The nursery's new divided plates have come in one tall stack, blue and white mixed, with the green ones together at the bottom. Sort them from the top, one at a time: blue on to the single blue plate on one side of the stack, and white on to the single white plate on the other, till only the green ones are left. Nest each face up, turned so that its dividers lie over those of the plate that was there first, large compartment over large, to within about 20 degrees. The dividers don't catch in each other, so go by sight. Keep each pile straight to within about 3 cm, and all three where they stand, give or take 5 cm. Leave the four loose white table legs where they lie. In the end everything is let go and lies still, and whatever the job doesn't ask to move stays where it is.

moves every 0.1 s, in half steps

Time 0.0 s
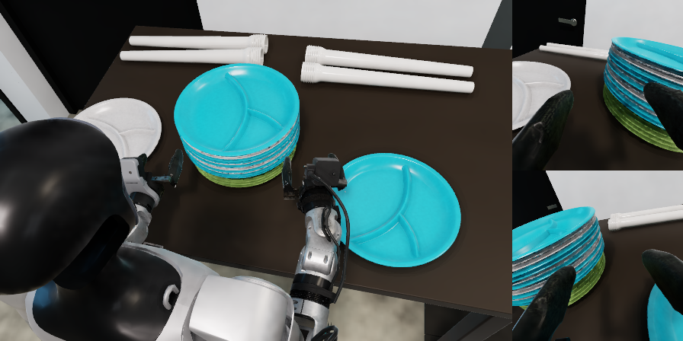C554 R509662371493514599600508506072e499654280 L434663378517508598596478485071e416659289

R497496497500496485460 L499496504502506512460
R496492493498490473460 L499494509504514526460
R491486492498486461465 L500490513507520536460
R489482491500486460484 L500488515507520538479
R489484491498486459494 L498488515507518538491
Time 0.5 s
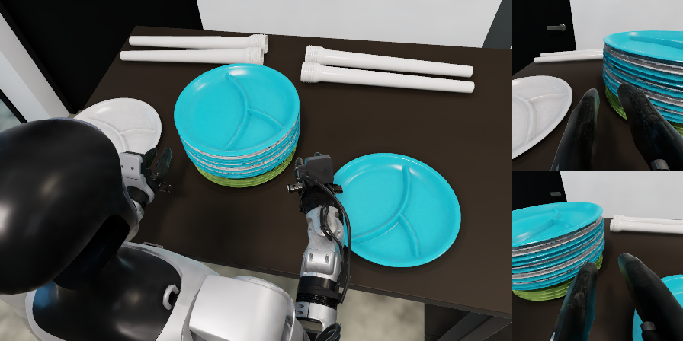C554 R509661370490517598599489512023e502653279 L434662380525509596597495475018e410659291

R489484491498486459500 L498488515507518538500
R491486490498486459500 L498488513507518538500
R491486490498486459500 L498488513507518538500
R493486490498486459500 L498488515507520538500
R493486490498486459500 L498488515507520538500
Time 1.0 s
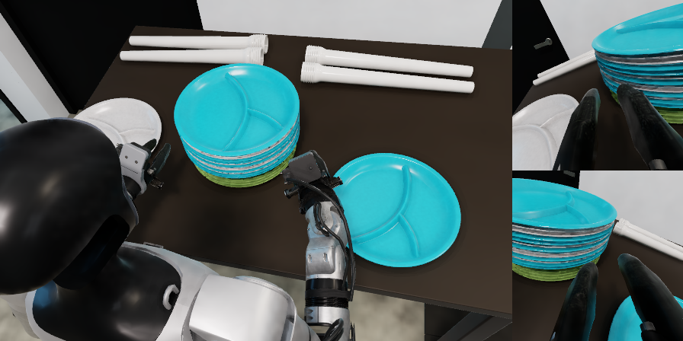C554 R506657367484523596587458525022e509650277 L434660383538514591588526460017e402656298

R493486490498486459500 L495488516507518538500
R495486489498488459500 L492492515505516538500
R495486491500488458500 L493492517505516538500
R495484491500488458500 L493492517507516538500
R497484490500488458500 L491492517508518539500
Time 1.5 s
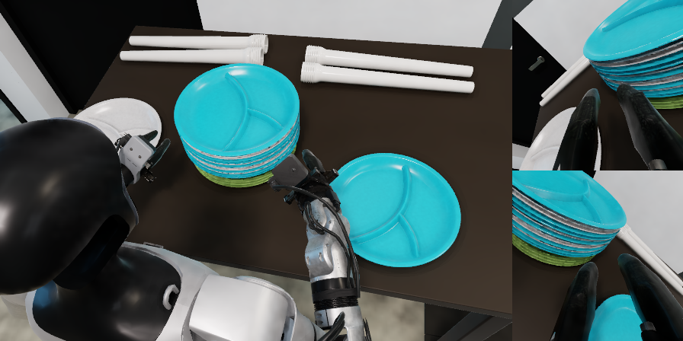C554 R504655365481530593567434535022e514646275 L435658386547522586569551449017e395652305

R498482492500488458500 L489490518508518539500
R498482492500488458500 L491488519507518538500
R498482492500488458500 L491488519507516538500
R500482492500488458500 L489488520509516537500
R500482494500488458500 L487488521510516539500
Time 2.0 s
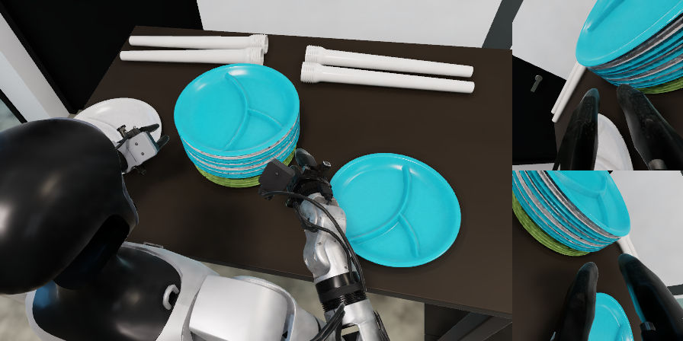C554 R502652363481538591539418542022e519642275 L435657388552533579543570443017e390646312

R502482493500490458500 L487486521510516539500
R502480493502490458500 L487486521510516539500
R502480493502490458500 L488486522509516537500
R502480493501488456500 L488486522509516537500
R503482495499490456500 L488486522509516537500
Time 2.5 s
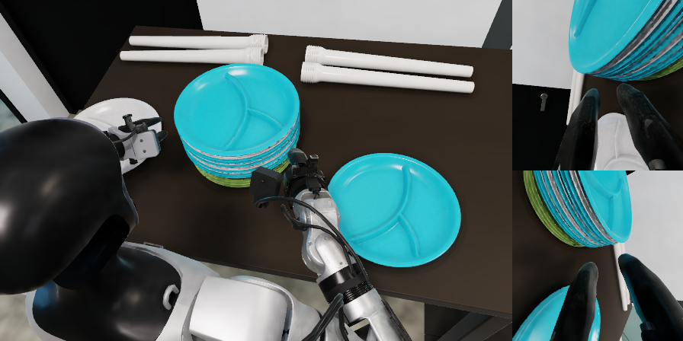C554 R501649360484544588507412546022e524637277 L436656391554544572512581442017e388640319

R503484497502490458500 L486484523510516539500
R504486499502490458500 L488480535509514537500
R504486501502490458500 L487478548511512534500
R502488512502492466500 L490478562509512535500
R502494520501494475500 L489480568507512538500
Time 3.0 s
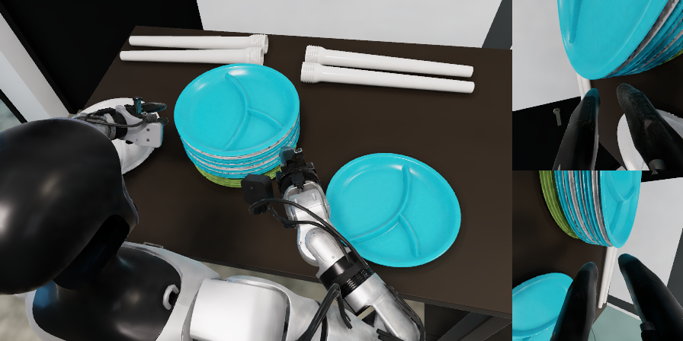C554 R499648361488549586478414546022e527633280 L437653399551554567481583448017e390633328

R505500524502500487500 L489482568507512536500
R510504520502504493500 L488490558506510532500
R512502517501504498500 L488492550504508526500
R514496512 L485490534503502516500
R513494509 L487492527504500511500
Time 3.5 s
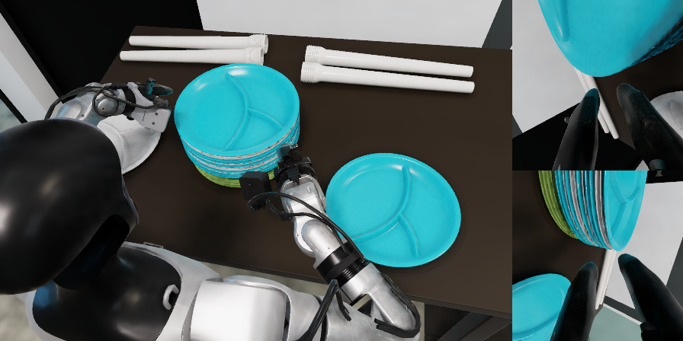C554 R498649363488550586474415546022e526633284 L438654408545563564458578453017e399627338

R511492507 L494488527505500509500
R512492507503504497500 L499482530507502508500
R511490507504504499500 L498484528506500506500
R511490507 L498488520
R510492505 L498490515506496498500
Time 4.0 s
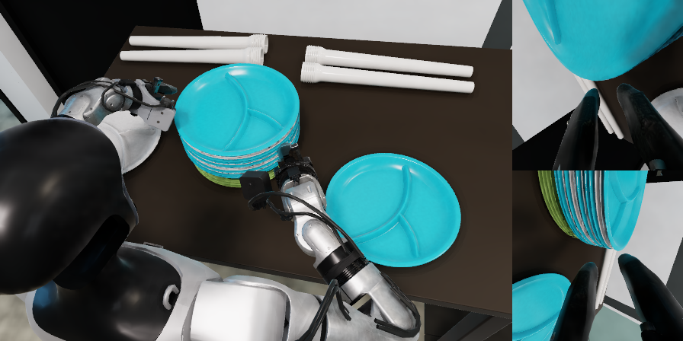C554 R499649363489550586474415546022e526633284 L439655411542566562450575455017e403625341

R507492504 L502488512505496496500
R505494503 L499486511505496494500
R502496501 L495482512505494494500
L493480512505494494500
L493476512505494494500
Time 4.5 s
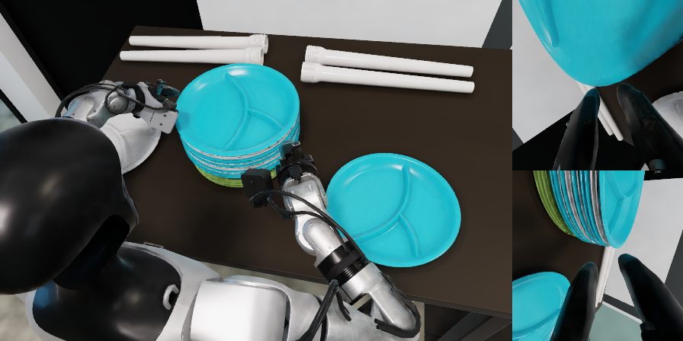C554 R499648364490549587474415545022e526633284 L440657411542565563450575456017e403626341

L495476512505496494500
L495476512505496496500
L495478510505496496500
L496484507
L499490504
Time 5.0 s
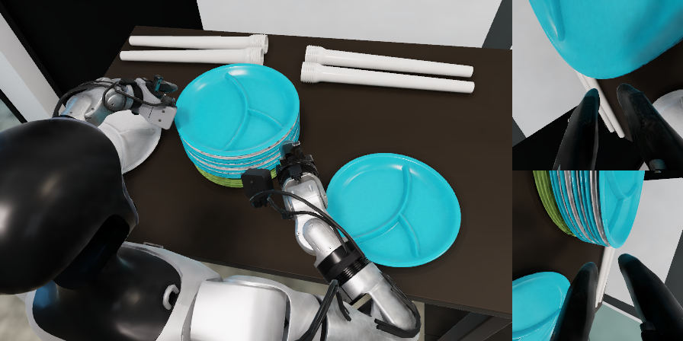C554 R499648364490549587475415545022e526633284 L440655412542563565453576456017e403626341

L501496502
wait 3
L502498499
L504498499
L513498496
L524498495501500498500
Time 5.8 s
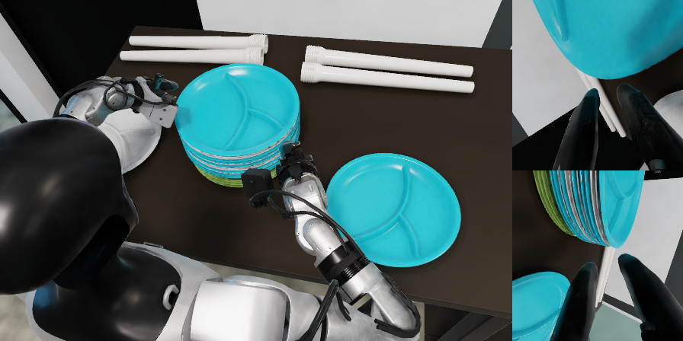C554 R500648364490549587474415545022e526633284 L441653412543563565453577457017e403626341

L533500492
L536504489
L536506489
L538508488
L540512486
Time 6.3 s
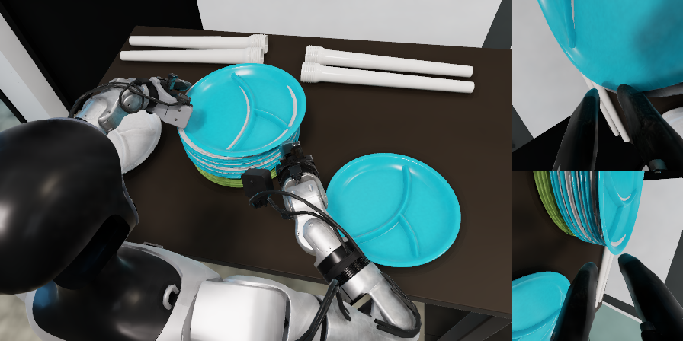C554 R500648364490549587474415545022e526633284 L449653411543561566455578458017e406628341

L540516486
R499504509 L543516485
R496508516502500499500 L542510487
R498512515 L533506490
R499516517 L517504495
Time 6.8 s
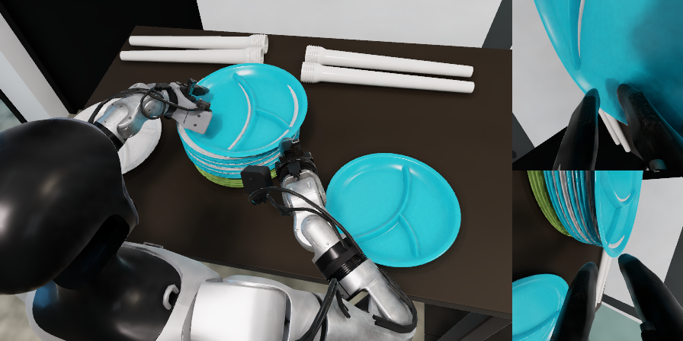C554 R499649366490548587475414545022e526634286 L458655408544562565455578457017e410630341

R498516520 L510502497
R496518520 L508502498
R497516518 L508502498
R498514515 L507502496
R498512513 L505502496
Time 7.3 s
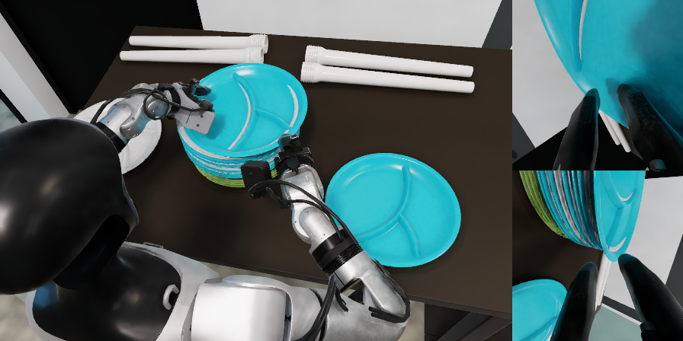C554 R499651370490548587475414545022e524635289 L459654408543562566455578457017e410631341

R496514514 L505502496
R496512514 L503504497
R497510509 L503504497
R497506505 L504502499
R498504501
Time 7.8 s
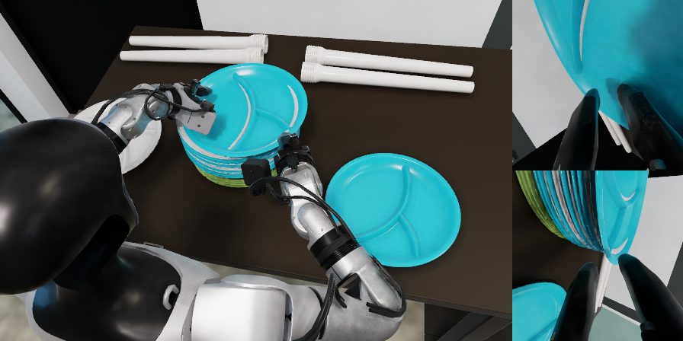C554 R499652372491548587475414545022e524635290 L459655407544562565454578457017e411631341

R496502501
R496502501
hold
hold
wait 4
R502494487 L496486501
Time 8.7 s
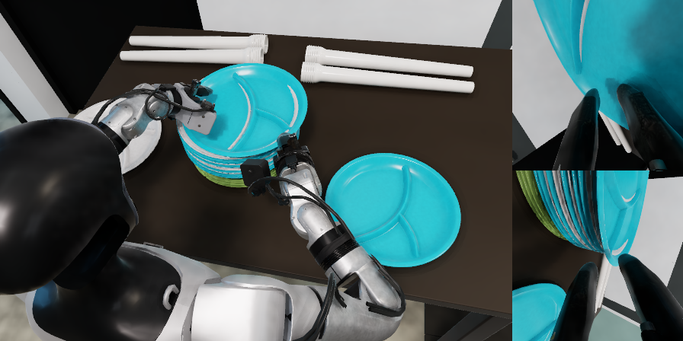C554 R498653372490549587474414545022e524635290 L459655407543562565454578457017e410630341

R504486472 L494474500
R505476456 L476470505
R504470453 L464474507
R502476466 L455484510
R499486484 L457494509
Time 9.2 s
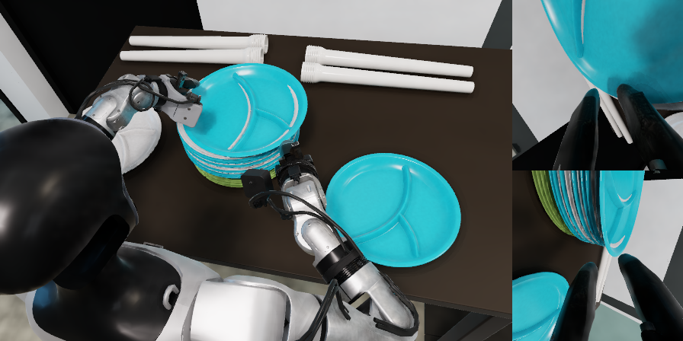C554 R499648365490548587473414544022e526633284 L452650409542562566452577457017e407628342

R500494494 L462500507
R502500493 L476500503
R503502495 L480506504
R503502495 L482508503
R503502497 L480512504
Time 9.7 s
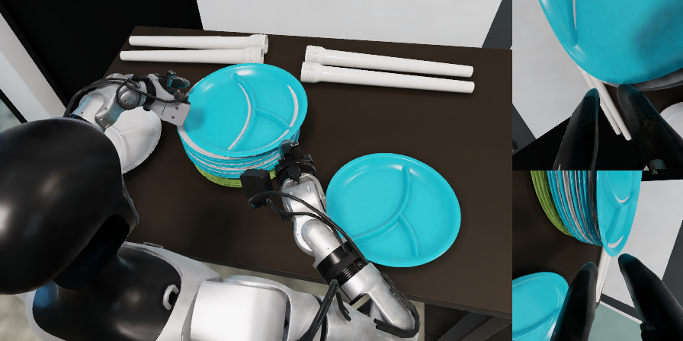C554 R499648364490547587473414544022e526633284 L447651410543562566452577458017e405627341

R503502497 L482510503
L486508502
L492510500
L494514500
L496514501
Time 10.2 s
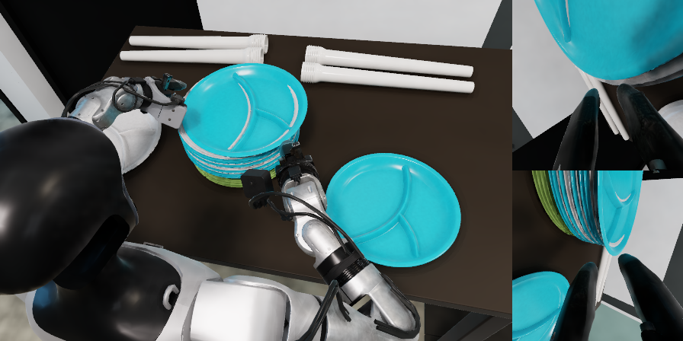C554 R499648364490548587474414544022e526633284 L445652411543562566453577458017e404627341

L498510501
L498506499
L498504499
L498504499
L498504499
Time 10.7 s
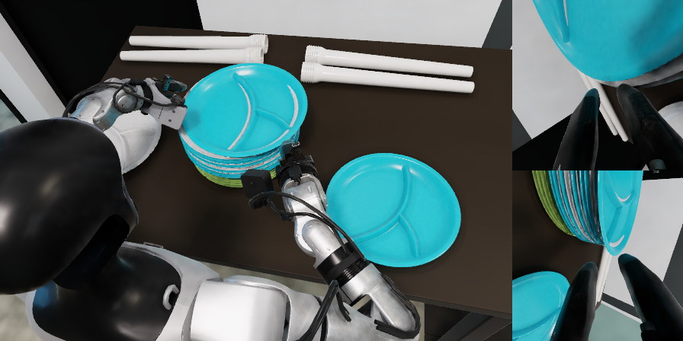C554 R499648364490548587474414544022e526633283 L445654411543562565453577457017e404627341

hold
hold
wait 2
L504500501
L511502501
L522504497
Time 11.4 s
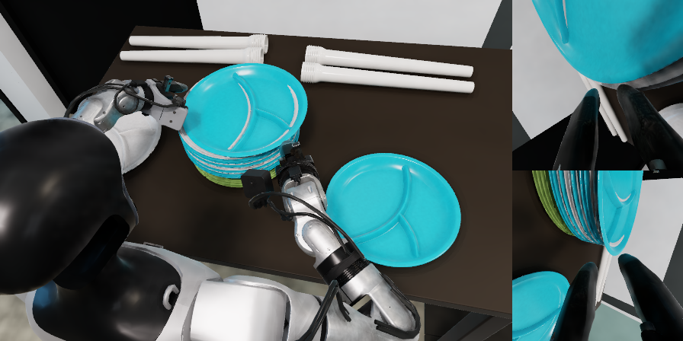C554 R499648364490548587474414544022e526633283 L446654411543562565454578457017e404628340

L534504494
L537506491
L539510490
R499506509 L548508485
R499508517 L550506485
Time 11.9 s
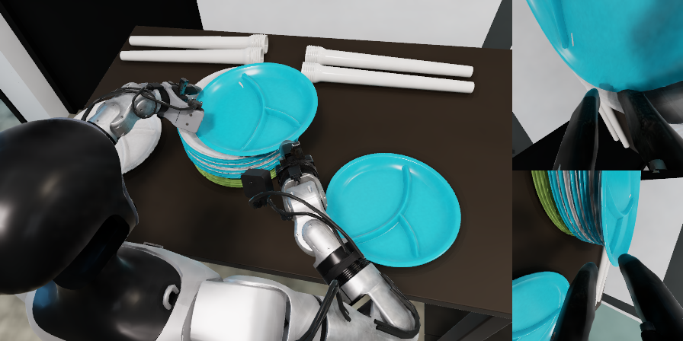C554 R499648364490548587474414544022e526633284 L453655409543562566455578457017e408630341

R497510518 L538504488
R496514520 L521502494
R496514522 L514498498
R496514522 L511498496
R498512520 L511498496
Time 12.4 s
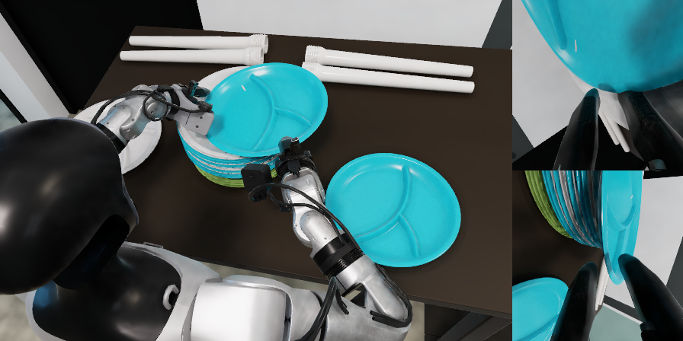C554 R499651368490549587475414545022e525635287 L458656408543562566455578456017e410631341

R497508518 L510498497
R497508518 L510498497
R496506516 L510498497
R496506516 L510498497
R497504511 L508498498
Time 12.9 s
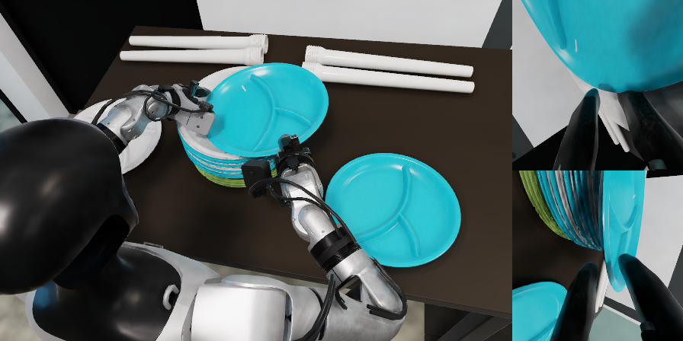C554 R499653371490549587475415546022e524635290 L458656408543562566455578456017e410631341

R496500507 L508498498
R497498503 L506498498
R495498504 L504498499
R495498504
R497498503
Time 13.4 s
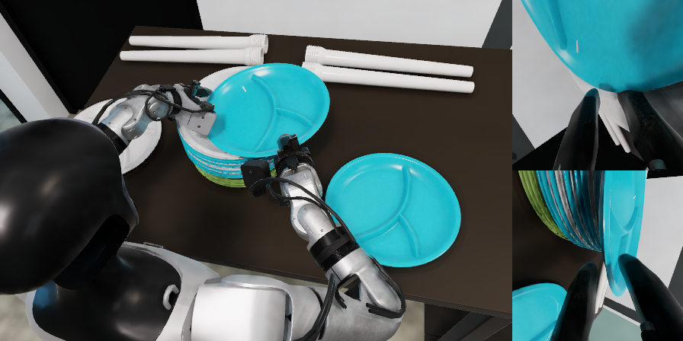C554 R499653372490549587475415545022e523636290 L459655408543562566454578457017e411631341

hold
hold
hold
R500498500502498499478 L490488503
R500498500502498499478 L478476505
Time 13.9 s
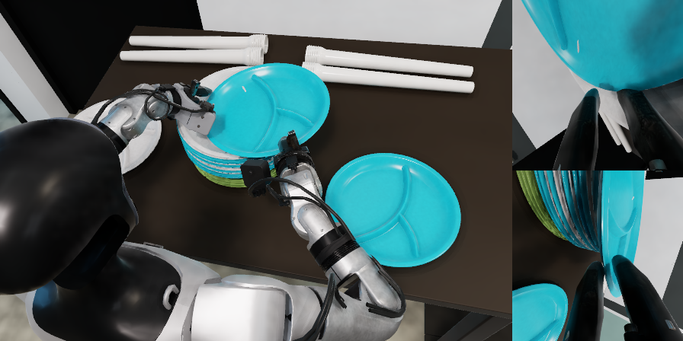C554 R498653372490548587474414545006e524635290 L458654408543562566453577458017e410630341

R502494499500500500491 L471466507
R502488499 L473464506
R502486499 L476466505
R502484501 L478472505
R502484501 L485480505
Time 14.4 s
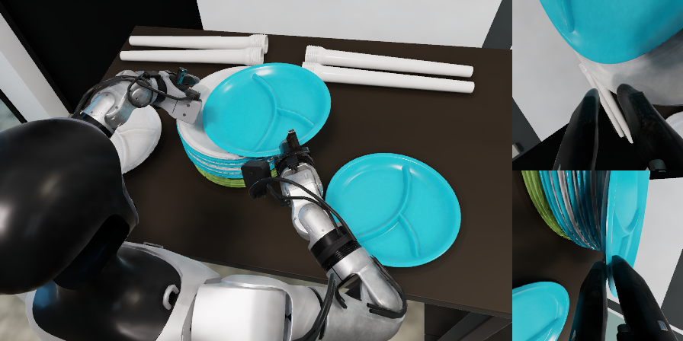C554 R499653371490550586473415546003e524635290 L454648409543562566453577458017e407627342

R502480501 L489488504
R502476501 L489492504
R502472501 L487494504
R503470503 L487492504
R503470503 L487492504
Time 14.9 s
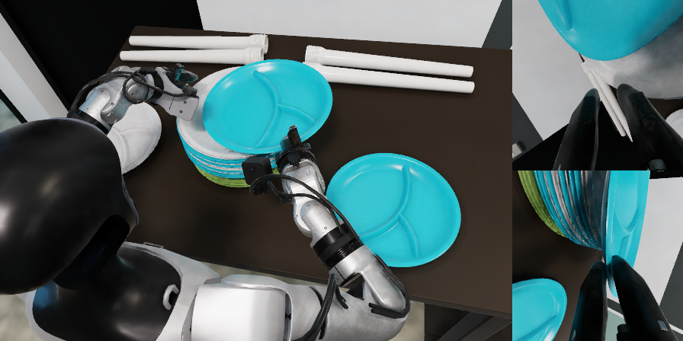C554 R499650371490550586473415546003e525634290 L453645409544562565452577458017e407626342

R502476501 L489494504
R501482502 L490498503
R501486502 L490500503
R501488502 L491498505
R501490502 L491498505
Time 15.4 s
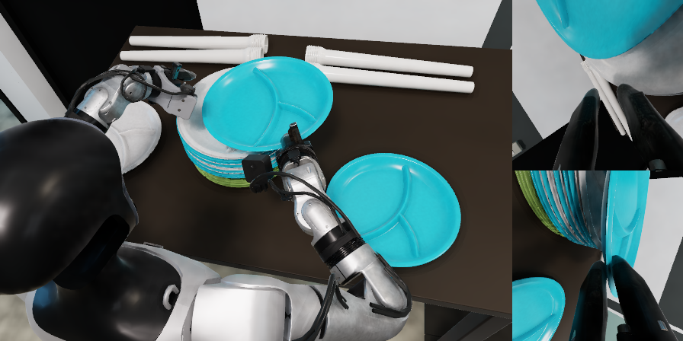C554 R499648371490550586473415546003e525633290 L452645409543562566453577458017e407626342

R501490502 L492500502
R501492502
R501494502
R501496502
hold
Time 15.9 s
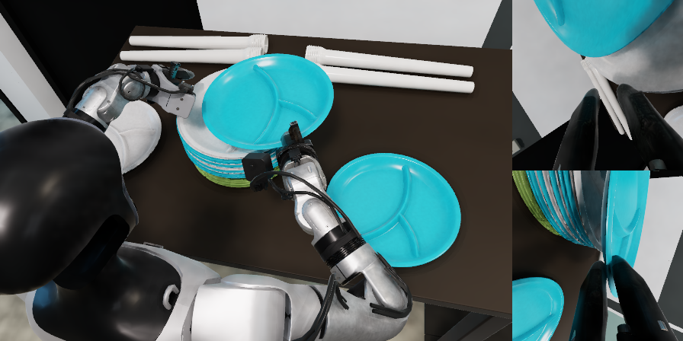C554 R500647371490549587474415545003e525633290 L451645410543562566454578457017e406625342

hold
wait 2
R513502488500506500497 L490502486500504500505
R526504475500512500497 L480504470504506499505
R543504457501520502497 L470502451508508498500
R551502449501524504497 L471496440511512496500
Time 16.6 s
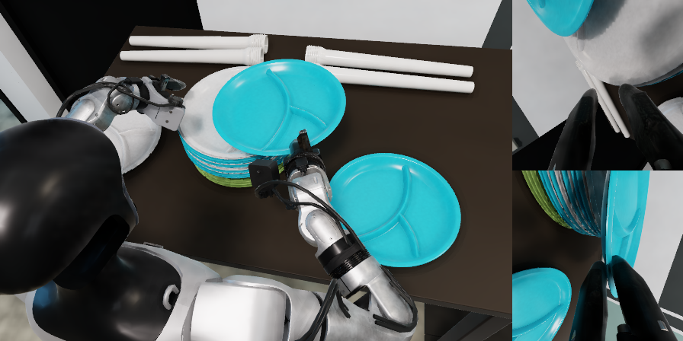C554 R504648367495549587477415547003e526633286 L447647405543562565452577458021e400628339

R556502445501526504497 L468490437515512493500
R557498447503524503497 L472488435514514491500
R559496446503524503497 L470486436516514491500
R556498445501526504497 L468484437516514491500
R554500446502526506497 L468486437516514491500
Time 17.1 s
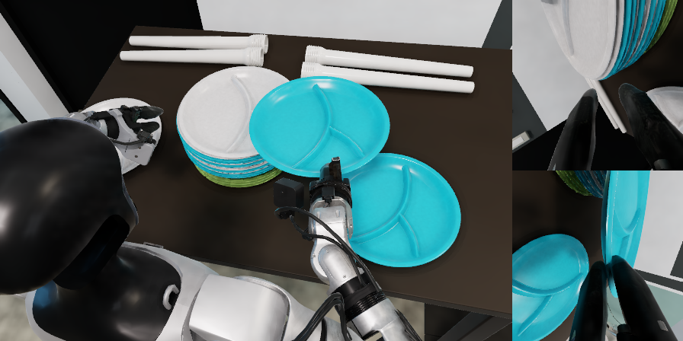C554 R518650353512550586491415551003e527631270 L435650388551556566451581468021e384628324

R556502445504526505497 L469486439516514491500
R557514447501526504497 L491494471514510491500
R554524450501526504497 L516498505513508494500
R547540456501522502497 L516500518509504495500
R542554460498520501497 L496516507
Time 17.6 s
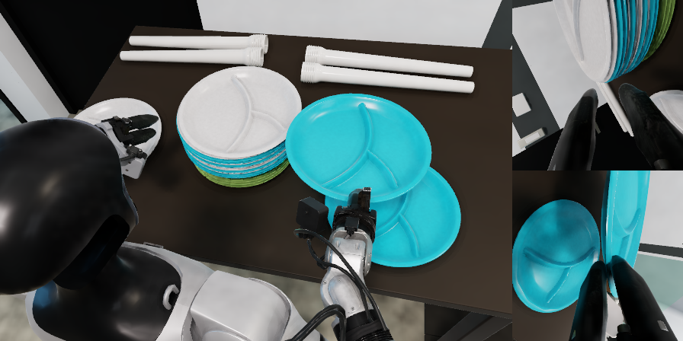C554 R529654343526550583503414551003e524629259 L435648384558547566454586478021e380626318

R539568465496518499497 L492514500
R534574467493516498497 L494510500
R529584466491516499497 L494508502
R525582465491514499497 L494508502
R516560472491510499497 L494506502
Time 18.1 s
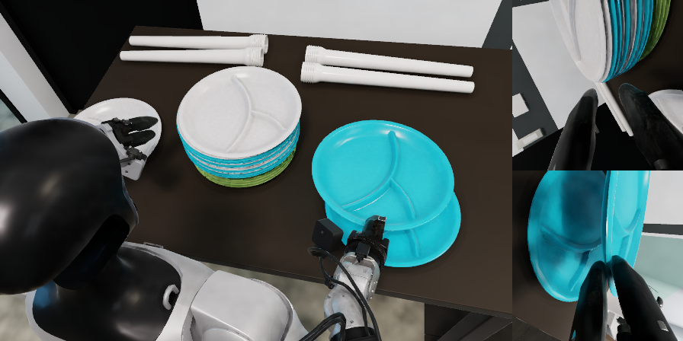C554 R537668337537551578510414551003e519634257 L435650384558548566454586478021e380627318

R513552475492508500497 L498504501
R512548478494506500497
R512550478494506500497
R507540481494504500497
R503534482
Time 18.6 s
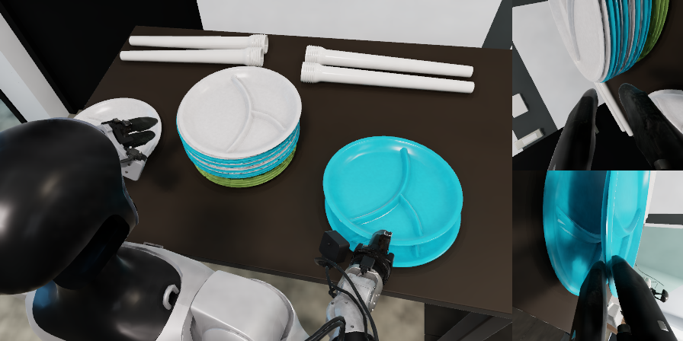C554 R541676334542552574513415552003e517636257 L434650384557548566454586478021e380627318

R502530485
R500530485
R500530485
R496524487
R496524487
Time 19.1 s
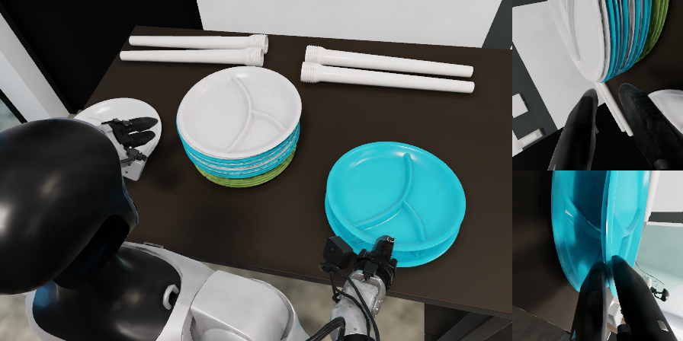C554 R543679333543552574513415552003e517637257 L434650384557548566454586478021e380627318

R498524486
R500526485
R496520489
R493516492
R491514490
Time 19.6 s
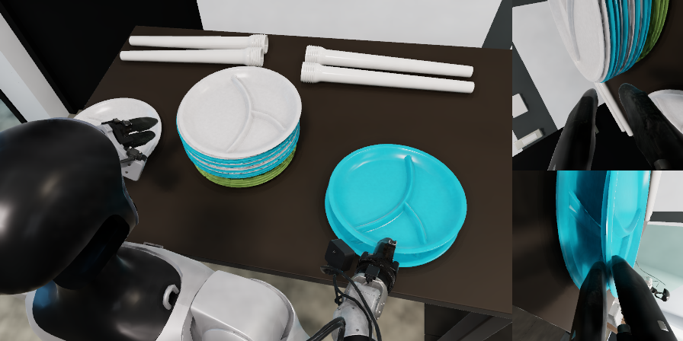C554 R544681332543552574513415552003e517637257 L434650384557548566454586478021e380627318

R493514490
R493514490
R493514490
R495512491
R496508493
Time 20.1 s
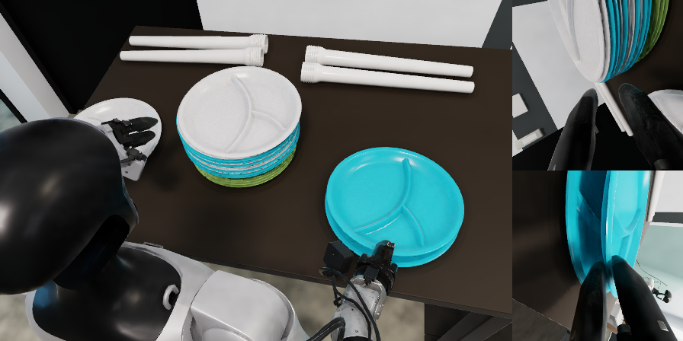C554 R543682331542553574513416553003e517637257 L434650384557548566454586478021e380627318

R497504497
R498504499
R499502498
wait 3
R500500494500500500515
R498498488500500500515
R491490471500500500510
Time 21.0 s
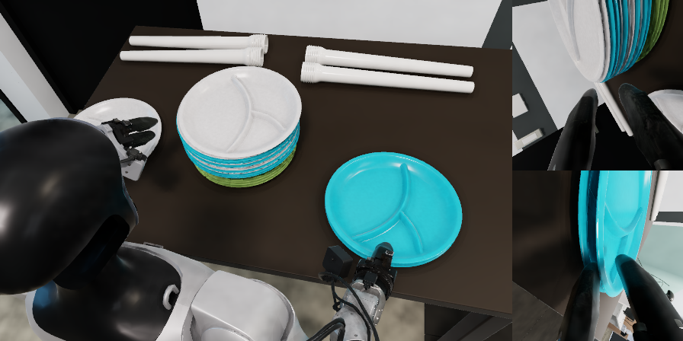C554 R542683329542554573514417554016e516636255 L434650384557548566454586478021e380627318

R488480460
R483462465502498499500
R478446477504496499500
R473432500502492499500
R472426513500490500500
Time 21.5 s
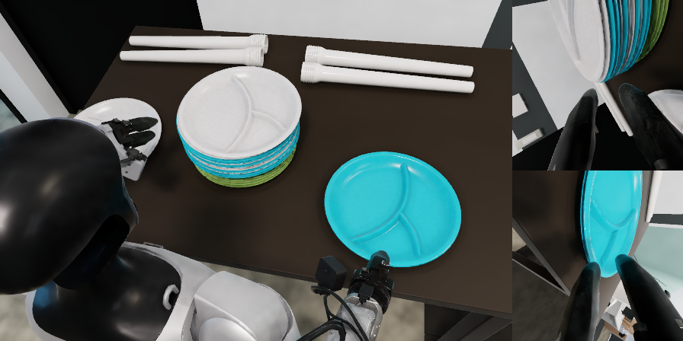C554 R538676322540555573512417555016e515629248 L434650384557548566454586478021e380627318

R471420521500490500500
R469424520501490502500
R467430529499490502500
R467436537499490502500
R469448549497488503500
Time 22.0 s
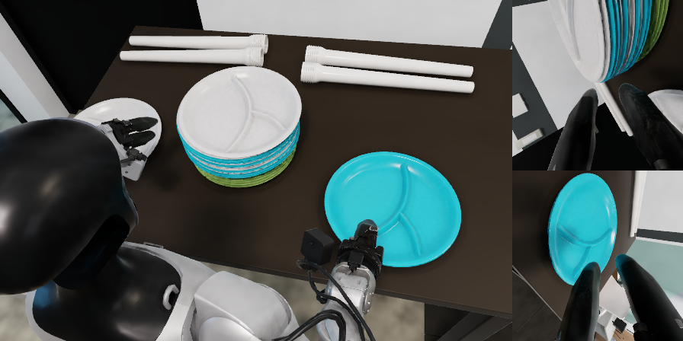C554 R531659329533554577507417556016e520624249 L434650384557548566454586478021e380627318

R469460556497488503500
R471478561494488502500
R471496561490488503500
R478506563490488501500
R482512564490488501500e508532573
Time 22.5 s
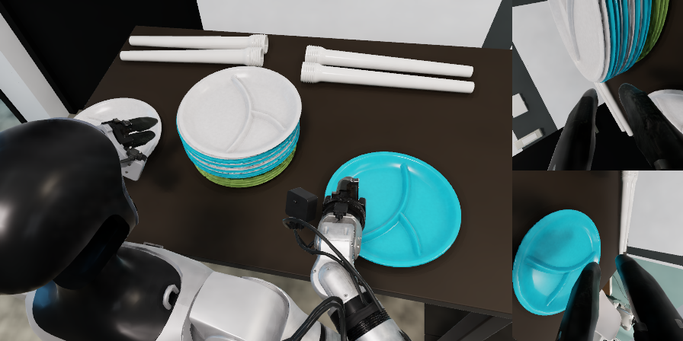C554 R524651347522555581501417556016e527629266 L434650384557548566454586478021e380627318

R481516567490488501500e501530573
R481512569489488499500
R482510570491488499500
R480512571492488500500
R479512569490488501500
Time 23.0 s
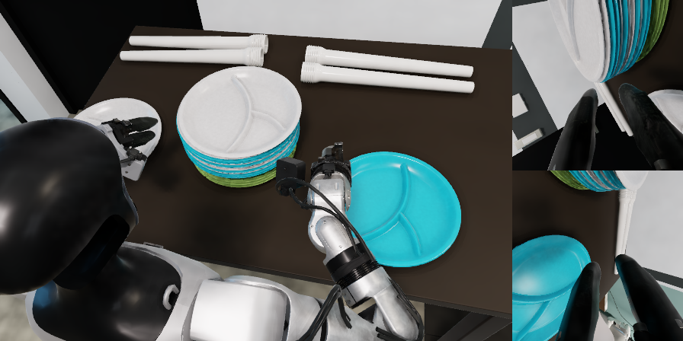C554 R518651364514557581495419558016e526633283 L434650384557548566454586478021e380627318

R480510571492486500500
R481508573492486500500
R479506574492486502500
R480504571494488502500
R484504564496490501500
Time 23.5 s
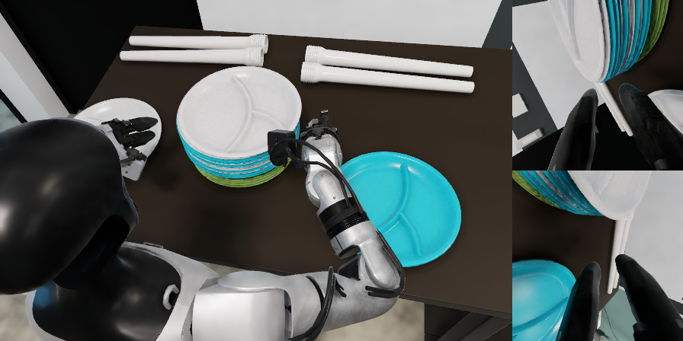C554 R513652380505560580488421560016e523631298 L434650384557548566454586478021e380627318

R488502550496492501500
R490500541496494501500
R488498535498494501500
R487498531
R489496526500496500500
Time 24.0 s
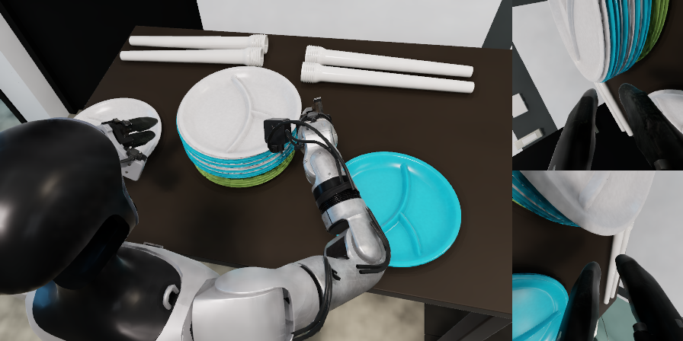C554 R511654387502562578485423562016e520629306 L434650384557548566454586478021e380627318

R491494519
R492494515
R489498512
R487498512
R485498513
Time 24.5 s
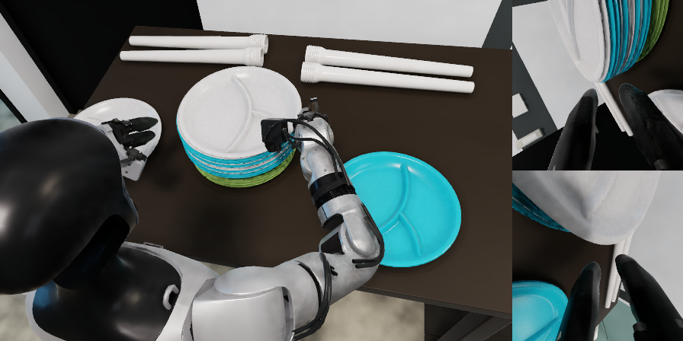C554 R509656389501563578485423563016e519630308 L434650384557548566454586478021e380627318

R489496512
R495490510
R499486509
R498486507
R496486507
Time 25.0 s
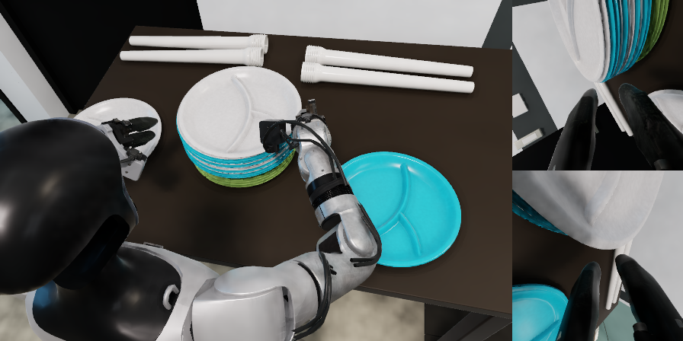C554 R509657390501563578485423562016e518630308 L434650384557548566454586478021e380627318

R496484507
R497488505
R499494502
R499496502
R499496502
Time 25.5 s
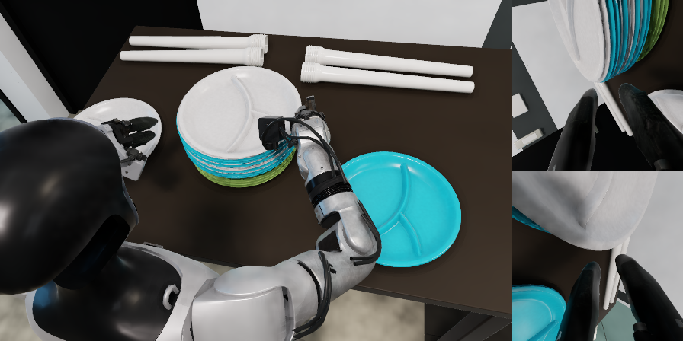C554 R508655390501562578485423561016e518630309 L434650384557548566454586478021e380627318

hold
hold
hold
R494500506
R487500512
R477502513
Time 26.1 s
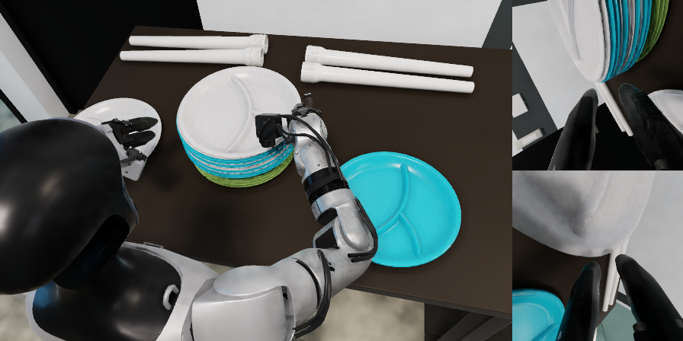C554 R506655392500562579485422561016e516629310 L434650384557548566454586478021e380627318

R472504513
R468504512
R466506512
R468508512
R466512511
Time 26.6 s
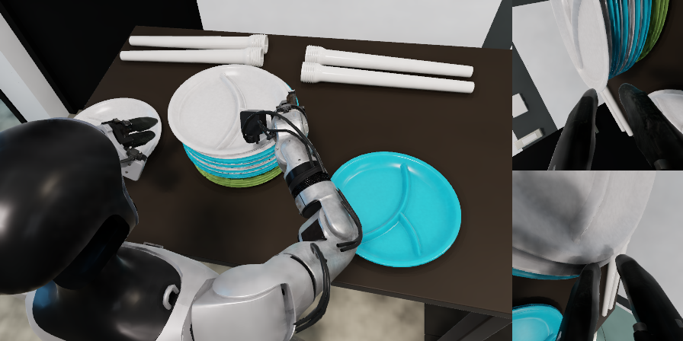C554 R499655395501562579486422561016e512630314 L434650384557548566454586478021e380627318

R458510513 L500504506501498502500
R456506513 L502508514
R464502513 L500510515
R483502507 L505514515
R491502505 L510516514
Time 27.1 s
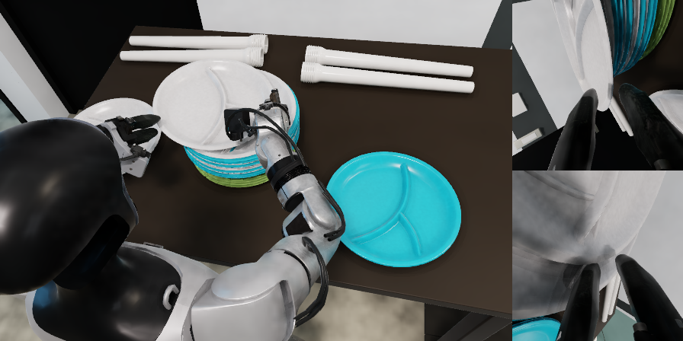C554 R492656397501562578486423562016e507630317 L436651387557548567454586478021e382629320

R494502502 L511516515
R494500502 L507516510
R492500502 L507514510
R492500502 L509512508
R494500502 L509512510
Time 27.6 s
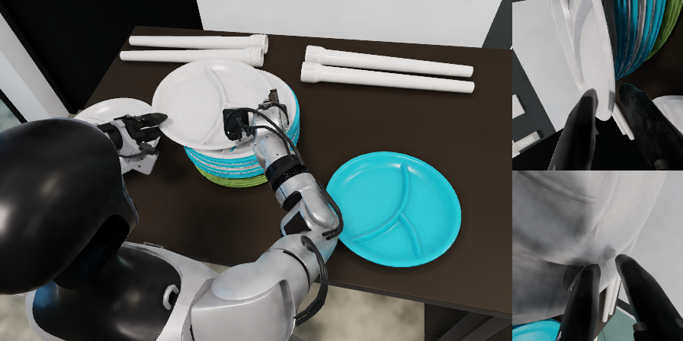C554 R492657398501563578486423562016e506630318 L438654390557548567454586477021e384631322

R494500502 L507510508
R494500500 L504506507
R496500499 L502504501
hold
hold
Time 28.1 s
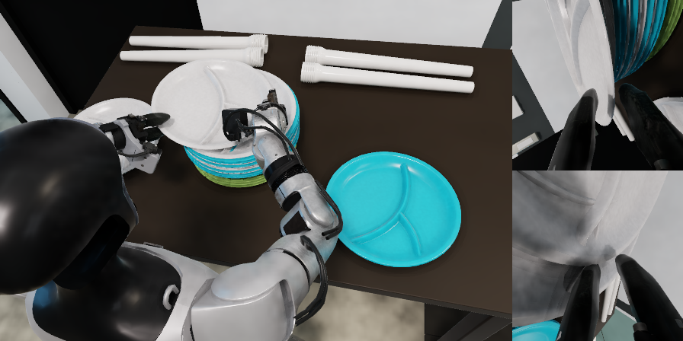C554 R491657398501562578485423562016e506630318 L438655391556549567453585477021e386632323

hold
hold
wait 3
R511488496 L500500500500500500479
R523476493 L499500498500500500479
R528466489 L498498499500500500491
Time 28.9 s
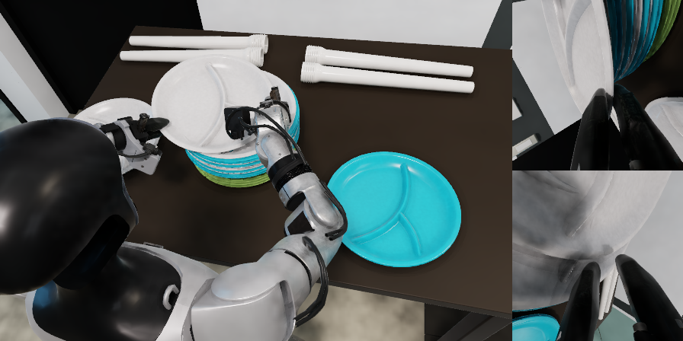C554 R494654397502561579484422561016e508629317 L438655390556550566452585477002e386632323

R524464489 L498492501
R520468490 L499492502
R517472493 L499490502
R511480495 L499490502
R506486498 L497484503
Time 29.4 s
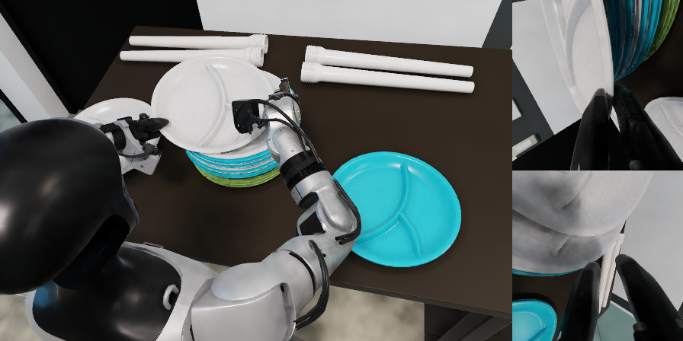C554 R497648395501562579484423561016e512627316 L438655390556550566452584476002e385631323

R506488498 L497478503
R508490500 L497474503
R508490500 L499470504
R506490500 L499470504
R506488498 L499472504
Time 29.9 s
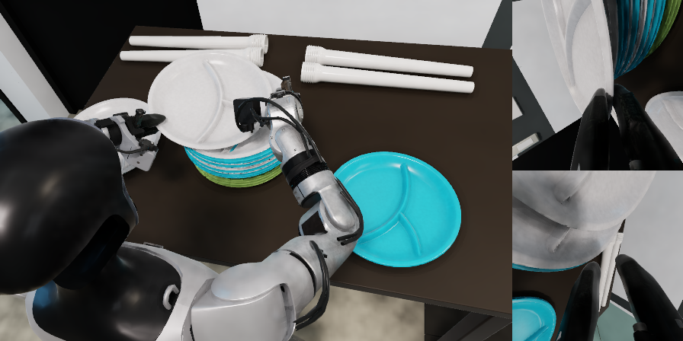C554 R498647395501562579484423561016e512627315 L437652391555551566451584476002e385630324

R504490499 L499478502
R504492501 L501482504
R504494501 L501486504
R504496501 L501488504
R504496501 L501490502
R504496501 L501490504
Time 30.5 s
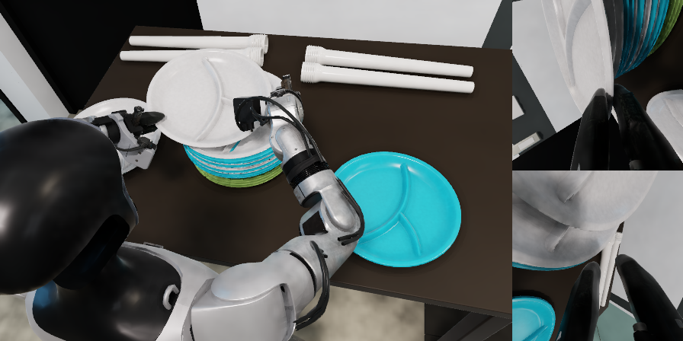C554 R498646395501562579484422561016e513626315 L437651391555550566452584476002e385629324

R504498501 L501490502
R504498501 L499494502
L499496502
hold
hold
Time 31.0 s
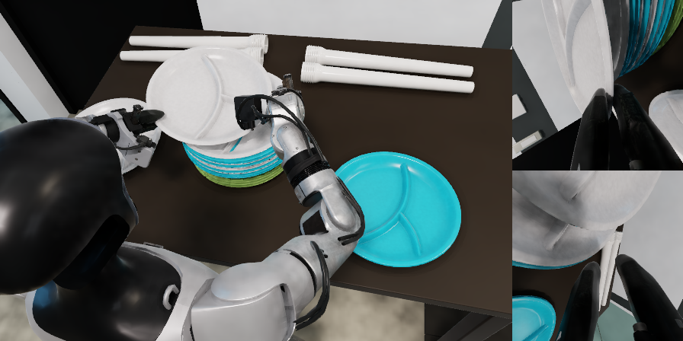C554 R499646395501562578485422561016e513626315 L437650391556549567452585477002e384629323

hold
R517506493 L481502500499494498498
R532510488 L463502497497488497498
R541528483 L440502495494480495498
R537544484501496504500 L431496494496476493498
R516546491 L425496496496472493498
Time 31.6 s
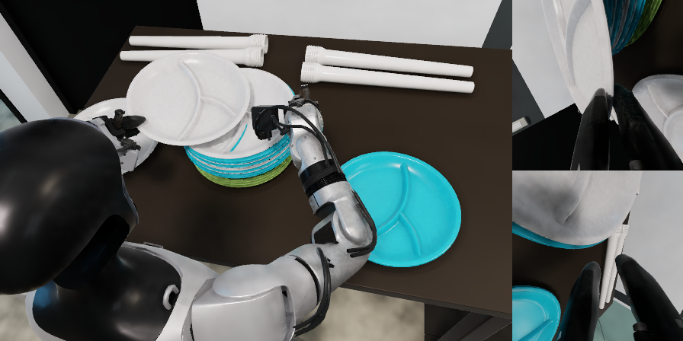C554 R506651392501562578485423562016e516628311 L425652390548552571457584467002e380627318

R500538500 L425492496495472491498
R489528504 L424490498495472491498
R488526502 L422492499496472493498
R494520500 L420494499498472492498
R499512498 L416496501496470493498
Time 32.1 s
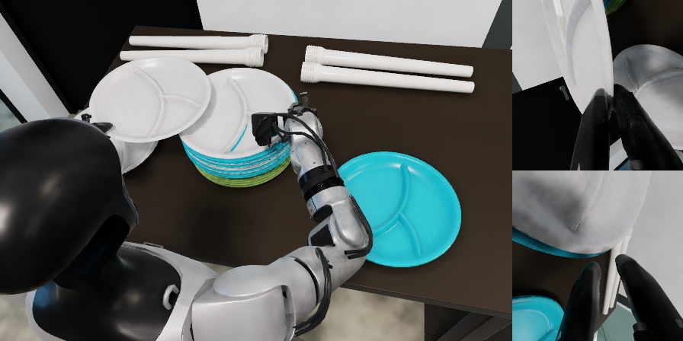C554 R505655393499562579486422561016e515630311 L408653388534554577470584454002e376623310

R499510498 L416504501496470495498
R499508498 L421514501496470495498
R499508498 L429536501497472497498
R499508498 L437554498496476501498
R499506498 L447572497495480506498
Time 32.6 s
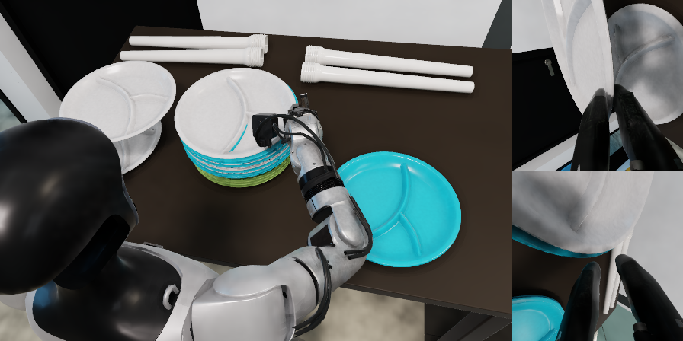C554 R505656393500562579486422561016e515630311 L393659388521555581484584448002e376625307

R499504498 L455582495494484506498
L460582493494484506498
L464578490492486507498
L470562490494490506498
L475550493495492506498
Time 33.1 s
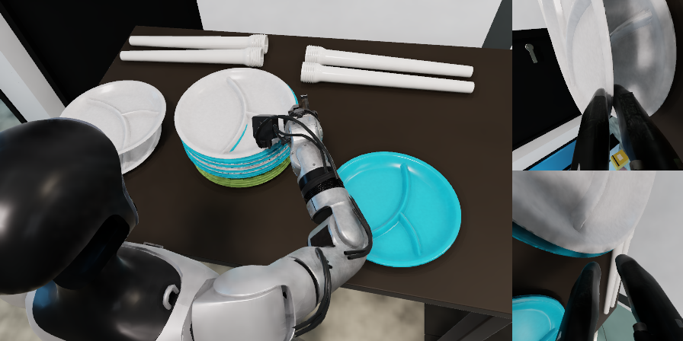C554 R505657393500562578486422562016e515630311 L387672388512557582488582445002e378631308

L477544494495494506498
L481540493495496506498
L485532492495498506498
L489528491495500504498
L490524495
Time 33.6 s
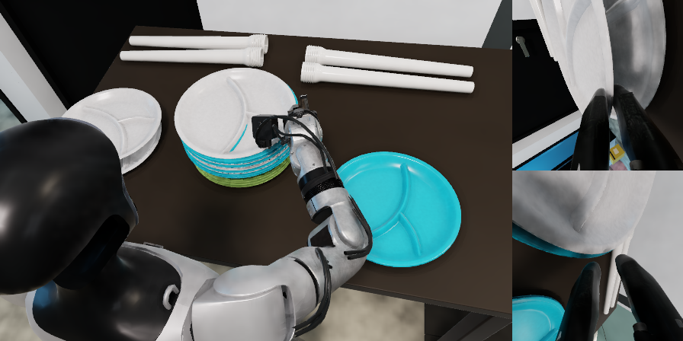C554 R505657393500562578486422561016e515630311 L383678389507557582490582443002e380634309

L490524495
L489526493
L489526493
L491522492
L495516491
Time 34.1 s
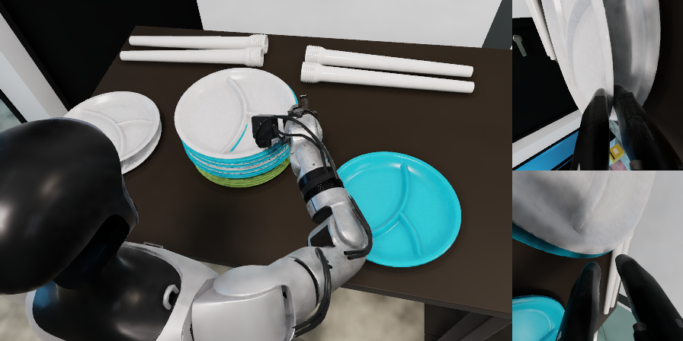C554 R505657393500562578486422561016e515630311 L381681389507557582490582443002e381635310

L500512492
L500510494
L500510494
L500510492
L500508494
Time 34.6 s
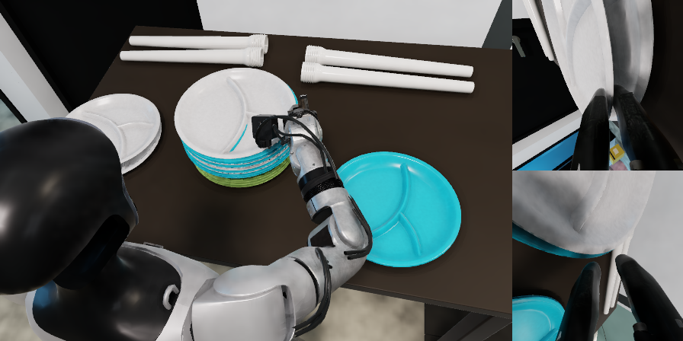C554 R505657393500562578486422561016e515630311 L381682388507558581489581443002e381635310

L501504496
hold
hold
hold
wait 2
R492500502 L496498493500500500520
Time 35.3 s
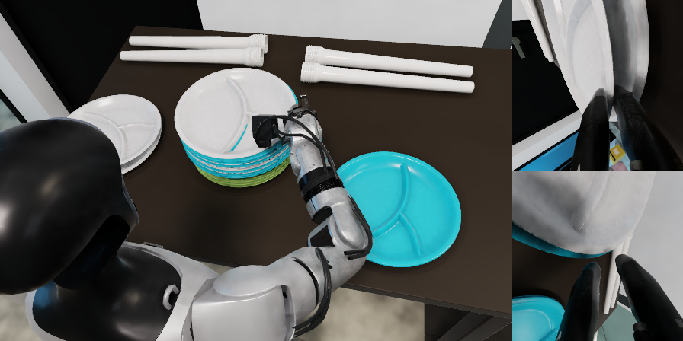C554 R505657393500562578486422561016e515630311 L382682388507559581488581442005e380635309

R487500504 L493494485500500500521
R476500510 L489486470500500500514
R471498513 L486478460
R469502514 L504464459506506498500
R469506514 L527454466510514497500
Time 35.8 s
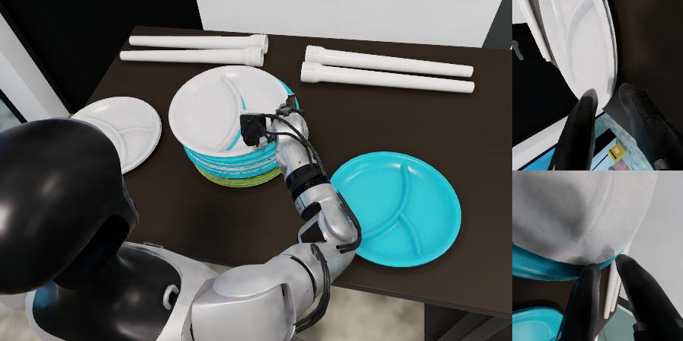C554 R499657395499562578486422561016e511631314 L380680378509560579484580442021e377630303

R459504517 L552446478512522498500
R454502520 L563444487512526498500
R463498516 L570446497511526501500
R482498510 L570450504509526501500
R497498505 L569454506509524501500
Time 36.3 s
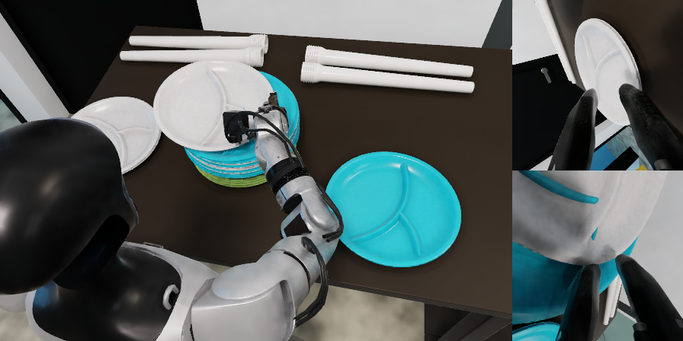C554 R491658397499562578486423562016e506631317 L395669376526554580473584452021e374623299

R497498503 L567460507507524502500
R499496502 L567462509505524503500
R499496502 L566462509506524505500
R499496502 L567464507505524503500
R499496502 L566466505503524503500
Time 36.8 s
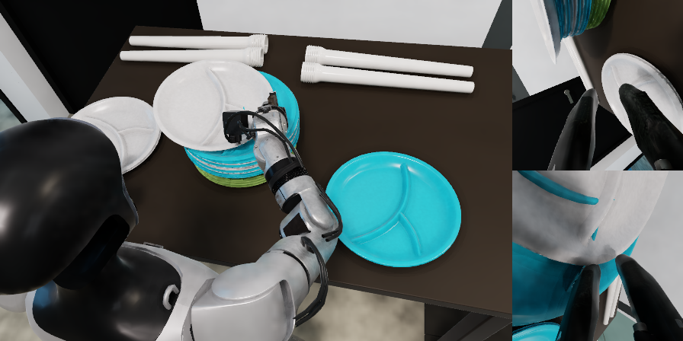C554 R491658398500562578486423562016e506631317 L409660378539550577464585463021e374621303

R499496502 L567468507503524503500
L566470505503524503500
L566472503501522502500
L566474503499522502500
L560490513499518502500
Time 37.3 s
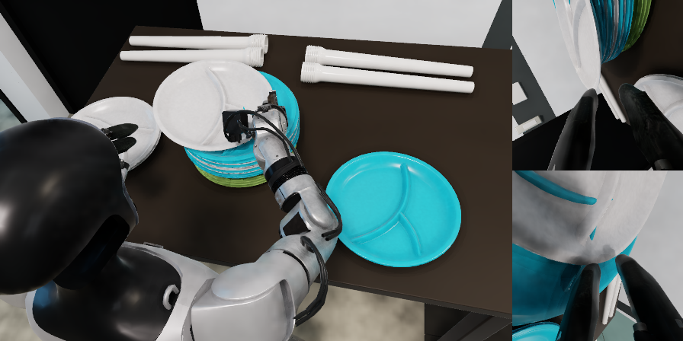C554 R491658398500562578486422562016e506630317 L427649381554546570455587478021e376619312

L552510520497512503500
L535532527493504504500
L521542527493498504500
L511538524493498504500
L508530520495498504500
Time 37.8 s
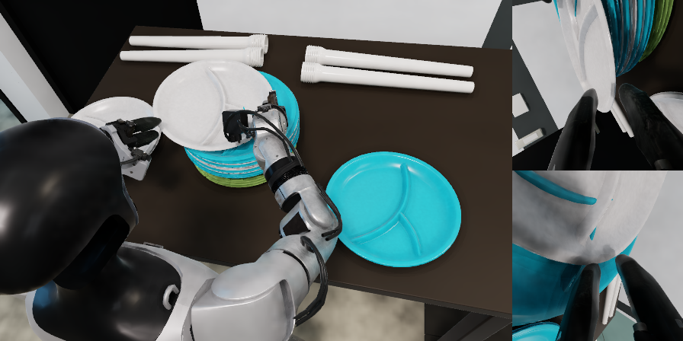C554 R491658398500562578486422562016e506630317 L436652386557547567454586479021e381627319

L508520519
L507518517
L507514515
L507512515
L507510515
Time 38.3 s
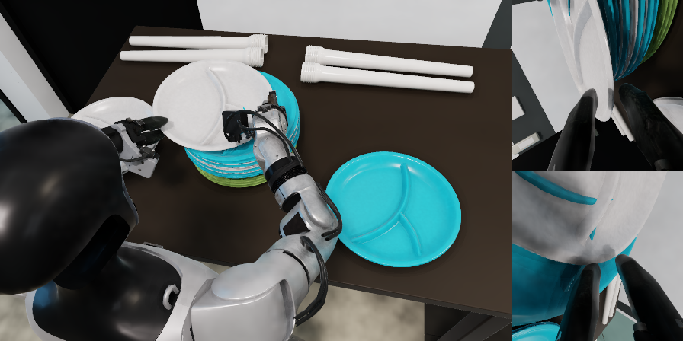C554 R491658398500562578486422561016e506630317 L438655389557548567453586478021e384630322

L507510515
L505506511
L502502506
hold
hold
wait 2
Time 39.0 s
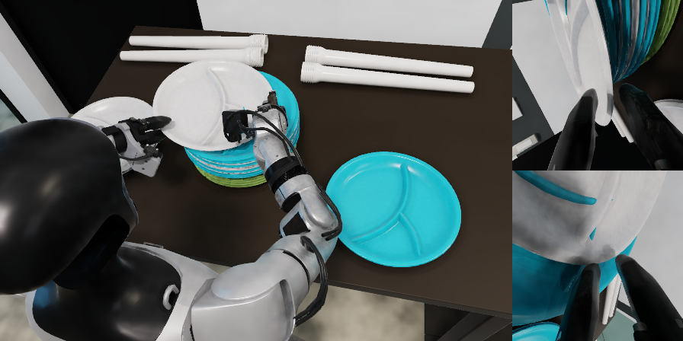C554 R491658398500562578486422561016e506630317 L439656390557549566453585477021e385631323

hold
hold
hold
hold
R511488496 L501500502502500499478
R520476492 L501502502502500499478
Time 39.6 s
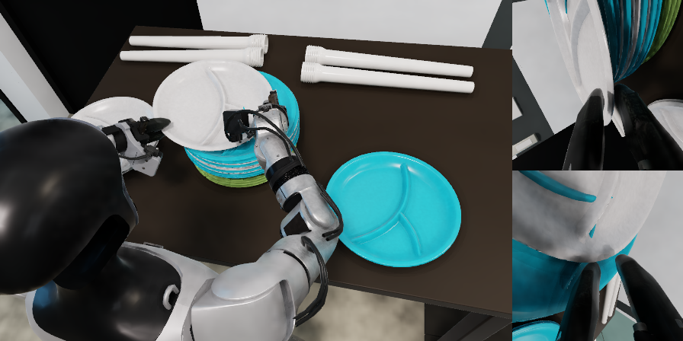C554 R492657398500562578485423561016e507630317 L439656391556549567453585477005e385631324

R526464490 L501500502500500500491
R524462489 L501496502
R522468489 L501494502
R516472491 L499494502
R513480494 L499494502
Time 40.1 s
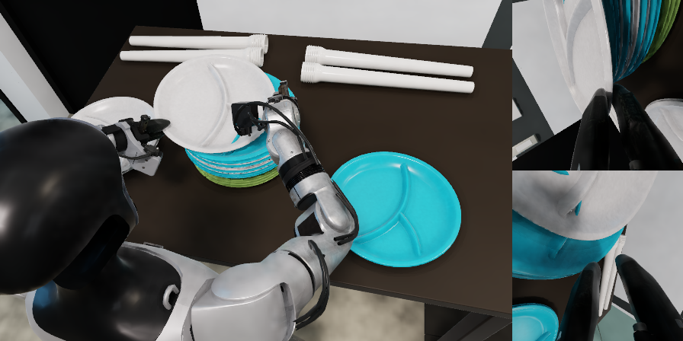C554 R497650396500562578484423561016e511628316 L439656391556549566452585477002e385631324

R508486498 L499488502
R508490498 L499482502
R508490498 L497478503
R510490497 L501474502
R508492498 L502470501
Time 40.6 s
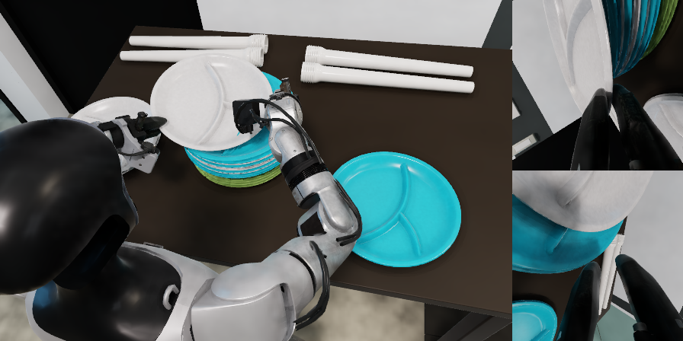C554 R497648395500562578484423561016e512627315 L437655391555551566451584476002e385630324

R510490499 L504470501
R508494500 L504478501
R506494498 L504484501
R506496498 L504488501
R506496498 L504488501
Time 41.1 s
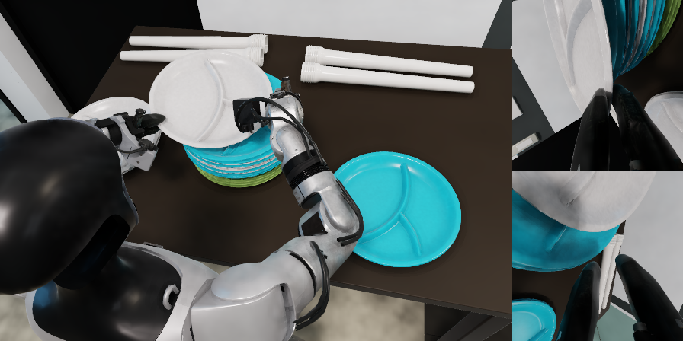C554 R498648395500562578484422561016e512627315 L437653391555551566451584476002e385629324

R506498500 L504488501
R506498500 L504488501
R506500498 L502490501
L501494502
L501494502
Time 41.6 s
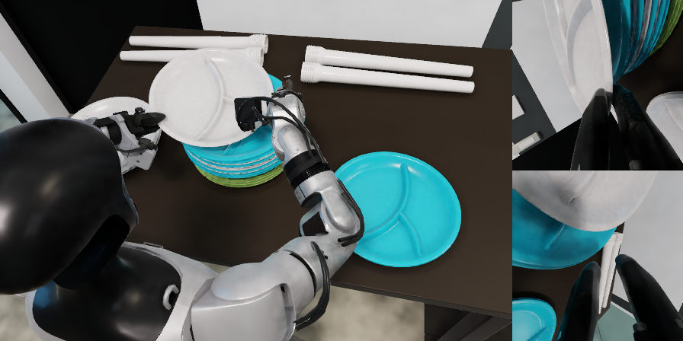C554 R498647395500562579485422561016e513627315 L437652391556549566452585477002e384629324

hold
hold
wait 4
R501502483504500499505 L483502499499494498499
R502504466506498498505 L463502497497488497499
R499500444510494497500 L439504493494480495499
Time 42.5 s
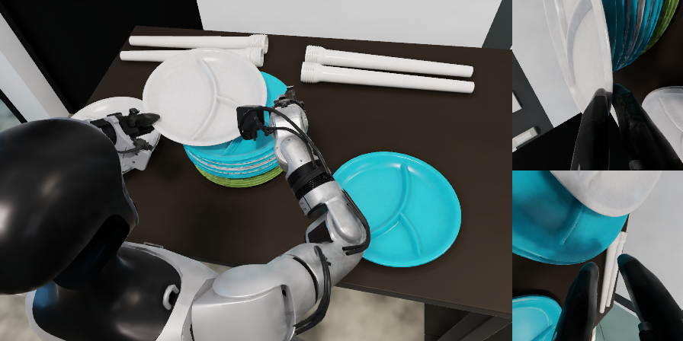C554 R499649392500562578486422561021e515629312 L434652391554549568454585475002e383628322

R497494434513490496500 L431502492494476494499
R494494426515488495500 L424500492493472492499
R492492425515488495500 L423496494495472491499
R494490426518488497500 L422494497495472491499
R494490426518488497500 L422492497495472491499
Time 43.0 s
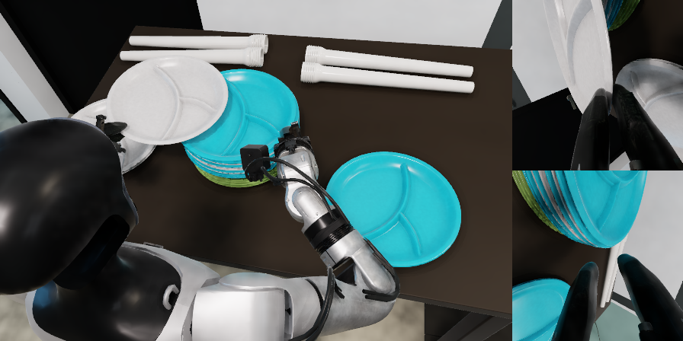C554 R500651373496556583479419554021e523634295 L416654388540553575465584460002e377622313

R495490428518488497500 L422494497496472493499
R494490426516488497500 L417496496494470494499
R493500462514490498500 L416504499496470493499
R489508497512492498500 L416512501496468493499
R491510513508496498500 L425532500497472497499
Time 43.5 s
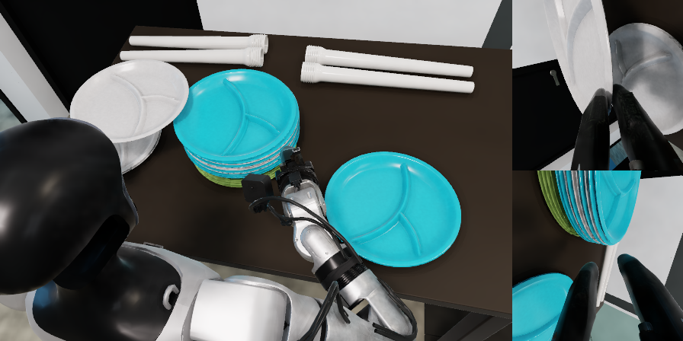C554 R499651363491548587475414545021e525635282 L400655387528554579478584450002e375619308

R498516507 L432550498494476502499
R499508502 L440568495493478504499
R498506501 L445580492492480507499
R498506499 L464562490494488506499
R498506499 L467558489494490506499
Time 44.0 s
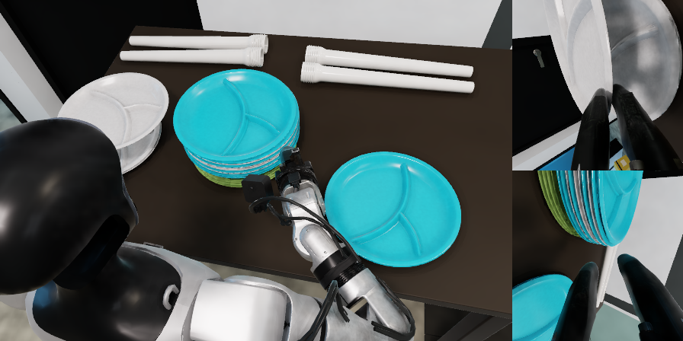C554 R499652364491548587474414544021e525635283 L389666387515555582488583446002e376625307

R498504499 L470554490494490506499
R499504498 L468556491494488506499
R499504498 L474542489494492506499
L476538491494496506499
L479534492495498506499
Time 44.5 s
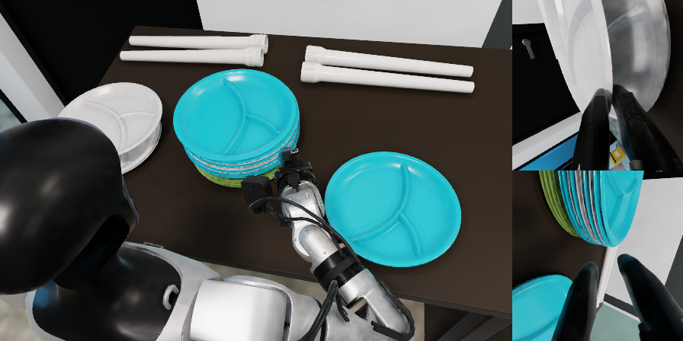C554 R499653364491548587474414544021e525635283 L385673387509557582490582444002e377629308

L481534491495498506499
L484530490495500504499
L487528491495500504499
L487526491495500504499
L486528490495502504499
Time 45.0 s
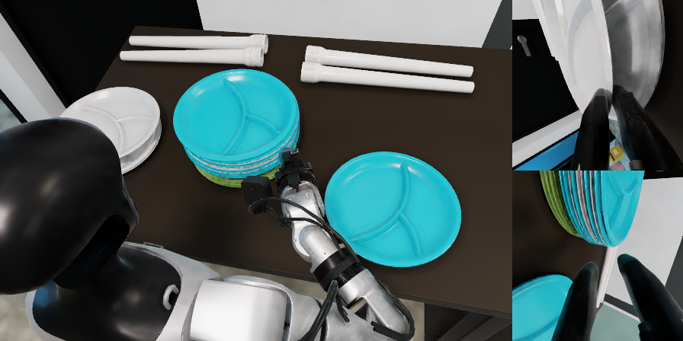C554 R499653364491548587474414545021e525635283 L383677388508557582491582444002e378631309

L486526490495502504499
L489522491495502504499
L493518490495502504499
L495514489
L497514490
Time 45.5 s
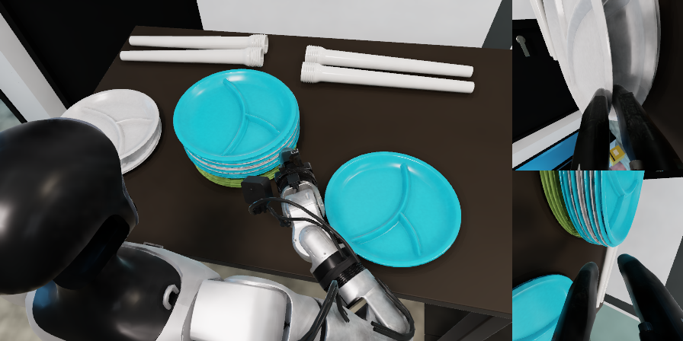C554 R499653364491548587474414545021e525635283 L382679388508557582490582444002e379632309

L497514490
L495514489
L495510491
L498506494
hold
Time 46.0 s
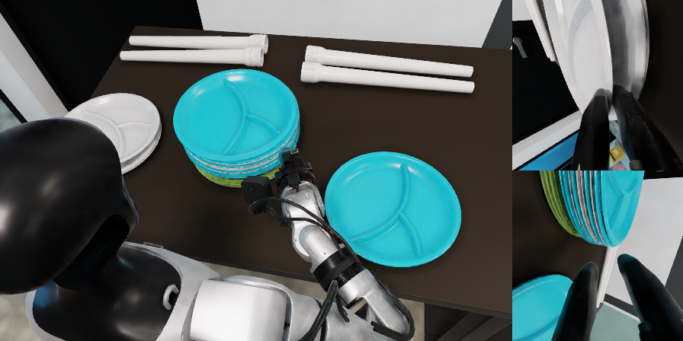C554 R499653364491548587474414545021e525635283 L381680387508558581489581443002e379632309

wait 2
L498500494500500500516
L496500489500500500516
L491492471500500500511
L488482460
L502464466501502498500
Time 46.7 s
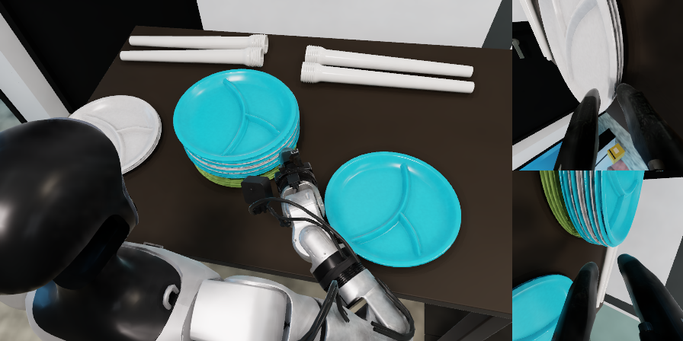C554 R499653364491548587474414545021e525635283 L379680381508560580487580441016e377629305

L521450481503506497500
L543442504503512497500
L553440517502514499500
L560446525500514500500
L560454524498514501500
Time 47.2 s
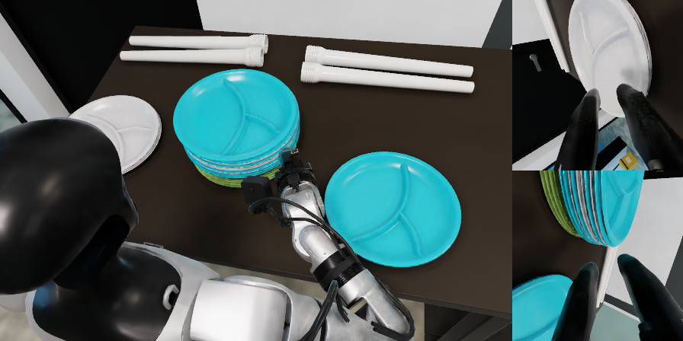C554 R499653364491548587474414545021e525635283 L388668381515558580480581445016e374620304

L559466530498514501500
L561474534496514501500
L561492534492514502500
L558504532491514505500
L554510534492514507500
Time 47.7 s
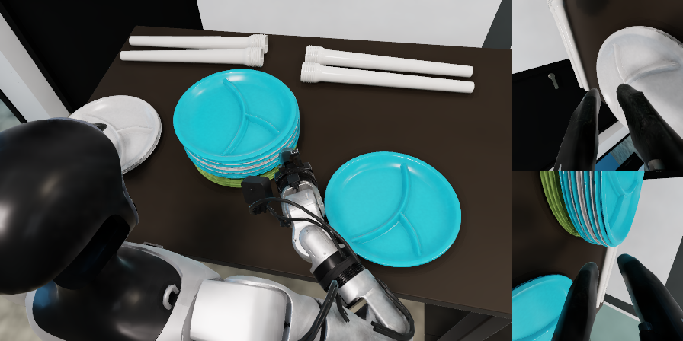C554 R499653364491548587474414545021e525635283 L405659392527556578473583450016e378622314

L554514532490514507500
L554510534490516507500
L555508535492516507500
L555506537492516509500
L557506537494514508500
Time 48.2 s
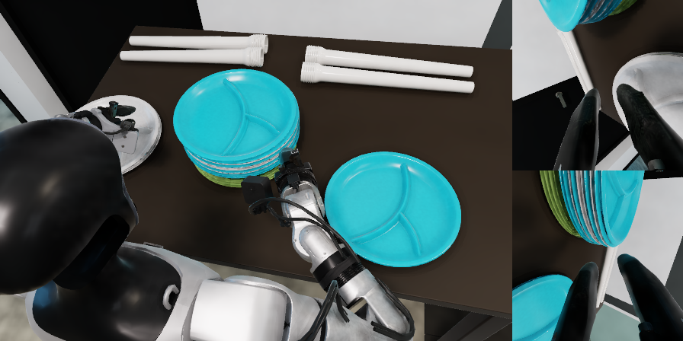C554 R499653364491548587474414545021e525635283 L420657401535558573465581453016e385628325

L558502539494516508500
L556502539494516506500
L535506525494510506500
L529508520494508506500
L534502521497508505500
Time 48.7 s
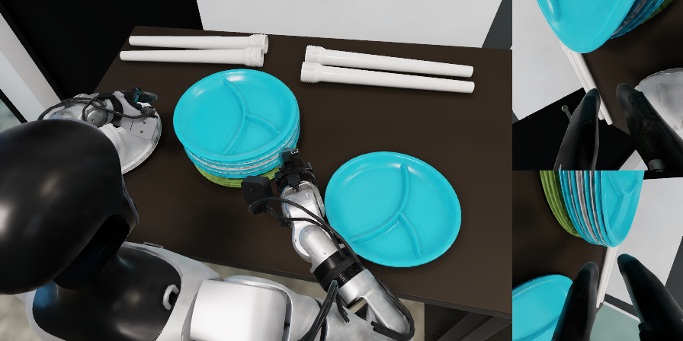C554 R499653364491548587474414545021e525635283 L430656409540561569457578455016e394628335

L541494525499510502500
L524500516497508503500
L522502512497506503500
L526504509
L528502508500506500500
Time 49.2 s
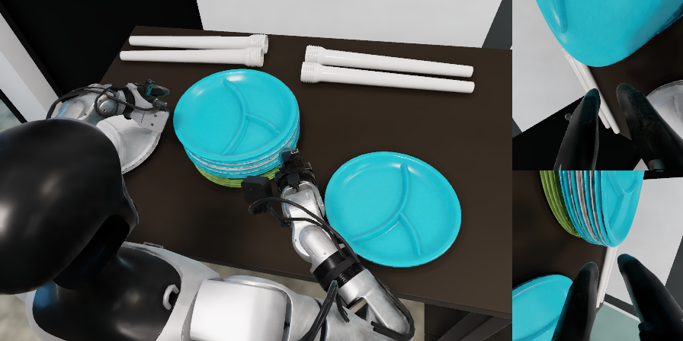C554 R499653364491548587474414545021e525635283 L435657412542563566454577456016e401627339

L524500509
L519498507
L519502500
L518504499
L522506497
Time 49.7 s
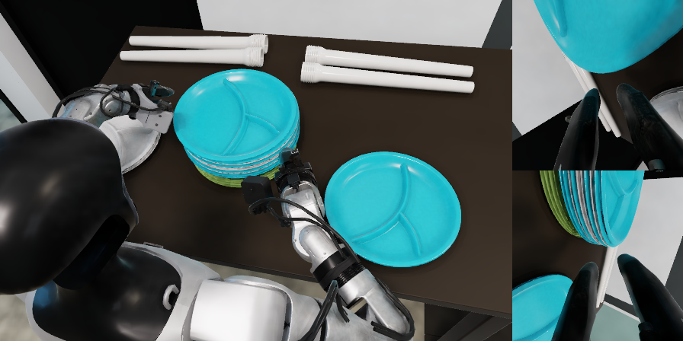C554 R499653364491548587474414545021e525635283 L437659413542563566454577456016e403627340

L520504498
L516500499
L515498500
L513496500
L513496500
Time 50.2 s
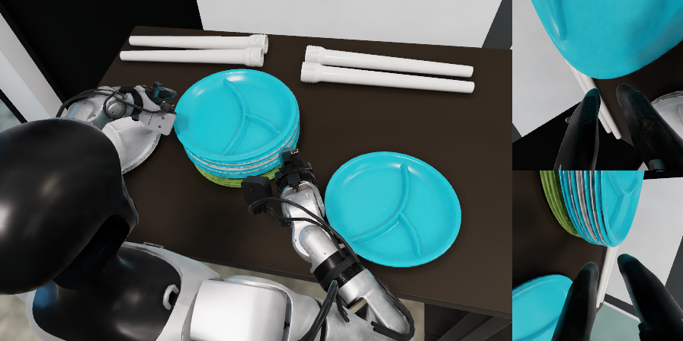C554 R499653364491548587474414545021e525635283 L438659412543562565454577457016e403627340

L511496501
L506496500
L504496501
L504498499
L504498499
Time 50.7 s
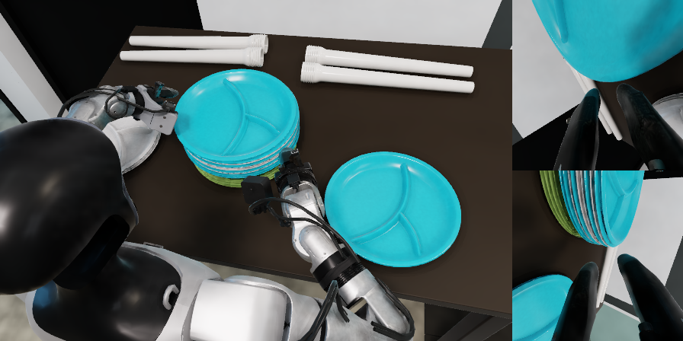C554 R499653364491548587474414545021e525635283 L439659412543562565453577457016e404627341

hold
hold
hold
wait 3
L514500498
L525500494
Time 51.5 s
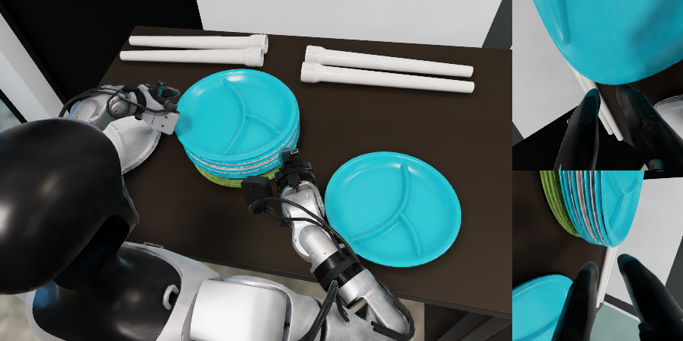C554 R499653364491548587474414545021e525635283 L441659412543562565453577457016e404627341

L535502491
L535500491
L539502490
L539502490
R501500502 L539506490
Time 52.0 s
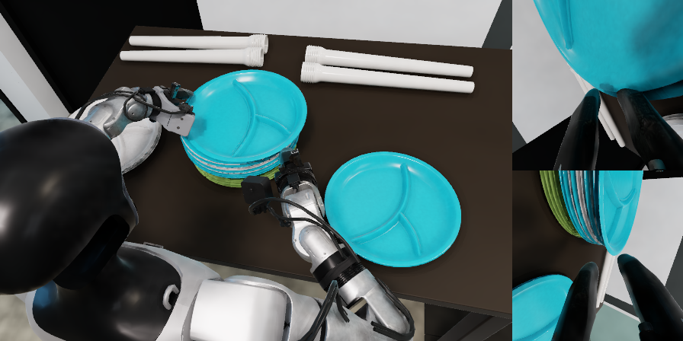C554 R499653364491548587474414545021e525636283 L449659410543562566454578457016e407630341

R499500502 L539510490
R498506513 L545508488
R498508520 L546506488
R500508519 L536504489
R500510519 L521500494
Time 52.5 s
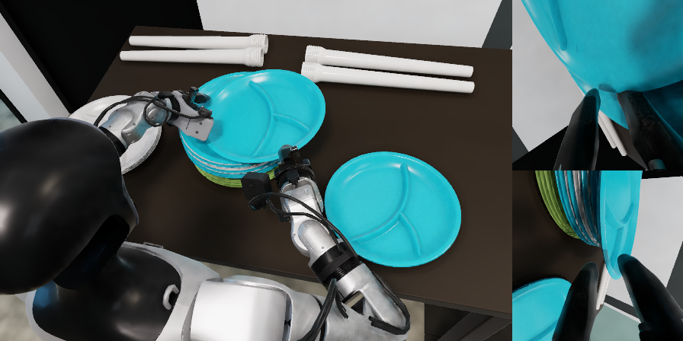C554 R499654367491548587474414545021e524636285 L457660408544562565454577456016e410632341

R496510522 L510498499
R498512521 L508500500
R500510519 L508500498
R499508517 L506498500
R498506515 L506498500
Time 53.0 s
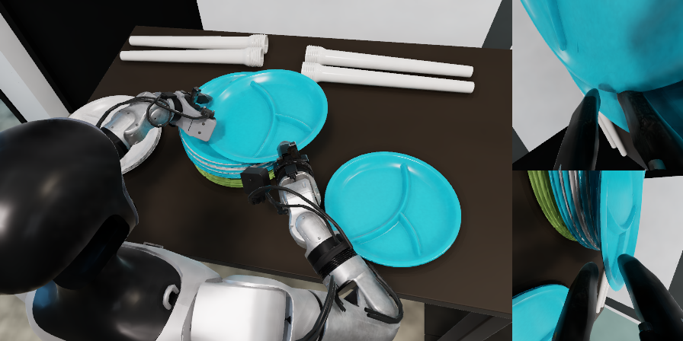C554 R498657371491548587475414545021e523637289 L458660408543562565454577456016e411632341

R498506515 L506498500
R498506515 L504498501
R499502511 L504498499
R500500506 L504498499
R499498502 L502496501
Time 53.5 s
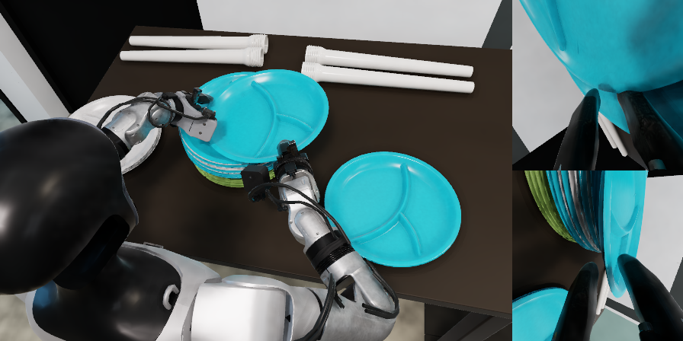C554 R498658373491549587474415545021e522638290 L459660408543562565454577456016e411632341

R499496502 L502498501
R499496502
R499496502
R499496502
hold
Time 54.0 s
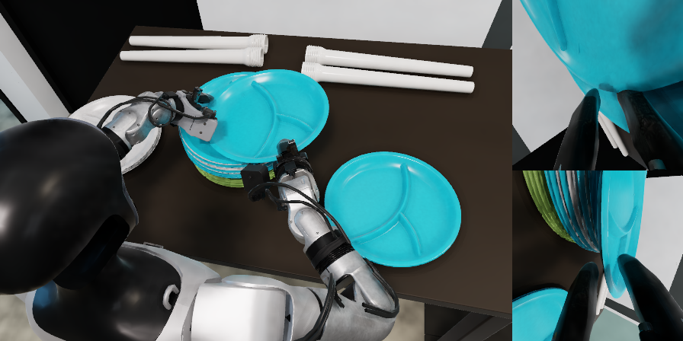C554 R498658373491548587474414545021e522638290 L459660408543562565454577457016e411632341

hold
hold
hold
R500500500500500500479 L490488501
R501498498500500500479 L478474505
R501496498500500500492 L473462506
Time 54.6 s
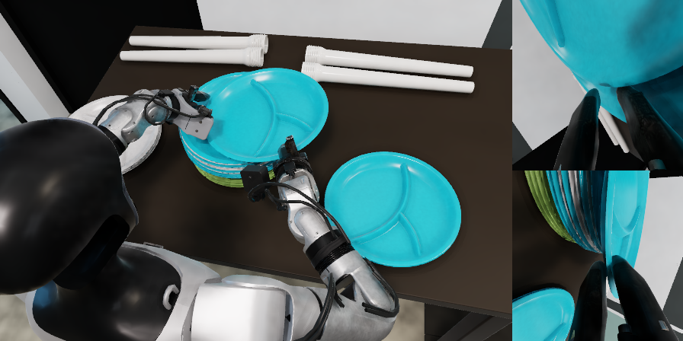C554 R498658373491549587474415545004e522638290 L456658408542562566453577457017e410631341

R501490498 L476458505
R501486498 L480464502
R502484499 L484470501
R504486501 L490478501
R504482501 L494484502
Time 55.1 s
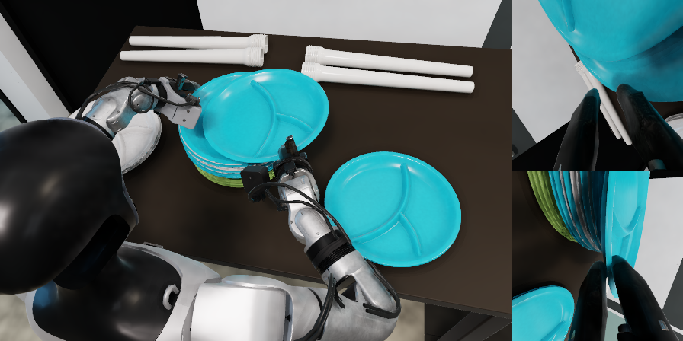C554 R498657372491550586473415546004e522637290 L452652409543562565453577458017e407628341

R504476501 L494488502
R504474501 L492490502
R505472503 L490490501
R505470503 L490490501
R503472503 L492490502
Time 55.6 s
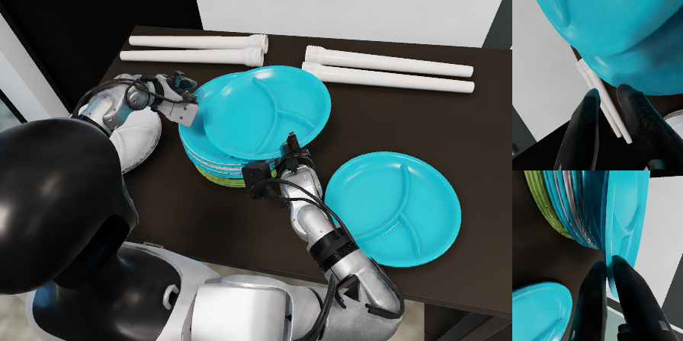C554 R499654372491550586473416546004e523636290 L451651410543562565453577457017e407627342

R501478504 L498492501
R501484504 L498494501
R503486503 L496498501
R503488503 L496498501
R501488504 L496496501
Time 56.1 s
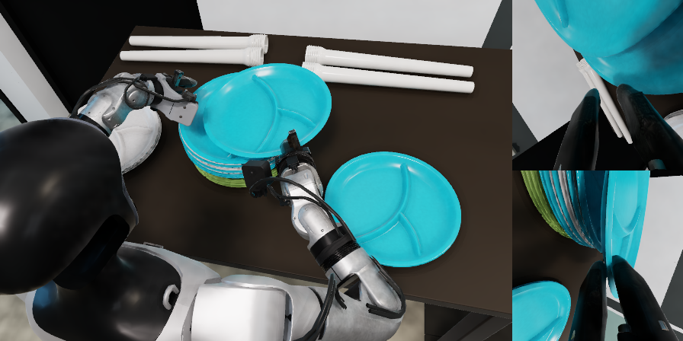C554 R499653372491550586473415546004e523636290 L451650410543562565453577458017e407627342

R501490502 L496498501
R501492502
R500496500
hold
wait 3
R513502488501506502497 L484504503
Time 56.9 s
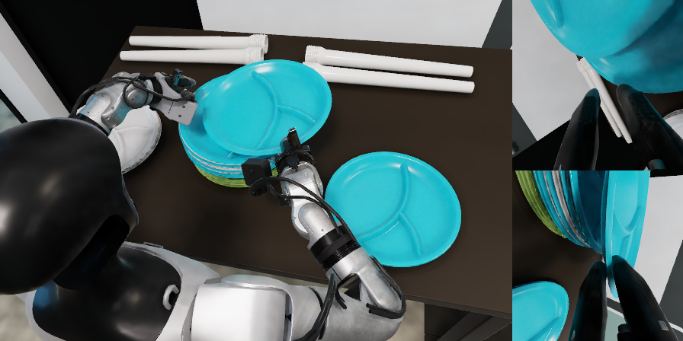C554 R499652372491548587474414545004e524635289 L451650410543562565453577457017e406627342

R526504475501512502497 L466506506
R543506457501520504497 L451520511
R552502451501524504497 L445538511
R557500447501526504497 L462548505
R555496448503526503497 L482550501
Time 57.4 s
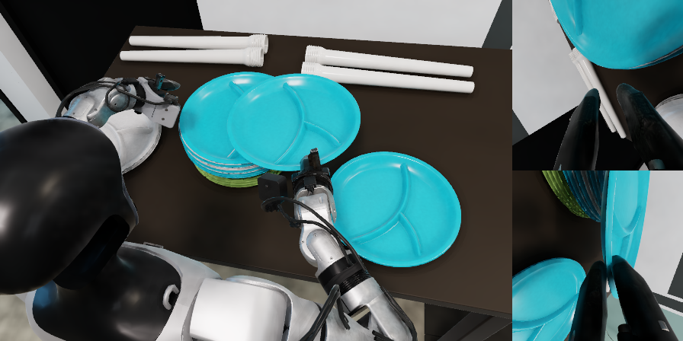C554 R510655361504550587485415550004e525635278 L441655412543562566455578457017e403627341

R557498447503526503497 L501544498
R557498447503528503497 L511536495
R557500447503528503497 L507522496
R556504445502528506497 L501514498
R555514448501528504497 L501508498
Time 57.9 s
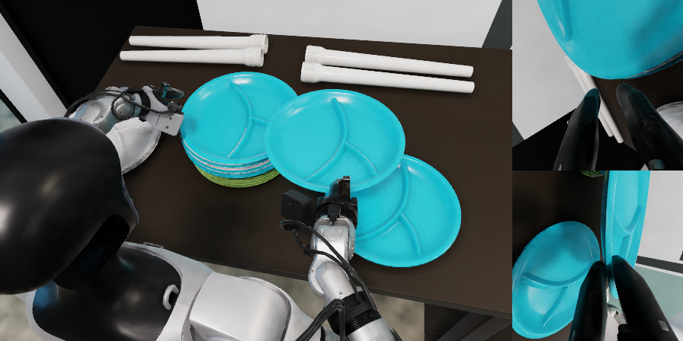C554 R523656348521550584499414551003e524633266 L442659412543562566454578457017e404628340

R553522448501528504497 L501508498
R550536453499524502497 L501508498
R547548456496522501497 L501508498
R545562461494522500497 L501506498
R539570463494522500497 L501504498
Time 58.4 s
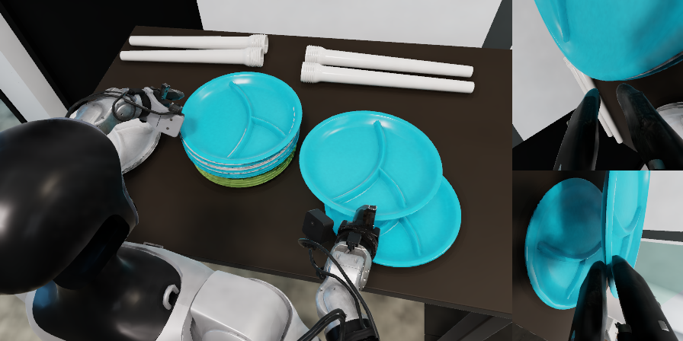C554 R534664339536551579511414550003e520634258 L442660411543562565454577457017e404629340

R523552474494514500497
R519548473493510498497
R517546474493510498497
R518552471494512500497
R513538479494508500497
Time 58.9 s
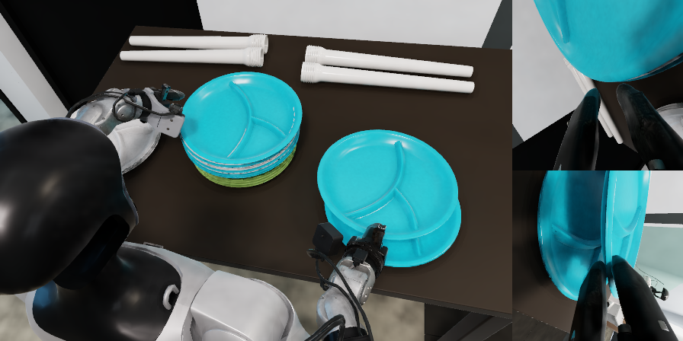C554 R539673335544552574516415550003e517637258 L442660411543562565453577457017e404629340

R511534482494504500497
R507532483494500500497
R504534484
R502530485496500501497
R502528485
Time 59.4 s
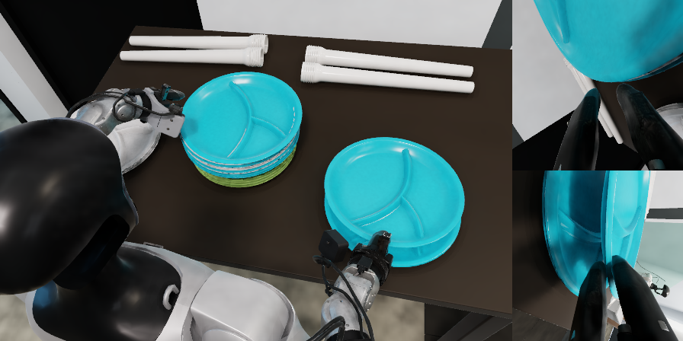C554 R541677334545551573515415550003e517637257 L442660411543562565453577457017e404629340

R502528485
R502528485494500502497
R502528485494500502497
R498524486494500502497
R495518489495498504497
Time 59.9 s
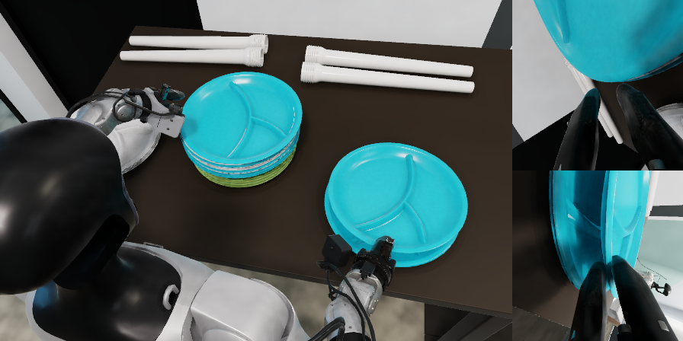C554 R543680332546552572516415551003e516638257 L442660411543562565453577457017e404629340

R493514492
R493514492
R497512490
R497510490
R498508492
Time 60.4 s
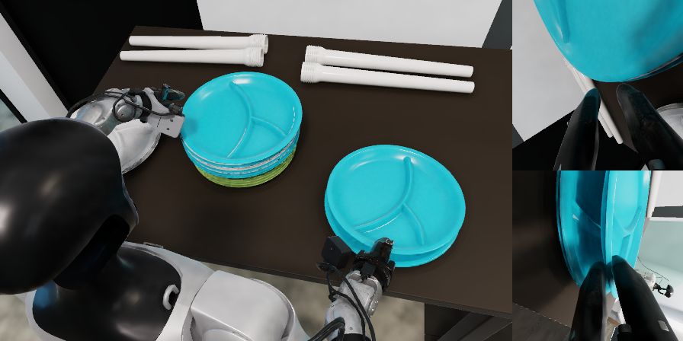C554 R542680332545553572516416551003e516638257 L442660411543562565453577457017e404629340

R496506495
R497506497
R499504498
hold
hold
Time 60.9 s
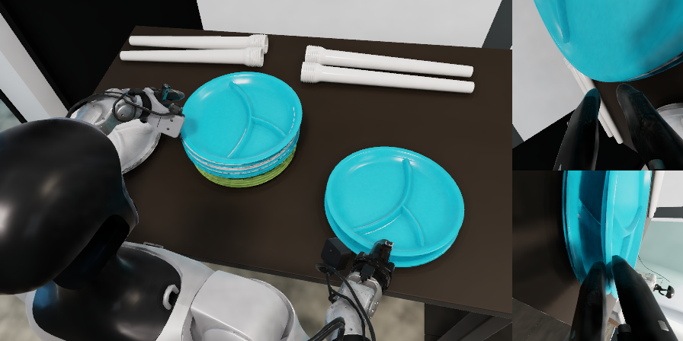C554 R542681331545554572516416552003e516637256 L442660411543562565453577457017e404629340

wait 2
R498496492500500500519 L502500501
R495492485500500500519 L504500501
R488486468500500500513 L518500497
R487478458 L530498495
R483468464503492497500 L539500492
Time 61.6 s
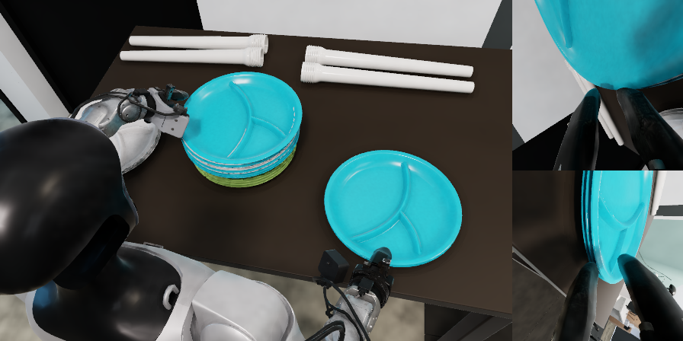C554 R540680325544555571517417554021e515634252 L445660411543562565454577457017e405629340

R480456477505482496500 L539502492
R470452499505470496500 L541506490
R464452513504466499500 L544508487
R454458535504470501500 L550508485
R447464546504474501500 L558504484
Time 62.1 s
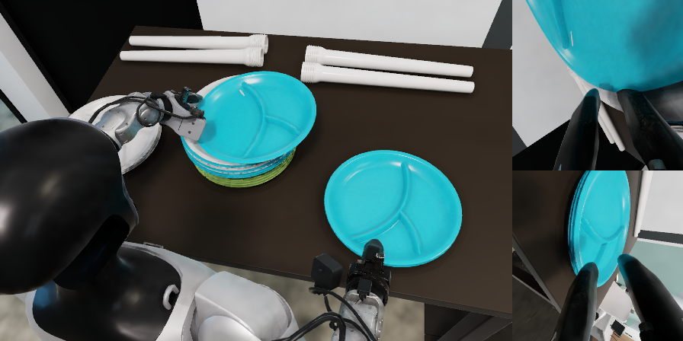C554 R535670325532551580502415553021e518625248 L453661409542562566454577456017e409632340

R442470551502476499500 L545502488
R442476549499476498500 L527498494
R444476549497478497500 L512494498
R443478547497478497500 L512494498
R443478545497478497500 L512494498
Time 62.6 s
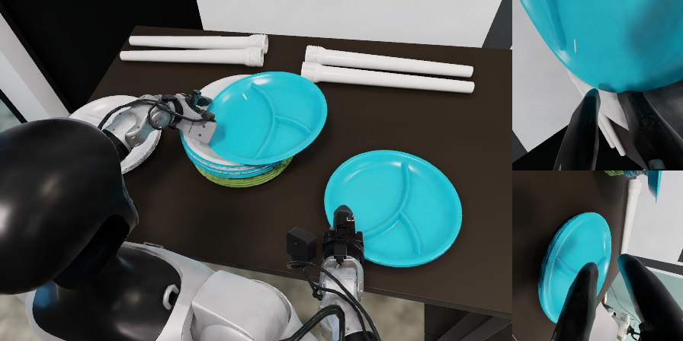C554 R521662339515548586491414549021e522628256 L458662408542563565454577456017e411633340

R443480545498478499500 L510494499
R443480547498478499500 L510494499
R441480547498478499500 L510496499
R441480545497478497500 L508496500
R441480545497478497500 L504498499
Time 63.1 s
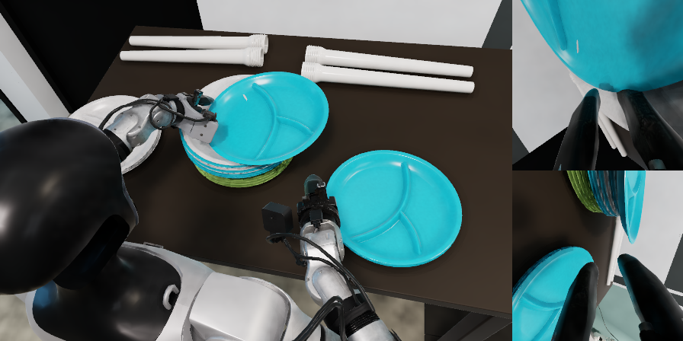C554 R509655351501546589481413546021e525633267 L459662407543562565454577456017e412633341

R443482547497478497500
R446484548497476497500
R463502549495484497500
R477520549494492500500
R490524530494500502500
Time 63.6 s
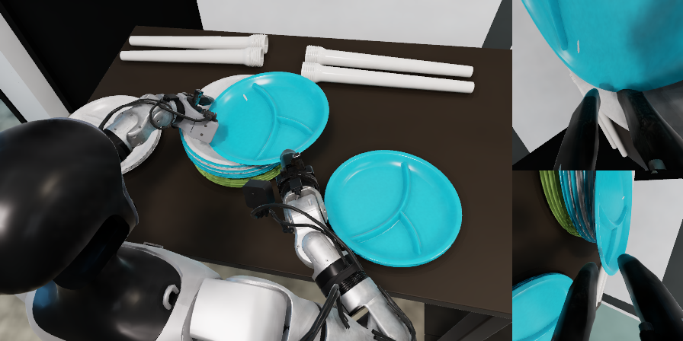C554 R499653363490546588474413542021e525636280 L459661407543562565454577457017e412633341

R496524526
R496520528
R497516532
R499512523
R500510519
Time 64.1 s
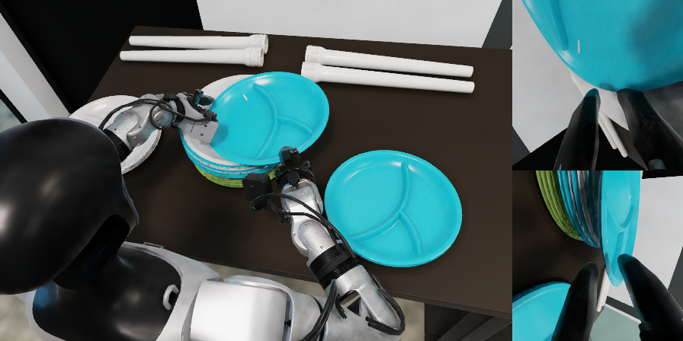C554 R499657368491548587475414544021e523638285 L459661407543562565454578457017e412633341

R498506520
R498506520
R495504518
R497504518
R495504518
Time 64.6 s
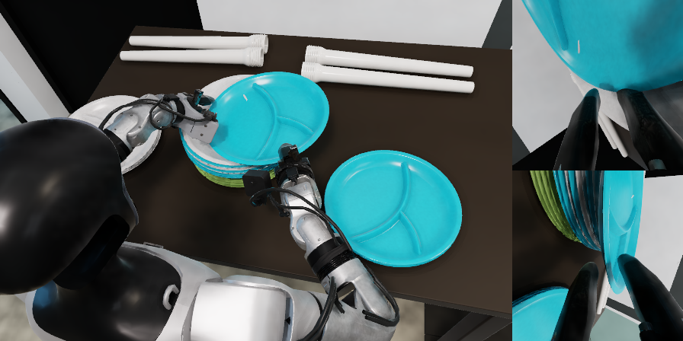C554 R499659371491548587475414544021e522639288 L459661407543562565454578457017e412633341

R498502513
R497498509
R497496505
R497494505
R497494505
R497494505
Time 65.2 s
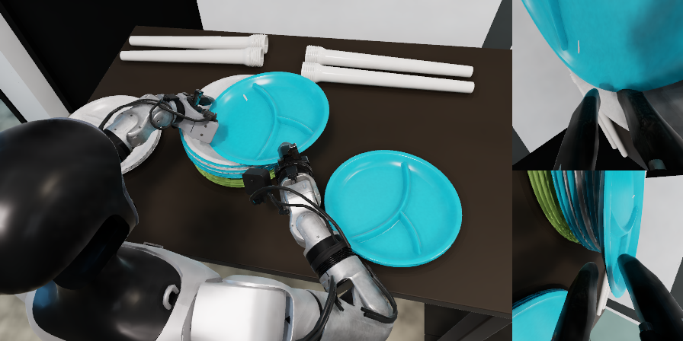C554 R498659372491548587475414544021e521639289 L459661407543562565454578457017e412633341

R499496502
hold
hold
hold
R500498500500498500478 L489488504
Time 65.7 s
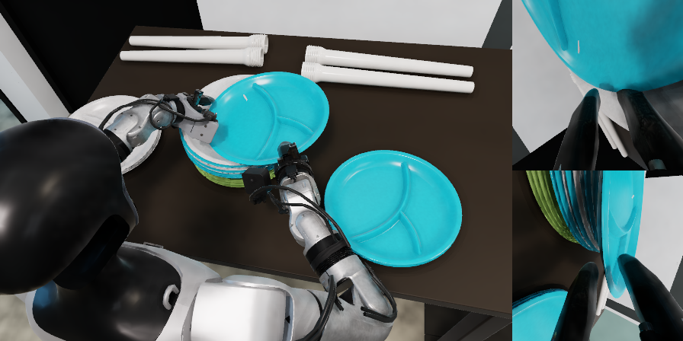C554 R498659373491548587474414544015e521639289 L459661407543562565454577457017e411633341

R499496498500498500478 L479474506
R501494498500500500491 L473462506
R502488499 L481458506
R502484501 L485462505
R504484501 L489468504
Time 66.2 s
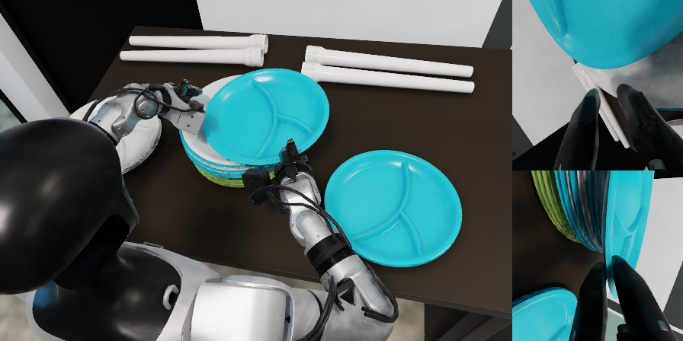C554 R498659372491549587473415545003e521638289 L453655409542563565453577457017e408630341

R502486501 L490476503
R502480501 L497480503
R502478501 L499484502
R505474503 L497486503
R503472503 L494488502
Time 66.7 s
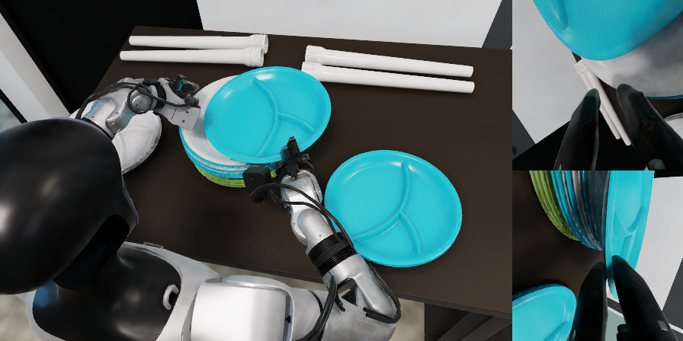C554 R499657371491549586473415546003e522638289 L452653409543563565453577457017e407629341

R503470503 L495488504
R501474504 L497488503
R503480503 L499490502
R503486503 L497494503
R501488504 L499494502
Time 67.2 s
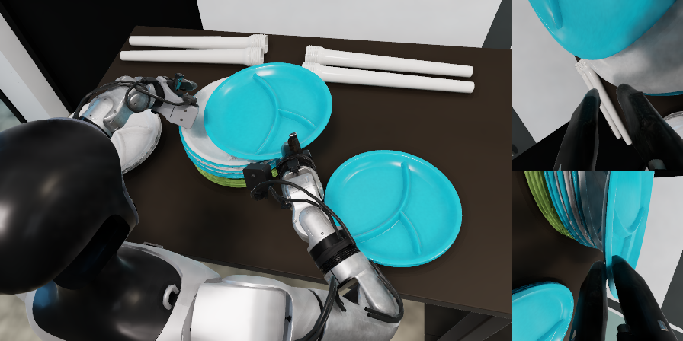C554 R499655371491549587473415546003e523637289 L452652409543562565453577457017e407628341

R501488504 L499494502
R501490504 L499496502
R501490502
R501492502
R501494502
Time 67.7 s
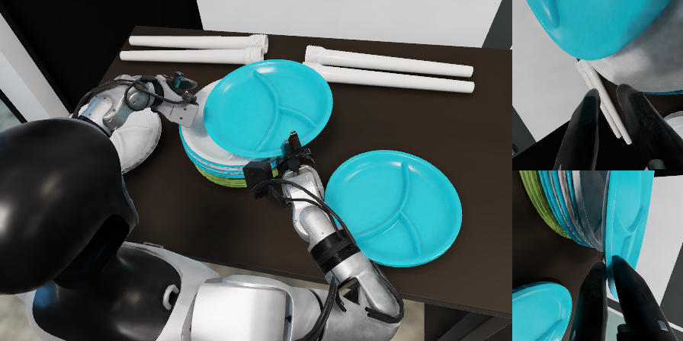C554 R499654372491548587474414544003e523637289 L451651409543562565453577457017e406628341

hold
hold
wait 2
R513504488498506501497 L489502485502502499505
R525504473499512502497 L479504471504506499505
R541506456497520503497 L470502451510510497500
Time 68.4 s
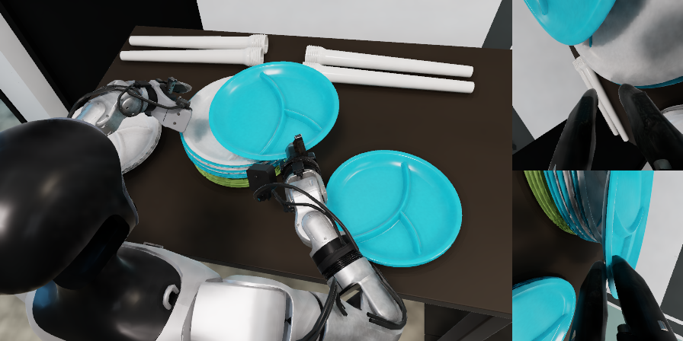C554 R503654369494549587477414546003e524637286 L447652406543562565453577458021e402629338

R549506447497524505497 L469500440511512496500
R556504445499526504497 L467494435515512493500
R558502444499526504497 L471490434514514491500
R556498445501526504497 L470490436516514491500
R554500446499526504497 L468490437517514493500
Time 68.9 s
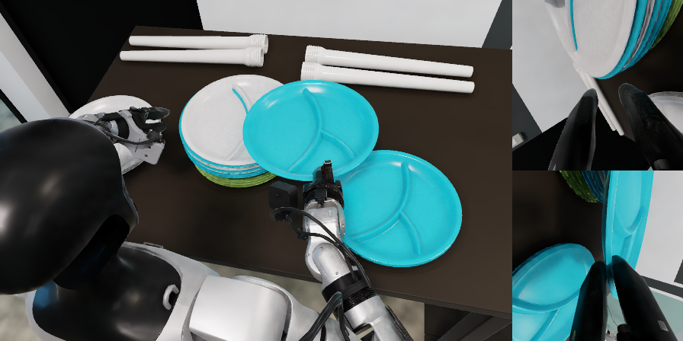C554 R514656357509551586489415552003e525635274 L438655394548557567452581466021e388631327

R554502446499526504497 L467492435517514493500
R556504445499526504497 L466492437517514493500
R556514445499528504497 L491498469512512492500
R554522446499528504497 L515504502510508493500
R552534451499526502497 L516508512505504496500
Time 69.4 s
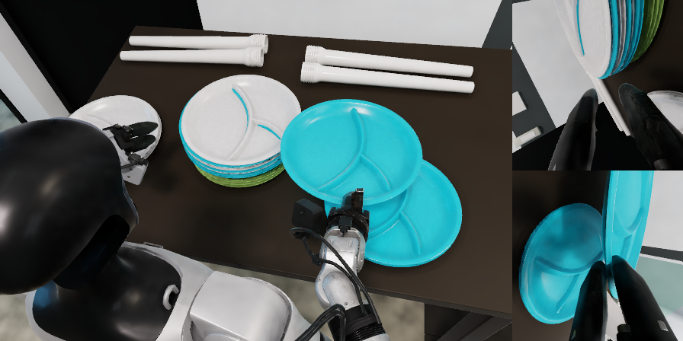C554 R528660344526553581504416554003e523633262 L434654385557547568455587478021e380628317

R547544454496524501497 L499520502
R545558457494524500497 L495514497
R544562459494522500497 L497510497
R529548470493514498497 L496510495
R521544473493512498497 L496510495
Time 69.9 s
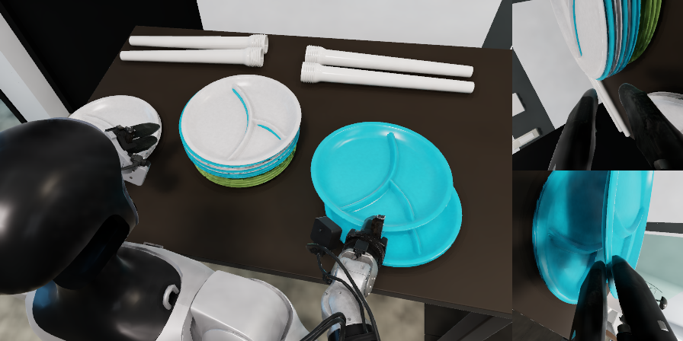C554 R537669337538554575513416553003e519634257 L434656385556548567454586478021e381629318

R515542474494510500497 L497508497
R518544471494512500497
R513536475492508500497
R508532479494504500497
R507530481
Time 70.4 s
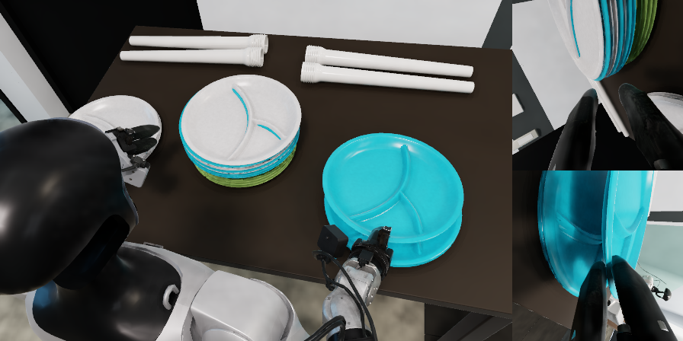C554 R541674334543554572516417553003e518636257 L433656385556548567453586478021e381629318

R505532482
R503530482494500502497
R500524485494500502497
R500524485
R500526485
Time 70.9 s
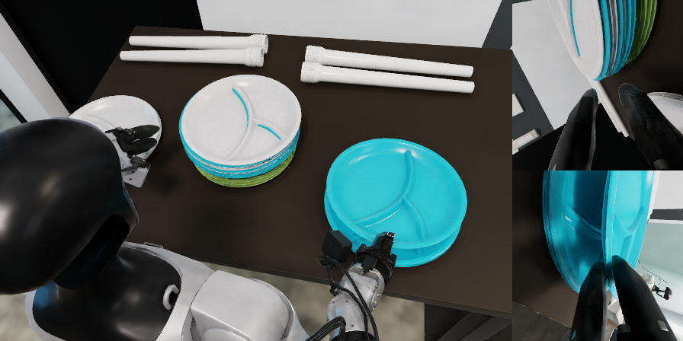C554 R542676333544554572516417553003e517636257 L433656385556548567453586478021e381629317

R500524485
R496520487494498502497
R495516489
R495514489
R495514489
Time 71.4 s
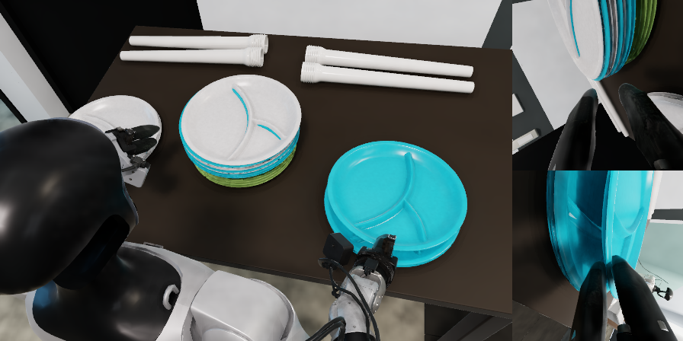C554 R543678332543555572516417554003e517636257 L433656385556548567453586478021e381629317

R495514489
R495510491
R498506494
R499504496
R499504496
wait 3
R498500494500500500514
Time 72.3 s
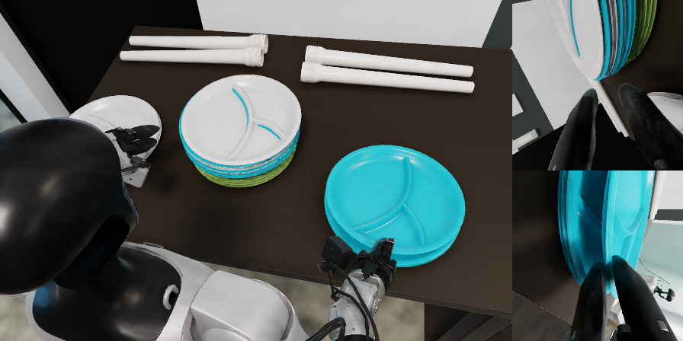C554 R542680331543556571516418555004e517636256 L433656385556548567453586478021e381629317

R496500489500500500514
R492490473500500500510
R488480462
R479462467504498499500
R473448481506494500500
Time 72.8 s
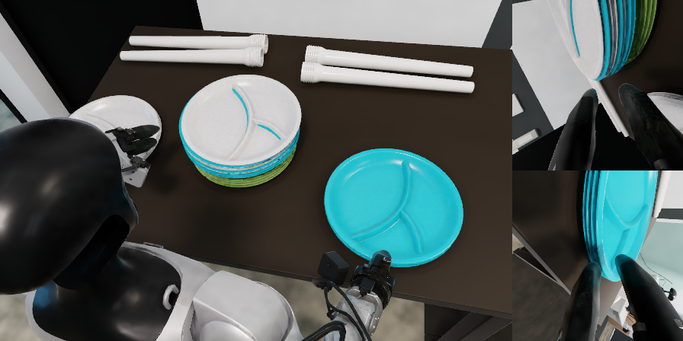C554 R540679323542558570516420557016e515632250 L433656385556548567453586478021e381629317

R466434506504490501500
R462430520502488501500
R461430535502486499500
R460436540500486500500
R463450551498486501500
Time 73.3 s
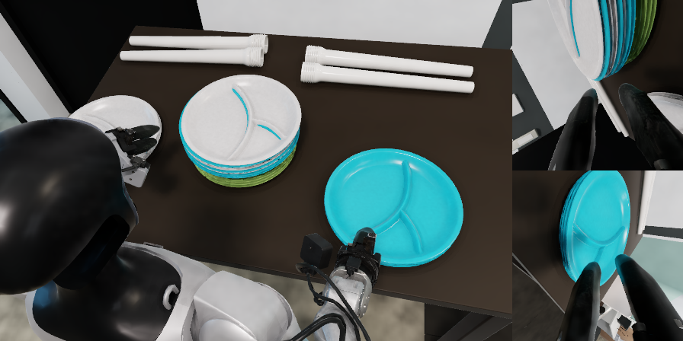C554 R531665328535557574510419558016e518627250 L433656385556548567453586478021e381629317

R466460559499486502500
R467482564497486503500
R472496565494486502500
R476508566492488502500
R478512565492488502500
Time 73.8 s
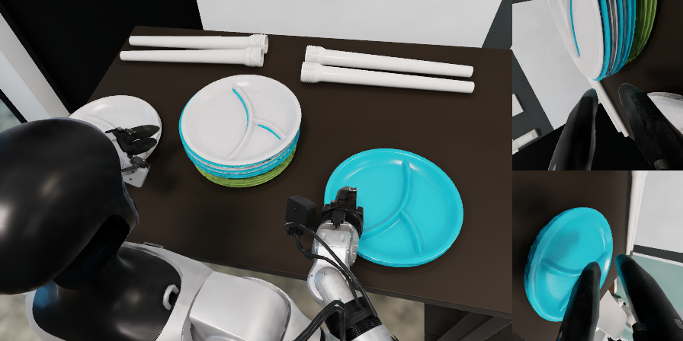C554 R524658346524557579502418558016e524632266 L433656385556548567453586478021e381629317

R477512568492488502500
R477512570492486500500
R478512572492486502500
R478512572492486502500
R478510572492488502500
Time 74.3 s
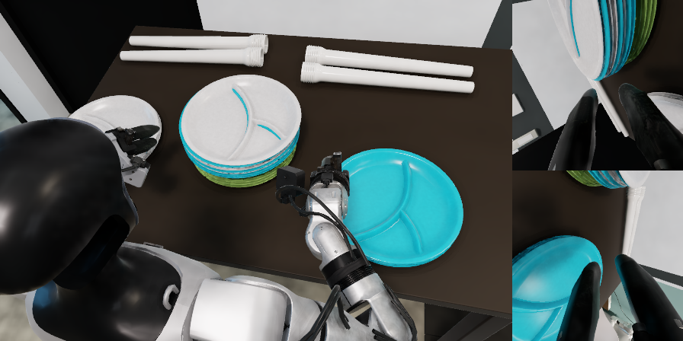C554 R519658363515558580495420560016e525635283 L433656385556548567453586478021e381629317

R478508572494488502500
R479506574494486502500
R477504576494486502500
R477502576497486503500
R479504569497488503500
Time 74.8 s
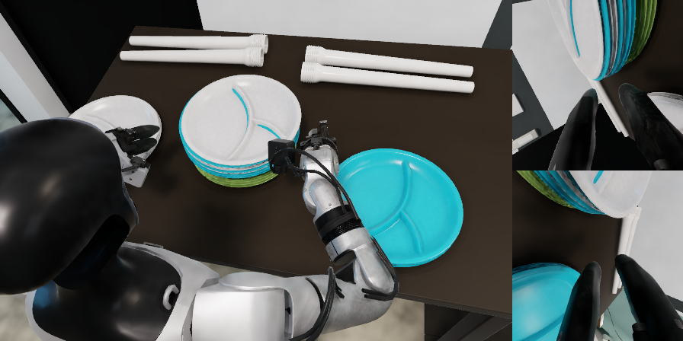C554 R514658378508560579489421561016e522634297 L433656385556548567453586478021e381629317

R486502548497492503500
R486500542499492502500
R485496540501492502500
R485494540501492502500
R487494533501494504500
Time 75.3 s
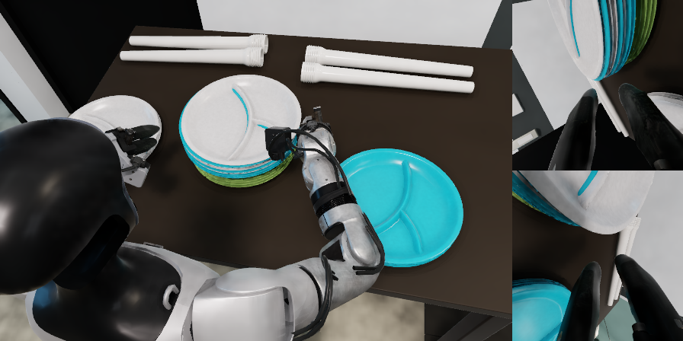C554 R511660388503562578485423562016e518632306 L433656385556548567453586478021e381629317

R489492524
R487494519
R484496515
R482498516
R484496515
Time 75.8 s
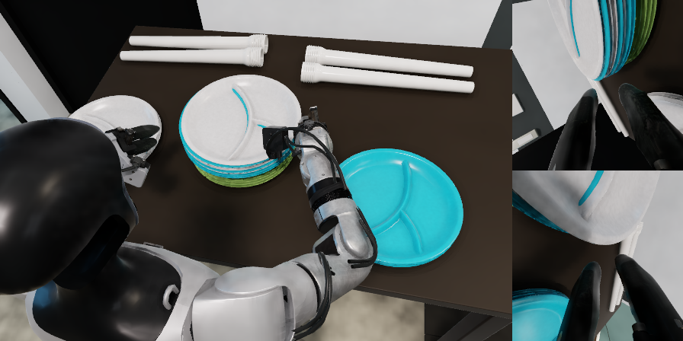C554 R509663390501563578486423562016e517632308 L433656385556548567453586478021e381629317

R488494514
R488492514
R490488514
R493484511
R495482510
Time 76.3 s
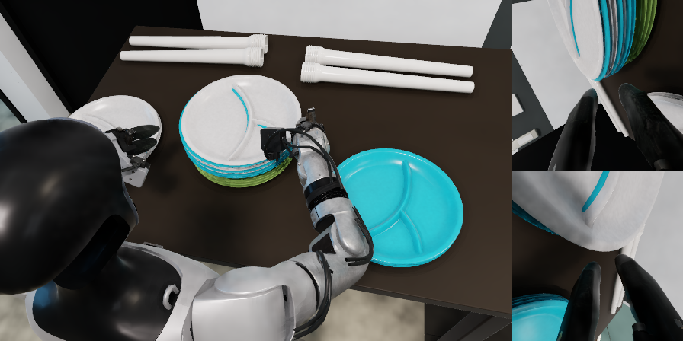C554 R509664391501563578486423563016e516632309 L433656385556548567453586478021e381629317

R493482511
R494486508
R497492503
R497496503
hold
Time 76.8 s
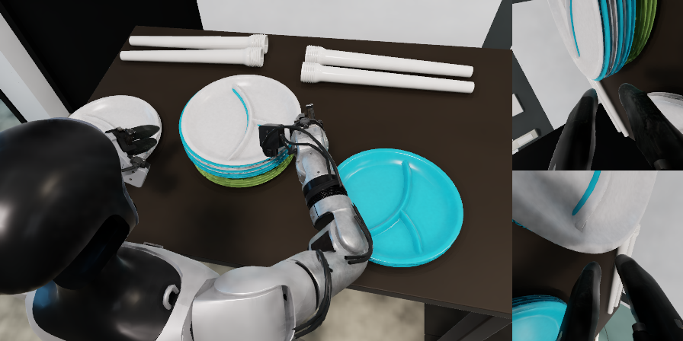C554 R508662392500562579486422561016e515632309 L433656385556548567453586478021e381629317

hold
hold
hold
R496502501
R492502502
R481500508
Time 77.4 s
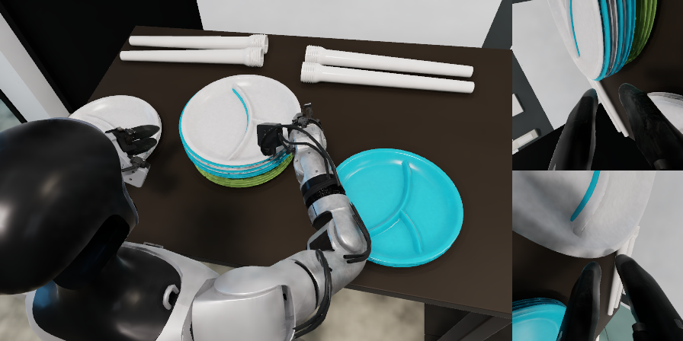C554 R506662392500561579487422561016e514632310 L433656385556548567453586478021e381629317

R472500511
R466504512
R466508511
R466512511
R463514509
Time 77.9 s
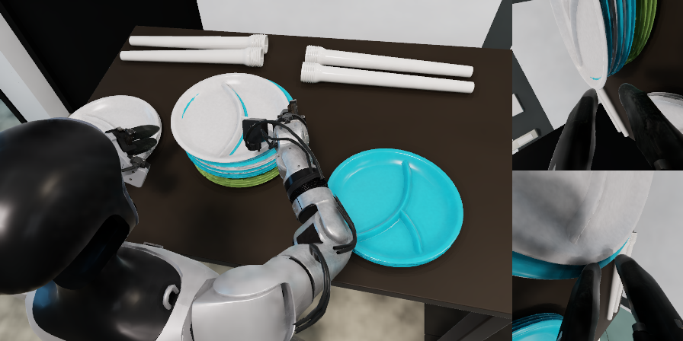C554 R500662395500561579488421561016e510632313 L433656385556548567453586478021e381629317

R458512513 L506504506
R456506513 L510508512
R466504511 L508512512
R481504506 L508516512
R490502503 L510514514
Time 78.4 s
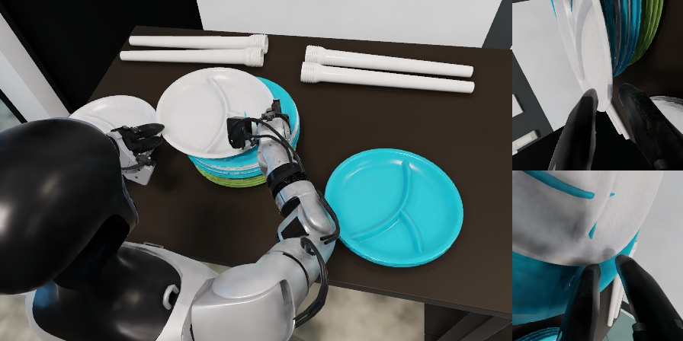C554 R492663398500562579488422561016e505632317 L435658387557548567454586478021e382631319

R492502502 L511514515
R492502500 L508514512
R492502500 L508512512
R492500500 L509510510
R490500501 L507508510
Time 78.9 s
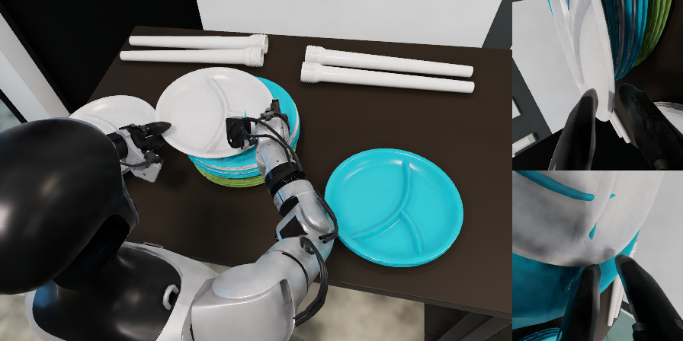C554 R492663398501562579488422561016e504632317 L438660390557548567454586478021e386633322

R492500500 L507508510
R494500500 L504506507
R494500500 L503504503
R494502500
R496500501 L504498501
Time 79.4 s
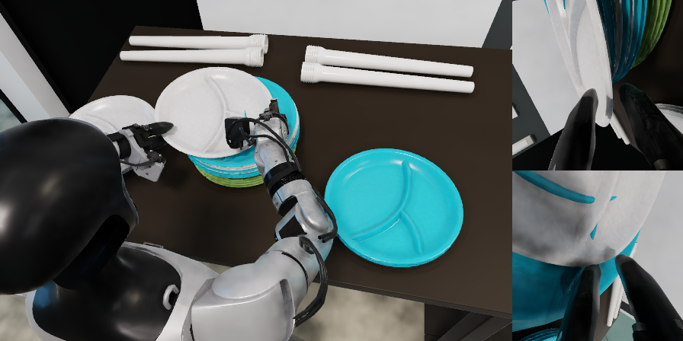C554 R491663398501562579487422561016e504632317 L438662391556549567453585477021e387634323

L504496501
L502496501
hold
hold
hold
hold
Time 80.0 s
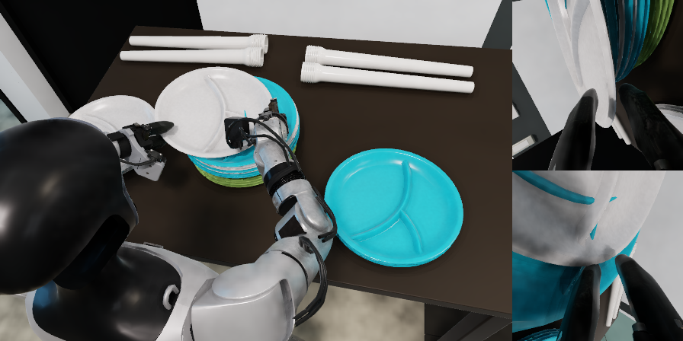C554 R491663398501562579486422561016e504632317 L439661391556548567453586478021e387634323

R509488495 L499500498500500500479
R519476492 L497500497500500500479
R524464489 L497496497500500500492
R526466488 L499488498
R524470489 L500486500
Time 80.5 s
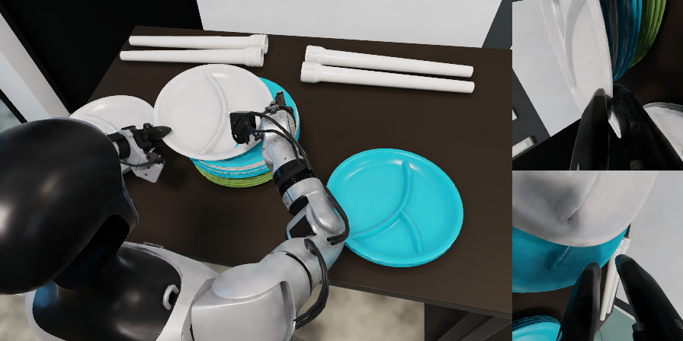C554 R495657397501561579484422560016e508631316 L438662390555550567451584477003e386634323

R518476490 L500486500
R512486492 L502488501
R511492495 L501480502
R509494495 L499476502
R511494495 L501472504
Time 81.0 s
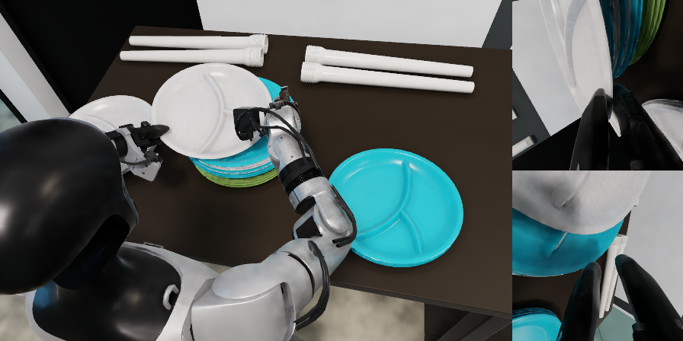C554 R497654396500561579484422560016e510630315 L437660390555551566451584476003e386633323

R511494495 L501472504
R511494496 L501470504
R511496496 L501470504505500494498
R510498497 L503476503505500494498
R508498498 L503482503
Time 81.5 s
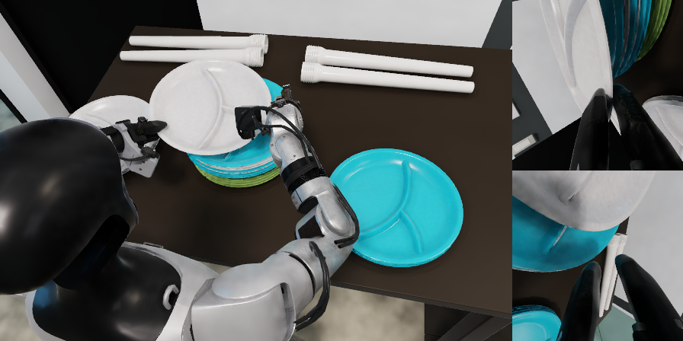C554 R498653396500561579484422561016e511629315 L437657390555550567451584477003e385631323

R506500498 L503488503
R508500498 L503488503
R506500498 L503488503
L503490503
L501492504
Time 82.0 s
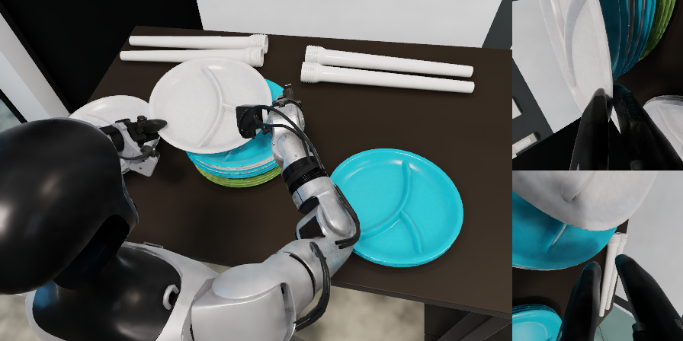C554 R498652396500561579485422561016e511629315 L437656391556549567452585477003e385631323

L501494502
L501496502
hold
hold
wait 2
R500502481502498499506 L480502498498494501498
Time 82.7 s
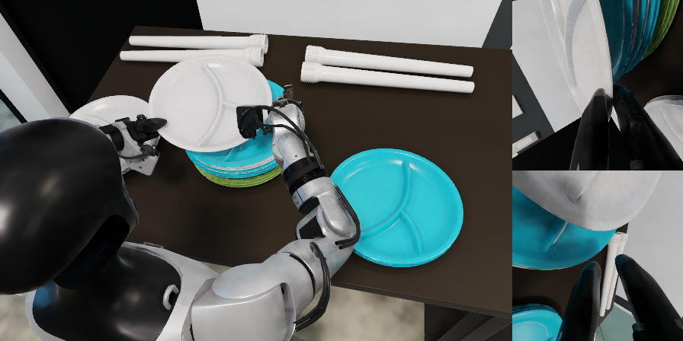C554 R499653395500562579486422561017e512630313 L437656391556548567453585478003e384631322

R502504464504496499506 L463504497498486499498
R499500444510492497500 L439504493495478497498
R494494433513490496500 L431500494494474494498
R494492426515488495500 L421498495494470494498
R492488427515488495500 L424498496496468493498
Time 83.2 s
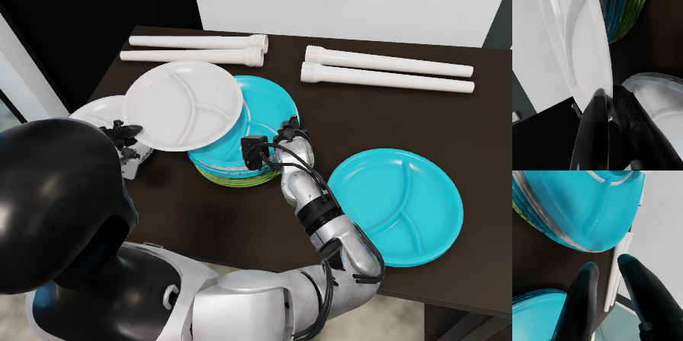C554 R500656382498559580482421558021e519635302 L424658389545551573459585466003e380628317

R493488429518488497500 L422498497496468493498
R495488428518488497500 L422496497498470494498
R494490426518488497500 L419498496496470495498
R494490426518488497500 L419498496496468495498
R491500465514490498500 L420506497496468495498
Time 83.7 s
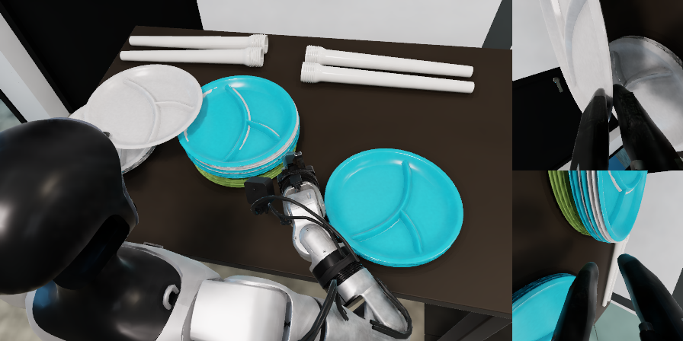C554 R500657363493551585476416549021e524636283 L404659387527554580473584453003e376625309

R488508502512492498500 L418518500497466497498
R492510515508494498500 L425536500496468499498
R497514505 L428552497494470502498
R498508501 L438562496493474504498
R500506500 L448562495494478506498
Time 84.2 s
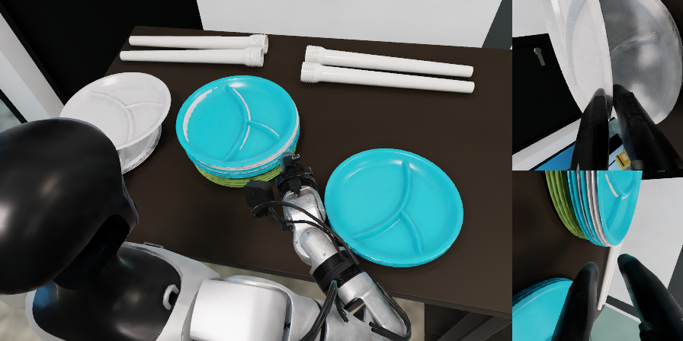C554 R499657365490548587474414544021e524637282 L391667388511555583487583446003e377628307

R500506500 L458554494494482508498
R500504500 L466548492494488508498
L470540492494492506498
L475532495495496506498
L483528493495498506498
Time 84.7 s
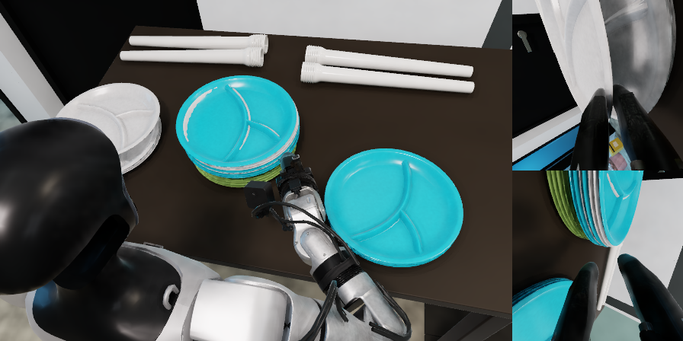C554 R499658365490548587474414544021e524637282 L385674388502556583491582444003e378632308

L486526494495500506498
L488524493
L488524493
L487524491
L489520493
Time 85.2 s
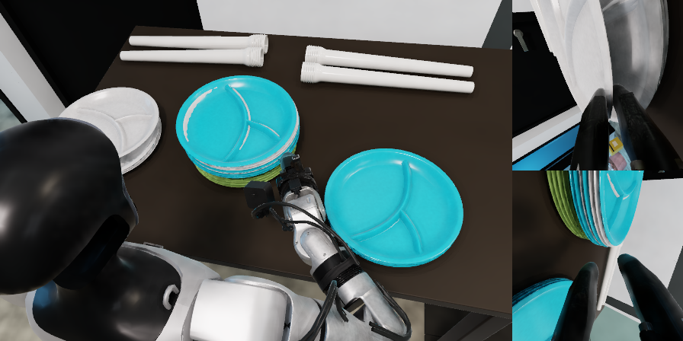C554 R499658365490548587474414544021e524637282 L383678388502557582490582444003e379633308

L492516494
L494512494
L496510493
L498510492
L498510492
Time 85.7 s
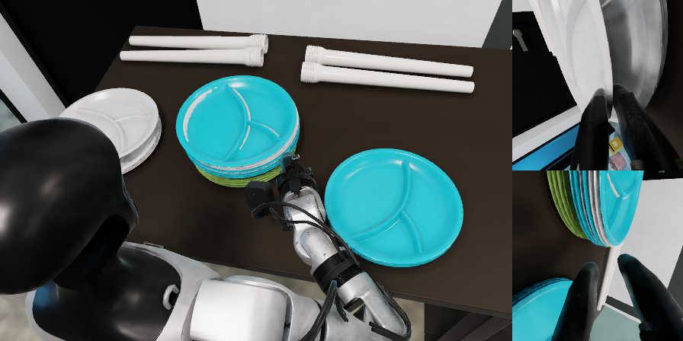C554 R499658365490548587474414544021e524637282 L383678388502557582490582444003e379633309

L498510492
L498508492
L496506495
L498502499
hold
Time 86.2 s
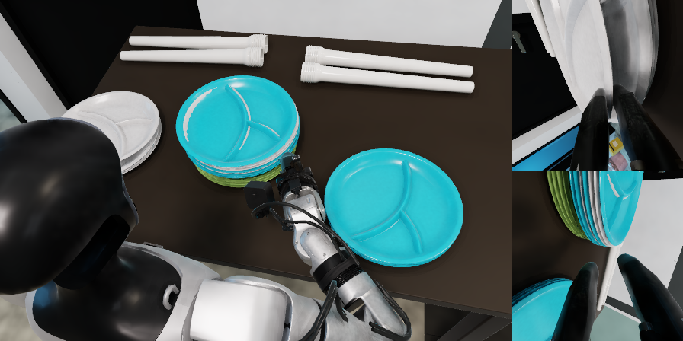C554 R499658365490548587474414544021e524637282 L383679388502558582489581443003e379633308

hold
L498500494500500500515
L496500489500500500515
L491492471500500500510
L490482459
L505468456501504498500
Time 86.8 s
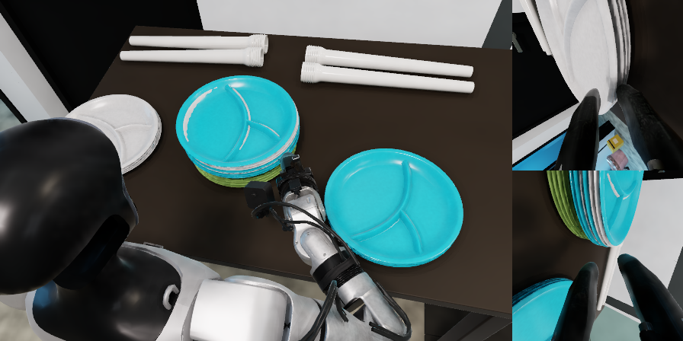C554 R499658365490548587474414544021e524637282 L380679381501559580486580441016e377630304

L525456465503510497500
L549448483503518497500
L565448495503524497500
L573456513501524498500
L574470521498520499500
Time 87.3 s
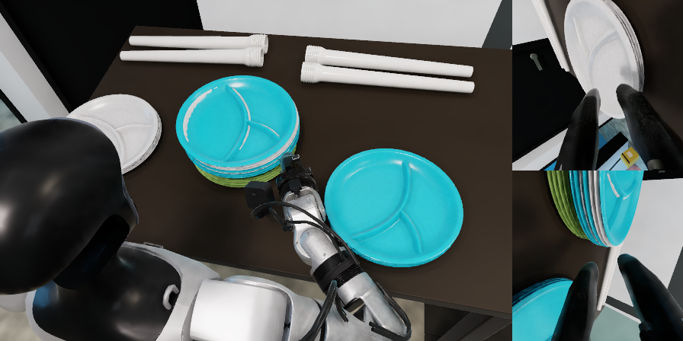C554 R499658365490548587474414544021e524637282 L391668379513557581477582447016e375623302

L569484533496518499500
L562498533492516500500
L559508534490514501500
L554514534489514504500
L554514534489516505500
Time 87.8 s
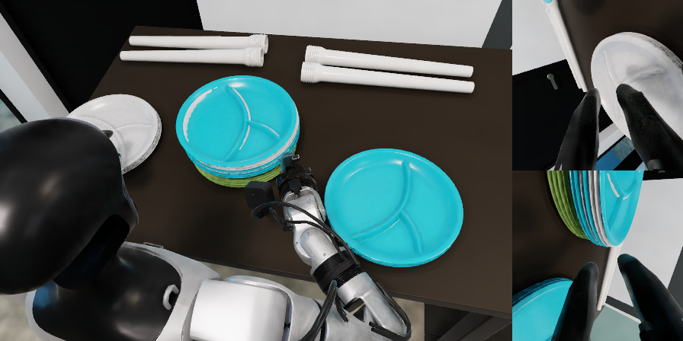C554 R499658365490548587474414544021e524637282 L407663391525556579471582451016e378626313

L554514534489516505500
L555512535489516505500
L555512537491518505500
L556510539491518505500
L556510539492518507500
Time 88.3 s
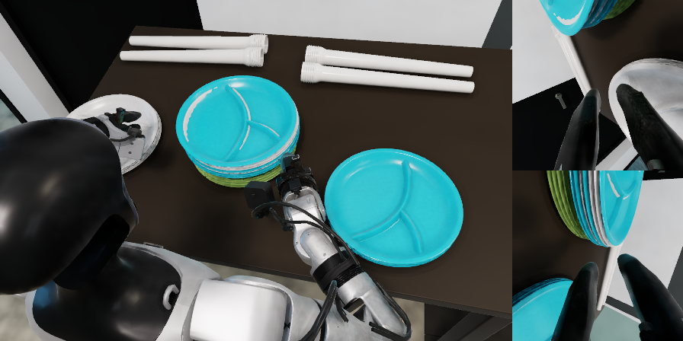C554 R499658365490548587474414544021e524637282 L421661401535558574463581454016e386631325

L558506541492516507500
L556506539494516506500
L534510523493510504500
L527510519493510504500
L534504521496510501500
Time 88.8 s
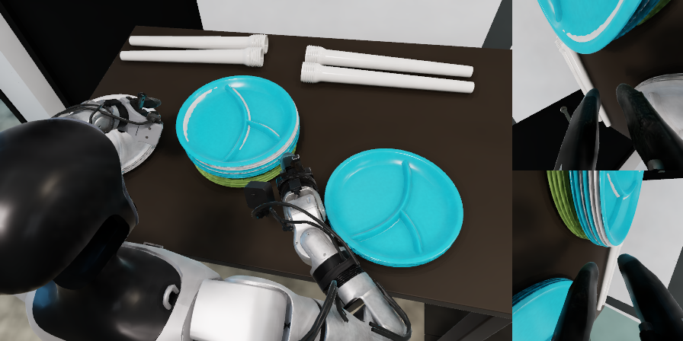C554 R499658365490548587474414544021e524637282 L429661408538561569457578455016e395630334

L539498524496512501500
L529502518496508501500
L524506511496506501500
L525510505498506501500
L524506503
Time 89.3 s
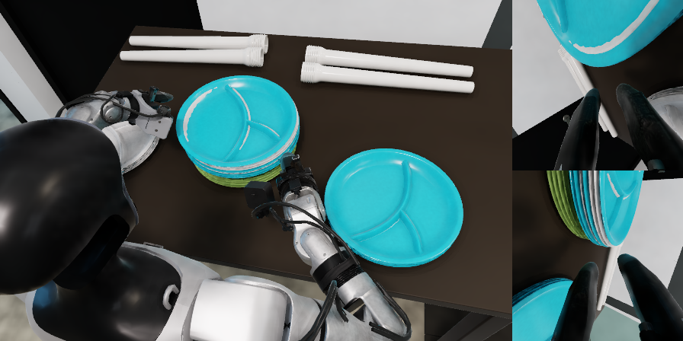C554 R499658365490548587474414544021e524637282 L436662412542562566454577456016e403628340

L524504503
L523504501
L523506499
L521506500
L516504499
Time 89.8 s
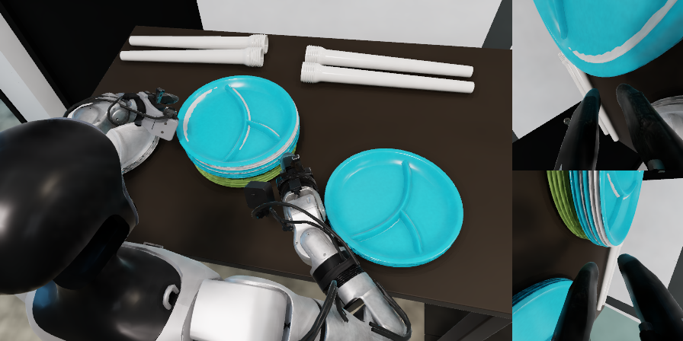C554 R499658365490548587474414544021e524637282 L438664412542562566454577457016e404629340

L512502498
L510498499
L510498499
L510498499
L510498499
L510498499
L506496500
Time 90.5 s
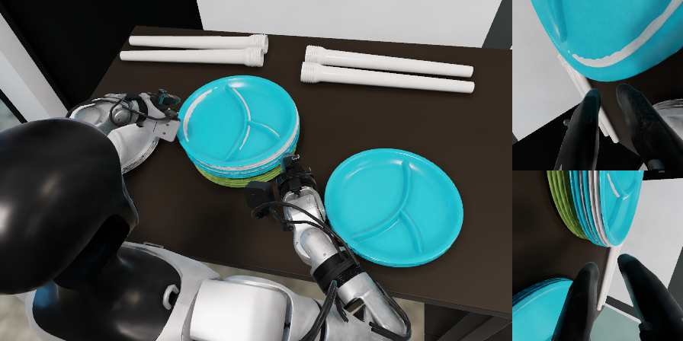C554 R499658365490548587474414544021e524637282 L439664412542562566453577457016e405629340

L506496500
L506498500
L504498499
hold
hold
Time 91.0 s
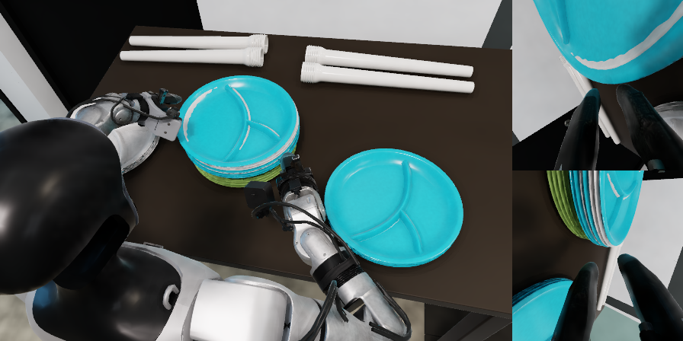C554 R499658365490548587474414544021e524637282 L440664412543562565453577457016e405629340

hold
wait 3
L512502498
L524500495
L535500491
L539500490
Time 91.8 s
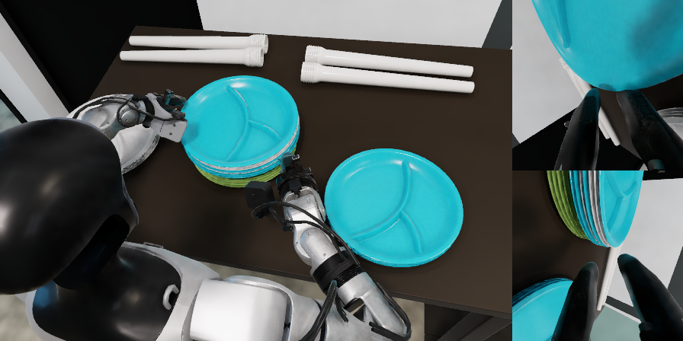C554 R499658365490548587474414544021e524637282 L443664411542563565453577456016e406630340

L543500491
L543500491
L543506489
L543510489
R498506507 L546508488
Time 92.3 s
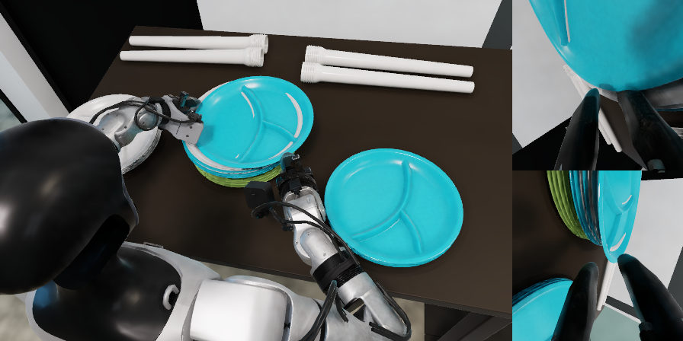C554 R499658365490548587474414544021e524637283 L452665410542562566455578456016e409633340

R496508514 L548504487
R496508516 L543500489
R498510520 L527500494
R498510521 L514498498
R498512521 L512496498
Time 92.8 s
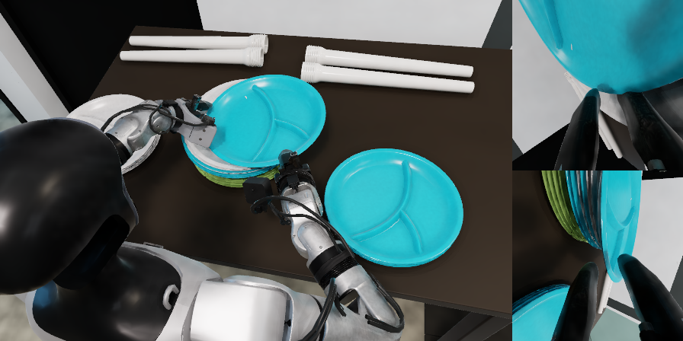C554 R499660368490548587475414544021e523638285 L457666408542563565455577455016e412634340

R500510519 L512496498
R499508517 L512496498
R498506515 L512496498
R498504515 L512494498
R498504515 L510494499
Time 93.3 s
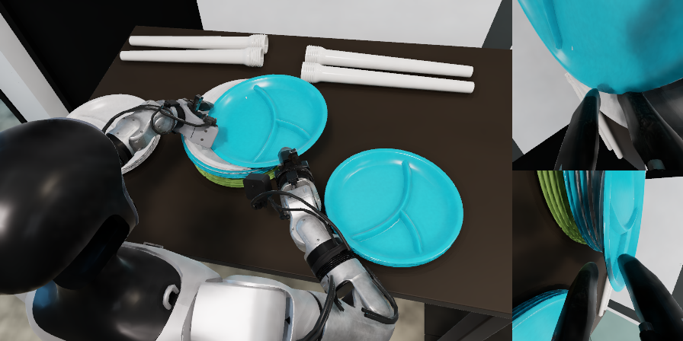C554 R498662372490548587474414545021e521639288 L458666408542563565454577456016e412634340

R499502511 L508496500
R500500506 L506496500
R499498504 L506496500
R497496505 L504496499
R497494503 L502498499
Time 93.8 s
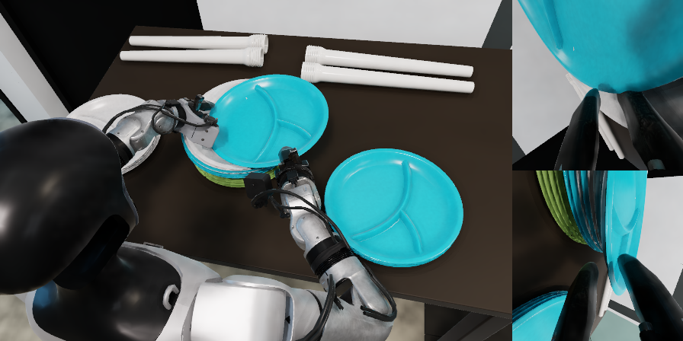C554 R499663372491548587474414545021e521639289 L459665407543562565454577457016e412634340

R497494503
R499496502
hold
hold
hold
hold
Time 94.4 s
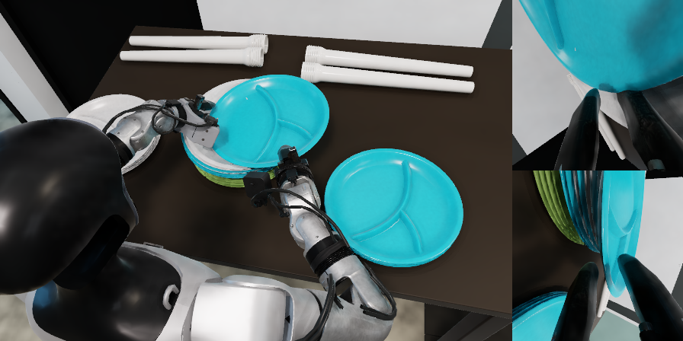C554 R498662373490548587474414544021e521639289 L459665407543562565454577457016e412634340

R500500500500500500478 L489488504
R500500500500500500478 L478476505
R500498500500500500492 L473462506
R502492501 L476458505
R502490501 L480462504
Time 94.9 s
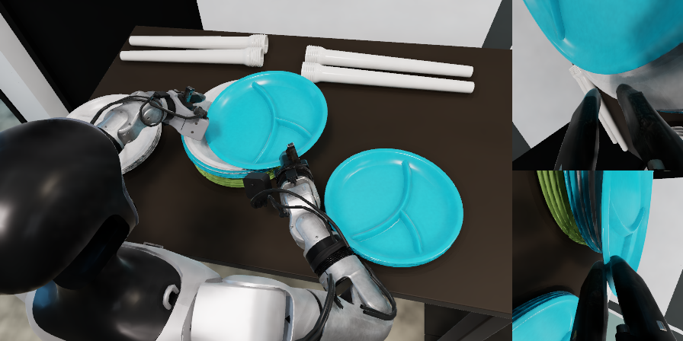C554 R498663372490549587473415545002e521639289 L454659409542562566453577458016e409632340

R502490501 L484470503
R501490502 L490480503
R503484503 L494486502
R505480503 L494490502
R505474503 L492492502
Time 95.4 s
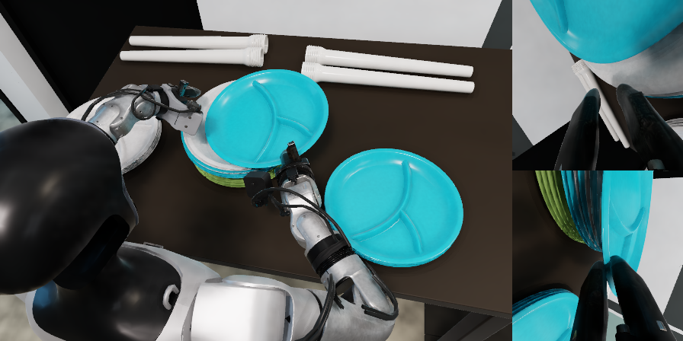C554 R499661372491549587472415545002e522638289 L452656409543562566453577458016e408630341

R502474501 L494490502
R502474501 L494490502
R503474503 L492490502
R503478503 L494492502
R503484503 L496492501
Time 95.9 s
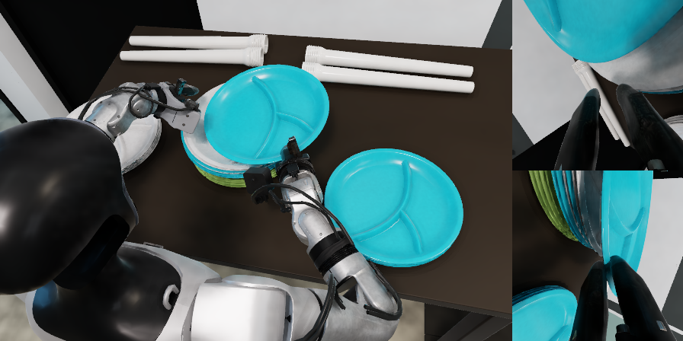C554 R499658372490549587472415545002e522637289 L451655409543562566453577458016e407630341

R503490503 L498494501
R503490503 L498494501
R503492503 L498496501
R503492503 L496496501
R501492504 L498496501
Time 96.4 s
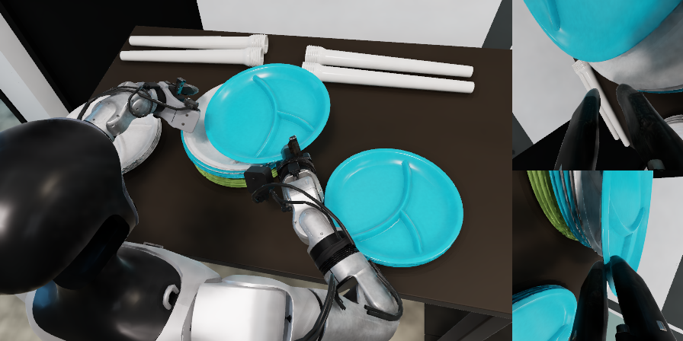C554 R499658372491548587473415545002e523637289 L451655409543562565453577457016e407629341

R501494502
hold
hold
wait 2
R513502488499506502498 L490502486502504499506
R525504473497512503498 L479504471504506499506
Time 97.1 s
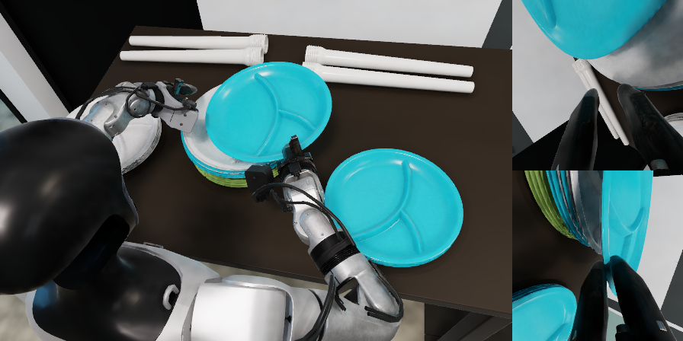C554 R501657371492548587475414545002e523637288 L449655408543562566453577458020e405630339

R542504458497520505498 L468506451508508498500
R549504449496524507498 L467502441511510495500
R554504444496526507498 L466496437515512493500
R556502443498526507498 L468492437515514493500
R554500444498524507498 L468492437515512493500
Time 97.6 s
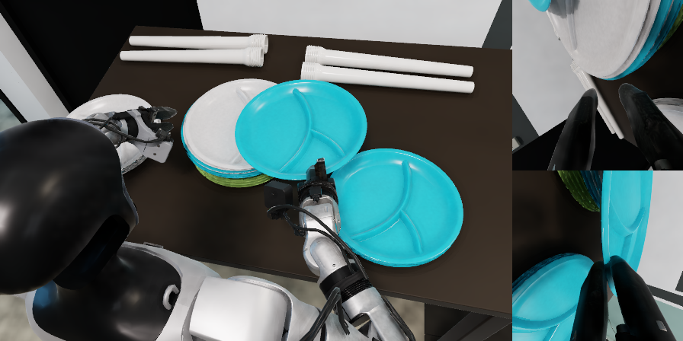C554 R512659359506552585488415552002e524636276 L439658395548557566451580466021e390632328

R554500444498524507498 L466492435514512491500
R554498446500524508498 L464494436514512491500
R556502445499526509498 L462492438514512491500
R556506445498526507498 L489500470512510492500
R554512446498526507498 L511508503511506495500
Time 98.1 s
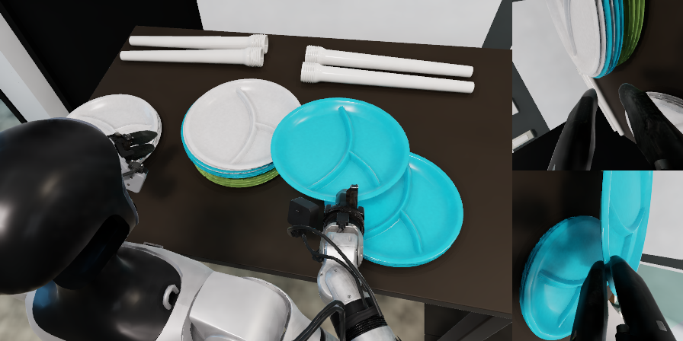C554 R525661346520554582504416555002e524632263 L433658383556549567454585477021e380628316

R555524448497526503498 L512512513506502498500
R554532450496528501498 L495522504
R551542455496526499498 L491516497
R547548456494526500498 L493512498
R536540466493518498498 L493512498
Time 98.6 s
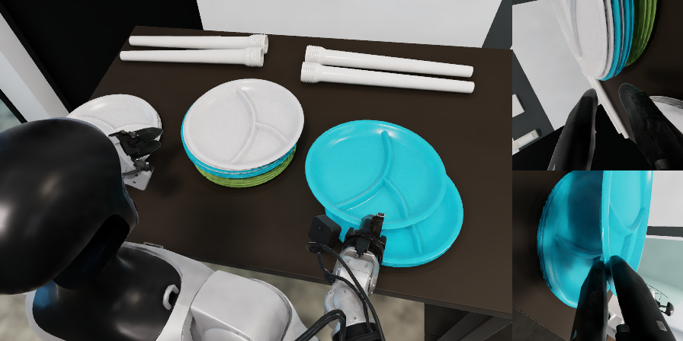C554 R535667337533556576516417554002e521632257 L434658385557547568454586479021e381630317

R529536470493514498498 L493512498
R523536474493510498498 L493512498
R520536475493508498498 L495508497
R512532478494506500498 L498504499
R509528481494504500498
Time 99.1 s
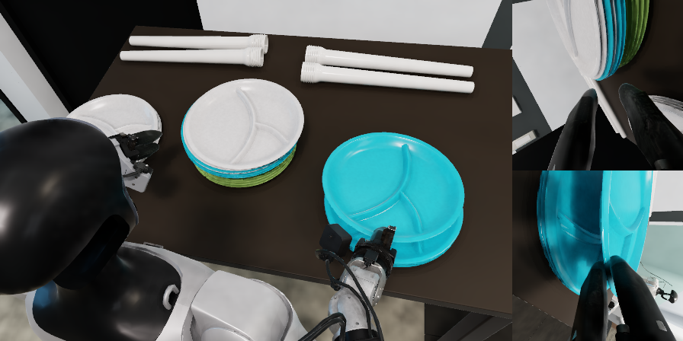C554 R541672333540556572520418553002e519633256 L433660384556548567453585478021e381630317

R505528484
R505528484
R504528484
R504528484
R504526484
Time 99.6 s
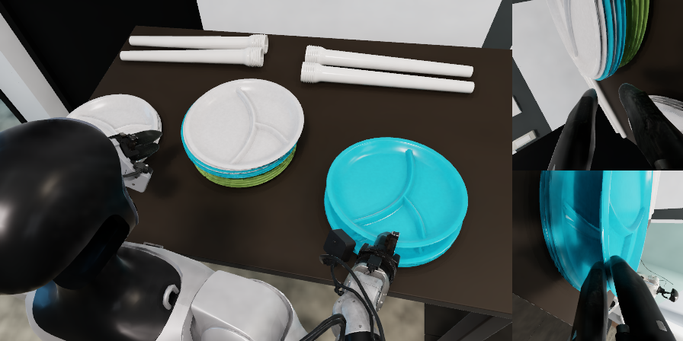C554 R543675332541556572519418553002e519633256 L433660384556548567453585478021e381630317

R500522485
R498518486
R496514489
R496514489
R496514489
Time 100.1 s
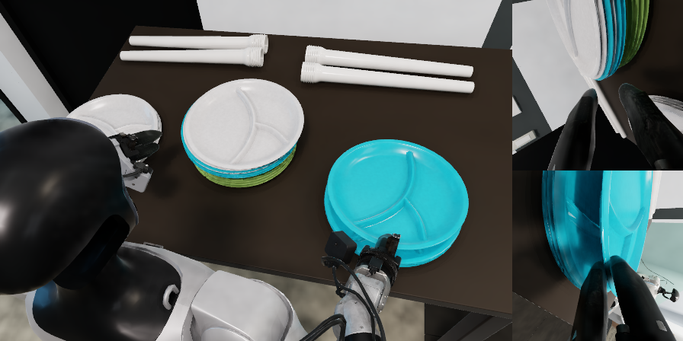C554 R543676332541556572520418554002e519634256 L433660384556548567453585478021e381630317

R496514489
R497512490
R498506494
R499504496
R499504496
R499504498
R499504498
R499504498
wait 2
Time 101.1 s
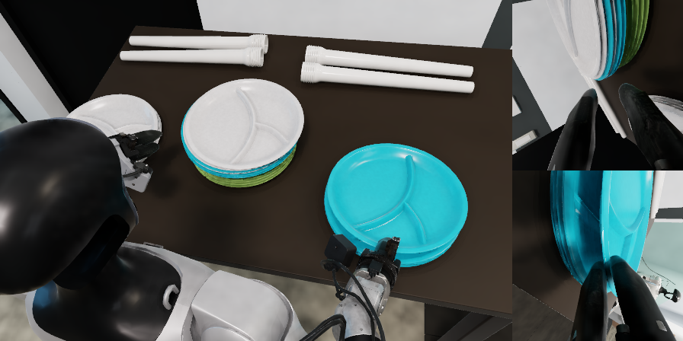C554 R543677330541558571520419555002e518633255 L433660384556548567453585478021e381630317

R498502494500500500515
R496500489500500500515
R492490473502500499511
R486476462
R475462474506492498500
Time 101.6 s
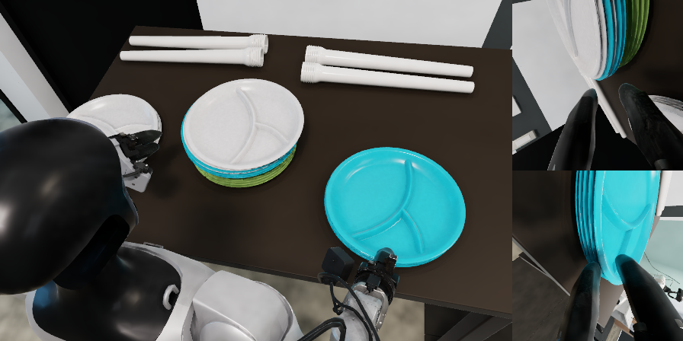C554 R541678323540560569521421557016e517631251 L433660384556548567453585478021e381630317

R462452493506488498500
R451446523506480498500
R447448539503478497500
R452458556501480498500
R455470564499482498500
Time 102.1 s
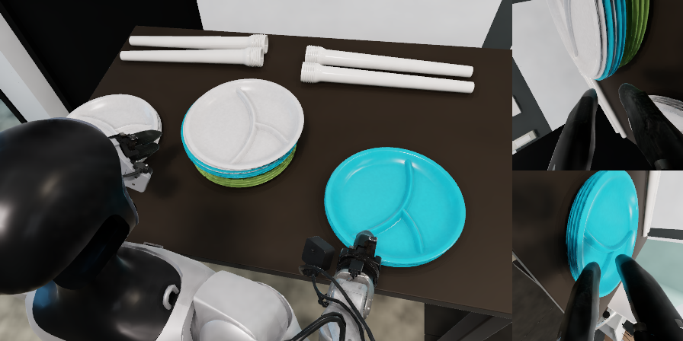C554 R531668330530558575512419558016e519628252 L433660384556548567453585478021e381630317

R465484569498484499500
R473492569498486499500
R477498568496486499500
R479500567496488499500
R477500570496486499500
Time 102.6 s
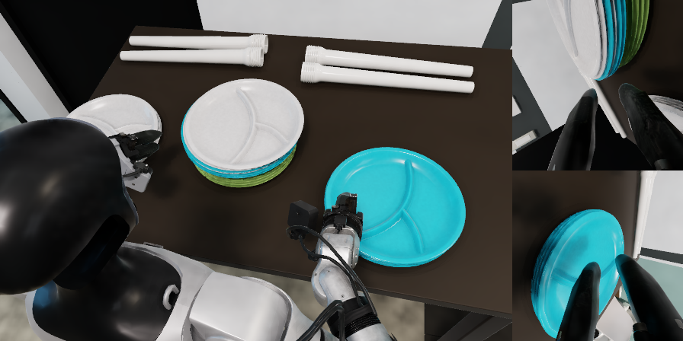C554 R524665348522558578504419559016e523634267 L433660384556548567453585478021e381630317

R478500572496486499500
R480500571496486499500
R478500572496486499500
R478500572496486499500
R479498574496486499500
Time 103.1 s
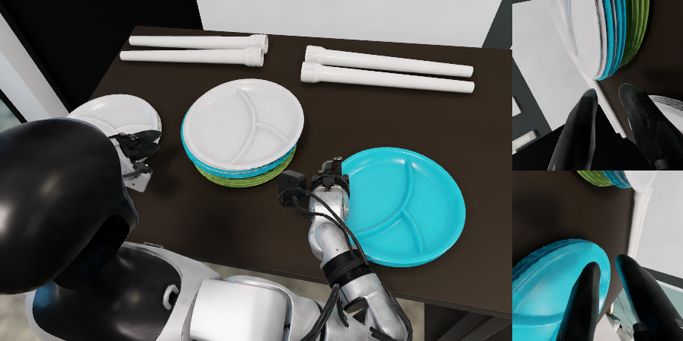C554 R519664363514559579496420560016e524637282 L433660384556548567453585478021e381630317

R479496574496488501500
R479496575496488501500
R479494575498486501500
R482494572498486501500
R488494550500490500500
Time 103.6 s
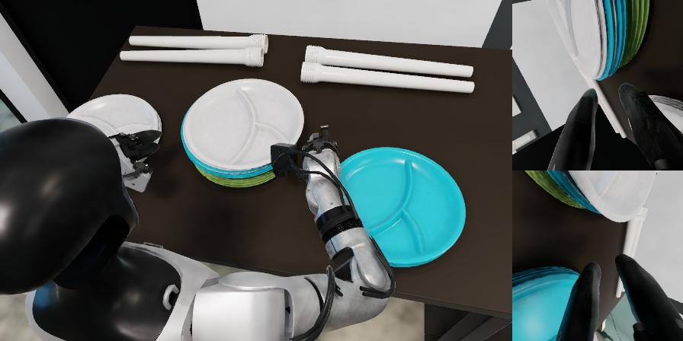C554 R514663381506562578489422562016e521635298 L433660384556548567453585478021e381630317

R490492543501494502500
R488488543501494502500
R485484546502492501500
R489488539502494501500
R491488526
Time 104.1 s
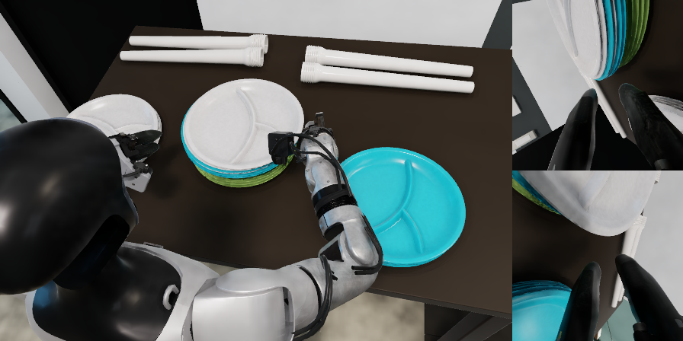C554 R512664388503563577486424563016e518632306 L433660384556548567453585478021e381630317

R489490520
R487492519505496503500
R486492521505496503500
R487490521504498501500
R485492519
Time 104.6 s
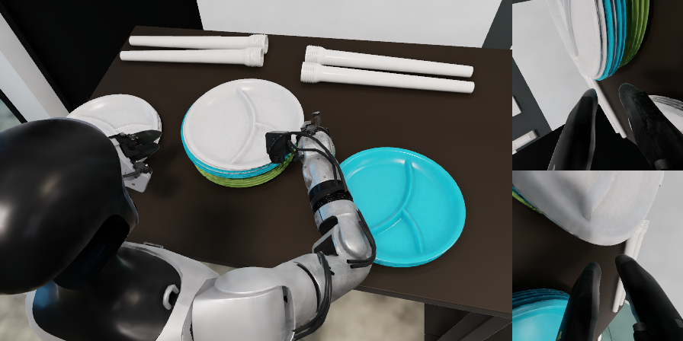C554 R511666390501564577486424564016e516632308 L433660384556548567453585478021e381630317

R486492517506498500500
R490488514506500500500
R493484512506500500500
R495482512506498500500
R493480512506498500500
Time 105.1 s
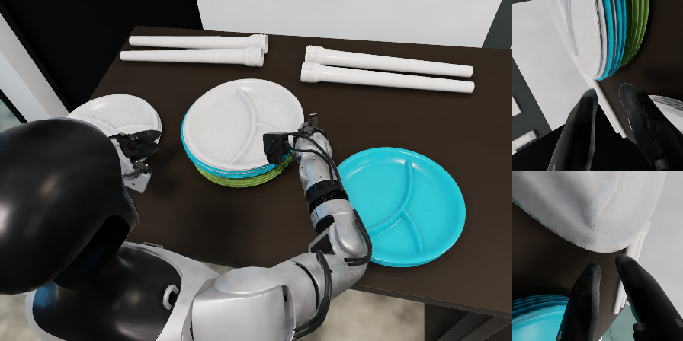C554 R510667390501564577486424564016e515633309 L433660384556548567453585478021e381630317

R495480512506498500500
R495480512506500500500
R497484509
R497490505
R497492503
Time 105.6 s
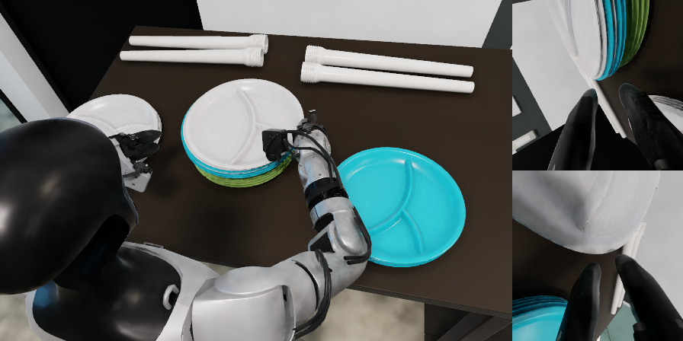C554 R509666391501563578486423562016e515632309 L433660384556548567453585478021e381630317

R499496502
hold
hold
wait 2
R494500502
R490500503
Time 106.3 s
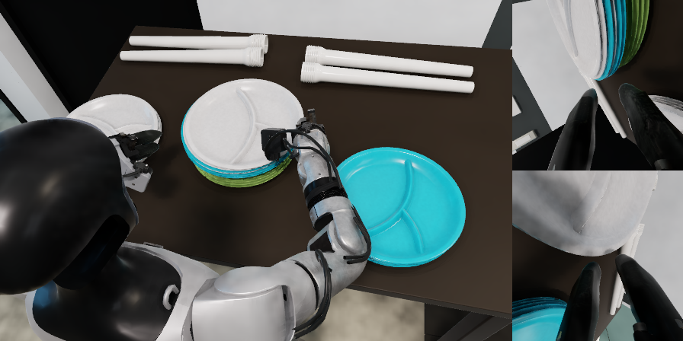C554 R509665392501562578486422561016e515632309 L433660384556548567453585478021e381630317

R480500508
R472500511
R468504512
R467508510
R466512511 L502500501
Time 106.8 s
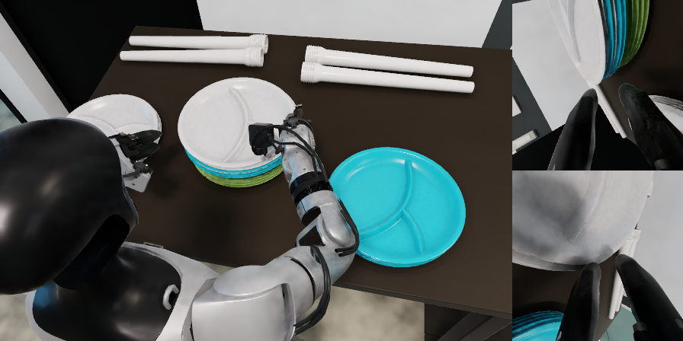C554 R502664395501561579487422561016e511633313 L433660384556548567453585478021e381630317

R463514509 L504500501
R457512511 L511504507
R458508513 L514510512
R466506511 L512512513
R479504506 L512516513
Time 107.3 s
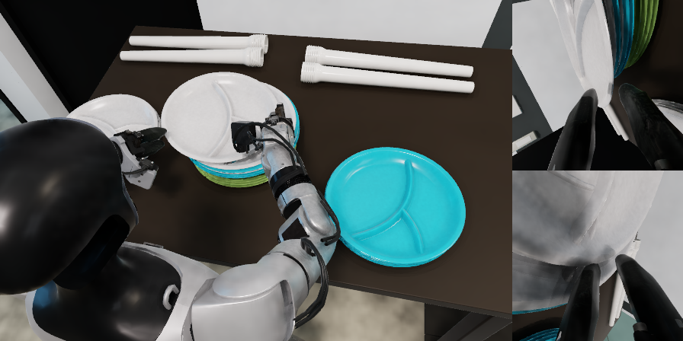C554 R494666398501562578487422562016e505633316 L436660386556547568454586478021e383632319

R490504501 L512516513
R492502500 L513516515
R490502501 L510516512
R490502501 L509514510
R490502501 L509512508
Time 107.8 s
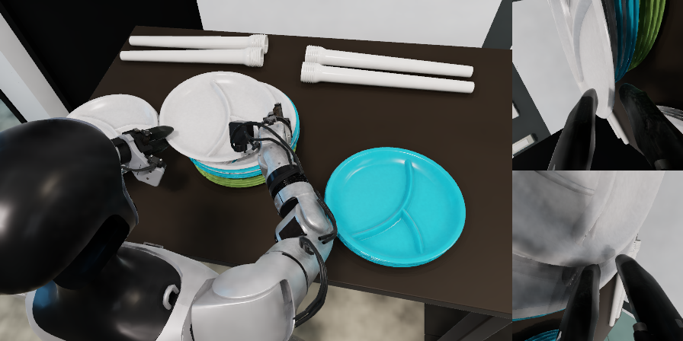C554 R493666398501562578487422562016e504633317 L439663389556548568454586478021e386635322

R492502500 L509510510
R494502500 L511510509
R494502500 L508508506
R494500500 L504504501
R496500499
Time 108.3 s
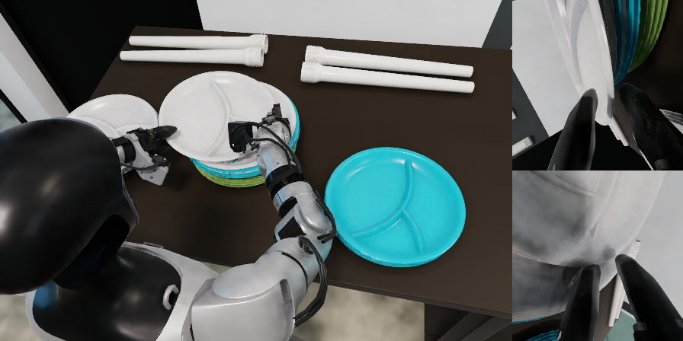C554 R493666398501562578486423562016e504633317 L439664391556549567453585477021e388636323

L504498499
hold
hold
hold
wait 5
R510490497 L498500501500500500478
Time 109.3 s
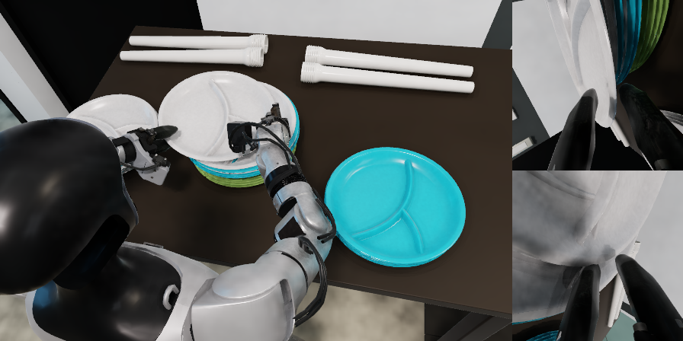C554 R492666398501562578485423562016e504633317 L440664391556548567453585478015e388636323

R520478492 L498500499500500500478
R528466489 L496498499500500500492
R528466489 L498490501
R522468491 L498488501
R516476491 L498488501
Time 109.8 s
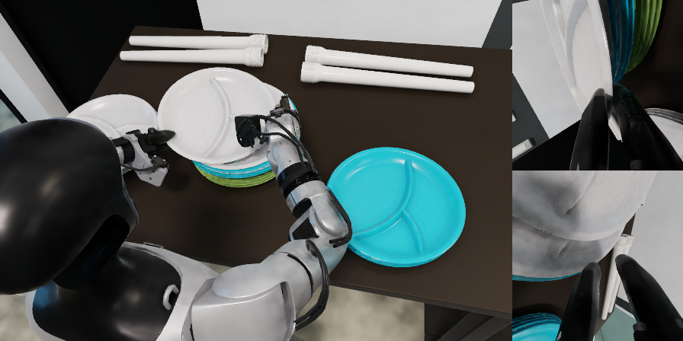C554 R497659396501562579484422561016e509631315 L439665390555550567451584477003e387635323

R513484494 L499490502
R511490495 L499484502
R510494497 L499480502
R510494497 L499474504
R511496496 L499474504
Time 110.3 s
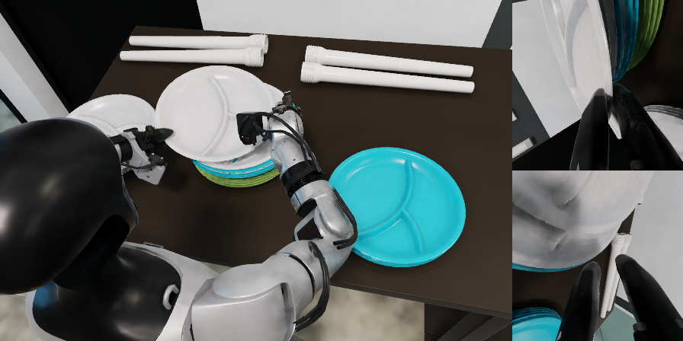C554 R498656396501562579484423561016e511630314 L439663390555550567451584477003e387634323

R512494498 L499474504
R510496497 L499474504
R508498498 L499480504
R508498500 L501486504
R508500500 L501488504
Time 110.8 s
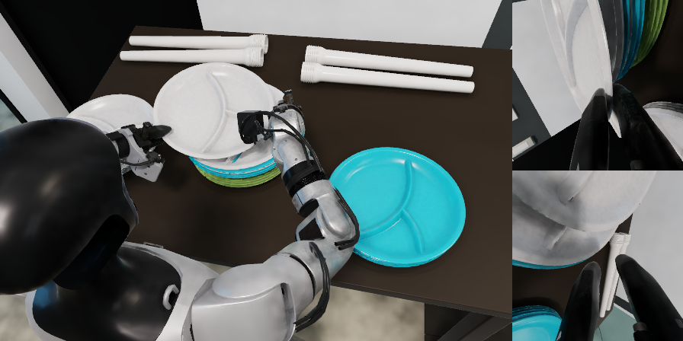C554 R499656395501562579484422561016e511630314 L438661390555550566451584477003e386633323

R508500500 L501488504
R508502500 L501488504
R506502498 L500490506
R504502499 L499492504
L499496504
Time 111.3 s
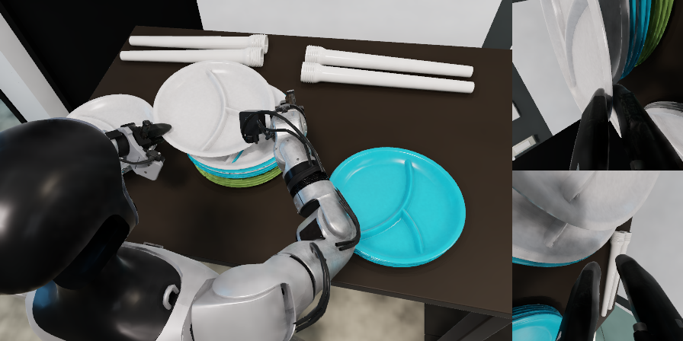C554 R500656395501562578485422561016e512630314 L438659390556549567452585478003e386633323

hold
hold
hold
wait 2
R517506493 L480500498499494498498
R532510488 L463502497497488497498
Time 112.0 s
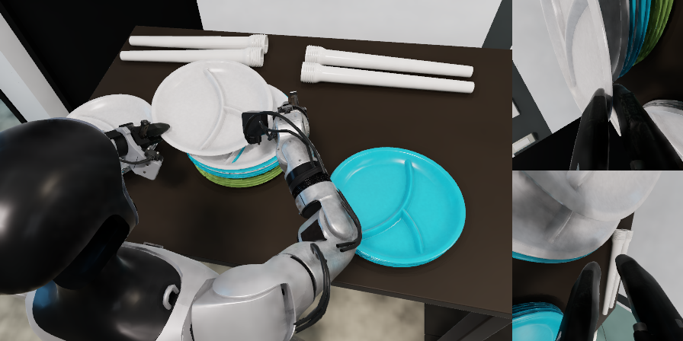C554 R501656395502562578486423562016e512630314 L438659391555549568453585477003e386633323

R535528485 L439502493494480495498
R528542487 L433498493496476495498
R511544495 L423498494496474495498
R499536502 L424496496496472493498
R489524505 L424496496496472493498
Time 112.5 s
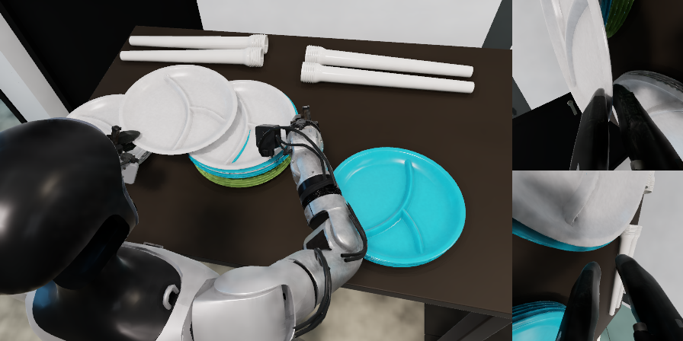C554 R506664393501562579487422561016e514633310 L421662389543551574461585464003e380630315

R490520503 L423496494496472493498
R494510502 L421496495496474495498
R496506501 L419496496496472495498
R496502501 L420502497496472495498
L415510497494470495498
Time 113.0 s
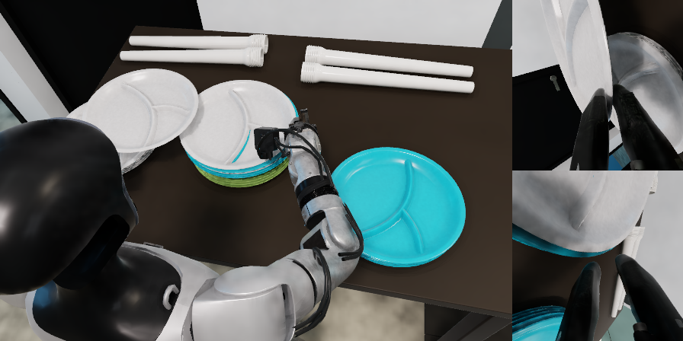C554 R505666393501562578487422562016e513633311 L402663387527554580475584452003e376626309

L420522499496470499498
L424532498494470502498
L449528497495480504498
L456534495495482506498
L463540495494484506498
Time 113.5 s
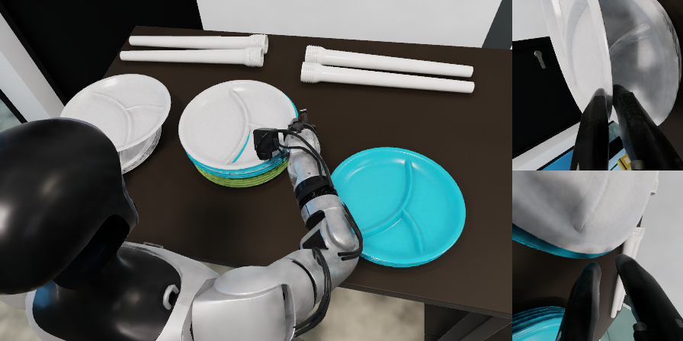C554 R505666393501562578486423562016e513633311 L391667388514555582484583447003e376627307

L461540495494484506498
L469530495495488506498
L475528493495494506498
L479526494497498505498
L482524495
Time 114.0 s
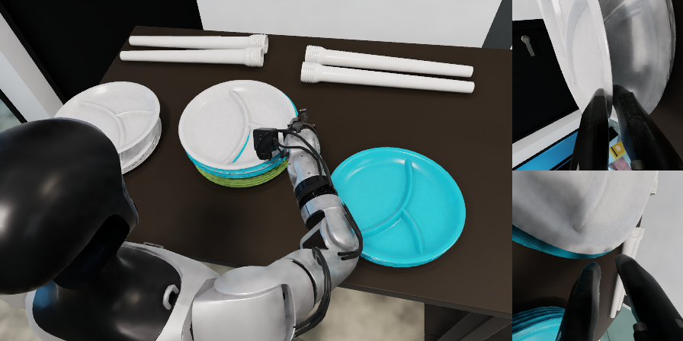C554 R505666393501562578486423562016e512633311 L385673388506556583489582445003e378630307

L486522494
L488520495
L488522495
L488522493
L489520493495500504498
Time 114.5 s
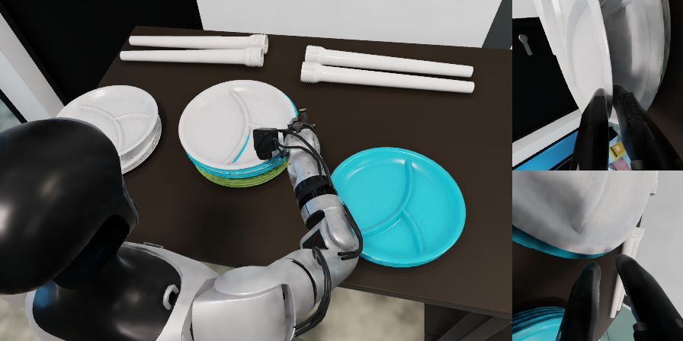C554 R505666393501562578486422562016e512633311 L383676388505556583489582445003e378632308

L492514494
L496508493
L496508493
L498508492
L498506494
L498506494
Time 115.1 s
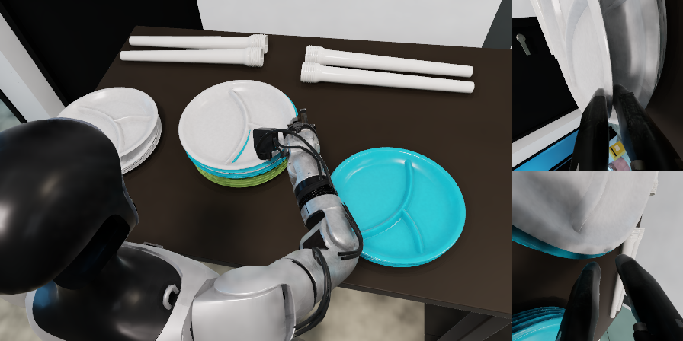C554 R505666393501562578486422562016e512633311 L382677388505557582488582444003e379632308

L498506494
L499502496
hold
hold
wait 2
R494500502 L498498492500500500520
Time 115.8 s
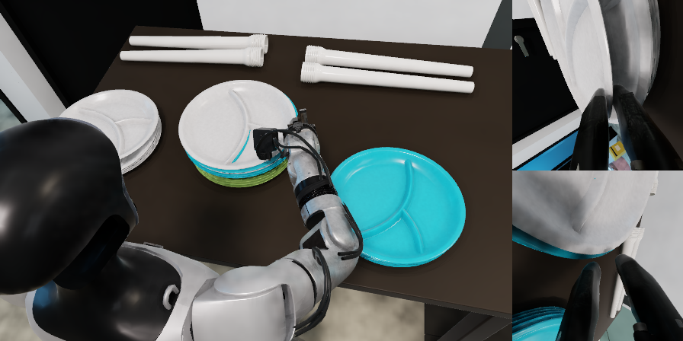C554 R505666393501562578486422562016e512633311 L382678387505558581487581443005e378631308

R489500504 L495494485500500500520
R477502507 L491486469502500499513
R472504511 L488478460
R470508511 L510470459506508498500
R468510512 L533464465508518498500
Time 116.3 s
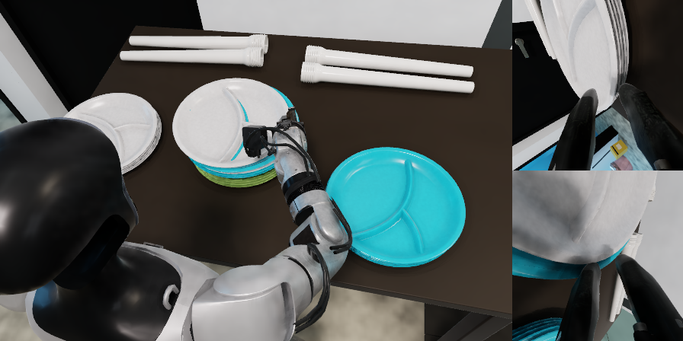C554 R500666395501562579486422561016e509634313 L380676379506559581484580443021e375627302

R460508514 L560462477510526499500
R451506517 L573464486510532499500
R462506512 L581468498511532501500
R481504506 L580474501507532502500
R498504501 L579478505507530502500
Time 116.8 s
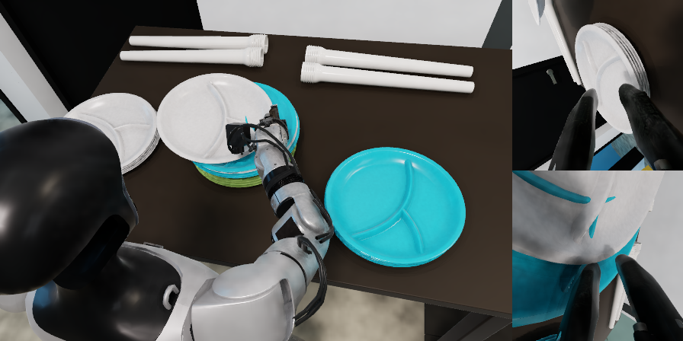C554 R491667398501562578486422562016e503633317 L397667377526552581471585455021e374622300

L577484506503528503500
L577488506501528504500
L575490504501528504500
L574494502501528504500
L575494500501528504500
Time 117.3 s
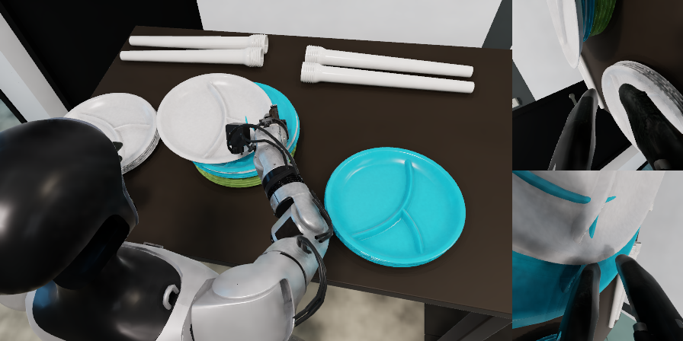C554 R491667398501562578486422562016e503633317 L413661380542548577462586467021e375622306

L575494500499530504500
L575494500499530504500
L566506509497524505500
L555520517497516505500
L541534525495508504500
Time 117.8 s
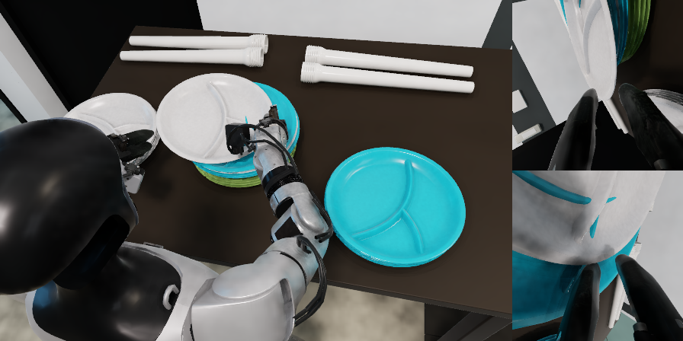C554 R491667398501562578486422562016e503633317 L431657383557545569455587480021e379627314

L529540525493502504500
L517536520493498504500
L512532517495498504500
L511524515
L511520515
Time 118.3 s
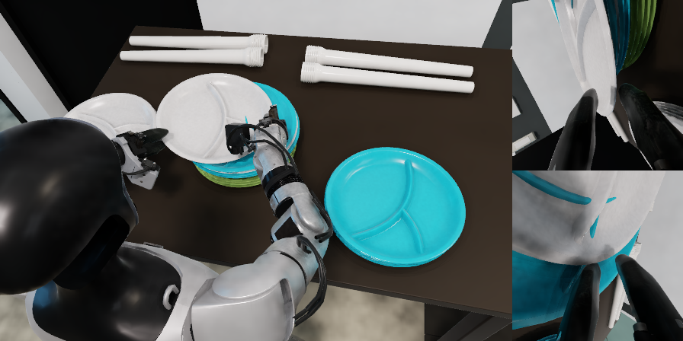C554 R491667398501562578486422562016e503633317 L436663388557547568454586479021e384633320

L510516512
L510514512
L512514511
L512514511
L511512507
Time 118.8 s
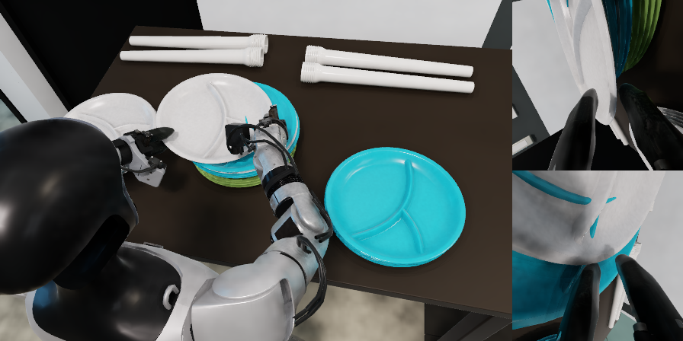C554 R491667398501562578486422562016e503633317 L438665391556548568453586478021e387635322

L507508504
L505504503
L504502501
L506500500
L506500500
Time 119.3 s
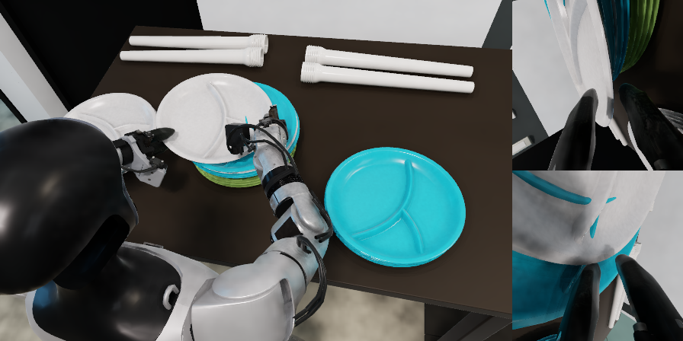C554 R491667398501562578486422562016e503633317 L438666391556548567453585478021e387636323

L506500500
L504500501
hold
hold
hold
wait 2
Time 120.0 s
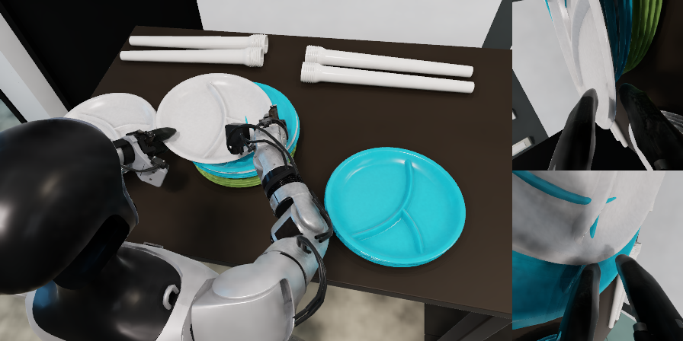C554 R491667398501562578486422562016e503633317 L439666391556548567453586478021e388636323

R510488497 L498498499500500500479
R519476492 L497498497500500500479
R526462490 L495496497500500500492
R527460492 L498490499
R523462493 L498488499
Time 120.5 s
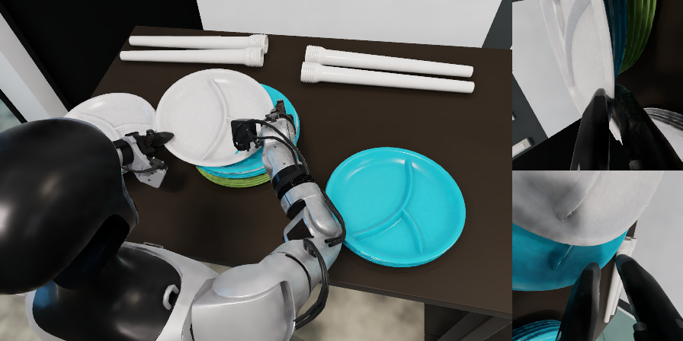C554 R495662396501562578484423561016e507632315 L438666391556549567452585477002e387635323

R519470494 L498488499
R515480495 L500488500
R511486496 L501482502
R510490499 L501476502
R510490499 L501470502
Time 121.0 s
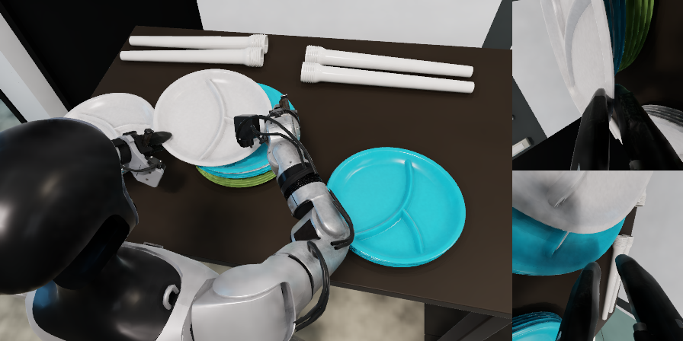C554 R497659395501562578484423561016e510631315 L437665390555550567451584477002e386635322

R512490498 L501470502503500495498
R513488500 L501470502
R513490500 L501472504
R511494501 L503478503
R509494501 L503484503505502496498
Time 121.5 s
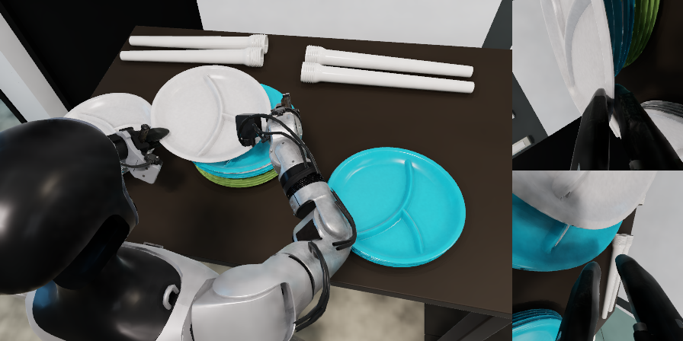C554 R498658395501562578484423562016e510631314 L436663390555551566451584476002e386633322

R509494501 L503484503505502496498
R509494501 L503484503505502496498
R509494501 L502486506
R504496501 L503488503
R502496501 L502492501
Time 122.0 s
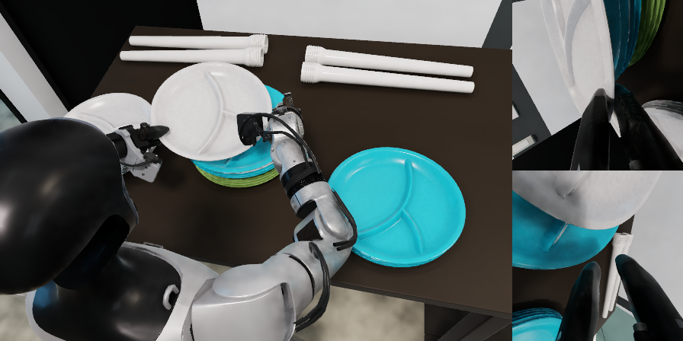C554 R498657395501562578485423562016e511631314 L437661391556549567452585478002e386633323

L501496502
hold
hold
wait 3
R503502482502496501505 L480502498498492499498
R506504465506492500505 L463504497497486497498
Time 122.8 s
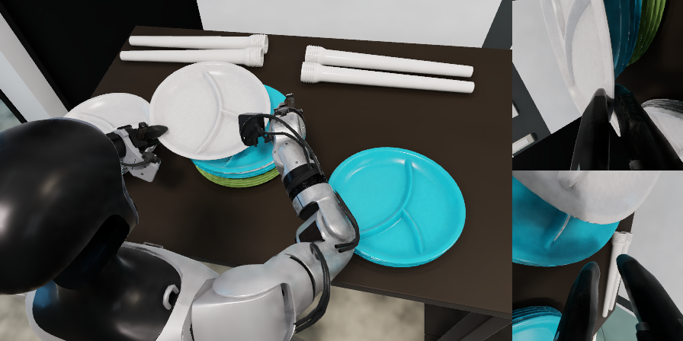C554 R499657395501562579485422561018e511631314 L436661391556549567453585478002e385633322

R503506441510488499500 L440504495494478495498
R496502432512484498500 L430498496494476494498
R496498426514484498500 L422498497494474494498
R496494426516482497500 L422498499496472493498
R498496425516482497500 L422498499496472493498
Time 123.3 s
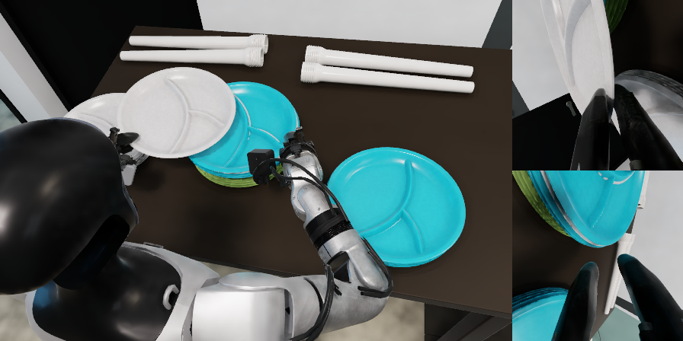C554 R502660377494557582479419554021e521636296 L418663389543552574462585463002e380629315

R498496425516482497500 L422498499496472493498
R497498428516482499500 L420498497494472494498
R497500428518480499500 L416500499494470494498
R493506469515486500500 L414504499494470494498
R488512508508490500500 L414508499494470494498
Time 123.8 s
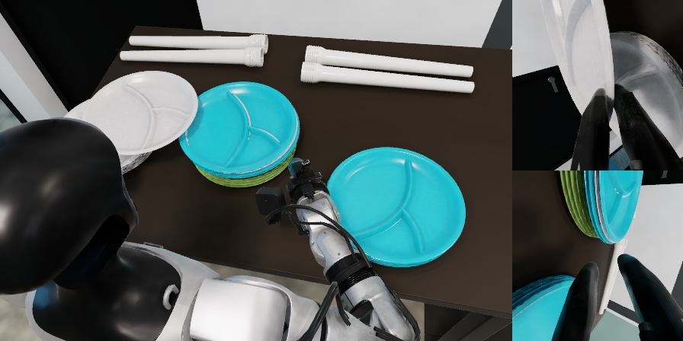C554 R502660365485548587472414542021e526634280 L401664388529554579476584451002e377625310

R491514519 L416518499493468498498
R501520502 L422526499494470502498
R500516494 L445522498497478503498
R498510494 L453528498495480506498
R498510494 L461530495495482506498
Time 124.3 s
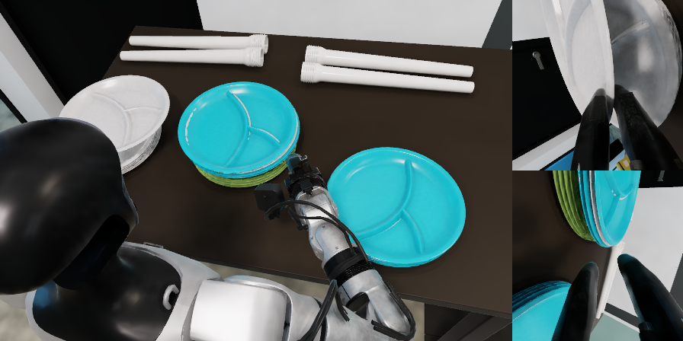C554 R502661367484547587471414541021e525635283 L389668388515556581486583446002e377626308

R498510494 L459532496494484506498
R498510494 L467528494494488506498
R499506496 L474524496495494506498
R499504498 L479524494497496505498
L480522496
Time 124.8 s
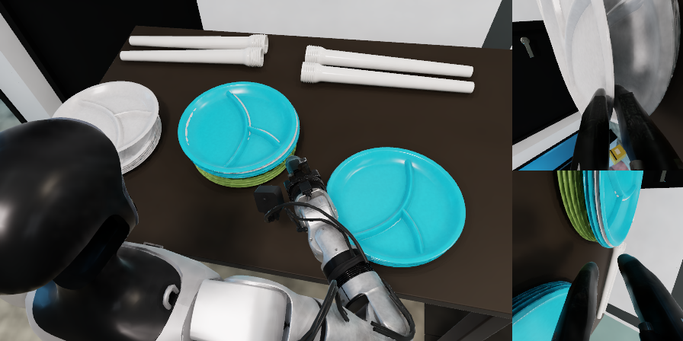C554 R501662366484548586471414542021e525636282 L384672389508557582489582444002e377628309

L484522495
L486518494
L488518493
L488518495
L490516495
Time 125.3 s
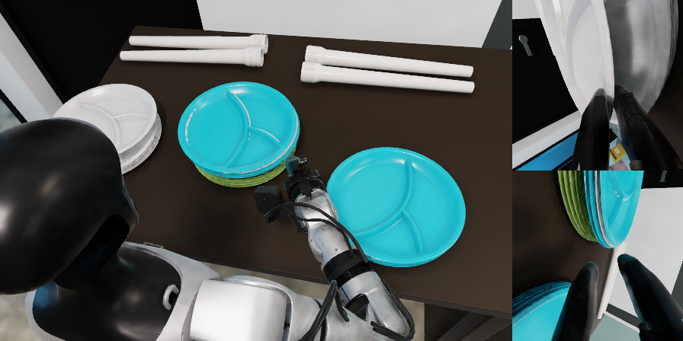C554 R501663366484548586471414542021e525636282 L382675389507557582489582444002e378630309

L492512494
L494510494
L496510493
L496508493
L496508493
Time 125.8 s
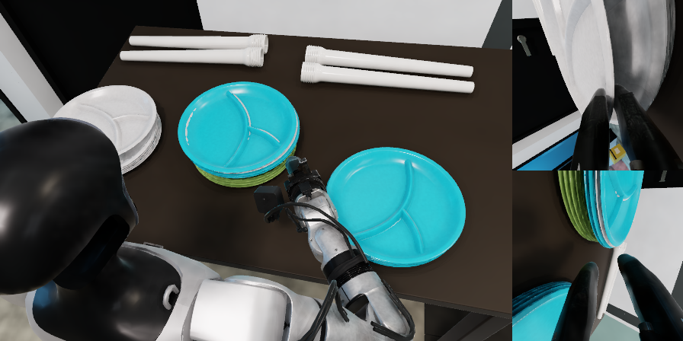C554 R501663366484548586471414542021e525636282 L381675389507557582489582443002e378630309

L496506495
L497504497
L498502499
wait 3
L496500495500500500515
L495498489500500500515
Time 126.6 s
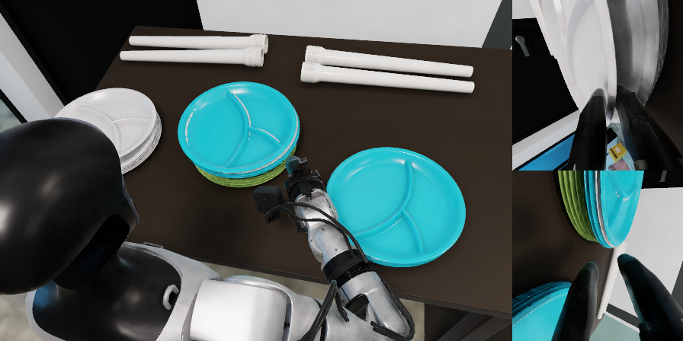C554 R501663366484548586471414542021e525636282 L380676388506558581487581443010e378629309

L491492471500500500511
L492484459
L506468458501506498500
L521454466503508497500
L546446480503514497500
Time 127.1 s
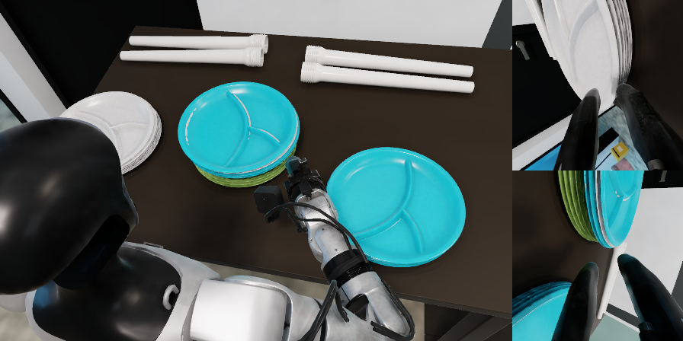C554 R501663366484548586471414542021e525636282 L380672378509560579483580442016e374622302

L562444491503516497500
L574450509503516497500
L574464517500516500500
L570484529498514501500
L565502534494512502500
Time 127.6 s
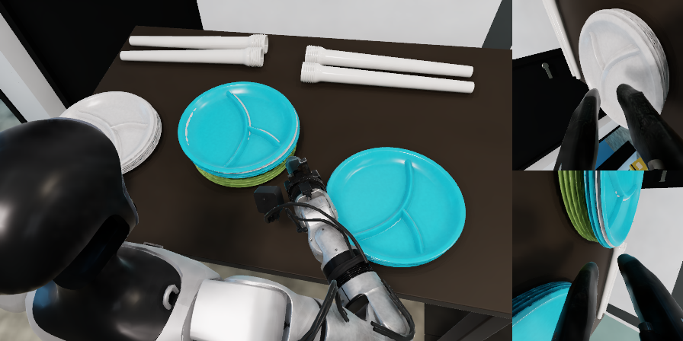C554 R501663366484548586471414542021e525636282 L396661383520556581475583450016e374618305

L561520534490510501500
L555530529489510504500
L550538527487510506500
L552536528488512508500
L556530531488512508500
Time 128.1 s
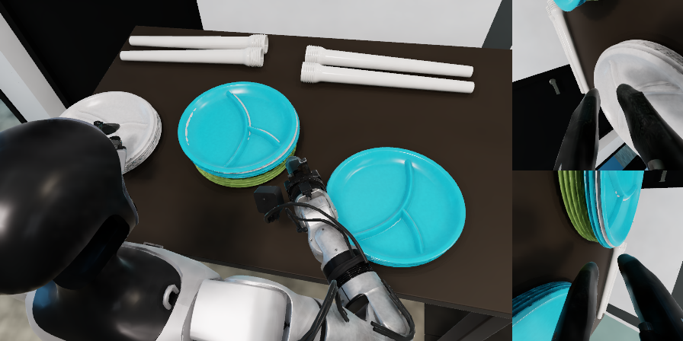C554 R501663366484548586471414542021e525636282 L410661392527556578471582451016e379625316

L557526535490512507500
L557524537492514507500
L558522539492514507500
L560520538494514508500
L557518537494514508500
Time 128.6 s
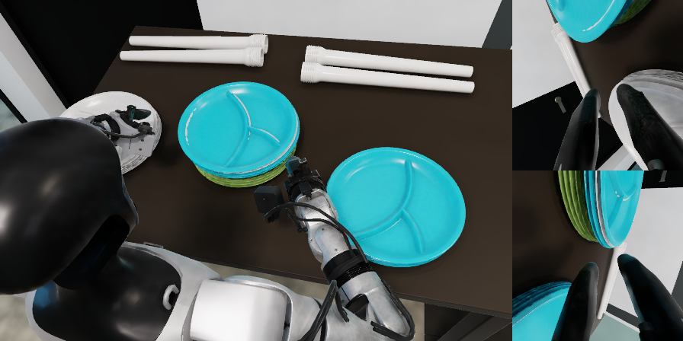C554 R501663366484548586471414542021e525636282 L424663402534559573464580452016e388631328

L538516522494510506500
L531514520495508506500
L535510519497508503500
L540506521497508503500
L532506517497508503500
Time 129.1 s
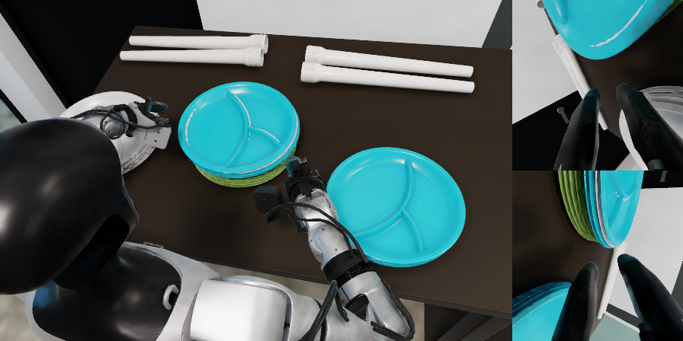C554 R501663366484548586471414542021e525636282 L433665408537561570459578453016e397632335

L529510512499506502500
L527512506
L526510503
L524504503500504500500
L524504503
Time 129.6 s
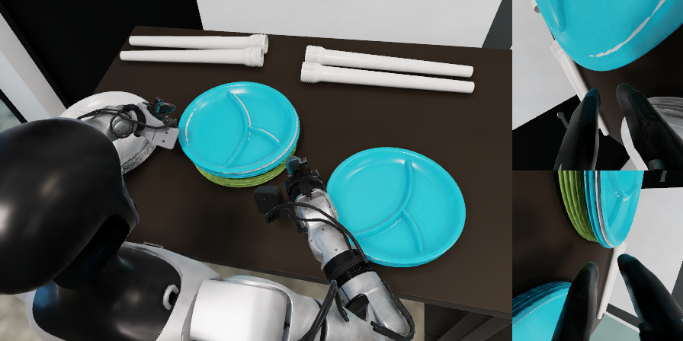C554 R501663366484548586471414542021e525636282 L436667410537562569457578453016e401632337

L523508501
L522506497
L518500499
L515498500
L516498499
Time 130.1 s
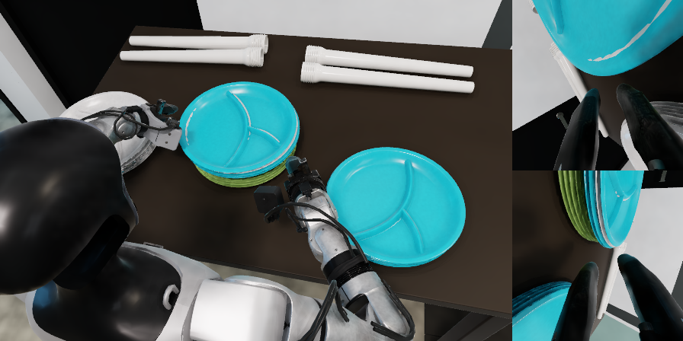C554 R501663366484548586471414542021e525636282 L437669410537562569457578453016e402633337

L516498497
L516498497
L512496498
L508496500
L504498501
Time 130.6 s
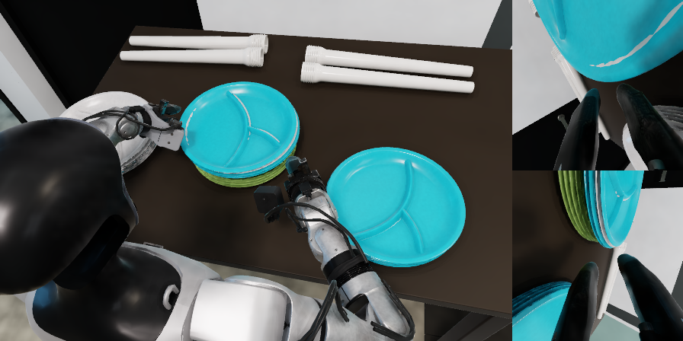C554 R501663366484548586471414542021e525636282 L438669410538562568457578454016e402633337

hold
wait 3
L500500500
L502500499
L514500498
L526500496
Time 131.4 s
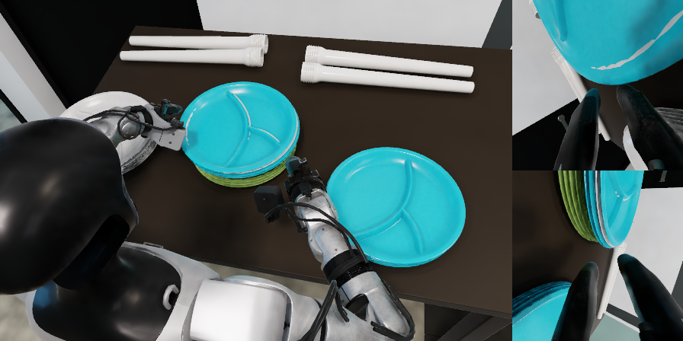C554 R501663366484548586471414542021e525636282 L440669409539562568457578454016e403633337

L536498493
L538498493
L541498492
L541502492
L541506492
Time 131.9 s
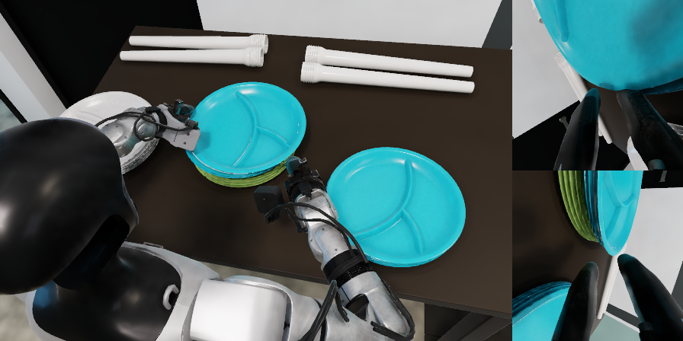C554 R501663366484548586471414542021e525636283 L447669409537562570458578454016e406635338

L545508490
R499504511 L553508488
R499508517 L554506485
R499510517 L546506486
R500512519 L529502491
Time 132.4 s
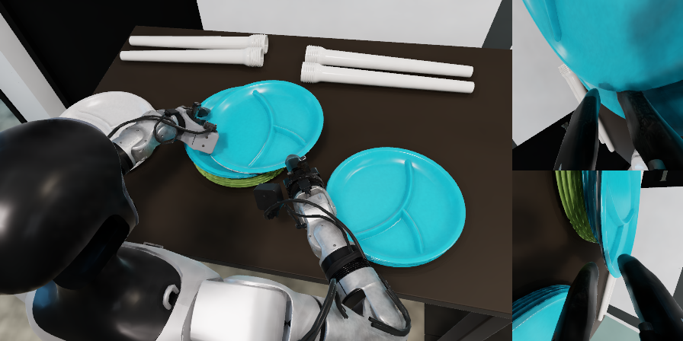C554 R501664368484548586472414542021e524636284 L455670407537562569458578454016e411636339

R496510522 L517500493
R496510520 L513500494
R499510517 L513500494
R498508515 L513500494
R498506515 L513500494
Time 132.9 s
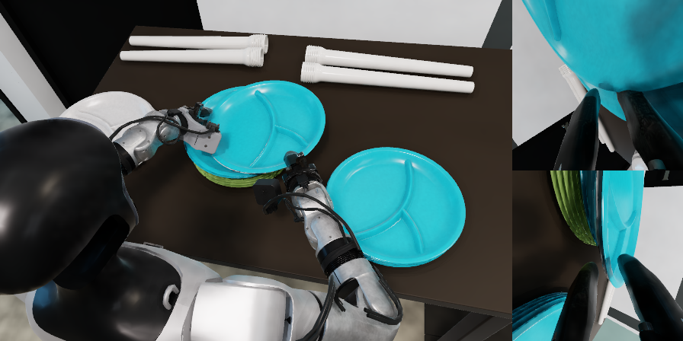C554 R501666372484548586472414543021e522638288 L457670407537562569458578453016e412636339

R496506516 L513500494
R498504515 L513500494
R499502509 L511500495
R499500504 L511500495
R497498503 L509500495
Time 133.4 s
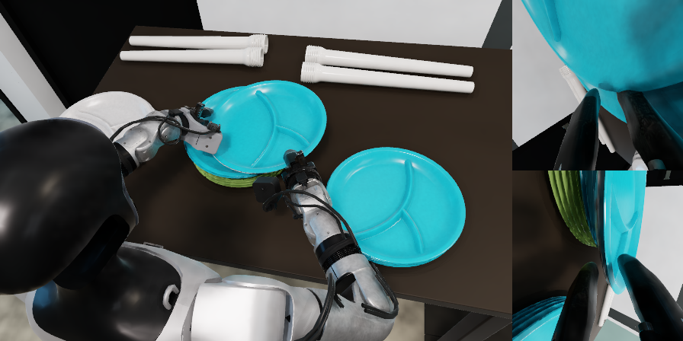C554 R500668374484548586471414543021e521638290 L457670407537562569457578454016e412637339

R497496503 L507500496
R497496503 L504500499
R499496502
R499496502
R499496502
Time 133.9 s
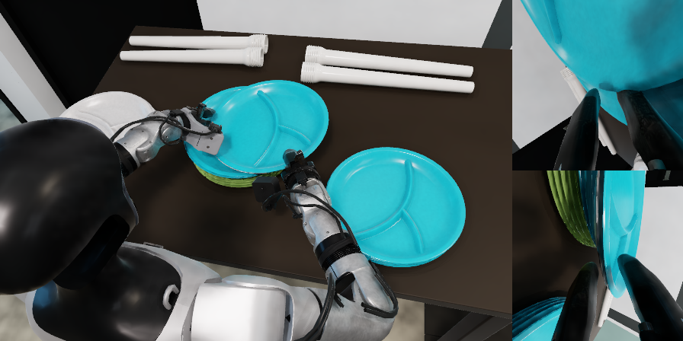C554 R500667374484548586471414542021e521638290 L458670406538562569457578454016e412637339

hold
hold
hold
R500500500500500500479 L486490502
R500500500500500500479 L476478503
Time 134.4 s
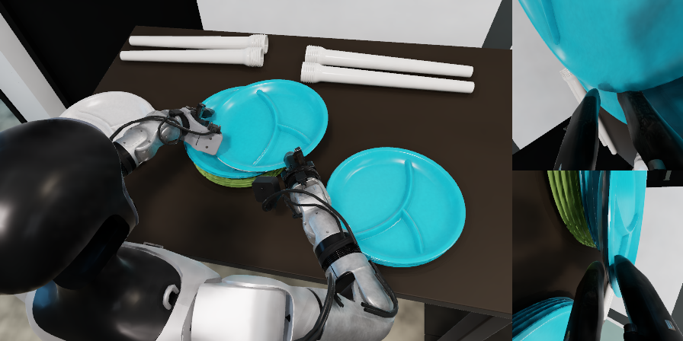C554 R500668374484549586471415543008e521638290 L457669407538562568456577455016e411636339

R499496502501500502492 L454474508
R495490506503500503494 L435478512
R477486513502500506494 L424482513
R464484519498500507494 L428484512
R467484516500500506494 L449490510
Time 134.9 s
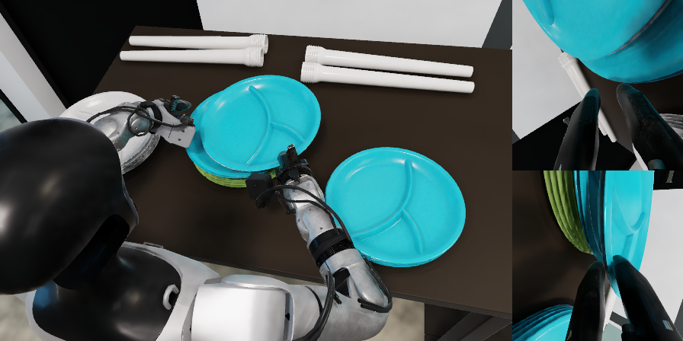C554 R497668375483550585472415545007e520639292 L445665409538562568455577455016e404633338

R472488513497502505494 L454494508
R472488513497502505494 L456494507
R469484514500500506494 L450492509
R474486512 L461494508
R476490511501498504494 L473496506
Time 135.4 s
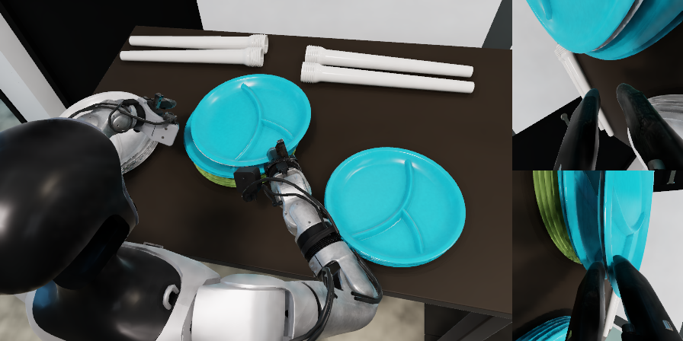C554 R491667377482552583476416548007e517640296 L437664410539563568455577455016e400631337

R476492510 L483496505
R480496508 L485492507
R483498507501500502494 L485492507
R486496509 L487492506
R486494509 L487492506
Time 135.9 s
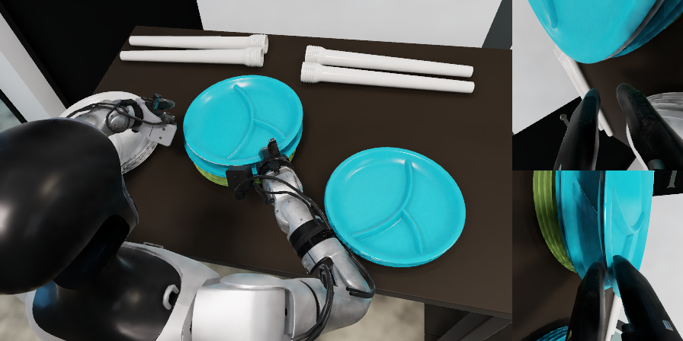C554 R487668378481553582477416549007e515641297 L436665410539563567455577455016e400630337

R486496509 L489492505
R490494507 L489492505
R494492506 L493494504
R497492505 L495498504
R495492506 L496500501
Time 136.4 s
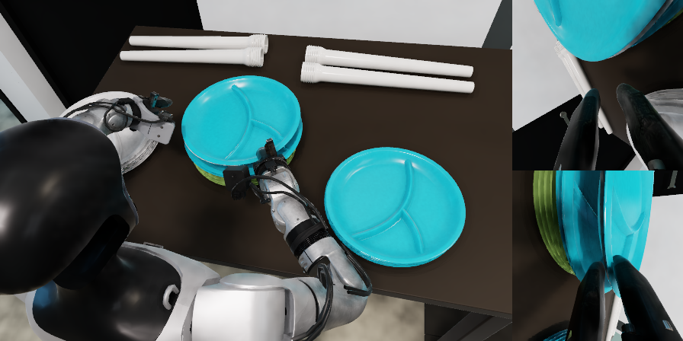C554 R486668378481553582478416549007e514642298 L435664410538562568456577454016e400630337

R495492506
R495492504
R497492503
R497492503
R496494501
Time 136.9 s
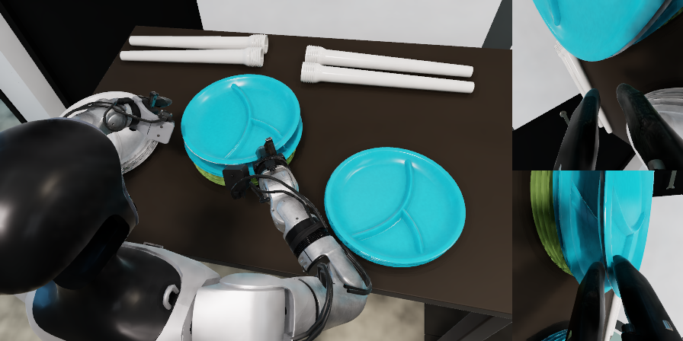C554 R486668379481553583477416549007e514641298 L434663410538562569456578454016e400630337

R498496501
hold
hold
hold
hold
R502496493500500500516 L516504497
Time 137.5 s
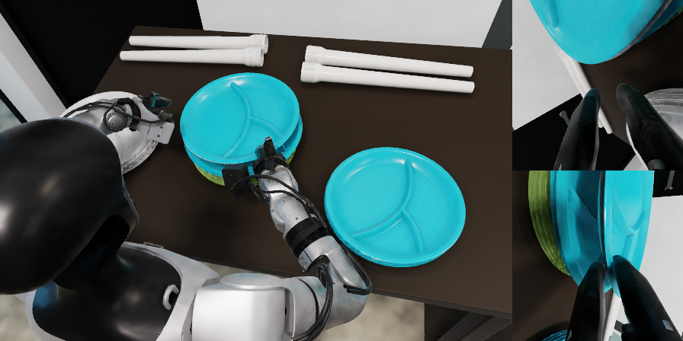C554 R485667379480552583477415547009e515641298 L435664410539562569457578454016e400631337

R507494488500500500516 L534508494
R518492469498502501511 L540514494
R530496453494504500500 L536522493
R537496449495502497500 L522524495
R539494457499500496500 L516522497
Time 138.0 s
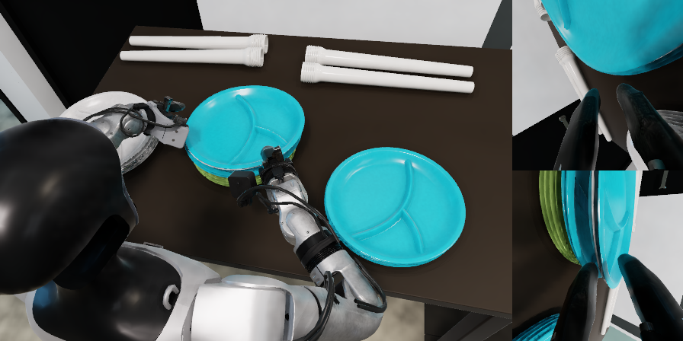C554 R490663373481549585476414545022e519640292 L442667409539562568458578454016e403633337

R529500470 L510512499
R526508477497500497500 L502510499
R531514480495502497500 L500506500
R537518478494504495500 L500506500
R530518480495502497500 L500504500
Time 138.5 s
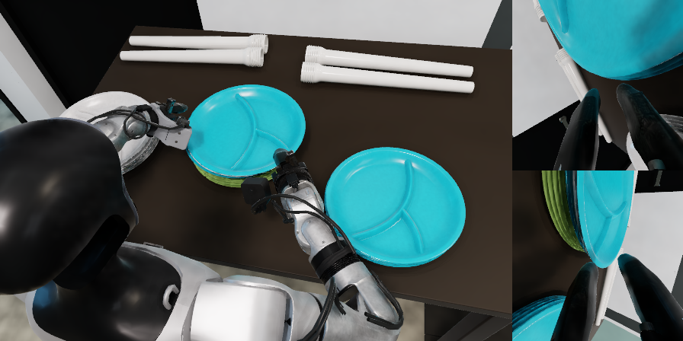C554 R496661369482546587473413541022e523638286 L443668409539562569458578454016e404634337

R526518484495502497500 L502504499
R524518484493502498500
R524520484493504496500
R526520484493504496500
R524520484493502496500
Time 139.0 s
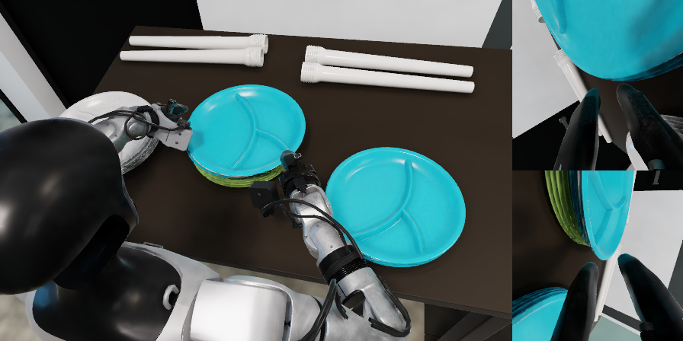C554 R499660368483545588471412539022e524636284 L443668409539562568457578454016e404634337

R523520485493502498500
R517520486491504499500
R515522489489504499500
R514522490489504499500
R512524490489504499500
R514522490489504499500
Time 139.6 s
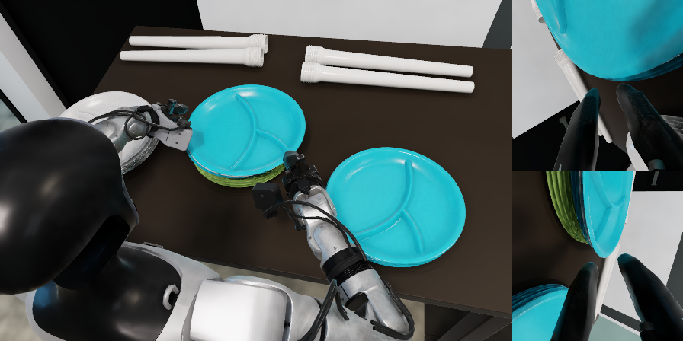C554 R500660367483544588470412538022e525636283 L443668409539562568457578454016e404634338

R512522490489504499500
R510520491492504500500
R507512496
R503506497
hold
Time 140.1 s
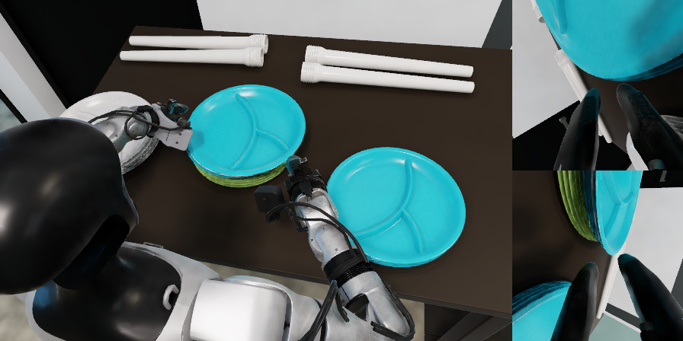C554 R502662366484548587471414542022e525636282 L443668409539562568457578454016e404634337

hold
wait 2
L504500493
L508500485
L520498483
L528498489
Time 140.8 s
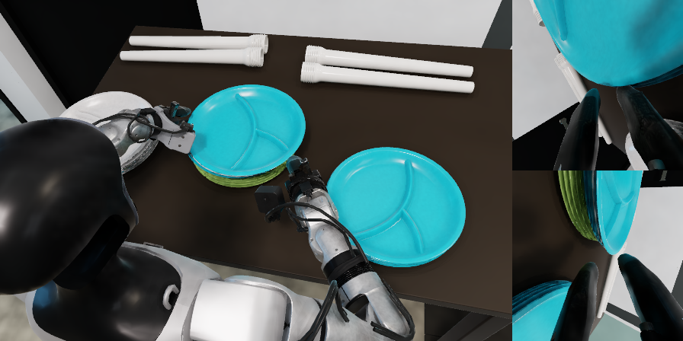C554 R502663366485548586471414542022e525636282 L445668407539562568457578454016e404635337

L535498491
L537502491
R504502499 L543504489
R505502496 L543506491
R506506500 L547504490
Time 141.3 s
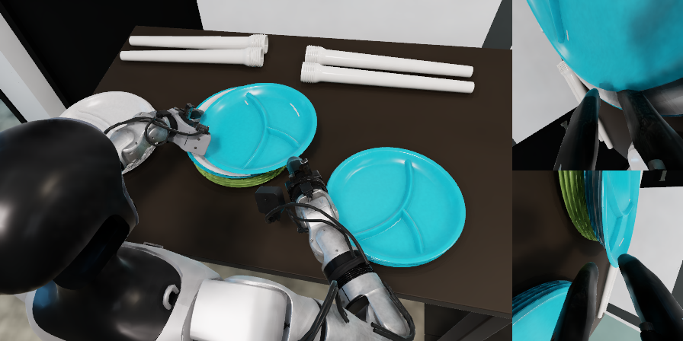C554 R502663366484548587471414542022e525636282 L453669406538562569457578454016e408637337

R508508506 L547502490
R506508506 L538500493
R500510515 L524500495
R496512520 L512500498
R496514520 L508500498
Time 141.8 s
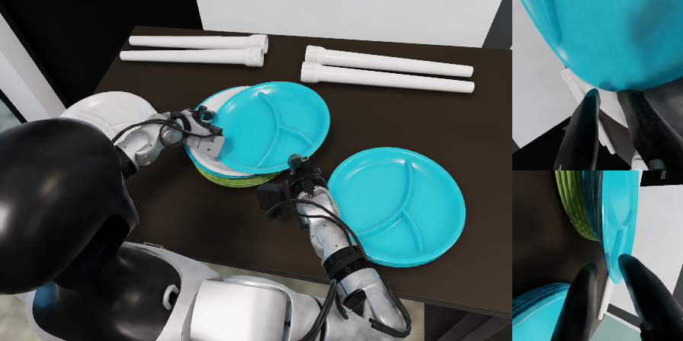C554 R502664369484547587472414542022e524637284 L459669405538562569457578454016e412638338

R498514515 L508500498
R498514515 L508500498
R498510515 L510500497
R498510513 L508500498
R500510513 L506498498
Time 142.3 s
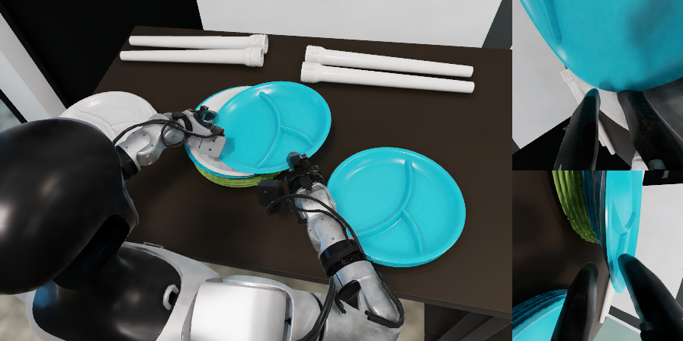C554 R502666372484548586473414543022e523638287 L460669404538562569457578454016e412638338

R499506509 L506500498
R499504504 L504500499
L504498499
hold
hold
R499496502501498498478 L492488500
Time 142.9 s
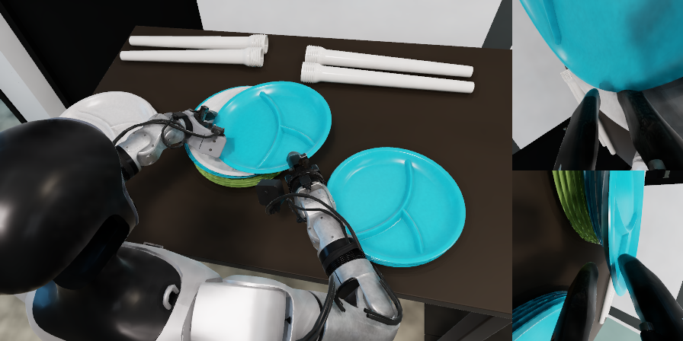C554 R502667372485548586472414543022e522638288 L460669404538562569457578454016e412638338

R497494503501498498478 L480476502
R499490502499500498491 L474462504
R501488502 L474462504
R501486504 L480464502
R503486503 L484470501
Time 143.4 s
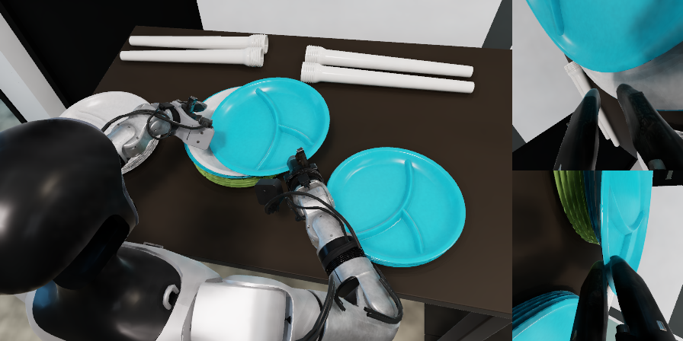C554 R501667372485549586471415544002e522637288 L455663405538562569455577455016e408635338

R504484505 L488478502
R504478505 L492486502
R504474505 L492488502
R504468505 L492490502
R502468506505500503498 L492490502
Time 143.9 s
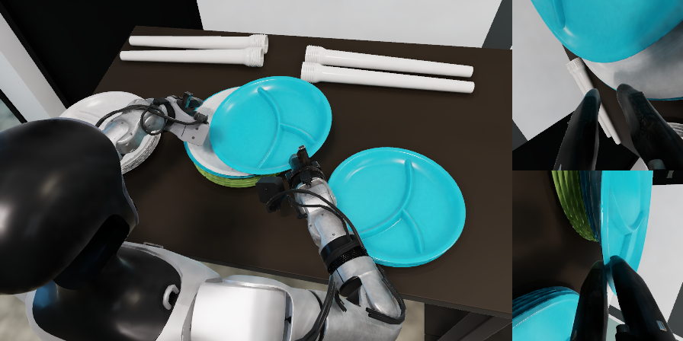C554 R502665372485550585470416545002e523637288 L453660405538562569455577455016e406634338

R502468506505500503498 L492490502
R502470506 L492490502
R502476506 L494492502
R500482506 L496494501
R500484506 L496496501
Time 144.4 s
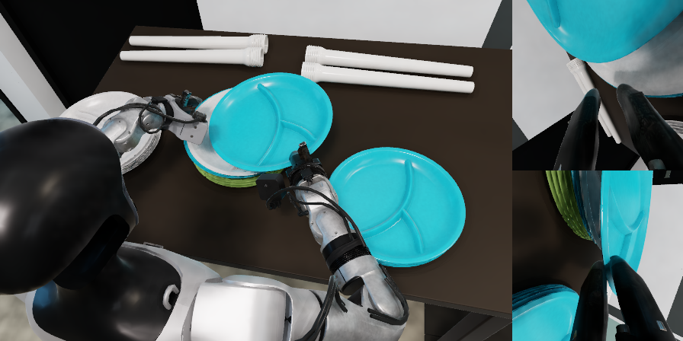C554 R503663372485550585471415545002e524636288 L453659405538562568455577455016e406634338

R500484506 L494496502
R501488504 L496498501
R501492504
R501496502
hold
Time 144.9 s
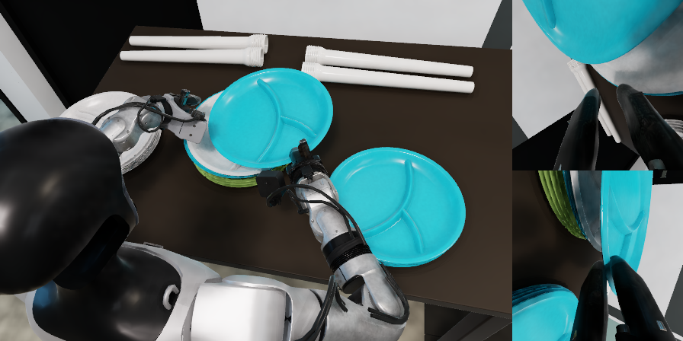C554 R503661373485548586471414543002e524635288 L452659406538562569456578455016e405633338

hold
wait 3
R513502488500504500498 L488504487502504499505
R525504473499510502498 L477504472504508499505
R541506456497518505498 L468502456510512497500
R549506449496522507498 L468496445513516494500
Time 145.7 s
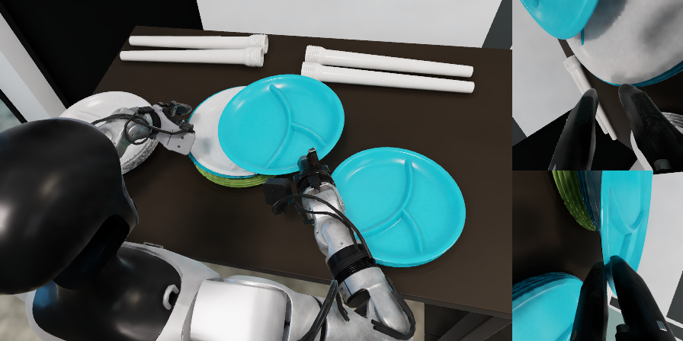C554 R507662368489549586475415546002e525635284 L447661401539562568455578456021e399635335

R554502446498524507498 L465494440515518493500
R554500446498524507498 L467490439515520493500
R554500446498524507498 L467490441517520493500
R554500446498524507498 L465492442516520491500
R554502446498524507498 L467496447516518491500
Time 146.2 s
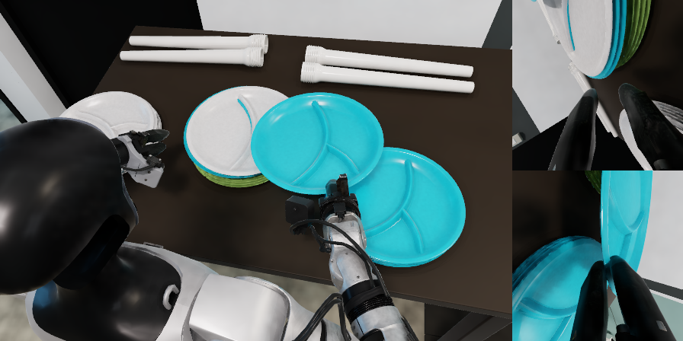C554 R521664353504553585490416553002e526631269 L435663386550554568452582470021e384632321

R554504446498524507498 L471498452516518491500
R556506445498524507498 L495502483511512495500
R556508445498526507498 L513506509508506498500
R556514445497526505498 L514508517
R556518445496528501498 L495518504
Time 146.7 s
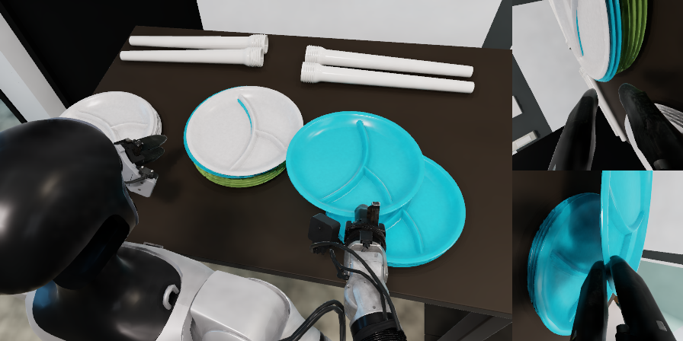C554 R532666342517555582504416555002e525627260 L435663384557546568455587479021e382631317

R556522449496526499498 L491514499
R551524455493526498498 L493510498
R543524462493520498498 L494510500
R527518473496512499498 L493508498
R520522477496508499498 L496506499
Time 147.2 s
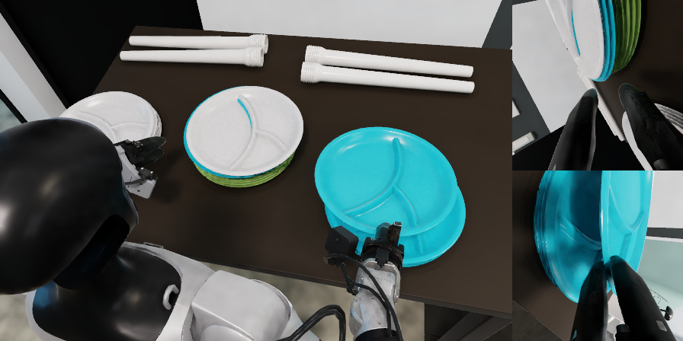C554 R541669334530556577512417555002e523627255 L434664383556548567453586478021e382631317

R518524478496508499498
R518528476494506500498
R514526477494504500498
R509526481494502502498
R507526481494502502498
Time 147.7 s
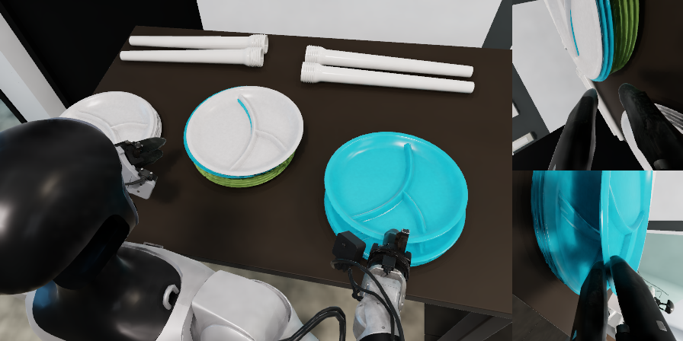C554 R545672332533556576514417554002e522627255 L434665383556548567453586478021e382631317

R507528481494500502498
R507528483
R504524484
R500520487
R498514488
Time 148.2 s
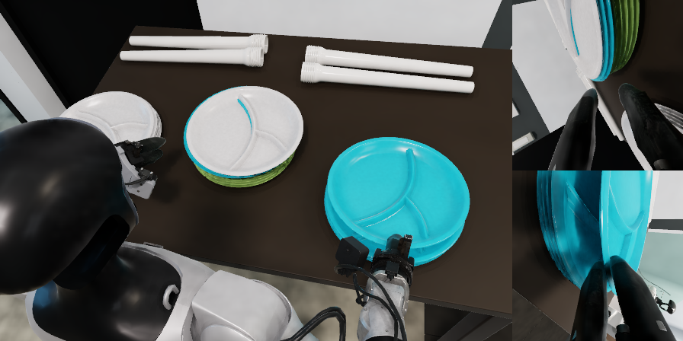C554 R546674331533556576514417555002e522628255 L434664384556548567453586478021e382631317

R498514488
R499512490
R499512490
R499510490
R500508494
R501504496
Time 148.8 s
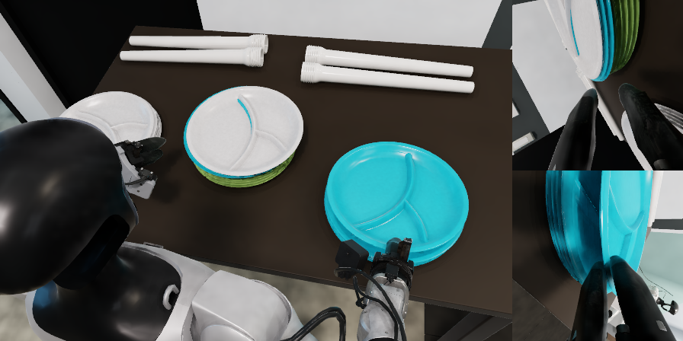C554 R546675330533557575515418556002e522627254 L434664384556548567453586478021e382631317

hold
hold
R498500494498500501515
R498500488498500501515
R493492471500500500511
R492482459
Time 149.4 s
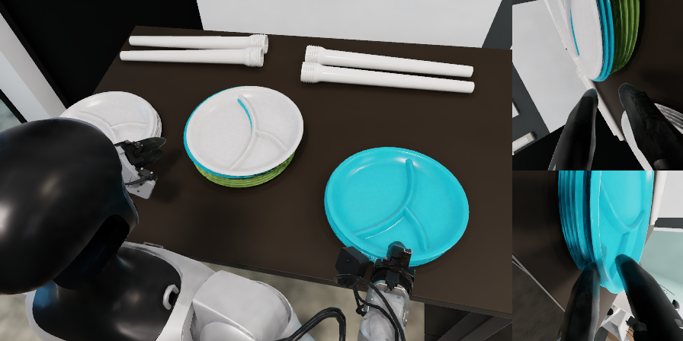C554 R545676325533559574515419557016e521626252 L434664384556548567453586478021e382631317

R477468467502496499500
R467454487504492499500
R454448514502488499500
R449450530500484500500
R448460549500484500500
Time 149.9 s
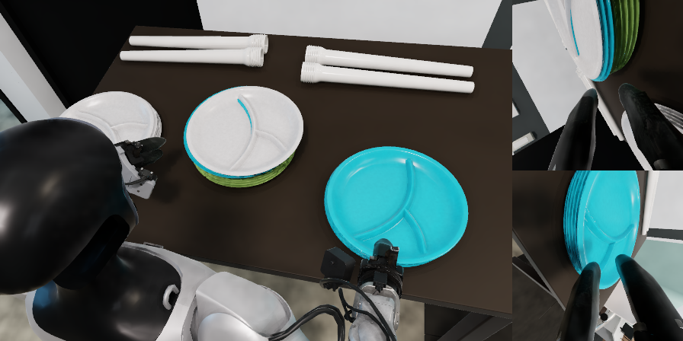C554 R537667325527558577510419558016e521620249 L434664384556548567453586478021e382631317

R452470556498486499500
R459488563496488499500
R465504563494488500500
R469514564492490500500
R475520560491490499500
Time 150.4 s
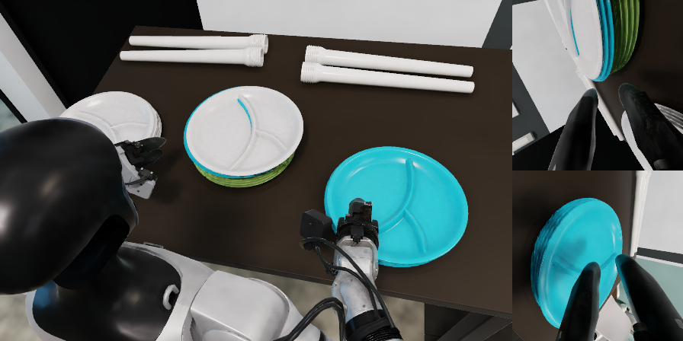C554 R528662343519557580503418557016e526626261 L434664384556548567453586478021e382631317

R475520560491490499500
R475520562491490499500
R474518565491490499500
R474518566491490499500
R474518566493490498500
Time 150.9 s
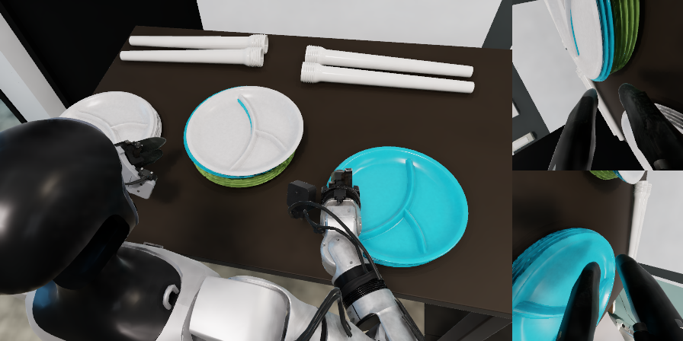C554 R522664359512558580498419559016e526633277 L434664384556548567453586478021e382631317

R477516568493490498500
R475514568493488498500
R476512570495488497500
R476512570495488497500
R476510572495488497500
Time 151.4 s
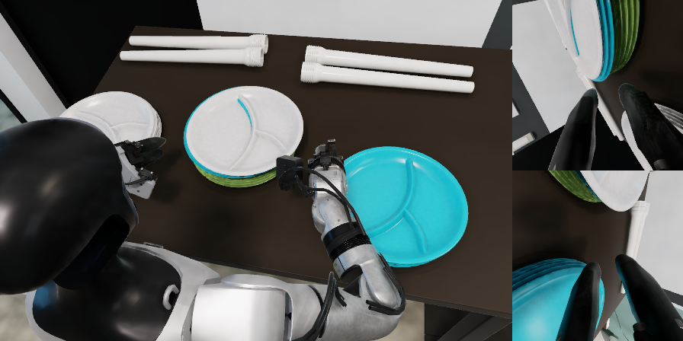C554 R516665376506560580492421560016e523635293 L434664384556548567453586478021e382631317

R485506546495492497500
R485508540496494499500
R484502543498494499500
R480498550500492500500
R489500533
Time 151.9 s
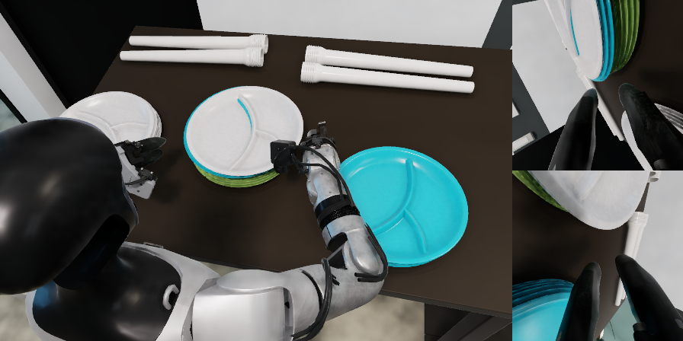C554 R513666385503561579488422561016e520634302 L434664384556548567453586478021e382631317

R487504525
R484500524500496500500
R481498527
R486498523499494498500
R487496519
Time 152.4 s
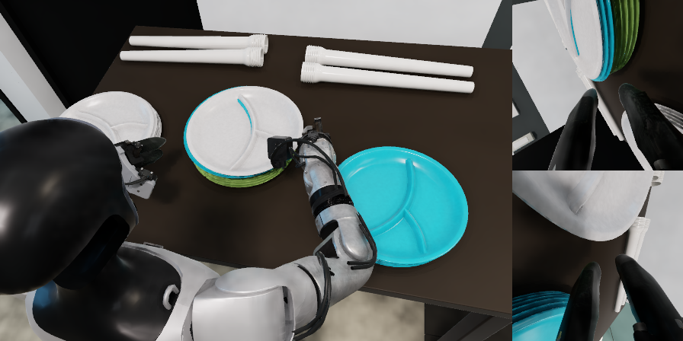C554 R512668389501563578487423562016e517633307 L434664384556548567453586478021e382631317

R487498512
R485502511
R483502512
R483500512
R486494510
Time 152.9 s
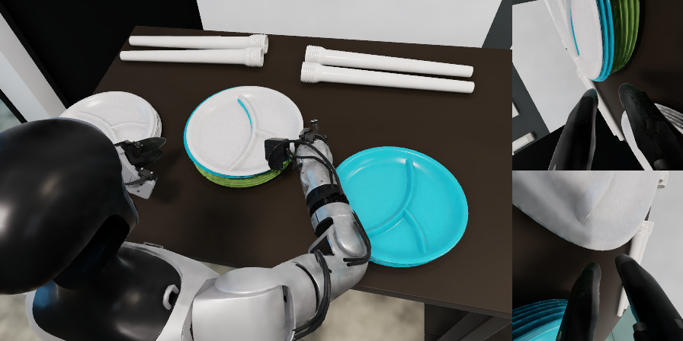C554 R510671390500563577487423563016e515634308 L434664384556548567453586478021e382631317

R490490509
R492488509
R492488509
R492488509
R492488509
R494490506
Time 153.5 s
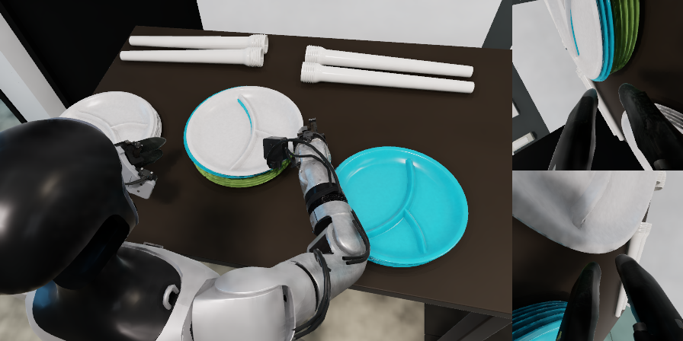C554 R509670390500562578486423562016e515633309 L434664384556548567453586478021e382631317

R497494503
hold
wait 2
R489500505
R481500508
R474500510
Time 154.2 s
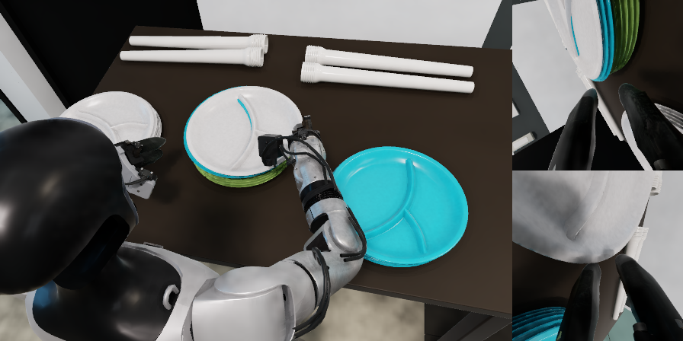C554 R506669392499562579486422561016e513633310 L434664384556548567453586478021e382631317

R474502510
R470504511
R468508512
R467510510
R466514511
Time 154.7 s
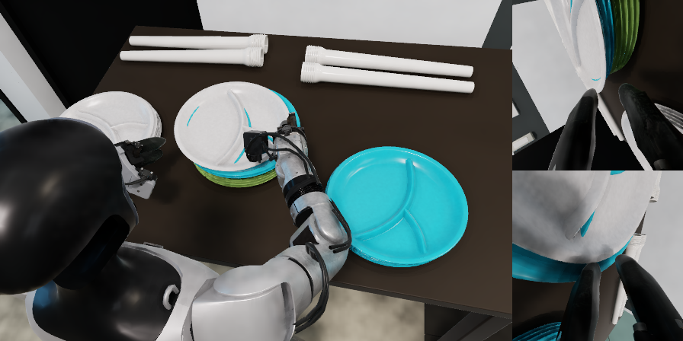C554 R499670395500562578486422561016e508634313 L434664384556548567453586478021e382631317

R460510512 L500506508
R459506515 L503508516
R468504512 L502510514
R485506507 L506514513
R494504502 L510516514
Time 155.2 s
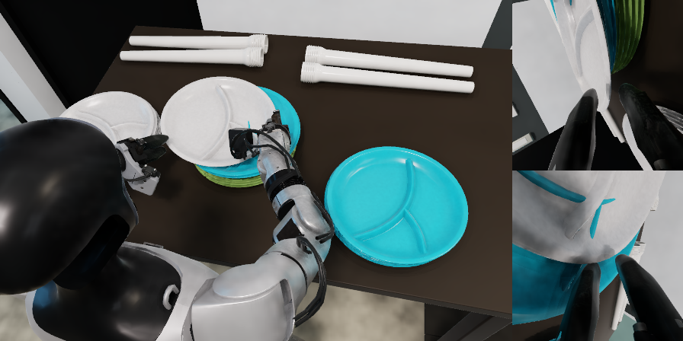C554 R492670397500562578486423562016e503634316 L435666386556548568454586478021e383633319

R494504500 L511514515
R492502500 L506514513
R492502500 L505514511
R492502500 L507512508
R494502500 L507510508
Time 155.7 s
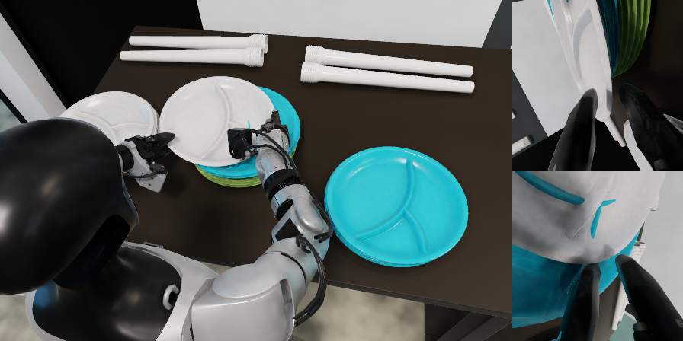C554 R492671397501562578486423562016e503634317 L438668389556548568454586478021e387635322

R494502500 L507510508
R496502499 L504508505
R496502499 L502504501
R496502499
hold
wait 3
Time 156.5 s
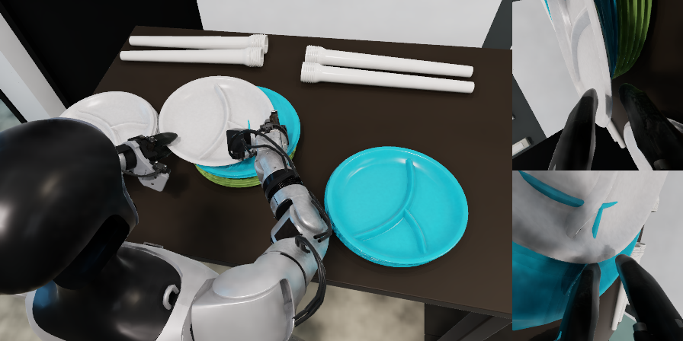C554 R491671397501562578486423562016e502634317 L439669390556548567453586478021e388636323

R510488497 L500500500500502500479
R521476494 L500498500500502500479
R524464490 L498496501500500500492
R524464489 L499490502
R522468489 L497488503
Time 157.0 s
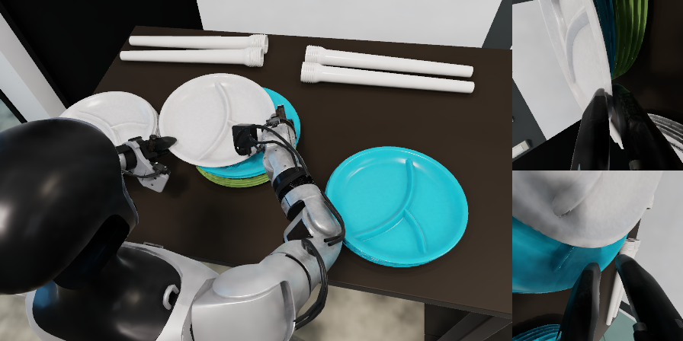C554 R495665396501562578483423561016e507632315 L439669390556549567452585478002e388636323

R520474492 L497486503
R515482493 L499486504
R511488495 L501482504
R510492497 L499478504
R511492496 L499470504
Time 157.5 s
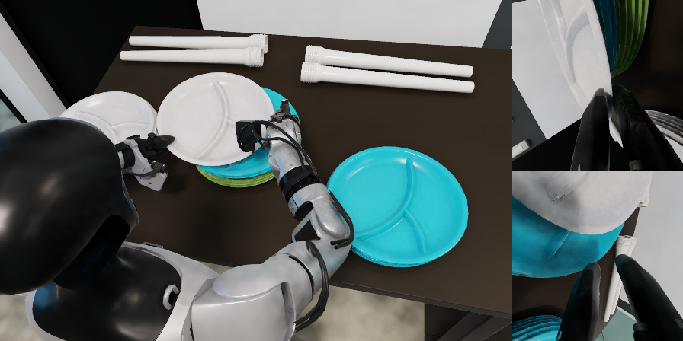C554 R497662395500562578483423561016e510632314 L438668390555550567451584477002e387635323

R511494496 L499470504
R510492497 L501470504
R510494497 L501474504
R510496497 L501480504
R508498498 L504484505
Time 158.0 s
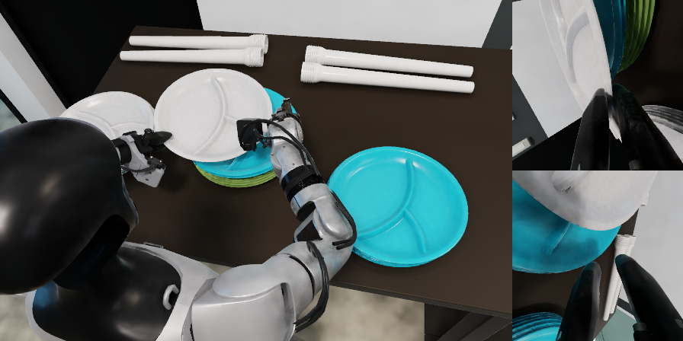C554 R498660395500562578483423561016e511631314 L437665390555550567451584477002e386634323

R508498498 L504486505
R508500498 L503486503
R506500498 L503488503
L503490503
L499494502
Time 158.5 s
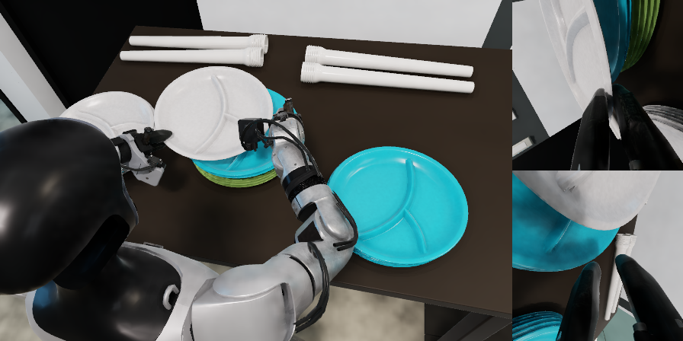C554 R498660395500562578485423562016e511631314 L438664390556549567452585478002e386633323

L501494502
L501496502
hold
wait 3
R501500483504498499505 L482502497498494499499
R504502465506494500505 L463504495495486497499
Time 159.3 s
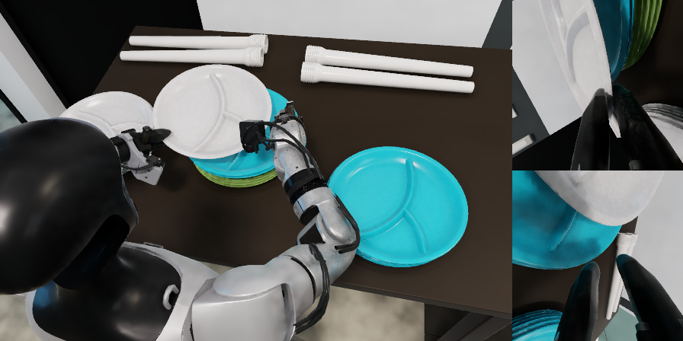C554 R499662392500562578486423562019e512632311 L436664390555549568453585476002e385633322

R504500444510488499500 L439506493495476497499
R501496435514484498500 L427502493496470495499
R497492430518482497500 L420498493496466495499
R495490430518482497500 L419496496496466495499
R495488430518482497500 L419496496496466495499
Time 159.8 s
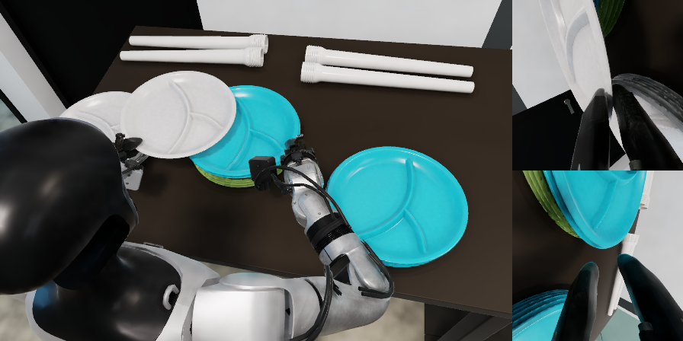C554 R502664378494558581480419556021e521636296 L421666388541552575461585463002e380630315

R497490430518482497500 L419498494497466497499
R497494434518480497500 L417498494497466497499
R497498436518480497500 L417498494497466497499
R492504475514486498500 L417502496497464497499
R487510512508492500500 L417504496498464499499
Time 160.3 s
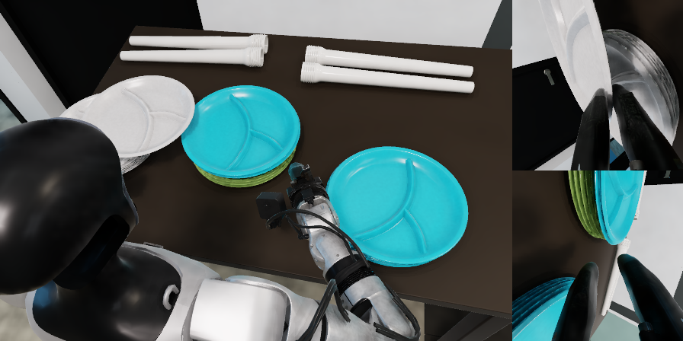C554 R502664364485548586472414543021e526634281 L402667386520554582477583450002e377627308

R492510521 L422508499496464501499
R500516506 L430512498495466504499
R501510498 L443514497494470506499
R499506498 L450518494494478506499
R499504498 L459520496495484506499
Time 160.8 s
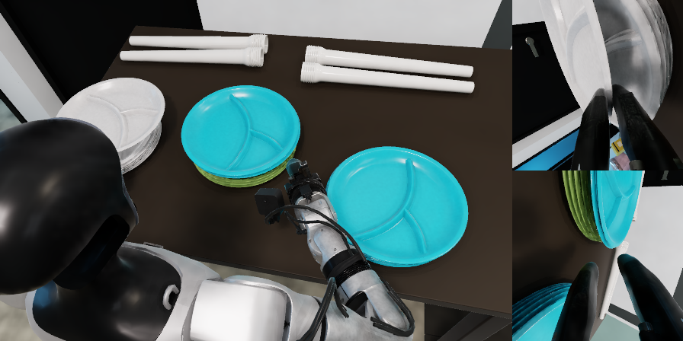C554 R502665366485548587472414542021e525635283 L391668386503556583487582445002e376627307

R499504498 L467522495495488504499
R499504498 L470520497495490504499
R499504498 L475520495497494505499
L480520496497496505499
L482520497
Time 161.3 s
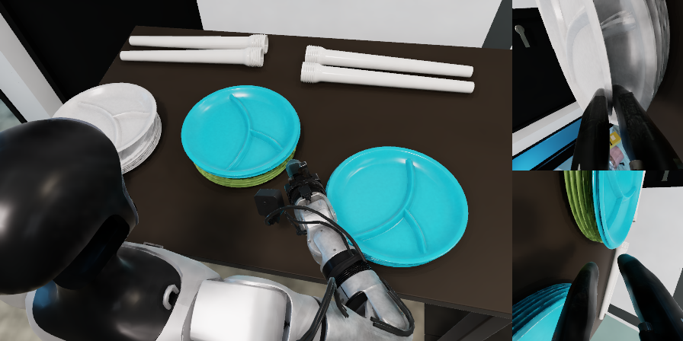C554 R502665366485548586471414542021e525635283 L386672386497557582492582443002e377629307

L482518497
L482518495
L486512496
L491508497
L493506496
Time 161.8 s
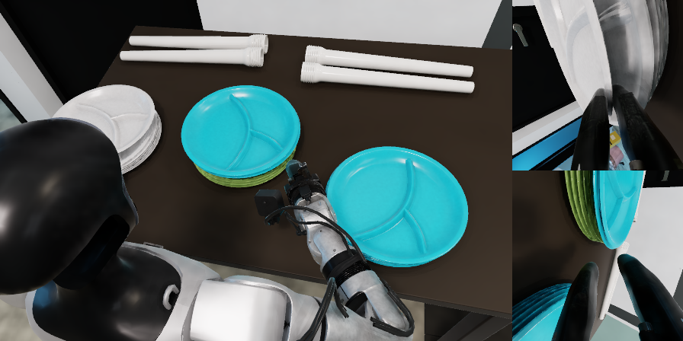C554 R502666366484548586471414542021e525636283 L385674386497557582492582443002e377630307

L493506496
L493506496
L493506496
L494504495
L497504497
hold
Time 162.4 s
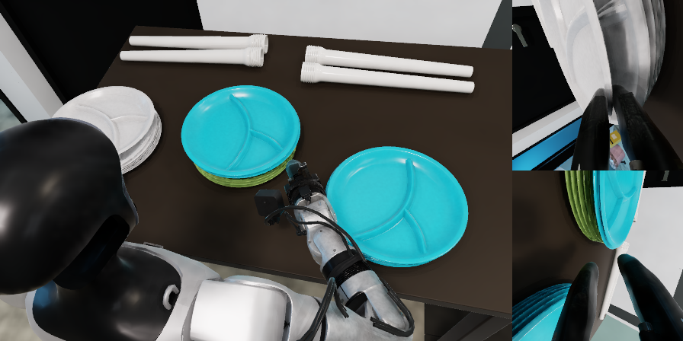C554 R501666366484548586471414542021e525636283 L384674386496557582490581443002e377630307

hold
hold
L498500494498500501516
L496500489498500501516
L495494470499500498510
L495484458
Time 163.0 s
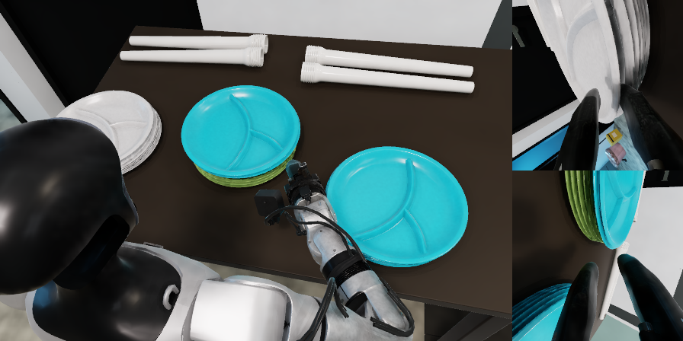C554 R501666366485548586471414542021e525636283 L383675383495558581488580441016e377628305

L513472454503506497500
L533462463503512497500
L559460480503520497500
L573462492501524496500
L577476512499524498500
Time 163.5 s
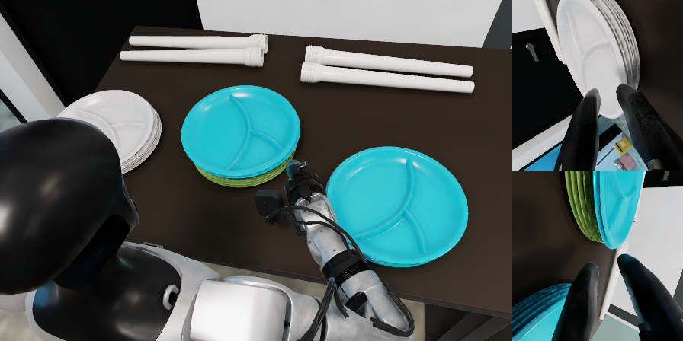C554 R502666366485548586471414542021e525636283 L390668376504557582482581444016e374621299

L574492523496520499500
L567506534494518500500
L560522532488516502500
L554530532487516504500
L556530533489516504500
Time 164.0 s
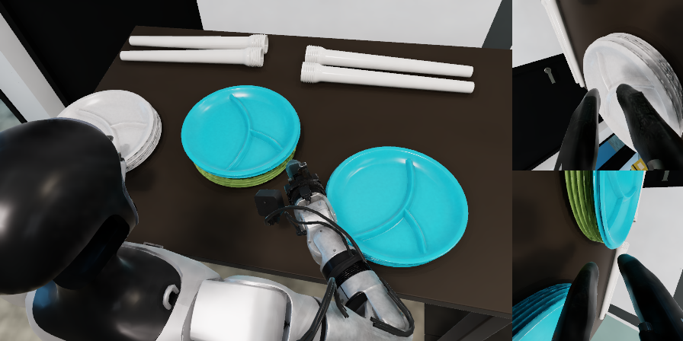C554 R502666366485548586471414542021e525636283 L406663386518555581475582449016e377625311

L556532533487518504500
L557526537489518505500
L555524537489518505500
L557524537491518505500
L557522541491518505500
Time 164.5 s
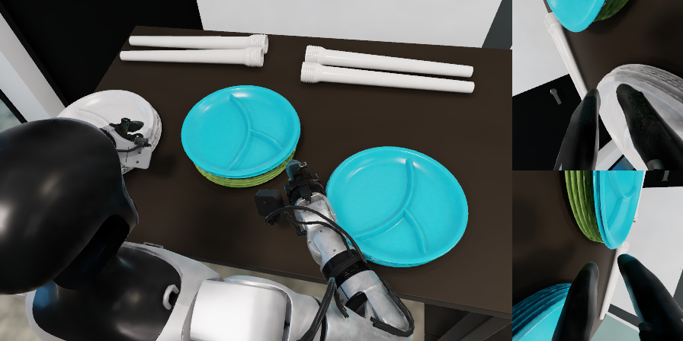C554 R502666366485548586471414542021e525636283 L422665398529558576466580451016e386632323

L559520543491518505500
L556518539493516504500
L548518533493514504500
L537516526495512504500
L534512521494510502500
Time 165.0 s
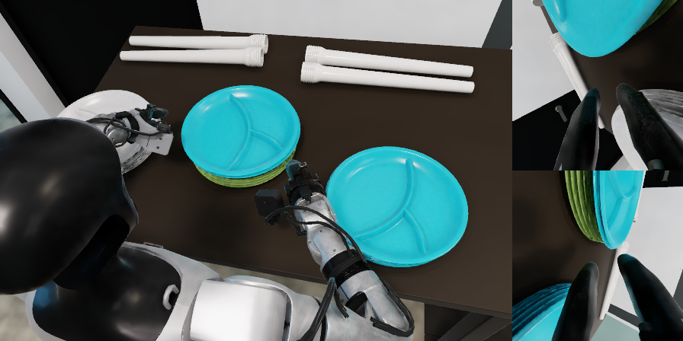C554 R502666366485548586471414542021e525636283 L433667407535561571459578453016e396633333

L532510515496510501500
L531508513498508501500
L526506511498508501500
L521504508498506499500
L520504502
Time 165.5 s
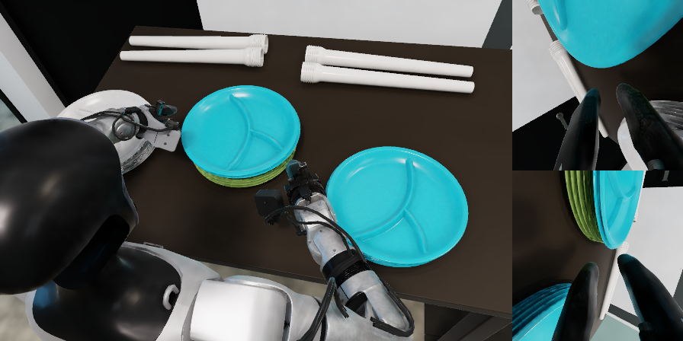C554 R502666366485548586471414542021e525636283 L436669410538562568457577453016e401633337

L520508498
L525508499
L523510499
L519506500
L515500500
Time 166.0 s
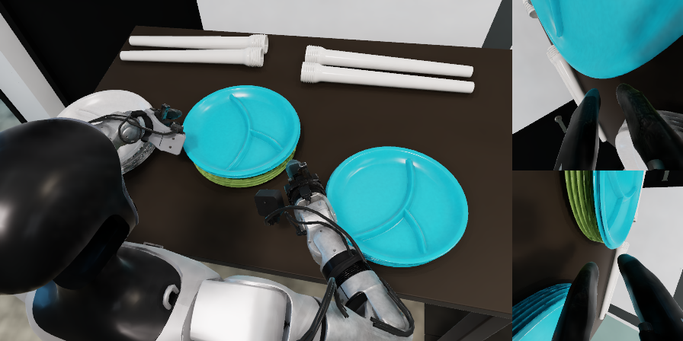C554 R502666366485548586471414542021e525636283 L438672409538563568457577453016e403634337

L513496500
L515494500
L515494500
L515494500
L513496500
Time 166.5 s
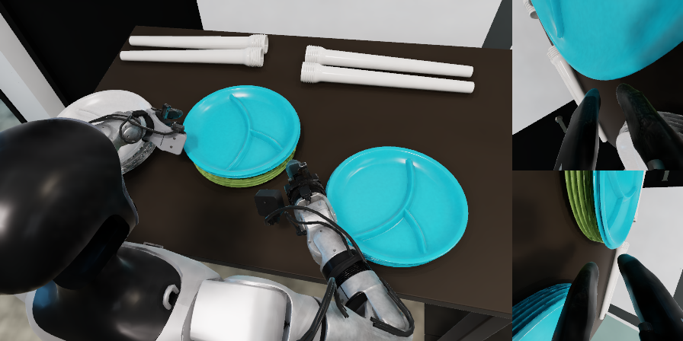C554 R502666366485548586471414542021e525636283 L439672409538563568457577453016e403634337

L508496500
L504498499
hold
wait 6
L502500501
L513502500
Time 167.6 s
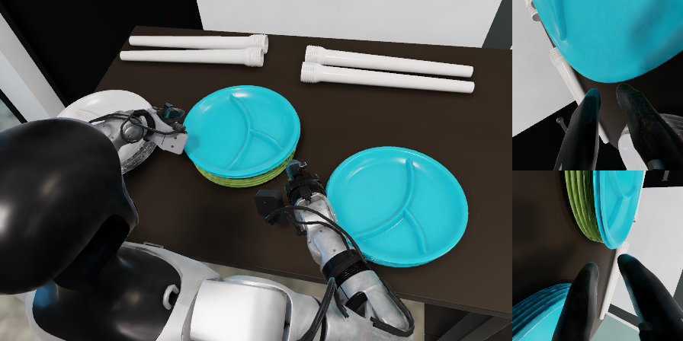C554 R502666366485548586471414542021e525636283 L440671409539562568456577454016e404634338

L525502501
L533502498
L537500497
L540500494
L544502493
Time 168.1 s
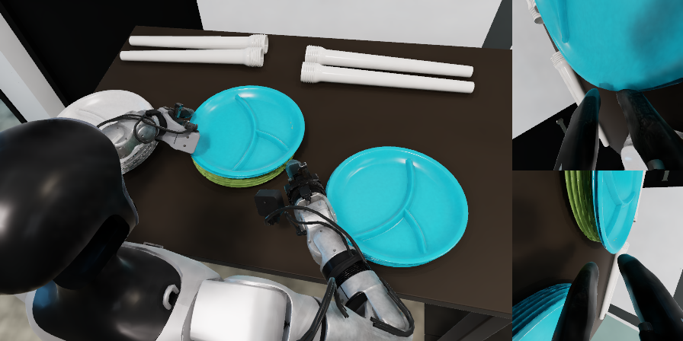C554 R502666366485548586471414542021e525636283 L446672409538562569458578453016e407635338

L545506490
R502500501 L545508490
R503504510 L553508488
R503508518 L556506485
R503508518 L548506485
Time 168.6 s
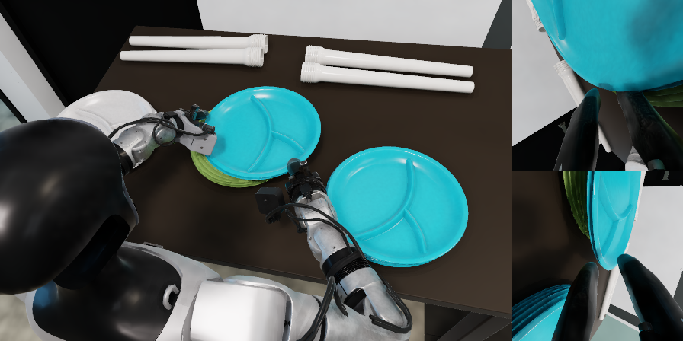C554 R502666368485548587471414542021e524636285 L455673408537562569458577452016e412636339

R500512519 L533502490
R496512520 L525500492
R496510520 L519498494
R499508517 L519498494
R499508517 L519498494
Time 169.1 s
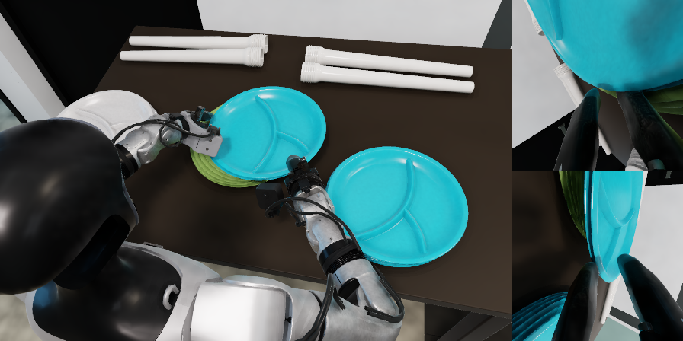C554 R502669372485548586472414543021e523637288 L456673407536563569458577452016e413637339

R496506516 L519498494
R496506516 L519498494502506499500
R496506516 L519498494502506499500
R495506510 L519498494500506500500
R493504504 L515498493
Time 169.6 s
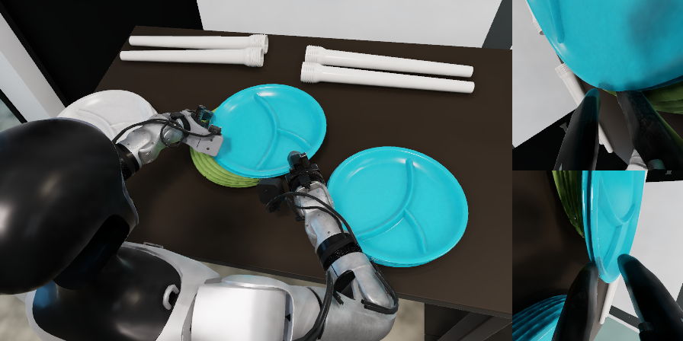C554 R503670375486547587472414542021e522638291 L457673408536562570457577453016e414637339

R490504501 L513500494
R490502501 L513502494
R489502499 L511502495
R487502500 L509502495
R487502500 L509502495
R489502499 L509502495
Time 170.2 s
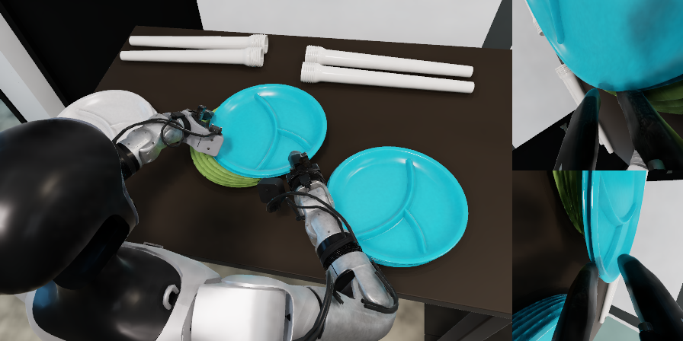C554 R503670375487548587471414543021e522637290 L457673408536562570457577453016e414637339

R489502499 L509500495
R489502499 L509500495
R489502499 L509502495
R489502499 L509502495
R491502499 L509500495
R491502499 L509500495
R489502499 L509502495
R489502499 L509502495
R491502499 L509500495
R491502499 L509500495
R496500487 L502500501
R503498474 L496500507
R519490465500498500500 L492500509
R537476472 L481502514
R539470484506504498500 L465500521502488501500
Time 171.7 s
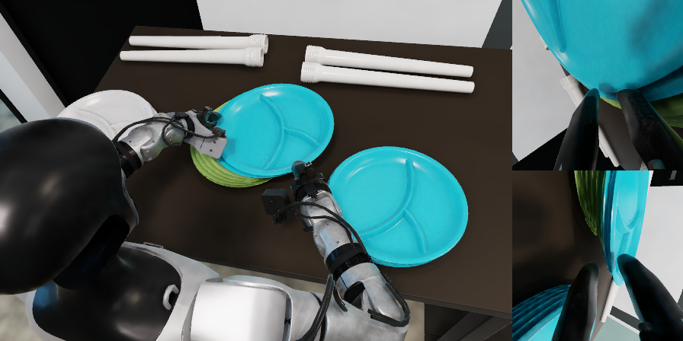C554 R505670369484550585469415543021e524636286 L461673406543562565455577456016e415636339

R532472488506502498500 L464500519503488503500
R531476491506502498500 L467498516503488503500
R533476492505504496500 L465498517501488504500
R527480494504504499500 L467498516501488504500
R526480496 L467500516501488504500
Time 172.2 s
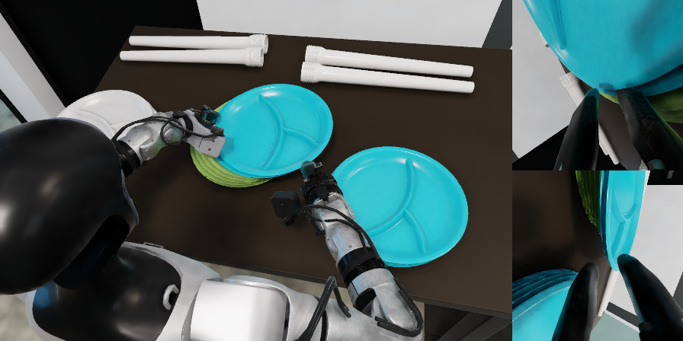C554 R509667366485549586467415542021e527633283 L460673407542562566455578456016e415636340

R526482496504504499500 L473500515501490502500
R526482496503504497500 L480502510501492502500
R525482494503504497500 L487502504
R522484497504504499500 L492502502
R519488500504504499500
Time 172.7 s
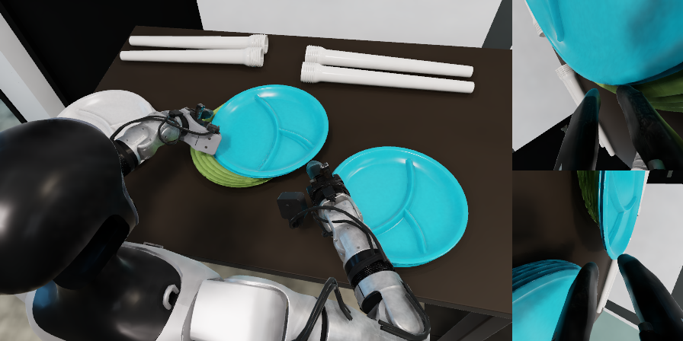C554 R511665365485549586466416542021e528630281 L456673409538562568456577454016e414636340

R515490502504506499500 L504498499
R517492501502506499500 L504498499
R518490503504506499500 L504498499
R516490504
R511494503
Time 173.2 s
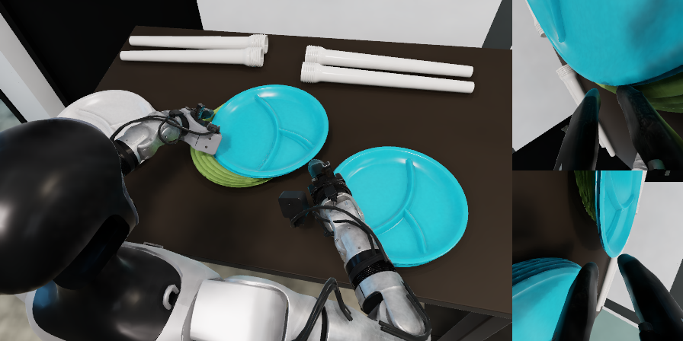C554 R512664365485548587466415541021e528630281 L457673409538562568456577454016e414636340

R509496501
R506498500
hold
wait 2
L503498495
L506496492
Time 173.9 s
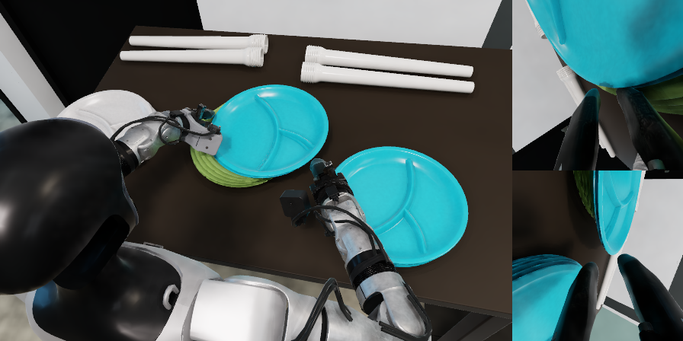C554 R513664365487547587467415541021e528630281 L458673408539562568456577454016e415636339

L517496493
L524498497
L532502496
L534502496
L522502497
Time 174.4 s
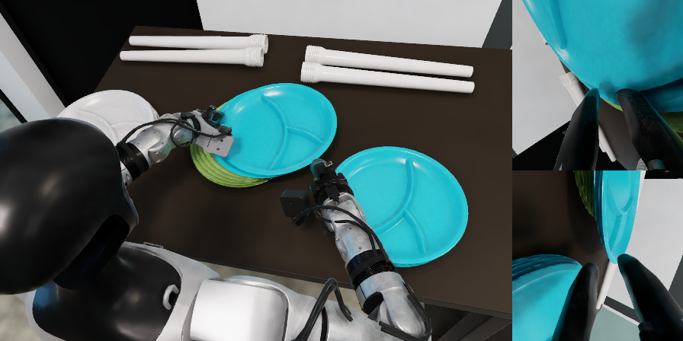C554 R513664365487547587467415541021e528630281 L464673407539562568457578454016e418637339

L518502499
L518500499
L520500498
L520500496
L518500497
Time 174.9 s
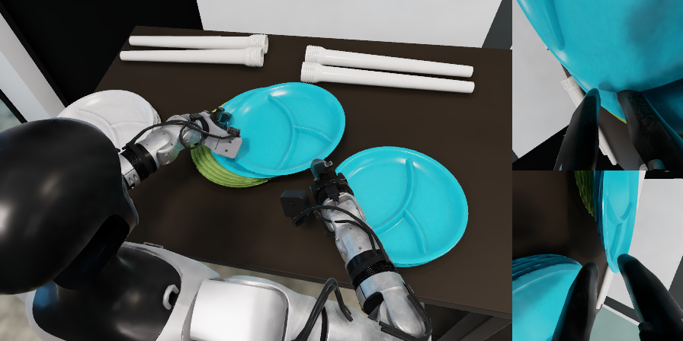C554 R513664365487547587467415541021e528630281 L467673406539562568457578453016e421637339

L511500501
L512500498
L514498498
L512498498
L506498500
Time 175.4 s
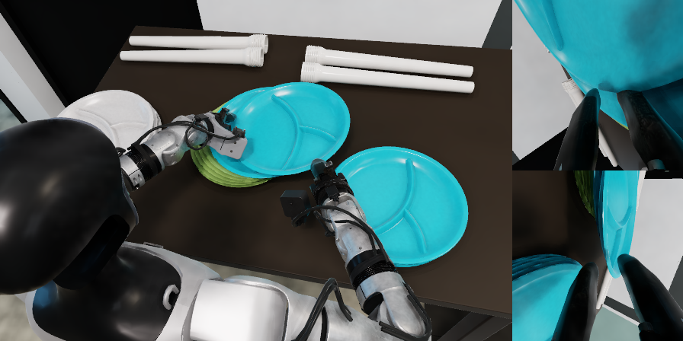C554 R513664365487547587467415541021e528630281 L470673405539562568457577453016e423637339

hold
hold
hold
L502498501
hold
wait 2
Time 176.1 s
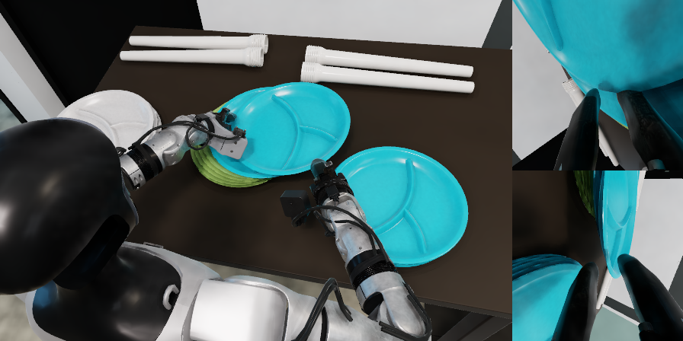C554 R513664365487547587467415541021e528630281 L470673405538562568456577454016e423637339

R497504509498500499500
R494508521495500497500
R494514527
R492520523
R495520518
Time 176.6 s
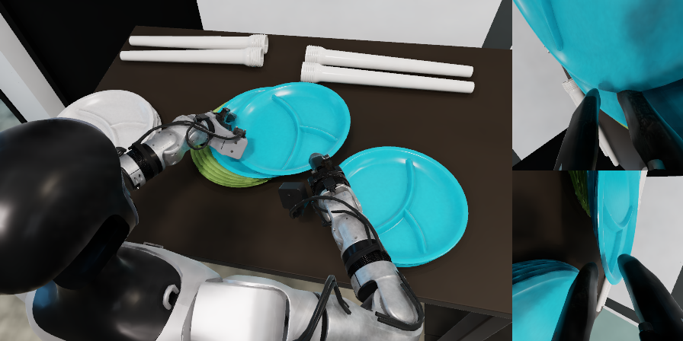C554 R513665370488548587467416543021e527632285 L470673405538562568456577454016e423637339

R495514512
R495510510
R491508513
R492508515
R492508515
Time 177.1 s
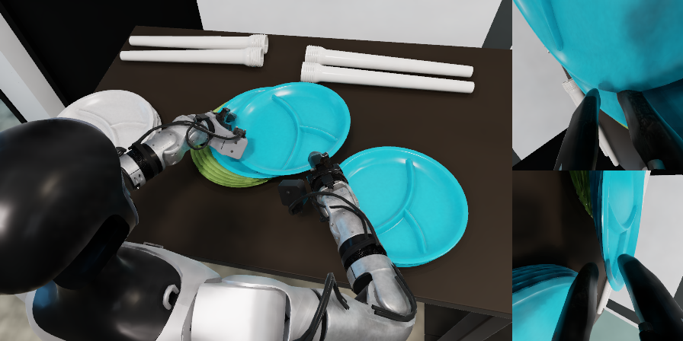C554 R513667372488549586467416543021e526633288 L470673405538562568456577454016e423637339

R493508512
R492504509
R493502504
R492500502
R492500502
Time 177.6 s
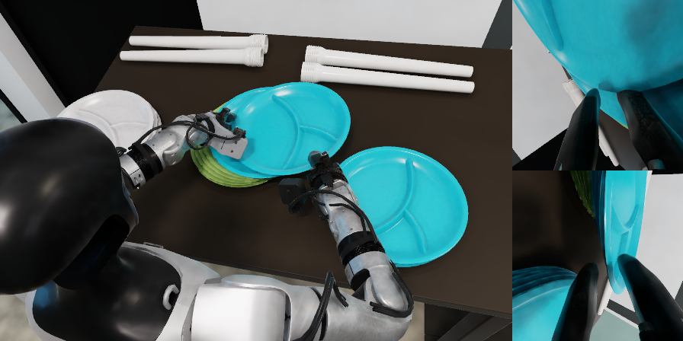C554 R513669373488549586467416544021e525633289 L470673405538562568456577454016e423637339

R492498502
R494498502
R496500501
hold
hold
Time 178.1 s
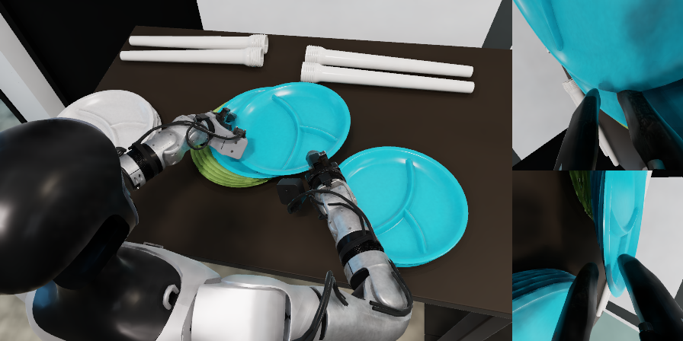C554 R512669373487549586466416543021e525633289 L470673405538562568456577454016e423637340

hold
hold
R500498500500500500479 L490488503
R500498500500500500479 L478474505
R502494499500500500492 L474464504
R502488501 L475464501
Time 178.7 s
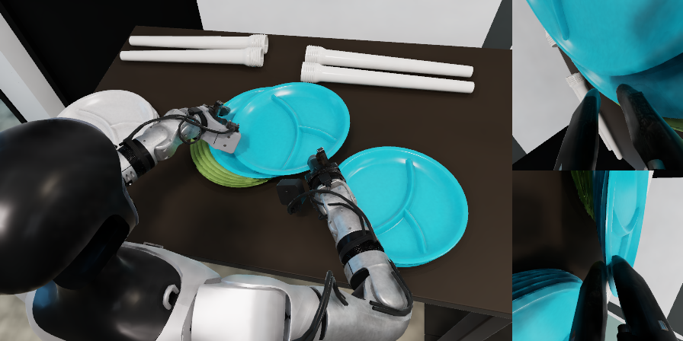C554 R512669373487550586466417544003e525633289 L466668407538561569455578455016e419635340

R502486501 L480472498
R502486501 L483476499
R503486503 L485486498
R503480503 L489490499
R503478503 L493492498
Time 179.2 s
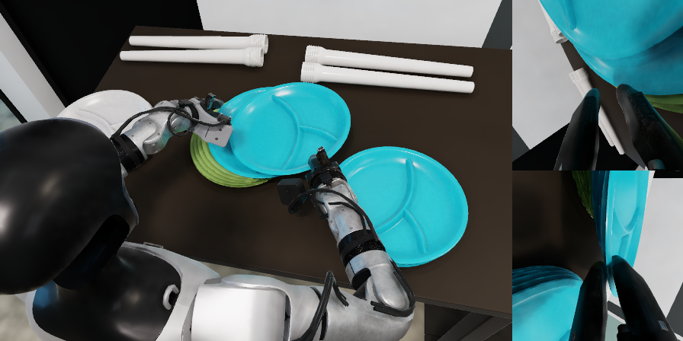C554 R512668373488551585465417544003e526633289 L464664407538562569455578455016e416634341

R505472503 L491494499
R503472503 L492494500
R503470503 L490496501
R501474504 L492496500
R502480506 L492496500
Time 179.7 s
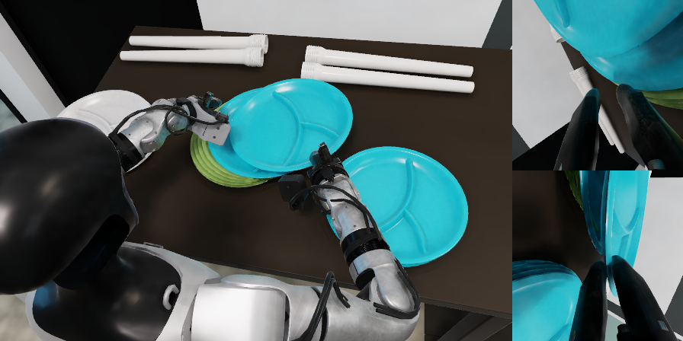C554 R513665373487551585465417544003e527631288 L463663407538562569455577455016e415634341

R502484506 L494498500
R504486505 L496498499
R503488503 L496500499
R503488503 L494500502
R501490504 L496502501
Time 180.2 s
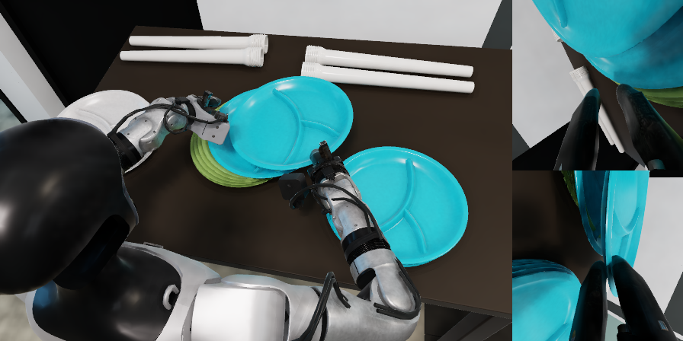C554 R513664373487550585465417544003e527631288 L463662407538562569456578455016e415634341

R501494504 L496502499
R501496502 L496502499
hold
hold
hold
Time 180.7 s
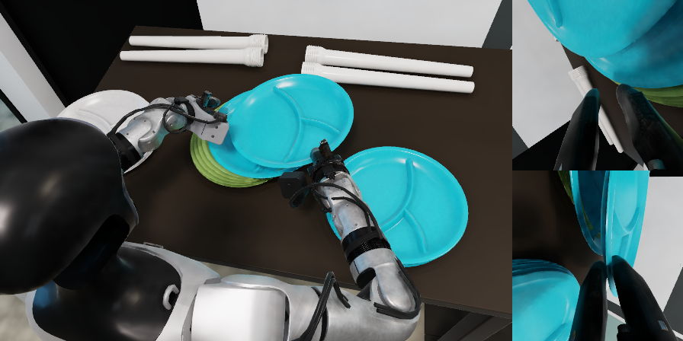C554 R513663373487550586466416543003e527631288 L462662407538562568456577454016e414634340

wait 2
R510502484501508502497 L486514502
R522504470501514504497 L475526506
R535504452502522506497 L462538507
R541500443502526506497 L457546509
R543496441502530508497 L473542506
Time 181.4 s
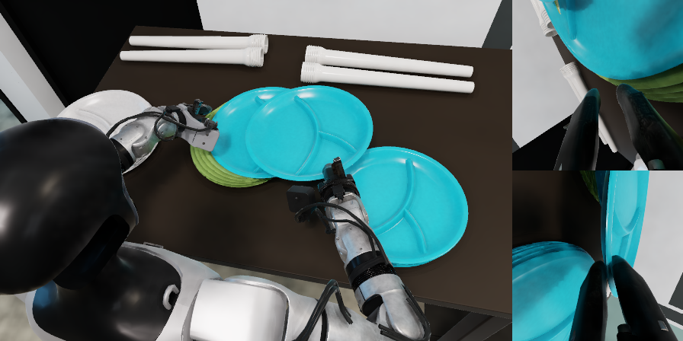C554 R520665363498550586475416548003e528631279 L456669408538562569456577454016e412635339

R543494441504530507497 L492536502
R544494440504532507497 L500526500
R546496438504532505497 L502520499
R544498438504530505497 L500512500
R546498438504530505497 L502508499
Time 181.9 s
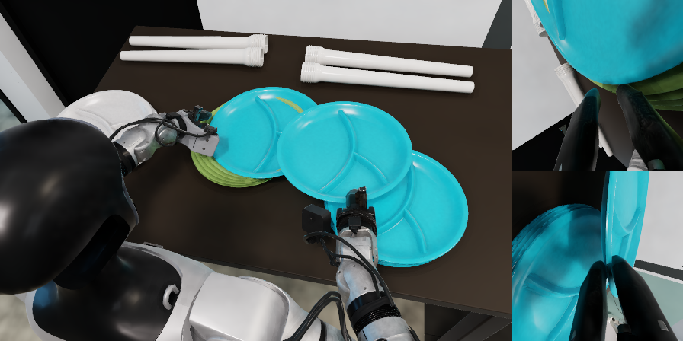C554 R530666349517550585492415552003e527628266 L455673408538562568457578453016e413636339

R546500438504530505497
R546500438504530505497
R529498460503520503497
R525506465499520502497
R522512464496522501497
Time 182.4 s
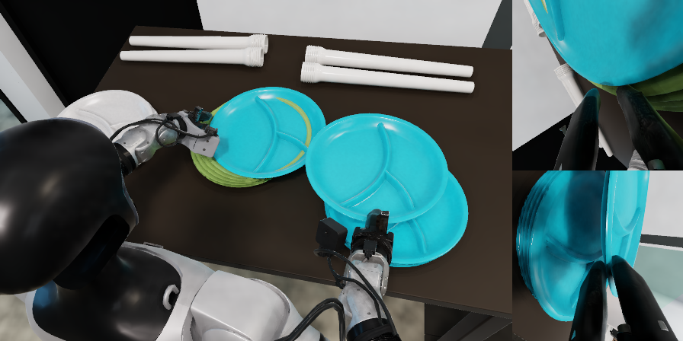C554 R537665339530549582504414550003e525626258 L456674408538562568457577453016e413636339

R522520462494522502497
R517522468494518500497
R513524473493514498497
R511528474491512499497
R506526477492508500497
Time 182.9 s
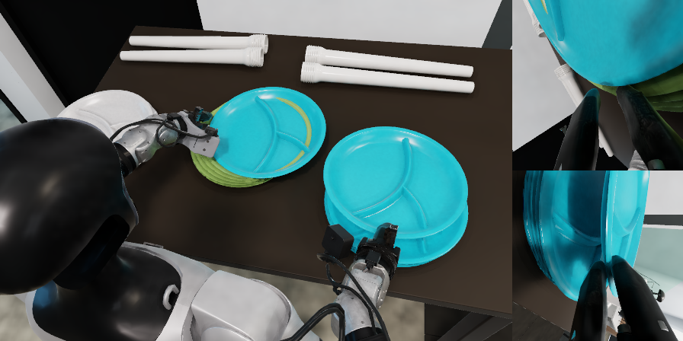C554 R542669333542551575513415550003e522628256 L456674408538562568457577454016e413636339

R505526482492504500497
R504526484493502498497
R504528484
R502526487
R502524487
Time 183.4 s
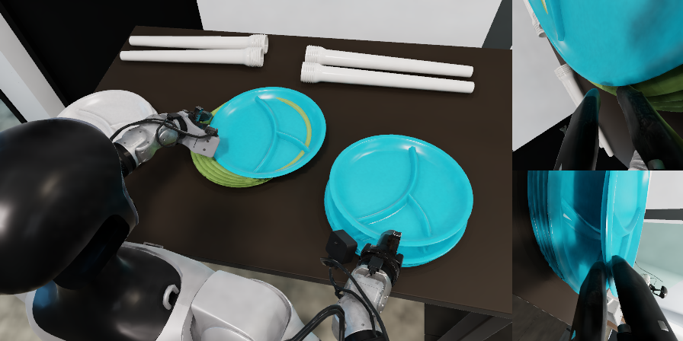C554 R544672331544552573514415551003e522629256 L456674408538562568457577454016e413636339

R498520488
R497514490
R495514489
R495514489
R495512489
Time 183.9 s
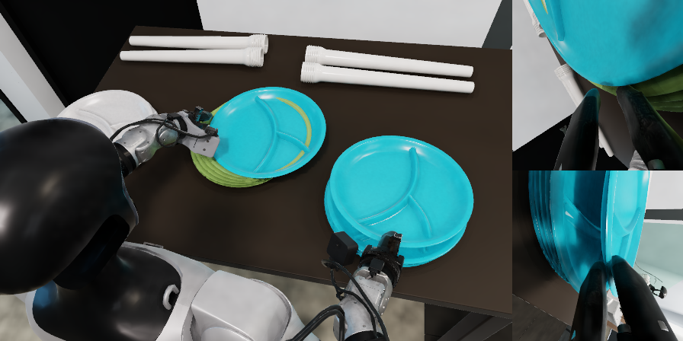C554 R544673331544552574514415551003e522630256 L456674408538562568457577454016e413636339

R495514489
R496510493
R499506496
R499504496
hold
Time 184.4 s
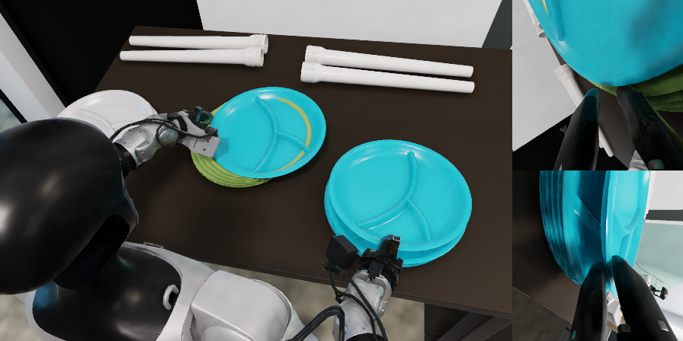C554 R544674330543553573513416553003e521629255 L456674408538562568457577454016e413636339

hold
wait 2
R498496492501500502519 L508500498
R496492487501500502519 L515500495
R491484471502500501513 L525502494
R488478460 L534504494
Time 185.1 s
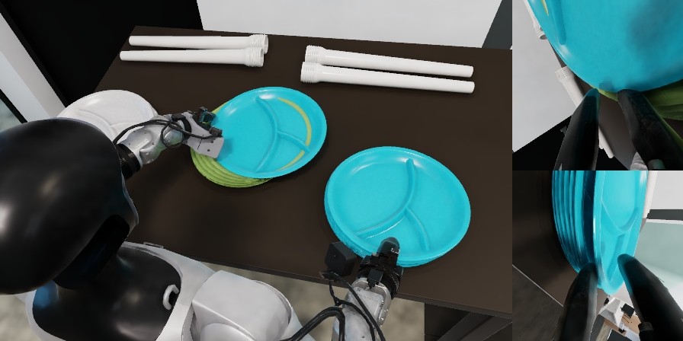C554 R543673325543554573514417554021e521627253 L459674407538562569457577454016e415637339

R486472467502490499500 L534506494
R486464481504482499500 L530506495
R484464503506472498500 L514504498
R484466515506468500500 L506502498
R472478538504468501500
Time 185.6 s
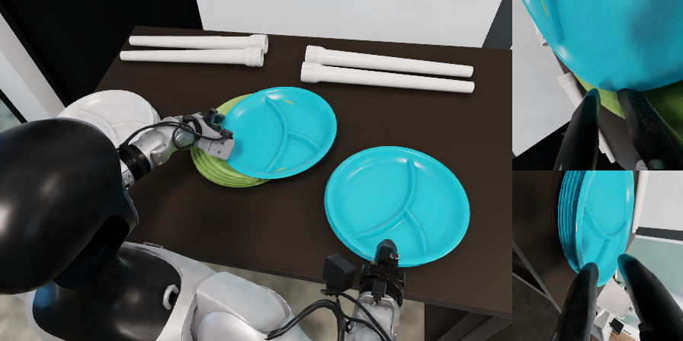C554 R539666324531550581501415552021e522618249 L463675407538562568457577454016e418637339

R462490547502474501500
R452500555500476500500
R447510552496476499500
R443512553496474499500
R445512552496474499500
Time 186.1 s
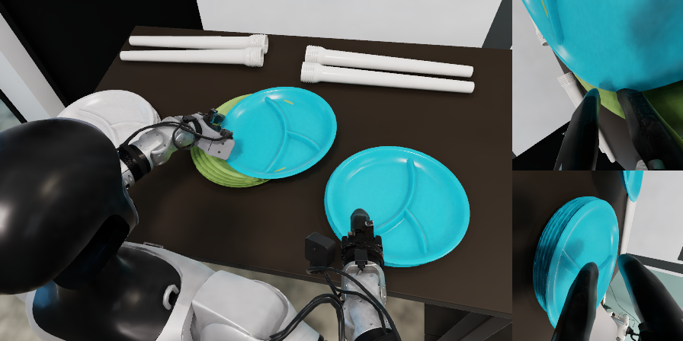C554 R528664338514547587489413548021e525622256 L463675407538562568457577454016e418637339

R447516552496476499500
R449516551496476499500
R447516552495476497500
R449514551493474498500
R449514553495474497500
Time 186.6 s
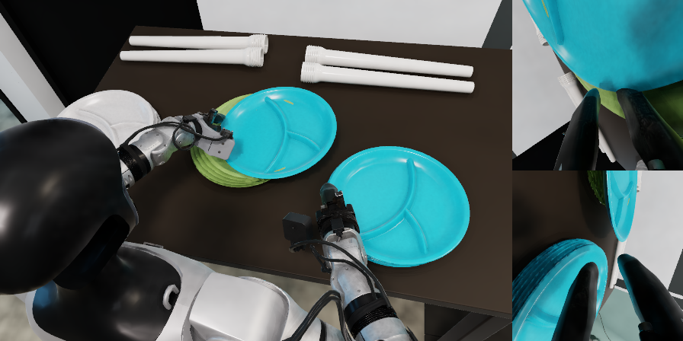C554 R517664351498546589480413544021e527629266 L463675407538562569457577454016e418637339

R449514553495476497500
R453518552495480497500
R460520552495482497500
R476526551496490499500
R487530546496496499500
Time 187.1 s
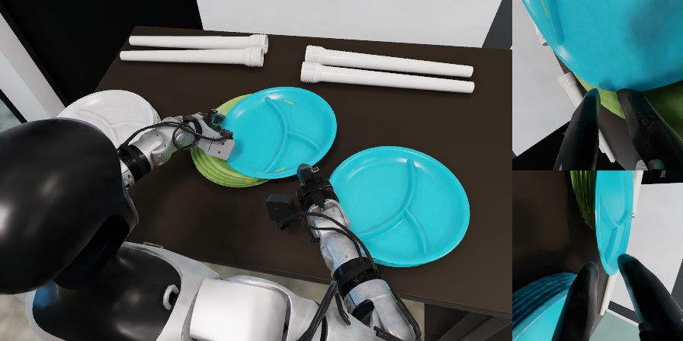C554 R506667365484546587471413541021e526635280 L463675407538562568457577454016e418637339

R497524530
R499518525
R499514525
R496512528
R499510523
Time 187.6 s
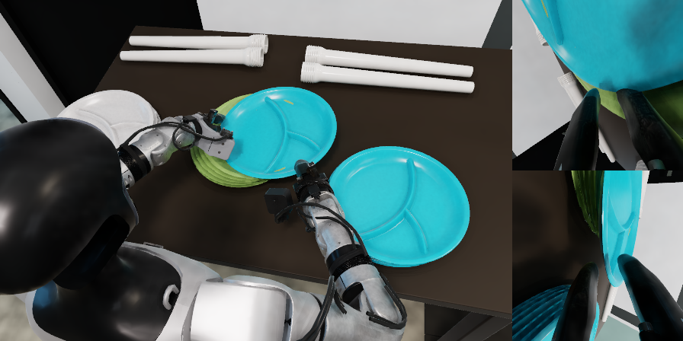C554 R505671370485548587471414542021e523637286 L463675407538562568457577454016e418637339

R498506520
R499504517
R498504520
R498502520
R497502518
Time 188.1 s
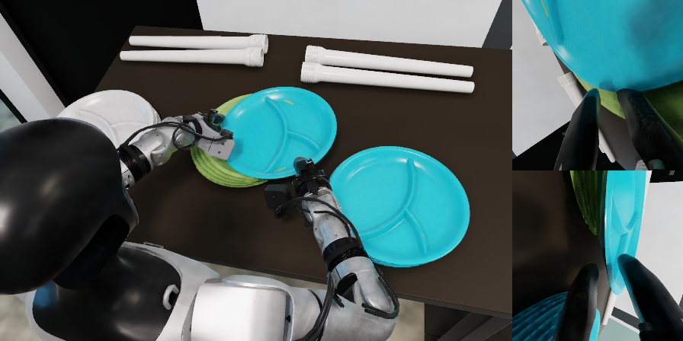C554 R505673373485548587471414542021e522638290 L463675407538562568457577454016e418637339

R497498511
R498496507
R498492507
R498492507
R498492507
R498492507
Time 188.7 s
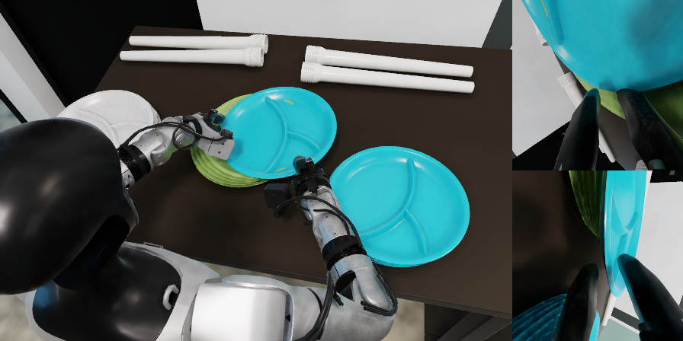C554 R505673374485548587471414542021e521638290 L463675407538562568457577454016e418637339

R499496504
hold
hold
hold
R499500498498500501479 L490488501
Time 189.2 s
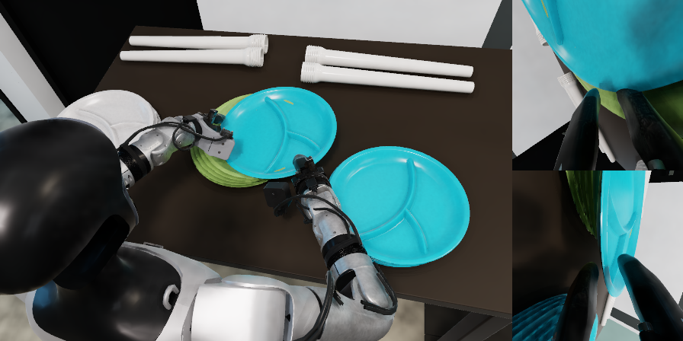C554 R505673375485548587471414542014e521638291 L463675407538562568456577454016e418637339

R499500498498500501479 L478476505
R499494498500500500492 L473464506
R501486502 L473460506
R502486501 L478462505
R504488501 L482470503
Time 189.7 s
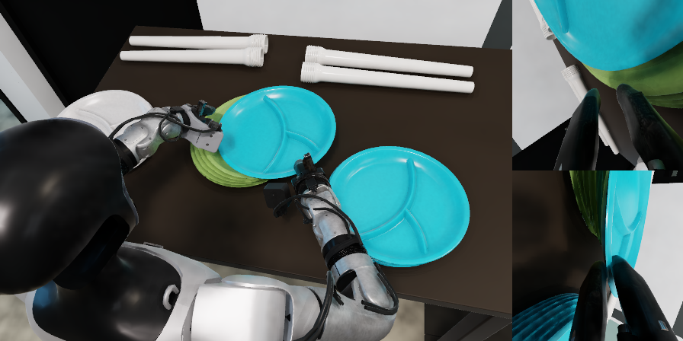C554 R505673374485549586470415544003e522638291 L458668407538562568455577455016e413635339

R505488503 L487478504
R505482503 L489482504
R507478502 L491486505
R505472503 L491486505
R503474503 L491488505
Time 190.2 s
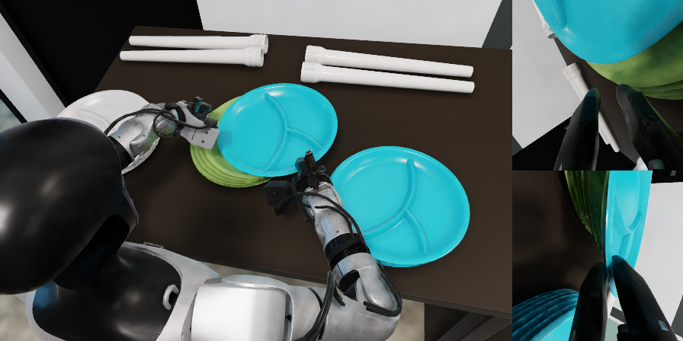C554 R505671374485549586470415544003e523637290 L457666407538563568455577454016e411635340

R505474503 L490486507
R505476503 L491488505
R505482503 L494488506
R503486503 L494490506
R505490503 L494492506
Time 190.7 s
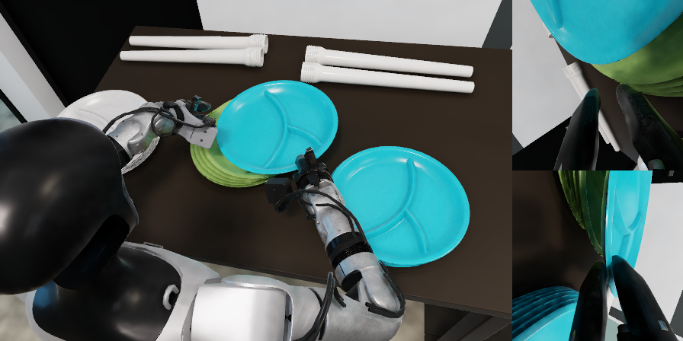C554 R506669374484549586470415543003e523636290 L456665407539563568455577454016e410634340

R505490503 L494492506
R503490503 L494492506
R503490503 L495494506
R503494503 L495496504
R502496501 L497498503
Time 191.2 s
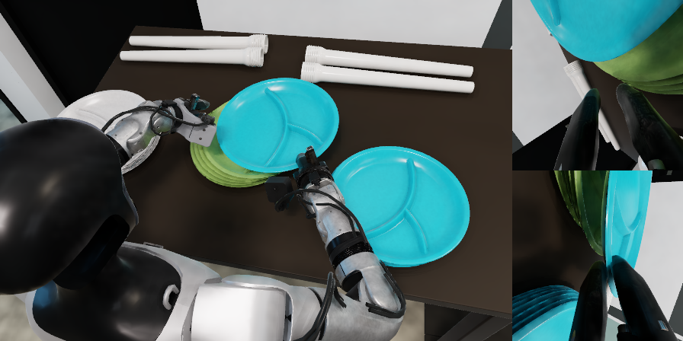C554 R506668374485548586470415543003e523636290 L456664408538562568456577454016e410634340

hold
hold
hold
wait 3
R512500486501504502497 L493490485
R523500474499510502497 L485480473
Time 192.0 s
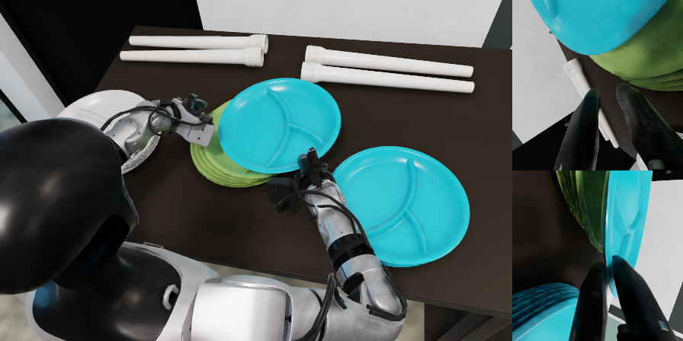C554 R507668372486548586472414543003e524636288 L454664407537562569456577454016e408634339

R539500457499518502497 L480466454
R545496449499522504497 L479456444
R549494443499524504497 L475452439
R548490445501524504497 L477450438
R548490445501524504497 L484462455
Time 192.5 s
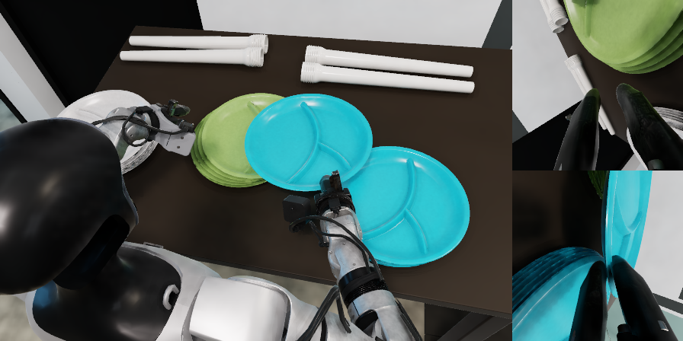C554 R518669359500550586482415550003e526634275 L447655396537563569456577454016e397634334

R550492445501524504497 L491472471
R552492444501524504497 L496488487
R552492444501524504497 L496498493
R552492444501524504497 L497502497
R552494444501524502497 L495504497
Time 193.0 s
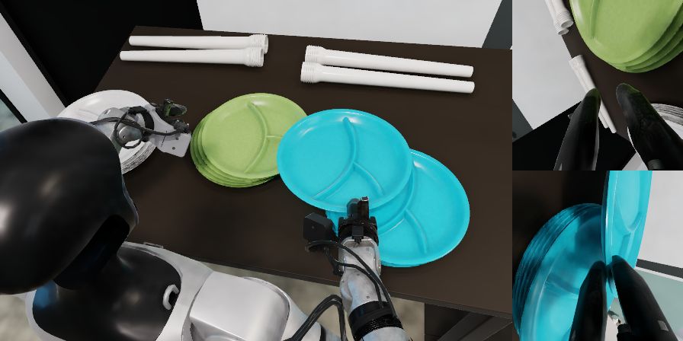C554 R530669345515552584495415553003e526629263 L447652393539562569457578455016e395634332

R553494442501524502497 L495504497
R552496444498526501497 L495504497
R535496464500518500497 L496502499
R530498470498518499497
R530502468496518499497
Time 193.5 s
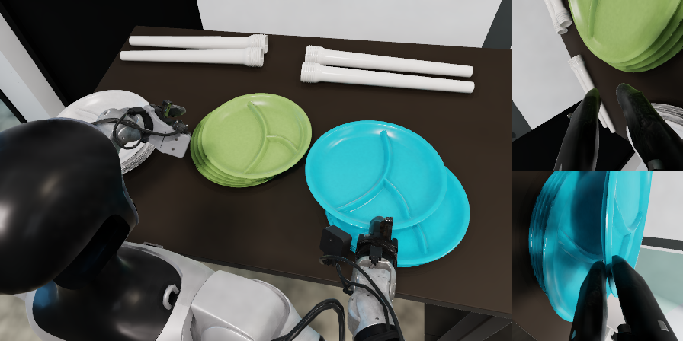C554 R539668336528552580505416553003e524625257 L447653393538562569457578454016e395634332

R533508463494520500497
R525508471493516498497
R518512478496510499497
R515516481496506499497
R513518481
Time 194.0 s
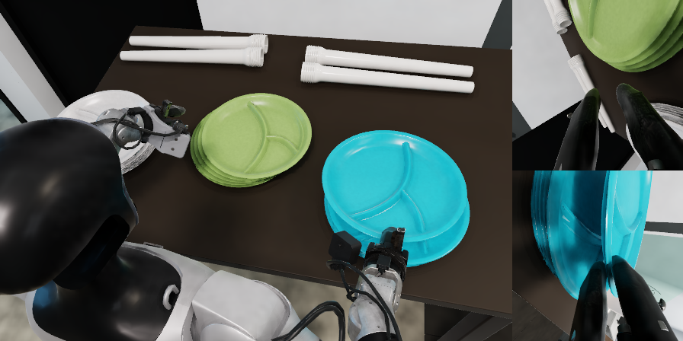C554 R543669331535554577510417554003e523624254 L447653393538562569457578454016e395634332

R513518481
R508516485
R509518487
R509520487
R509520487
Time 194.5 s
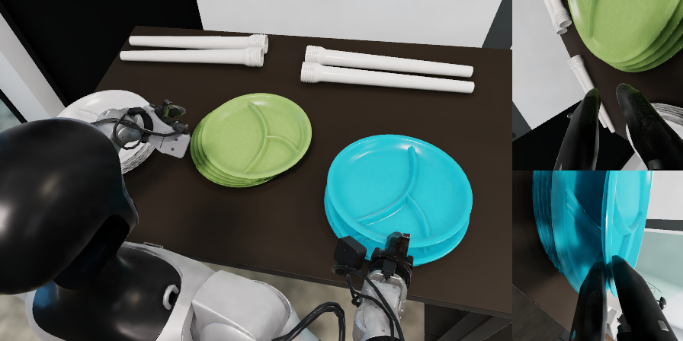C554 R546671330536554576510416554003e523624254 L447653393538562568457577454016e395634332

R503518489
R500514492
R500512492
R500510492
R500510492
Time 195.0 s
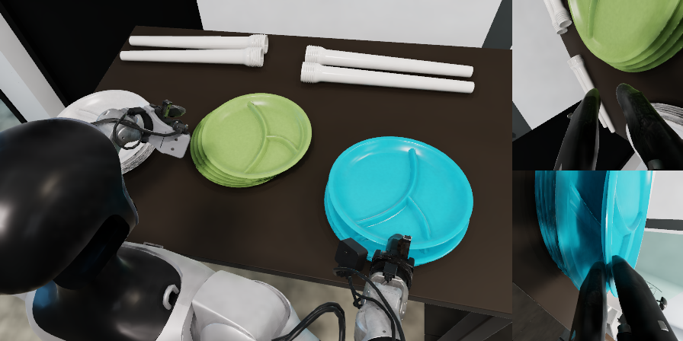C554 R546672329536554576510417554003e523625254 L447653393538562568457577454016e395634332

R500508492
R500506494
R501504496
hold
hold
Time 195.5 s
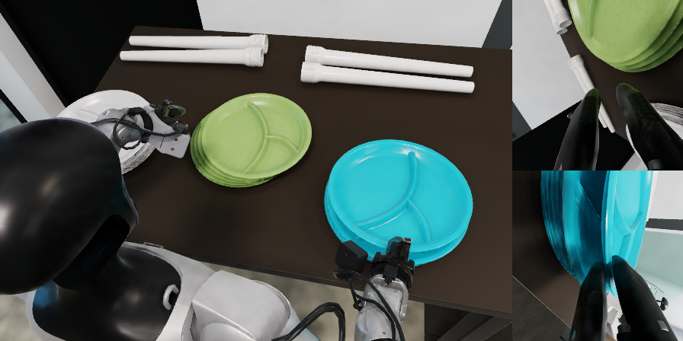C554 R546672329536555576510417555003e523624253 L447653393538562568457577454016e395634332

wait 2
R498500494500500500514
R497498490500500500514
R494492473500500500510
R492482459
R479468471
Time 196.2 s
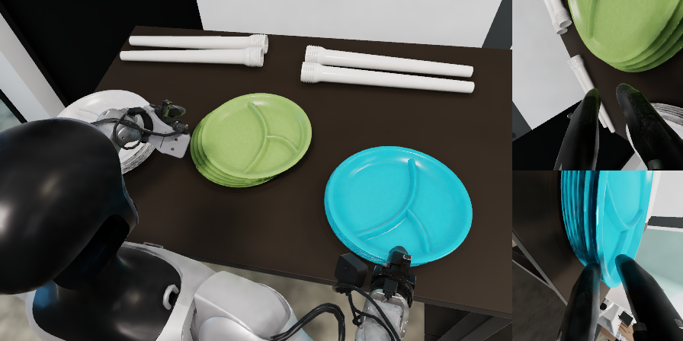C554 R545673323537556575510418556016e521622250 L447653393538562568457577454016e395634332

R466456492502498501500
R457450524501496502500
R451456538
R452464555498496501500
R452480555495496504500
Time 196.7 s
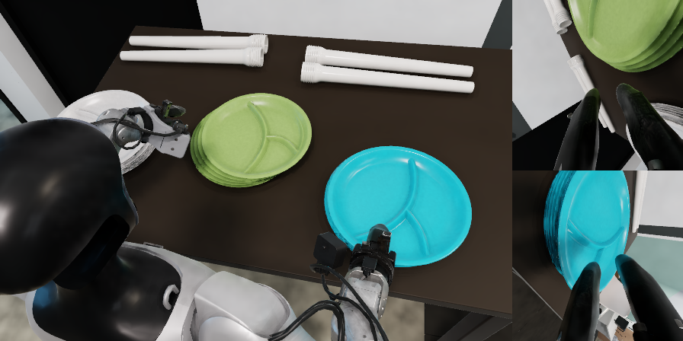C554 R537662328534554577508417555016e522620251 L447653393538562568457577454016e395634332

R457500557490496503500
R461514558490496503500
R463522557490498503500
R466528554489498504500
R468526558488498502500
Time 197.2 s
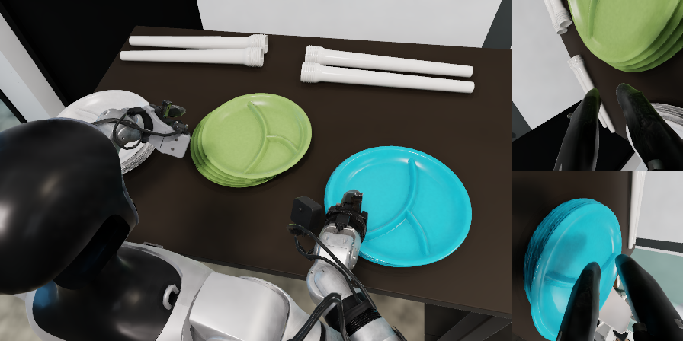C554 R527661346530555578507417556016e526631268 L447653393538562568457577454016e395634332

R470526559488498502500
R471522561489496499500
R473522561489496499500
R471520563491496499500
R472518565492496500500
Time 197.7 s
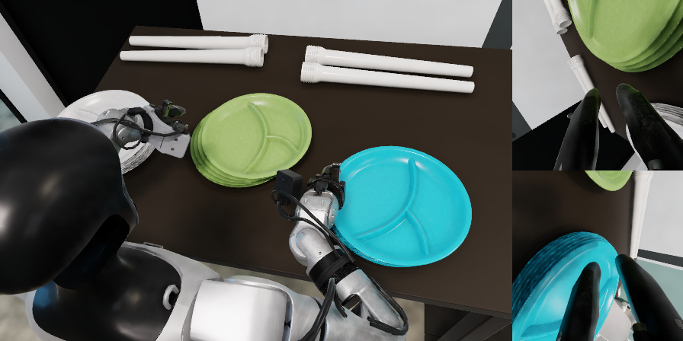C554 R520664362526559576507420559016e523637285 L447653393538562568457577454016e395634332

R473518569494496500500
R474518571494496500500
R477522570494496500500
R484522570494498500500
R493516546
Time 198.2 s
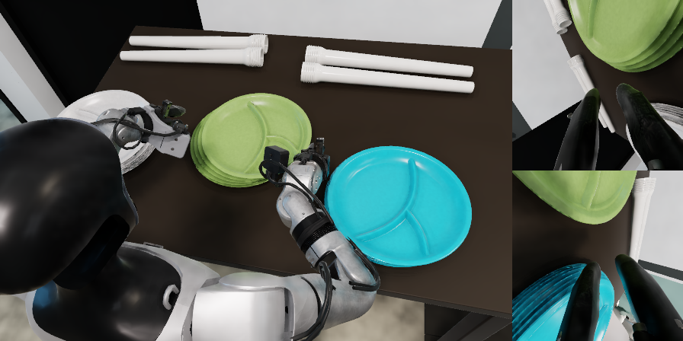C554 R515668378525561576505421562016e517639300 L447653393538562568457577454016e395634332

R496518541
R496516541498498501500
R491514547
R497508532
R494510523
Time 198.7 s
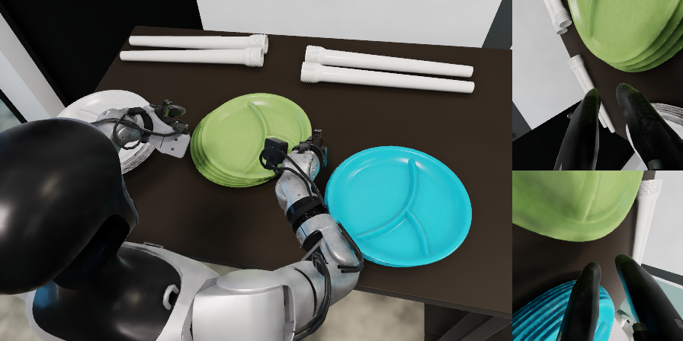C554 R515672385525562574505422563016e512638306 L447653393538562568457577454016e395634332

R493510517
R488510516
R492504515
R490504514
R489504512
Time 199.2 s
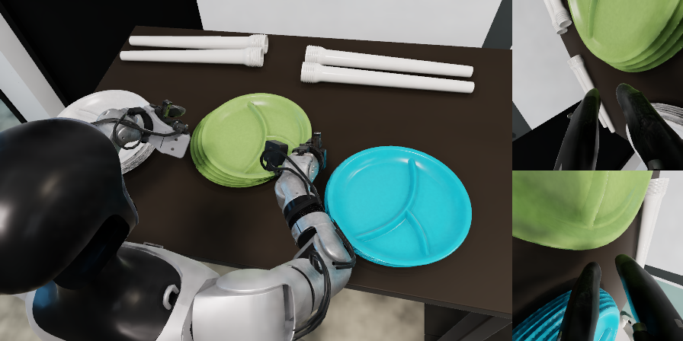C554 R514676386525562574506423563016e510639308 L447653393538562568457577454016e395634332

R486506510
R488504510
R488500510
R490496509
R490492509
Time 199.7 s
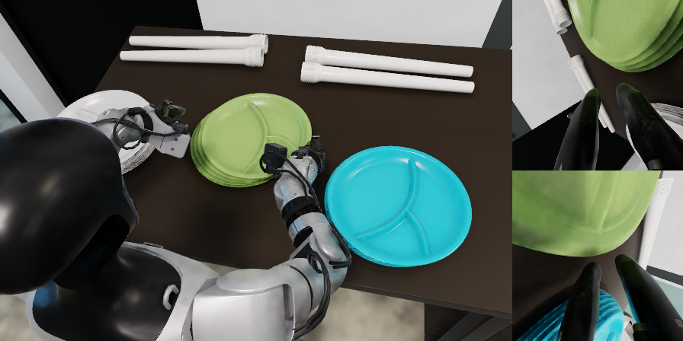C554 R514678386525562574506423563016e508639308 L447653393538562568457577454016e395634332

R488490510
R488490508
R488490508
R491492505
R493494504
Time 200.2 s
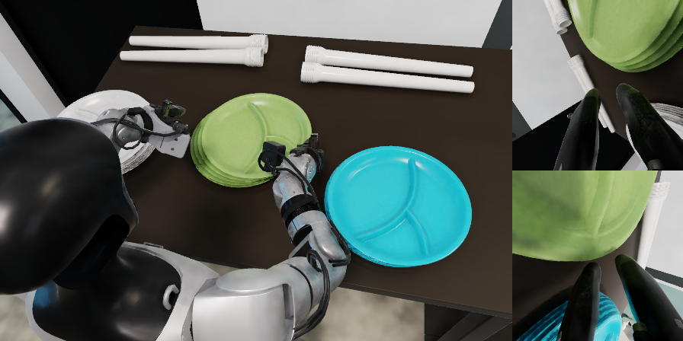C554 R513677387524562575505422563016e508639309 L447653393538562568457577454016e395634332

R496496501
R498500501
R500500500
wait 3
R502500501
R501500502
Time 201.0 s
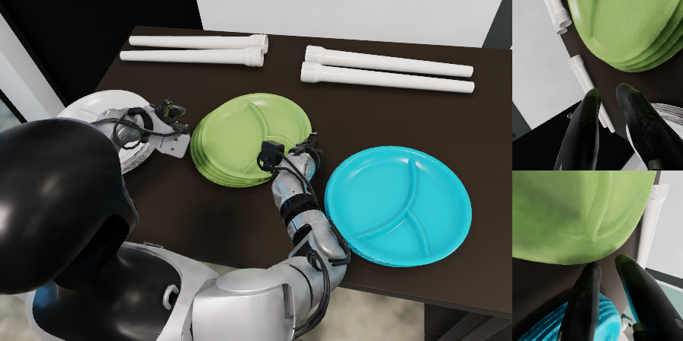C554 R512677388524562575505422563016e508639309 L447653393538562568457577454016e395634332

R489500505
R476500510500498500500
R466500511
R462500507
R462500505
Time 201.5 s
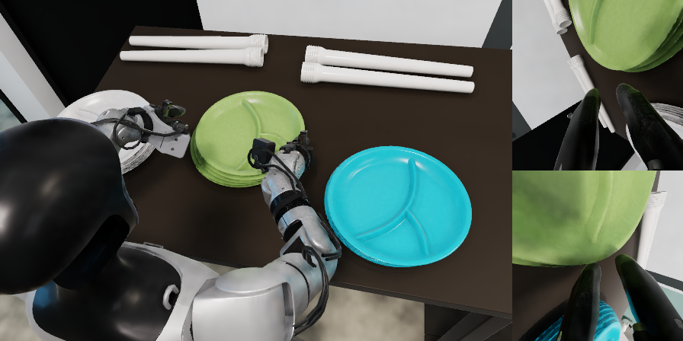C554 R507677389524562575506422563016e505639311 L447653393538562568457577454016e395634332

R460500506
R481486491
R505472475
R504454457
R489446449
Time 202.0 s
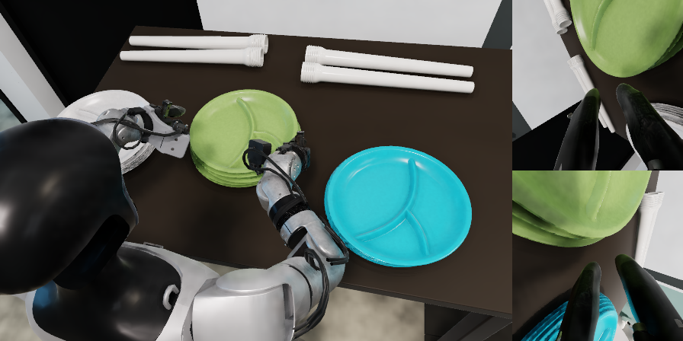C554 R506672384524563574505423564016e508639308 L447653393538562568457577454016e395634332

R480442443
R482442441
R485452450
R486462460
R493480477
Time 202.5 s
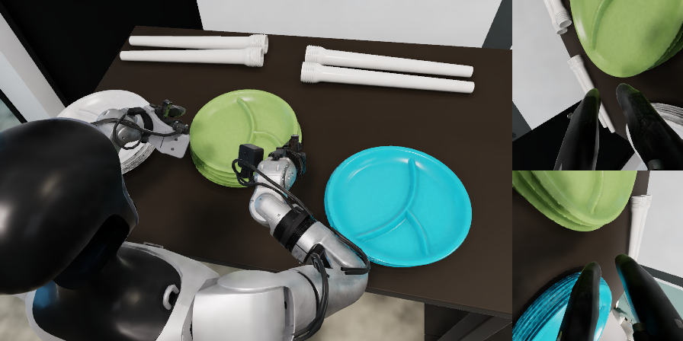C554 R503662374523562575504423563016e515638303 L447653393538562568457577454016e395634332

R498492488
R501500496
hold
hold
hold
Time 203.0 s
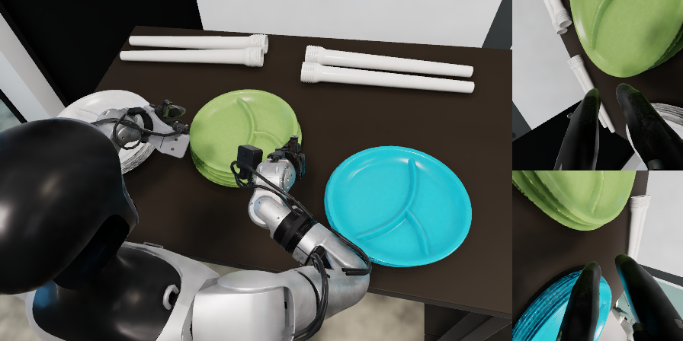C554 R503662373523562575504422563016e515638303 L447653393538562568457577454016e395634332

hold
hold
hold
hold
hold
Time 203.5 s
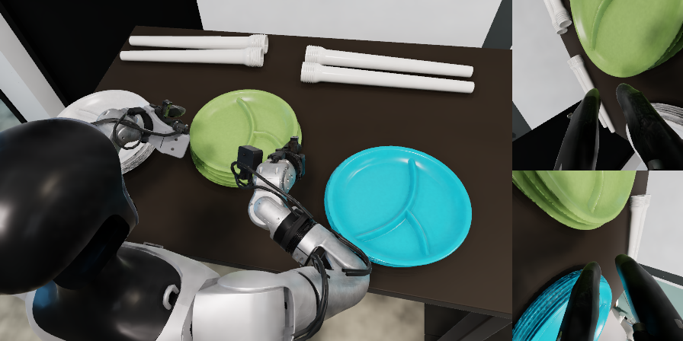C554 R503662373523562575504422563016e515638302 L447653393538562568457577454016e395634332

hold
hold
hold
hold
hold
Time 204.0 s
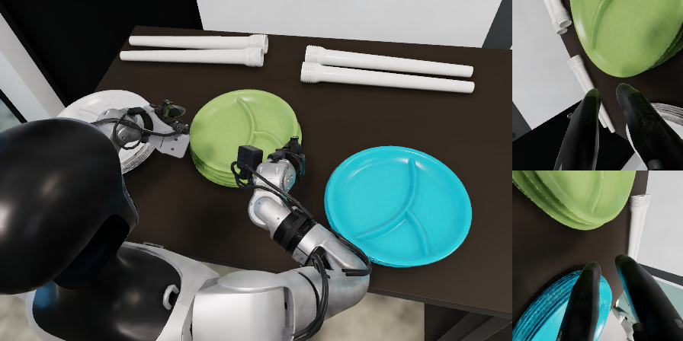C554 R503662373523562575504422563016e515638302 L447653393538562568457577454016e395634332

hold
hold
hold
hold
hold
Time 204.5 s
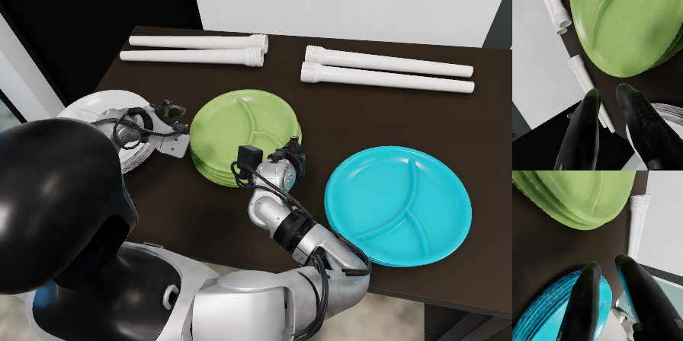C554 R503662373523562575504422563016e515638302 L447653393538562568457577454016e395634332

done
